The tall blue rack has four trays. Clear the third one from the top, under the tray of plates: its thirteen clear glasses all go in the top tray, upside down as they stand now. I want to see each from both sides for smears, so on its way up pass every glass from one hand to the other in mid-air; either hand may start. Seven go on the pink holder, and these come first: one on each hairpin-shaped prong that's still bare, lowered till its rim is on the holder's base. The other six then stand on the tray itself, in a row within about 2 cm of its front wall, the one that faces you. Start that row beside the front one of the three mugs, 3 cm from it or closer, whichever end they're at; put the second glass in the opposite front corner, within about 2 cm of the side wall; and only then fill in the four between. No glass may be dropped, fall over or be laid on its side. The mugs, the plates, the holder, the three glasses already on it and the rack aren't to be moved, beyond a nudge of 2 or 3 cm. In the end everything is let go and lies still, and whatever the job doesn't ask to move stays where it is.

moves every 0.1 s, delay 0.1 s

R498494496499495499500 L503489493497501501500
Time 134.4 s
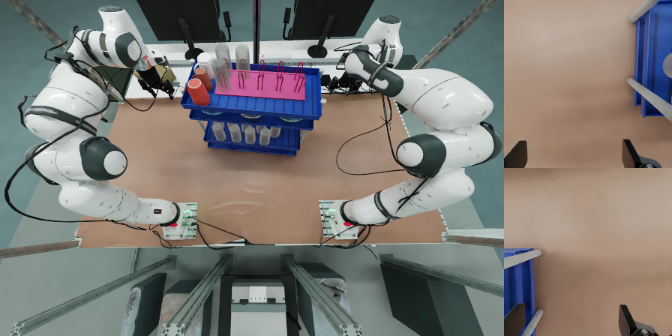C570 R622672420502600506599499485089e635597298 L381660406494600496599506487089e379597291

R495488491498489498500 L506479486494503501500
R491476483496479495500 L512458473489506503500
R488465475495471493500 L517440465485509504500
R486454470494466491500 L523429460484511506500
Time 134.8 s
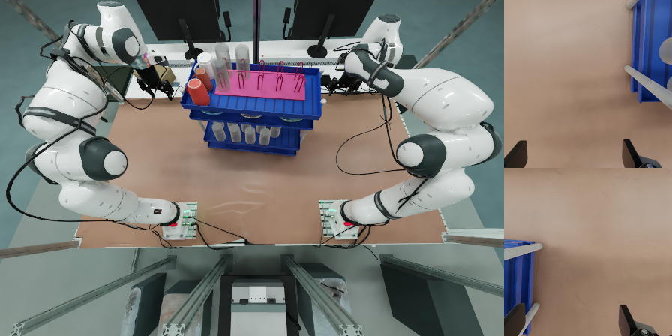C570 R620670419503600504600497497089e635597297 L383655400493599488599505485089e380597292

R485449467494463490500 L526427460484512509500
R486448466494462490500 L535437460488512513500
R486450466494461490500 L543447460492511516500
R487452467494461490500 L555466460500510520500
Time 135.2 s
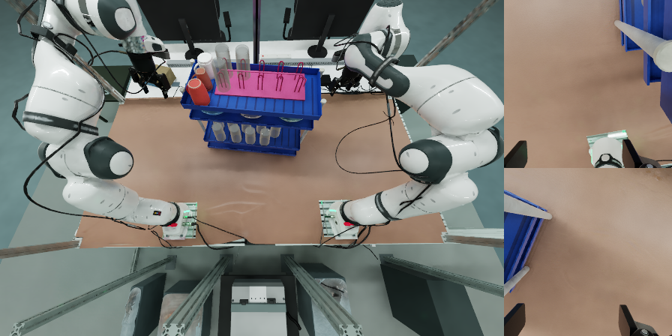C570 R615658410510600500594491534089e633595293 L392634384483595474596510473089e384598294

R488453467494461490500 L563478458507508523500
R488452467495461490500 L568495458515507526500
R487452466495461490500 L567507455521506528500
R483451461502462491500 L564518455525506529500
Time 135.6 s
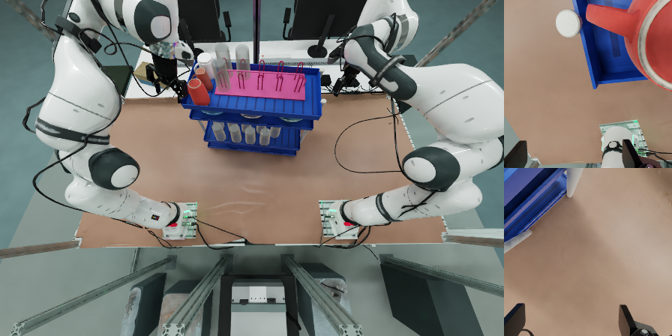C570 R610645401518598500572487568089e633594288 L413628373461590482589532467089e391598290

R479450457508463493500 L561525458528506529500
R471457449518473501500 L559530462530506528500
R466465443525481509500 L559532467531506527500
R463478439526490519500 L561535473531506523500
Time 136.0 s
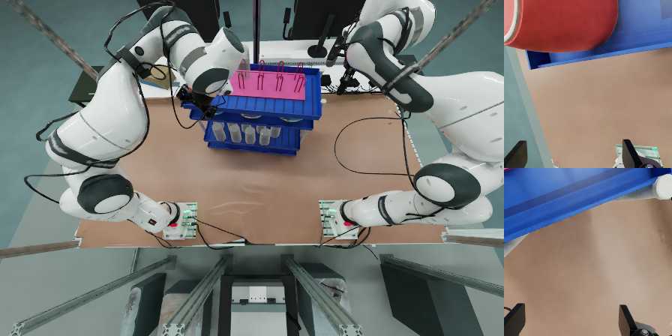C570 R600631392518597515546478586089e634591276 L436635359436577507574563475089e397596280

R459490434524496527500 L564538479531506518500
R454496431519499533500 L567543486531505512500
R449499432515500536500 L568548492531505507500
R443497432510498538500 L568553498531505500500
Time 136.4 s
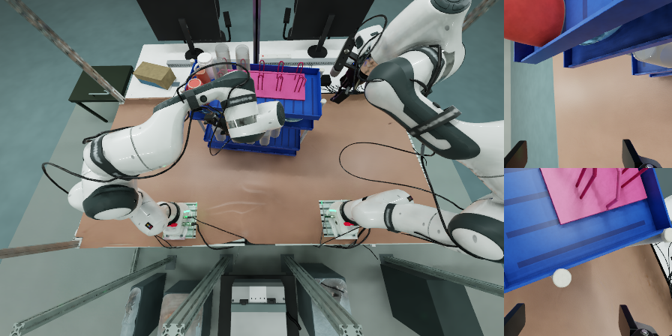C570 R585623376492592538546470583089e645591248 L456647350425558533559580495089e405598279

R440494433507496539500 L567555501530505494500
R439491434505494540500 L565558505529506488500
R439489434504494540500 L563558507529507483500
R441489436503494538500 L561559510529509480500
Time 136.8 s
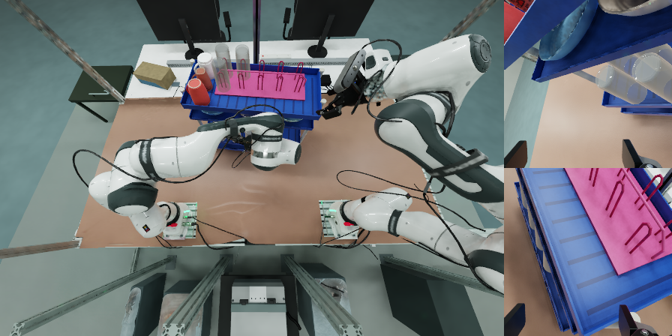C570 R565620359457579544551481584089e657598232 L476666349430549552565575515089e416604283

R444489437503494537500 L560559510529509478500
R457492448502495530500 L559560509528510477500
R468494457501496524500 L559561509528510477500
R484496472500498515500 L560562509528510477500
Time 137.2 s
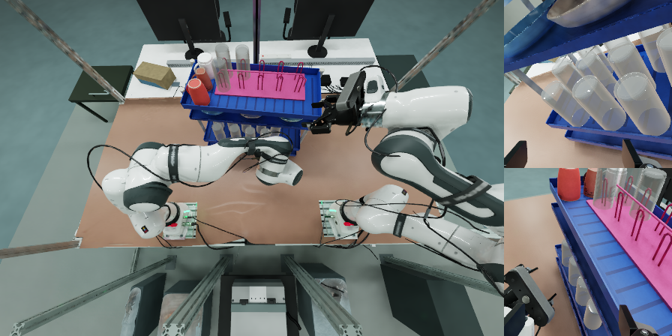C570 R547617343430558542549495587089e669604228 L495685351447546571581551528089e424610284

R494496483499499509500 L561563509528510477500
R500496490499500506500 L562565512528510477500
R502495493499500504500 L562565514528510477500
R502495493499500504500 L549555530523508480500
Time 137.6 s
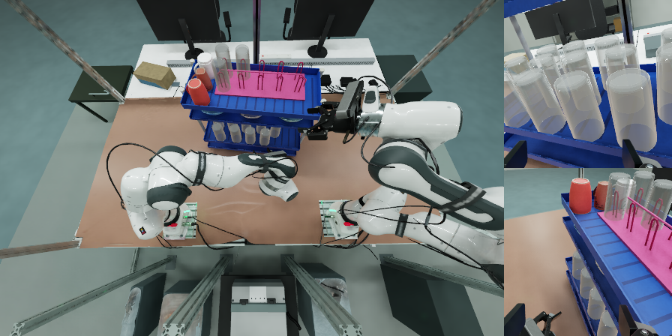C570 R544617339426552541548498588089e673605228 L511705353465533587593522529089e433619286

R502495493499500504500 L537545545518506484500
R502496493500500503500 L521526551510503490500
R502498494 L510511551505501494500
R502499496 L507498535502501496500
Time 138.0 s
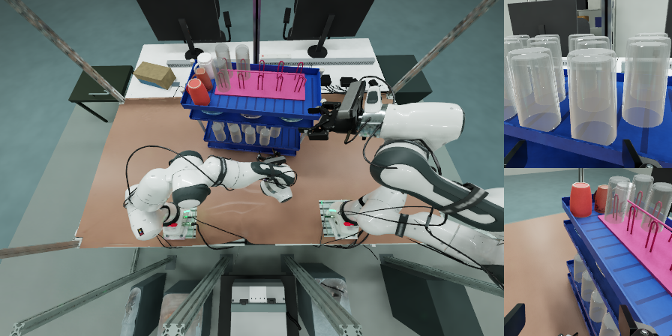C570 R544616338424551542548499588089e674606228 L519720363474522594597504526089e442631288

L508492520501501497500
L509492508501502498500
R499500502 L509493502501502499500
R498501502 L508495501501503499500
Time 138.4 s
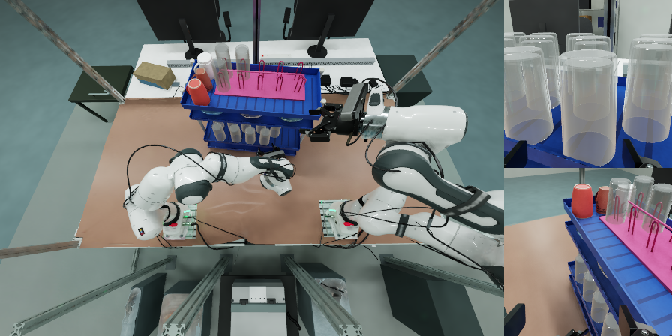C570 R545616337424550542548500588089e675607227 L519721370473522594596501527089e442633291

R498500502 L508495501
R498500502 L506495501
R498500502 L504496501
R498500502 L502497500
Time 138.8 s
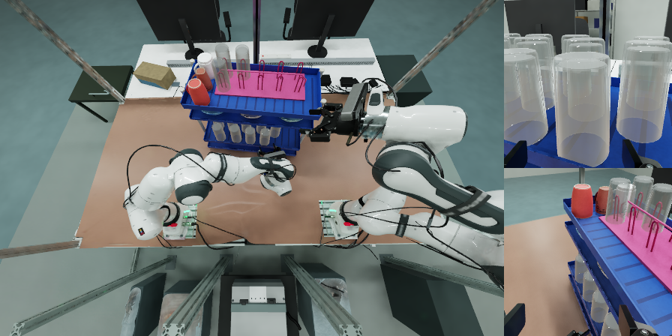C570 R545616337424550542548500588089e675607227 L521720370475521595597500525089e442633291

R498500502 L500498500
R498500502
R498500502
R498500502
R498500502
R498500501
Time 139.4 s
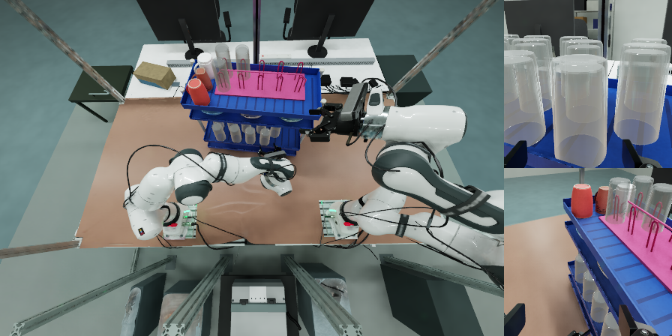C570 R545616337424550542548500588089e675607227 L521719370476521595597500525089e442633291

hold
hold
R500498500
R500498500
hold
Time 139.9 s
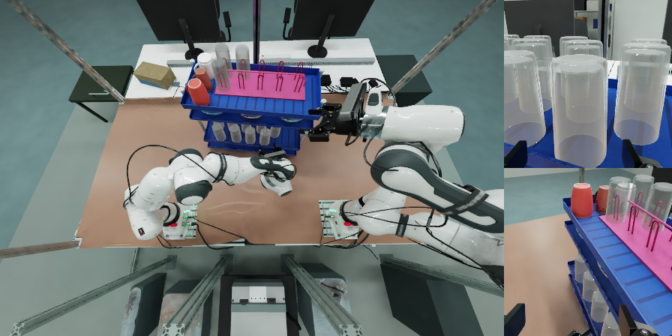C570 R545616337424550541548500588089e675607228 L521719370476521595597500525089e442633291

hold
hold
hold
hold
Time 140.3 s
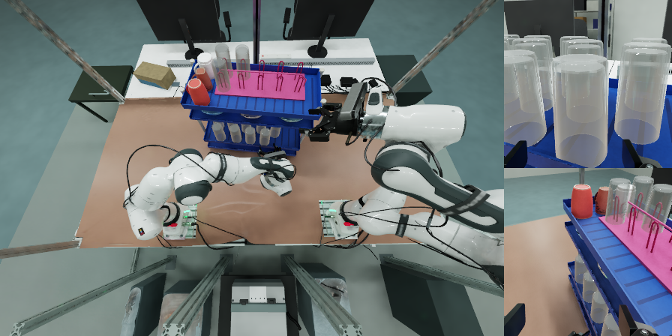C570 R545616337424550542548500588089e675607228 L521719370476521595597500525089e442633291

hold
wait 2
L498499515
L497498529
L494498542
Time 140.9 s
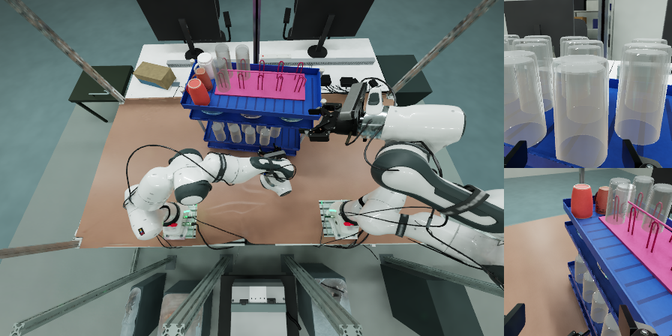C570 R545616337424550542548500588089e675606228 L521719371476521595597500524089e442632291

L492500548
L494501541
L497501531
L503500517
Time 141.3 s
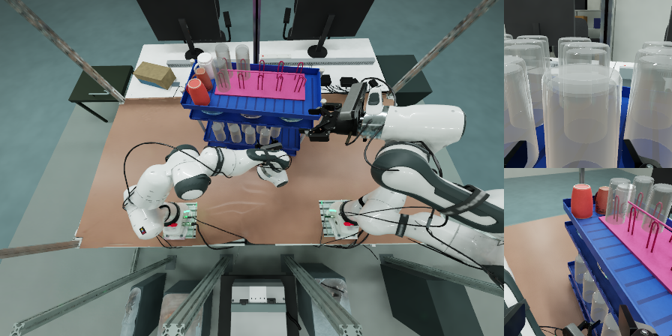C570 R545616337424550542548500588089e675606228 L517719383476522595597499525089e439632295

L507498508
L509498502
L509498501
L509498501
L508498502
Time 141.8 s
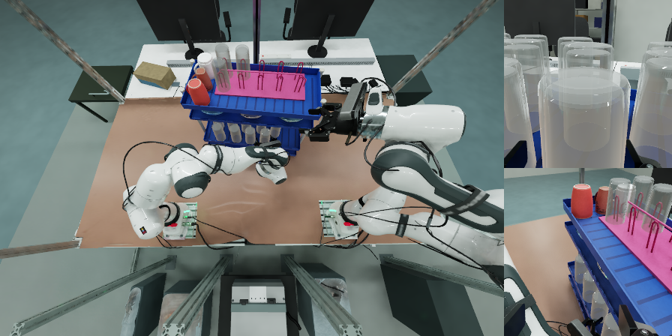C570 R545616337424550542548500588089e675606228 L516719386476522595597498525089e439632297

L507499503
L505501503
L503503503501500501460
L501505503501500501460
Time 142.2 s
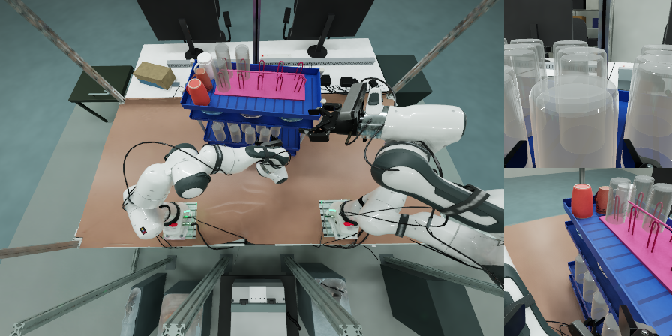C570 R545616337424550541548500588089e675606228 L517718386477522595597500524088e439632296

L501506503501500501460
L501505503501500501460
L500504503500499500460
L500504502500499500460
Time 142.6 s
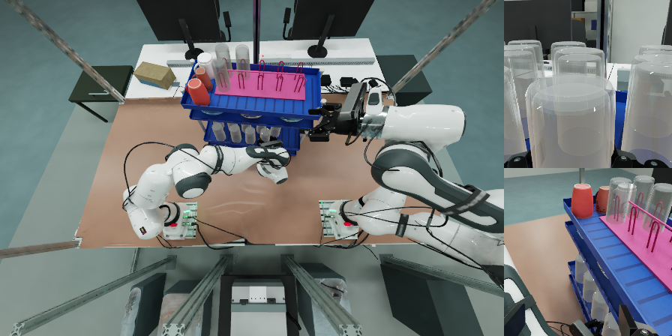C570 R545616337424550541548500588089e675606228 L518718387477521595597500524060e439633296

L499491500500499500460
L499478497
L499467495
L499457494
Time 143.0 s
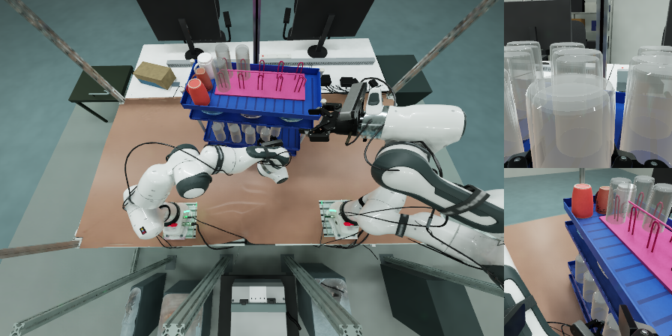C570 R545616337424550541548500588089e675606228 L518717387477520595597500524060e440633296

L497461493
L494468493
L494477481
L494483469
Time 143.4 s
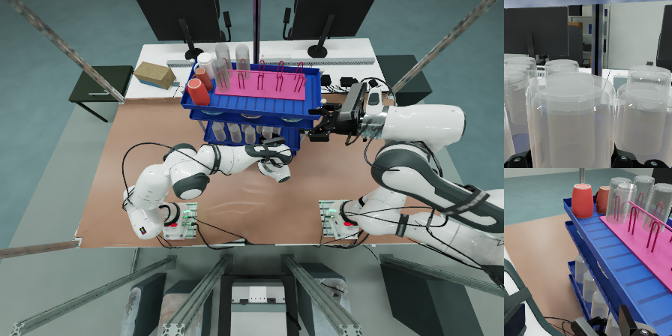C570 R545616337424550541548500588089e675606228 L521710388478519596597500523060e439631295

L496484453
L498481443
L498476438499499500490
L497472438
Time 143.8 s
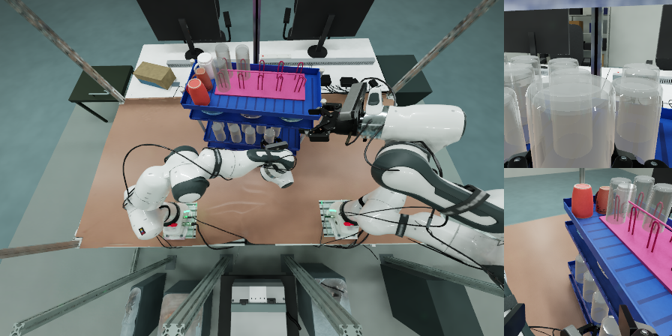C570 R545616337424550541548500588089e675606228 L524709377478520595597500523060e440630292

L495463444499502500490
L494456450499504500490
L492446461499508500490
L490438470499510500490
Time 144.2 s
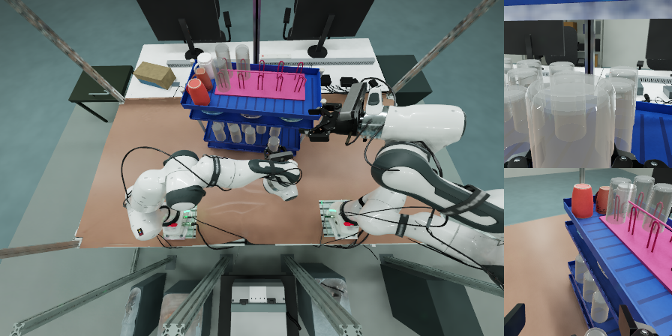C570 R545616337424550541548500588089e675606228 L529702362482520596598500518060e439625285

L488432479499513500490
L488429485499515500490
L488429489499517500490
L488429491500518501490
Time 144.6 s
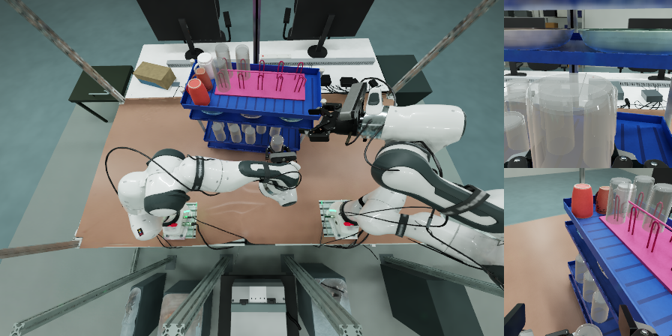C570 R545616337424550541548500588089e675606228 L532686356494521598600500507060e430614281

L488430491501518501490
L488432489502518501490
L489433488502518501490
L490434487502518500490
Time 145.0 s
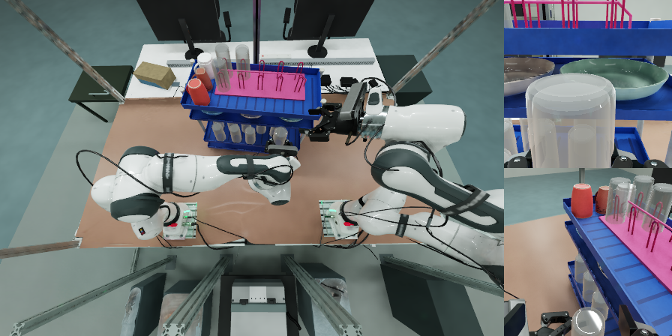C570 R545616337424550541548500588089e675606228 L534667354511523597599499489060e417604277

L490434487502518500490
L490434488502518500490
L488442489503515500490
L487450490503513500490
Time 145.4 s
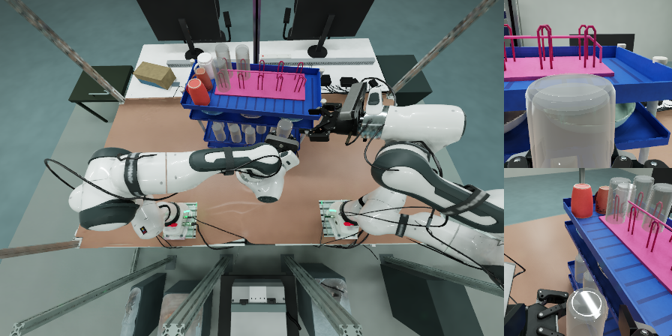C570 R545616337424550541548500588089e675606228 L536649352529523593596499471060e406597272

L486468492502508501490
L486483493502504501490
L486493495
L487498496
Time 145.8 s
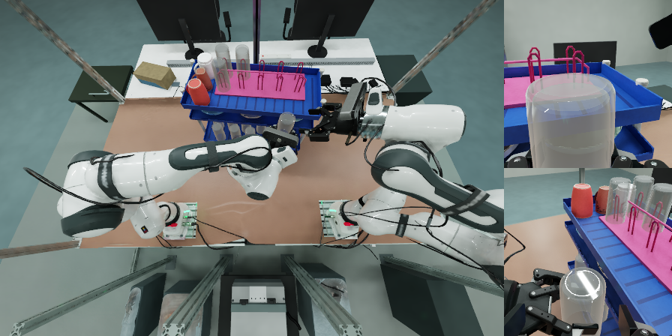C570 R545616337424550541548500588089e675606228 L536640351536521591593500463060e400595269

L488497496
L488495496
L489493496
L490493497
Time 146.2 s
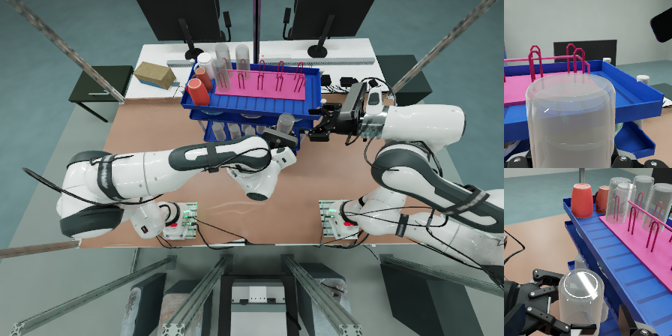C570 R545616337424550541548500588089e675606228 L535641351536522591593501463060e399594269

L492495498
L496498499
hold
L502503500
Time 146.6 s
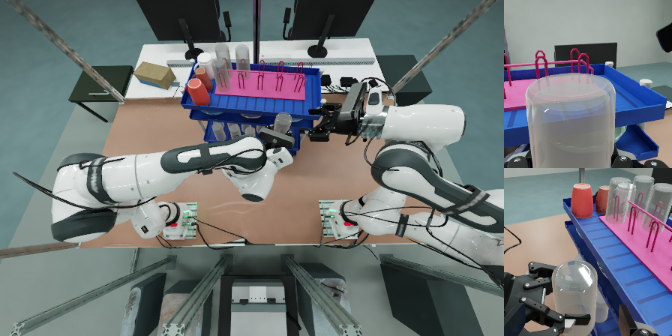C570 R545616337424550541548500588089e675606228 L532638350536520591593501463060e396593267

L504503500
L504502501
L504502501
L503502501
L503502501
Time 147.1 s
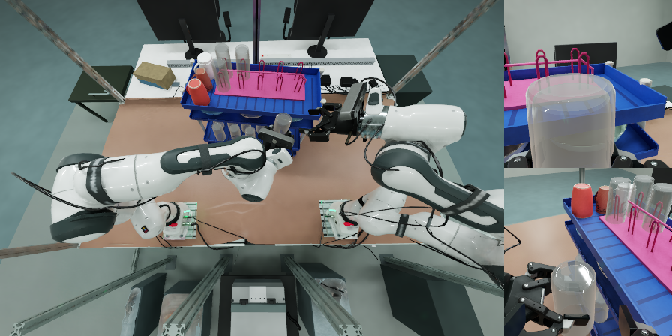C570 R545616337424550541548500588089e675606228 L532639350536520591593501463060e396593267

L503502501
L503501501
L503501501
L503500501
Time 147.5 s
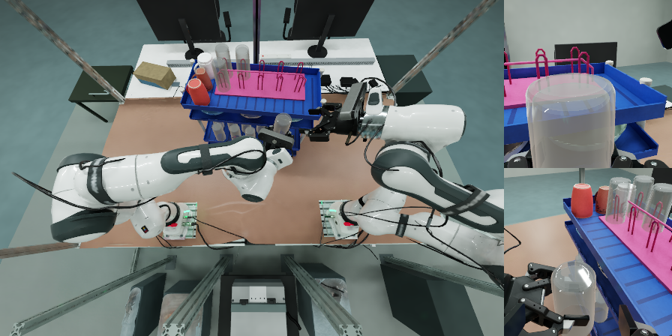C570 R545616337424550541548500588089e675606228 L532639350536521591593500463060e396593267

L503499501
L503498501
L502498501
L501498501
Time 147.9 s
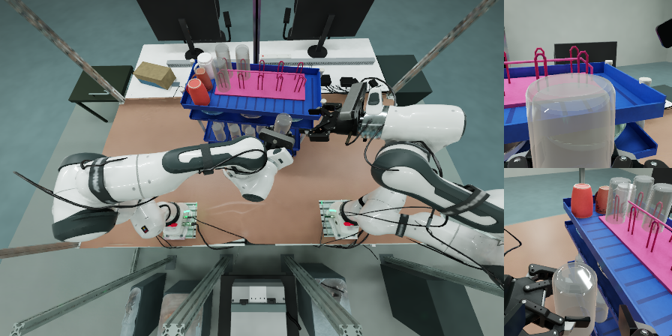C570 R545616337424550541548500588089e675606228 L533639350537521591593500463060e397594267

hold
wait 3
R489505505
R478511510499501500500
R463521518
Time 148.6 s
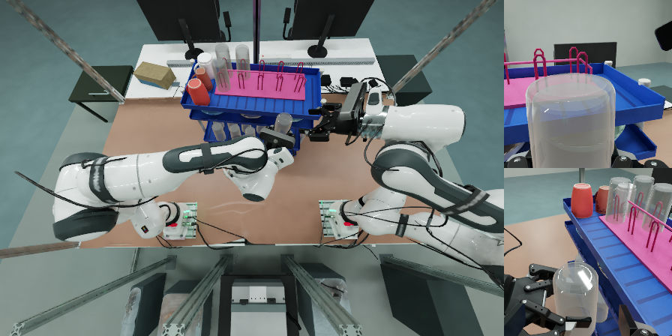C570 R544617338424550541548500588089e674606228 L533639350537521591593500463060e397594267

R450527526
R446528527
R447525524
R460515516499499503500
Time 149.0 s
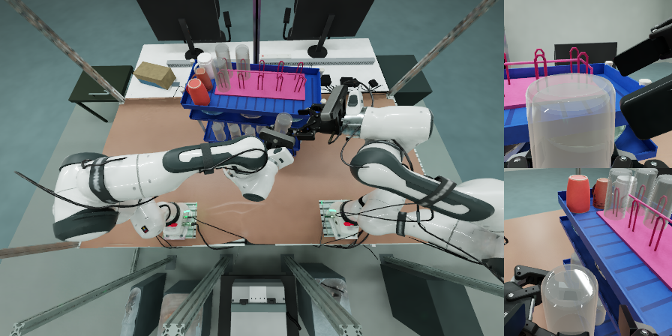C570 R536624343426552543549498587089e668600235 L533639350536521591593500463060e397594267

R474505508499499504500 L499500499
R485498502500499505500 L499500498
R492494498500500505500 L499500498
R494494496500500505500 L499500498
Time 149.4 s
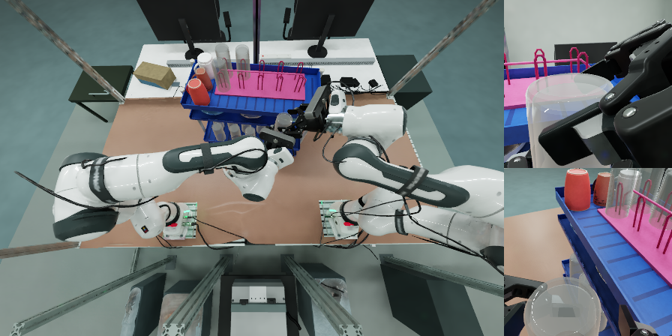C570 R529628347426553542549498587089e662595242 L533639350536521591593500463060e397594267

R495496496499499504500 L498500498
R495498496500499503460 L498500498
R497500498500499502460 L498500499
R499501500500500501460 L499500499
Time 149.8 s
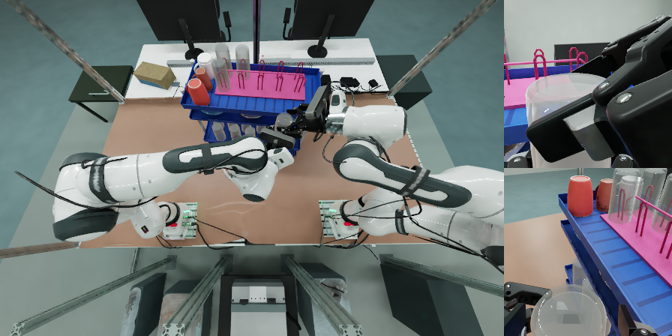C570 R527626346424550542548500588080e662595242 L533639350536521591593500463060e397594267

R501503501500500500460 L499500500
R501504501500500500460
R501504501500500500460 L499500501
R501504501500500499460 L499500500500500500529
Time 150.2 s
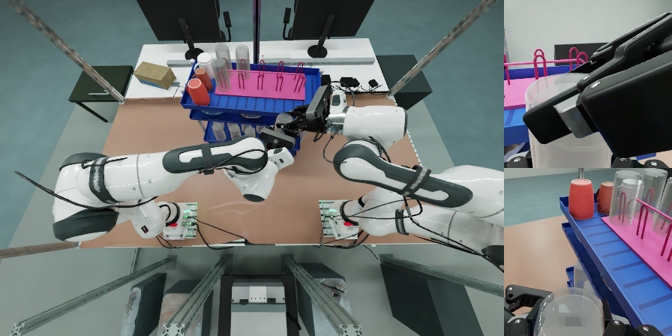C570 R527626346424549542548500588056e663595243 L533639350536521591593501463060e397594267

R501504501 L499500500500500499529
R501503501 L499500499500500499529
L499500499499500499520
R500483501 L496511493499500499508
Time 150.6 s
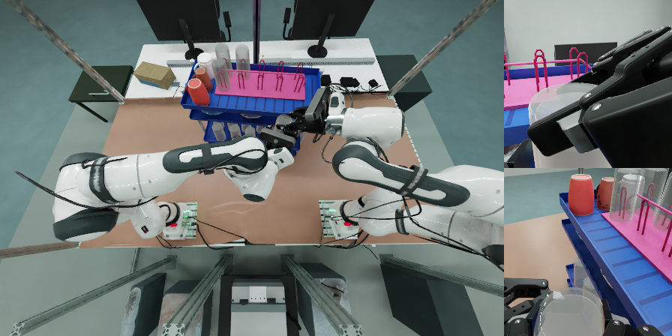C570 R527628346424551541548500588056e663595243 L533639350536521591593501463085e397594267

R500468501 L494522488
R500451501 L489544481499499499500
R501439501 L484563475500497499500
R496432505500505500490 L477578482500491499500
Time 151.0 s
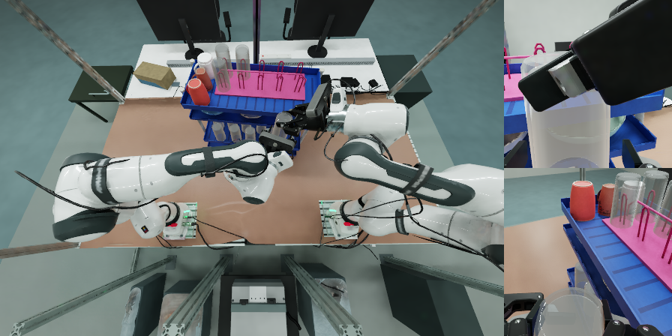C570 R526622347423550541547500588056e662595243 L532644347536521591593501464089e398594267

R490430509499509499490 L474586491500486499500
R477438525499516499490 L473589505500480499500
R466446542499520498490 L474589517500477499500
R460460564499520498490 L475590523499475499500
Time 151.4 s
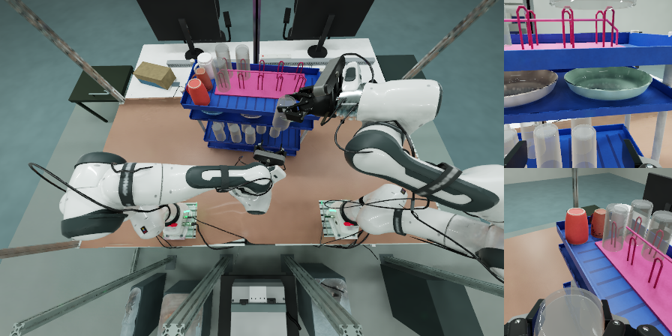C570 R524603349426548547553500585056e656595241 L523666344521520596598501479089e404596269

R459471580498519498490 L476591525498473499500
R462476591497517499490 L476591525497471498500
R466477594497516500490 L476590524497470498500
R468475589497515501490 L476587528498471498500
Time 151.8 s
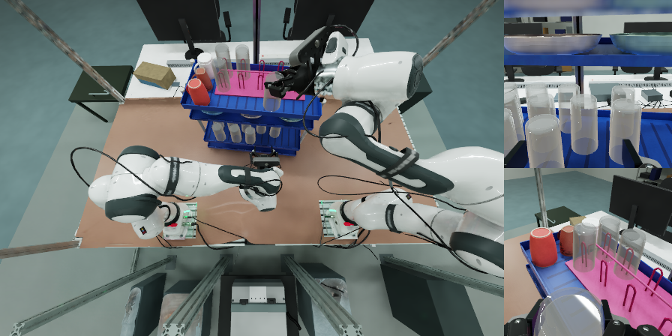C570 R514596368436549559567498574056e639591250 L513689352495519598600501505089e419605279

R470473582498514502490 L474584532498472499500
R476474566498512502490 L475569541499478499500
R481476552498510502490 L475554547499483498500
R489480533498507502490 L479534544499489498500
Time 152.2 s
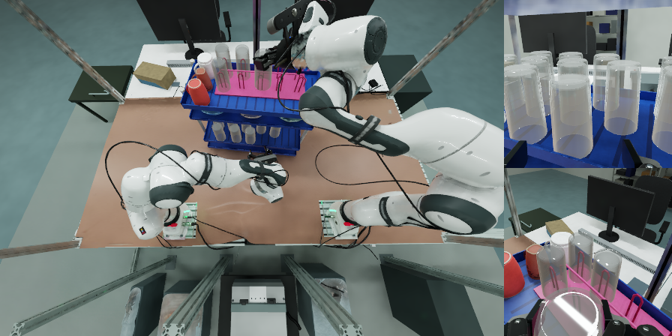C570 R506592390444550566576498565056e628591269 L504711362472519594596502528089e432619288

R495483519499505502490 L482519538499493498500
R500486509499504502490 L491509523499496497500
R504488504500504501490 L498506510499499497500
R505490502500504501490 L502506502
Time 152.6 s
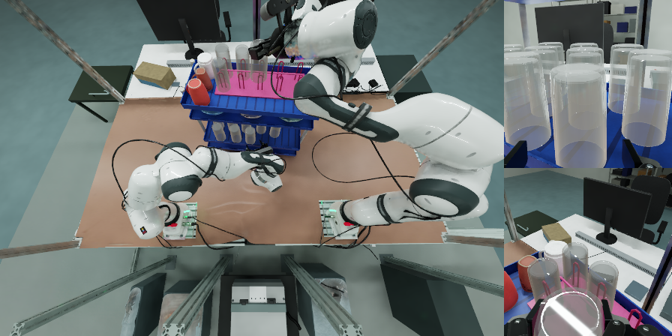C570 R503590396444550566577500564056e625592278 L499717373464519591593502537089e435624293

R505492502500504500490 L503507498
R505493502500504500490 L503507498
R504496502 L502507498
R502498502 L501506498
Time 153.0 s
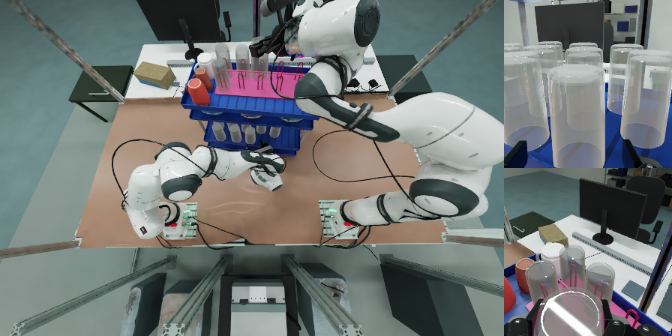C570 R504588396446550568578500562056e625592278 L499717374464520591593501536089e434624293

L500505499
L499504500
L498504500
L498503500
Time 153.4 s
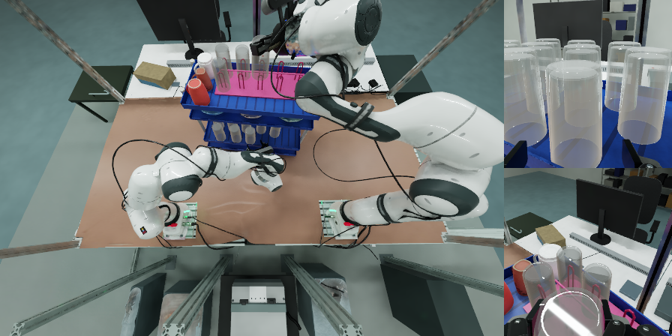C570 R505587396447550569579500561056e625592278 L500718373465521591593500536089e435624293

L498501500
hold
hold
hold
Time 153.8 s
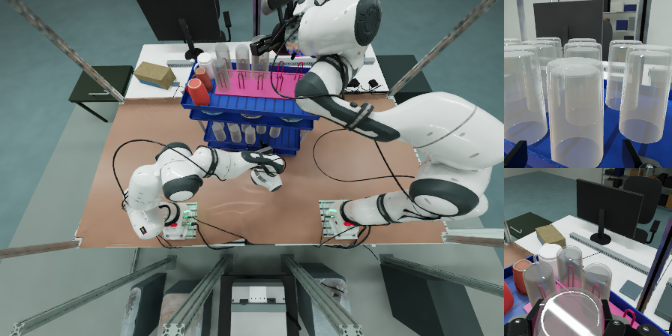C570 R505588396447550569579500561056e625592279 L499718374465520591593500536089e435624293

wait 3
R501501514 L494500513
R503503528 L489500526
R506506550 L484501537
R508508568 L483501545
R509509578 L487499540
R507508581 L492497532
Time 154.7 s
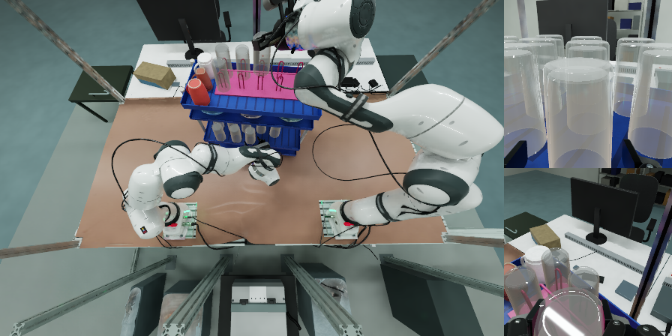C570 R507590408448551569580500560056e623595286 L494720382463521590592500538089e434625295

R504506572 L498496519500503501500
R501503561501497500490 L503495510501503502500
R498500543501497500490 L506494504501504502500
R496497528501497499490 L507493503501504502500
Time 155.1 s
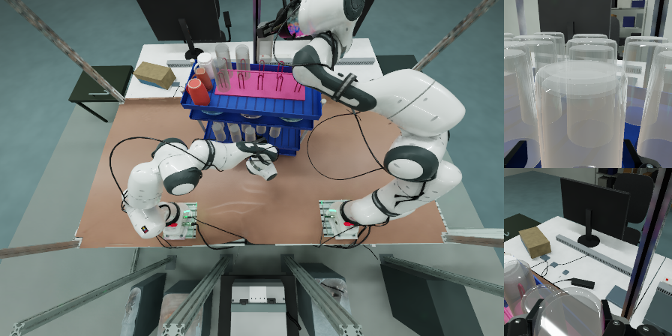C570 R511594430448550569580501559056e620602302 L491721388462522590592499539089e432625298

R493495513501497499490 L507494503501504502500
R492494503501497499490 L506494504501503502500
R492504498501497498490 L504495503501503502500
R494516496502498498490 L502496503
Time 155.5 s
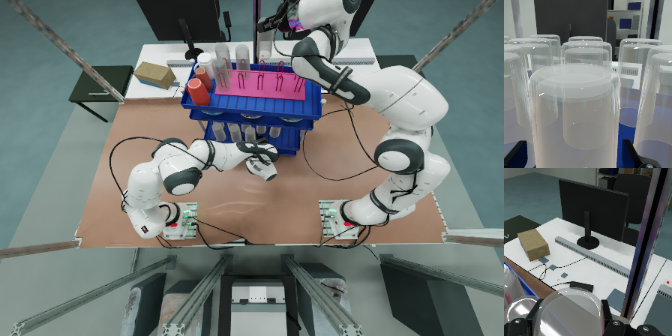C570 R511594436447550569580503560056e618606308 L493720388464521591593500537089e432625298

R495531495502498498490 L501498502500501501460
R496543495502498498490 L499499501499500500460
R499550494 L498499501499500500460
R504551492 L498499502499500500460
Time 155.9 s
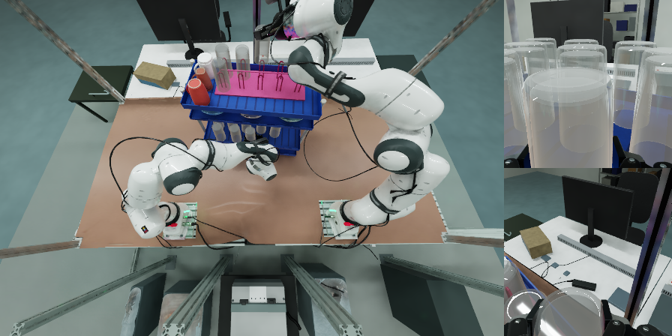C570 R508602436446550568579502561056e618606308 L493719389465520591593500536065e432625298

R508544491 L498500502499500500460
R511538489 L497500502500500500460
R512526489 L498486500500500500460
R512518489 L499473498
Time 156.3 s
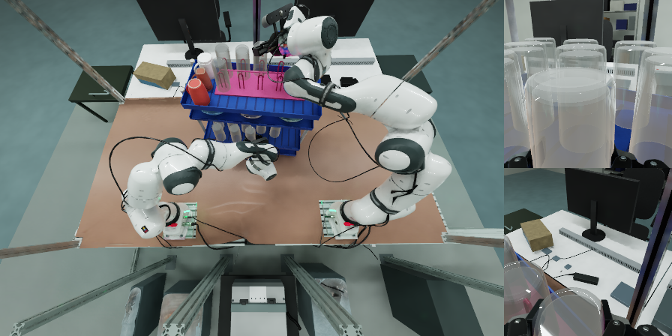C570 R506617436445551567578502563056e619605308 L493719389465521591593501536060e432624298

R512508490 L500463497
R512502492 L499456495
R511498493 L496466495
R511498493 L493479494
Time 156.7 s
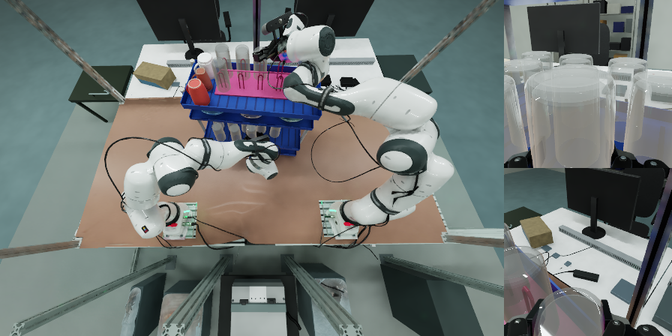C570 R507620435446551567578501562056e620605306 L495711389467520592594500534060e430621296

R510499494 L495490483499497500490
R510499494 L498496471498497500490
R509500495 L504495457498497500490
R506501495 L507490447499497500490
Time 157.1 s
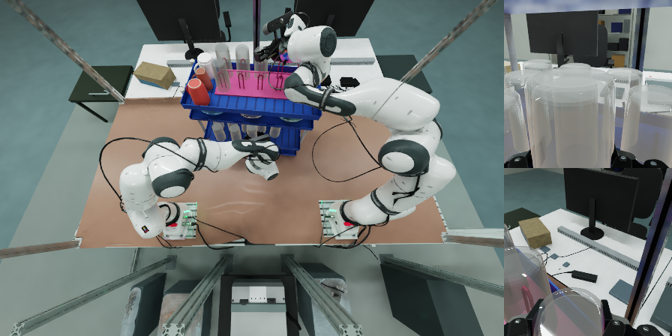C570 R508619435446550568579501562056e620604305 L496707386468521592594500533060e428618294

R503502496500500500515 L510483441
R500502498500500500515 L510479440
R499502500500500500515 L511471445501501500490
R498501502499500500512 L511464450501504500490
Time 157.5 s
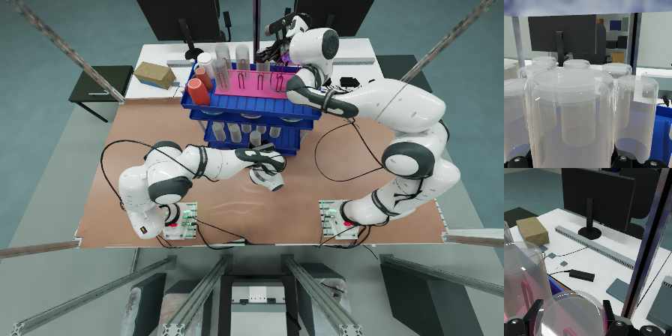C570 R510619433447550569579500561066e621602303 L502704370469521592595501532060e429616289

R499491500 L511451462500509500490
R500479498 L510438470500513500490
R501464493 L511429480500517500490
R502454487 L512423486500521500490
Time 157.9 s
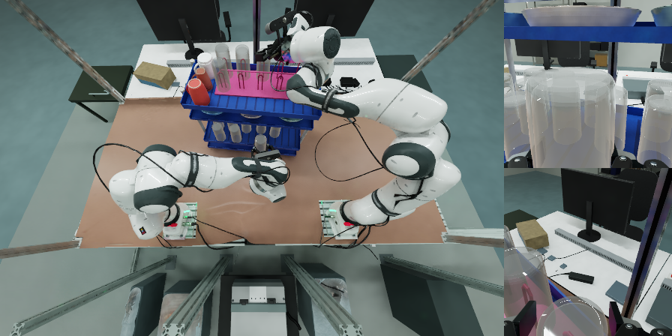C570 R510616433447549570579499561072e622601302 L510692358479521595598500521060e425610282

R497461464 L512421490501523500490
R491472442497498500500 L512423491501524500490
R487487422497497499500 L512424491502524500490
R488499409496498498500 L513426491502523500490
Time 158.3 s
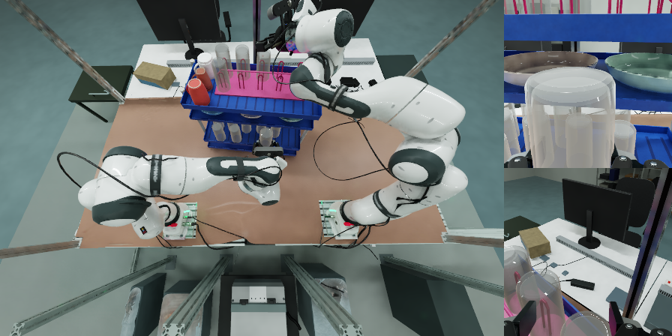C570 R510603425447547570579500561072e623598295 L517670355503522597600500497060e410599274

R493505402496499498500 L513427491502523500490
R498506400496499498500 L515427491502522500490
R509508402496496496517 L512437494501519499490
R518509404495493495517 L509447496501515499490
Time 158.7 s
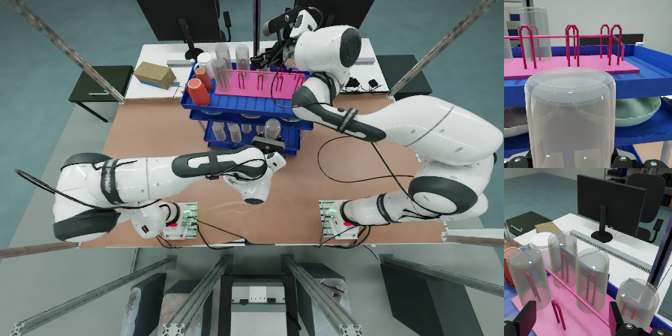C570 R505601398445549568578500563072e626592276 L523650351527522594596501472060e397594267

R532512408494489492516 L504467500501509499490
R543514411493486490500 L501483502501504499490
R550516413493482489500 L500493503
R551518413492480489500 L500497504
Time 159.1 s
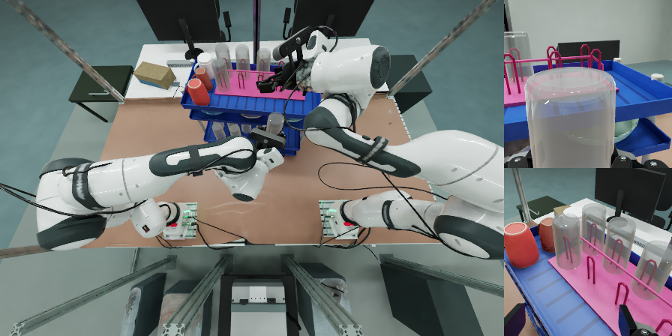C570 R513603372443556560572500569088e635591254 L525640350536521591593501462060e391592263

R549521416492478490500 L500496504
R546522418491478490500 L501494504
R536520432492480492500 L501493504
R526516444494482493500 L501493503
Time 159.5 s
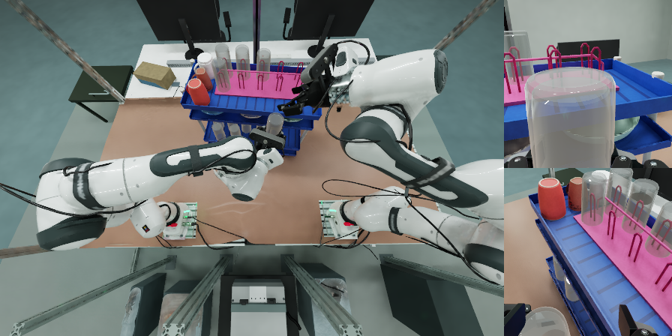C570 R530608351441566546560499580088e650594240 L525641350536522591593502462060e391592263

R511511462496486496500 L502494502
R500507475498489498500 L502495500
R493504484498491499500 L502497499
R490502487499492499500 L501499499
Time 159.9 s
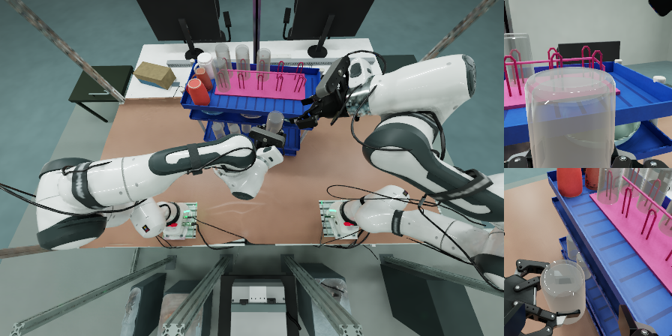C570 R537611343440570539554499584088e658597235 L525639351537521591593501462060e391592263

R489500488499493499500
R489499488499493499500
R490498490499494500500
R493497494499495500500
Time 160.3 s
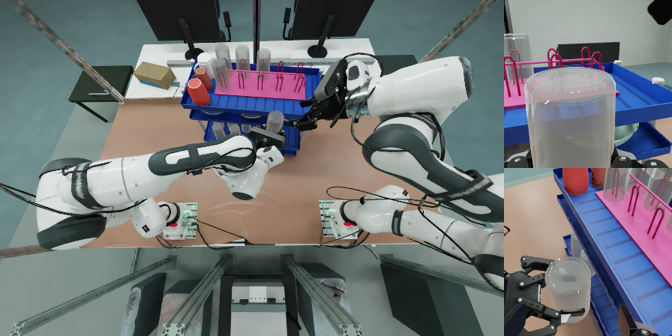C570 R536612341439570537551500586088e658597235 L525639351537521591593500462060e391592263

R495497498
R497497501
R498498503
R497499503
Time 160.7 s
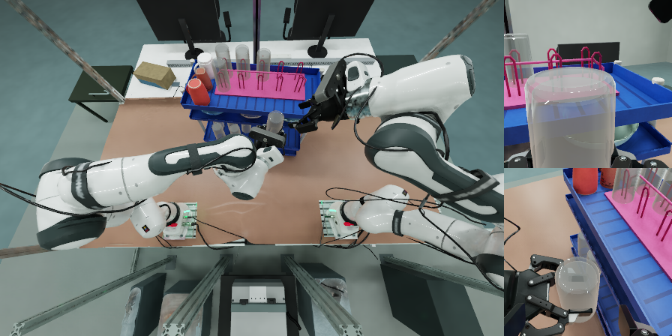C570 R535611339438571534548500588088e658597235 L525639351537521591593500462060e391592263

R498500503
R498501502
hold
hold
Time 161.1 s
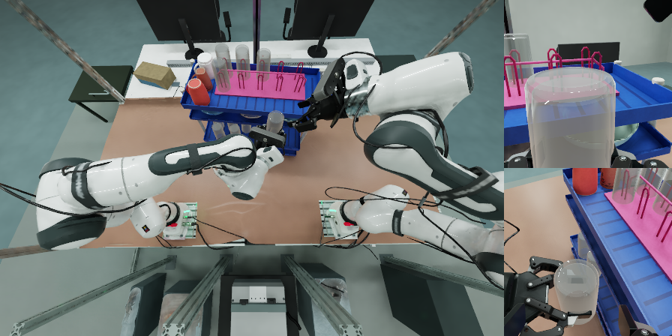C570 R534611340438571534548500588088e658596236 L525639351537521591593500462060e391592263

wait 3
R491509504
R482518509
R470532516
R460543522
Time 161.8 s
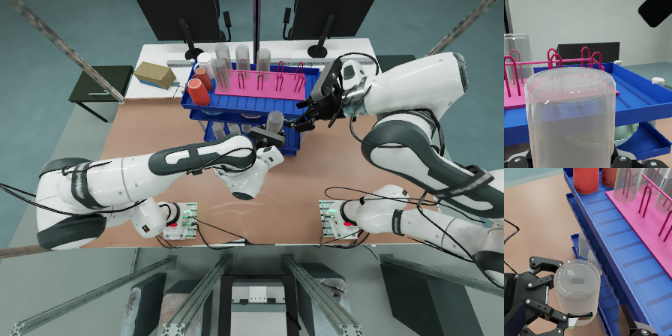C570 R533613340438571533548501588088e657596238 L525639351537521591593500462060e391592263

R459545522
R463541520
R476526514 L500501499
R488512507
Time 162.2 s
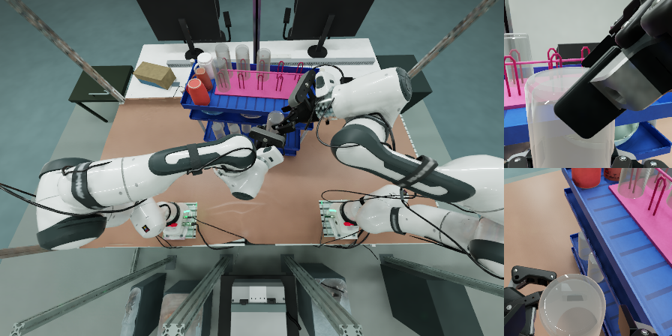C570 R522625346439572532548501588088e650592245 L525639351537521591593500462060e391592263

R496502502 L500500499
R499496499502501502500 L500499499
R500495499502501502500 L499499499
R500496499502501501500 L499499498
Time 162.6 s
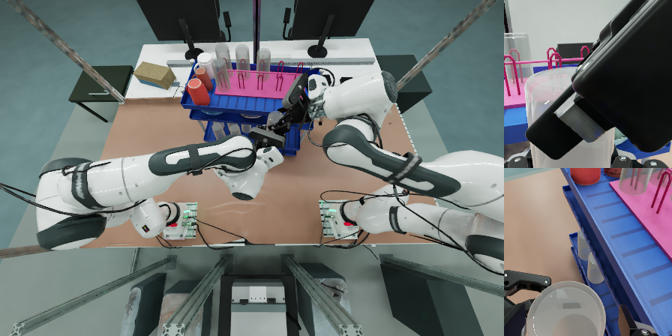C570 R520628348439572532548501588088e648592247 L525639351537521591593500462060e391592263

R501497499502501501460 L499499499
R502499498502501500460
R503500499501501500460 L499499500
R504501500501501500460 L499499501
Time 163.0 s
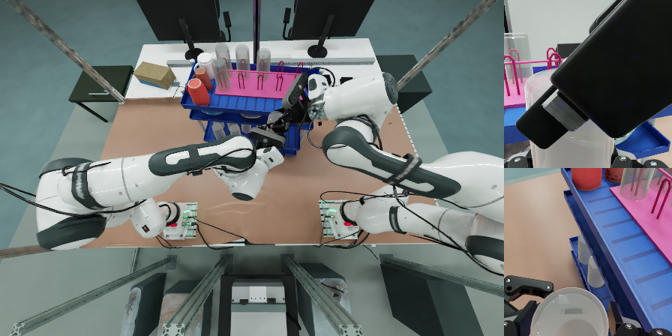C570 R519626347438571533547500588064e648592247 L525639350537521591593500462060e391592263

R505503501500501500460
R505503501500502500460 L500500502
R505503502500501499460 L499500502500499500530
R505503502 L499500502500499500530
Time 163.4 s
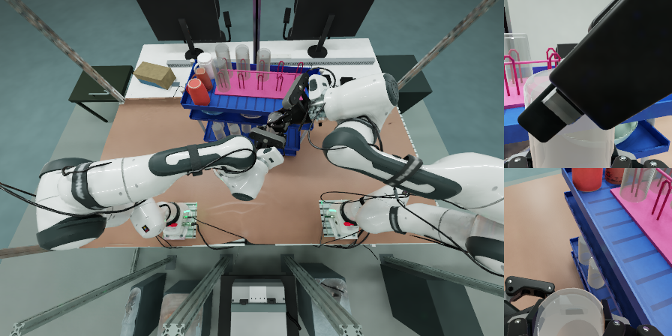C570 R519626347437570534548500588056e648592246 L525639350537521591593500462060e391592263

R504503502 L498499502500499500530
R503501502 L499500500499500500521
R499483500 L498513493499500500508
R497467498 L496526487
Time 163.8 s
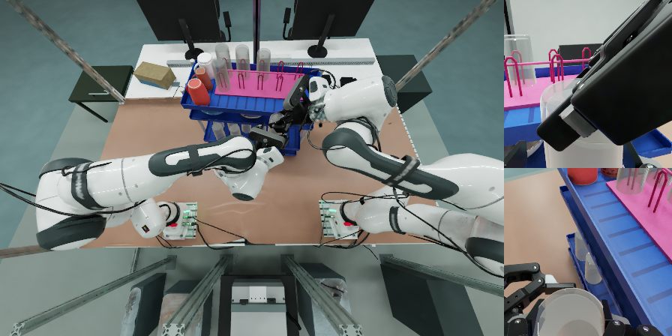C570 R521629348439571534549500587056e648592246 L525639351536520591593500463089e391592263

R497449498 L487552479
R497437499500500500490 L480572473499499500500
R499429509500506500490 L465584482498495501500
R501427519500512499490 L453587493498492501500
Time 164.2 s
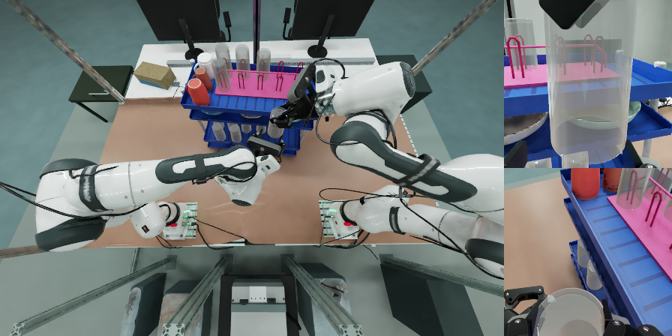C570 R521617346437570534548500587056e648592245 L521651346535520591593499464089e391592262

R504437543499518498490 L446584507497490502500
R504448564499521498490 L443582515497488501500
R503462585498520499490 L442581520497488501500
R501473599498518499490 L442582522496487501500
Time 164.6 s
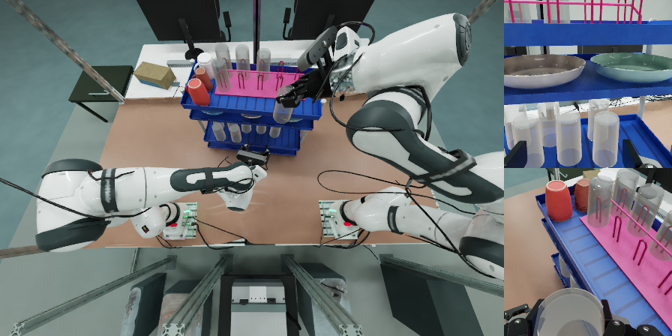C570 R526598354444569546563499578056e644592246 L505673347525522594597499475089e392592263

R500480603497516499490 L442583523496487502500
R499482600497515499490 L442584523495487502500
R496484582498512499490 L443584525495488502500
R495485565498509500490 L443584527495488502500
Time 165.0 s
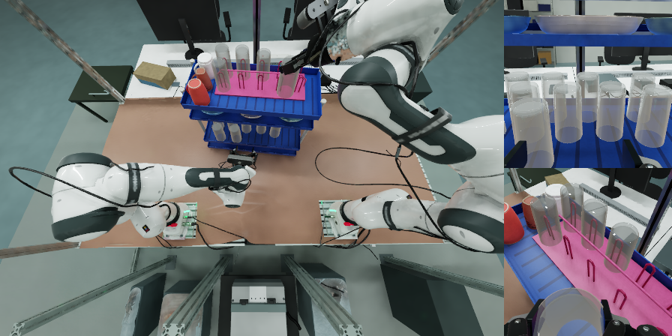C570 R530593380453570554575499566056e635590260 L487695354512524596599499488089e397594268

R493488542499506500490 L453573539496490502500
R493491524499503500490 L463563550496491501500
R493494514 L478545552497494501500
R494497509 L490532550497496501500
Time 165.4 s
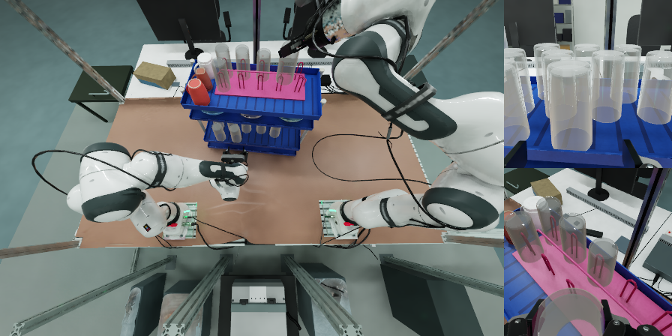C570 R529590391455570555578501563056e631590270 L473713365502525597600500498089e404598278

R495499509 L500521533497498500500
R495501510 L505515516497500500500
R495500510 L506513504496501500500
R495499509 L505512498496501500500
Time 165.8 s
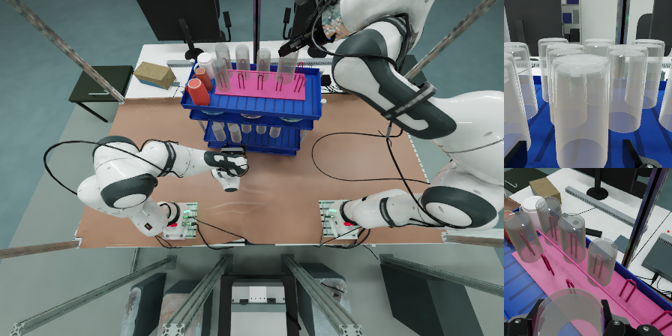C570 R529590392456571555579500562056e630590271 L470716376499525597600500501089e407601285

R496498505 L503512498496501500500
R498498502 L502512498496501500500
R499498498 L502511499
R500499496 L500509500
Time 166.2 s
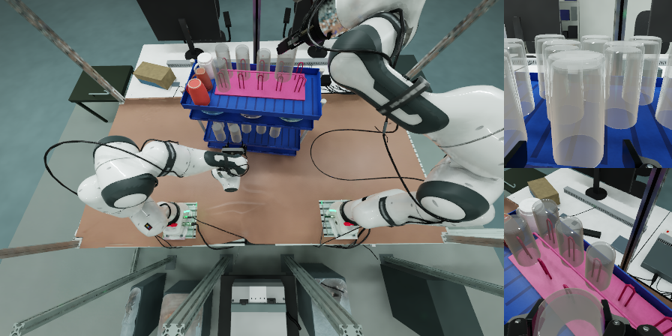C570 R528590394456571555579501562056e629591274 L471718375500527596600500500089e407601285

R500499495 L500506501
R501501496 L500504502
R502501497 L501501502
R502501498 L501500501
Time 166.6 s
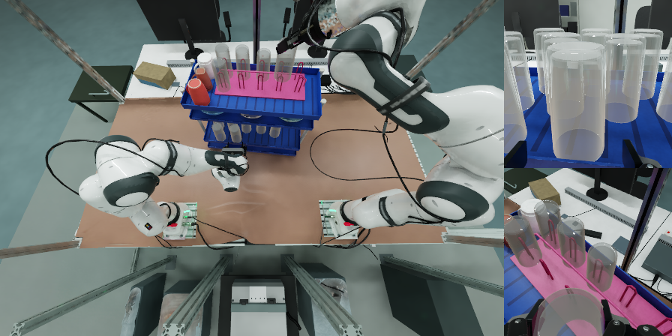C570 R527589394456571555578501562056e629591274 L471720375500528596600500500089e408601286

R503501498
R503501498
R503501498 L500499498
R503501498
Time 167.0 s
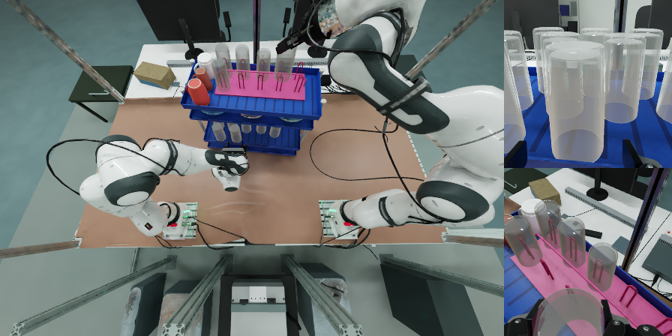C570 R527589394456571555578501562057e629591274 L471720375500528596600500500089e408601287

R503501499
R503502499
R502502499 L498499500
R501502500 L498499500
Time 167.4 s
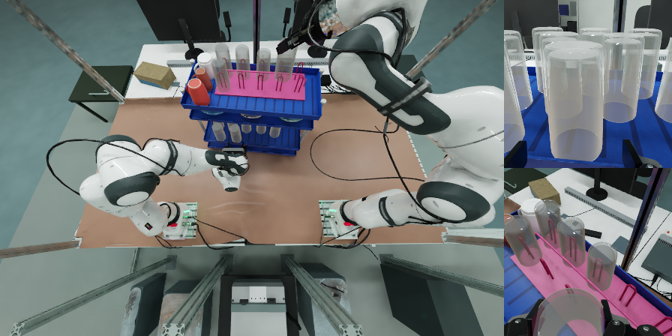C570 R528589393456571555579500562057e629591274 L472720375500528596600500500089e408601287

hold
hold
hold
hold
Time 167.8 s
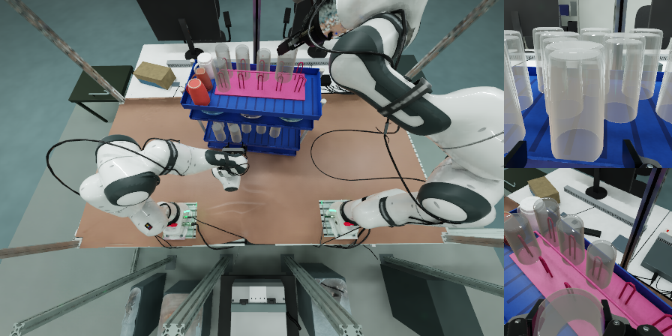C570 R528590393456571555579500562057e629591273 L471720375500528596600500500089e408601287

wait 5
R501501515 L499499514
R502503529 L499500528
R504506552 L499501541
R502508571 L500504550
R500509583 L503508545
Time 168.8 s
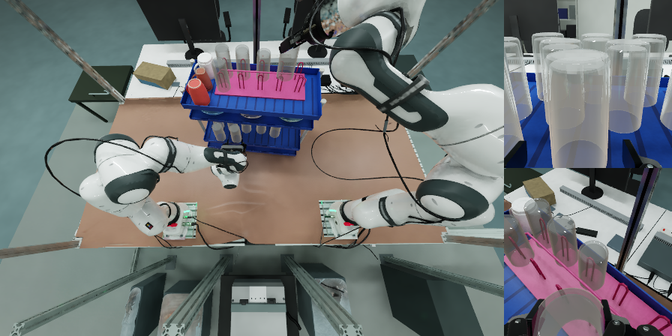C570 R531591399457571556580501560057e629592277 L470718381501527596600500499089e407602288

R499508590 L505511537
R498506583 L507511523
R499503573 L509510514
R500501554 L508508507
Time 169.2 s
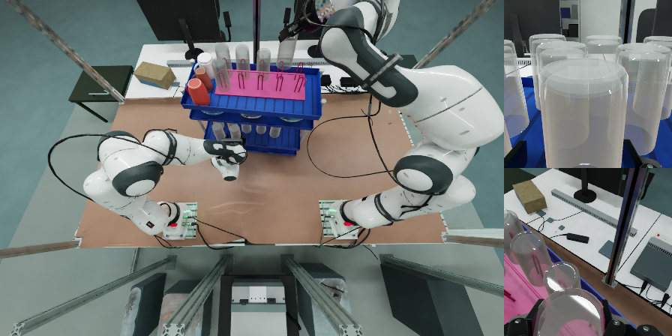C570 R532595420457571556580501560057e623597292 L469719390500527596600499500089e407603293

R501498539 L508506505
R502496524 L507505505
R502495514 L507504506
R502506507 L506504506
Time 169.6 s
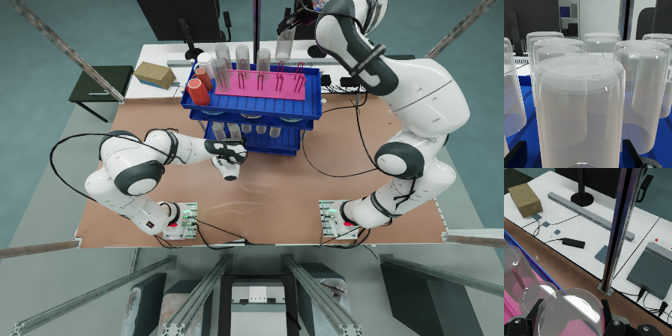C570 R531596431457570556580501560057e619603303 L470719391500527596600500500089e408604293

R502518504 L504504506
R501534503 L502503504500499501460
R502545502 L501502502500500501460e499503507
R505552498 L501501500501500500460e498502505
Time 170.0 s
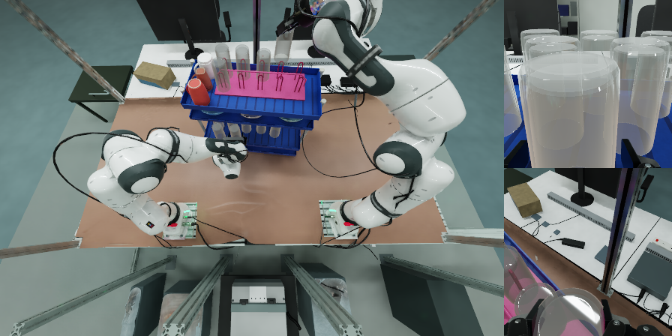C570 R530600433457570557580501560057e619603303 L471721393500528596600500500079e409605295

R508553494 L500499500501500500460
R509547491 L498498501501499500460
R509540489 L498498501501499500460
R509529489 L498485499501499500460
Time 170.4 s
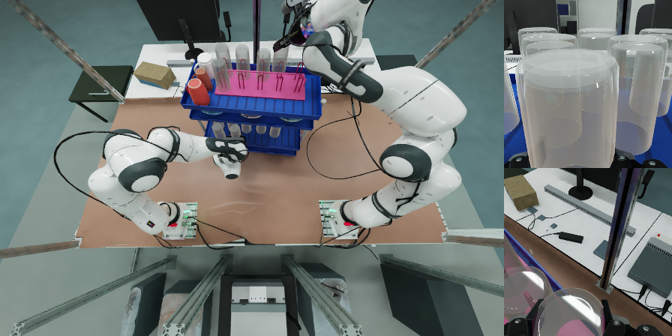C570 R530615434458570557580499560057e621600300 L471721393500528596600500500058e408605296

R508520491 L498471497
R507511493 L498461496
R506504495 L498452494
R505500496 L496458493
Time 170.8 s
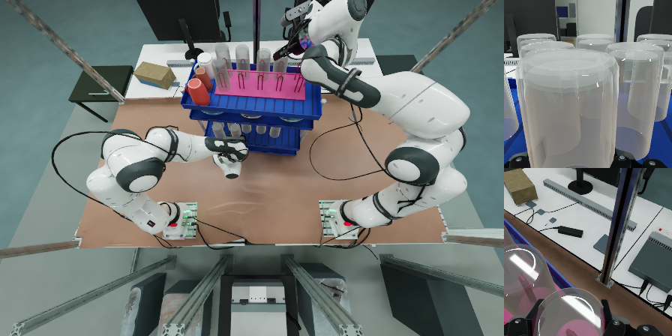C570 R531621432458571557580499560057e622599297 L472718393500527596600501499058e407604295

R504499497 L494468492
R503499498 L491478479
R503499499 L489485466
R503500499 L490485451
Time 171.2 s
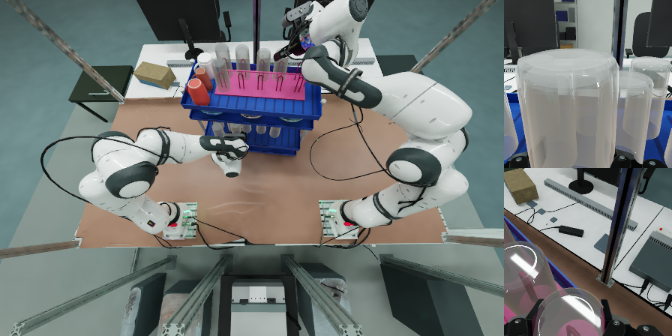C570 R531621431458571556580500560057e623598296 L473710392501527596600500499058e405601290

L490481441
R499500498500499500515 L490472437
R498500498500500500515 L490465436502500500490
R498499499500500500515 L494453441502502500490
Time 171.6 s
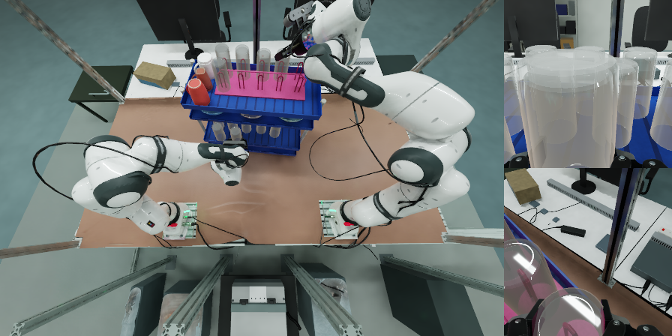C570 R532621431456571556579500562059e624598296 L474710378501530596600500499058e402598284

R499499500500500500511 L497442446502504500490
R502489499 L504425458502507500490
R503477498 L510412467501510499490
R504463492 L514404475501512498490
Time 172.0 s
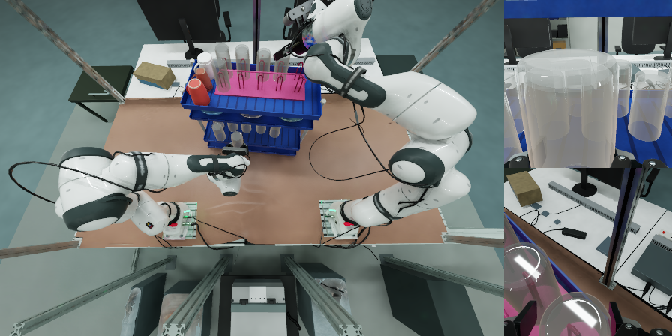C570 R532619431456570556579500562071e624597295 L479697365507529596600502493058e395594270

R505453486 L516400479501513498490
R501461463 L516402480500513498490
R496473441 L519404481499513498490
R491488420497501499500 L521408482499513497490
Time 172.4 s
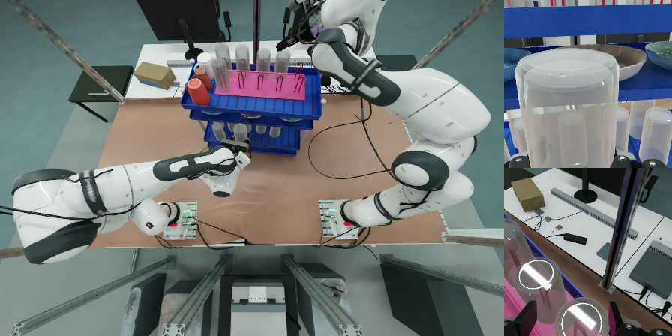C570 R532606425455569557578499563071e625596291 L486671360520527594598503478058e383592255

R490498405496502499500 L524411483499513497490e469505471
R491504398496501498500 L520428485498511497490e477504479
R494506397497501498500 L516442488498509497490
R490508401498497499517 L508463492498505497490
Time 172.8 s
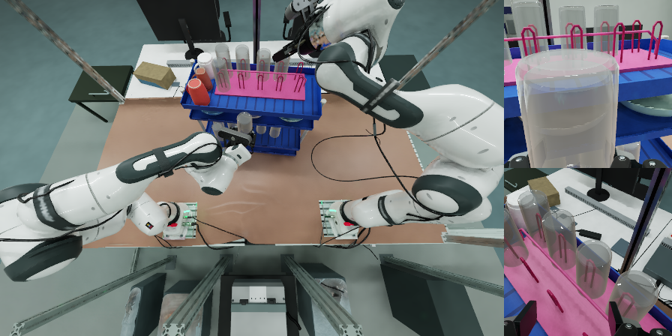C570 R526602400454569555576499565071e629591275 L494648356532527591594503466058e375592247

R485510404498494499517 L502479495498503497490
R476513409498488500517 L498488496498501497490
R469514414498485500500 L497491496498501497490
R463515420499481500500 L497491497498501497490
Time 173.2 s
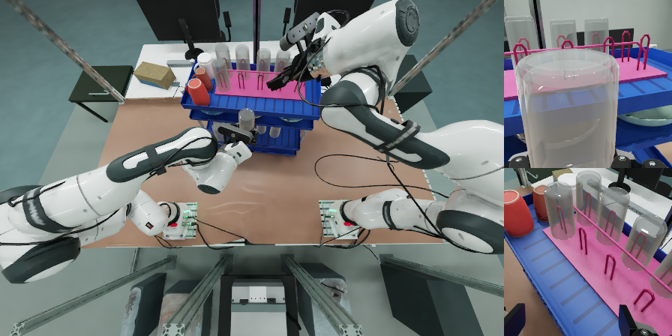C570 R519604370450571550570499571089e635590258 L496643355534527590593503463058e374593246

R460515426499478501500 L497491497498501497490
R465512442500481501500 L496491497498500497490
R472510456500484501500 L496491497
R484505476500490501500 L498493497
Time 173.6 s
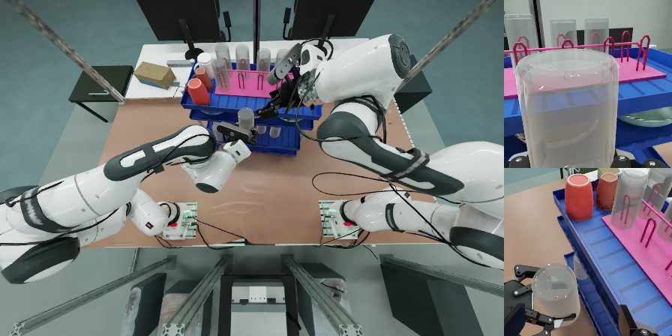C570 R508608347441571538554500584089e639590252 L496642355535528589593501463058e373593246

R492501489500495501500 L499497497
R497498498 L500501497
R499496500 L500504498
R499496500 L499505499
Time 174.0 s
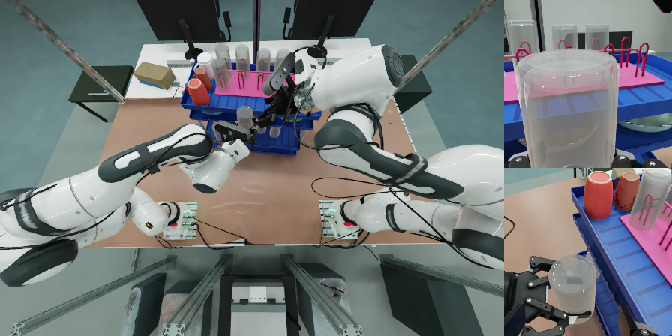C570 R505610343439571535549499587089e640590252 L495639354536527589593499463058e372593245

R499496500 L499505501
R499496500 L499503501
R499497500
R499498500
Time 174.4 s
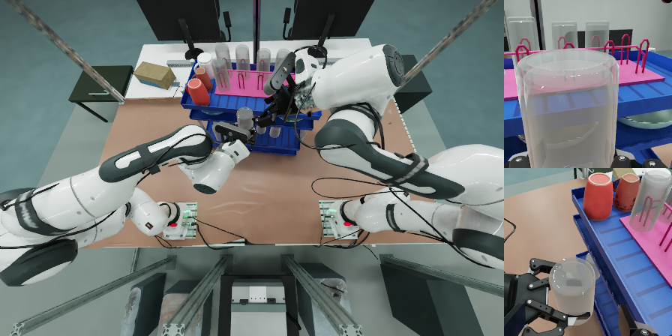C570 R505610343439571535549500587089e640590252 L495640354536528589593500463058e372593245

hold
hold
hold
hold
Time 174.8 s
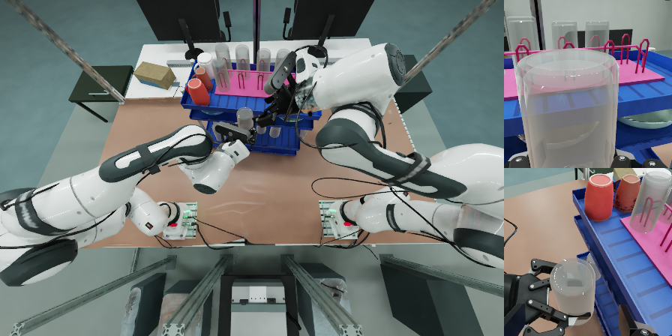C570 R505609343438571535549500587089e640590253 L495640354536528589593500463058e372593245

R489509503
R479519506
R466533513
R457546519
R457547522
R462543523
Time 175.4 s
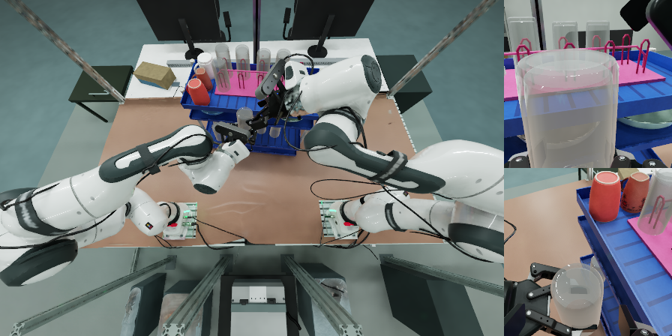C570 R497617345437570533547501588089e636590257 L495640354536528589593500463058e372593245

R475527518
R486512512 L501500500
R493499508 L501499499
R497494505
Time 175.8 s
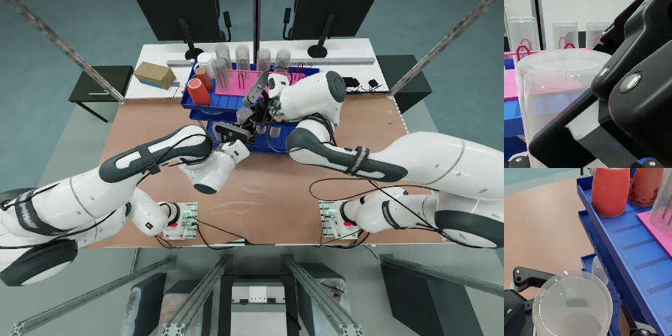C570 R490627349437571532546501589089e631590263 L495640354536528589593500463058e372593245

R498494505501503499500 L500499499
R499497505501503499500 L500499499
R499499505500502499460
R500501504500502499460
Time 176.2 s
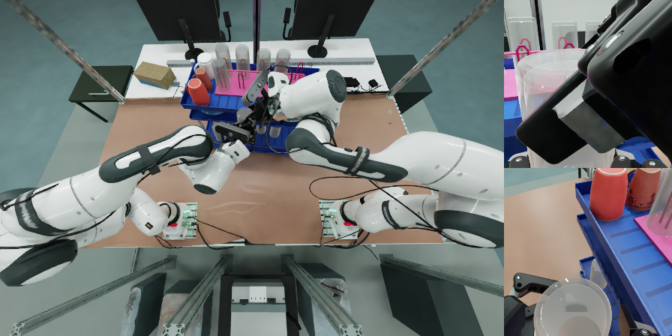C570 R490625349437570534548500588088e631590264 L495640354536528589593500463058e372593245

R500502504499501499460 L500499500
R499502502499500499460 L500500501
R499502501499500499460
R499502500499500499460 L501500501
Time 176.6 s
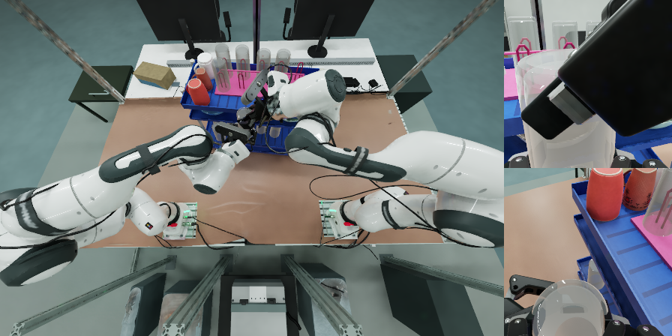C570 R490625350438570534549500587056e630590264 L495640354536528589593500463058e372593245

R500502500500500499460 L501500501500500500531
L501500500500500500531
L501499499500500500531
L501500499500501501521
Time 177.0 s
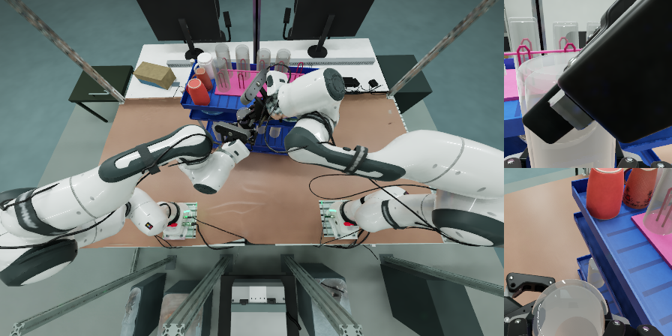C570 R489626350439571534549500587056e630590264 L495640354535528589593500463074e372593245

R500484500 L497514493500501501509
R501468499 L494528487
R502451499 L487552480500499501500
R503439499 L480570474500497500500
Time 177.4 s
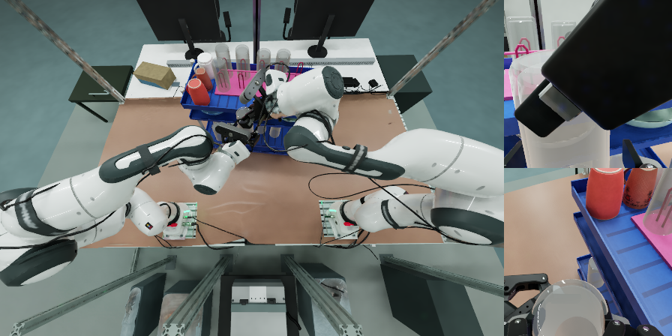C570 R489624350439572534549500587056e629590265 L495642353536528589593500463089e372593245

R516436501500503501490 L467582482501492500500
R528437503500506501490 L457585493501487500500
R548447512501510501490 L450583507501483500500
R566455518501513500490 L449582517501481499500
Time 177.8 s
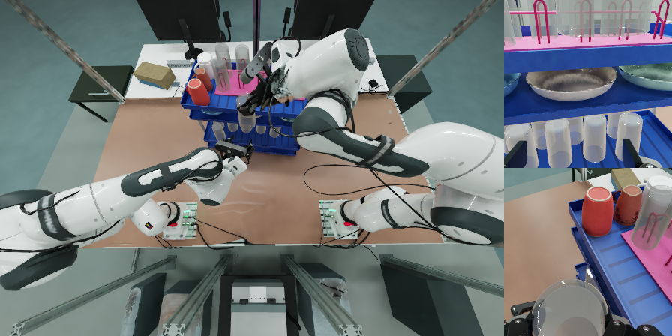C570 R493607351440571536552501586056e630590264 L486663348526528592596501473089e374593244

R578464528501515500490 L450582523501480499500
R582470534501515500490 L452584526500480499500
R580477541501514500490 L454586527499480499500
R576484545501512501490 L455587527499480499500
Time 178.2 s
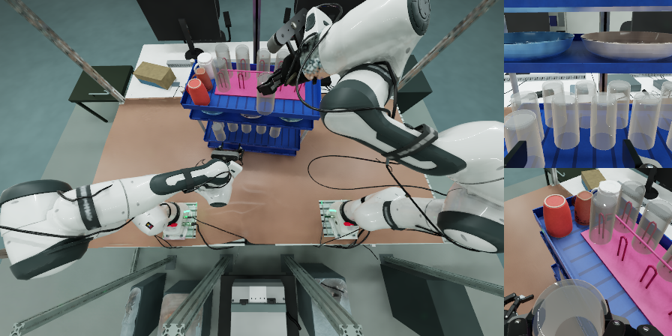C570 R512595362446571544564500577056e634590260 L469684354504527596600501495089e381592251

R572488548500511501490 L456586530499480499500
R570489548501509500490 L457585533499481499500
R567489546501508500490 L466572544499485498500
R563486543501507500490 L473560554499489498500
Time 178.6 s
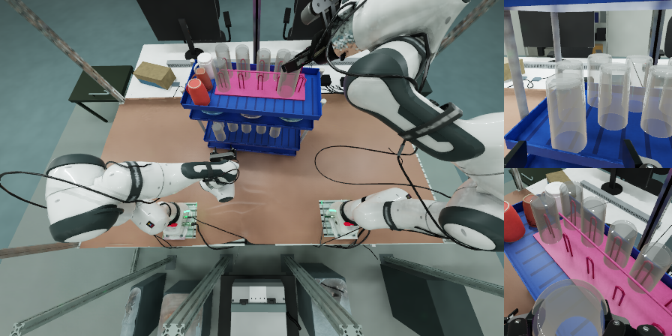C570 R534592379453571552574501567056e637590259 L453706361483526595598502517089e395594269

R550486532501505500490 L482542555498494497500
R538486524 L488528551499497497500
R519490512 L496516533499500497500
R507493504 L503509516500502497500
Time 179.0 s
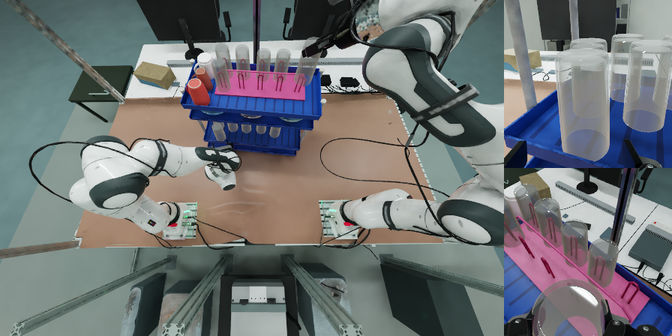C570 R550589390458571556580500560056e638590260 L445717376473527593596503527089e402598285

R499495500501497501490 L507507504499504497500
R497496498501497501490 L508507500499504497500
R497495498501497501490 L507507499499504497500
R497495498501497501490 L506507499499504497500
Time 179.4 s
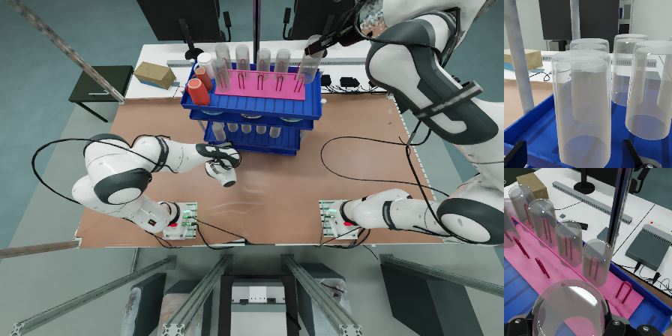C570 R552589391458571556581500559056e638590261 L445718379473527593596503527089e402599287

R497495498501497501490 L504507499500503497500
R497496498500497501490 L500506499
R497498498 L498505499
R497499498 L497504499
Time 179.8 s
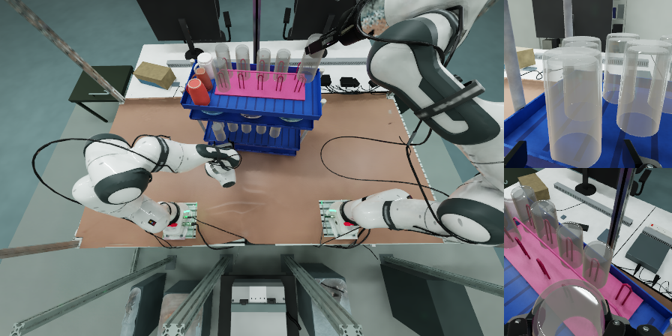C570 R551588391458571556580499561056e638590261 L447718379476527593597500524089e402599287

R498500499 L498502499
hold
hold
hold
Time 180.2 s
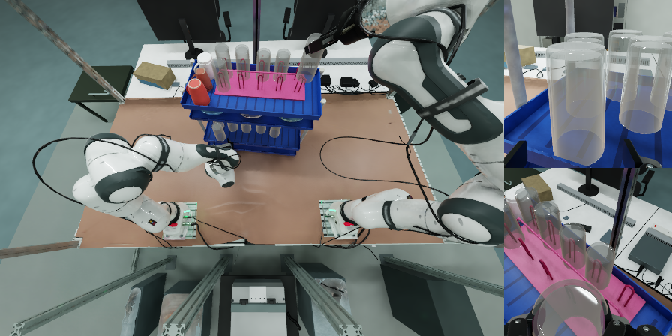C570 R551587391456571556579500562056e638590261 L446719379476528593597500525089e402600288

hold
hold
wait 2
R502502514 L495500514
R504505528 L492501528
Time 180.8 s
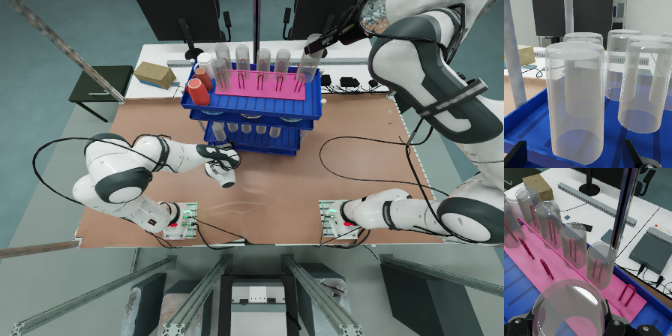C570 R551588391456571555579500562056e638590262 L446719379477528593597500524089e402600288

R507508550 L489502540
R508510567 L488505547
R507510577 L492507542
R506509581 L496507534
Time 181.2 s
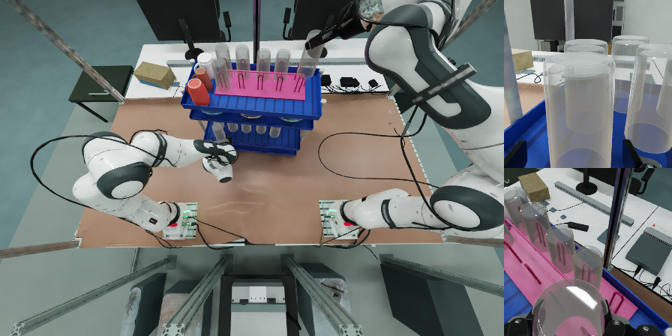C570 R553590402457572554579501562056e636590269 L442718388477526594597499524089e401600291

R504506573 L502507522
R504503564 L505505513
R504499547 L506503508
R505496533 L506502506
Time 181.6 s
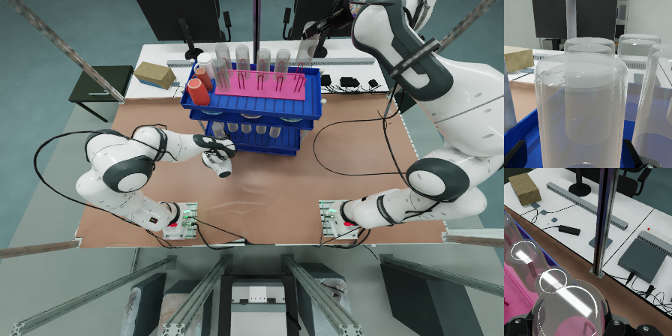C570 R554595423457572554579500562056e630593285 L441720393476527593597499525089e401602294

R505494518 L505501506
R506493508 L505501506
R506503503 L504501506
R506515501 L503502505
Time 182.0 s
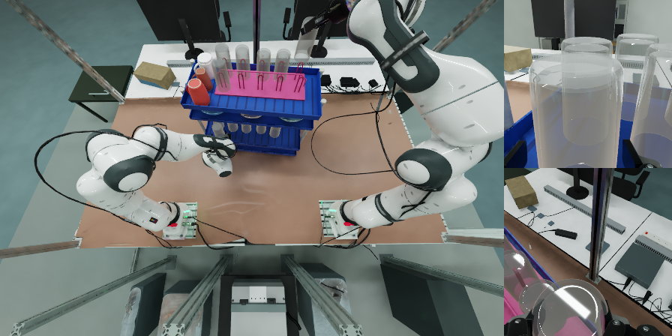C570 R554595429456571555578500562056e628595291 L441720394477527593597499525089e401602295

R507531500 L502502503499500501460
R507543500 L501501501499500501460
R508549497 L500500500500500501460
R510551492 L499499500500500500460
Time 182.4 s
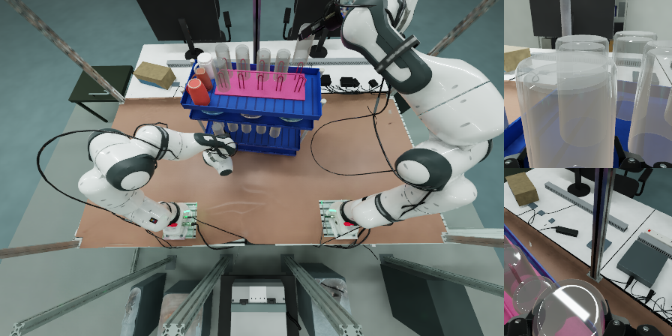C570 R553603431456572554578501563056e628595291 L442721396477528593597500524064e401602295

R511545488 L499499500500500500460e496500503
R511538485 L499499501500500500460e495500504
R510527485 L499486499500500500460
R509519485 L499472497
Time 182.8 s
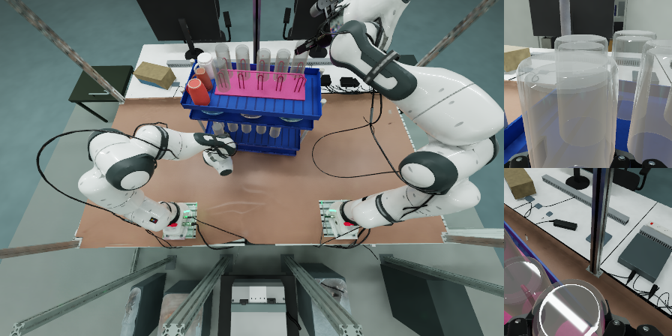C570 R554617432456572554578501562056e629594289 L442721396477528593597500524058e401602295

R507509486 L500462496
R506503487 L499452494
R505499489 L496456494
R505498490 L493465493
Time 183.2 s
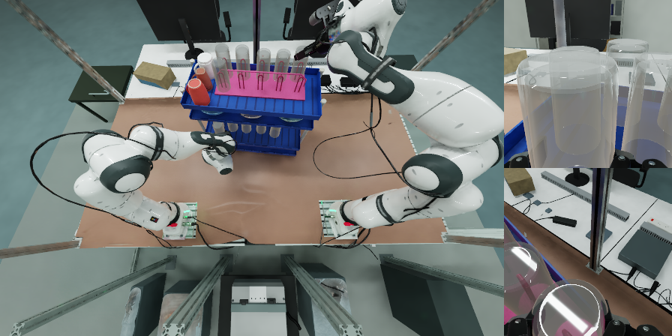C570 R554621430457572554578501562056e630594287 L444715396478529593597501523058e399601293

R505498491 L493475480
R505499491 L493483467
R505501491 L497483451
R506504492 L499479442
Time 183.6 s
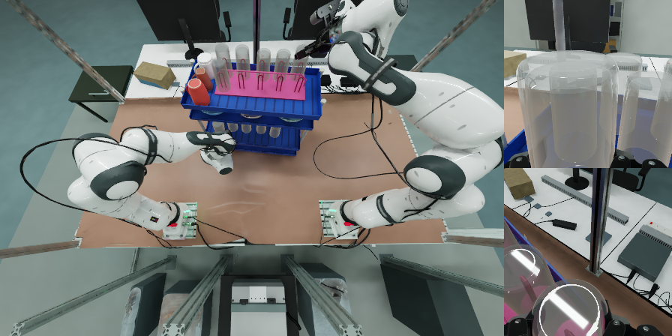C570 R554619429456571555579501562056e630593285 L446711393478530593597500523058e397598288

R505506495500500499515 L501471438503499501490
R504505499500500499515 L501466437504499501490
R501503502500500500515 L505457442505502501490
R499501503500500500511 L508451447505504501490
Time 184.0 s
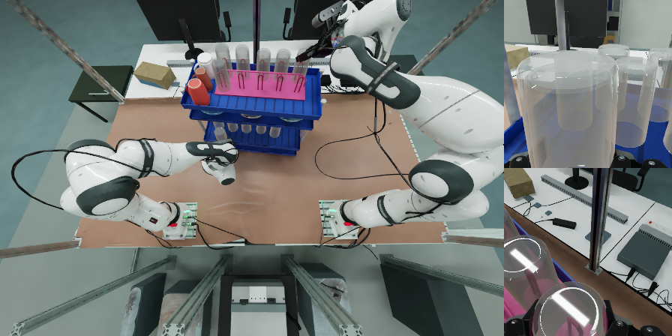C570 R556620427456571556579500562066e631592282 L451709377479532593598500522058e397595278

R500490501 L517436458505508501490
R501477499 L526425466504512501490
R502463492 L532415474503516500490
R503454484 L535411478503518500490
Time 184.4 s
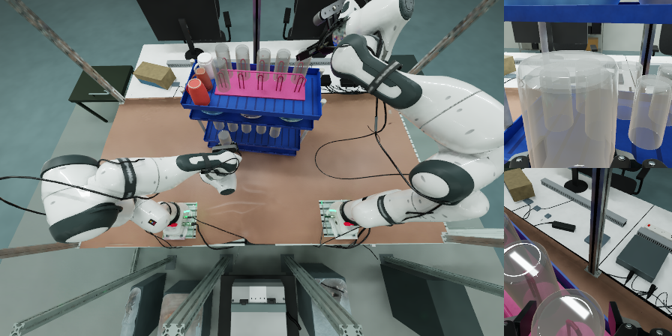C570 R556617427456570557579500562071e632592282 L461696366490530595599501511058e391593264

R500462460 L535410480503518499490
R497474439497501499500 L536412482503518499490
R494487420497502498500 L539414483502517499490
R494497407497503498500 L541417484501518499490
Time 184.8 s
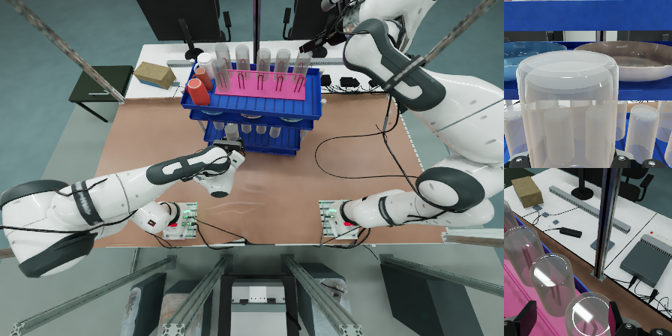C570 R554604417453568556577500564071e634591275 L476672360511529595599501489058e381592249

R493504401497502497500 L542421485501517499490
R493507399498501498500 L541425486501517499490
R484510405500498500517 L533439489500513499490
R475512411502496501517 L525451491500510499490
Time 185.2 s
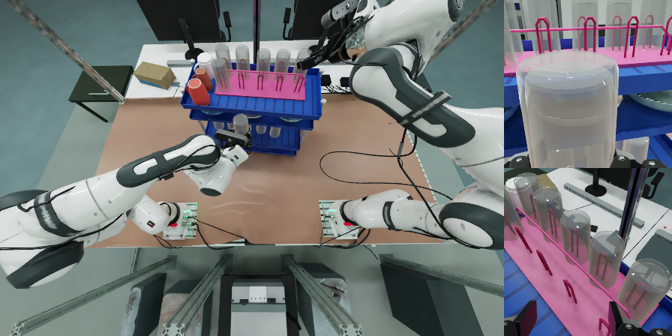C570 R548602390452569555576501565072e640590256 L490650356529528591595501469058e375593244

R461514421504492504517 L513469495500505499490
R449515429505489507500 L504482497
R441517436505486510500 L499491497
R437518440505485510500 L497495498
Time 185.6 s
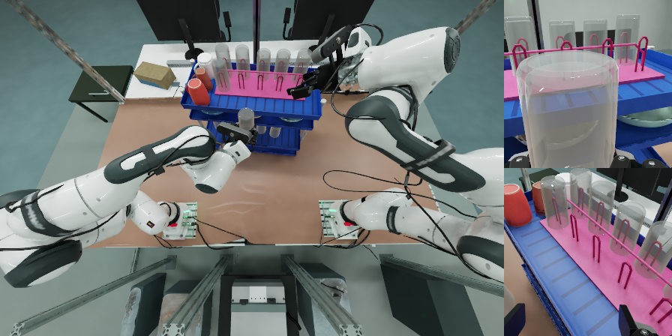C570 R535605365444564553569499573089e646592243 L496642355536527589593502462058e374593244

R436518444506483510500 L497495498
R436518447506483509500 L497494498
R447514458505485508500 L497494499
R455511469504488506500 L497494499
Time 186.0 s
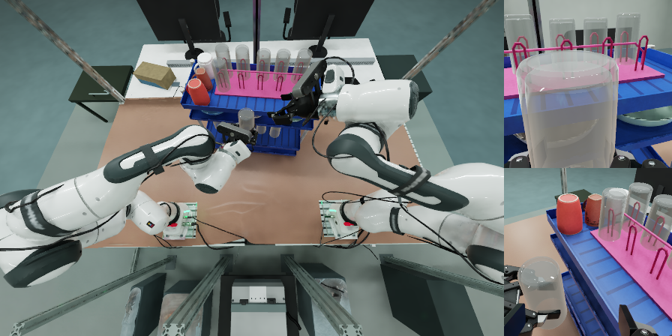C570 R517611348431555547556500583089e650593242 L496642355536528589593501462058e374593244

R470505484502492504500 L497496499
R480501494500495503500 L498498499
R487498499499497502500 L498500499
R490496500499498502500 L498502500
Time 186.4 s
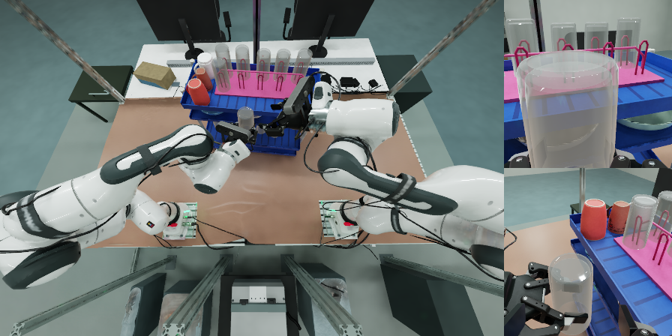C570 R510614342426551544550498587089e650593244 L496640354536527589593500463058e373593243

R491496500498498501500 L498503500
R491496500498498501500 L498503500
R491496500498498501500 L498503500
R492496501 L499502500
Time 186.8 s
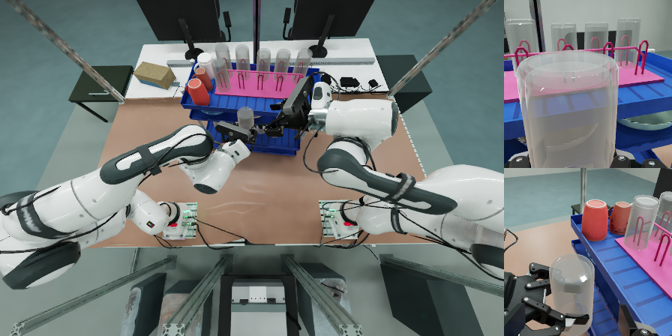C570 R509614341425550543550499587089e650592244 L495640354536528589593500463058e373593243

R494496502
R496497502
R499499501
hold
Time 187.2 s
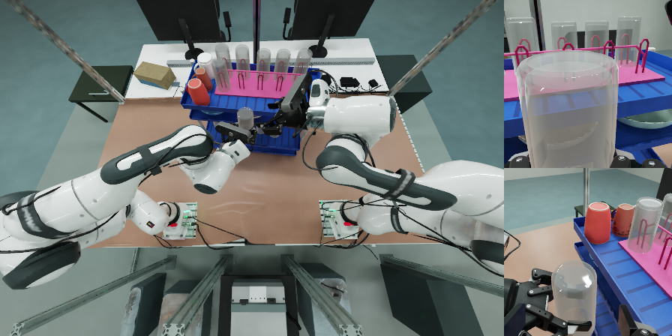C570 R507613342424550542549501587089e650592247 L495640354536528589593501463058e373593243

R502500498
R502500498
R502500498
R502500498
R502501498
R502501498
R502501498
R502500498
R502500498
R502500499
R502499499
R491507503
R479514508
R464525517
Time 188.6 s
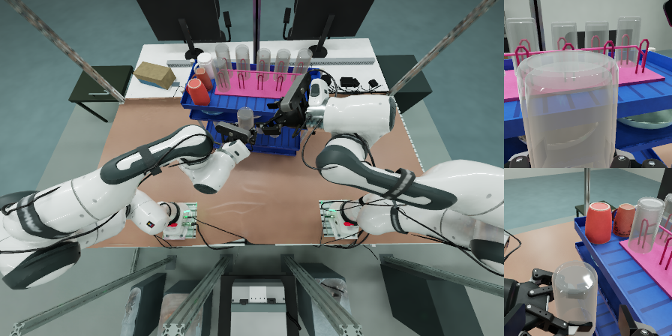C570 R506613342424550541548500588089e649592248 L495640354536528589593501463058e373593243

R451533527
R447532533
R449528536
R462517531
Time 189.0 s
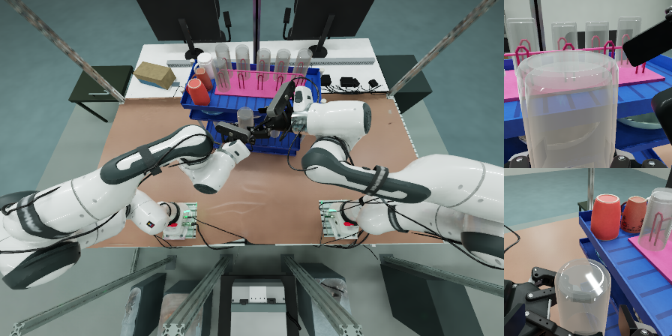C570 R497622344424552540547500588089e642590253 L495640354536528589593501463058e373593243

R475507523501502502500 L500500499
R486499515501502502500
R493495510501502502500 L499500498
R495495508502502502500 L499500498
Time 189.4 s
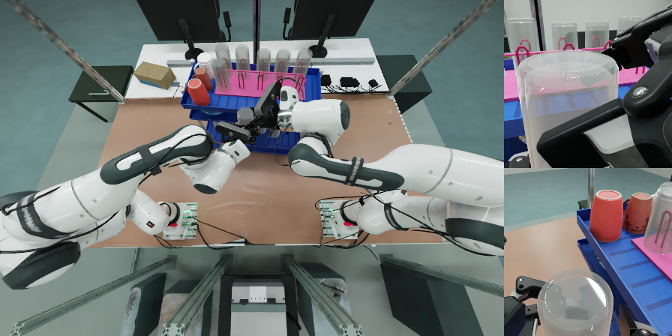C570 R490626349424552539547501589089e635590260 L495640354535528589593501463058e373593243

R496498508501502502500 L499500498
R496500507501502501460
R496502506500502501460
R496503505500501501460 L500501500
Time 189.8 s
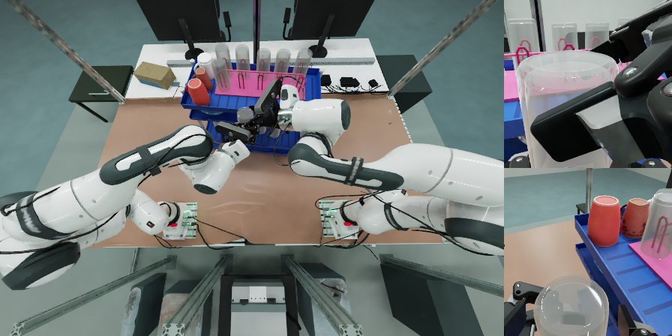C570 R490624350424551541548500588079e635590260 L495640354536528589593500463058e373593243

R497502503500501501460
R498500502500500500460 L500501501
R499499501500500500460
R500499501500500500460 L502499501500500500532
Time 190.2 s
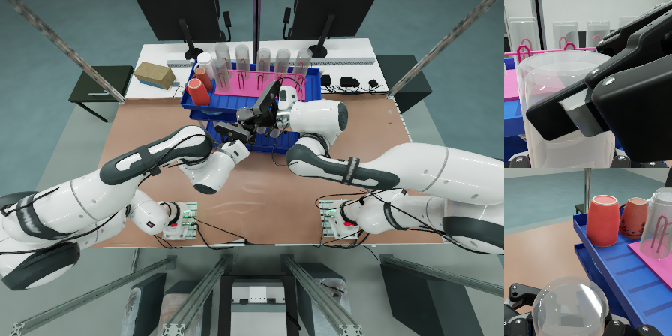C570 R489625350424550542548500588056e634590261 L495641354535528589593501463058e373593243

L502499500500500500532
L502499500500500500532
L502500499500501500522
R500482499 L500513493500501500509
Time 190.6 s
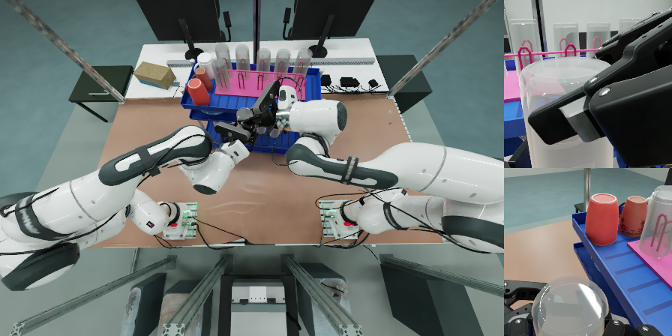C570 R489626351425551542548500588056e633590261 L494640354535527590593500463085e373593243

R500466498 L497527488
R501449498 L497552480500499500500
R502438498499501499490 L497571474500497500500
R499433505499507499490 L513580479502493499500
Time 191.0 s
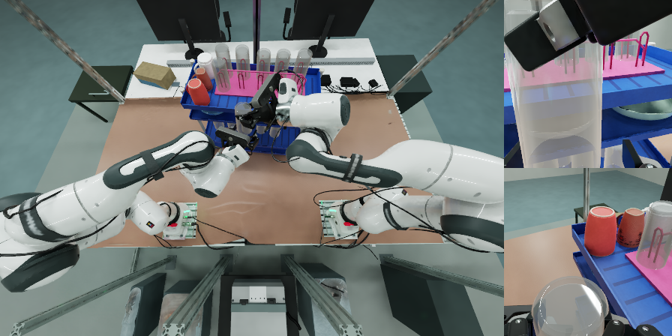C570 R488617352424549542549500587056e633590261 L494647351534528590593501464089e374593243

R496432513499512499490 L531583487502490499500
R491442531499518499490 L549579499502489499500
R485452549499521499490 L562579508500488499500
R480463568498521500490 L570578515498488498500
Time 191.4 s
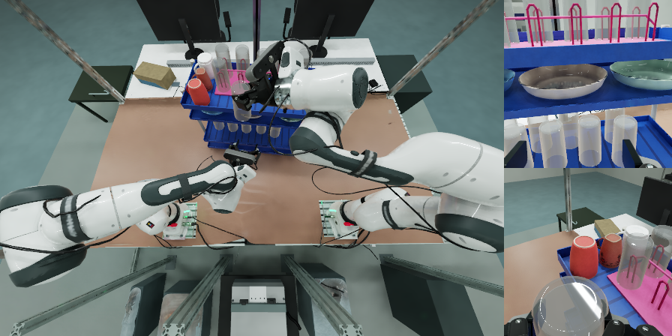C570 R488598357431549553560499580056e630590263 L496665344523522595597503476089e383593249

R476469580497520501490 L572578519496488497500
R476476573497515501490 L574581520496487497500
R478481559497511501490 L573582519497486497500
R481488532497505501490 L574583517499485497500
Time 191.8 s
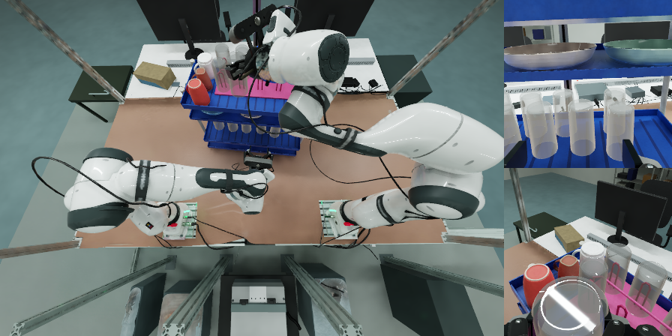C570 R485589379445549568577498564056e620594279 L511682347509520597599504490089e407599274

R484493508 L575585516500484496500
R488495491 L571581527501485496500
R492496484 L566576538501486496500
R495496483 L551560557501489497500
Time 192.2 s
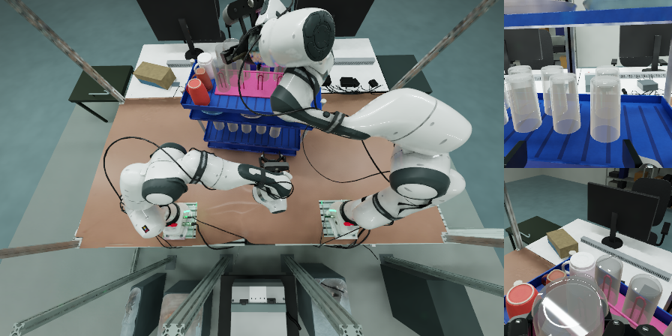C570 R482587388446549568579502561056e615598290 L528702350495520598600503504089e432620290

R495498484 L539545571501492498500
R497499487 L524530580501495498500
R499500492 L516521583
R501501498 L511518571
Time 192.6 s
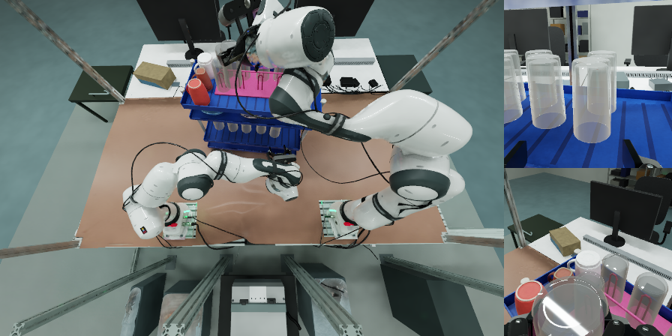C570 R480587384446550568579501562056e614598289 L537713368486518597599502513089e443639296

R503501501 L508517559
R503500502 L508517537
R503500502 L510516519500503499500
R503500501 L511515508500503500500
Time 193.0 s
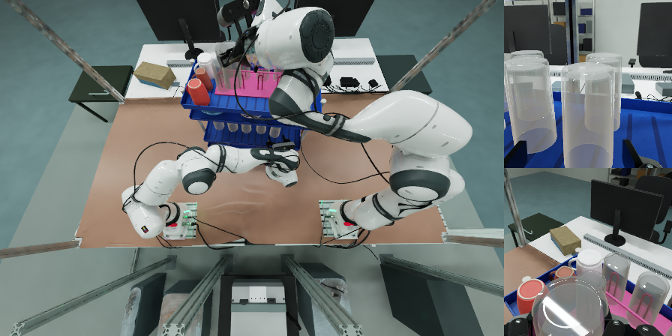C570 R480587384446550568579501562056e614598289 L536714384485519597599501515089e442643301

R503500501 L511514504500504500500
R502500501 L511514504501503500500
L510514505501503499500
L508513505
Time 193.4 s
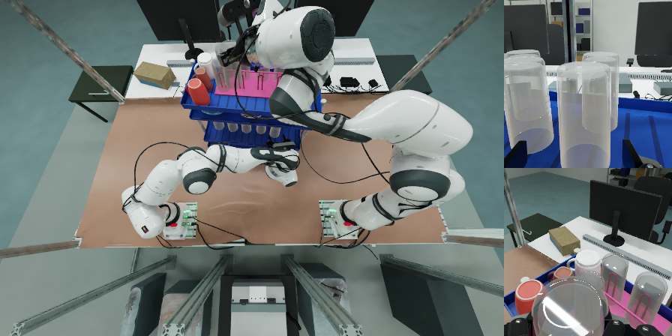C570 R480587384446550568579501562056e614598289 L537715384486519597599501514089e443644301

L505511504
L503506503
L501501501
L501498500
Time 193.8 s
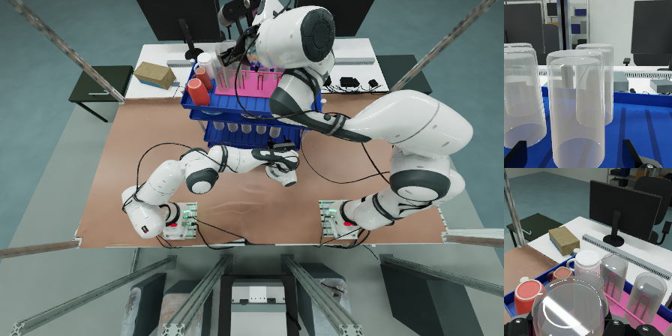C570 R480586384447550568579500562056e614598289 L539719386487519597599501513089e444647302

L500496498
L499497498
L498499499
L497499500
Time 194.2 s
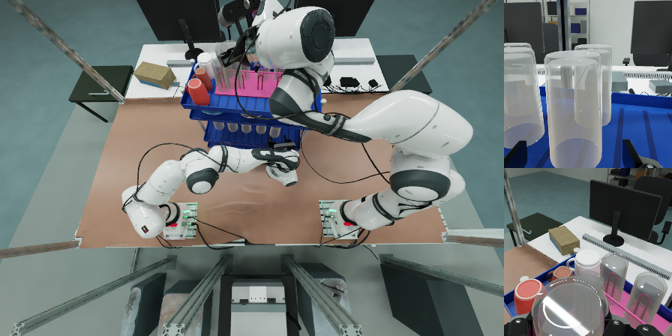C570 R480587384447550568579500562056e614598289 L540718385488519597599500513089e444648302

L497499500
L497499500
L497499500
L497499500
L497499499
L498499499
L498499499
L498498499
L499498499
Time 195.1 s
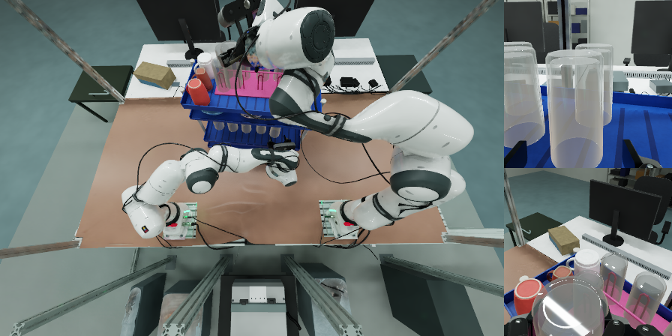C570 R480587384447550568579500562056e614598288 L539719385487519597599500513089e444648302

L499498499
hold
hold
hold
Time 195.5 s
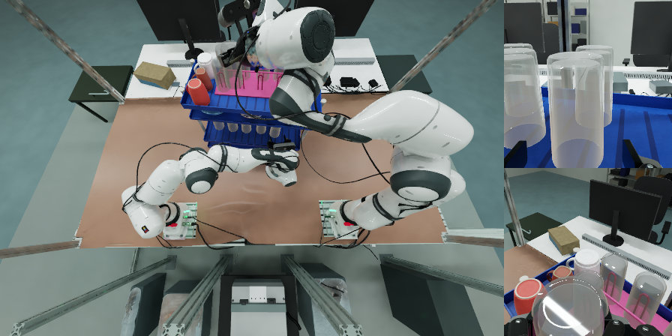C570 R480587384447550568579500562056e614598288 L539718385488519597599500512089e443647302

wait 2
R502504513 L498501515
R505507527 L496502529
R508512547 L495503541
R507516561 L497504549
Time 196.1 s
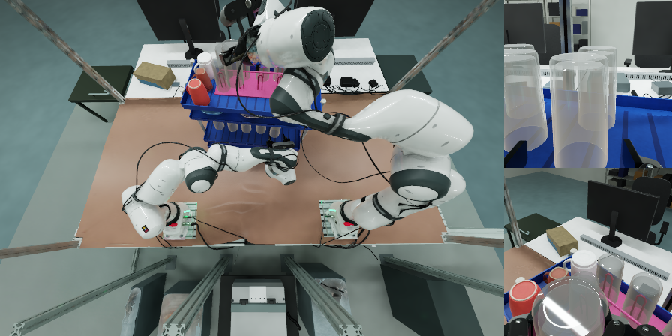C570 R482587387448550569579499561056e614598289 L537718388487518597599500513089e443647303

R504517563 L501504543
R499514559499498501490 L505504533
R494509544499497502490 L509505519
R491504531499497502490 L511506510
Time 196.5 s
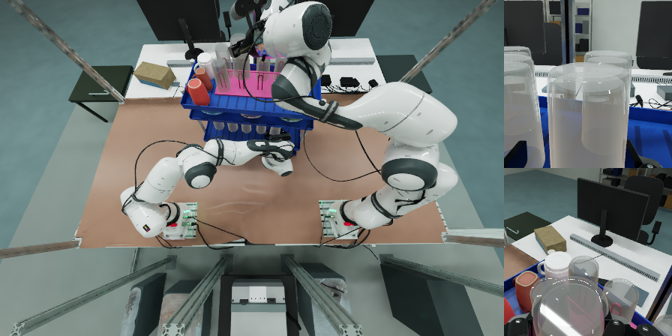C570 R487593404449550570580498560056e613601296 L534717400487519597599499513089e440647307

R490500517499497502490 L512506504
R491497509499497502490 L512506503
R491507504499497501490 L511505503
R491518502499497501490 L511505504
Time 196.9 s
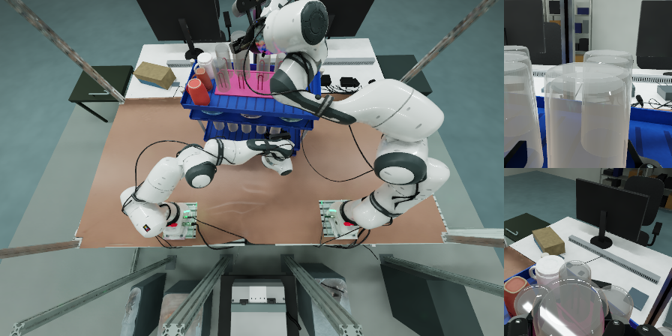C570 R487594410448550570580499560056e612604300 L534718401487519597599499513089e440648307

R492533503 L510503505
R494546504 L507500507
R497552504 L505495508500499499460
R500553503 L502493507500499499460
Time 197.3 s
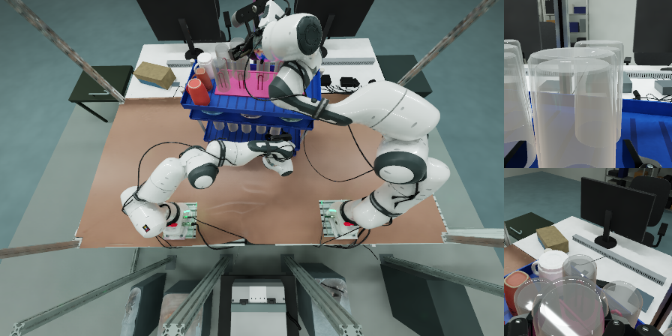C570 R484602411446549568578499562056e612604300 L536721401488519597599501512088e442651307

R502546500 L501492506500500499460
R504539498 L500492504500500499460
R504527497 L499493504501500499460
R504518497 L499493504501500499460
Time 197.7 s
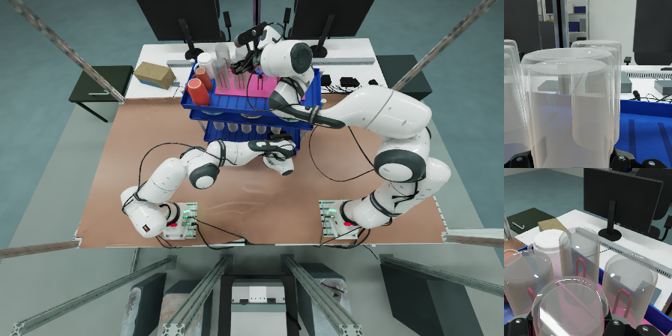C570 R484617412445550567577501563056e613604301 L537721402488520597599501512058e442653307

R504508497 L499483502501499499460
R503502497 L499473500
R502498497 L499467498
R502498498 L499462495
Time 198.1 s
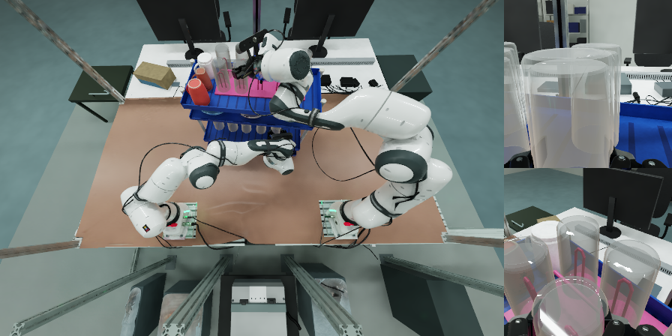C570 R484620412445551567578501563056e614603301 L537719403488519597599501512058e442652307

R501499498 L498468494
L495476494
L494481483
L494482471
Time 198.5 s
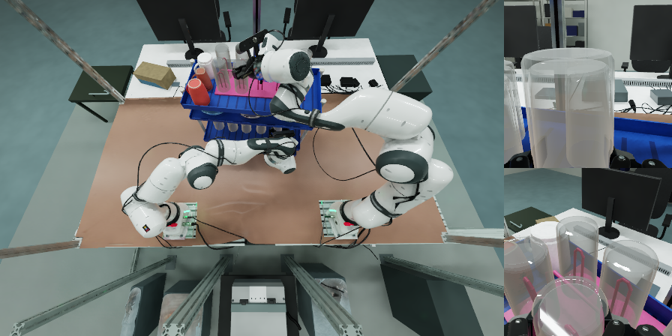C570 R485620412446550568578500562056e614603300 L539712402489518598599500511058e442650306

R500499499500501500516 L494480457
R500499499499501500516 L494475446
R500499500499500500516 L492474439
R500500500499500500512 L489474437
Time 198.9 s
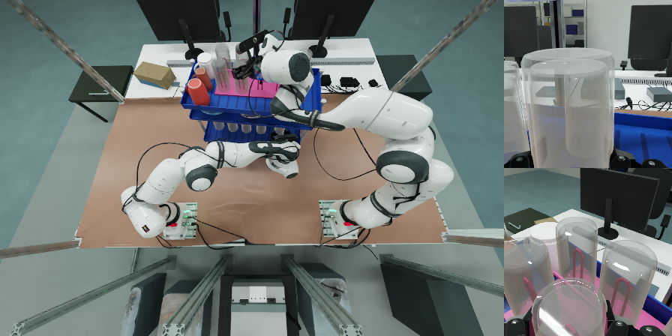C570 R485620411446550568579500562066e614603300 L542710393489519598599501511058e442647303

R500490499 L485477437
R501481497 L482480438
R502468493 L480480440
R502458489 L479479441500499499490
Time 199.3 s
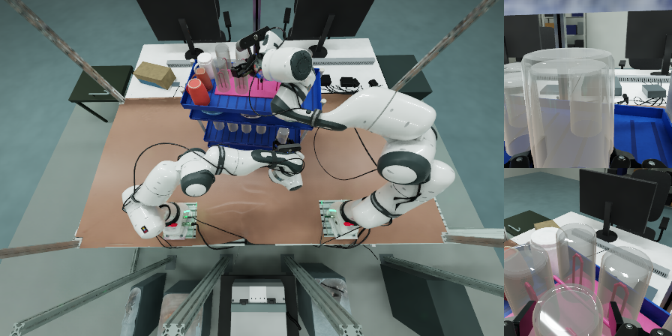C570 R486616411446549569579500561072e615602299 L543707375489519598599501511058e443641298

R500462468 L477468445500502499490e481450477
R496470450498498498500 L474457449501504499490e473442477
R502485431497496497517 L468434461501509499490
R511497418496494497517 L463416471502513499490
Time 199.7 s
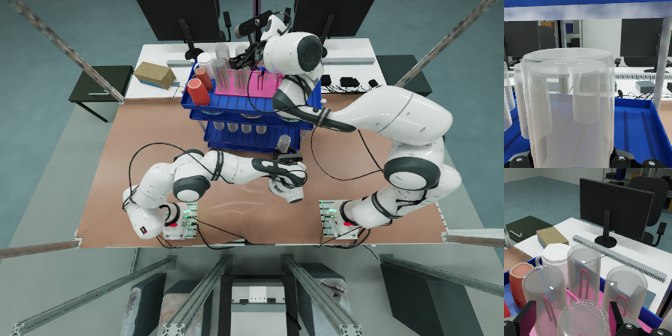C570 R485603403446547569579501561072e616599293 L543701360493520598600501507058e440632292

R528507419496493496516 L457405482501516499490
R544512425497491495500 L451401489501518500490
R558514434499490495500 L446402492501519502490
R566514441499490495500 L444406492501519503490
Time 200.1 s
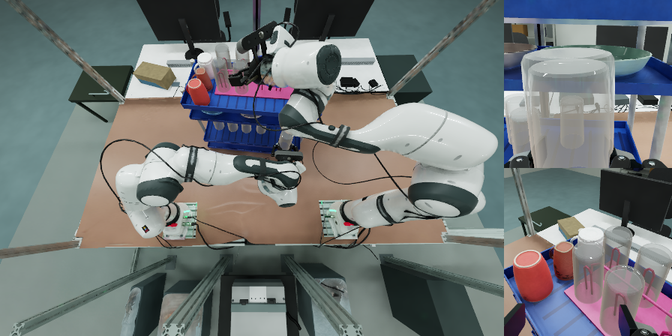C570 R488602379441552562573502568088e624593276 L542676354511520597599498489058e425612286

R572514443500490496500 L444412490502517503490
R573512440499488497500 L446418489502516503490
R572513437498486498500 L451436490502512502490
R572515435497485498500 L457452492502508502490
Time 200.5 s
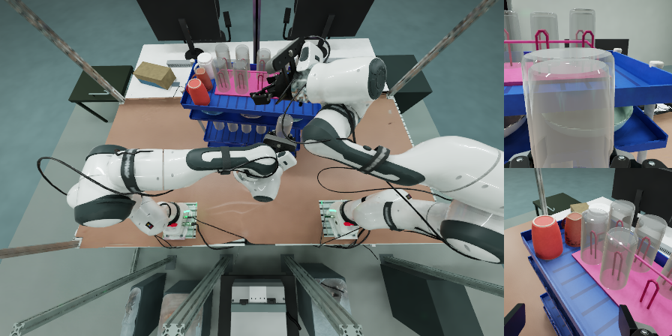C570 R507605363438556555566499575088e637591253 L535648352532520593595499467058e403596274

R570517437497484497500 L464476496501503501490
R566517438496483498500 L471494499
R553515448497485499500 L477505501499498501490
R540512457497487500500 L479508502498497501490
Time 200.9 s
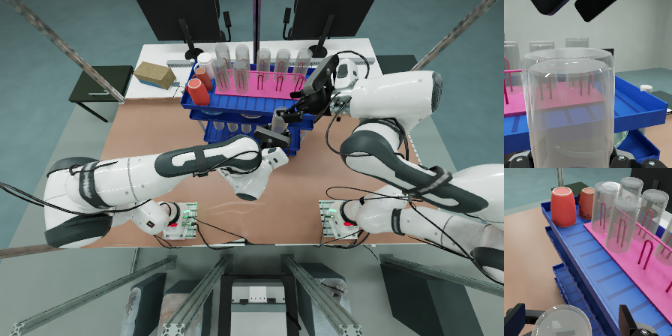C570 R528609348434559547557498582088e656595239 L530637350539517590592500460058e394593264

R521508471498490500500 L480506503498497501490
R506504481498492501500 L481504503498497500490
R496501488498493501500 L483501502499497500490
R492500492498493501500 L486498500
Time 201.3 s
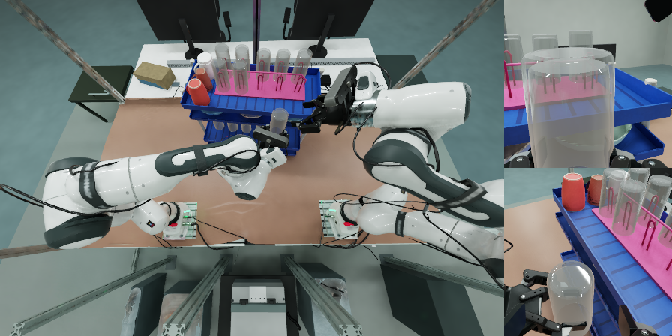C570 R538611340433560543553499585088e666600233 L528639351538520590592500461058e393593263

R492498493498493501500 L491496498
R491497493499494501500 L495497498
R492497495499495501500 L499499499
R494497497499496501500
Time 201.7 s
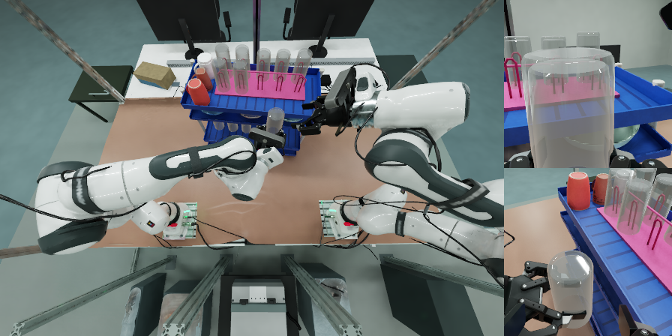C570 R537612339431561541551499586088e667600233 L524638351536519591593500463058e391592261

R496497500 L503502501
R497497502 L503502502
R497498503 L504502501
R497498502 L504502501
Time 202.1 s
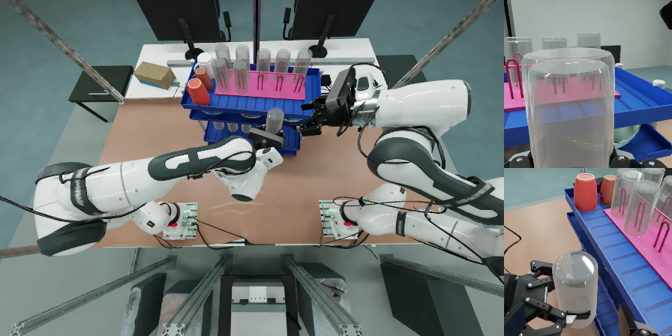C570 R537611338430560538548501588088e668600235 L524638350536519591593500463058e391592260

R498499502 L504502501
L504502501
L504502501
L504502501
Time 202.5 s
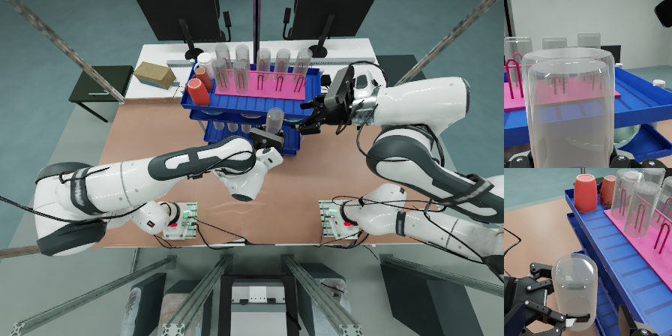C570 R536611339430560538548501588088e667599235 L524638351536519591593500463058e391592260

L504501501
L503500501
L503499501
L503498500
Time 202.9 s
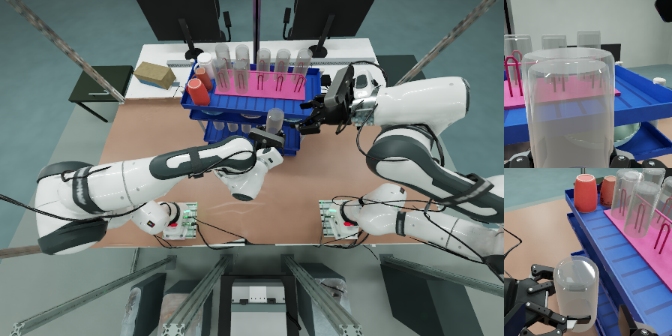C570 R536611339430560538548501588088e667599235 L524639351536520591593500463058e391592261

L502498500
hold
hold
hold
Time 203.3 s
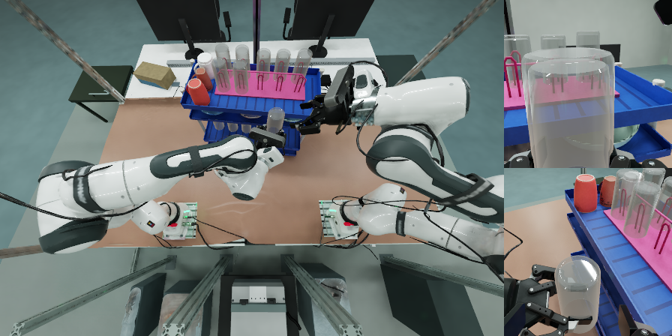C570 R536611339430560538548501588088e666599236 L525639351536520591593500463058e392592261

hold
R490506506
R479512512
R465523520
R453532528
R451534530
R454532528
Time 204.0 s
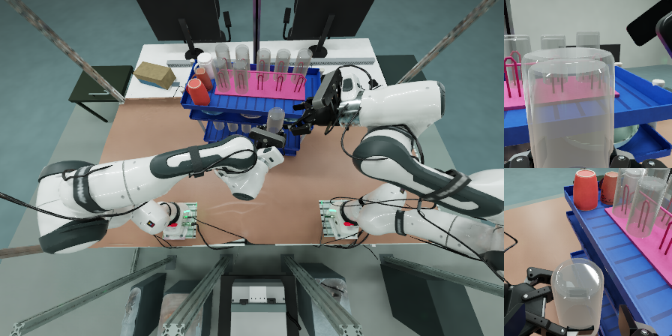C570 R529617342430561538548501588088e662597239 L525639351536520591593500463058e392592261

R467519519
R479506511 L499500499
R488496504
R492492500502500503500 L499500498
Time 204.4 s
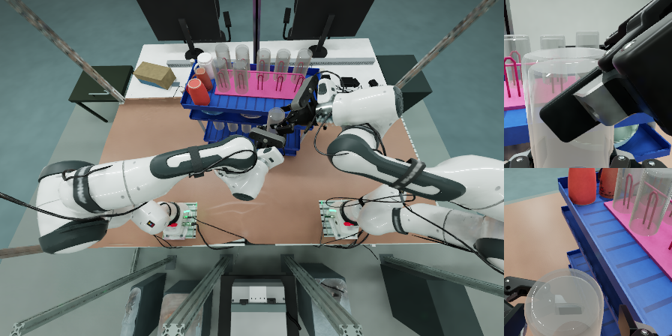C570 R521625348432562538549501587088e655593246 L525639351537520591593500463058e392592261

R494493499502500502500 L498499498
R495497499 L498499498
R497500500501500501460 L498499499
R498501501500500501460 L498500500
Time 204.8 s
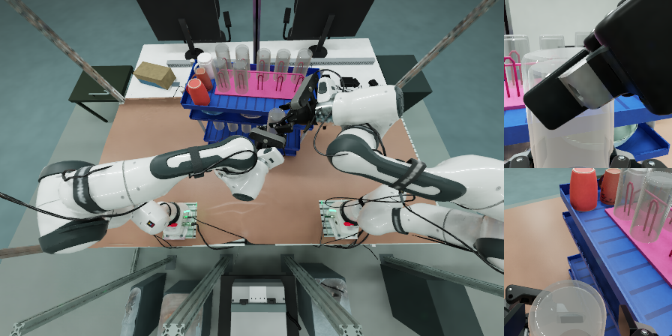C570 R520623348430561538548500588088e654593247 L525639350537520591593500463058e392592261

R499502501500500500460 L498500501
R500504501500500500460 L498500501
R500504502500500500460 L498500502
R500504502500500500460 L498500502
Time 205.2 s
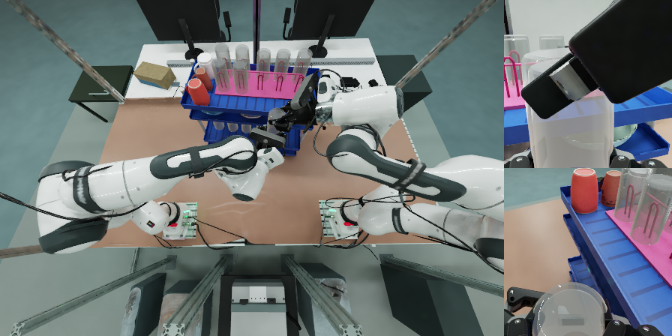C570 R519622347430560539548500588057e654593247 L525639350537520591593500462058e392592261

R500504502500500500460 L498500501501499501532
R500503502 L498499501501500500532
R501503502 L498499501501500500532
L498499500501500500522
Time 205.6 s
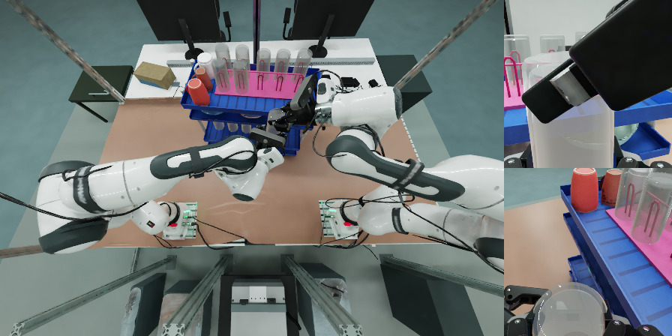C570 R519624348430560538548500588057e654592247 L525639350537520591593500463073e392592261

R501481500 L496511494501500500509
R501464498 L494523488
R501445498 L489547480500499500500
R501434498 L485568474500498499500
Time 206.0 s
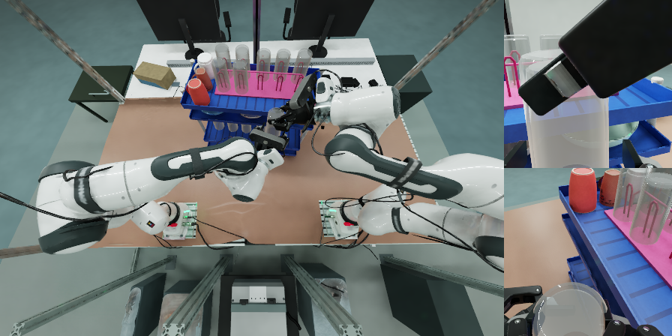C570 R518622349430560539548500588057e654592248 L525641349536519591593501463089e392592261

R496427508499507499490 L482585481500494499500
R490426519499514498490 L482594491499490499500
R479436543499522497490 L485598505498487499500
R468449563499526497490 L488600515498485499500
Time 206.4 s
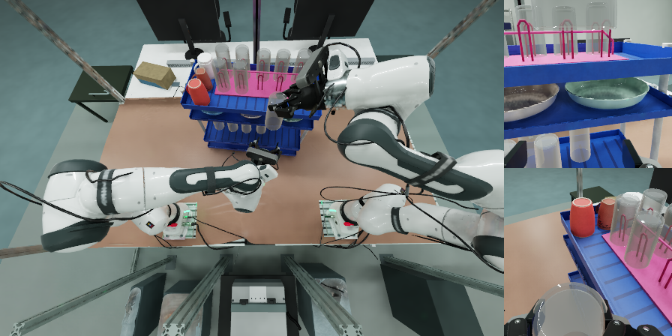C570 R517602349430558542552501585057e651592249 L519661344530517594595502470089e396594264

R463463580498527497490 L491602522497485499500
R463472590498526498490 L493604523497484498500
R470478581498521499490 L496601527497484498500
R479479568498517500490 L497597531498484498500
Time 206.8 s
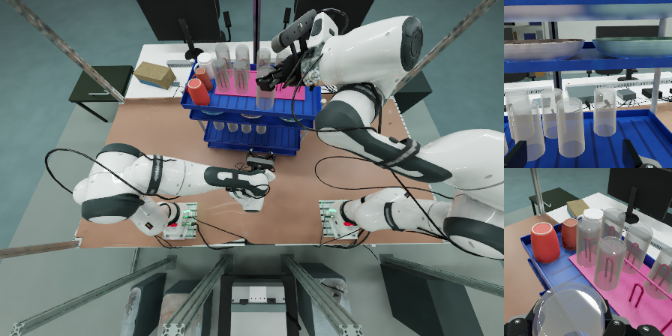C570 R507592367443559557570499571057e635590259 L512688349514517597599502485089e409600279

R490481543498512500490 L502581543498487498500
R500482523499508500490 L506566554498490498500
R506483510499506500490 L510543564499494498500
R511485504500506499490 L511526571499496498500
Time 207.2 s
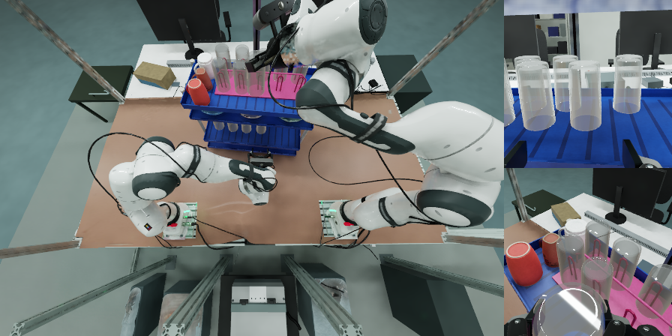C570 R501591380447560560575501566057e626591273 L511711362502518598600502498089e423613294

R512488502500506499490 L511516572499498498500
R511490503500506499490 L511514571
R510493503500505499490 L509514560
R508496503501503499490 L507515549497501499500
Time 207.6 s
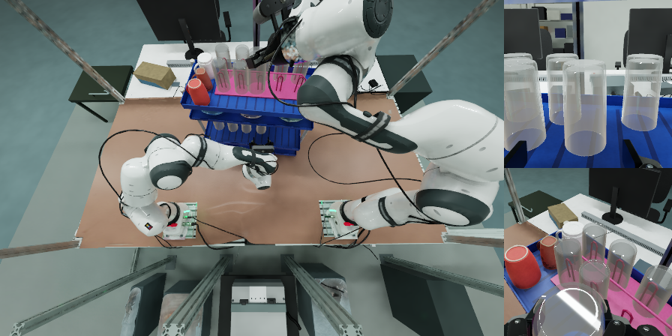C570 R502588380449560561577501563057e626591273 L512714383498517599600501502089e426621302

R505498502 L507515528497502499500
R502500500 L507513513498502500500
R501501499 L508511502
R500501498 L508510498
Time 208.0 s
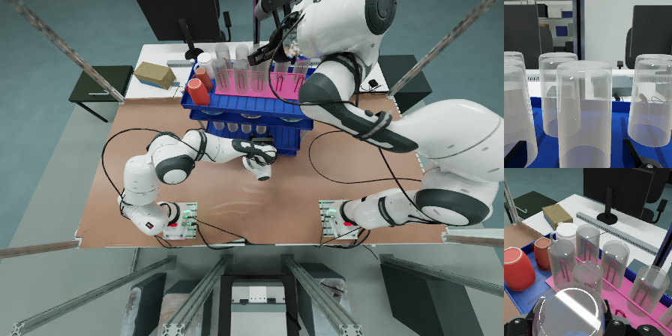C570 R503587381450560563579500562057e626591273 L512716394498518598600500502089e425624306

R501501498 L507509498
L506508498
L505508499
L503506500
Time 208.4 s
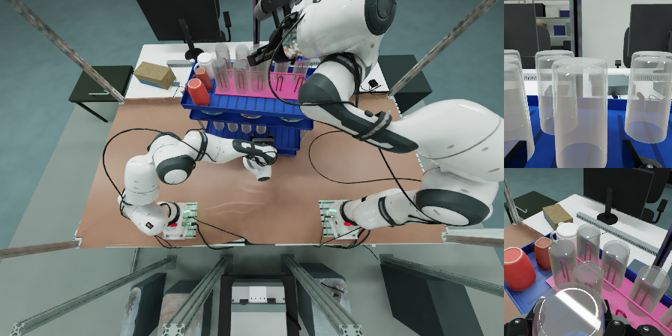C570 R503587381450560563579500562057e626591273 L513717393499518598600501501089e426625306

L502504501
hold
R501502499
R501502500
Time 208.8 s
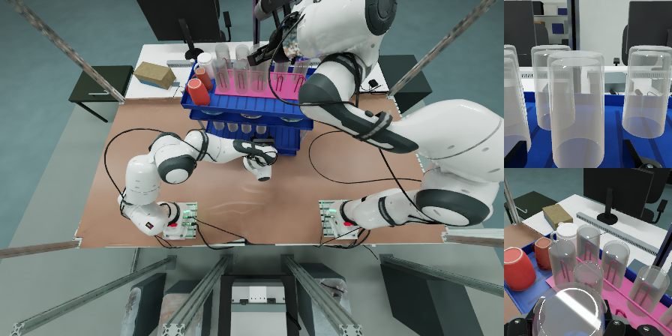C570 R503587381450560563579500562057e626591273 L514718393500519598600501500089e426626307

hold
hold
hold
hold
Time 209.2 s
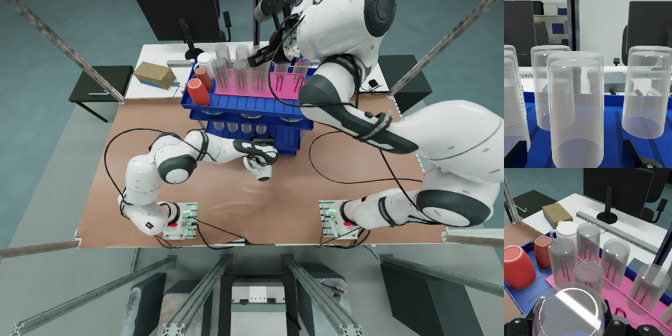C570 R504588381451560563579500562057e626591273 L514718393500519598600501500089e426626307

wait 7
R500501510 L499500514
R501503520 L499500529
R502507538 L500502541
R501511552 L500504549
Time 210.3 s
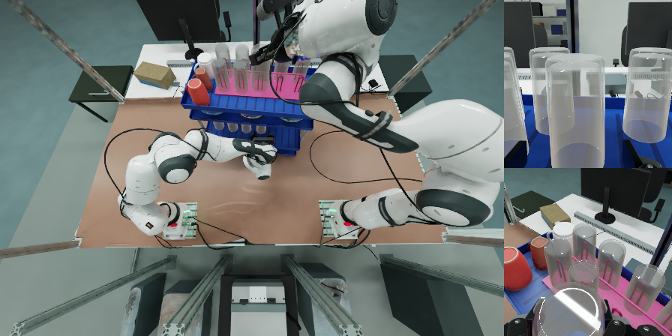C570 R505588383452560563579500561057e626591274 L514717397500518598600501500089e426626308

R498513560 L501507542
R495512562 L503509533
R491508555499497501490 L505508519
R490504547499497501490 L506507509
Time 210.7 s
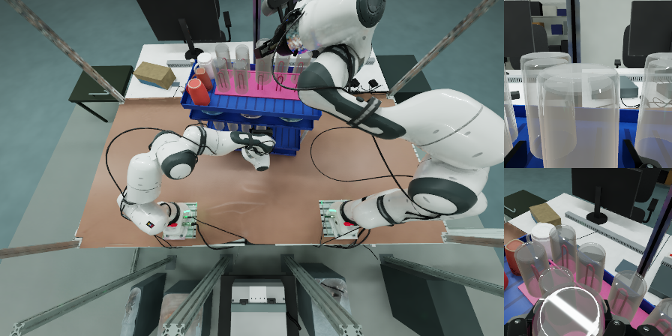C570 R509592398453560564580499559057e624593280 L513717409500519598600501500089e425629311

R489500534499497502490 L506505503
R489498525499497501490 L505503501
R490497516500497501490 L505503501
R491497510500497501490 L505502501
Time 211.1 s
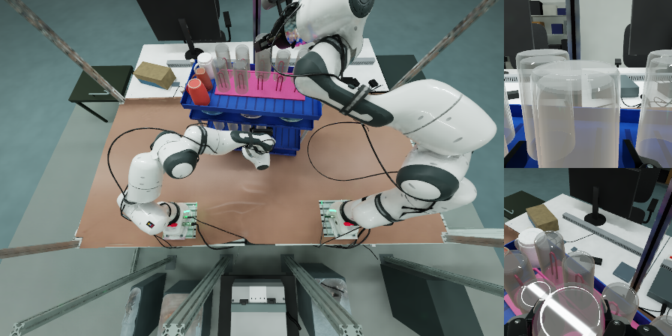C570 R508594407452560564580500560057e621595287 L513718410500519598600501500089e425630312

R492508507 L504503501
R492519506 L503503501
R492534506 L502502501499500500460
R494546506 L501501501499500500460
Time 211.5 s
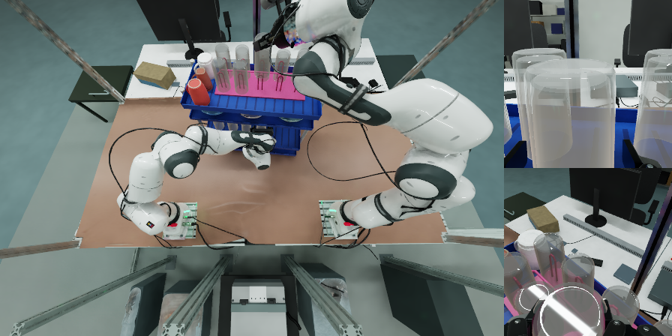C570 R508595408452560564580500560057e621596288 L514719410500519598600501500088e426631312

R496552505 L500499501500500500460
R499553503 L499499502500500499460
R501547501 L498499502500500500460
R502540499 L498499502500500500460
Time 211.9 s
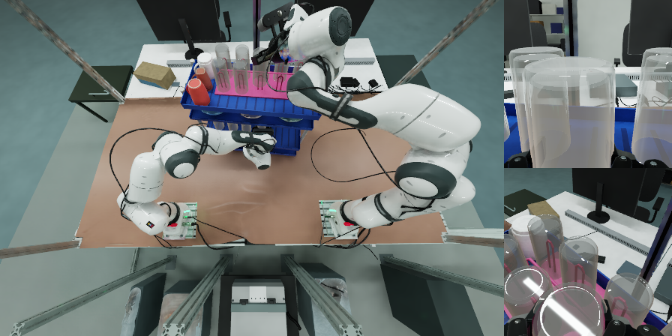C570 R506610411451560563579500562057e621596288 L514719410500519598600501500060e426631313

R503528498 L498490500500500500460
R503519497 L498480499
R503509496 L498473497
R502503497 L497466496
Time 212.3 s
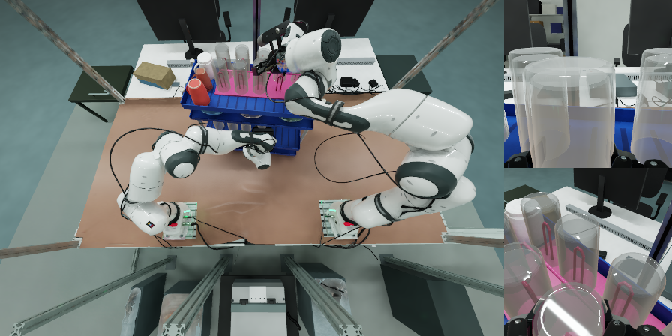C570 R506619411450560563578500562057e622595288 L515718410500519598600501500060e426631312

R502500497 L495469496
R501499498 L493476496
L490480484
L489482471
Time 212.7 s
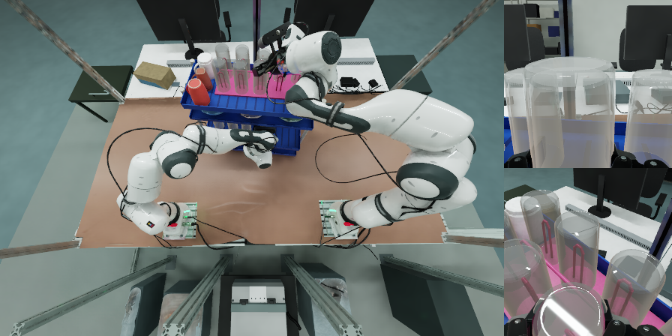C570 R506620411450560563578499562057e622595288 L517712410501518598600501499060e425629311

L489479456
L488476445
R500500499499500500515 L485475438
R499500499499500500515 L483476435
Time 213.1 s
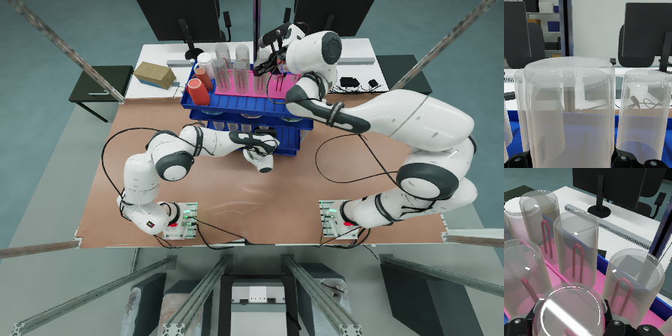C570 R507620411451560563579500562057e622595287 L518710400502521598600500498060e424624308

R499500499499500500515 L481479435502498500490
R499500499499500500511 L480481436502497499490
R500489497 L479482437502497499490
R501478496 L479482438503497498490
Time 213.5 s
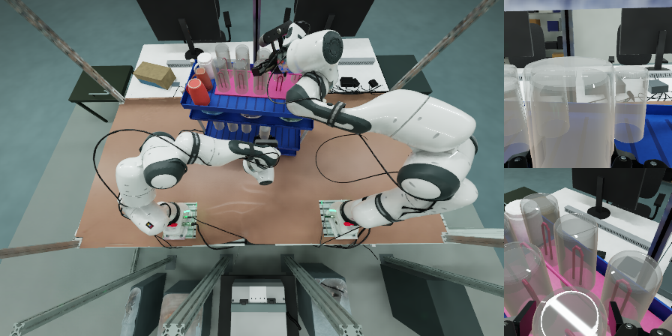C570 R507618410450559563579500561072e623595287 L517706381501522598600502498060e423617300

R502465489 L481474441503499498490
R502456482 L483466444503501498490
R500463458 L488444454503505498490
R497475437498497498500 L492424463503507498490
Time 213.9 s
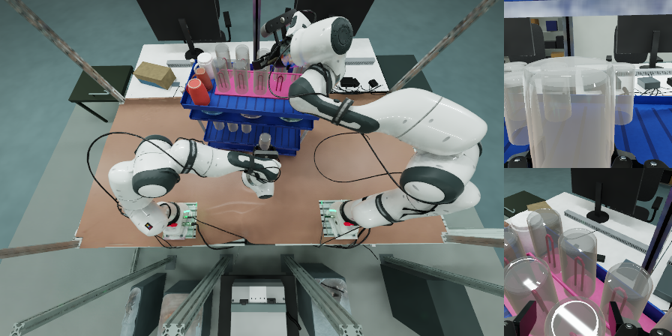C570 R508608407450559564579501561072e624594284 L517702364504522598600501496060e420611293

R502490418497494497517 L495407474503511499490
R511501407496492496517 L498398482502513500490
R528510405496489494516 L497395487502514500490
R543514407497486492500 L496396489502514500490
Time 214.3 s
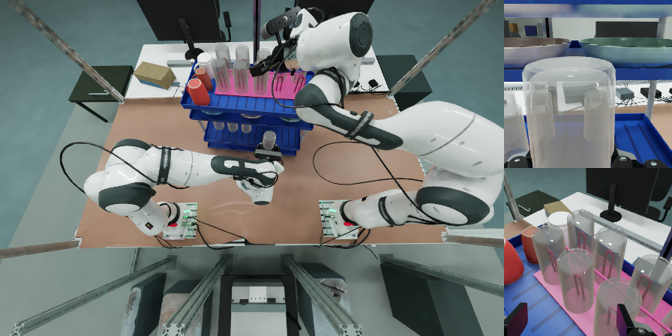C570 R506601386447560560576502565087e628591271 L523679355517521596599500483060e410601281

R555517412497484492500 L496403489502513500490
R561518416496482492500 L497408489502512500490
R561519420496480493500 L496427491501510500490
R558519423495479494500 L496442495501507500490
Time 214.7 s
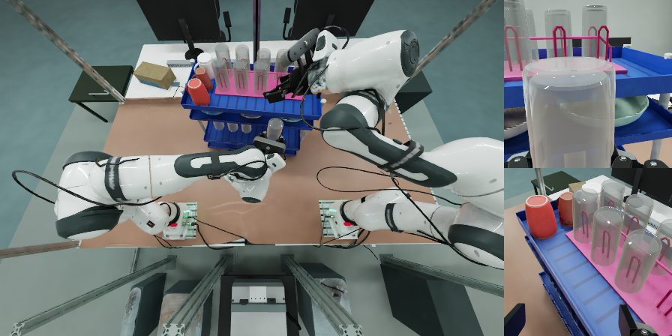C570 R519604360443566549565500576088e641591250 L526650352532520593594501467060e397594268

R547518436496481495500 L494465499500503499490
R536516449497484496500 L494482503
R520512467498489498500 L494494504
R508509481498492499500 L494497505
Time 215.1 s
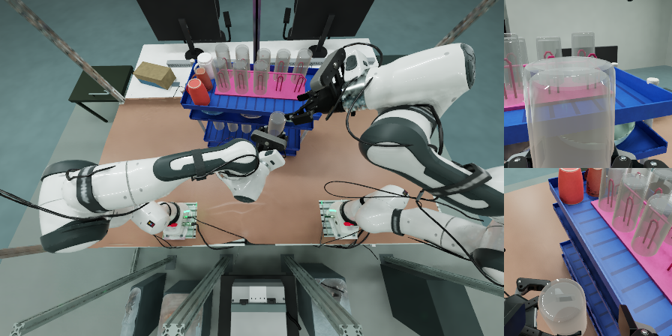C570 R534607343440570539554499584088e656595238 L527639349537518591592502462060e392592262

R500506491499494499500 L494497505
R497504495499494499500 L493497505
R496502496499494500500 L494496505
R496501496499495500500 L496495503
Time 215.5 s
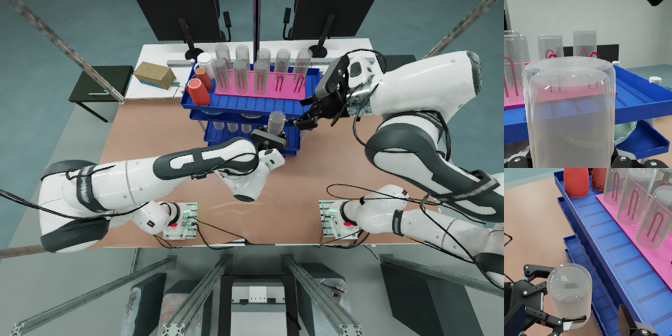C570 R535609340440570537552499585088e659597236 L526640350537519591593501463060e392592262

R496500497499496500500 L497495500
R497500498499497500500 L499495498
R497500500 L499497497
R497500501 L499499498
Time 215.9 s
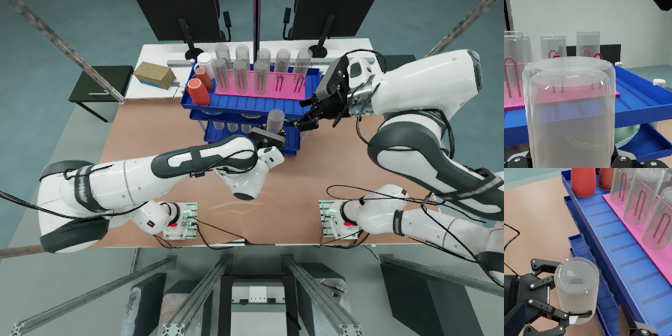C570 R535609339438571535549500587088e660596237 L525639351536519591593500463060e392592261

R497500502
R498499502 L500502499
R498498502 L499503499
R498497501 L499503500
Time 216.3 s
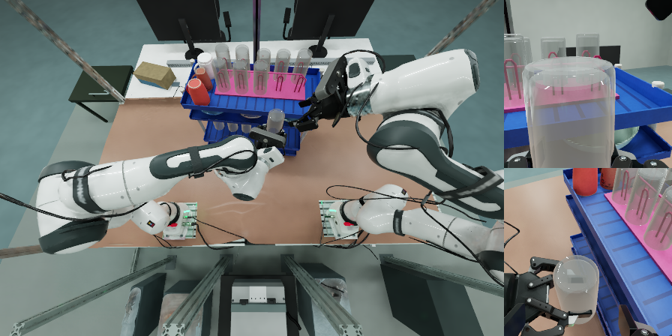C570 R535610339438571534548500588088e660596237 L525638351536519591593500463060e392592261

R499497501 L499503500
R499497501 L499502500
hold
hold
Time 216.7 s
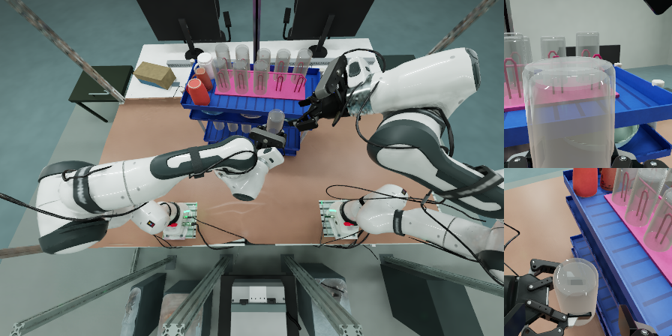C570 R535609339438571534548500588088e659596238 L525639351536519591593500463060e392592261

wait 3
R491511504
R482521507
R470534514
R460544520
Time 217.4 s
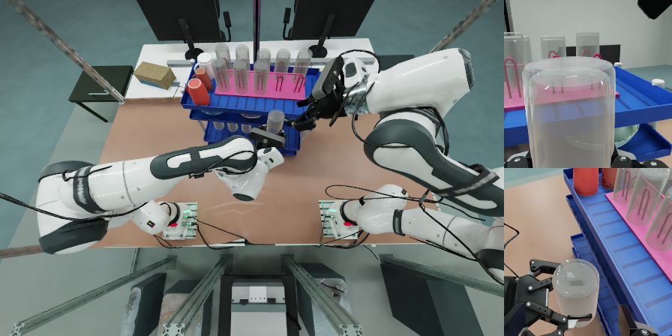C570 R532611340438571533548500588088e658595239 L525639351536519591593500463060e392592261

R461545521
R465541519
R478526512
R490512505 L500500500
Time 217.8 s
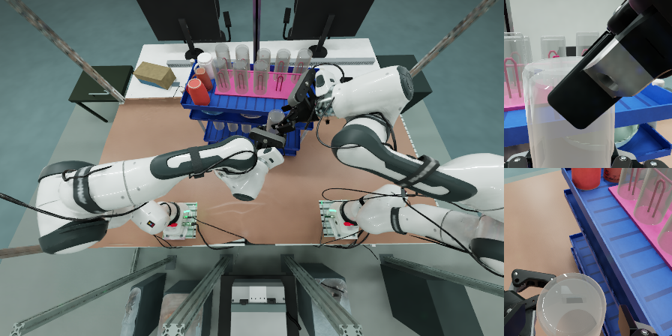C570 R521624346439572533548500588088e651592246 L525639351536519591593500463060e392592261

R498501500 L499500499
R501495497
R502495497 L499500498
R502495497 L499500498
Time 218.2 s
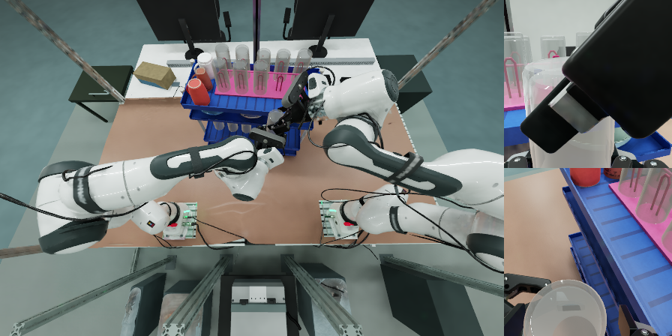C570 R519627348439572533548501588088e649591248 L525639351536519591593500463060e392592261

R502497496501501502460 L499500499
R503499496501500501460
R504501496500500500460 L499500501
R504503498500500500460
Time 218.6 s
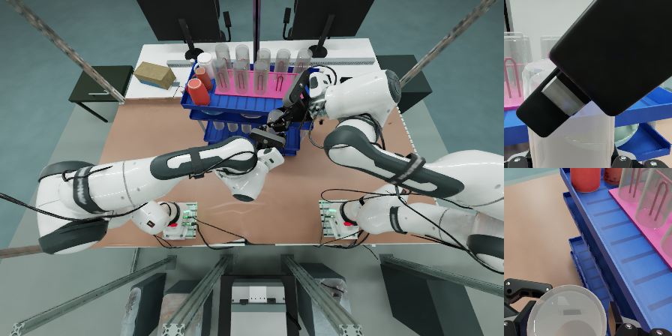C570 R519625347438571534548500588064e649592248 L525639350536519591593500463060e392592261

R503503499500500500460
R503503500500500499460 L499500503
R503503500500500499460 L499499503500500500529
R503502500 L499498502500500500529
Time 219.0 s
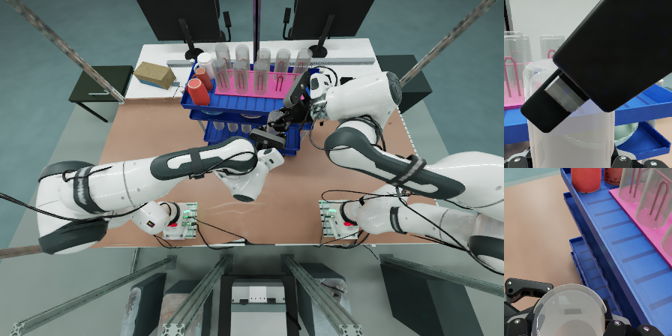C570 R519625347438570534548501588057e650592247 L525639350536519591593500463060e392592261

R503502500 L499498502500500500529
R502500500 L500499501500500500521
R500482501 L499515493500501500508
R499467502 L497530486
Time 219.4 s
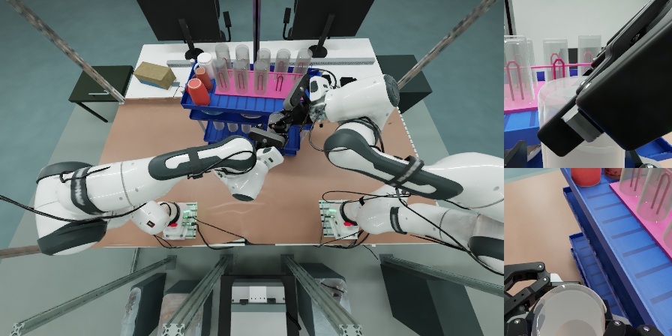C570 R520627346438571533548501588057e650592247 L524637351536518592593500464089e391592260

R499450503 L491555478499499501500
R499438504 L485572473501496500500
R502430514500507499490 L477584482503489500500
R504427523500514499490 L473591493504482500500
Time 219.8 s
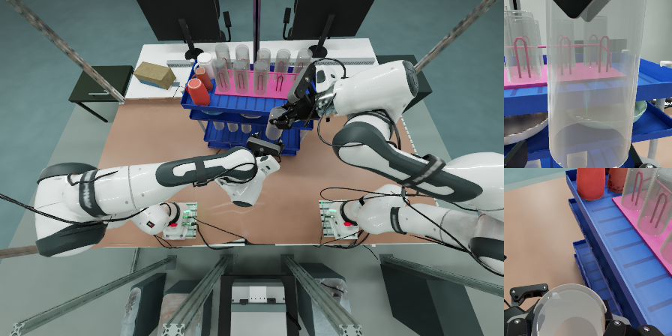C570 R520616344437570533547501588057e650592246 L519650346531520593595501468089e392593261

R507433547500522499490 L473594507504477500500
R506442566499526499490 L477597517504474499500
R504456582499527499490 L480600523503473499500
R501466592498525499490 L482602525502472499500
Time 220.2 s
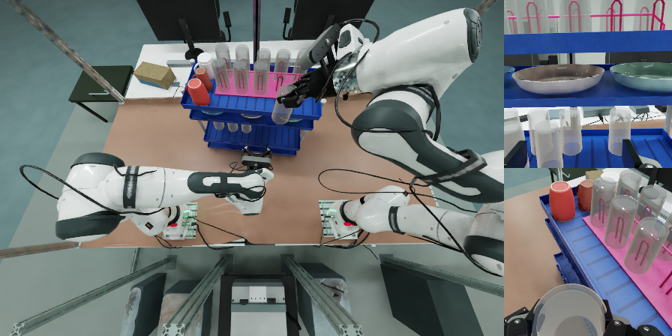C570 R526596352444570545562500578057e647592247 L504673347506513599600502494089e402596270

R497476583498521499490 L485600530502471498500
R495481570498516500490 L484598535502471498500
R493487547498511500490 L492583546501476498500
R493490529498507500490 L498568556500480498500
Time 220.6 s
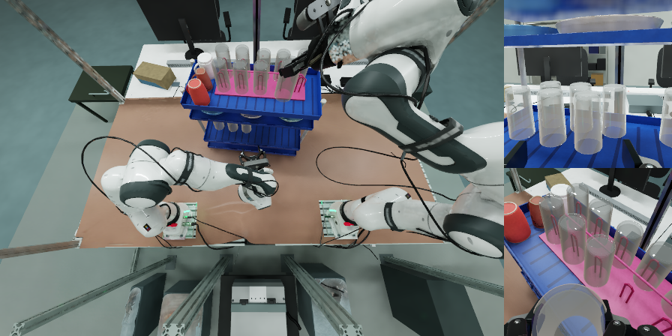C570 R528590372454570554575499566057e638590257 L495699356477508597597502523089e422610288

R495492517499505500490 L507546566500488498500
R496493512500504500490 L515527572500494498500
R497495512500504500490 L514517574
R498497513500504500490 L510515574
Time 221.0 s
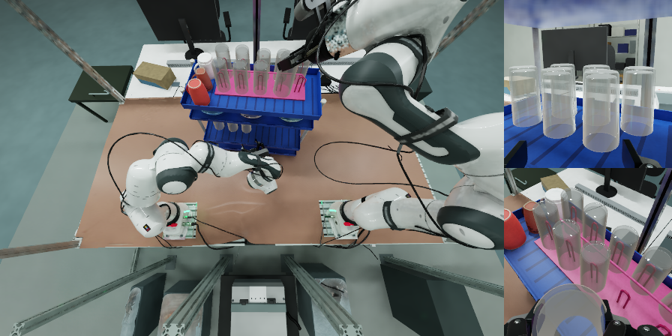C570 R527589375455571554577500564057e635590261 L492711375463507593593501537089e431624299

R497498512500503500490 L504515564
R496498511 L500516552
R496498507 L504517531
R498498503 L509516515499503500500
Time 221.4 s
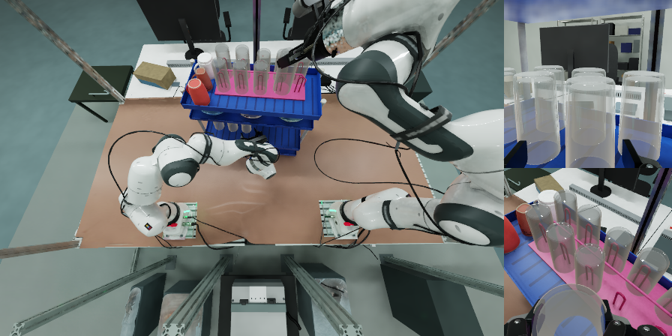C570 R527588377456571556579500562057e634590262 L489711394461508592592500539089e429627305

L514515505499503500500
R501499497 L516514501500504500500
R501500496 L516514501500504500500
R501501497 L515514502500504500500
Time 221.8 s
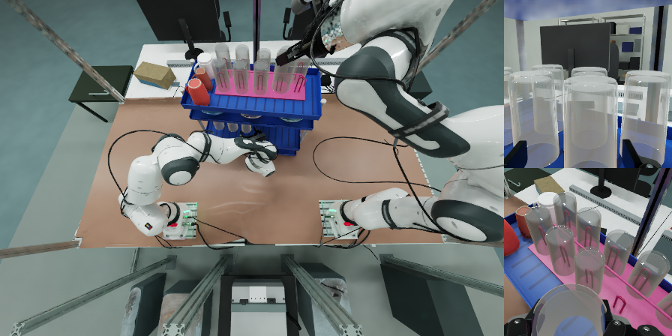C570 R526588378456571556579500562057e633590264 L489712396461508592592500539089e429627306

R502501497 L512513502
R503501498 L508510502
R503501498 L504505501
R503501498
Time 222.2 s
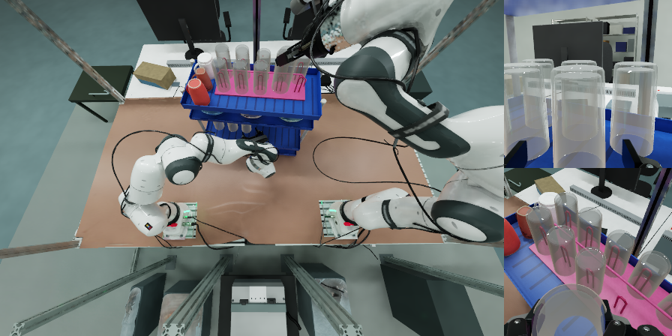C570 R526588378456571555579500562057e633590264 L492716396464508593593501536089e430630307

R503501498 L499497500
R503501498 L499496500
R503501498 L498497499
R502502499 L497498499
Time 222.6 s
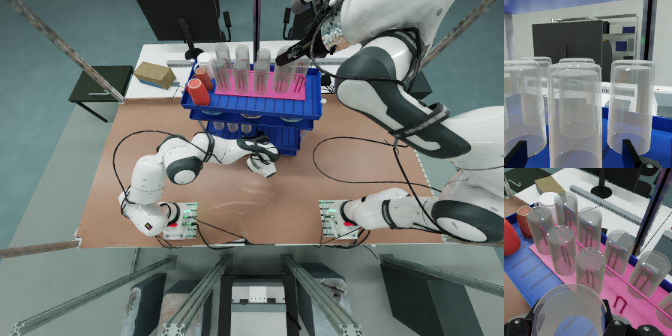C570 R526587378456571556579500562057e633590264 L493716396464509593593500536089e430631307

R502502500 L497498499
R501502500 L497498500
L497498499
L497498499
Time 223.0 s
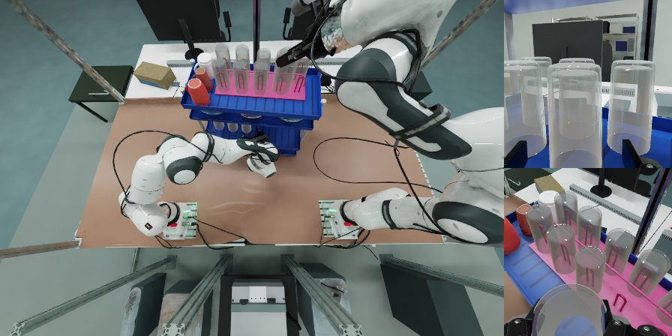C570 R526588377456571555579500562057e634590263 L493716396464509593593500536089e430631307

L498498499
L498498498
L498498498
L498498498
L498499499
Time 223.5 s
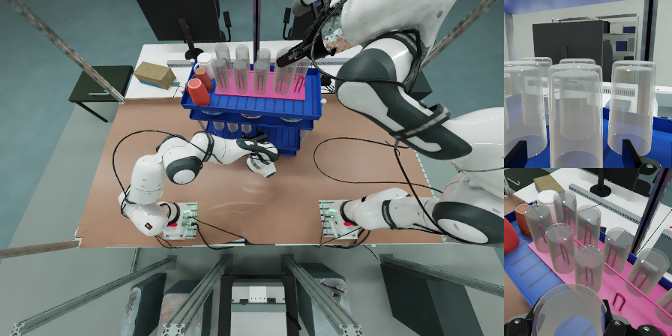C570 R527588378457571556579500562057e634590263 L492716396464509593593500536089e430630307

hold
hold
hold
hold
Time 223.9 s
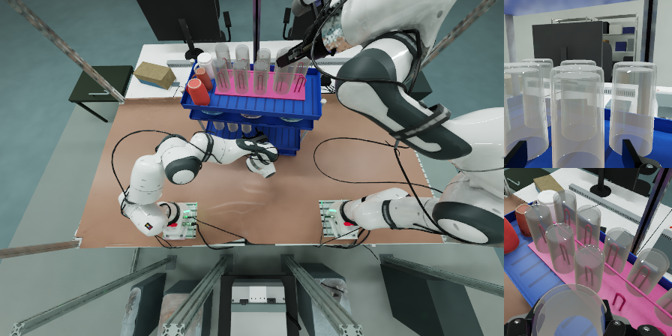C570 R527588378457571556579500562057e634590263 L492715396464508593593500536089e429630307

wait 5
R501502510 L496501513
R502505521 L491502527
R504508538 L487503539
R505512553 L484505547
R503514560 L488504541
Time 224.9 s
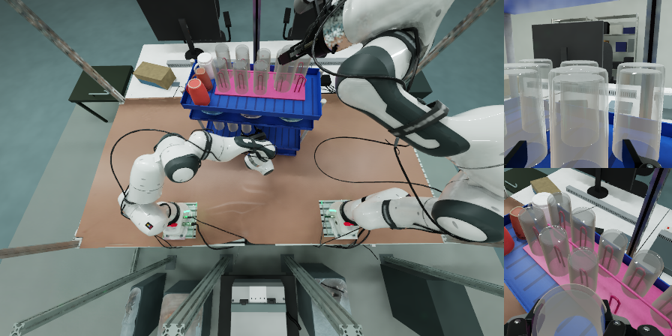C570 R529589382457570557580500560057e633590265 L489716402464508593593500536089e428630309

R501512562 L493503532
R498508555 L501502519
R496503547499497500490 L506502510
R494499535499497501490 L509502505
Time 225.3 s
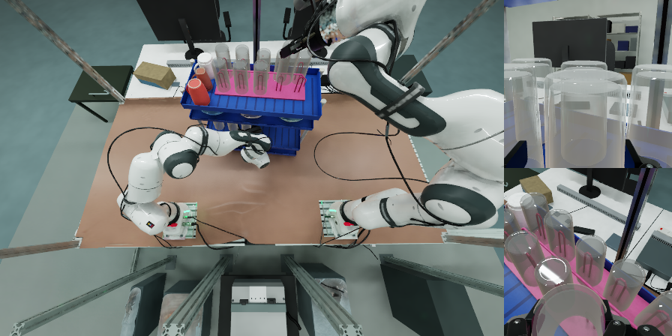C570 R532594397458571557580499559057e631591273 L484716411464509593593499537089e425630312

R494497526499497501490 L509502504
R494496516499497501490 L508502504
R495496510499497501490 L507503504
R495507506499497500490 L505503505
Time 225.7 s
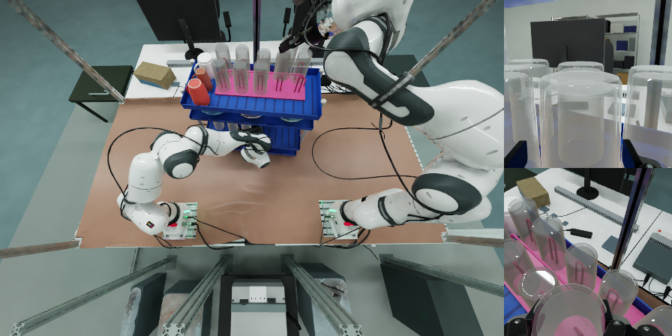C570 R531595404458571557580499559057e628592278 L485716411464509593593499536089e425630312

R496518505499497500490 L503504504
R496532506499497500490 L501503504500499501460
R496544506499497501490 L500502502500499500460
R498551505499497501490 L499500502500499500460
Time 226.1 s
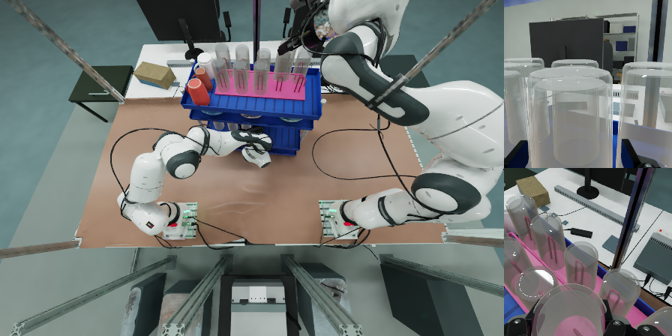C570 R530599405458571557580499560057e628592278 L486717412464509593593500536079e426632312

R501552502499497501490 L498498501500500500460
R504546499 L498498500500500500460
R506539497 L498498500500500500460
R506527495 L498488498500500500460
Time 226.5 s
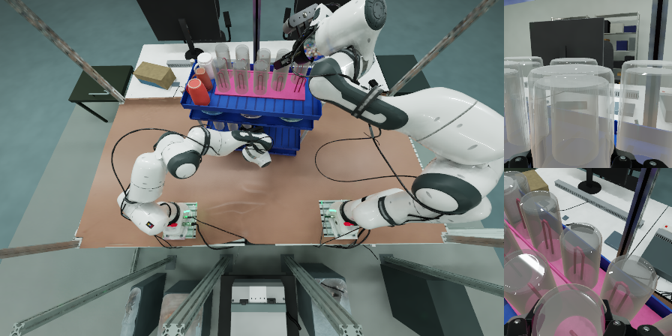C570 R529614408457571557580499560057e629592278 L486717413464509593593500536059e427633313

R506518495 L499478497
R505509495 L499471495
R505502496 L499464494
R504501496 L498467493
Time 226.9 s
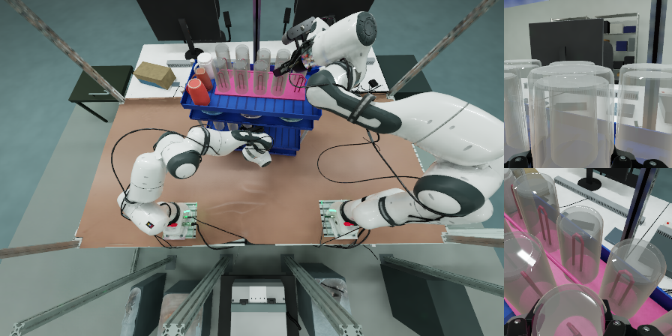C570 R529620407457570557580499560057e629591277 L487715413464508593593501536059e427632312

R504501497 L497474492
R503501498 L498479481
R503501498 L500481470
R503501498 L503479457
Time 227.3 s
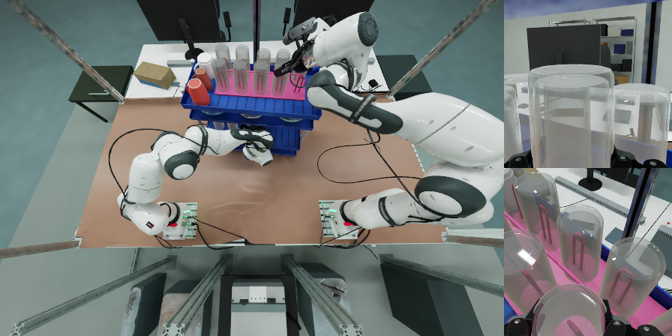C570 R530620407457570556579500561057e630591276 L489710413465508593594500535059e426630311

R502501498 L504475446
R500501498499500499515 L502472439
R499501498499500499515 L499472436
R499500498499500499515 L494474435
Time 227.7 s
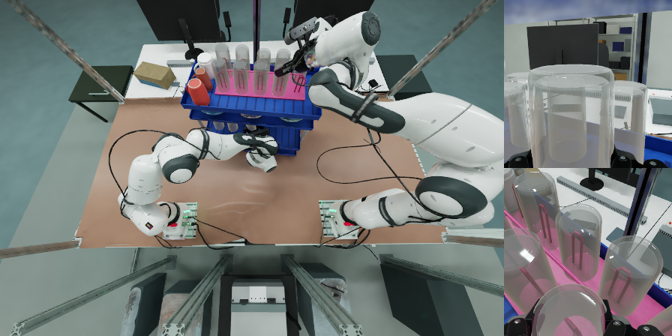C570 R531620407456570556579500562059e630591276 L495708400466509594594500534059e428628307

R499500499499500499511 L489477436
R501487497 L486479437
R503475496 L485480437
R503461490 L485477437
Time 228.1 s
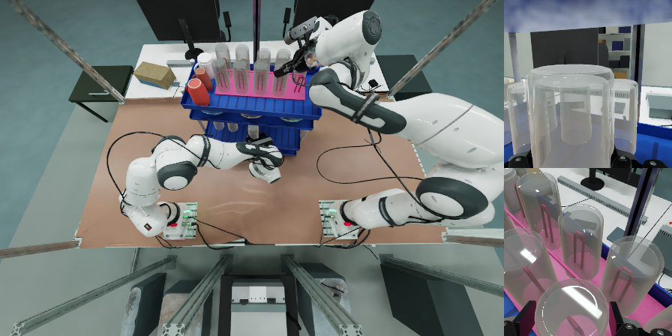C570 R531619406456571556579500562072e630591275 L498705384466510593594502534059e429624301

R503452484 L486474438502500499490
R497460460 L488461442502504499490
R493471439499499500500 L490451447502508499490
R487486420499496501517 L491429458502515499490
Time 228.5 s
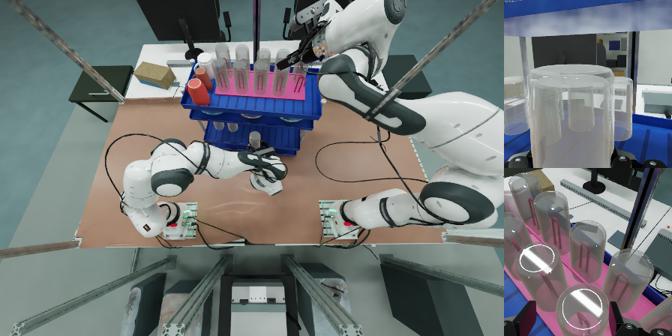C570 R531606399456571555578499563072e632590271 L501702368469510594595502531059e429619295

R486497408499494501517 L493413468502520499490
R487507403499489501516 L493402477501525500490
R488513402498485500500 L492395483502528501490
R489517405499480500500 L490393486504530501490
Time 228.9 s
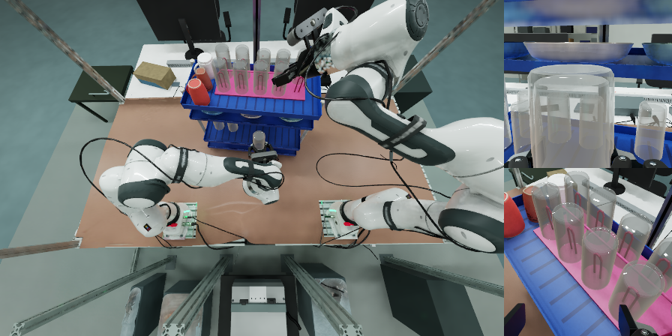C570 R525603373451570551571500570088e637590257 L508682359489513599599499512059e417606284

R488519410499477500500 L489396485505530502490
R491518429499479500500 L487405484506528502490
R494516446499482501500 L487412484506526502490
R498511471499489501500 L485431487505520501490
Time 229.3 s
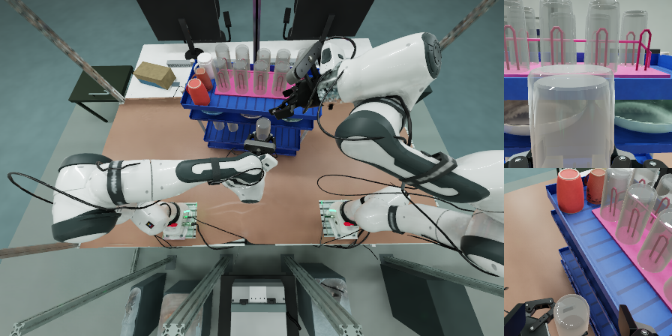C570 R520607346442571539555499584088e646592246 L513653356521512597598498479059e395593265

R500506488499494501500 L485449491504515501490
R501503498499497501500 L484473495503508501490
L485491497502503501490
L485501499
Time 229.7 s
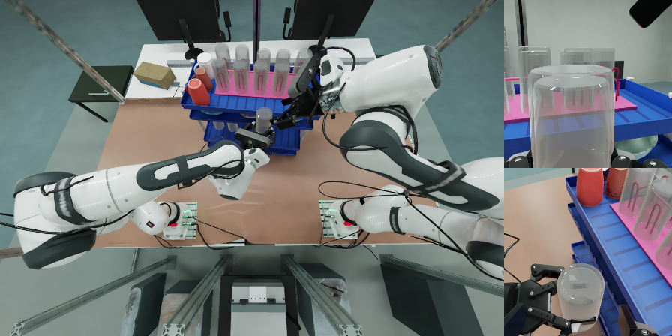C570 R520609341440572535549499587088e649592244 L514636353537510592593499462059e385592254

L486503499
R498499500 L486501499
R498499500 L487499499
R497499501 L488498499
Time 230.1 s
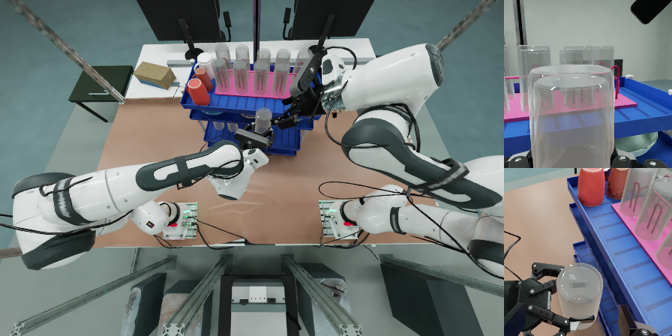C570 R520609341439571534548500588088e650592245 L513637353538510592593500462059e384592253

R497500501 L489496499
R497500502 L492496498
R498500502 L495496498
R498500502 L499498498
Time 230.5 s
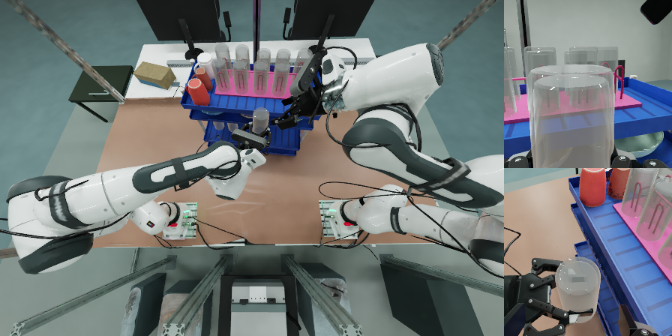C570 R520609341438571533548500588088e651592245 L510636353537509592593501463059e383592251

R498500502
R498500502 L503502500
R498500501 L503503501
L503502502
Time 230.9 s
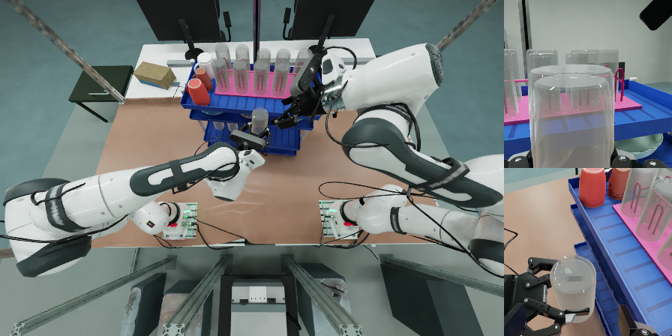C570 R520609341438571534548500588088e650592245 L509636352537508592593500463059e382592250

L503502502
L503502502
L503502501
L503502501
L503502501
R489508503 L503501502
R478516506 L503501502
R467530513 L502500501
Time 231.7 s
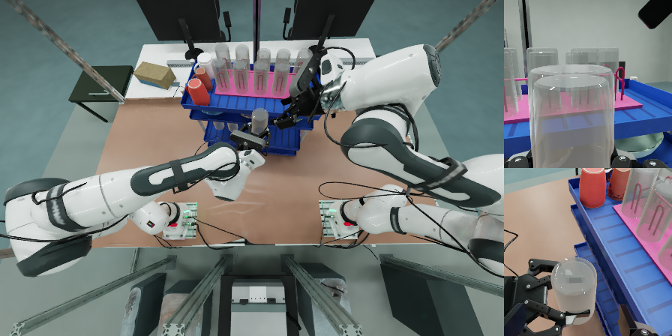C570 R519610341438571534548500588088e649592246 L510636352537509592593500463059e382592250

R460542519 L502499501
R462544522 L502497501
R468540522 L502497501
R482525516 L501498500
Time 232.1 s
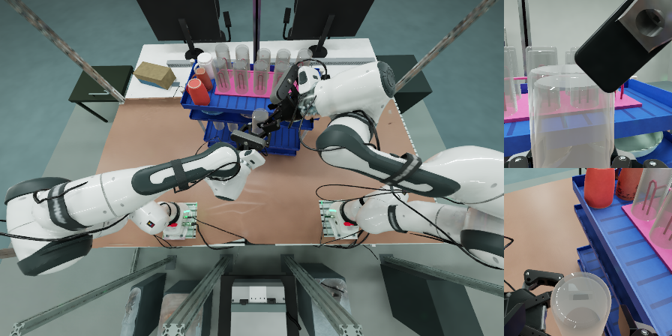C570 R507620345437571532546500589088e644590252 L510637353537509592593500463059e382592251

R493511510
R501500506501503499500 L499500499
R504494503501503500500
R505494503501503499500 L499500498
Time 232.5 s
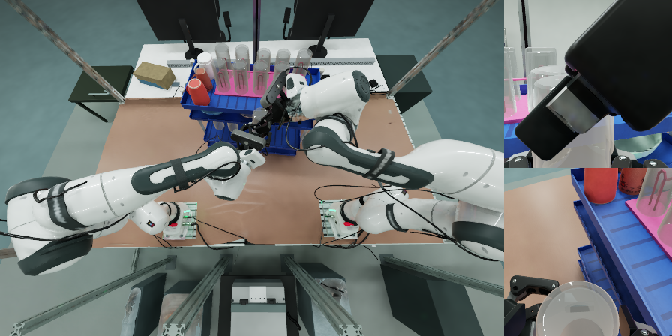C570 R503626347437571532546502589088e640590256 L510636353537509592593500463059e383592251

R505495503501503499500 L498500498
R506496503501503499460 L499500498
R505498502501502499460
R505500501501502499460 L499500499
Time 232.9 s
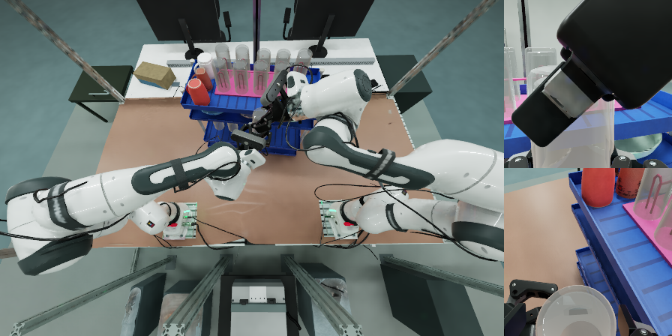C570 R503625348437570533547501588079e639590256 L510636353537509592593500463059e383592251

R504501500500501499460
R502502497500500499460 L499500500
R502502498499500499460
R502502498499500499460 L499500500500500500530
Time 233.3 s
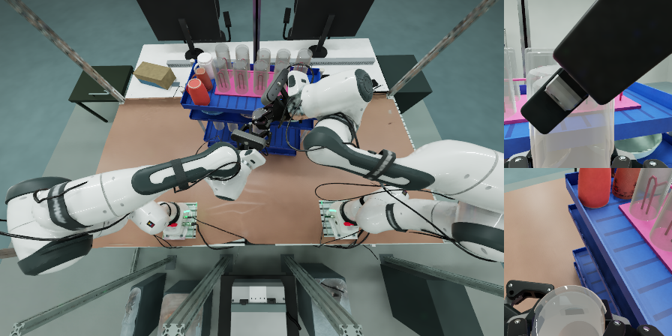C570 R504624349438570534548500588057e639590256 L510636353537509592593500463059e383592251

R502502498 L499500500500500500530
R502502498 L499500499500500500530
L499501499500500501521
R500484501 L496515493500500501509
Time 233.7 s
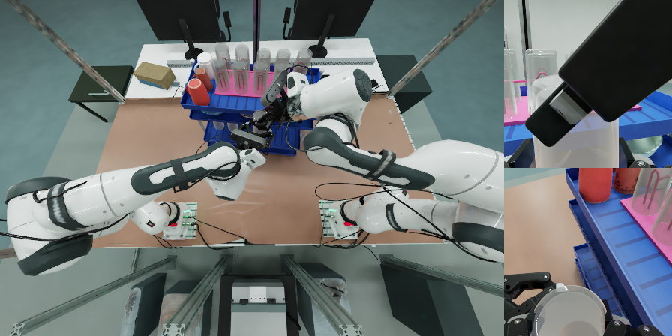C570 R504626348439572533548501587057e640590256 L510635353537508593593500463085e383592251

R500470501 L494526487
R501451501 L487549480499499501500
R501436502 L481568474499497500500
R515431507501505501490 L469581482498492500500
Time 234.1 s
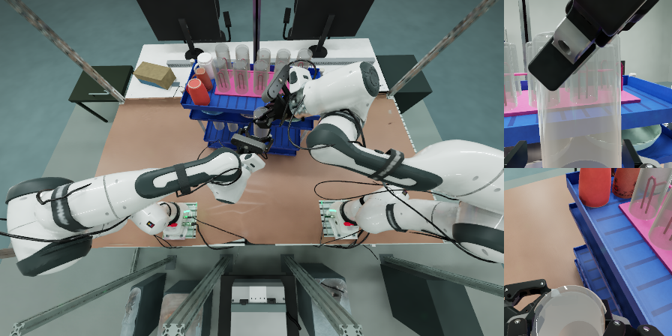C570 R505619347439572534549500587057e640590255 L509642350536508593593500463089e383592251

R528431513501509501490 L461587493497487500500
R548442524500514501490 L454586507496483501500
R562451532500517501490 L450586517495479501500
R570462543500518501490 L448587521493477501500
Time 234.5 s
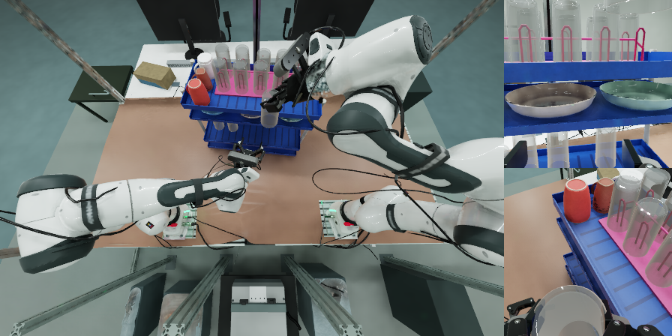C570 R514601350443572540557500582057e641590252 L499663347525508596597500474089e387592254

R572470550500518501490 L448588522492475500500
R569476553500516501490 L448589521492475500500
R564479554500515501490 L447589521492475500500
R550482545500512501490 L449587525492475500500
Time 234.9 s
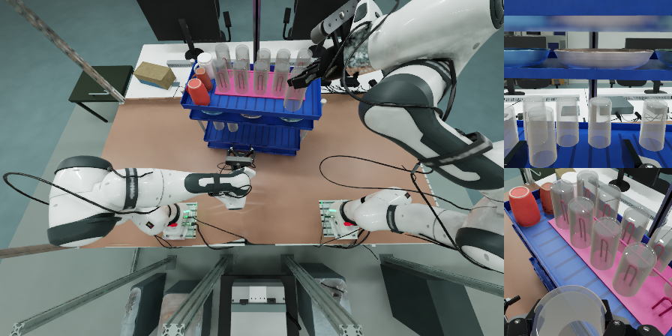C570 R537592364452571551572500569057e644591248 L484686354504511599600499496089e397594267

R537485536500509501490 L451584530492475500500
R518489522500504501490 L463570545493479500500
R504492512 L473558556493482500500
R497494507 L487540566495488500500
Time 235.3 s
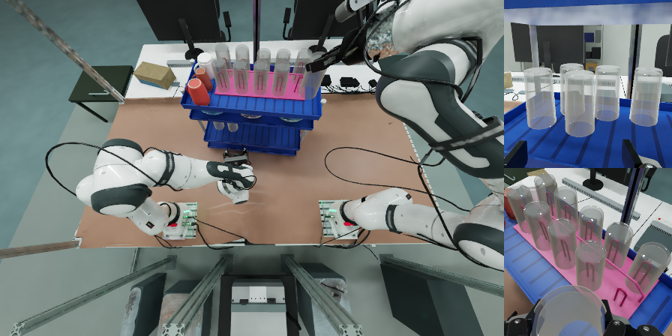C570 R550589373457571555579500561057e644591248 L471707363484516597599500516089e408601284

R494495506 L498526572497493500500
R494496506 L499518573498497500500
R494496506 L498516571497498500500
R494496506 L495515559496499501500
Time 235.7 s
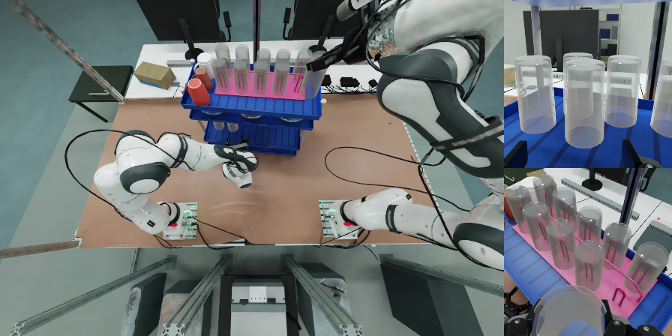C570 R551589373457571556579500561057e644591249 L469714384476516596597499524089e412608297

R494497506 L493514548496500501500
R495499505 L495512528496500501500
R496500504 L498510513497501501500
R498500501 L501508503497501501500
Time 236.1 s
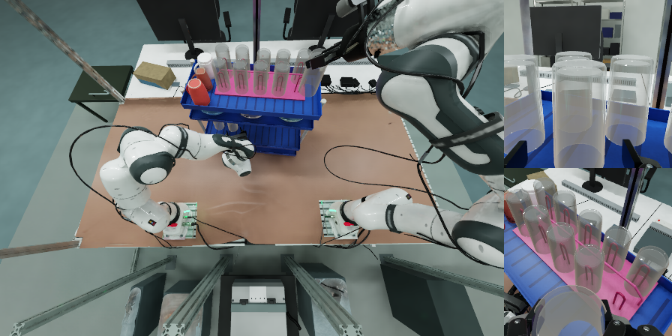C570 R550588375457571556579500561057e644591250 L466716398475517595597499526089e412611303

L503507499497501501500
R500499498 L502507499497501501500
R501499497 L502507499497501501500
R502500498 L501506499497501501500
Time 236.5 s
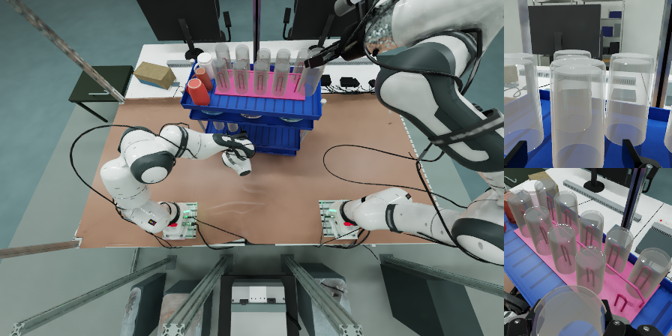C570 R549588375456571555579501562057e643590251 L467716399476518595597499525089e412612303

R502501498 L500504500
R502501499 L499503500
R502501498 L498501501
R502501498 L497501501
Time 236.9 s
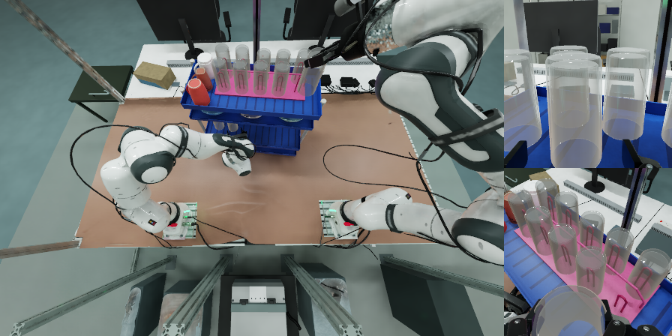C570 R549588375456571555578500562057e643590251 L467717398476519595597500524089e412612303

R502501498 L498501501
R502501498
R502501498
R502501498
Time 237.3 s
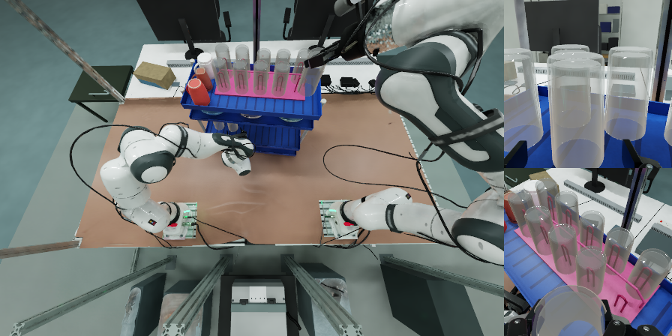C570 R549587375456571555578500562057e643591251 L467718399476520595597500524089e412612304

R502501499
R502501499
R501501499
R501502500
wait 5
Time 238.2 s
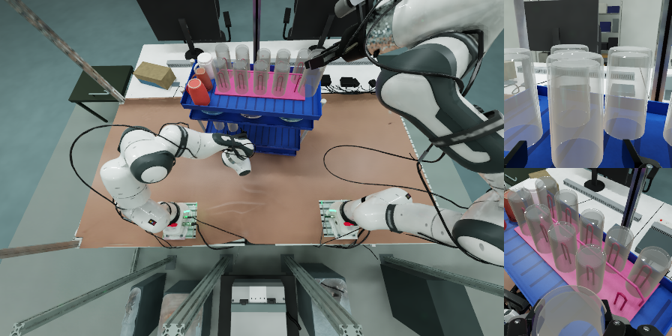C570 R549588375456571555578500562057e644591251 L467718399476520595597500524089e411612304

hold
R501501511 L496500513
R501503522 L493501528
R502507541 L490502540
R501510557 L489504548
R498511567 L491505542
R494509570 L495505533
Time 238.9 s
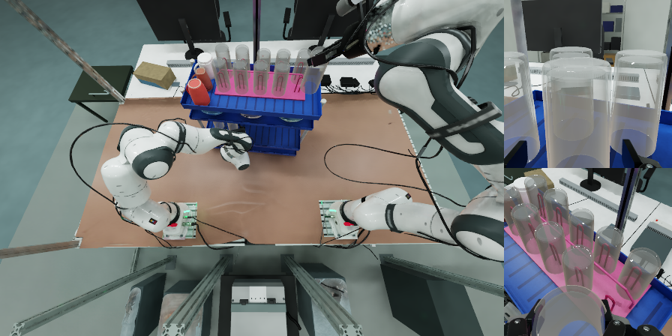C570 R553591382458572555579499562057e643590254 L463718408475520595597500526089e410613307

R491505562 L501503519
R489501554 L505501510
R488497540500499503490 L506499504501503501500
R488494530500499504490 L506498501502503501500
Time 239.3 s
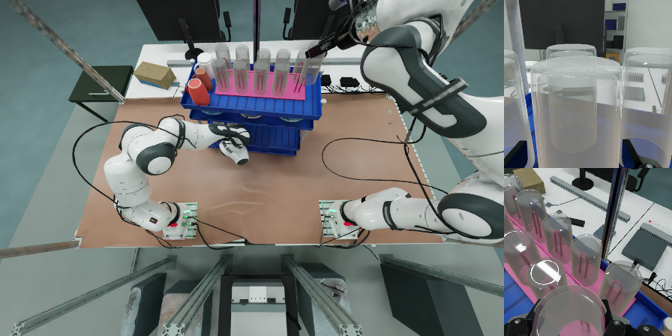C570 R555595398459572556579498561057e639589264 L461719414474521594596500527089e409615310

R488493519500499504490 L505498501502503501500
R488492513500498504490 L505498502
R489503510500498504490 L504498502
R489515509500498503490 L504498502
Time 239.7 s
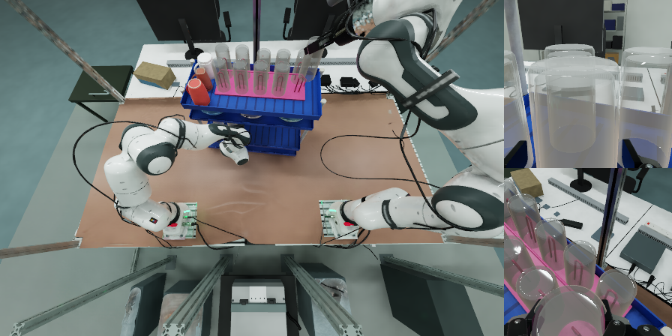C570 R554595402459572556579498561057e637590267 L462719415474520594597500526089e409616310

R490530510499499503490 L503499502501502500460
R491543509499499503490 L502499502501501500460
R492549508499499503490 L502499503501501500460
R493550505499499503490 L502499503501501500460
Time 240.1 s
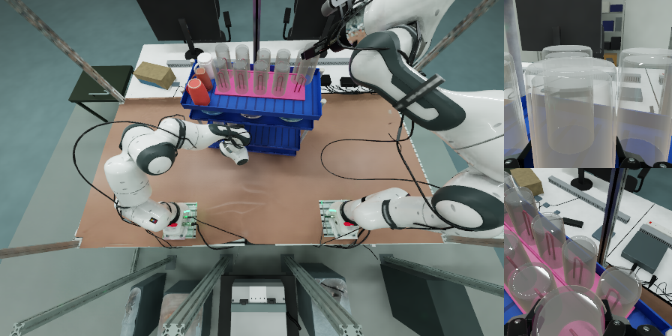C570 R553603404459572556579498561057e637590267 L462719415475520595597501525065e409616310

R495544502499499503490 L502499502501501500460
R496537500500500504490 L501499503501501500460
R496526498500500504490 L502489501500501499460
R497517497500500504490 L502480499
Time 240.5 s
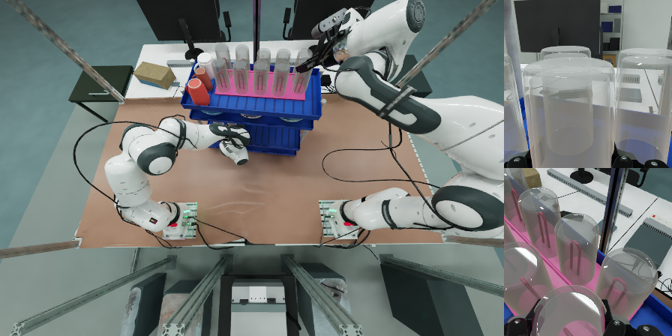C570 R553617407459572556579498561057e637590267 L462719415476519595597501525061e410616310

R496507495500499503490 L502473497
R496500496500499503490 L500466495
R495499496499499503490 L498468494
R495499497499499503490 L496474493
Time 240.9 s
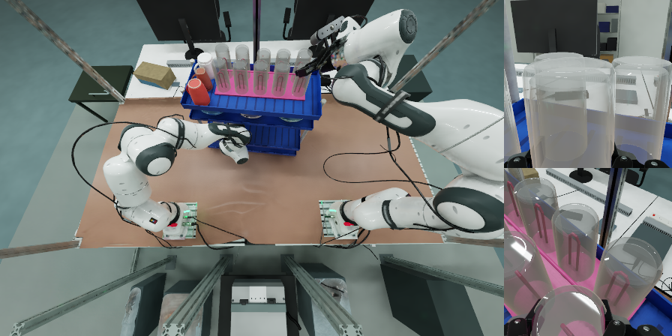C570 R553620406459572556579497561057e638590266 L464716416477519595597500523061e409615309

R494499497499499503490 L496478480
R494499497499499503490 L497480468
R495499498 L500478454
R496499499 L501473444
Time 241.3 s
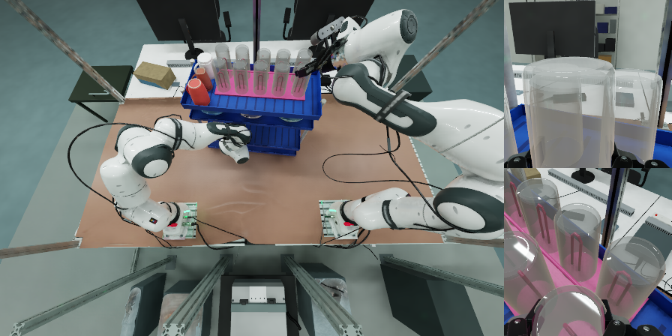C570 R553620406457572555579499562057e638590266 L466713414478520595597499523061e409612307

R497499499500500501515 L498470437501498502490
R498499499500500501515 L495470434502497502490
R499499500500500501515 L490472433502497502490
R500499500500500500511 L487475434502497502490
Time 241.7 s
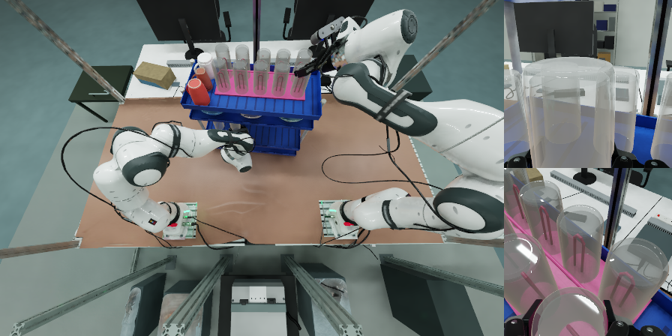C570 R552620406456571555579500562066e638590266 L471709399478521595597500522061e409608300

R502490498 L484477435502498501490
R503480497 L483478435503498501490
R504468492 L484474437503499500490
R505458488 L486469438503499500490
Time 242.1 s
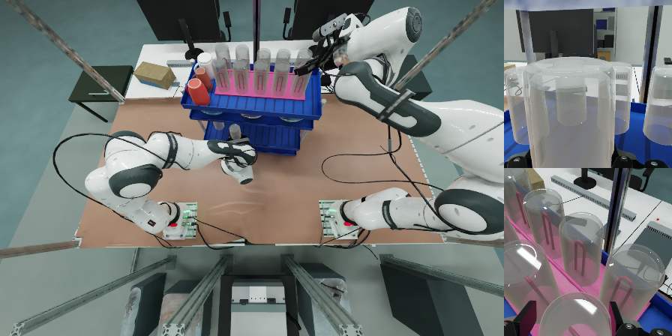C570 R552616405455570556579500562072e638590265 L472707381478522595598501522061e408603291

R502463469 L493455444503503499490
R499471452 L498442449504507499490
R489485435499500499517 L505424461504513500490
R483495424499499500517 L509412470503517500490
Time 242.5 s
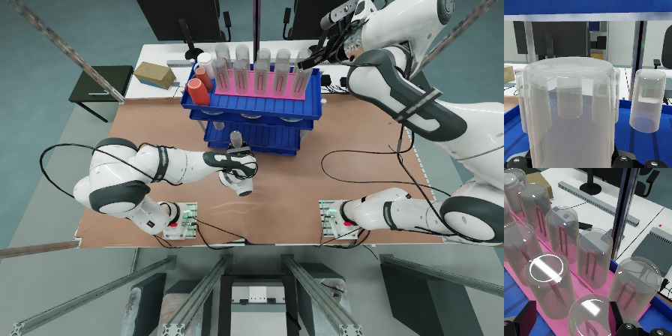C570 R550604396453569556577501564072e641590260 L476699367485521596599500516061e404598280

R474507421501496501516 L511403477502520501490
R467514423502493502500 L510399480503521501490
R458517430504491505500 L509400482503521501490
R451519437505489507500 L509404483503521500490
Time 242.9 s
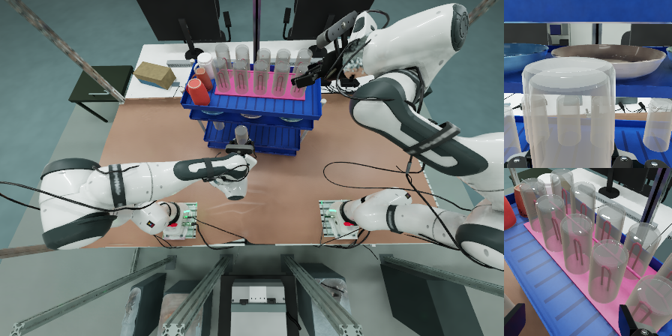C570 R540602373448566554572500570088e646591248 L487675360507522597600500493061e390592261

R446521442505487508500 L511411484503520500490e454505442
R443522444505486508500 L513417485503519500490e463507456
R443522449506485508500 L511433488503516500490
R444521453506484508500 L509446492502512500490
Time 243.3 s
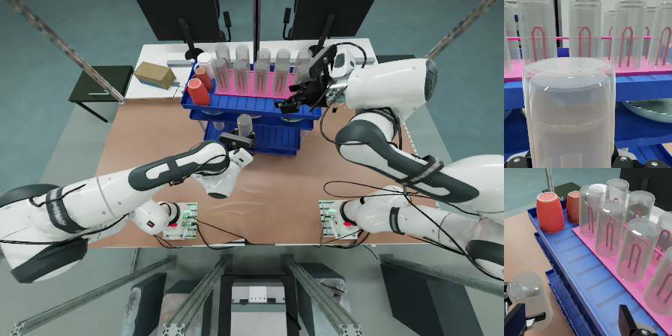C570 R523607354435558549561501579088e650593243 L494649356529521593596499471061e378593246

R454518464505487506500 L503467497502507500490
R462515474503489505500 L498482500
R475509488502494503500 L496491501
R483505497500496501500 L495493500
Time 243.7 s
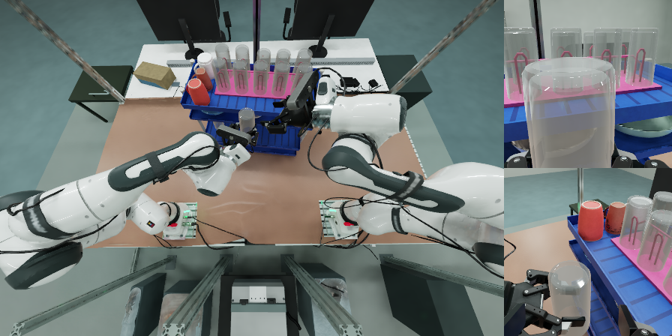C570 R511612342426551544550500586088e652593245 L497640354537520591593500462061e375593243

R490503503 L495493500
R492501504 L495493501
R492501504 L495493501
R492501504 L495493500
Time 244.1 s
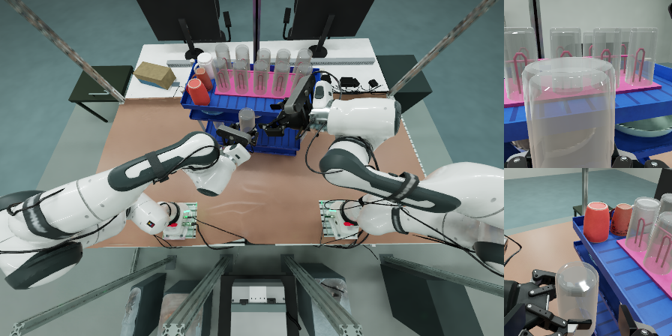C570 R509613341425550543549499587088e652592246 L497640354537520591593500462061e375593243

R492500503 L495494500
R493499503 L496496499
R494498502 L497499499
R496498501 L498502499
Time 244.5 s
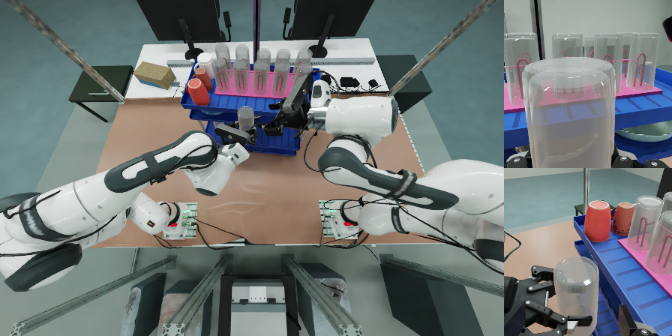C570 R508613341424550542548500588088e651592248 L496638355537519591593500462061e374593242

R499498500 L498504499
L499504499
R502500499 L499503500
R502500498
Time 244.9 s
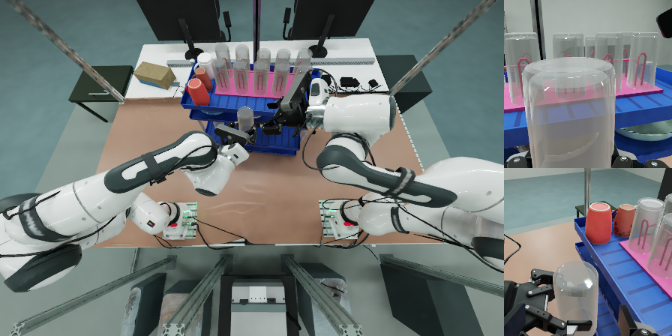C570 R507613342424550541548501588088e650591249 L495638355537519591593500462061e374594242

R502501498
R502501498
R502501498
R502501498
R502501498
R502501498
R491508504
R480515509
R464525517
R450532526
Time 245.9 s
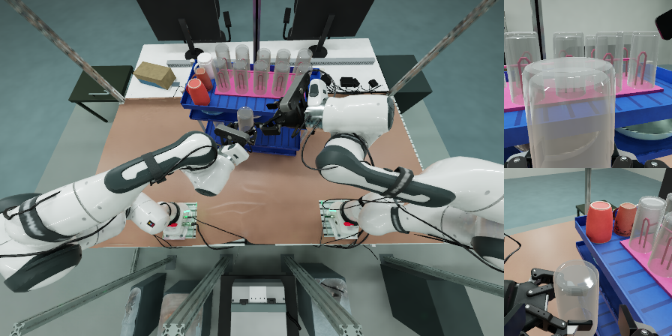C570 R505614342424551541548501588088e649591250 L495639354537519591593500462061e374594242

R447531530
R449527532
R463516527 L500500499
R478505521
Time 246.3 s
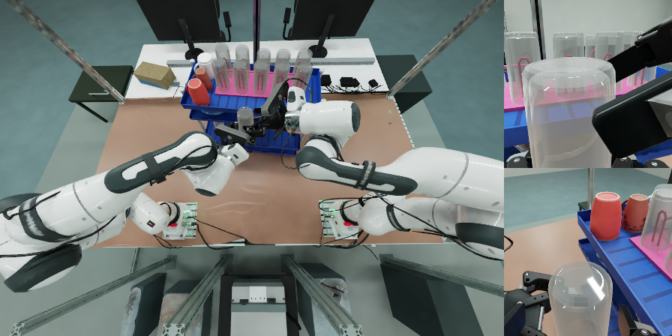C570 R493625347424551540547502588088e640590258 L495639354537519591593500462061e374594242

R489497514502502501500
R495493510503502501500 L500500498
R498493507503502501500 L500500498
R498496507 L500500497
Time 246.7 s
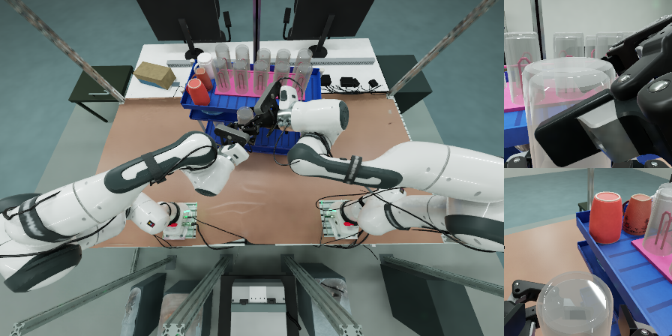C570 R490626349424551540547501588088e635590262 L495638354537519591593500462061e374594242

R499498506501502500460 L500500498
R498500505500502500460
R498500503500501500460 L500501499
R498501502499500500460 L501502499
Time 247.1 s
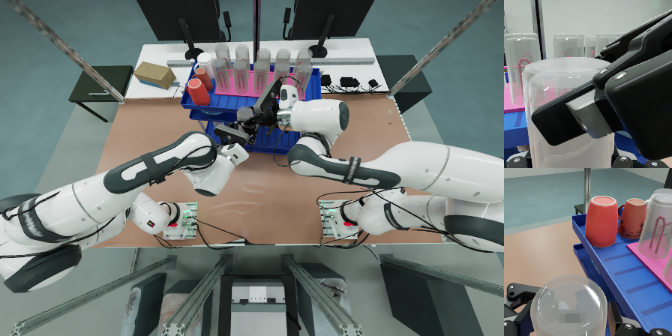C570 R490624351424550542548500588064e635590261 L495638354537519591593500463061e374594242

R498501501499500500460 L501502500
R498501501499500500460 L501502500
R498501501499500500460 L501501500499500500529
R498500501 L501501499500500500529
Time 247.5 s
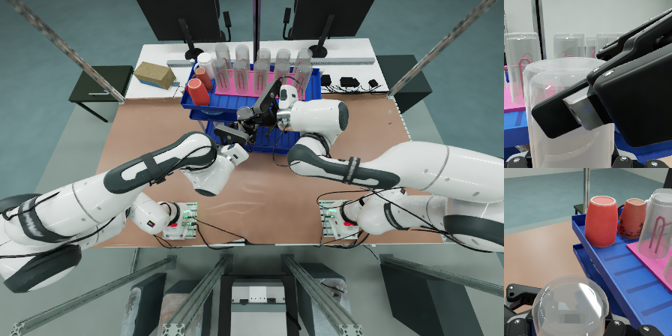C570 R490625351424550542549500587057e634590262 L495638354537519591593500463061e374594242

R498500501 L501500499500500500529
L501501498500500500520
R500482500 L499515493499500501507
R502466499 L497528487
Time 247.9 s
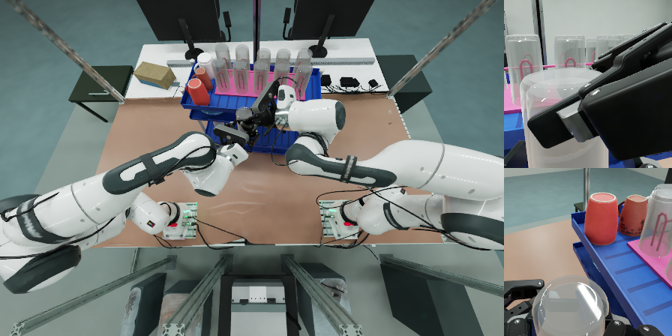C570 R488626351425551542549501587057e633590263 L495638354537518591593500463089e373594241

R502449499 L488553480499498501500
R502438499 L479571475500496501500
R490445503501505499490 L463581485500490501500
R477455507501510499490 L450583495501485501500
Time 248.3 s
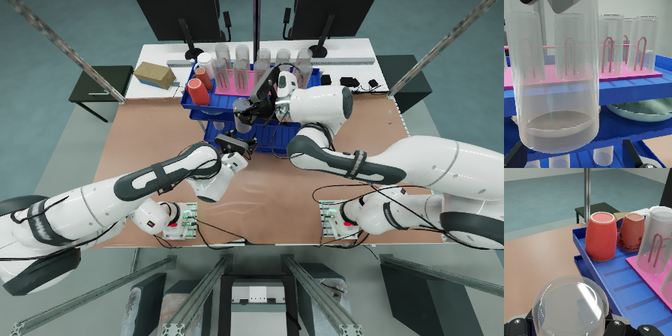C570 R487613352424550542549501587057e633590263 L493651349535520591593499464089e374594240

R464475511500513499490 L441578509501481501500
R452490515499513500490 L439576517500479501500
R445497520499513501490 L440578523499478501500
R443498523499513501490 L441581526498477502500
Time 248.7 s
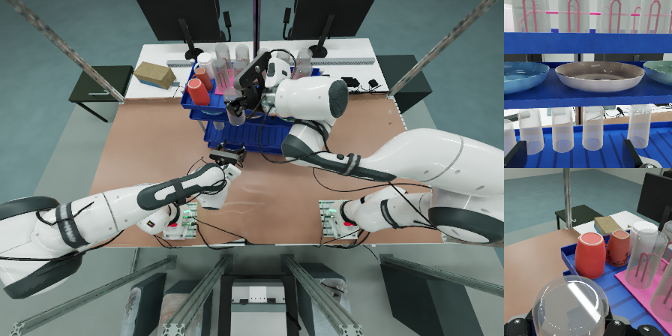C570 R479605354432550553561499579057e626591268 L475671350519517597598499481089e376594241

R439495524499515501490 L441585526497476502500
R436492523499515501490 L441588525496476502500
R438491517498514501490 L443589528495476502500
R442492511498511501490 L444588531495476502500
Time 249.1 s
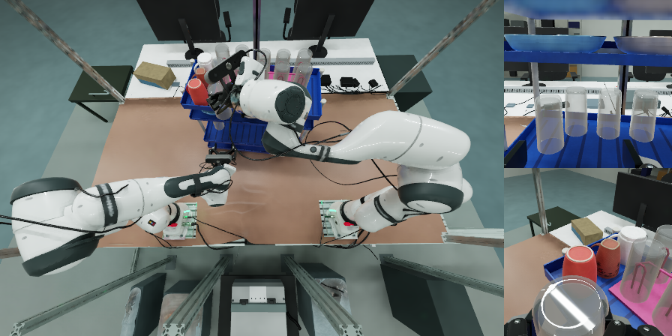C570 R465605363442550564574499567057e613597283 L457690358497515599600498503089e386592253

R458493505499506501490 L459576544495480501500
R473493501 L475564556495485501500
R486493497 L492547570495490501500
R495491494 L500535577496493501500
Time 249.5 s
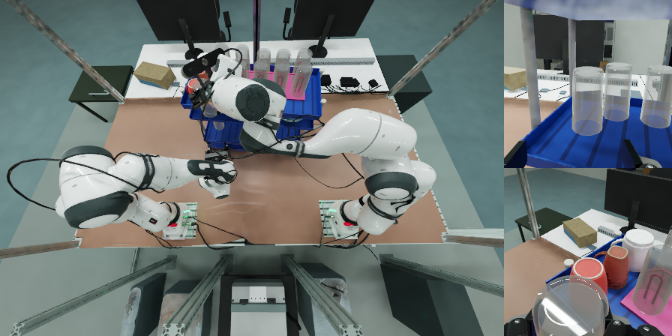C570 R453606367446551567579502562057e599606291 L444708369481517597598498520089e397595276

R499491491 L501527579497496502500
R499492488 L499524577497497502500
R499495489 L497524563497498503500
R500497492 L495524551496499503500
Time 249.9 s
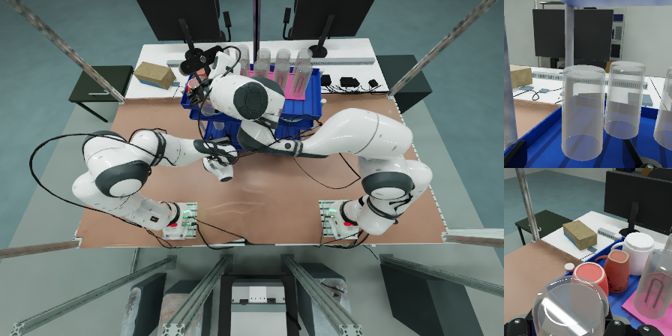C570 R452604366446550568579502561057e597608291 L443712392477517596597497524089e400600292

R502499497 L498522531496500504500
R503500501 L500520515496500504500
R504500502 L503517505496501503500
R503501501 L504515501496501503500
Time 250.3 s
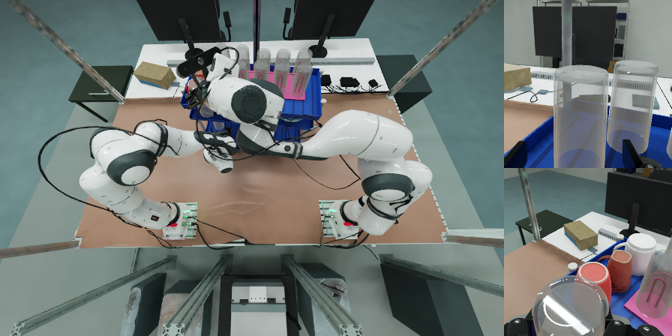C570 R451603365446550568579501562057e597607290 L441714402476517595597497525089e400604299

R502501500 L503514500496501503500
R501501499 L502513500497500503500
R501502498 L501512501497500503500
R501502499 L501511501
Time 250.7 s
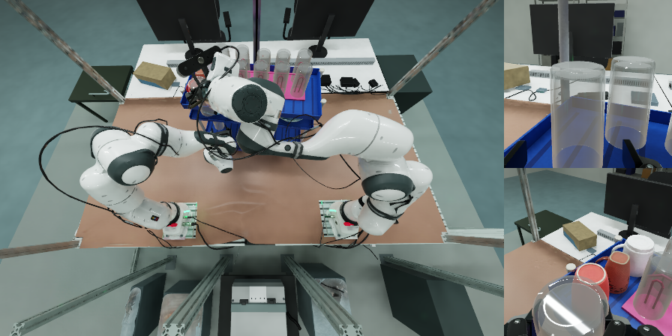C570 R452603365447550568579500562057e597607290 L442715402476518595597499524089e400604300

R501502499 L500508501
R501502499 L500504501
hold
L498497500
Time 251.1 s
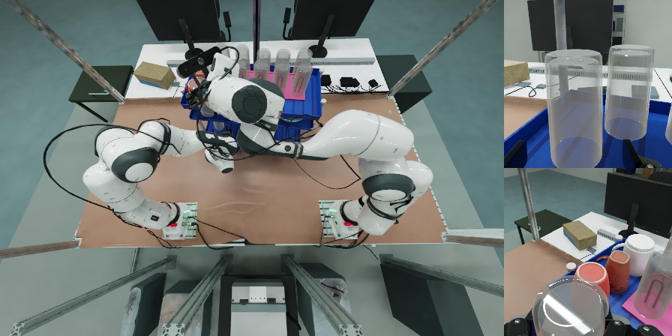C570 R452603365447550568579499562057e597607290 L442718402476520595597501524089e401605301

L498496500
L497497499
L497497499
L498497499
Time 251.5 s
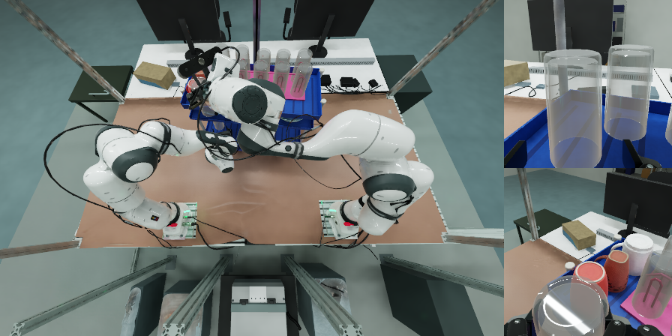C570 R452604365447550568579499562057e597607290 L442718403476520595597501524089e401606302

R498500499 L498497499
R498500498 L498497499
R498500498 L499497499
R500502509 L495498512
R502505520 L492498526
R506509537 L489499539
R507513551 L490503546
R506515557 L494508541
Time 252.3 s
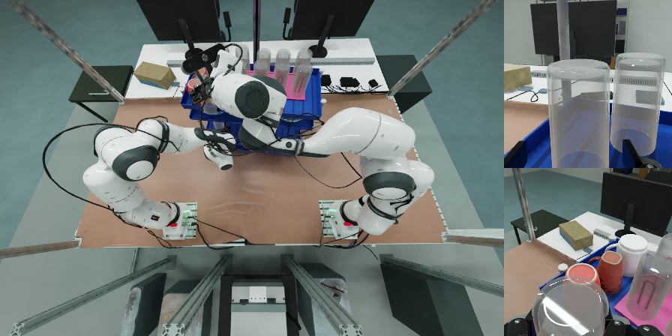C570 R455604371448550569580500561057e598607292 L439716409475518595597501526089e400606303

R504516558 L498513533
R500514549 L504514521
R496510541 L508514512
R493505529 L509512506e498509514
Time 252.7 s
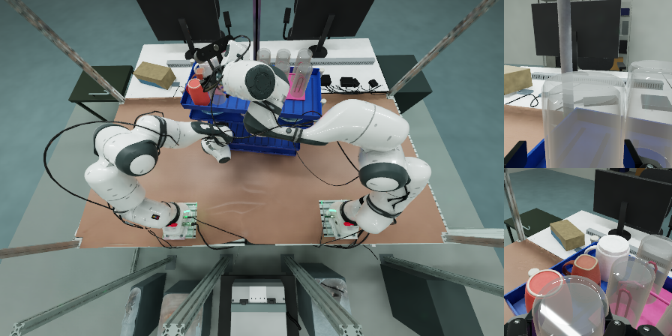C570 R459609387448551569580499560057e599609297 L436716417474518595596501527089e398607306

R491502521 L509510504e497507512
R490500513 L508509504
R490499509 L506508504
R490509506 L505508504
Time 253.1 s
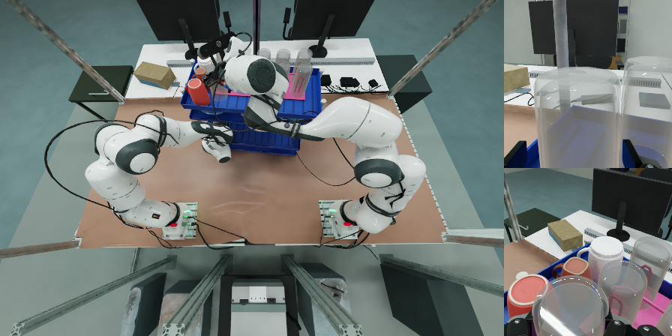C570 R460611392448551569580499560057e598611300 L437717418475519595597501526089e397608307

R490520504 L504507504
R488529503 L503504503500500500460
R488536501 L501501502500500500460
R490531501 L500498502501500500460
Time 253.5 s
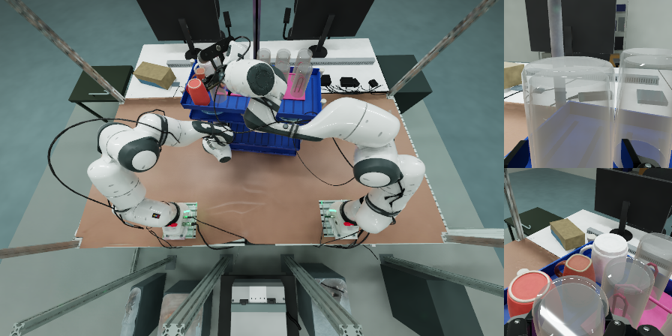C570 R458615392447551568579499562057e598612301 L438719419476520595597501525079e397610309

R491523501 L500497501501500500460
R494512502 L499497501501500500460
R495504503 L499497501501500500460e494500503
R496499503 L500487499501500500460e492495496
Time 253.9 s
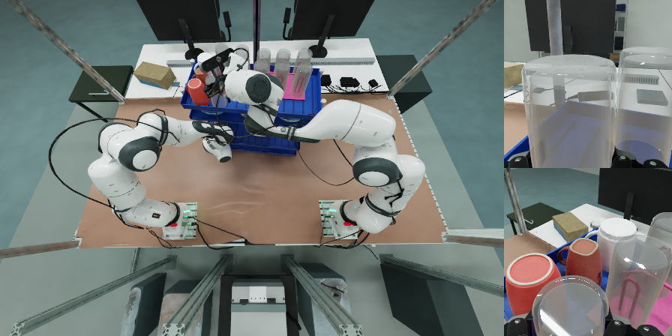C570 R457622391446552566578501563057e598612301 L438719419476520595597500525059e397610310

R496499504 L500477497
R496499504 L499470496
R496499504 L499464495
R496499503 L498467494
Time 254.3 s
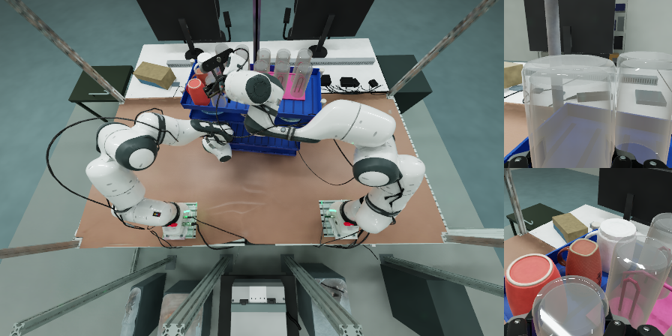C570 R457622392447552567578500562057e598612301 L439717420476520595597500524059e395609310

R496500501 L497474492
R495501500501500501515 L497478478
R496501500500500500515 L499480465
R497500501500500500515 L501477450
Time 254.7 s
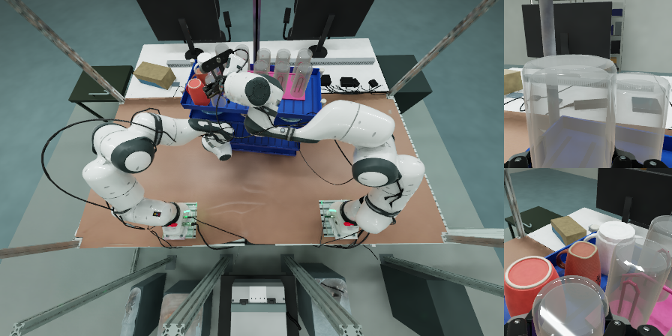C570 R456622392447550568579500562059e598612301 L440712420477519595597500523059e395607307

R499498502500500500510 L502472440
R501488501 L499470433
R502478499 L495469430
R503467494 L491471428503498501490
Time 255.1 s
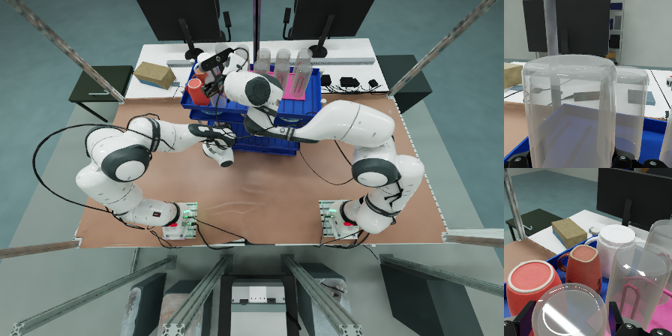C570 R456620392446549568579501562072e597612301 L445710406478522595597500523059e396603299

R504460489 L488473428503498501490
R502466467497499497500 L486474428503498500490
R500474447496499497500 L486475429504498500490
R511488430495496495517 L490470432505499499490
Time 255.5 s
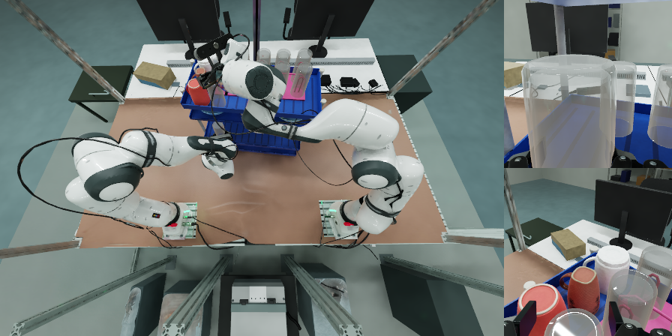C570 R456607389446546570579501561072e597611298 L446708387478523595597502522059e396597286

R527497420494494493517 L495466435505500499490
R553507428492492491517 L510452444505504498490
R576514439492491489500 L524440452505508498490
R588518453494490488500 L539428464504512499490
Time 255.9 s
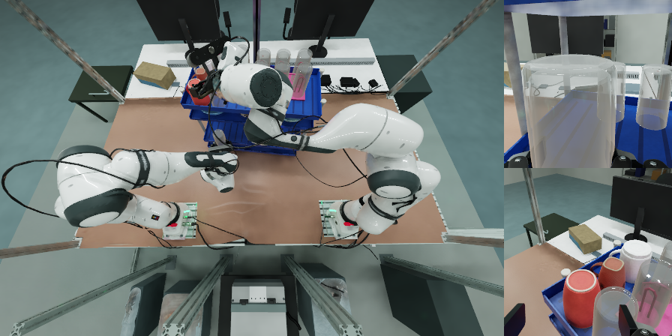C570 R457601369441550563574503567089e604604290 L451702370481522596598502519059e395594272

R593523462496490488500 L547420472503515499490
R592528464496490488500 L552417477503516498490
R589529462496490489500 L555417480502516498490
R592528461496490489500 L556419481501516498490
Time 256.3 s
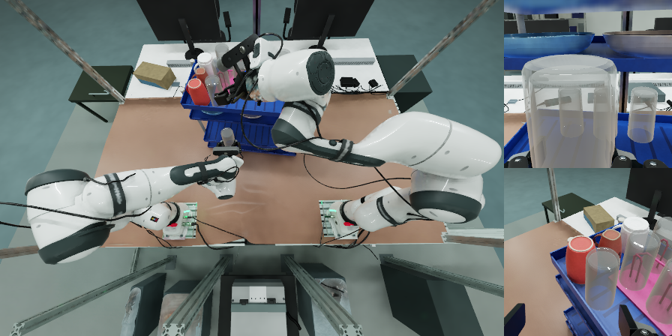C570 R478601359438558552565502576089e622593274 L469683363499520598600502501059e390592255

R595525460496489490500 L558422482500516498490
R595524458495488490500 L559424483500516497490
R592524455494487490500 L560425483499516497490
R576523458494489492500 L559428484499516497490
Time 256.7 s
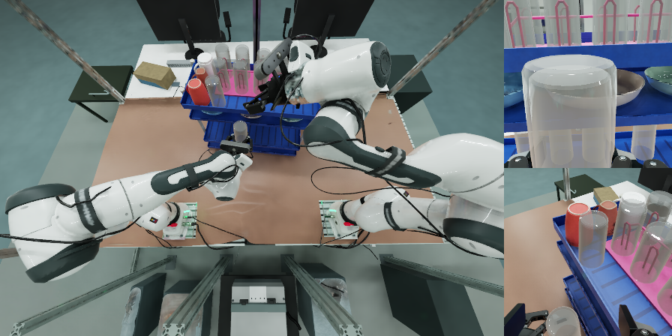C570 R501603352438565544557499582089e637590257 L489663358517519597598503482059e385593247

R560522462495490494500 L558429484498515497490
R537522470496492496500 L547440487498512497490
R520521476496494497500 L538452489498510497490
R509520482497495497500 L523471493498506497490
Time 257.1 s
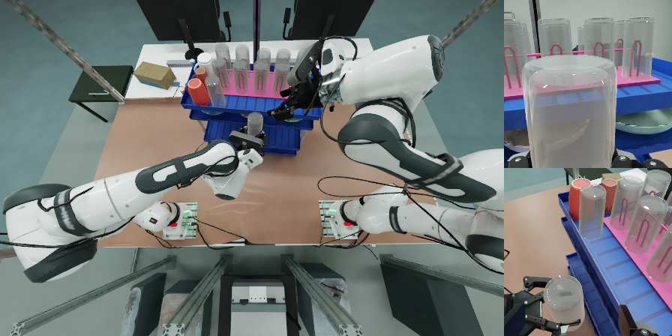C570 R518604345438568539552499585089e648591248 L506644354532518593594503467059e384593247

R504518484497495497500 L512486496497503498490
R504516485497496498500 L505495498496501498490
R504515486497496498500 L502497499496500498490
R504512488498497498500 L502496499496500498490
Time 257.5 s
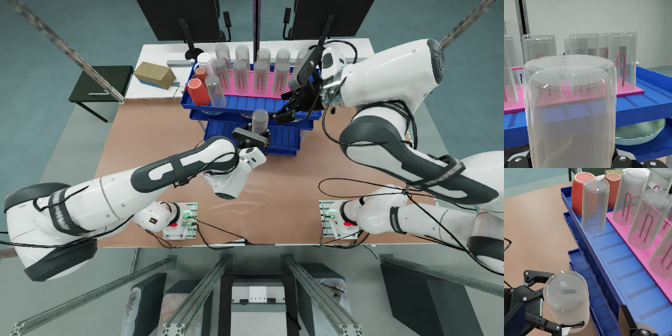C570 R519607344438570537550499586089e649592247 L510640353536517592593503463059e384593248

R504508490 L502495499497500498490
R504503493 L502494499497500498490
R502500496 L501496499
R501499498
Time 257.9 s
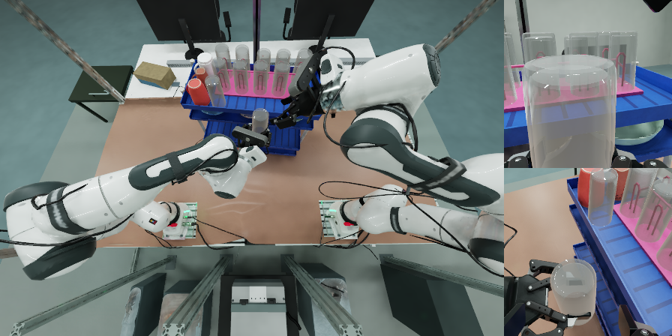C570 R520609341438571534548500588089e650592246 L510639353536519591593501463059e384592248

hold
R499500502
R499500503
R499500503
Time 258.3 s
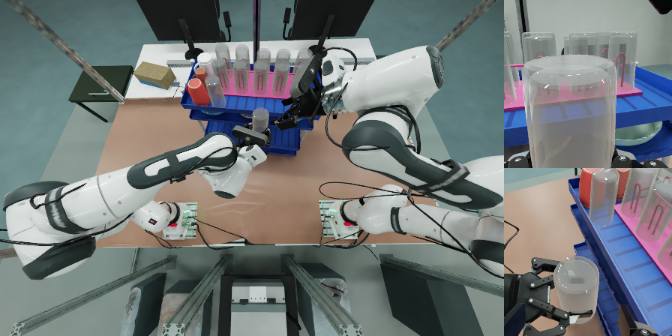C570 R520609341438571534548500588089e651592245 L510638353536520591593500463059e384592248

R499500503
R499500503
R499500503
R499500503
R499500503
R499500503
R498500502
R498500501
R497500501
R498499501
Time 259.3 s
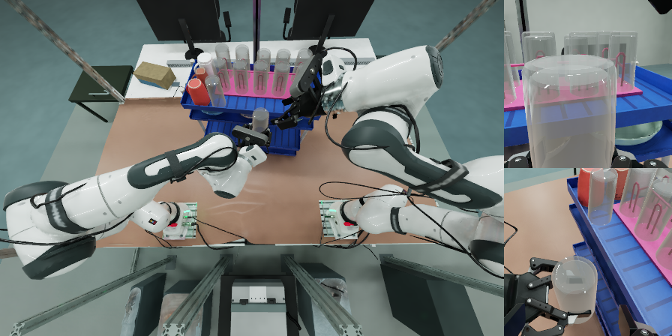C570 R520609341439571534549500587089e651592245 L510638353536520591593500463059e384592249

R498499501
R498498501
R499497501
R499497501
R489507504
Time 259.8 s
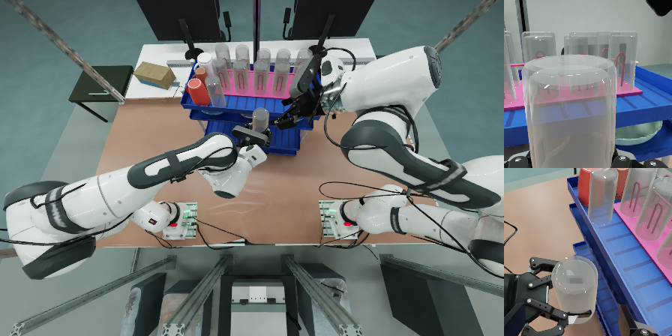C570 R520610341439571534549500587089e650592245 L510638353536520591593500463059e384592248

R480517508
R468531515
R460542521
R462543522
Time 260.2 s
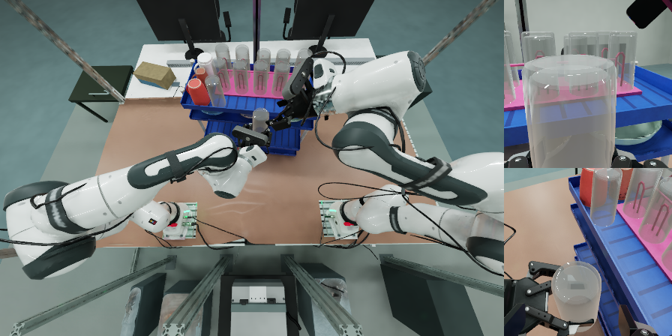C570 R515614343438571534548499588089e647591248 L510638352536520591593500463059e384592248

R467539520
R480524513
R491510506 L499500499
L498499499
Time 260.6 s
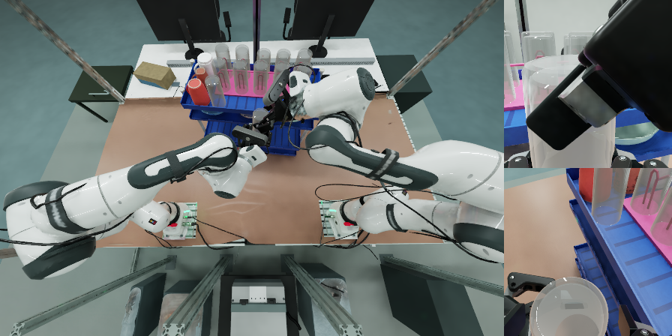C570 R505626348438572533548501588089e640590255 L510639352536520591593500463059e384592248

R502494499 L498499499
R503494498 L498498499
R503497498 L498498498
R504498498501501500460 L498498499
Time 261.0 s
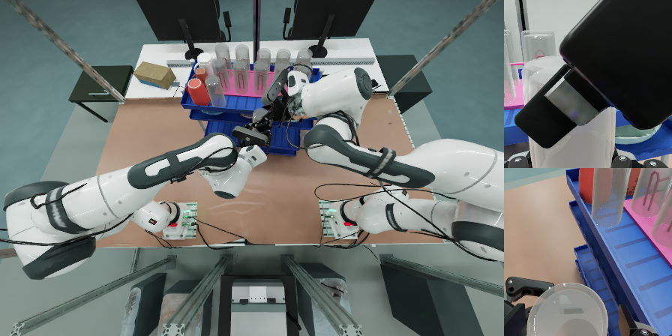C570 R504625349438571533548501588089e639590256 L510639352536520591593500463059e384592248

R504499498501501500460 L498498499
R504500499501501500460 L498498500
R504501499501501500460 L498498500
R503502499500500500460 L499498501
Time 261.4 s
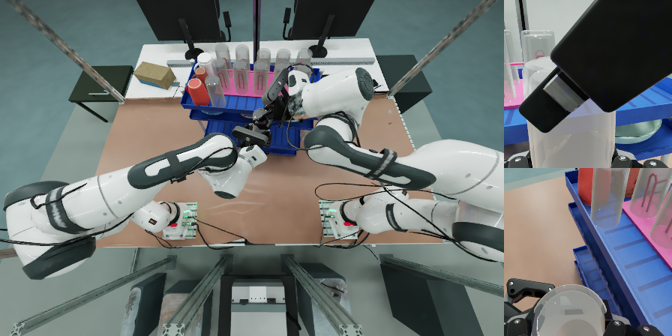C570 R504625349438571534548501588057e640590256 L510639352536520591593500463059e384592248

R503502499500500500460 L499499501
R503502499500500500460 L498499501501500500530
R503502499 L498498501501500500530
R503502500 L498498501501500500530
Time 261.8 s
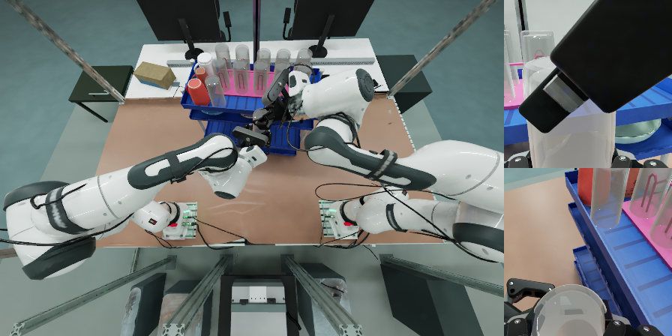C570 R504625348438571534548500587057e640590255 L511639352536520591593500463064e384592248

L498499500501500500521
R500482501 L496511494500500500508
R498467501 L495524488
R498449500 L491547481501500500500
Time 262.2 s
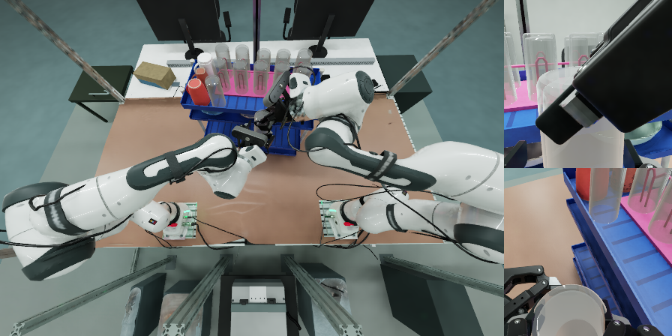C570 R506625348439571534549500587057e641590255 L510639352536520591593500463089e384593248

R499438499499500500490 L487563475501499499500
R520443500499507499490 L484577481504496498500
R540452503498514499490 L483584489505494498500
R565471505498522499490 L485587502506493497500
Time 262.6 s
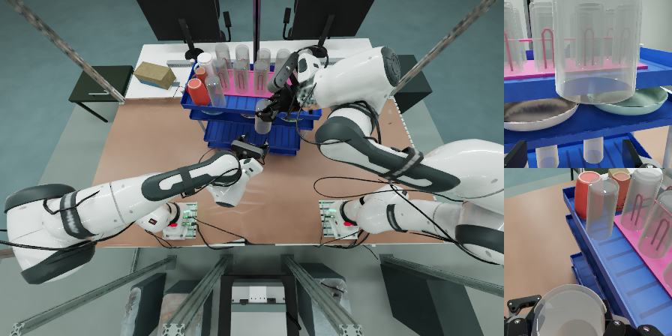C570 R509610348439570537552500586057e642590253 L505655347533518593594502466089e385593248

R582485504498527499490 L490592513505492497500
R593495503499530499490 L494595521504491497500
R598502500499531498490 L498598524503491497500
R596504498500530498490 L502600528502491496500
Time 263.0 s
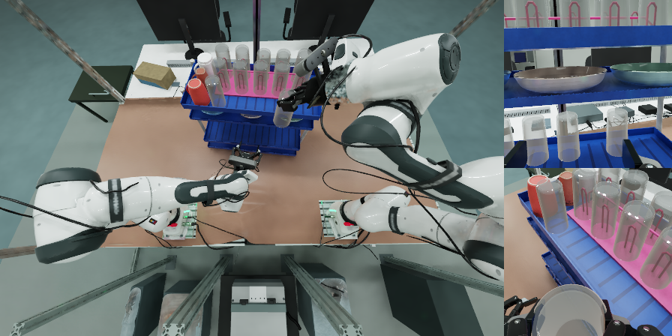C570 R531603351450570551572501569057e648593241 L496676349523506597597504477089e394594260

R592504498500529498490 L503601531501491496500
R573503498500524499490 L510587541500493496500
R557503499500519499490 L514572551500495497500
R533502500500512499490 L519550561499497497500
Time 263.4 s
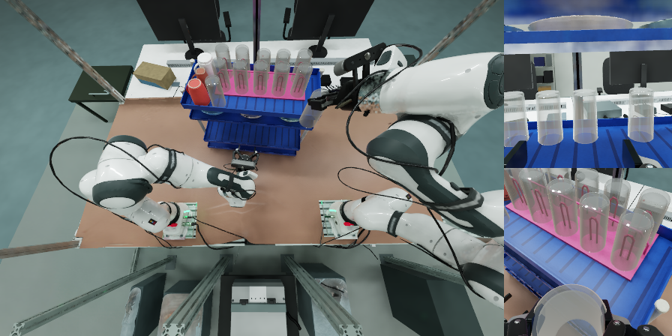C570 R557604351466570563589501546057e653600226 L492700359513502599599503487089e408602288

R515502500500506498490 L521530567499499497500
R504501501499503498490 L522517568
L523513567
L523514567
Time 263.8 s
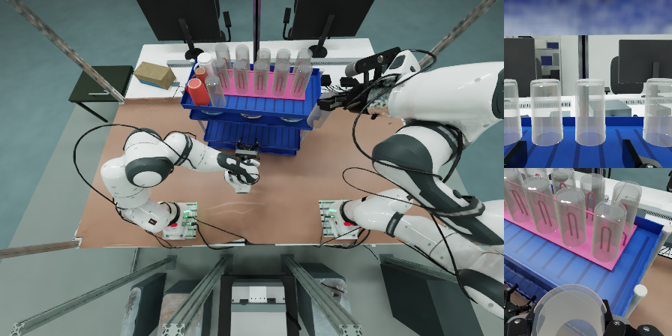C570 R563605351471570565592501540057e653603221 L494707380510501600600501490089e413612302

R498499501 L523517567498503500500
R498498501 L523521567498503501500
R497497501 L523524567498502501500e504539540
R497496501 L522524557e505538537
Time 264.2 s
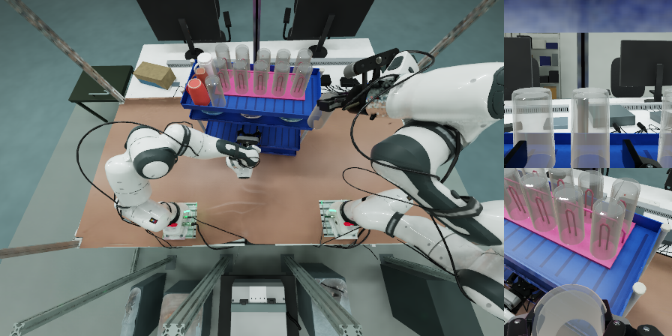C570 R564605351472571565592500539057e652603221 L496706400510500600600500490089e412616309

R497496502 L522525547498502500500
R497498502 L520524528498503500500
R497500502 L519521513498503500500
R498501502 L517519502499504501500
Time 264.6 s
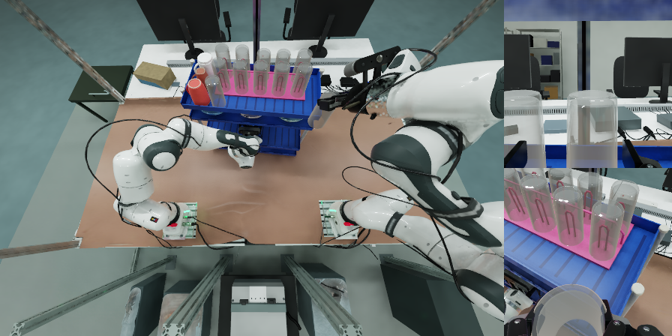C570 R563604351473571565592500539057e652603221 L497708415508501600600500492089e412622316

R498501502 L516516498499504501500
L516515497499504501500
L515516497499504501500
L513514498499503501500
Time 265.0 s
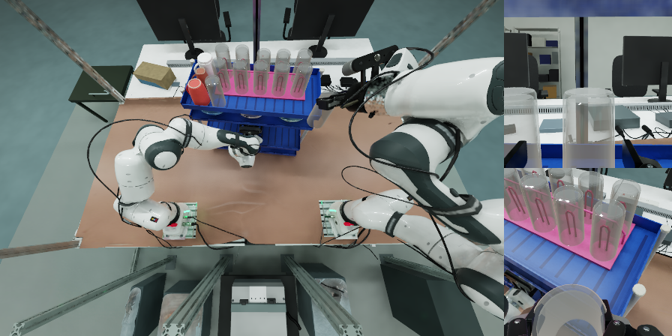C570 R563605352473571565592500539057e651602222 L499709415510501600600500490089e412624317

L509511499
L505507501
L501502502
L499498501
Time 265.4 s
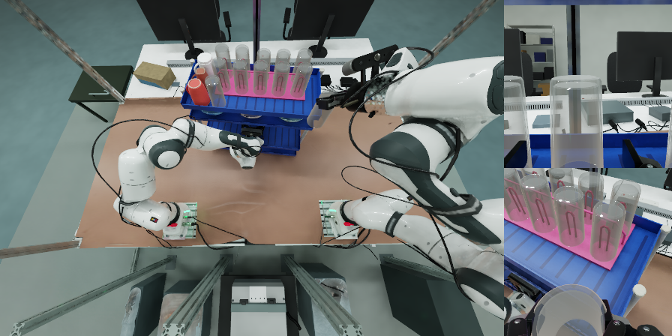C570 R563604352473571565592500539057e651602222 L502713414512502599599501488089e413626318

L498496500
L499497499
L499497499
L499497498
L499497498
L499497498
L499497499
L498497499
L498498499
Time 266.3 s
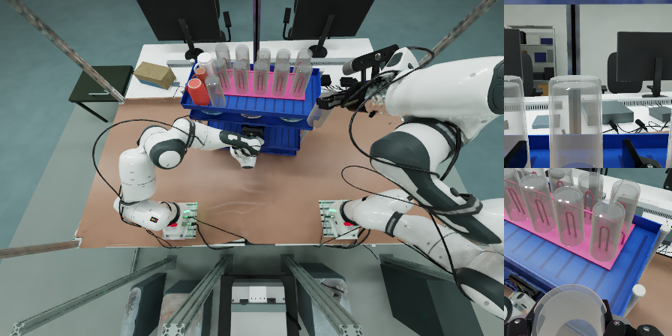C570 R563604352473571565592500539057e651602222 L502713415512502599599501488089e413626318

L498499499
L498500498
L498501498
L498501498
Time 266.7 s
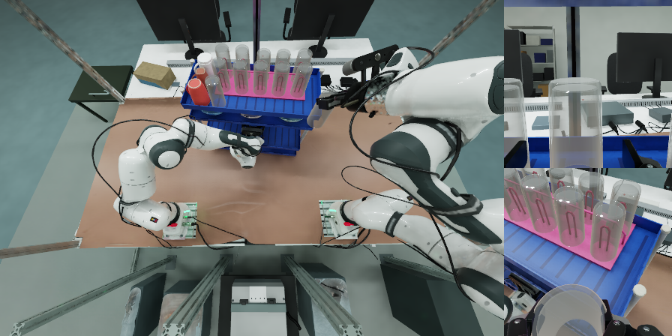C570 R563604352473571565592500539057e651602222 L502712415512502599599501488089e413626318

L498501498
L498500499
hold
hold
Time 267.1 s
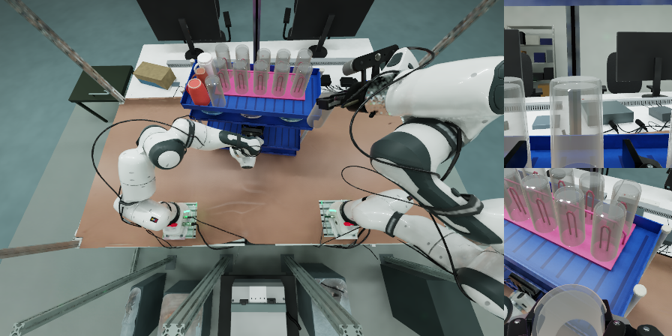C570 R563604351472571565592500539057e651602222 L502713415512502599599501488089e413626318

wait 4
R502503510 L501501514
R502505522 L503502528
R503508540 L505503541
R502510557 L509504550
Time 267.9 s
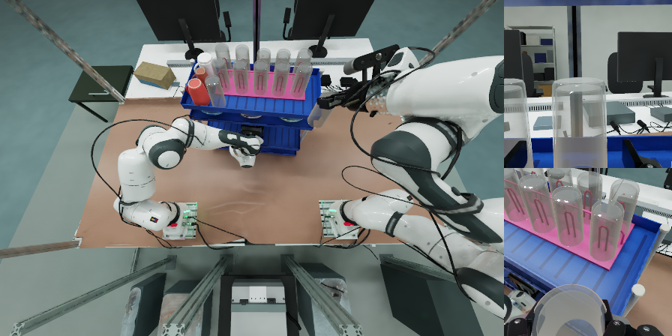C570 R564605353472571565592501538057e651601223 L501712417512502599599501488089e413626318

R501512567 L511507546
R500512572 L511512538
R500509566 L510514526
R499504558 L510514518
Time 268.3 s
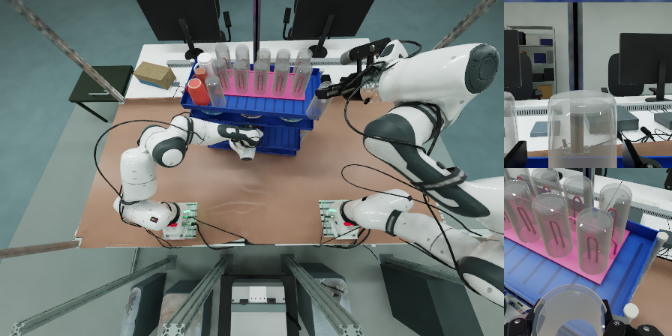C570 R565609367471571564592503538057e649598229 L501710428512502599599500488089e413629320

R498498545 L509512512
R498495535502499498490 L508509509
R498494524502499498490 L508508508
R498493518502499498490 L508507508
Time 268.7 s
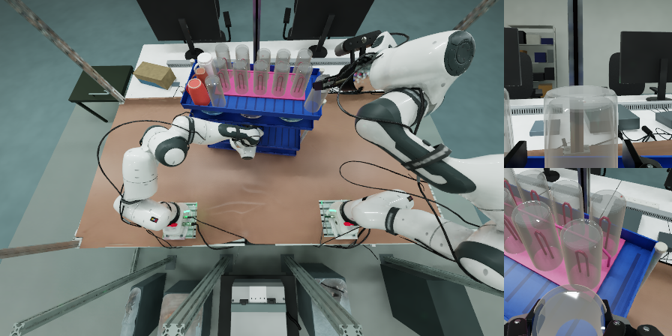C570 R565611377471571564592503539057e646594237 L502712429512502599599500488089e413631322

R499504514502499498490 L507507508
R499515512502499498490 L505507507
R500525510502499497490 L503505505500500499460
R501533508502500497490 L501502503500500499460
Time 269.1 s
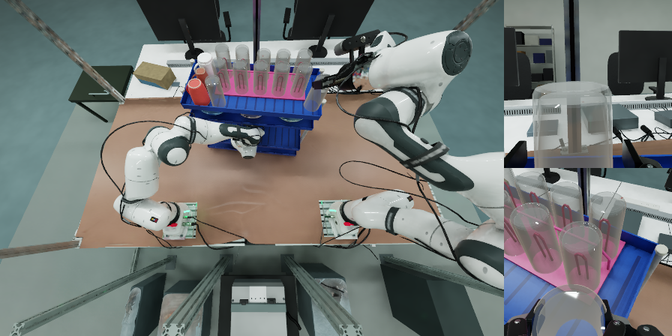C570 R565613379471571564592503539057e646594238 L503713431512502599599501488088e414633323

R502529505502500497490 L499499501500500499460
R502522503 L499497500500500499460
R502511502 L499496500500500500460
R502503501 L499496500500500500460
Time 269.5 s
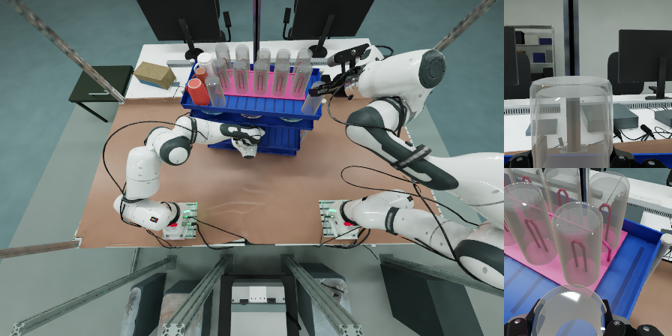C570 R565621380471572563592502539057e646594238 L504714432512502599599501488058e414635324

R502498501 L499487498502500499460
R502497501 L498479497505500499490
R502498501 L498473495508500499490
R501499502 L497468494509499499490
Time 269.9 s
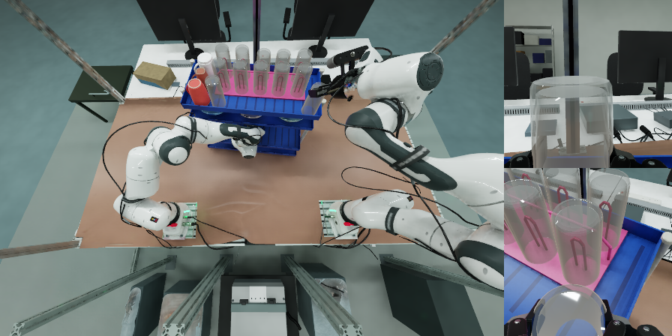C570 R565622379471572564592502539057e646594237 L504713432512501599599500488058e414635324

R501499502 L497472493507499499490
R502499502 L496478493505500499490
R503499502500500500515 L495479480504500499490
R503499502500500500515 L493479468503500500490
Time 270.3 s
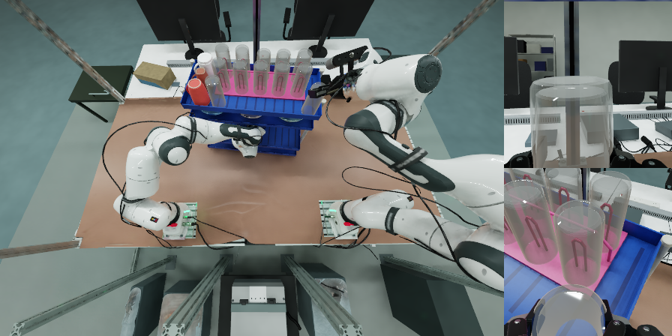C570 R565622379472571565592500539057e646594237 L504709432511497599599500489058e414634324

R502499501500500500515 L490477453
R501499500500500500511 L487476442501500500490
R501490498 L482475437499499500490
R501480496 L478475435
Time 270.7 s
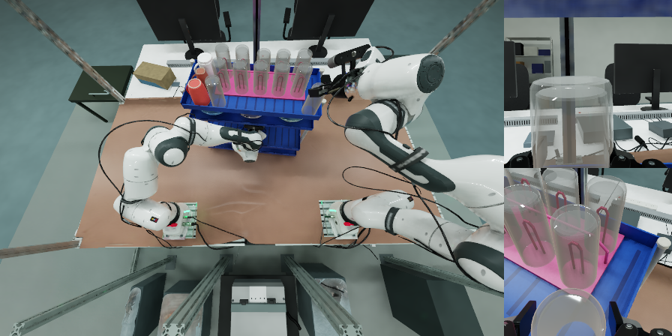C570 R566620380472570566592500539072e646594236 L506707423513496599599501487058e414630321

R501467489 L475476436498498499490
R502458483 L473477437498498499490
R496463462497499499500 L472479437
R490472444497498499500 L472480437499497500490
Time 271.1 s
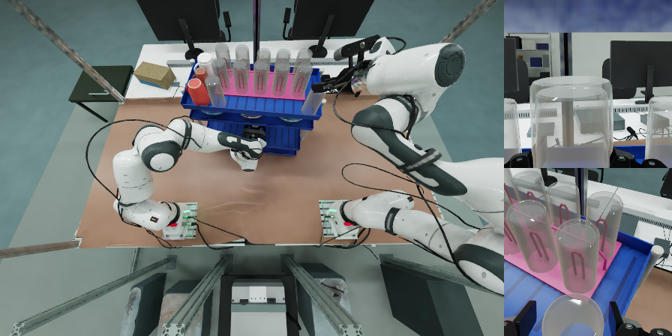C570 R567611377472569567592500539072e647595234 L506704406514501599599501486058e412621314

R468486434497492499517 L471481436500497500490
R450496430496488500517 L471481436501497499490
R430504443495482502516 L471480436502497499490
R418510458494479502500 L470480437503497499490
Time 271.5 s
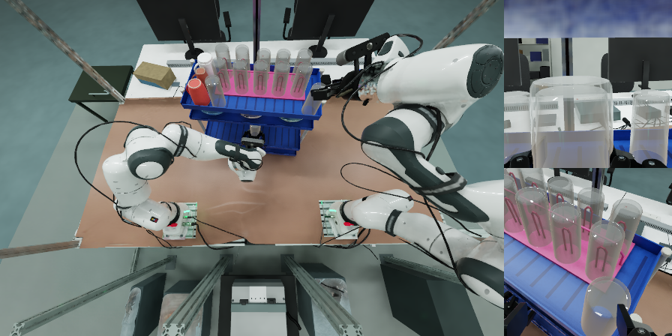C570 R559604360469568566589496545087e649598228 L504702389514504599599501486058e411613306

R411513473494476502500 L470477439503497499490
R404512483494474502500 L470474440503497499490
R398510488494472502500 L468462446503499499490
R394509490494471501500 L467451451504500499490
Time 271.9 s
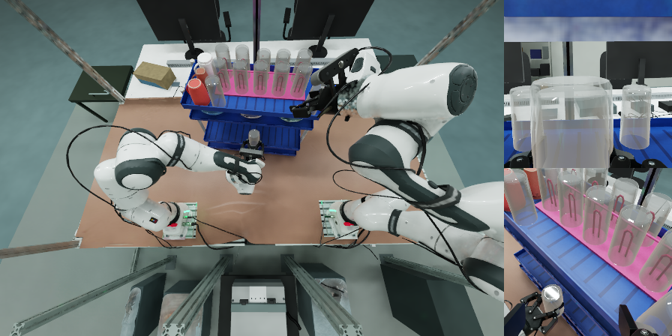C570 R537606349457569558578496563089e650596233 L502700371515506599599501485058e410607297

R396507489494472501500 L465432464505502499490
R398506488494473501500 L463418475504504499490
R414505490494478502500 L461406485504505499490
R429503492495482502500 L457399491505506499490
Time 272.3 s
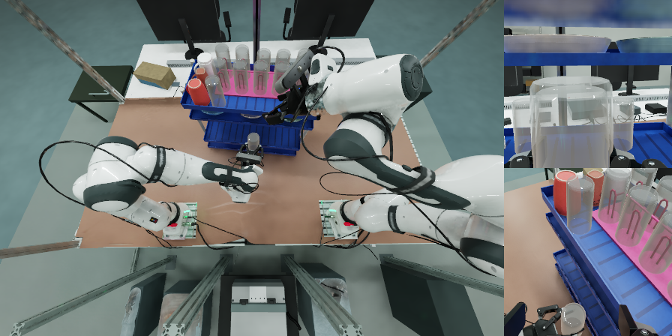C570 R512608346444570545559496580089e643591247 L502687360521507597598500479058e402598280

R452502495495488502500 L456394491506506499490
R469501496495492502500 L455393491505505499490
R480500495495495502500 L456397491504504498490
R485500495496496501500 L459401490503504497490
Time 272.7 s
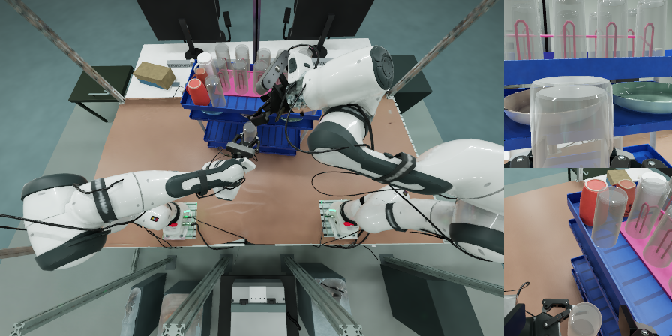C570 R501609345440570538551496586089e638590256 L498659358533505594594502467058e388593251

R486502494496497501500 L464420491502503496490
R486503495496497501500 L469439492501501496490
R488504496496497501500 L475464495500499496490
R491504499496498500500 L480481497499498496490
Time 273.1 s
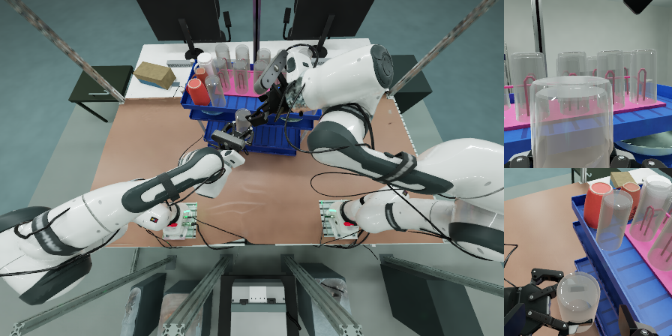C570 R499608344439570537550498587089e637590257 L492637356539502592592504461058e378596234

R495502501 L483492499498497496490
R499501502 L484495500498497496490
R502499501 L484494501498496496490
R503499499 L484493501498496496490
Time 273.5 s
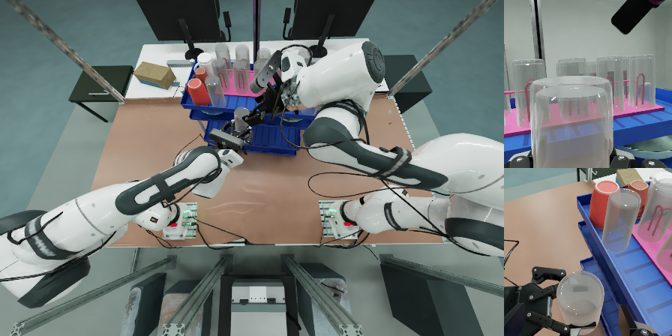C570 R496609344438571534548501588089e636590259 L492635355540502592592504460058e377596233

R504499498 L485493500499497496490
R503500498 L488493499500498497490
R503500498 L491495497
R503500499 L495497497
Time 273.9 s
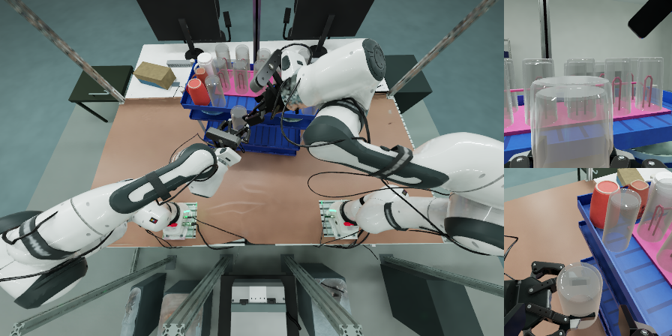C570 R496609344438571533548501588088e635590259 L489634356538503593593501462058e375597232

R503500499 L498499498
R503500499
R503500499 L502502501
R503500499 L503502502
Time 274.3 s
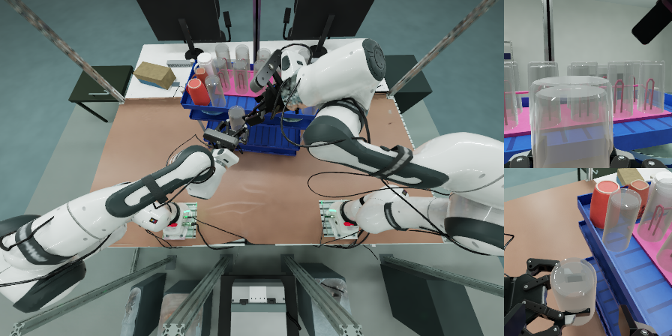C570 R496609344438571533548501588088e636590259 L487633355537502593593501463058e374597230

R503501499 L503502502
R503501500 L503501502
R502502500 L503501502
R502502500 L503501502
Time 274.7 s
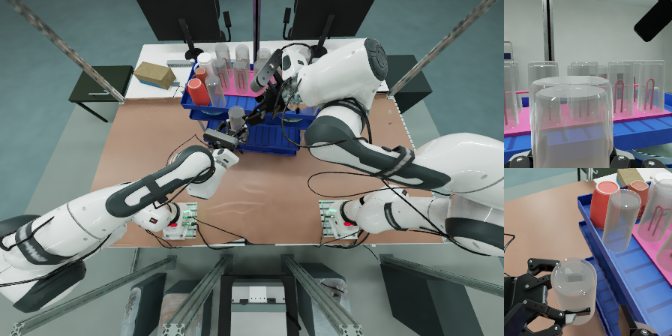C570 R497609344438571533548501588088e636590259 L487633355537502593593501463058e374597230

R502503500 L503501502
R501502500 L503501502
L503501502
L503501502
L503501502
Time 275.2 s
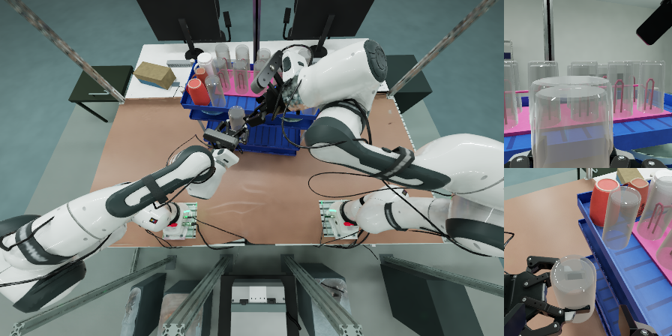C570 R497609344438571533548501588088e636590259 L487633355537502593593500463058e374597230

L503500502
L502499502
L502498502
L501498501
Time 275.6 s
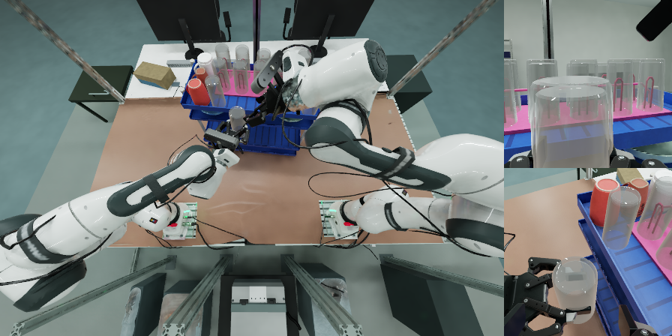C570 R497609343438571533548500588088e636590259 L487634355537502593593500463058e374597231

hold
hold
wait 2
R490508505
R480518509
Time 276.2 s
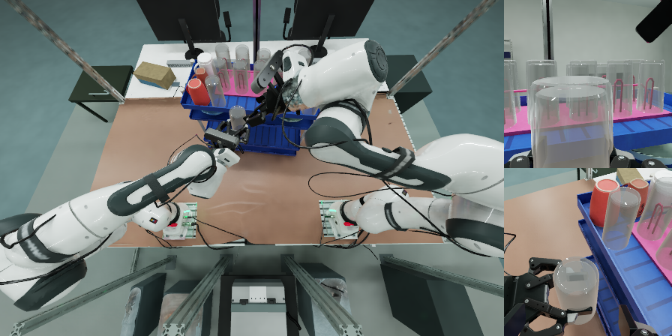C570 R497609344438571534548500588088e636590259 L488633355537502593593500463058e374597231

R468532516
R457543521
R455543523
R458539524
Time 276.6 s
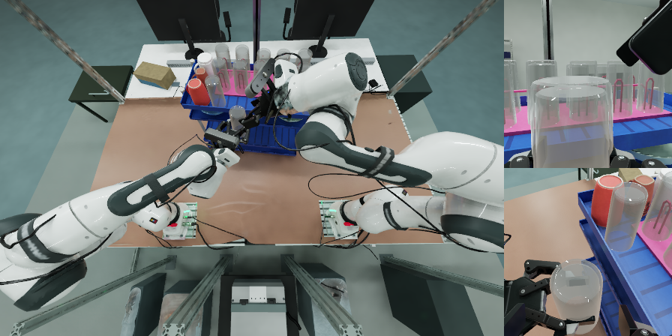C570 R491617346438571533548501588088e633590262 L488633355537502593593500463058e374597231

R470524518
R480509512
R488497508 L499500498
R491493505 L499500498
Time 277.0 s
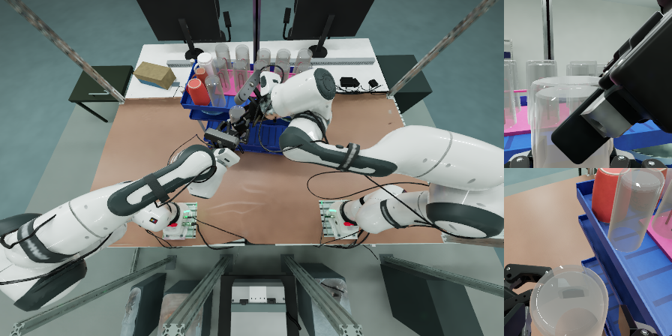C570 R485627350438571532548502588088e627591268 L488633355537502593593500463058e374597231

R492493504 L499500498
R493496504 L499500497
R493499504501500499460 L499500498
R495501504500500499460 L499500498
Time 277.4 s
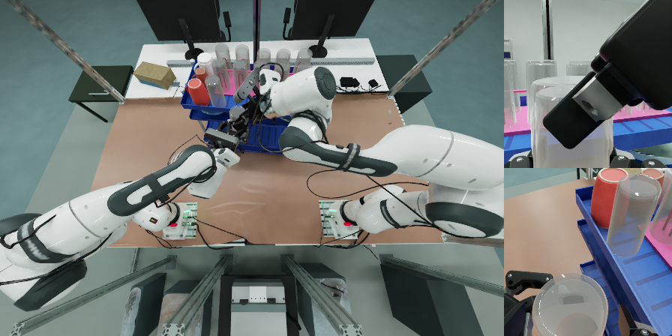C570 R484624350437570534548501588088e627591269 L488633355537502593593500463058e374597231

R496503503500500499460 L499500499
R498502502500500499460 L499500500
R500501500500500499460
R501501499500500500460 L500499500
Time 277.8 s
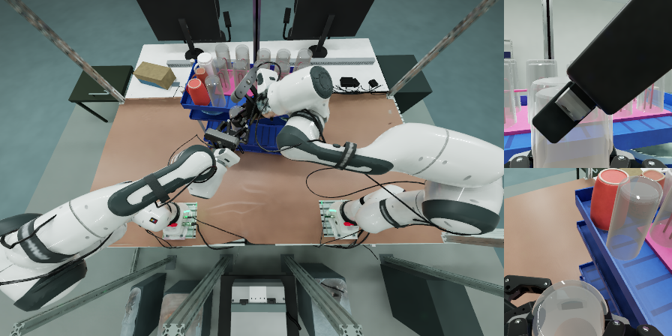C570 R482625351438571534548500588056e626591270 L488633355537502593593500463058e374597231

R501501499500500500460 L500499499500500500532
L500499499500500500532
L500499499500500500532
L499500498500500500522
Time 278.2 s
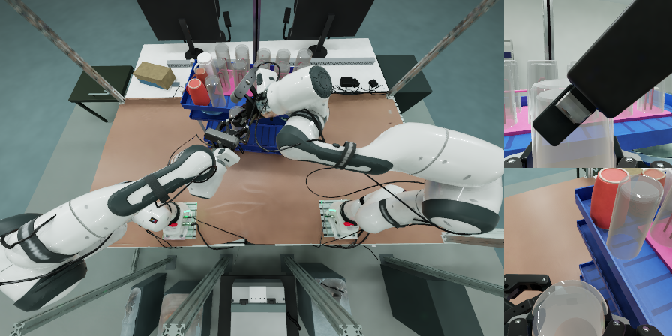C570 R482625351438571534548500588056e625591270 L488633355537502593593500463073e374597231

R501484499 L497512492500500500509
R502469499 L494524487
R501451499 L489547479
R501438500500501500490 L484567474500498500500
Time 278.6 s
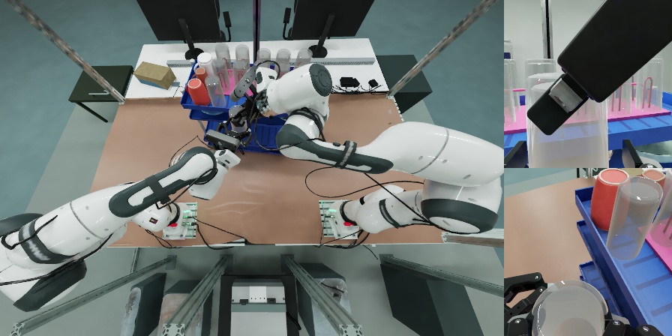C570 R482623351438571534548500588056e625591271 L488635354537502593593500463089e374597231

R495442507500509500490 L480582481500493500500
R488451515500517501490 L479589491500488500500
R478471523500524502490 L481592504500484500500
R470487527499527502490 L485596516497481500500
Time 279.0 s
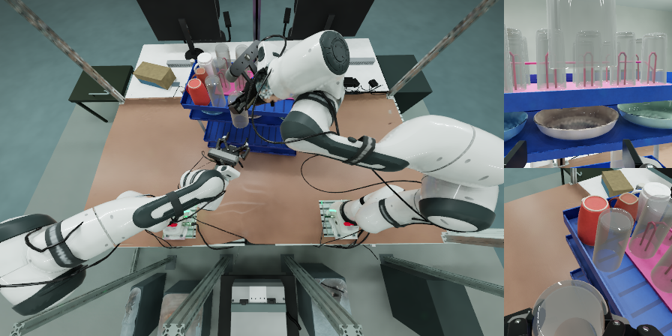C570 R484607353444571542559498581056e623592273 L483654348531498595595502469089e377597232

R468496525498523502490 L489595523495481500500
R469498520497518502490 L491594527492481499500
R476497511498510502490 L493590526491481499500
R483495504499504501490 L494585524491482498500
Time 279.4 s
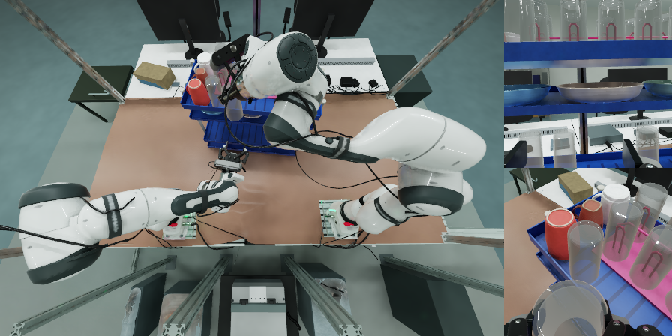C570 R478606361456571555578499563056e614596281 L479675351517493598599502483089e390594251

R490494498 L495583526492482498500
R494493494 L496583527493483499500
R496494492 L500576539494485499500
R495495491 L502569551495487500500
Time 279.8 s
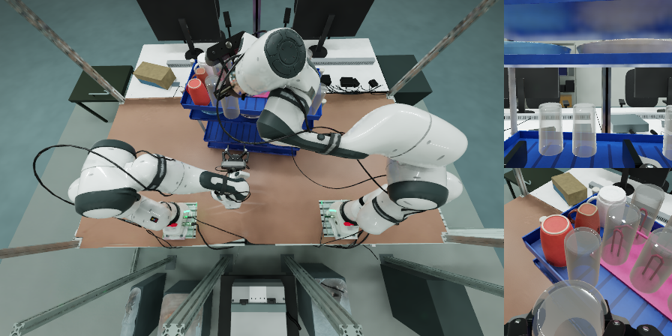C570 R476605364457571556580501561056e610598284 L476694358501496600600500499089e404599283

R495497493 L505552563496491500500
R497499496 L507536569496494500500
L508523571497496500500
R500501503 L510515571497498501500
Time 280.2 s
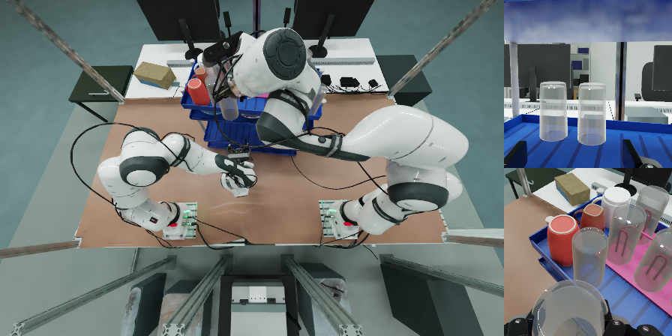C570 R475604361457571556579500561056e609598283 L477707376492498600600499508089e411611302

R500501503 L511513572497499502500
R500501502 L511516572496499502500
L507519572496499502500
L505522572496499502500
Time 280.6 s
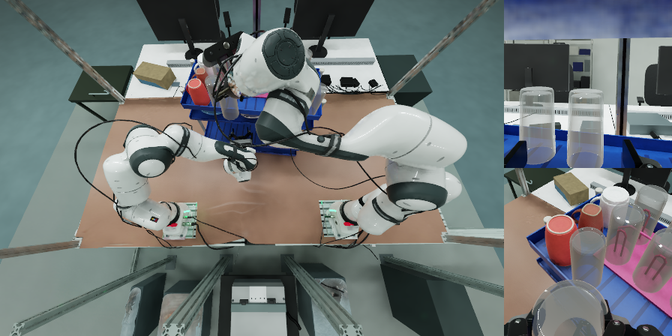C570 R475605362457571556579500561056e609598283 L479706397491497600600498509089e410615310

L502523561496500502500
L500522551496500502500
L501521531496500502500
L503518515496500502500
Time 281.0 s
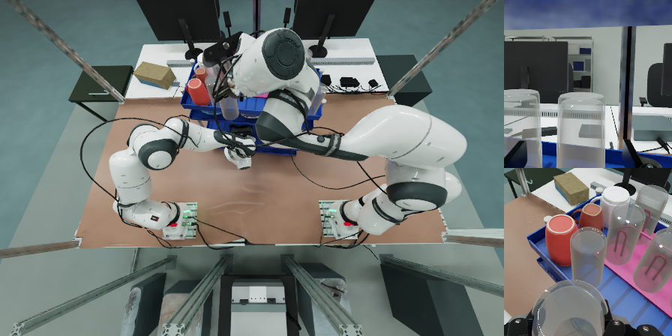C570 R475605362457571556579500561056e609598283 L479707415491497600600498509089e409620316

L505516505496501502500
L505515500496501502500
L505514500497501502500
L504514500497501502500
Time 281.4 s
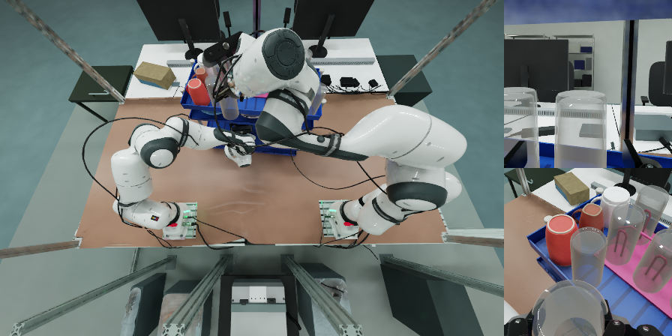C570 R475605362457571556579499562056e609598283 L479709418490498600600499510089e409622317

L503512500497500502500
L502509501
L502505501
L501502501
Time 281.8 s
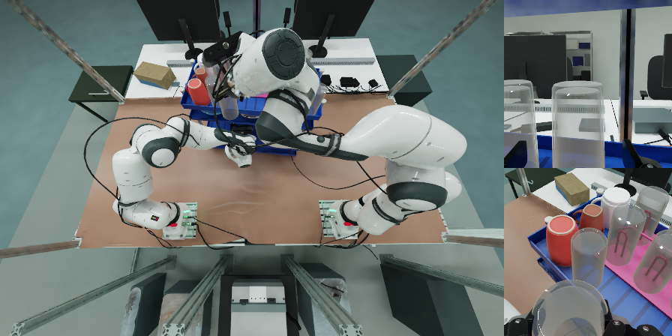C570 R475604362457571556579500562056e609598283 L480711417491500600600501509089e409623318

hold
hold
L498499499
L498499499
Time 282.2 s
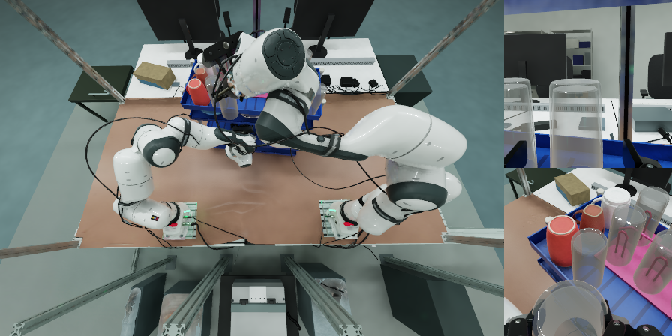C570 R475604362457571556579500562056e609598284 L480712418491500600600501509089e409624319

L498499499
L498499499
L498499499
L498499499
L498499499
R502502511 L497500509
R503505522 L496500519
R505508540 L495501531
R504513554 L496502541
R502515559 L498504542
R499515560498499502490 L500507539
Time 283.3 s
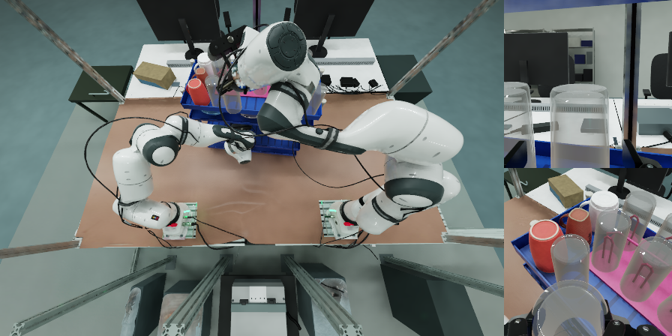C570 R478606372458570557579498561056e609599286 L478711425490501599599500510089e408625320

R496512551497499502490 L503508529
R494509542497499502490 L505508522
R493505529498499502490 L507506514
R492502520498498502490 L507504509
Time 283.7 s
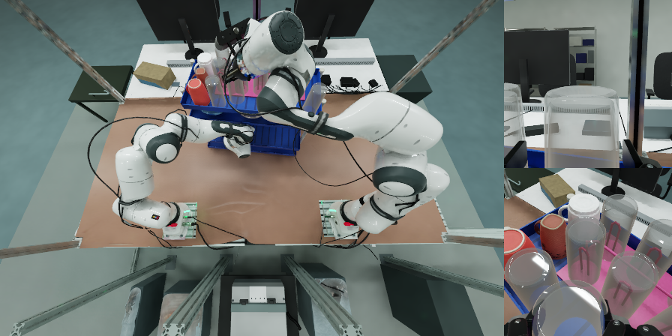C570 R480610388458571557580498560056e606603293 L477712432489502599599500511089e407628323

R492501510498498502490 L506502507
R493500505498499502490 L506501506
R493510502 L505501506
R493521501 L504501506
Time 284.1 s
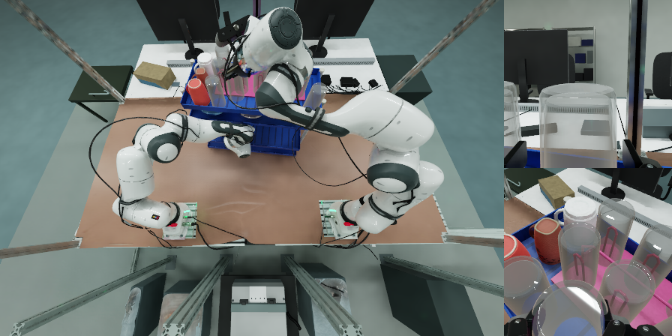C570 R480611391458570557579498561056e605605295 L477712433490501599599501510089e407629324

R493531499 L503501505
R496538497 L502501504
R499533496 L501500504500500499460
R503526494497501501490 L500499503500500499460
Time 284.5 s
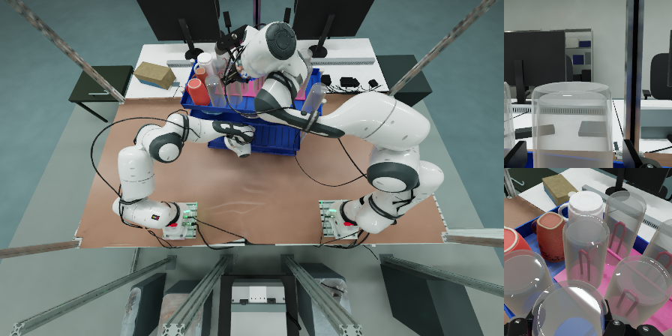C570 R477618391456570556578498563056e605605295 L478713434491501600600501509088e408630324

R506514494498502501490 L499499503500500499460
R507505494498502501490 L499498503500500499460
R507501494498503501490 L498498503500500499460
R506500495498503501490 L498498503500500499460
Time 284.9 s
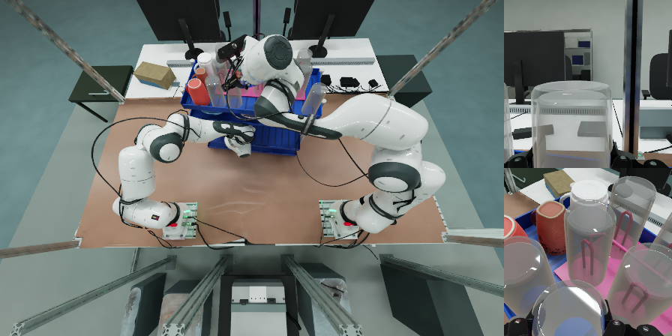C570 R476622391456570556577498563056e606604295 L479713435491500600600501509060e408630324

R506501496498503501490 L498489502503500499460
R505503496498503501490 L498481500506500500490
R505503497498502501490 L498474498508500500490
R503502497 L498469496509499500490
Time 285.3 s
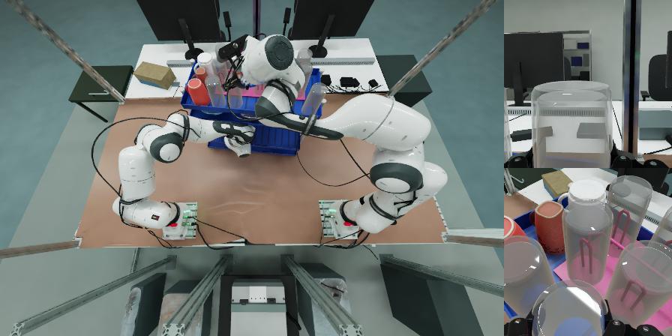C570 R477622391456570556578499562056e607603294 L479712435492499600600501508060e408630324

R502500498499500500515 L499472494508499499490
R500499499500500500515 L500476493506500499490
R499499500500500500515 L501477480504500499490
R499500501500500500512 L501477467503500499490
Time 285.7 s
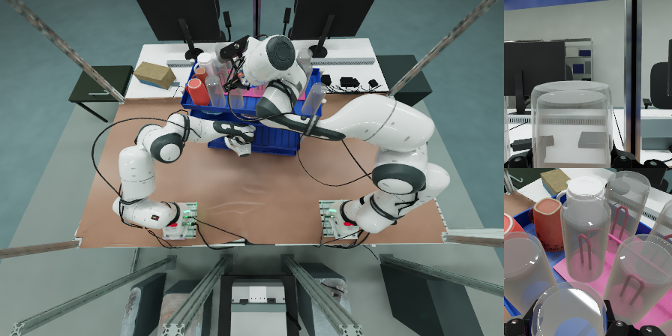C570 R478622390457571556579500561066e607603294 L479709436491495599600501509060e408630324

R500491500 L501475451
R501481498 L498474437
R502468494 L495475428500499499490
R503458490 L492476425499499499490
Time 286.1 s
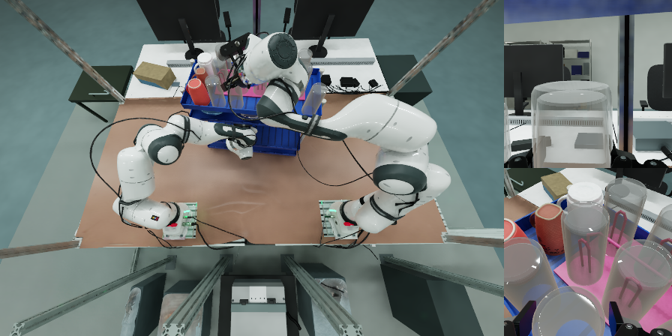C570 R479619390456570557579500561072e608602293 L482706428491495600600501509060e409627321

R499462470 L488476425498499500490
R494470451498497498500 L485476426499499500490
R498484432498493497517 L481477427500499500490
R506494421498490497517 L479478426501499500490
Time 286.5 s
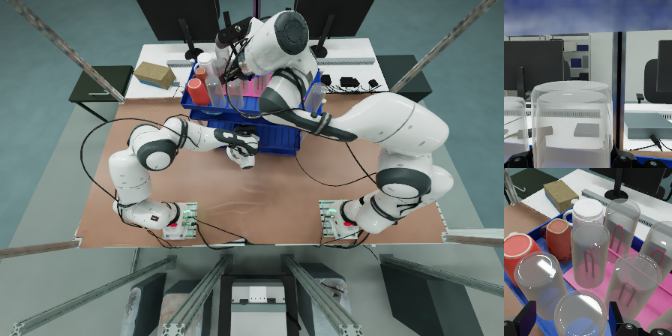C570 R479607382455569556579501561072e609600289 L485704411492500600600500508060e409619314

R524504422499485497516 L476479426
R539510426501480496500 L474480426
R552514436502477496500 L473479426503499501490
R560518444503476496500 L472479427503499501490
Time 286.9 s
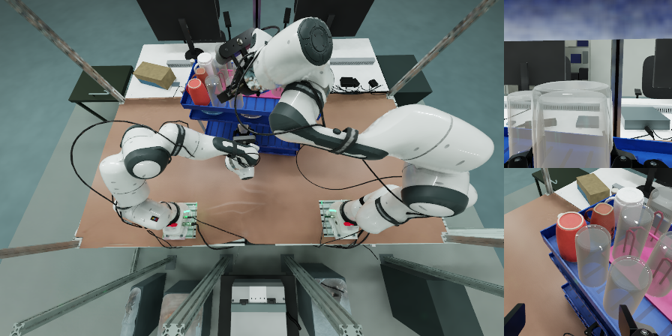C570 R481604359446571545568505574088e619594277 L484702393492503600600500508060e409612306

R553517456504480497500 L472475428504499501490
R544515466504484498500 L471471430504500501490
R526511478504490498500 L473458436505502501490
R511508485503493498500 L475447441506505501490
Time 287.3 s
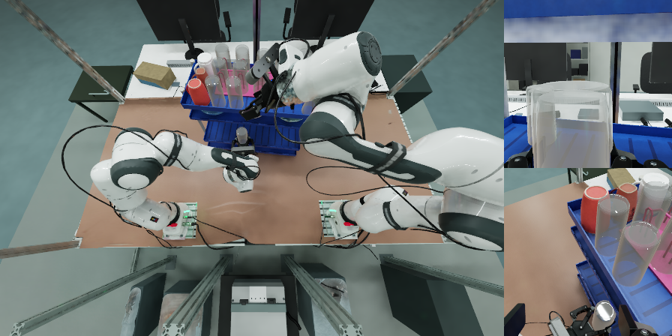C570 R496607347439571536553503585088e633590261 L483700375493505600600499507060e408606296

R499506491502494499500 L479431454506509501490
R493504493501495499500 L481420466506512502490
R492502495501495499500 L480408476507513503490
R492501495501495499500 L477402482508513503490
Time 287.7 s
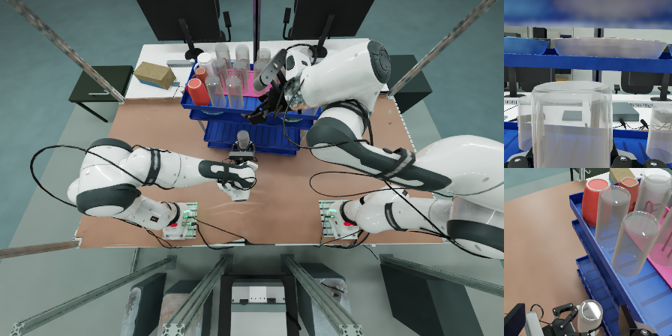C570 R499609345439571536552501586088e637590258 L488686363505507600600497495060e400597277

R492500496501496500500 L477398483508514503490
R493500498 L477399483507514502490
R495500500 L478403483507513502490
R496501501 L482409483506514501490
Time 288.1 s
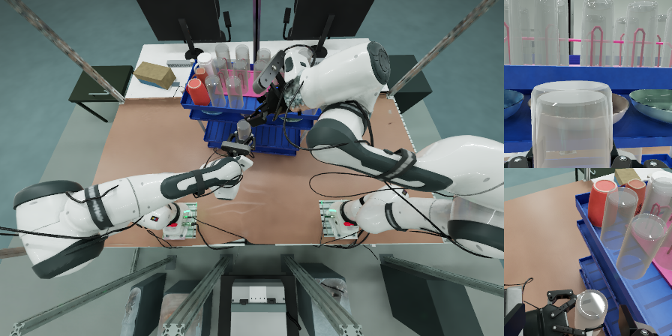C570 R498609343438571534549500587088e637590258 L491657360524505597597498476060e387593247

R497500502 L484430486505511501490
R498499502 L486448491504508501490
R499498501 L487473496503503501490
R499497500 L488491499
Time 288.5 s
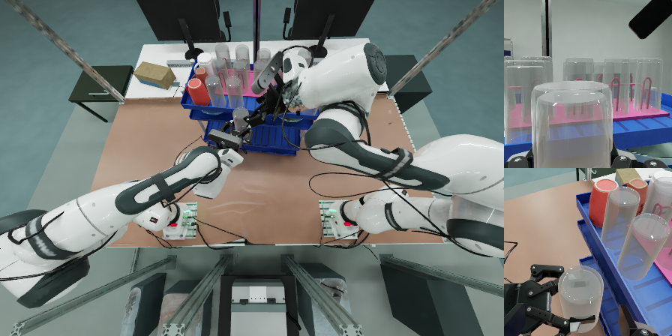C570 R497610344438571534548500587088e637590258 L491634355537501593593498463060e377596233

R499497500 L488501501
R499497500 L487504501502498502490
L487504501502498502490
L487504501
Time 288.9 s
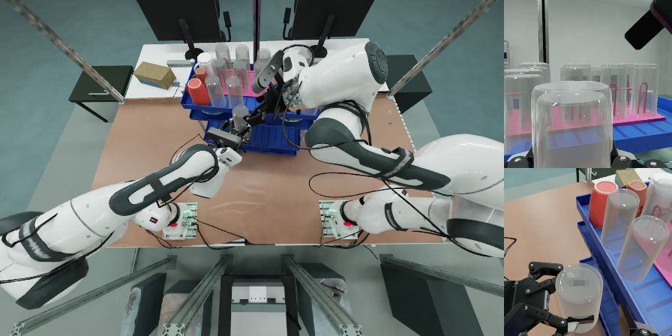C570 R497609344438570534548500587088e636590259 L491632355539501592592499461060e376597232

L488503501
L491499499
L493496498
L496495497
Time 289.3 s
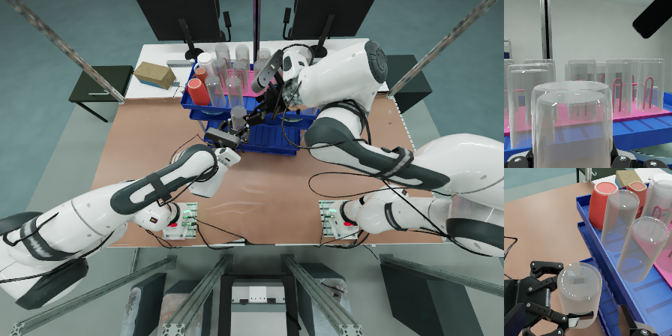C570 R497609344438570534548500587088e636590259 L488634356537502593593501463060e375597232

L498496498
L499498499
R501501499
R501501499 L501502501
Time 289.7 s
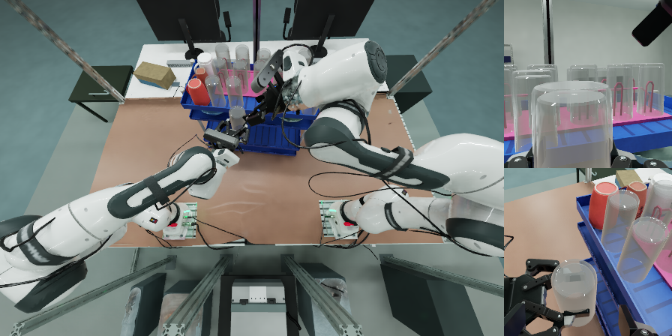C570 R497609344438570534548500587088e636590259 L487632355537500593593501463060e374598230

R501501499 L501502502
L502502502
L502502502
L502502501
L502502501
L502502501
L502502501
R491509503 L502502501
R480518506 L502502501
R468531513 L502502501
R458541522 L502502501
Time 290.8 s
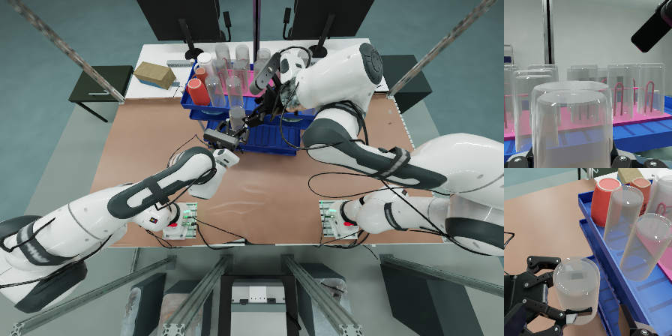C570 R495612343438571533548501588088e635590260 L487632355537500593593501463060e374598230

R459540527 L502502501
R462536528 L502501501
R474520522502502501500
R485506515502502501500 L501499500
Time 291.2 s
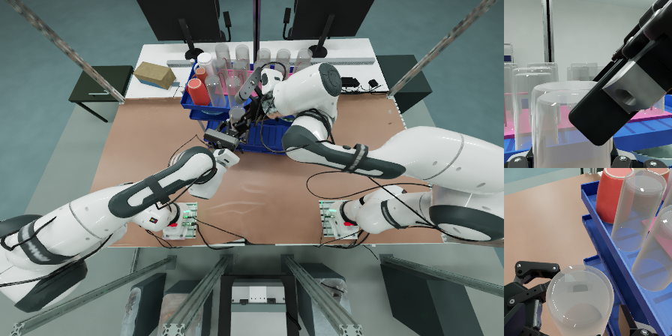C570 R485625348438572531547502588088e628590267 L487633355537500593593501463060e374597230

R494496509503502502500 L501498499
R499492506503503502500 L501498498
R500493505503503501500 L501498498
R501495505503503501500 L500498498
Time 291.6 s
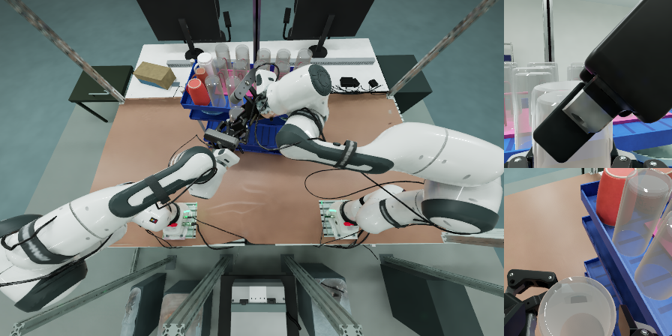C570 R482626350438572531547502588088e625591271 L487633355537500593593501463060e375597230

R501497504502502501460 L500499498
R502499504502501501460 L500499499
R503501503501501500460
R503502502501501500460 L500499500
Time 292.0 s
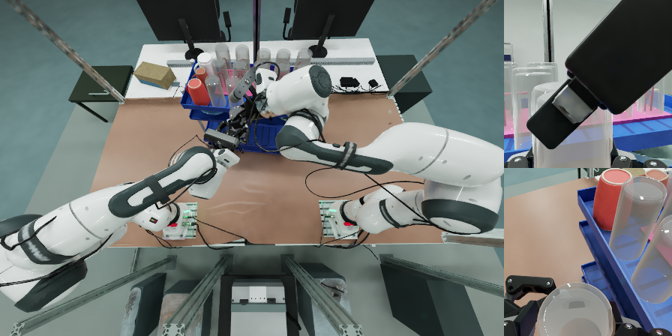C570 R482624351438571534548501588063e625591271 L487633355537501593593500463060e375597230

R501503498500500500460
R501503498500500500460 L501499501
R501503498500500500460 L501499500500500500530
R501503498 L500499500500500500530
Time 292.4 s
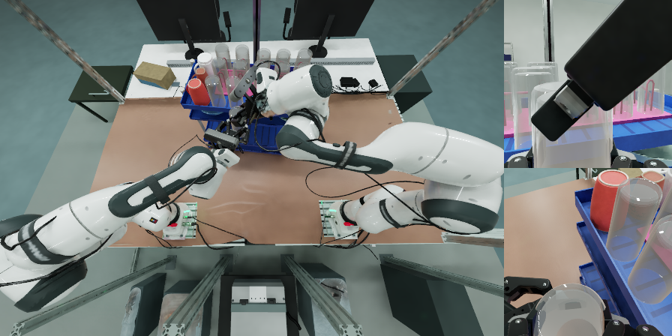C570 R482624351438571534548500587056e625591271 L487633355537501593593500463060e375597231

R501503498 L500499499500500500530
L500500499500500500521
R501482501 L496515493500500501508
R501467502 L493529488
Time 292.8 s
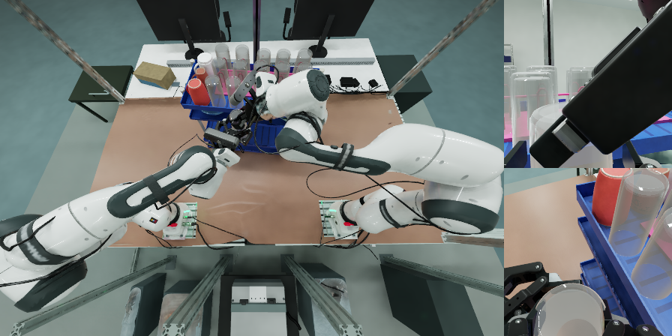C570 R482627351439571534548500588056e625591270 L488631355537500593593500463089e374597230

R502450502 L492553479
R502439502 L492573473
R513441508499509499490 L506584477500497501500
R522447514499517499490 L521588485500495501500
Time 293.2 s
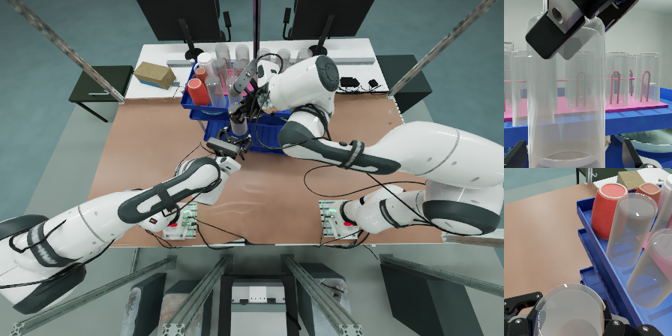C570 R482616351438570535549500587056e626591270 L488642350536499593593499464089e376597231

R532466519499525499490 L535583497498494501500
R538481521498529499490 L544581507495493501500
R534491518498526499490 L546575516493493501500
R529495515498521498490 L546571520492492501500
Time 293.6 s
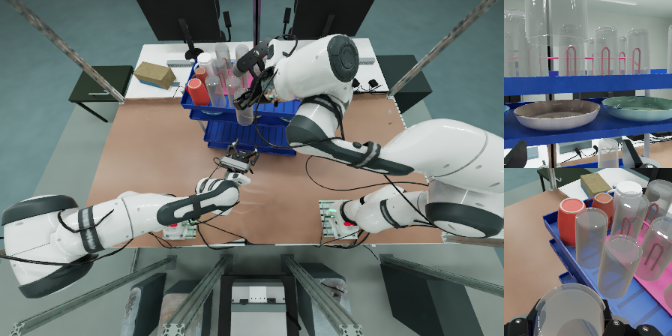C570 R491605356448570549569500573056e627591268 L496661344532494595595501468089e386594244

R519496510499513498490 L546568520492493501500
R512496506499507498490 L548566517494494502500
R507495504499503499490 L552568515495494502500
R506495503 L556571511496494502500
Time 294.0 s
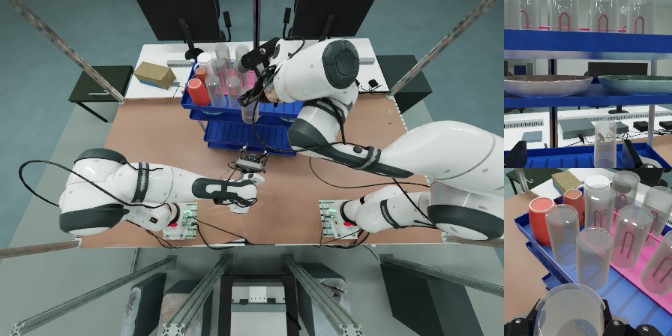C570 R495606358455570555578501563056e628591267 L507677349523498597597499477089e403597274

R505495502 L562577510496494502500
R505495502 L566581511497493503500
R504495501 L562573525498494503500
R502495501 L557563539499494502500
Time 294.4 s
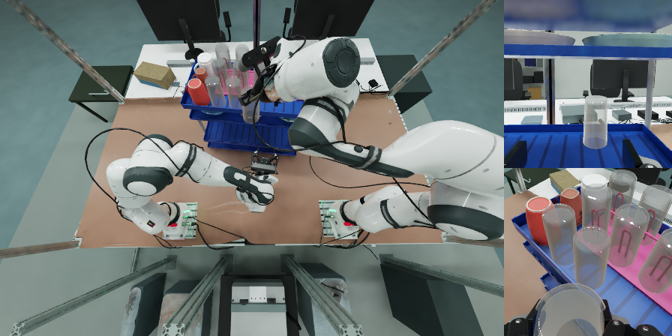C570 R496605359456571556579501562056e628591267 L521696351516501599599499484089e421614296

R500497500 L543543556500496502500
L532525568
L524511573
R498502500 L521504573
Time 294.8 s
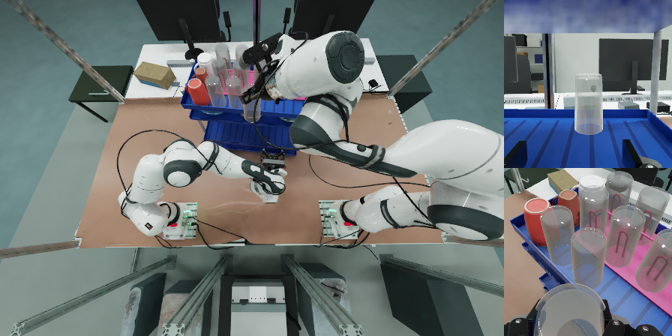C570 R497604359457571556579501561056e628591267 L532710367509501600600500491089e433632305

R498502501 L520502572499503500500
R498502501 L520504571499504501500
R498502501 L520507570499504501500e502527517
R498502501 L520510569500504501500e504532516
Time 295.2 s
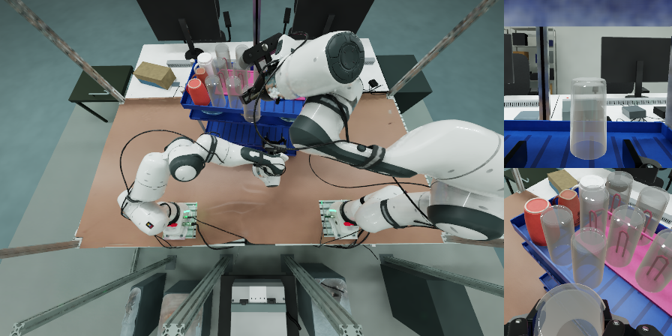C570 R497604359457571556579501561056e628591267 L535710389509502600600499491089e432637311

R498502501 L519510558500503501500
R498502501 L519509547501503501500
L518508527500503501500
L516507513500504501500
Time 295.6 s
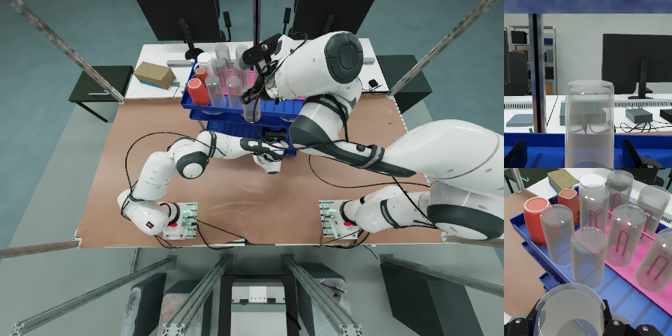C570 R497605359457571555579501561056e627591267 L536711407508502600600499492089e432644314

L514505503500504501500
R499498500 L513502499501505501500
R499498500 L512501498501505502500
R499498500 L512501498501505502500
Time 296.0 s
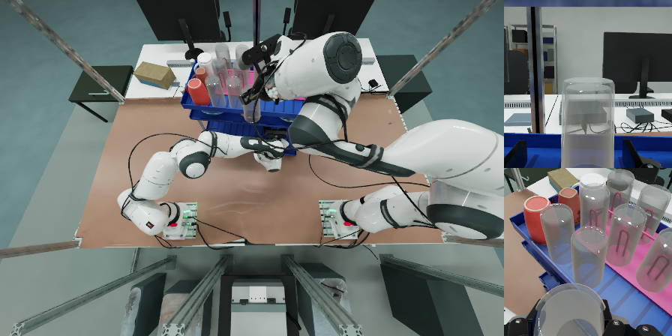C570 R497605359457571555579500561056e627591267 L537712410509502600600499491089e433647315

R499498500 L509502499500503501500
R499498500 L505503499
L503502500
L501501500
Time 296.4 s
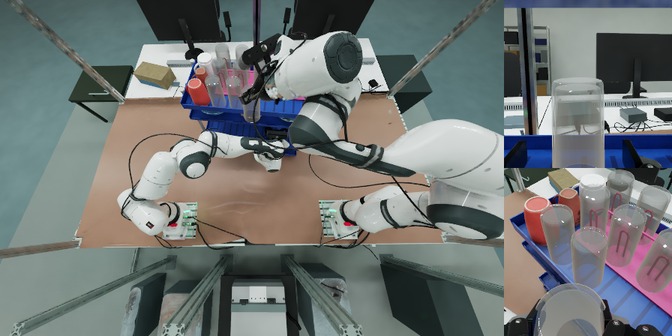C570 R497605359457571555579500561056e627591267 L540712409512502599599500488089e433647315

hold
hold
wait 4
R501502511 L500501515
R502504521 L502502529
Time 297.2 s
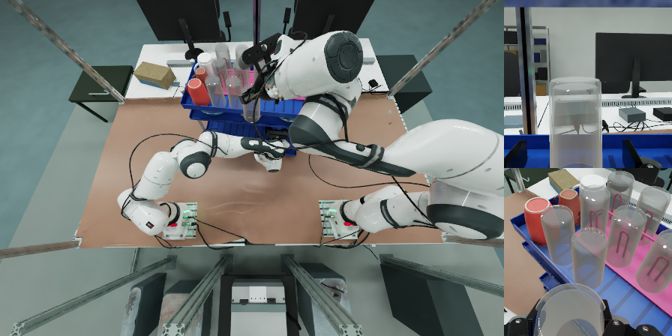C570 R497604359456571555579500562056e627591268 L540712409512502599599500488089e433648316

R504507540 L504503542
R505509555 L504505549
R505510561 L504506542
R504510561 L505506532
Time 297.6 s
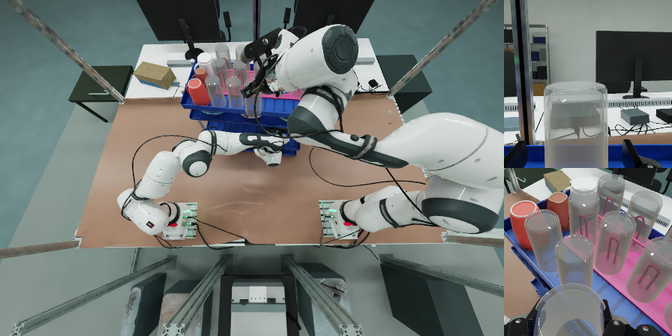C570 R498606369457571556579499561056e626591271 L540712420512503599599500488089e433652318

R501509550 L506504518
R500506540 L508501507
R499503527 L508499500
R499500517 L508497497
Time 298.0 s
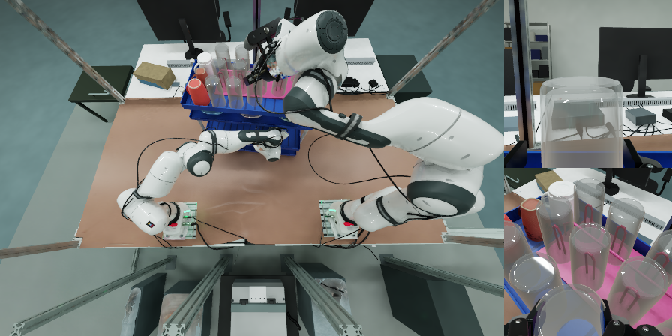C570 R500610385458571556579499561056e622593279 L540715427511504599599500489089e433658319

R499498508 L508496496
R499498502 L506496498
R499509499 L505497499
R500520498 L503499501
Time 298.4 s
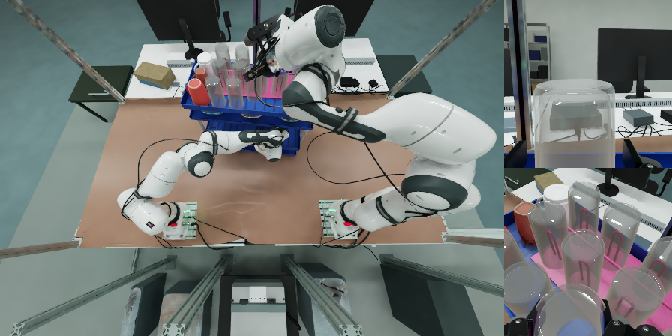C570 R500610389457571556579499561056e621594282 L541714426511503599599500489089e434659319

R500530496 L501500502501501500460
R501537494 L501501502501501500460
R503533493 L501501502501500500460
R506526493 L501501502501500500460
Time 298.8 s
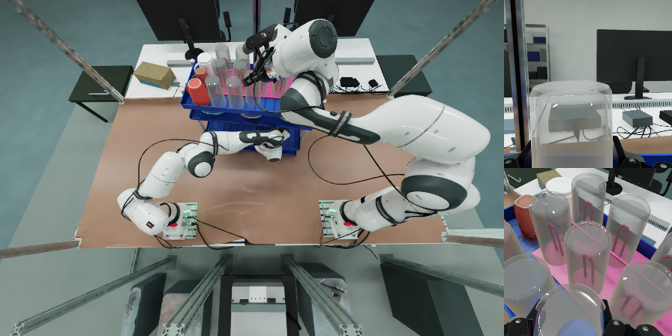C570 R498616389456571555578499563056e621594282 L542714426512503599599500488064e434659319

R509515494 L501500501501500500460
R510507494 L501500501500500500460
R511502495499503501490 L500492499503500500460
R511500494499503501490 L500483497506500499490
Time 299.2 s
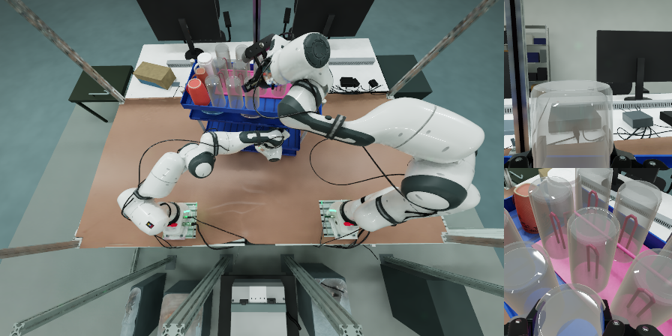C570 R497621389456571555577499564056e621594282 L542714427512502599599500488059e435660318

R511500494499503501490 L499476496508500499490
R511500494499503501490 L498471495509500498490
R510501494 L498473495507500498490
R508501495 L497477496505500498490
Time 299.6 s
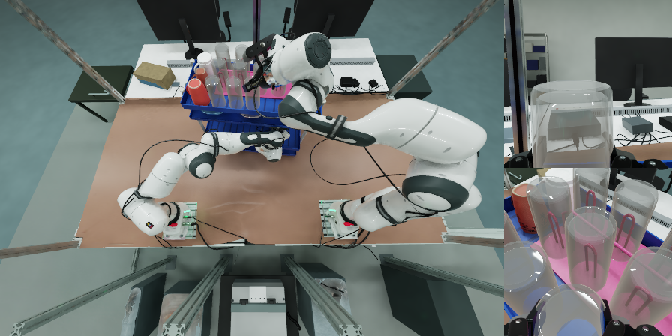C570 R498621388456571555578500562056e621594281 L543711426512497599599502488059e435660318

R504502496499501500516 L494478485503500498490
R501502498500500500516 L492478474502500498490
R498501499500500500516 L490477459
R497501500500500500512 L487476447
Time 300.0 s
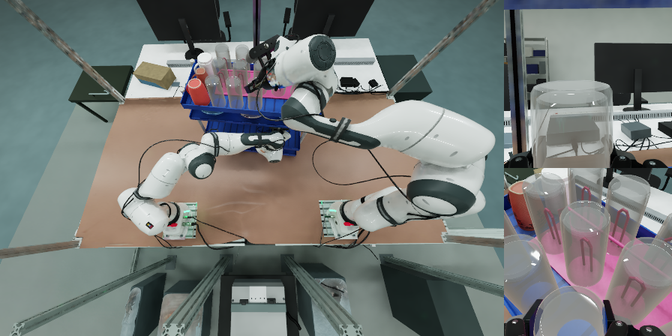C570 R500621387457571556579500561066e623593279 L543709424512495599599501488059e435658317

R499490499 L484476441499499499490
R500478497 L480478439497499500490
R501465489 L477479439495498500490
R502456480 L474480440495498500490e485440480
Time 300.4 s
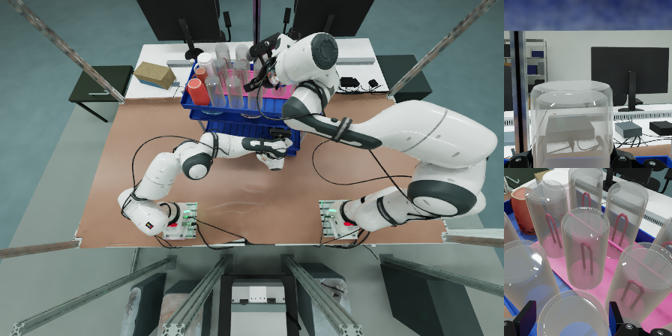C570 R500618387456570557579501561072e623593278 L544705409513496599599501487059e435648314

R501463455498498498500 L472481440496498500490e485443478
R501474434498496498500 L472482440
R515488422498491498517 L471482439
R533499417499487497517 L471484439499498500490
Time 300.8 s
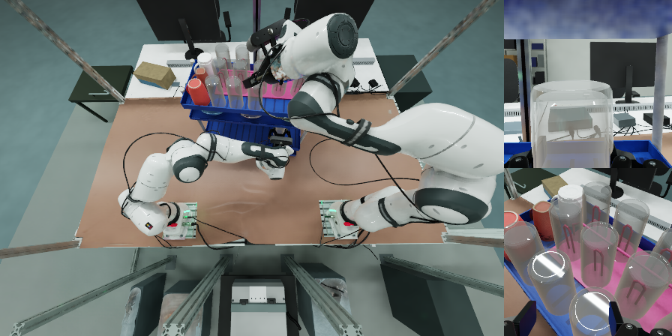C570 R500606375453569555578502563072e627591272 L543702393514501599599501486059e433638309

R559509425500483496516 L470484439
R577513435502480496500 L470483440
R584515443503478497500 L469480441
R582516447503478498500 L469478441
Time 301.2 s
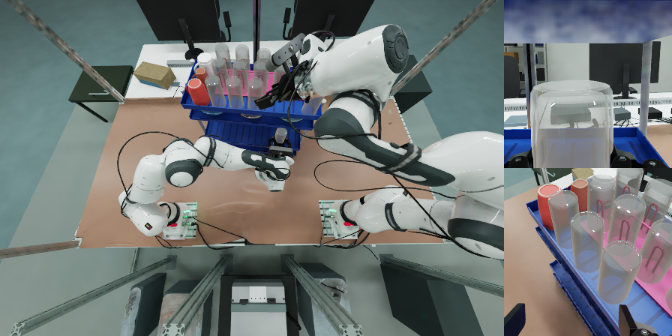C570 R513605354446571545566503575088e641590255 L542701376514503599599500486059e433631304

R564516454502481499500 L467468445501500500490
R548515460501483498500 L466458449
R526513471501488497500 L464436462502503500490
R509509481501491497500 L461418473502505500490
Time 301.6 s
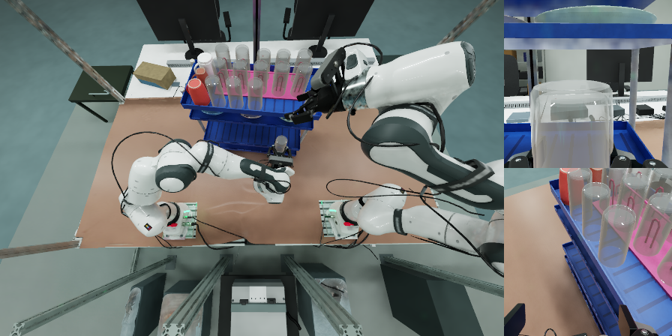C570 R533607343439569537554502584088e659595242 L540695360516504599599500484059e430623299

R499506489501494497500 L459406483502508501490
R494505493501495497500 L456402490502509502490
R494503495501496497500 L454402493503509503490
R494501495501496497500 L452405492503508503490
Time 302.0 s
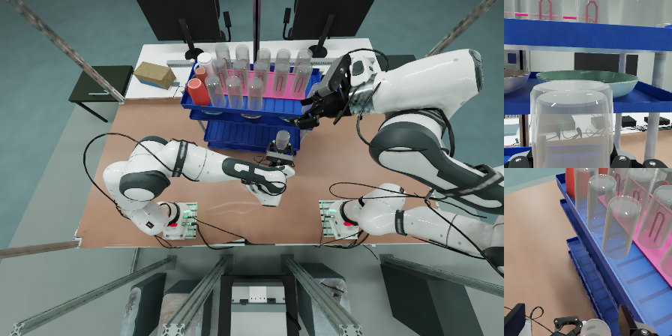C570 R536609340438570536551502586088e663596240 L538670354525504597597496475059e417608289

R494500495500496498500 L454412490504507504490
R495500497500497498500 L455418490504506504490
R496499499 L458436492504504503490
R497498501 L461452495503502503490
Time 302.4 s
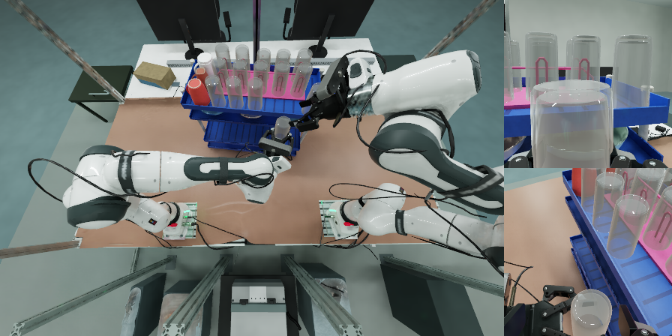C570 R535610339438570534548500587088e663596241 L534642352537503593593497463059e401595273

R497497502 L465476499502499502490
R497498502 L470494503501496502490
R498499502 L473505505500495502490
L476510506499495503490
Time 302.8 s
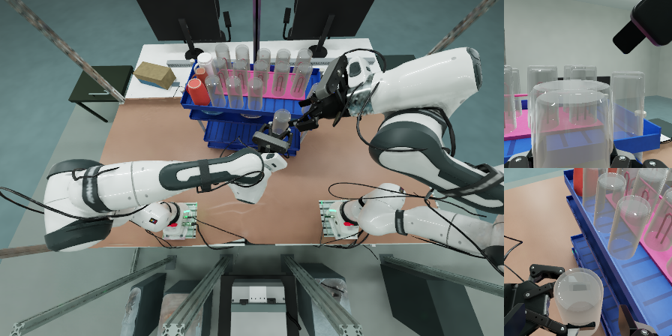C570 R535609339438571534548500588088e663596241 L531631349541501591591498459059e394593262

L477509507499495502490
L478507507500495502490
L480503505501496501490
L483499502501497501490
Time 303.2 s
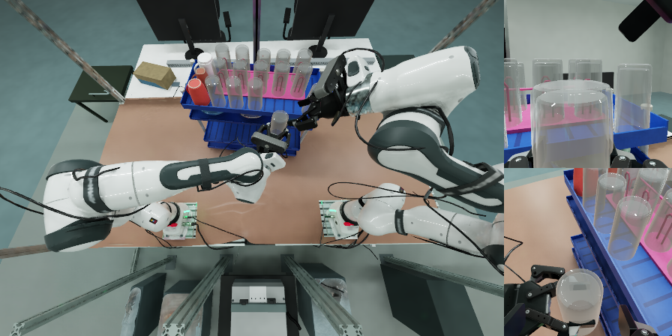C570 R534609339438571534548500588088e662596242 L528634351539503592592499461059e394593262

L489496499
L494495498
L499497498
hold
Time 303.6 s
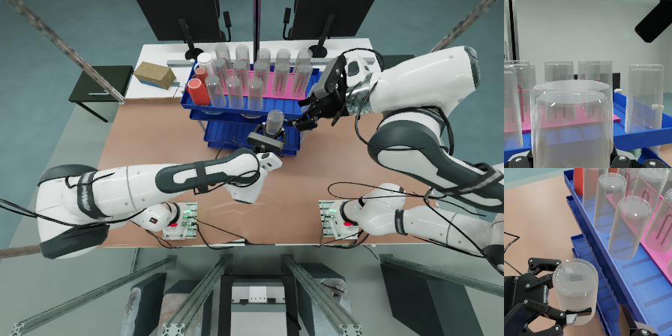C570 R534609339438571534548500588088e662596242 L524633351537502593593500463059e392593259

L504503501
L504504502
L504504502
L504503502
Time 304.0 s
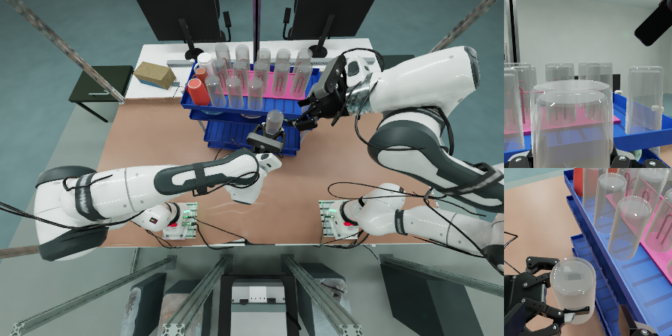C570 R534609339438571534548500588088e662596242 L524632350537501593593501463059e392593258

L504503502
L504503502
L504502501
L504502501
L504501501
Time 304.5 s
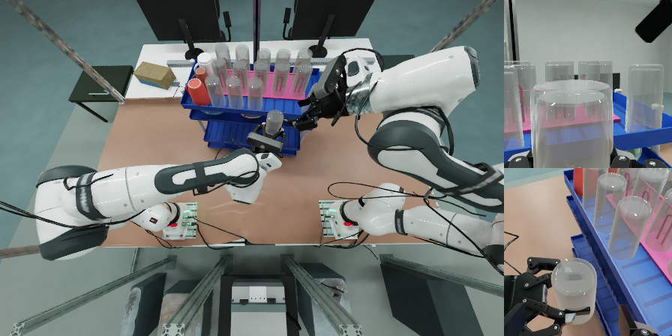C570 R534609339438571534548500588088e662596242 L524633351537502593593501463059e392593258

L503499500
L503498500
L503497500
L502498499
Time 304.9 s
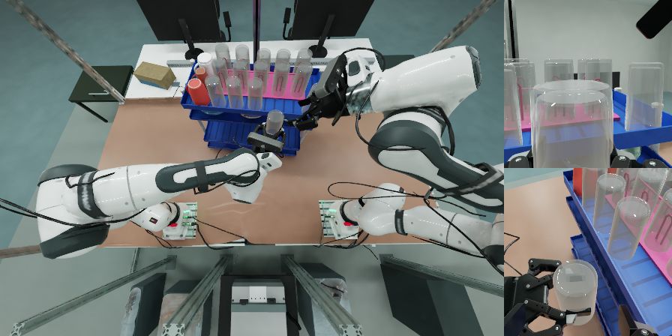C570 R534609339438571534548500588088e662596242 L525634351537503593593500463059e392593259

L501499499
hold
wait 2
R491511504
R482521508
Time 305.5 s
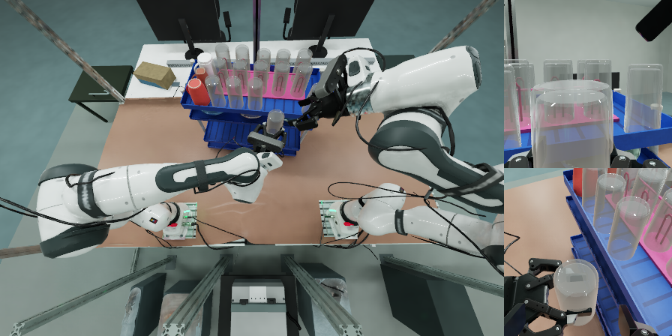C570 R534609339438571534548500588088e662596242 L525633351537503593593500463059e393593259

R469534515
R457543523
R455543526
R456539526
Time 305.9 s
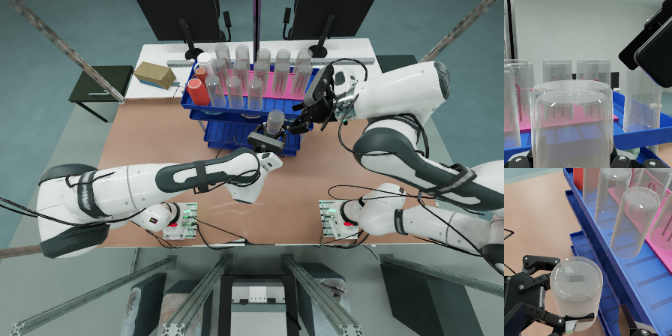C570 R529618341439572534548499588088e660595243 L525633351537503593593500463059e393593259

R467524519
R477510513 L499500499
R485499507
R489493504500500503500
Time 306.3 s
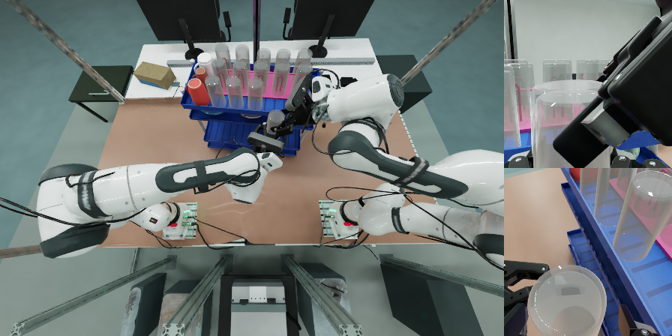C570 R522628346440573534548499587088e654592249 L525633351537503593593500463059e393593259

R490492503500500503500 L498499498
R490493503 L498500498
R491495503500500502460 L498500499
R492498502500500501460
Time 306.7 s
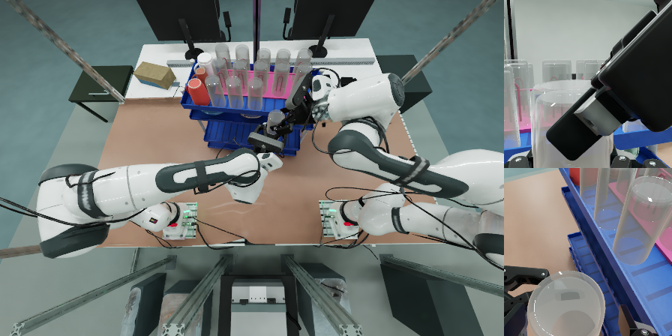C570 R522626346439571534549500587088e653592249 L525633350537502593593500463059e393593259

R493500502500500501460 L498500500
R494501502500500500460 L498500501
R497502502500500500460
R497501501500500500460 L500499501
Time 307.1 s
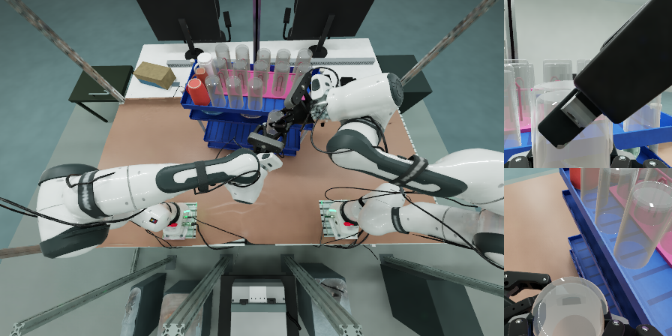C570 R520626346438571534549500587056e653592249 L525634351537502593593500463059e393593259

R498500501500500500460 L500498500500500500530
R498500501 L500498500500500500530
L500498499500500500530
L500498498500501500521
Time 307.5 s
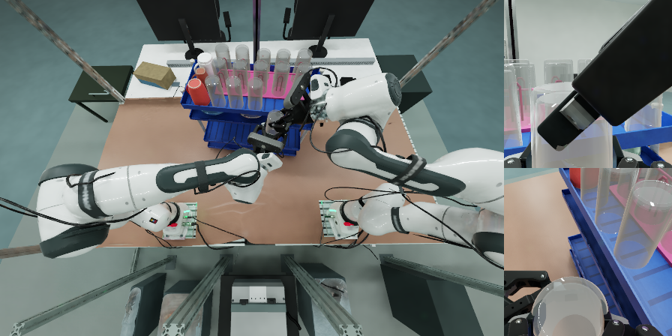C570 R520627347439571534549500587056e652592250 L525634351537502593593500463074e393593259

R500484499 L498511493500501500509
R502469497 L495524487
R504453497 L486547480500499500500
R506444497 L478566474
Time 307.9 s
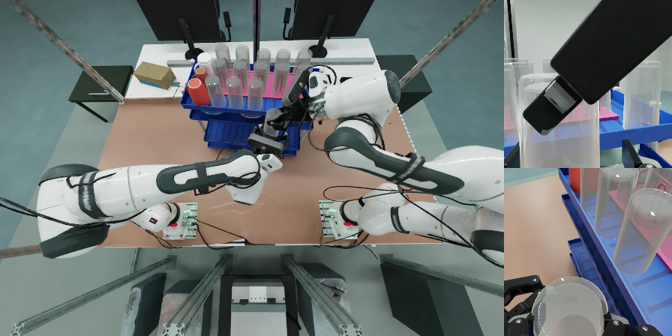C570 R518623347437570534549501587056e651591251 L525636349537503593593501463089e393593259

R507447505500509498490 L462575482501495499500
R507454515500517498490 L449577493501493499500
R507471524500526497490 L438572508500490499500
R505486529500531496490 L432568517500489498500
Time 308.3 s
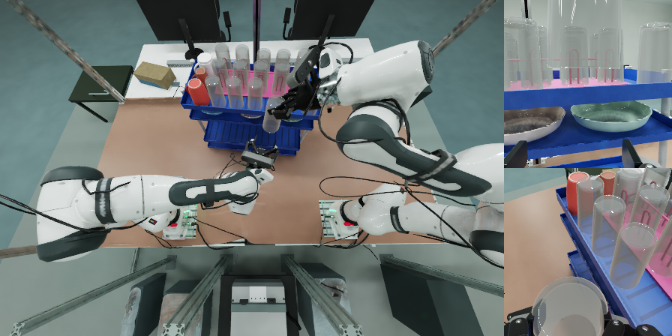C570 R518607347439569539556503583056e649591251 L514655344531502595595502469089e393593258

R505496528500528495490 L430564521500488498500
R506500525500523496490 L429564522500488498500
R508499518500515496490 L429565523499488499500
R512498513501509496490 L429566524499487499500
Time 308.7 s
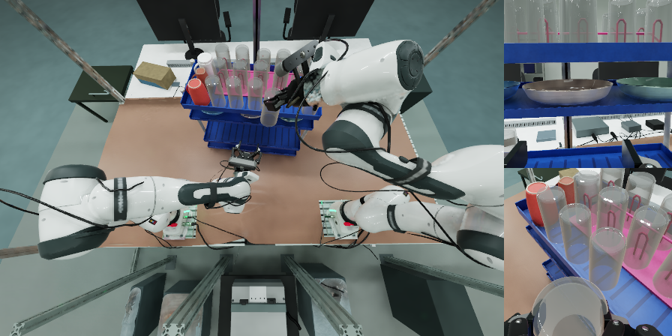C570 R516605353451570552575504566056e642591251 L493672349518500598598501482089e394593260

R514497508501505496490 L429567524499487499500
R514497506502504496490 L429568524499487499500
R514498504502503496490 L430569525498488499500
R514498504502503496490 L431570527498488499500
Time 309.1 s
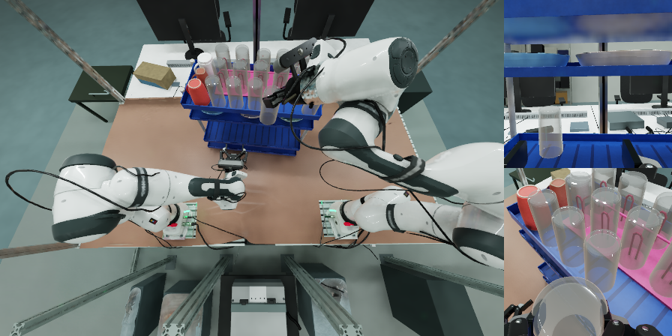C570 R516605355453570553577504563056e640590252 L472688356504499600600502496089e398594268

R512499503502502496490 L442562539498490498500
R509499501501502498490 L454555550498491498500
R506499499 L473541562498494498500
R504499498 L488530570498496498500
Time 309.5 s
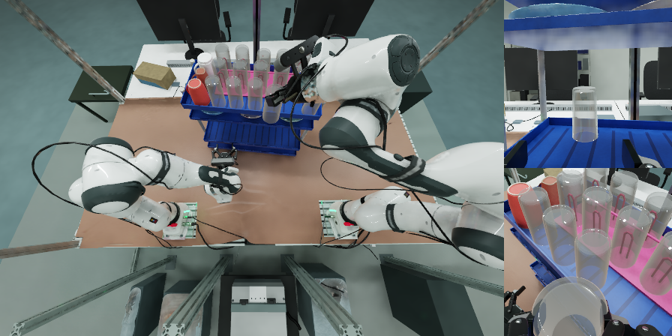C570 R518605356456571555579501562056e640590251 L456703367494498600600502506089e403599284

R504499498 L501520575498497498500
R503500498 L507516576498498498500
R502501499 L510516575497499499500e492524549
R501502499 L511517575496500500500e490526548
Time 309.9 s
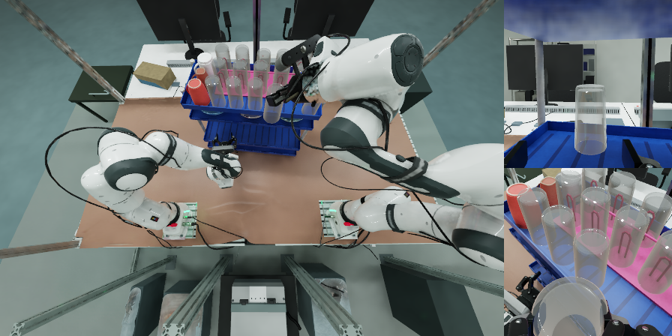C570 R519604356456571555579501561056e640590251 L454707388491497600600500509089e403604298

R501503500 L507518575496500500500
R501503500 L503519575496500499500
R501503500 L501518564496500499500
L500518553496500500500
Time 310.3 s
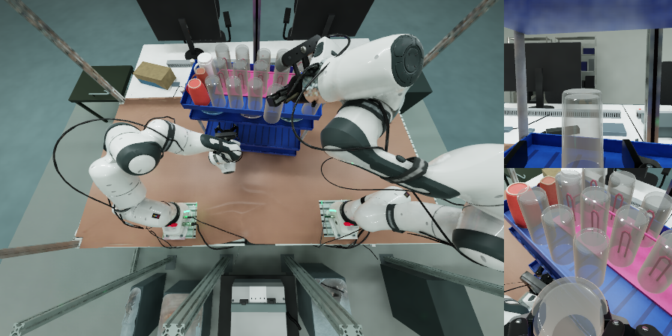C570 R519604356457571555579501561056e640591251 L456707410491497600600500509089e400610309

L502516532496501500500
L504513516497501500500e495511515
L505512506497502500500e495507510
L505510501497502500500
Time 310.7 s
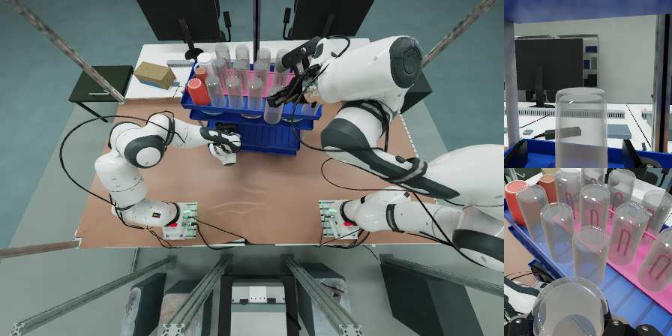C570 R519605356457571555579500561056e641591250 L455709420489498599599500511089e399614314

L503509500497502500500
L502508501
L501508501
L500507501
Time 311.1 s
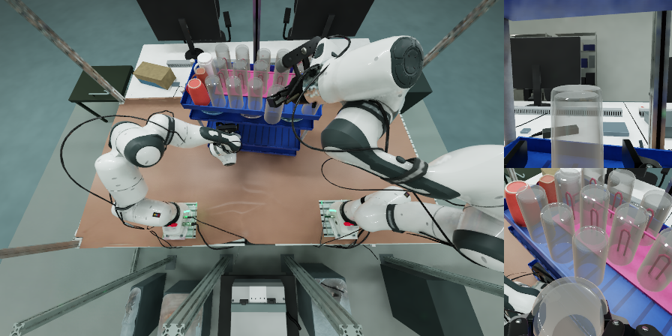C570 R519605356457571555579500561056e641591250 L456710420491499600600501509089e399615315

L500505500
L501502500
hold
hold
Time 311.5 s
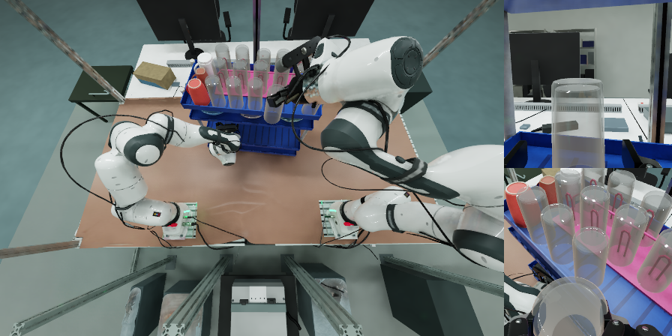C570 R519605356457571556579500561055e641591250 L456712420491501600600501509089e398615316

hold
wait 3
R500502510 L498500514
R502504521 L497501528
R504508538 L495503541
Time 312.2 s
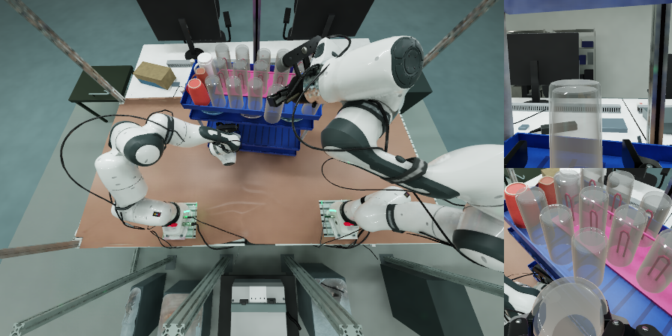C570 R520604357457571556579501561055e641591251 L456711421492501600600501508089e398616316

R504512553 L492506549
R502514560 L493508543
R500515561500497499490 L496508533
R496511552499497499490 L499507520e494515515
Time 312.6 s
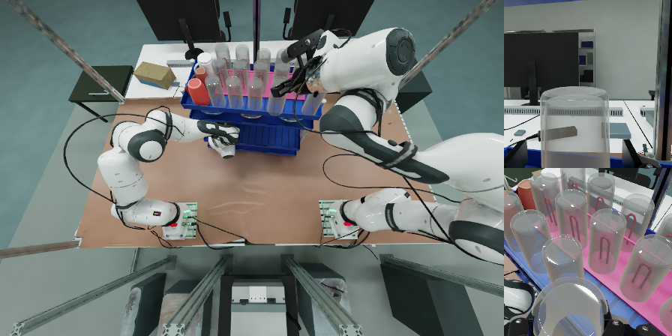C570 R524608370458570557581501559055e639590255 L454711434491501600600501508089e396619320

R493506543499496499490 L502504510e495511511
R491501531499496499490 L502503504
R490498522499496500490 L500500502
R490497513499496500490 L500498502
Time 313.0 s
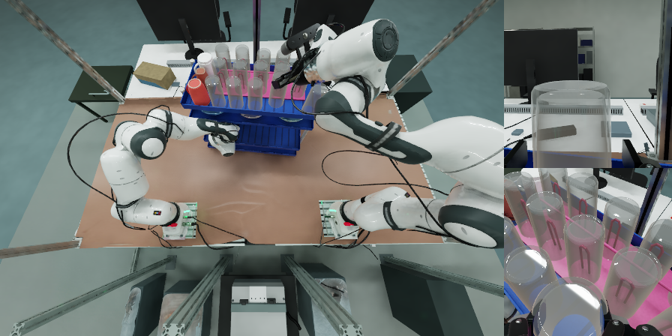C570 R526611382458571557581500559055e636590262 L454713437492501600600501508089e395622323

R490496508500496500490 L499498503
R490507504500497500490 L499498503
R490518503500497500490 L499498504
R491528501499497500490 L499499504501499499460
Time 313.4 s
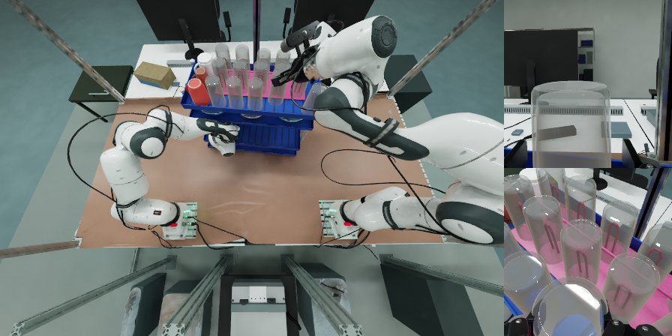C570 R525611384458570557580500560055e635590263 L454713437492501600600501508089e395622323

R491535498499497499490 L499499504500499499460
R492531497499497499490 L499500504500499499460e495505505
R492524495 L499500504500499499460e494505505
R493514495 L499500505500499500460
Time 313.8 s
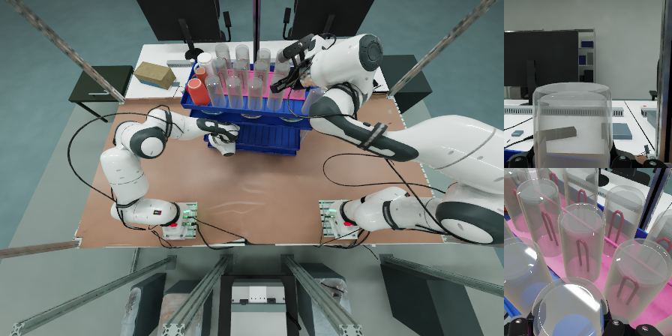C570 R525620385458571557580500560055e635590263 L454713437492500600600501508059e394622324

R493506496 L498500505500499500460
R494502496 L498491503503499500460
R494500496 L498483501505499500490
R494500496 L499476499507500500490
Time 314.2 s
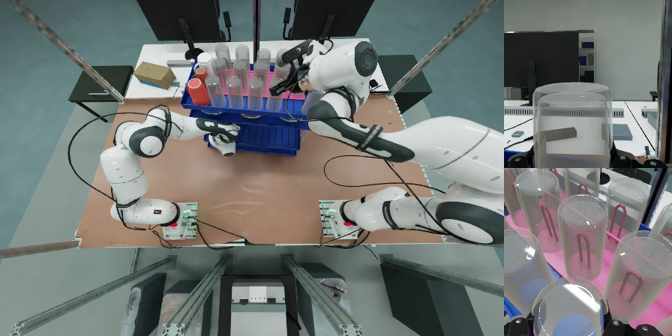C570 R524622384457571556580500560055e635590263 L454712437491499600600501509059e393623324

R494500496 L501472497508500500490
R495500496 L503476496507501500490
R496500497 L504480494505501500490
R498500499500499500517 L505482481503502500490
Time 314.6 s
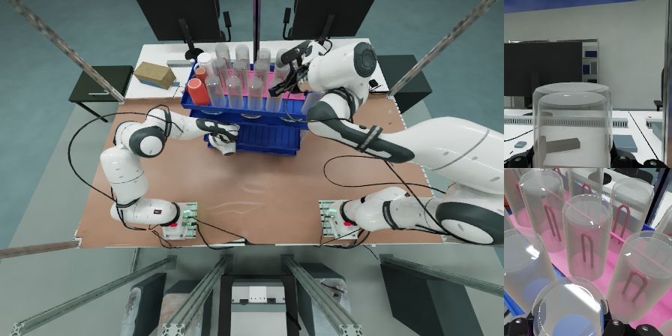C570 R523622383457571556579500561055e635590263 L453709438489494599599501511059e393623324

R499500501500499500517 L506481469
R500499501500500500517 L506479453
R500499501500500500512 L503477439501501500490
R502488499 L499477429499501500490
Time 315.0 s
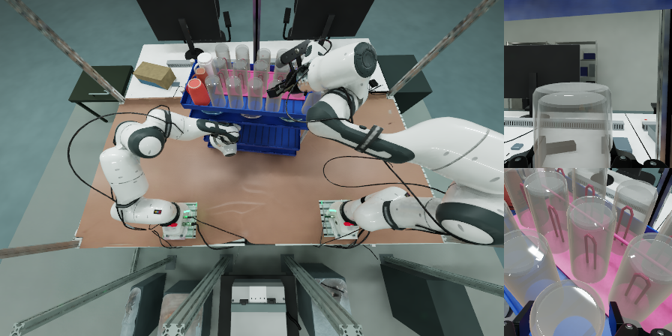C570 R523622383456570556579500562072e635590263 L456707435490494599600500510059e393621323

R504476497 L495476425498501500490e498456455
R505463490 L492476425498501500490e497456452
R507456483 L488477426499500501490
R503463459497499498500 L483480426499500501490
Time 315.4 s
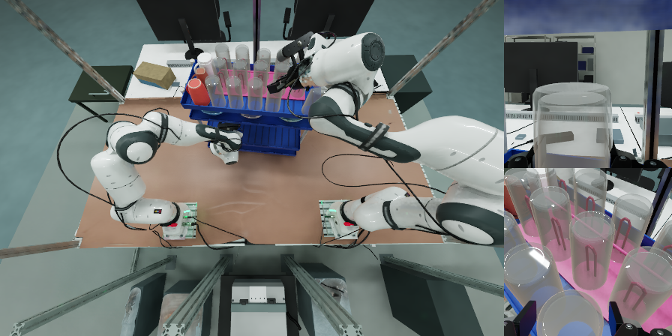C570 R523615383455569556578500562072e635590262 L460703418491498600600499509059e394614316

R497474438497498497500 L481482426
R485488421493490493517 L479482426
R476497412490484489517 L476482426
R472502423488477486516 L474481426503500501490
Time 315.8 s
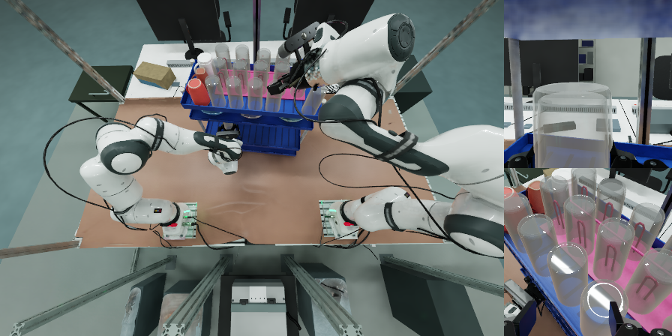C570 R520605366454572552575500567079e638590257 L460702401491502600600500509059e394607306

R469504439487473484500 L473480427504499501490
R472505461488476486500 L474477429504500501490
R473506478489480489500 L476474430505500501490
R478506493492488493500 L485465435505503501490
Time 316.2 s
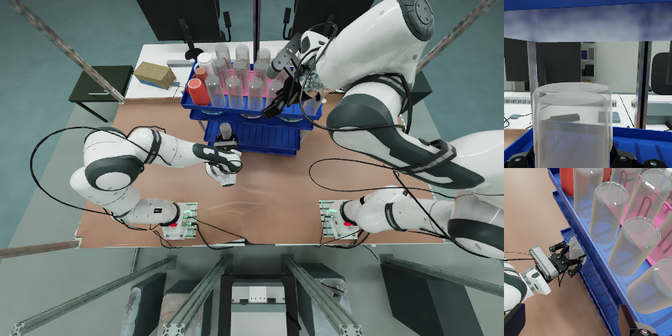C570 R513605345454583533556498583089e637590258 L459700383491505599600500509059e395600293

R485506501495493495500 L493455439506505501490
R492505503496497497500 L507437451507509501490
R496504501497499498500 L518421461508511500490
R499503500498500498500 L525410470509512501490
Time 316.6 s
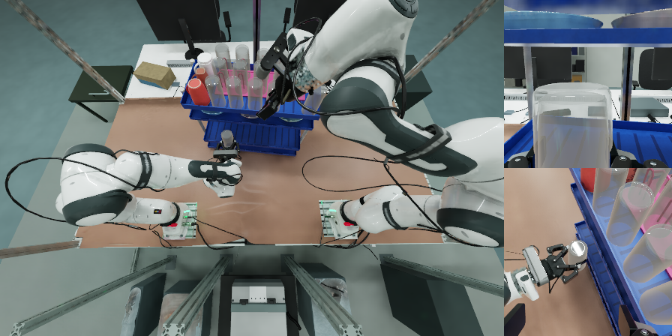C570 R509605344455585526548500588089e633590264 L465693368499508600600499501059e396594271

R500503499498500498500 L528405475509512500490
R500503500 L531406479508512499490
R499503503 L533411482505512498490
R499503504 L535416483503511498490
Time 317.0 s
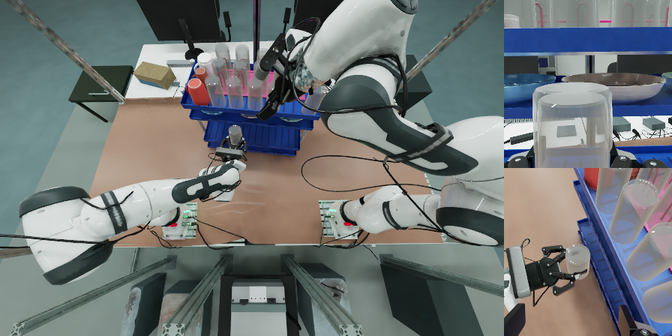C570 R509606343456586524548500588089e632590264 L480670361516503599599501484059e392594244

R500502503 L536420485502511498490
L536424486501511498490
L536427486501511498490
R502499500 L527440488501509498490
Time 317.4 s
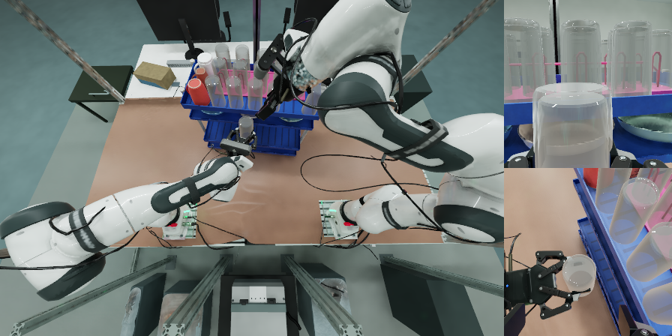C570 R508607344456587523548501588089e632590266 L496647356530501595595502470059e387596237

R502499500 L519452490501507498490
R502500500 L505470493500504498490
R502500500 L496484495
R502500500 L491493497
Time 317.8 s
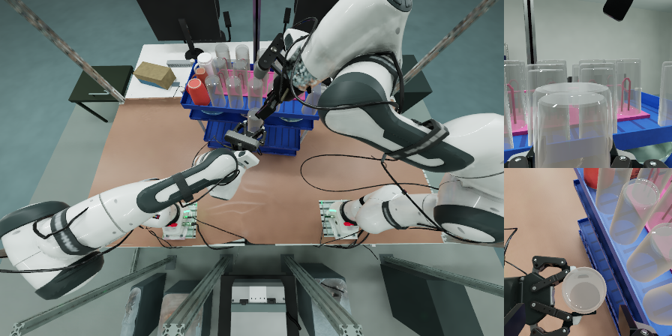C570 R508606344456587523547501588089e632590266 L505634354538501593592502462059e386595237

R502500500 L489496498
R502500500 L488496498
L489497498
L489498497
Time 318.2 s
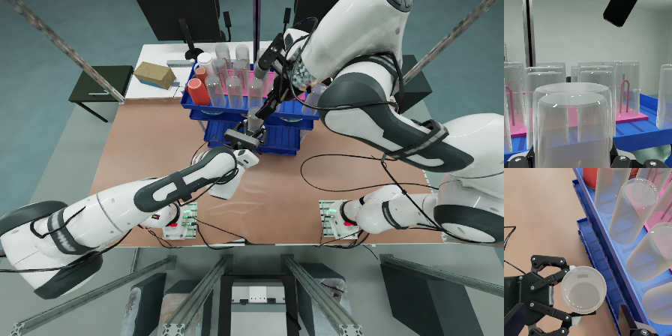C570 R508606344456587523548501588089e632590266 L505633354538501592592501462059e386595237

L491499497
L493499496
L496499497
L498499498
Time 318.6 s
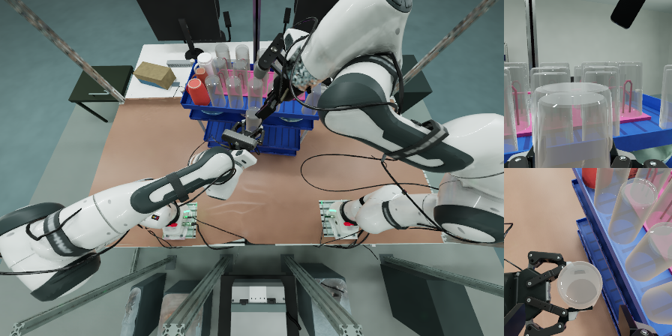C570 R508606344456587524548501588089e632590266 L503633354538501592592501462059e384595236

hold
hold
L502502501
L502502501
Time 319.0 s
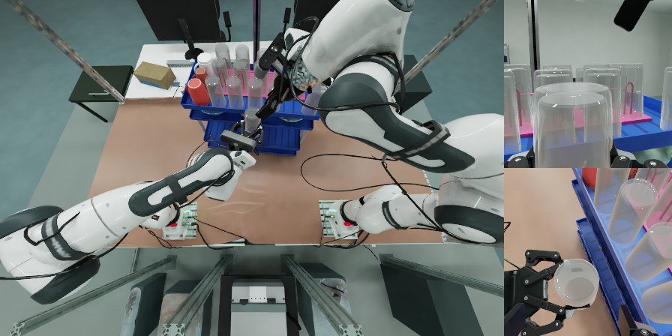C570 R509606344456587524548500588089e632590265 L502632353538500593593501462059e384596235

L502502501
L502502501
L502502501
L502502501
L502501502
L501501502
L501501503
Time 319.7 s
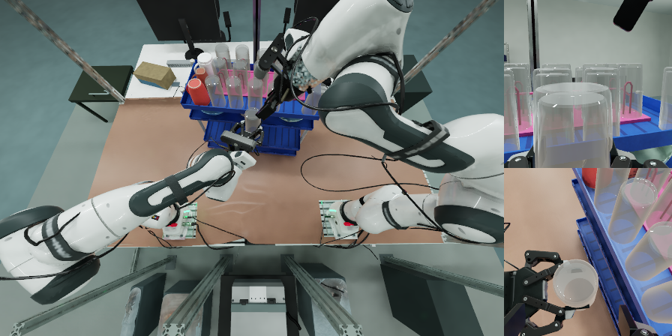C570 R509606344456587524548500588089e632590265 L502632353538500593593500462059e384596235

L501501503
L501501502
L502501501
L502500501
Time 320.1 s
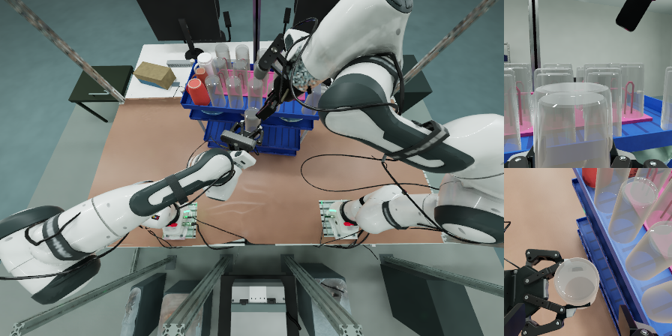C570 R509606344456587524548500588089e632590265 L502633353537500593593500463059e384596235

L502500501
L502500501
L502499501
L502499500
L502498500
L502498500
L501498500
hold
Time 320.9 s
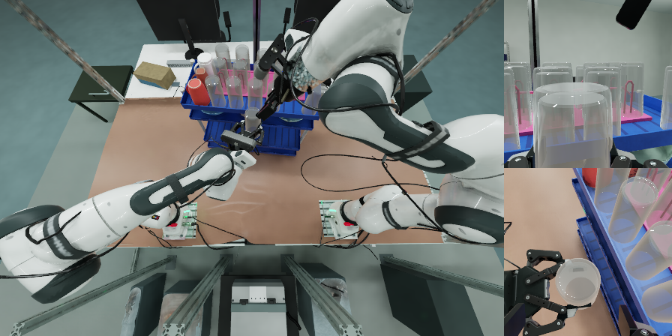C570 R509606344456587524548500588088e632590265 L503633353537501593593500463059e384596235

hold
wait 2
R494512504
R488525508
R479542512
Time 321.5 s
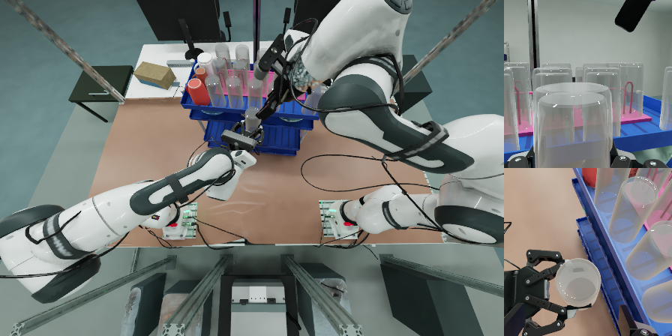C570 R508607344456587524548500588088e632590265 L503633353538500593593500462059e384596235

R473554516
R471553516
R472548516
R480530512
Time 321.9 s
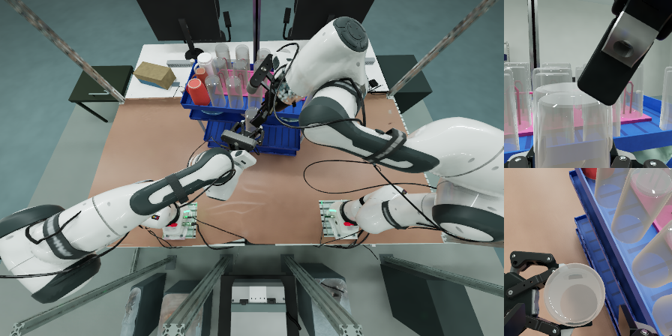C570 R503621347456587524548500587088e630590267 L503633353538500593593500462059e384596235

R487514508 L500500499
R492502505
R494497503 L499500498
R495496502 L499500498
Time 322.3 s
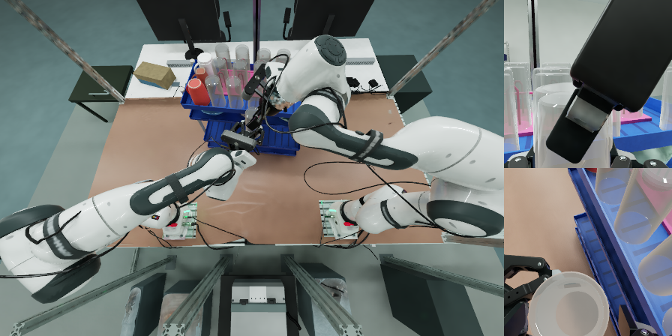C570 R500628349457587524548500588088e628590269 L503633353538500593593500462059e384596235

R495497502 L499500498
R496497502500500500460 L499500498
R496498502500500500460
R496500502499500500460 L499500499
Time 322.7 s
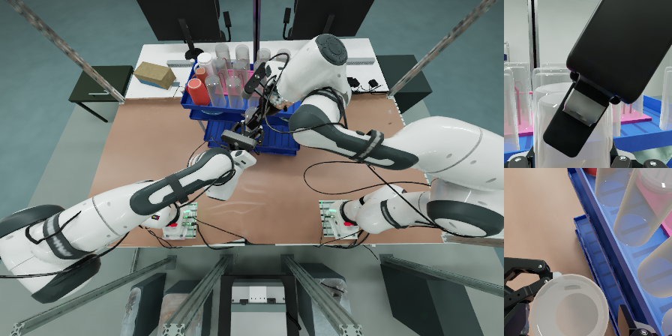C570 R500627349456586524548500587079e628591269 L503633353538500593593500462059e384596235

R497502501499500500460 L499500500
R498502501499500499460
R498502500499500499460 L500500500
R499502500499500499460 L500499499501500500530
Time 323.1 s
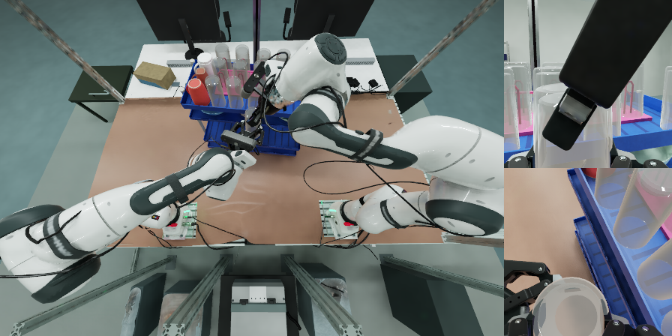C570 R499626349456586524549500587056e628591269 L502633354537501593593500463059e384596235

L501499499501500500530
L501499498501500500530
L501500497500500500521
R501483499 L498513493500500501508
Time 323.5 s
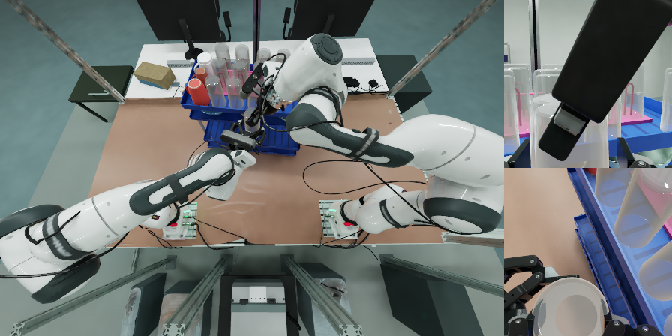C570 R498628350457587523549501587056e627591270 L503632353537500593593500463085e384596235

R502467498 L494525489
R504449498 L487547481
R504439499 L480565475
R522445501501502501490 L469578476
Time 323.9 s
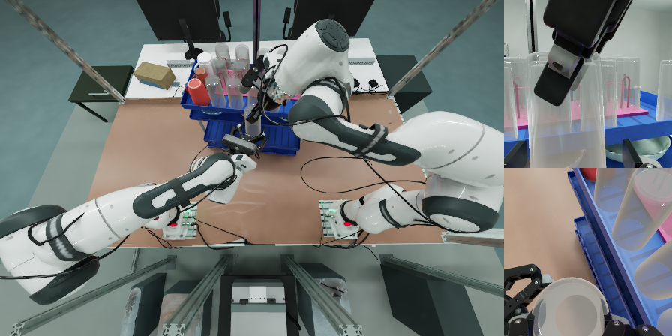C570 R499620349457587524549500587056e626591271 L503638350538501593593501462089e384596235

R539454503500503501490 L460582481
R563472506500506501490 L453578489
R583485505500507501490 L449573496
R593492500500507501490 L456558499e498498506
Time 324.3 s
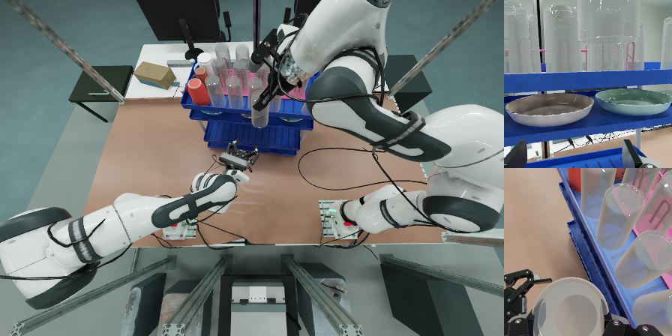C570 R508607352459587526553500585056e629591269 L494661344537501593593501463089e383596233

R597498494500506501490 L465546500e499496511
R583502489500504502490 L479530499
R567504487499502502490 L489519500
R542507487 L494511502
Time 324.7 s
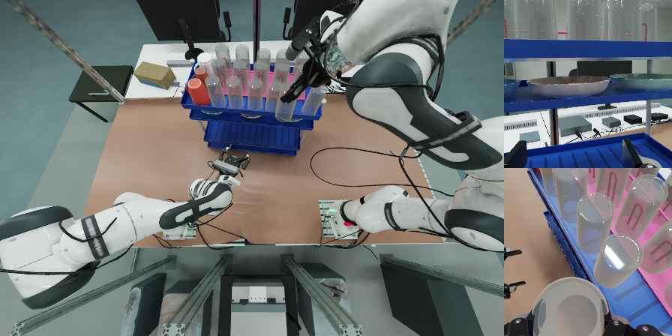C570 R532604355462587531561498579056e639590259 L484673343537499593593502463089e383596234

R523508488499498503490 L496508504
R510508491499497503490 L496507504
R505506492499496503490 L496507503
R504504493499496503490 L496508503
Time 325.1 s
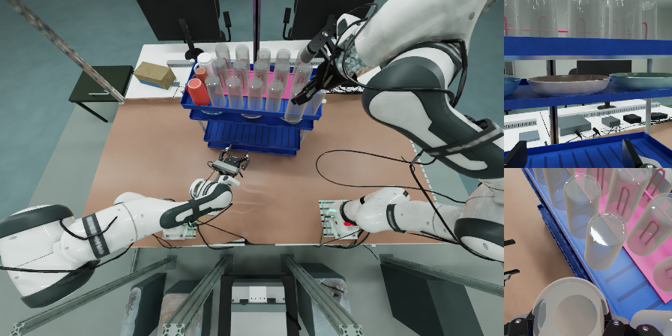C570 R540605354464588531563498578056e643590254 L484673343537499593593501463089e383596235

R503502493500496504490 L496507501
R505501495500497503490 L498504500
R505501497501499503490
R504501498
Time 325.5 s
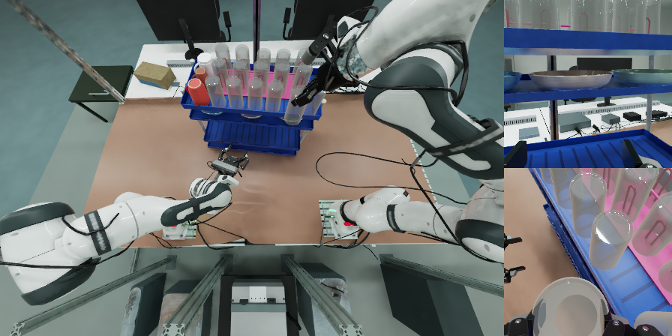C570 R540605353461587529560500580056e644590253 L483675344537501593593500463089e383595236

L500498500
L500498500
R498500501
R497499502
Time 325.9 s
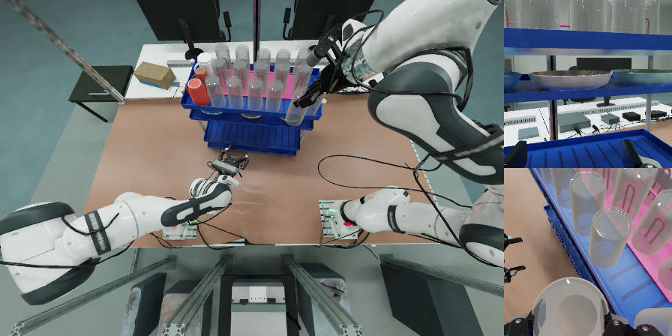C570 R541606352460587530560500580056e646591251 L483675344537500593593500463089e383595236

R497499502
R497499501
R497499501
R497499501
R497499501
R497499501
R499501512
R500503523
R503507541
R506509555
R506510561
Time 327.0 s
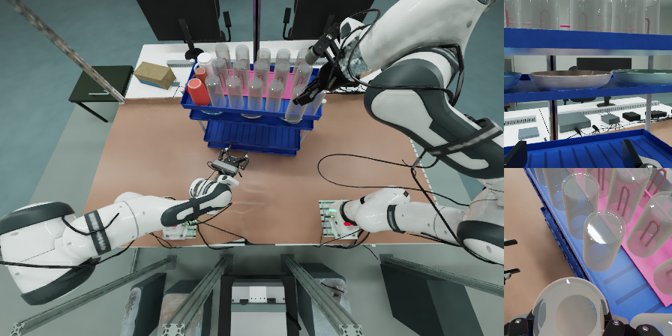C570 R542607357460586531561500580056e644590253 L483675344537500593593500463089e383595236

R505509561
R503507552
R501504543
R500501530
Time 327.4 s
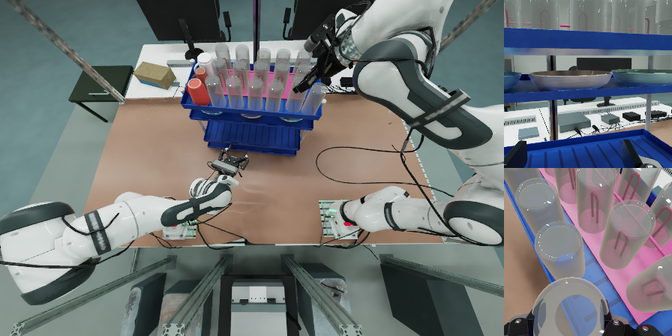C570 R544611374460587530561500579056e640590262 L483675344537500593593500463089e383595236

R500498521
R499497511
R499496505
R500507501
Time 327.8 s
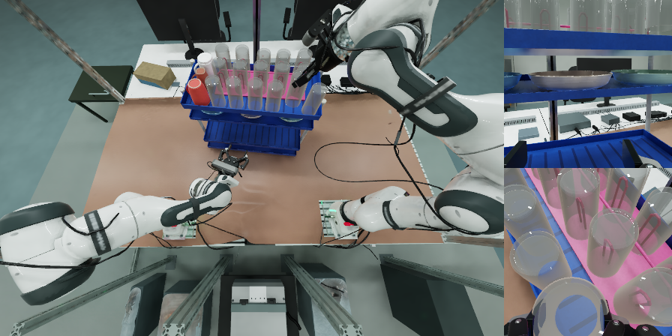C570 R544612381460587530561500579056e637590267 L483675344537500593593500463089e383595236

R500517500
R500527498
R501535496
R502531493
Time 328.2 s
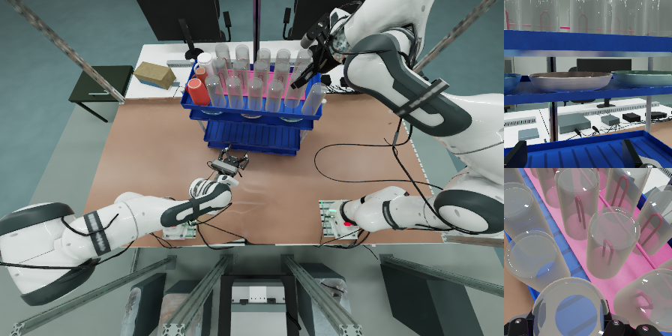C570 R544616382460586530561500579056e637590267 L483675344537500593593500463089e383596236

R503524490
R503513488
R504505487
R504500487
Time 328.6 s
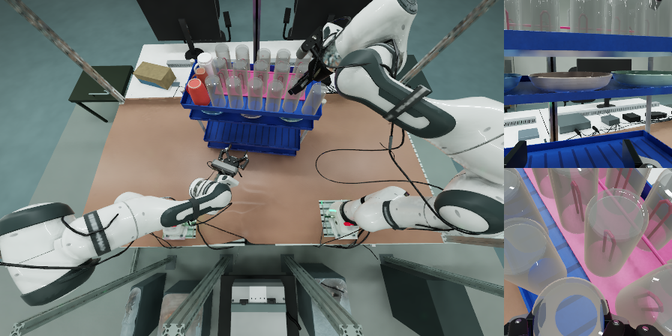C570 R543623383460587530561501579056e637590267 L483675344537500593593500463089e383596236

R503499488
R503499489500499500516
R503501489500499500516
R502501490500499500516
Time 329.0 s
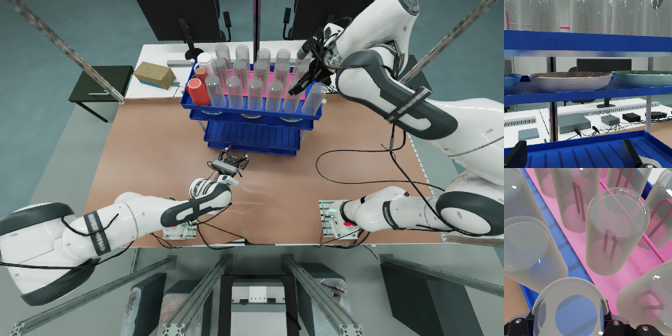C570 R544623382460587530561501579058e638590265 L483675344537500593593500463089e383596236

R502501492500499500512
R501503495
R500505498
R499505501
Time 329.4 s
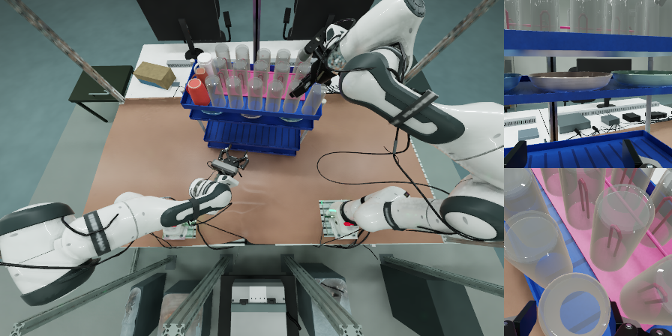C570 R544622379460586530560500580072e639589263 L483675344537500593593500463089e383596236

R499503503
R499501503
R499499503
R499499503
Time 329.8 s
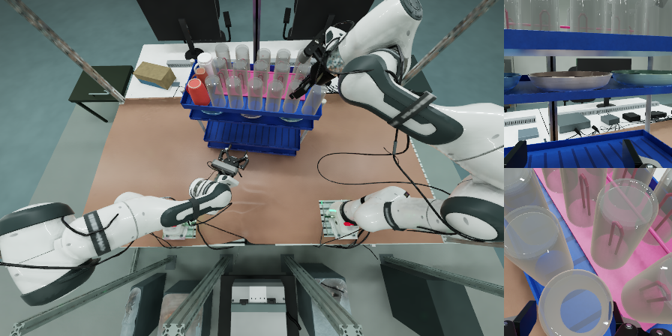C570 R544623379460587530560501580072e639589263 L483675344537500593593500463089e383596236

R499499503
R499498503
R500487502
R502476501
R503463496
R505456491
R502461472
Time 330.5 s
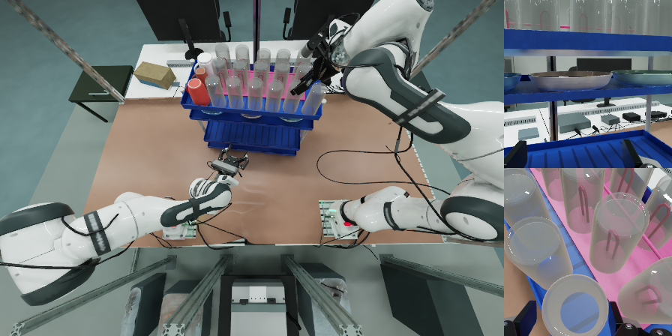C570 R545617379459586531560500580072e640589263 L483675344537500593593500463089e383596236

R499468455
R493480435498499498517
R489487420498498498517
R487494415499495498516
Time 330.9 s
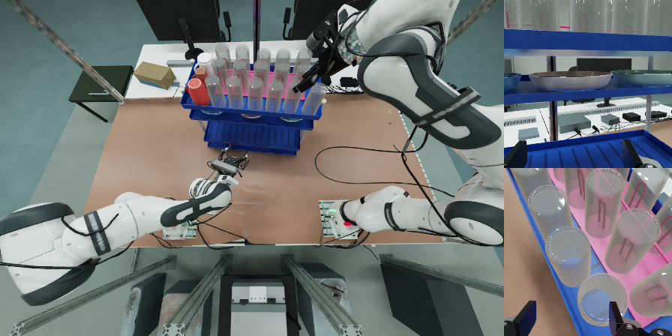C570 R542607369457586529557501582079e641590260 L483675344537500593593500463089e383596236

R488500417499494498500
R492505432499494498500
R496508448498495498500
R501509468498498498500
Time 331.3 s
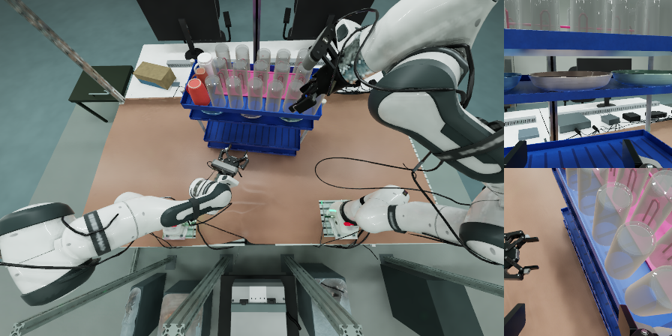C570 R536604347455585525549500587088e646591252 L483675344537500593593500463089e383596236

R504509483
R506508491498502498500
R507506493499502498500
R506505493499502498500
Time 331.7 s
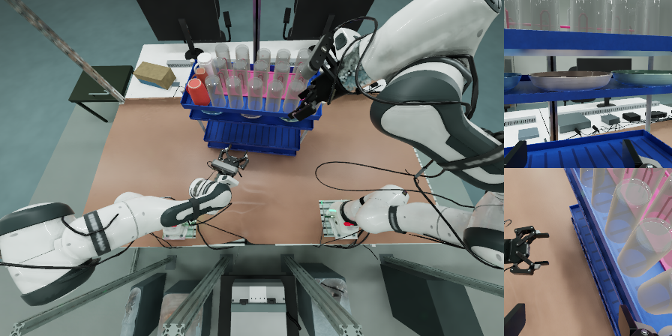C570 R535605342454586524547500588088e648591250 L483675344537500593593500463089e383596236

R506504493
R506504493
R506502495
R505501497
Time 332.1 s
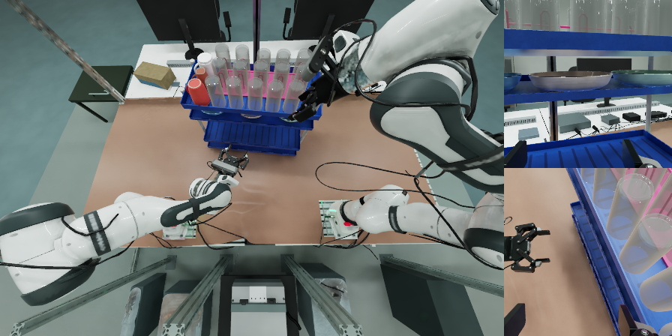C570 R535606341455586523547501588088e648591250 L483675344537500593593500463089e383596236

R504500500
R503500502
R501501504
R501501504
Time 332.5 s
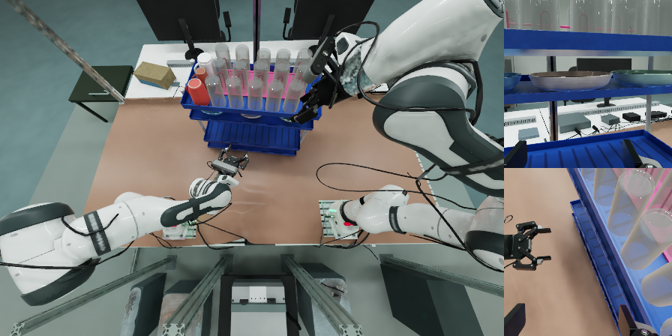C570 R536606340456587523548501588088e649591248 L483675344537500593593500463089e383596236

R500501503
R499500502
R499499502
R499499502
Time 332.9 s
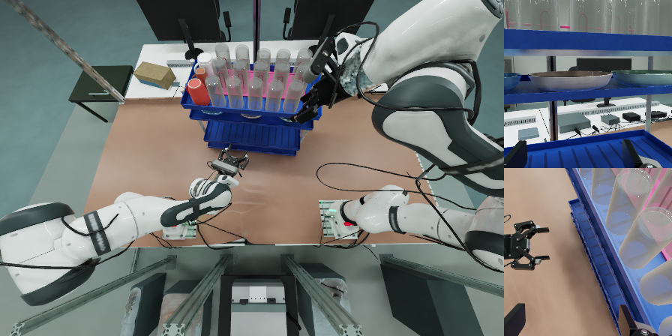C570 R537606340456587524549500587088e648591248 L483675344537500593593500463089e383596236

R499499502
R499499502
R499499502
R499499502
R499499502
R499499502
R499499501
R498499501
R498499501
R498499501
R498499501
R498499501
R498499501
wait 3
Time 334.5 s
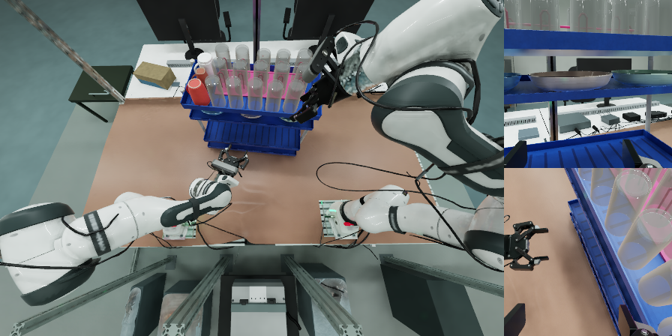C570 R536606341456587524549500587088e648591248 L483675344537500593593500463089e383596236

done
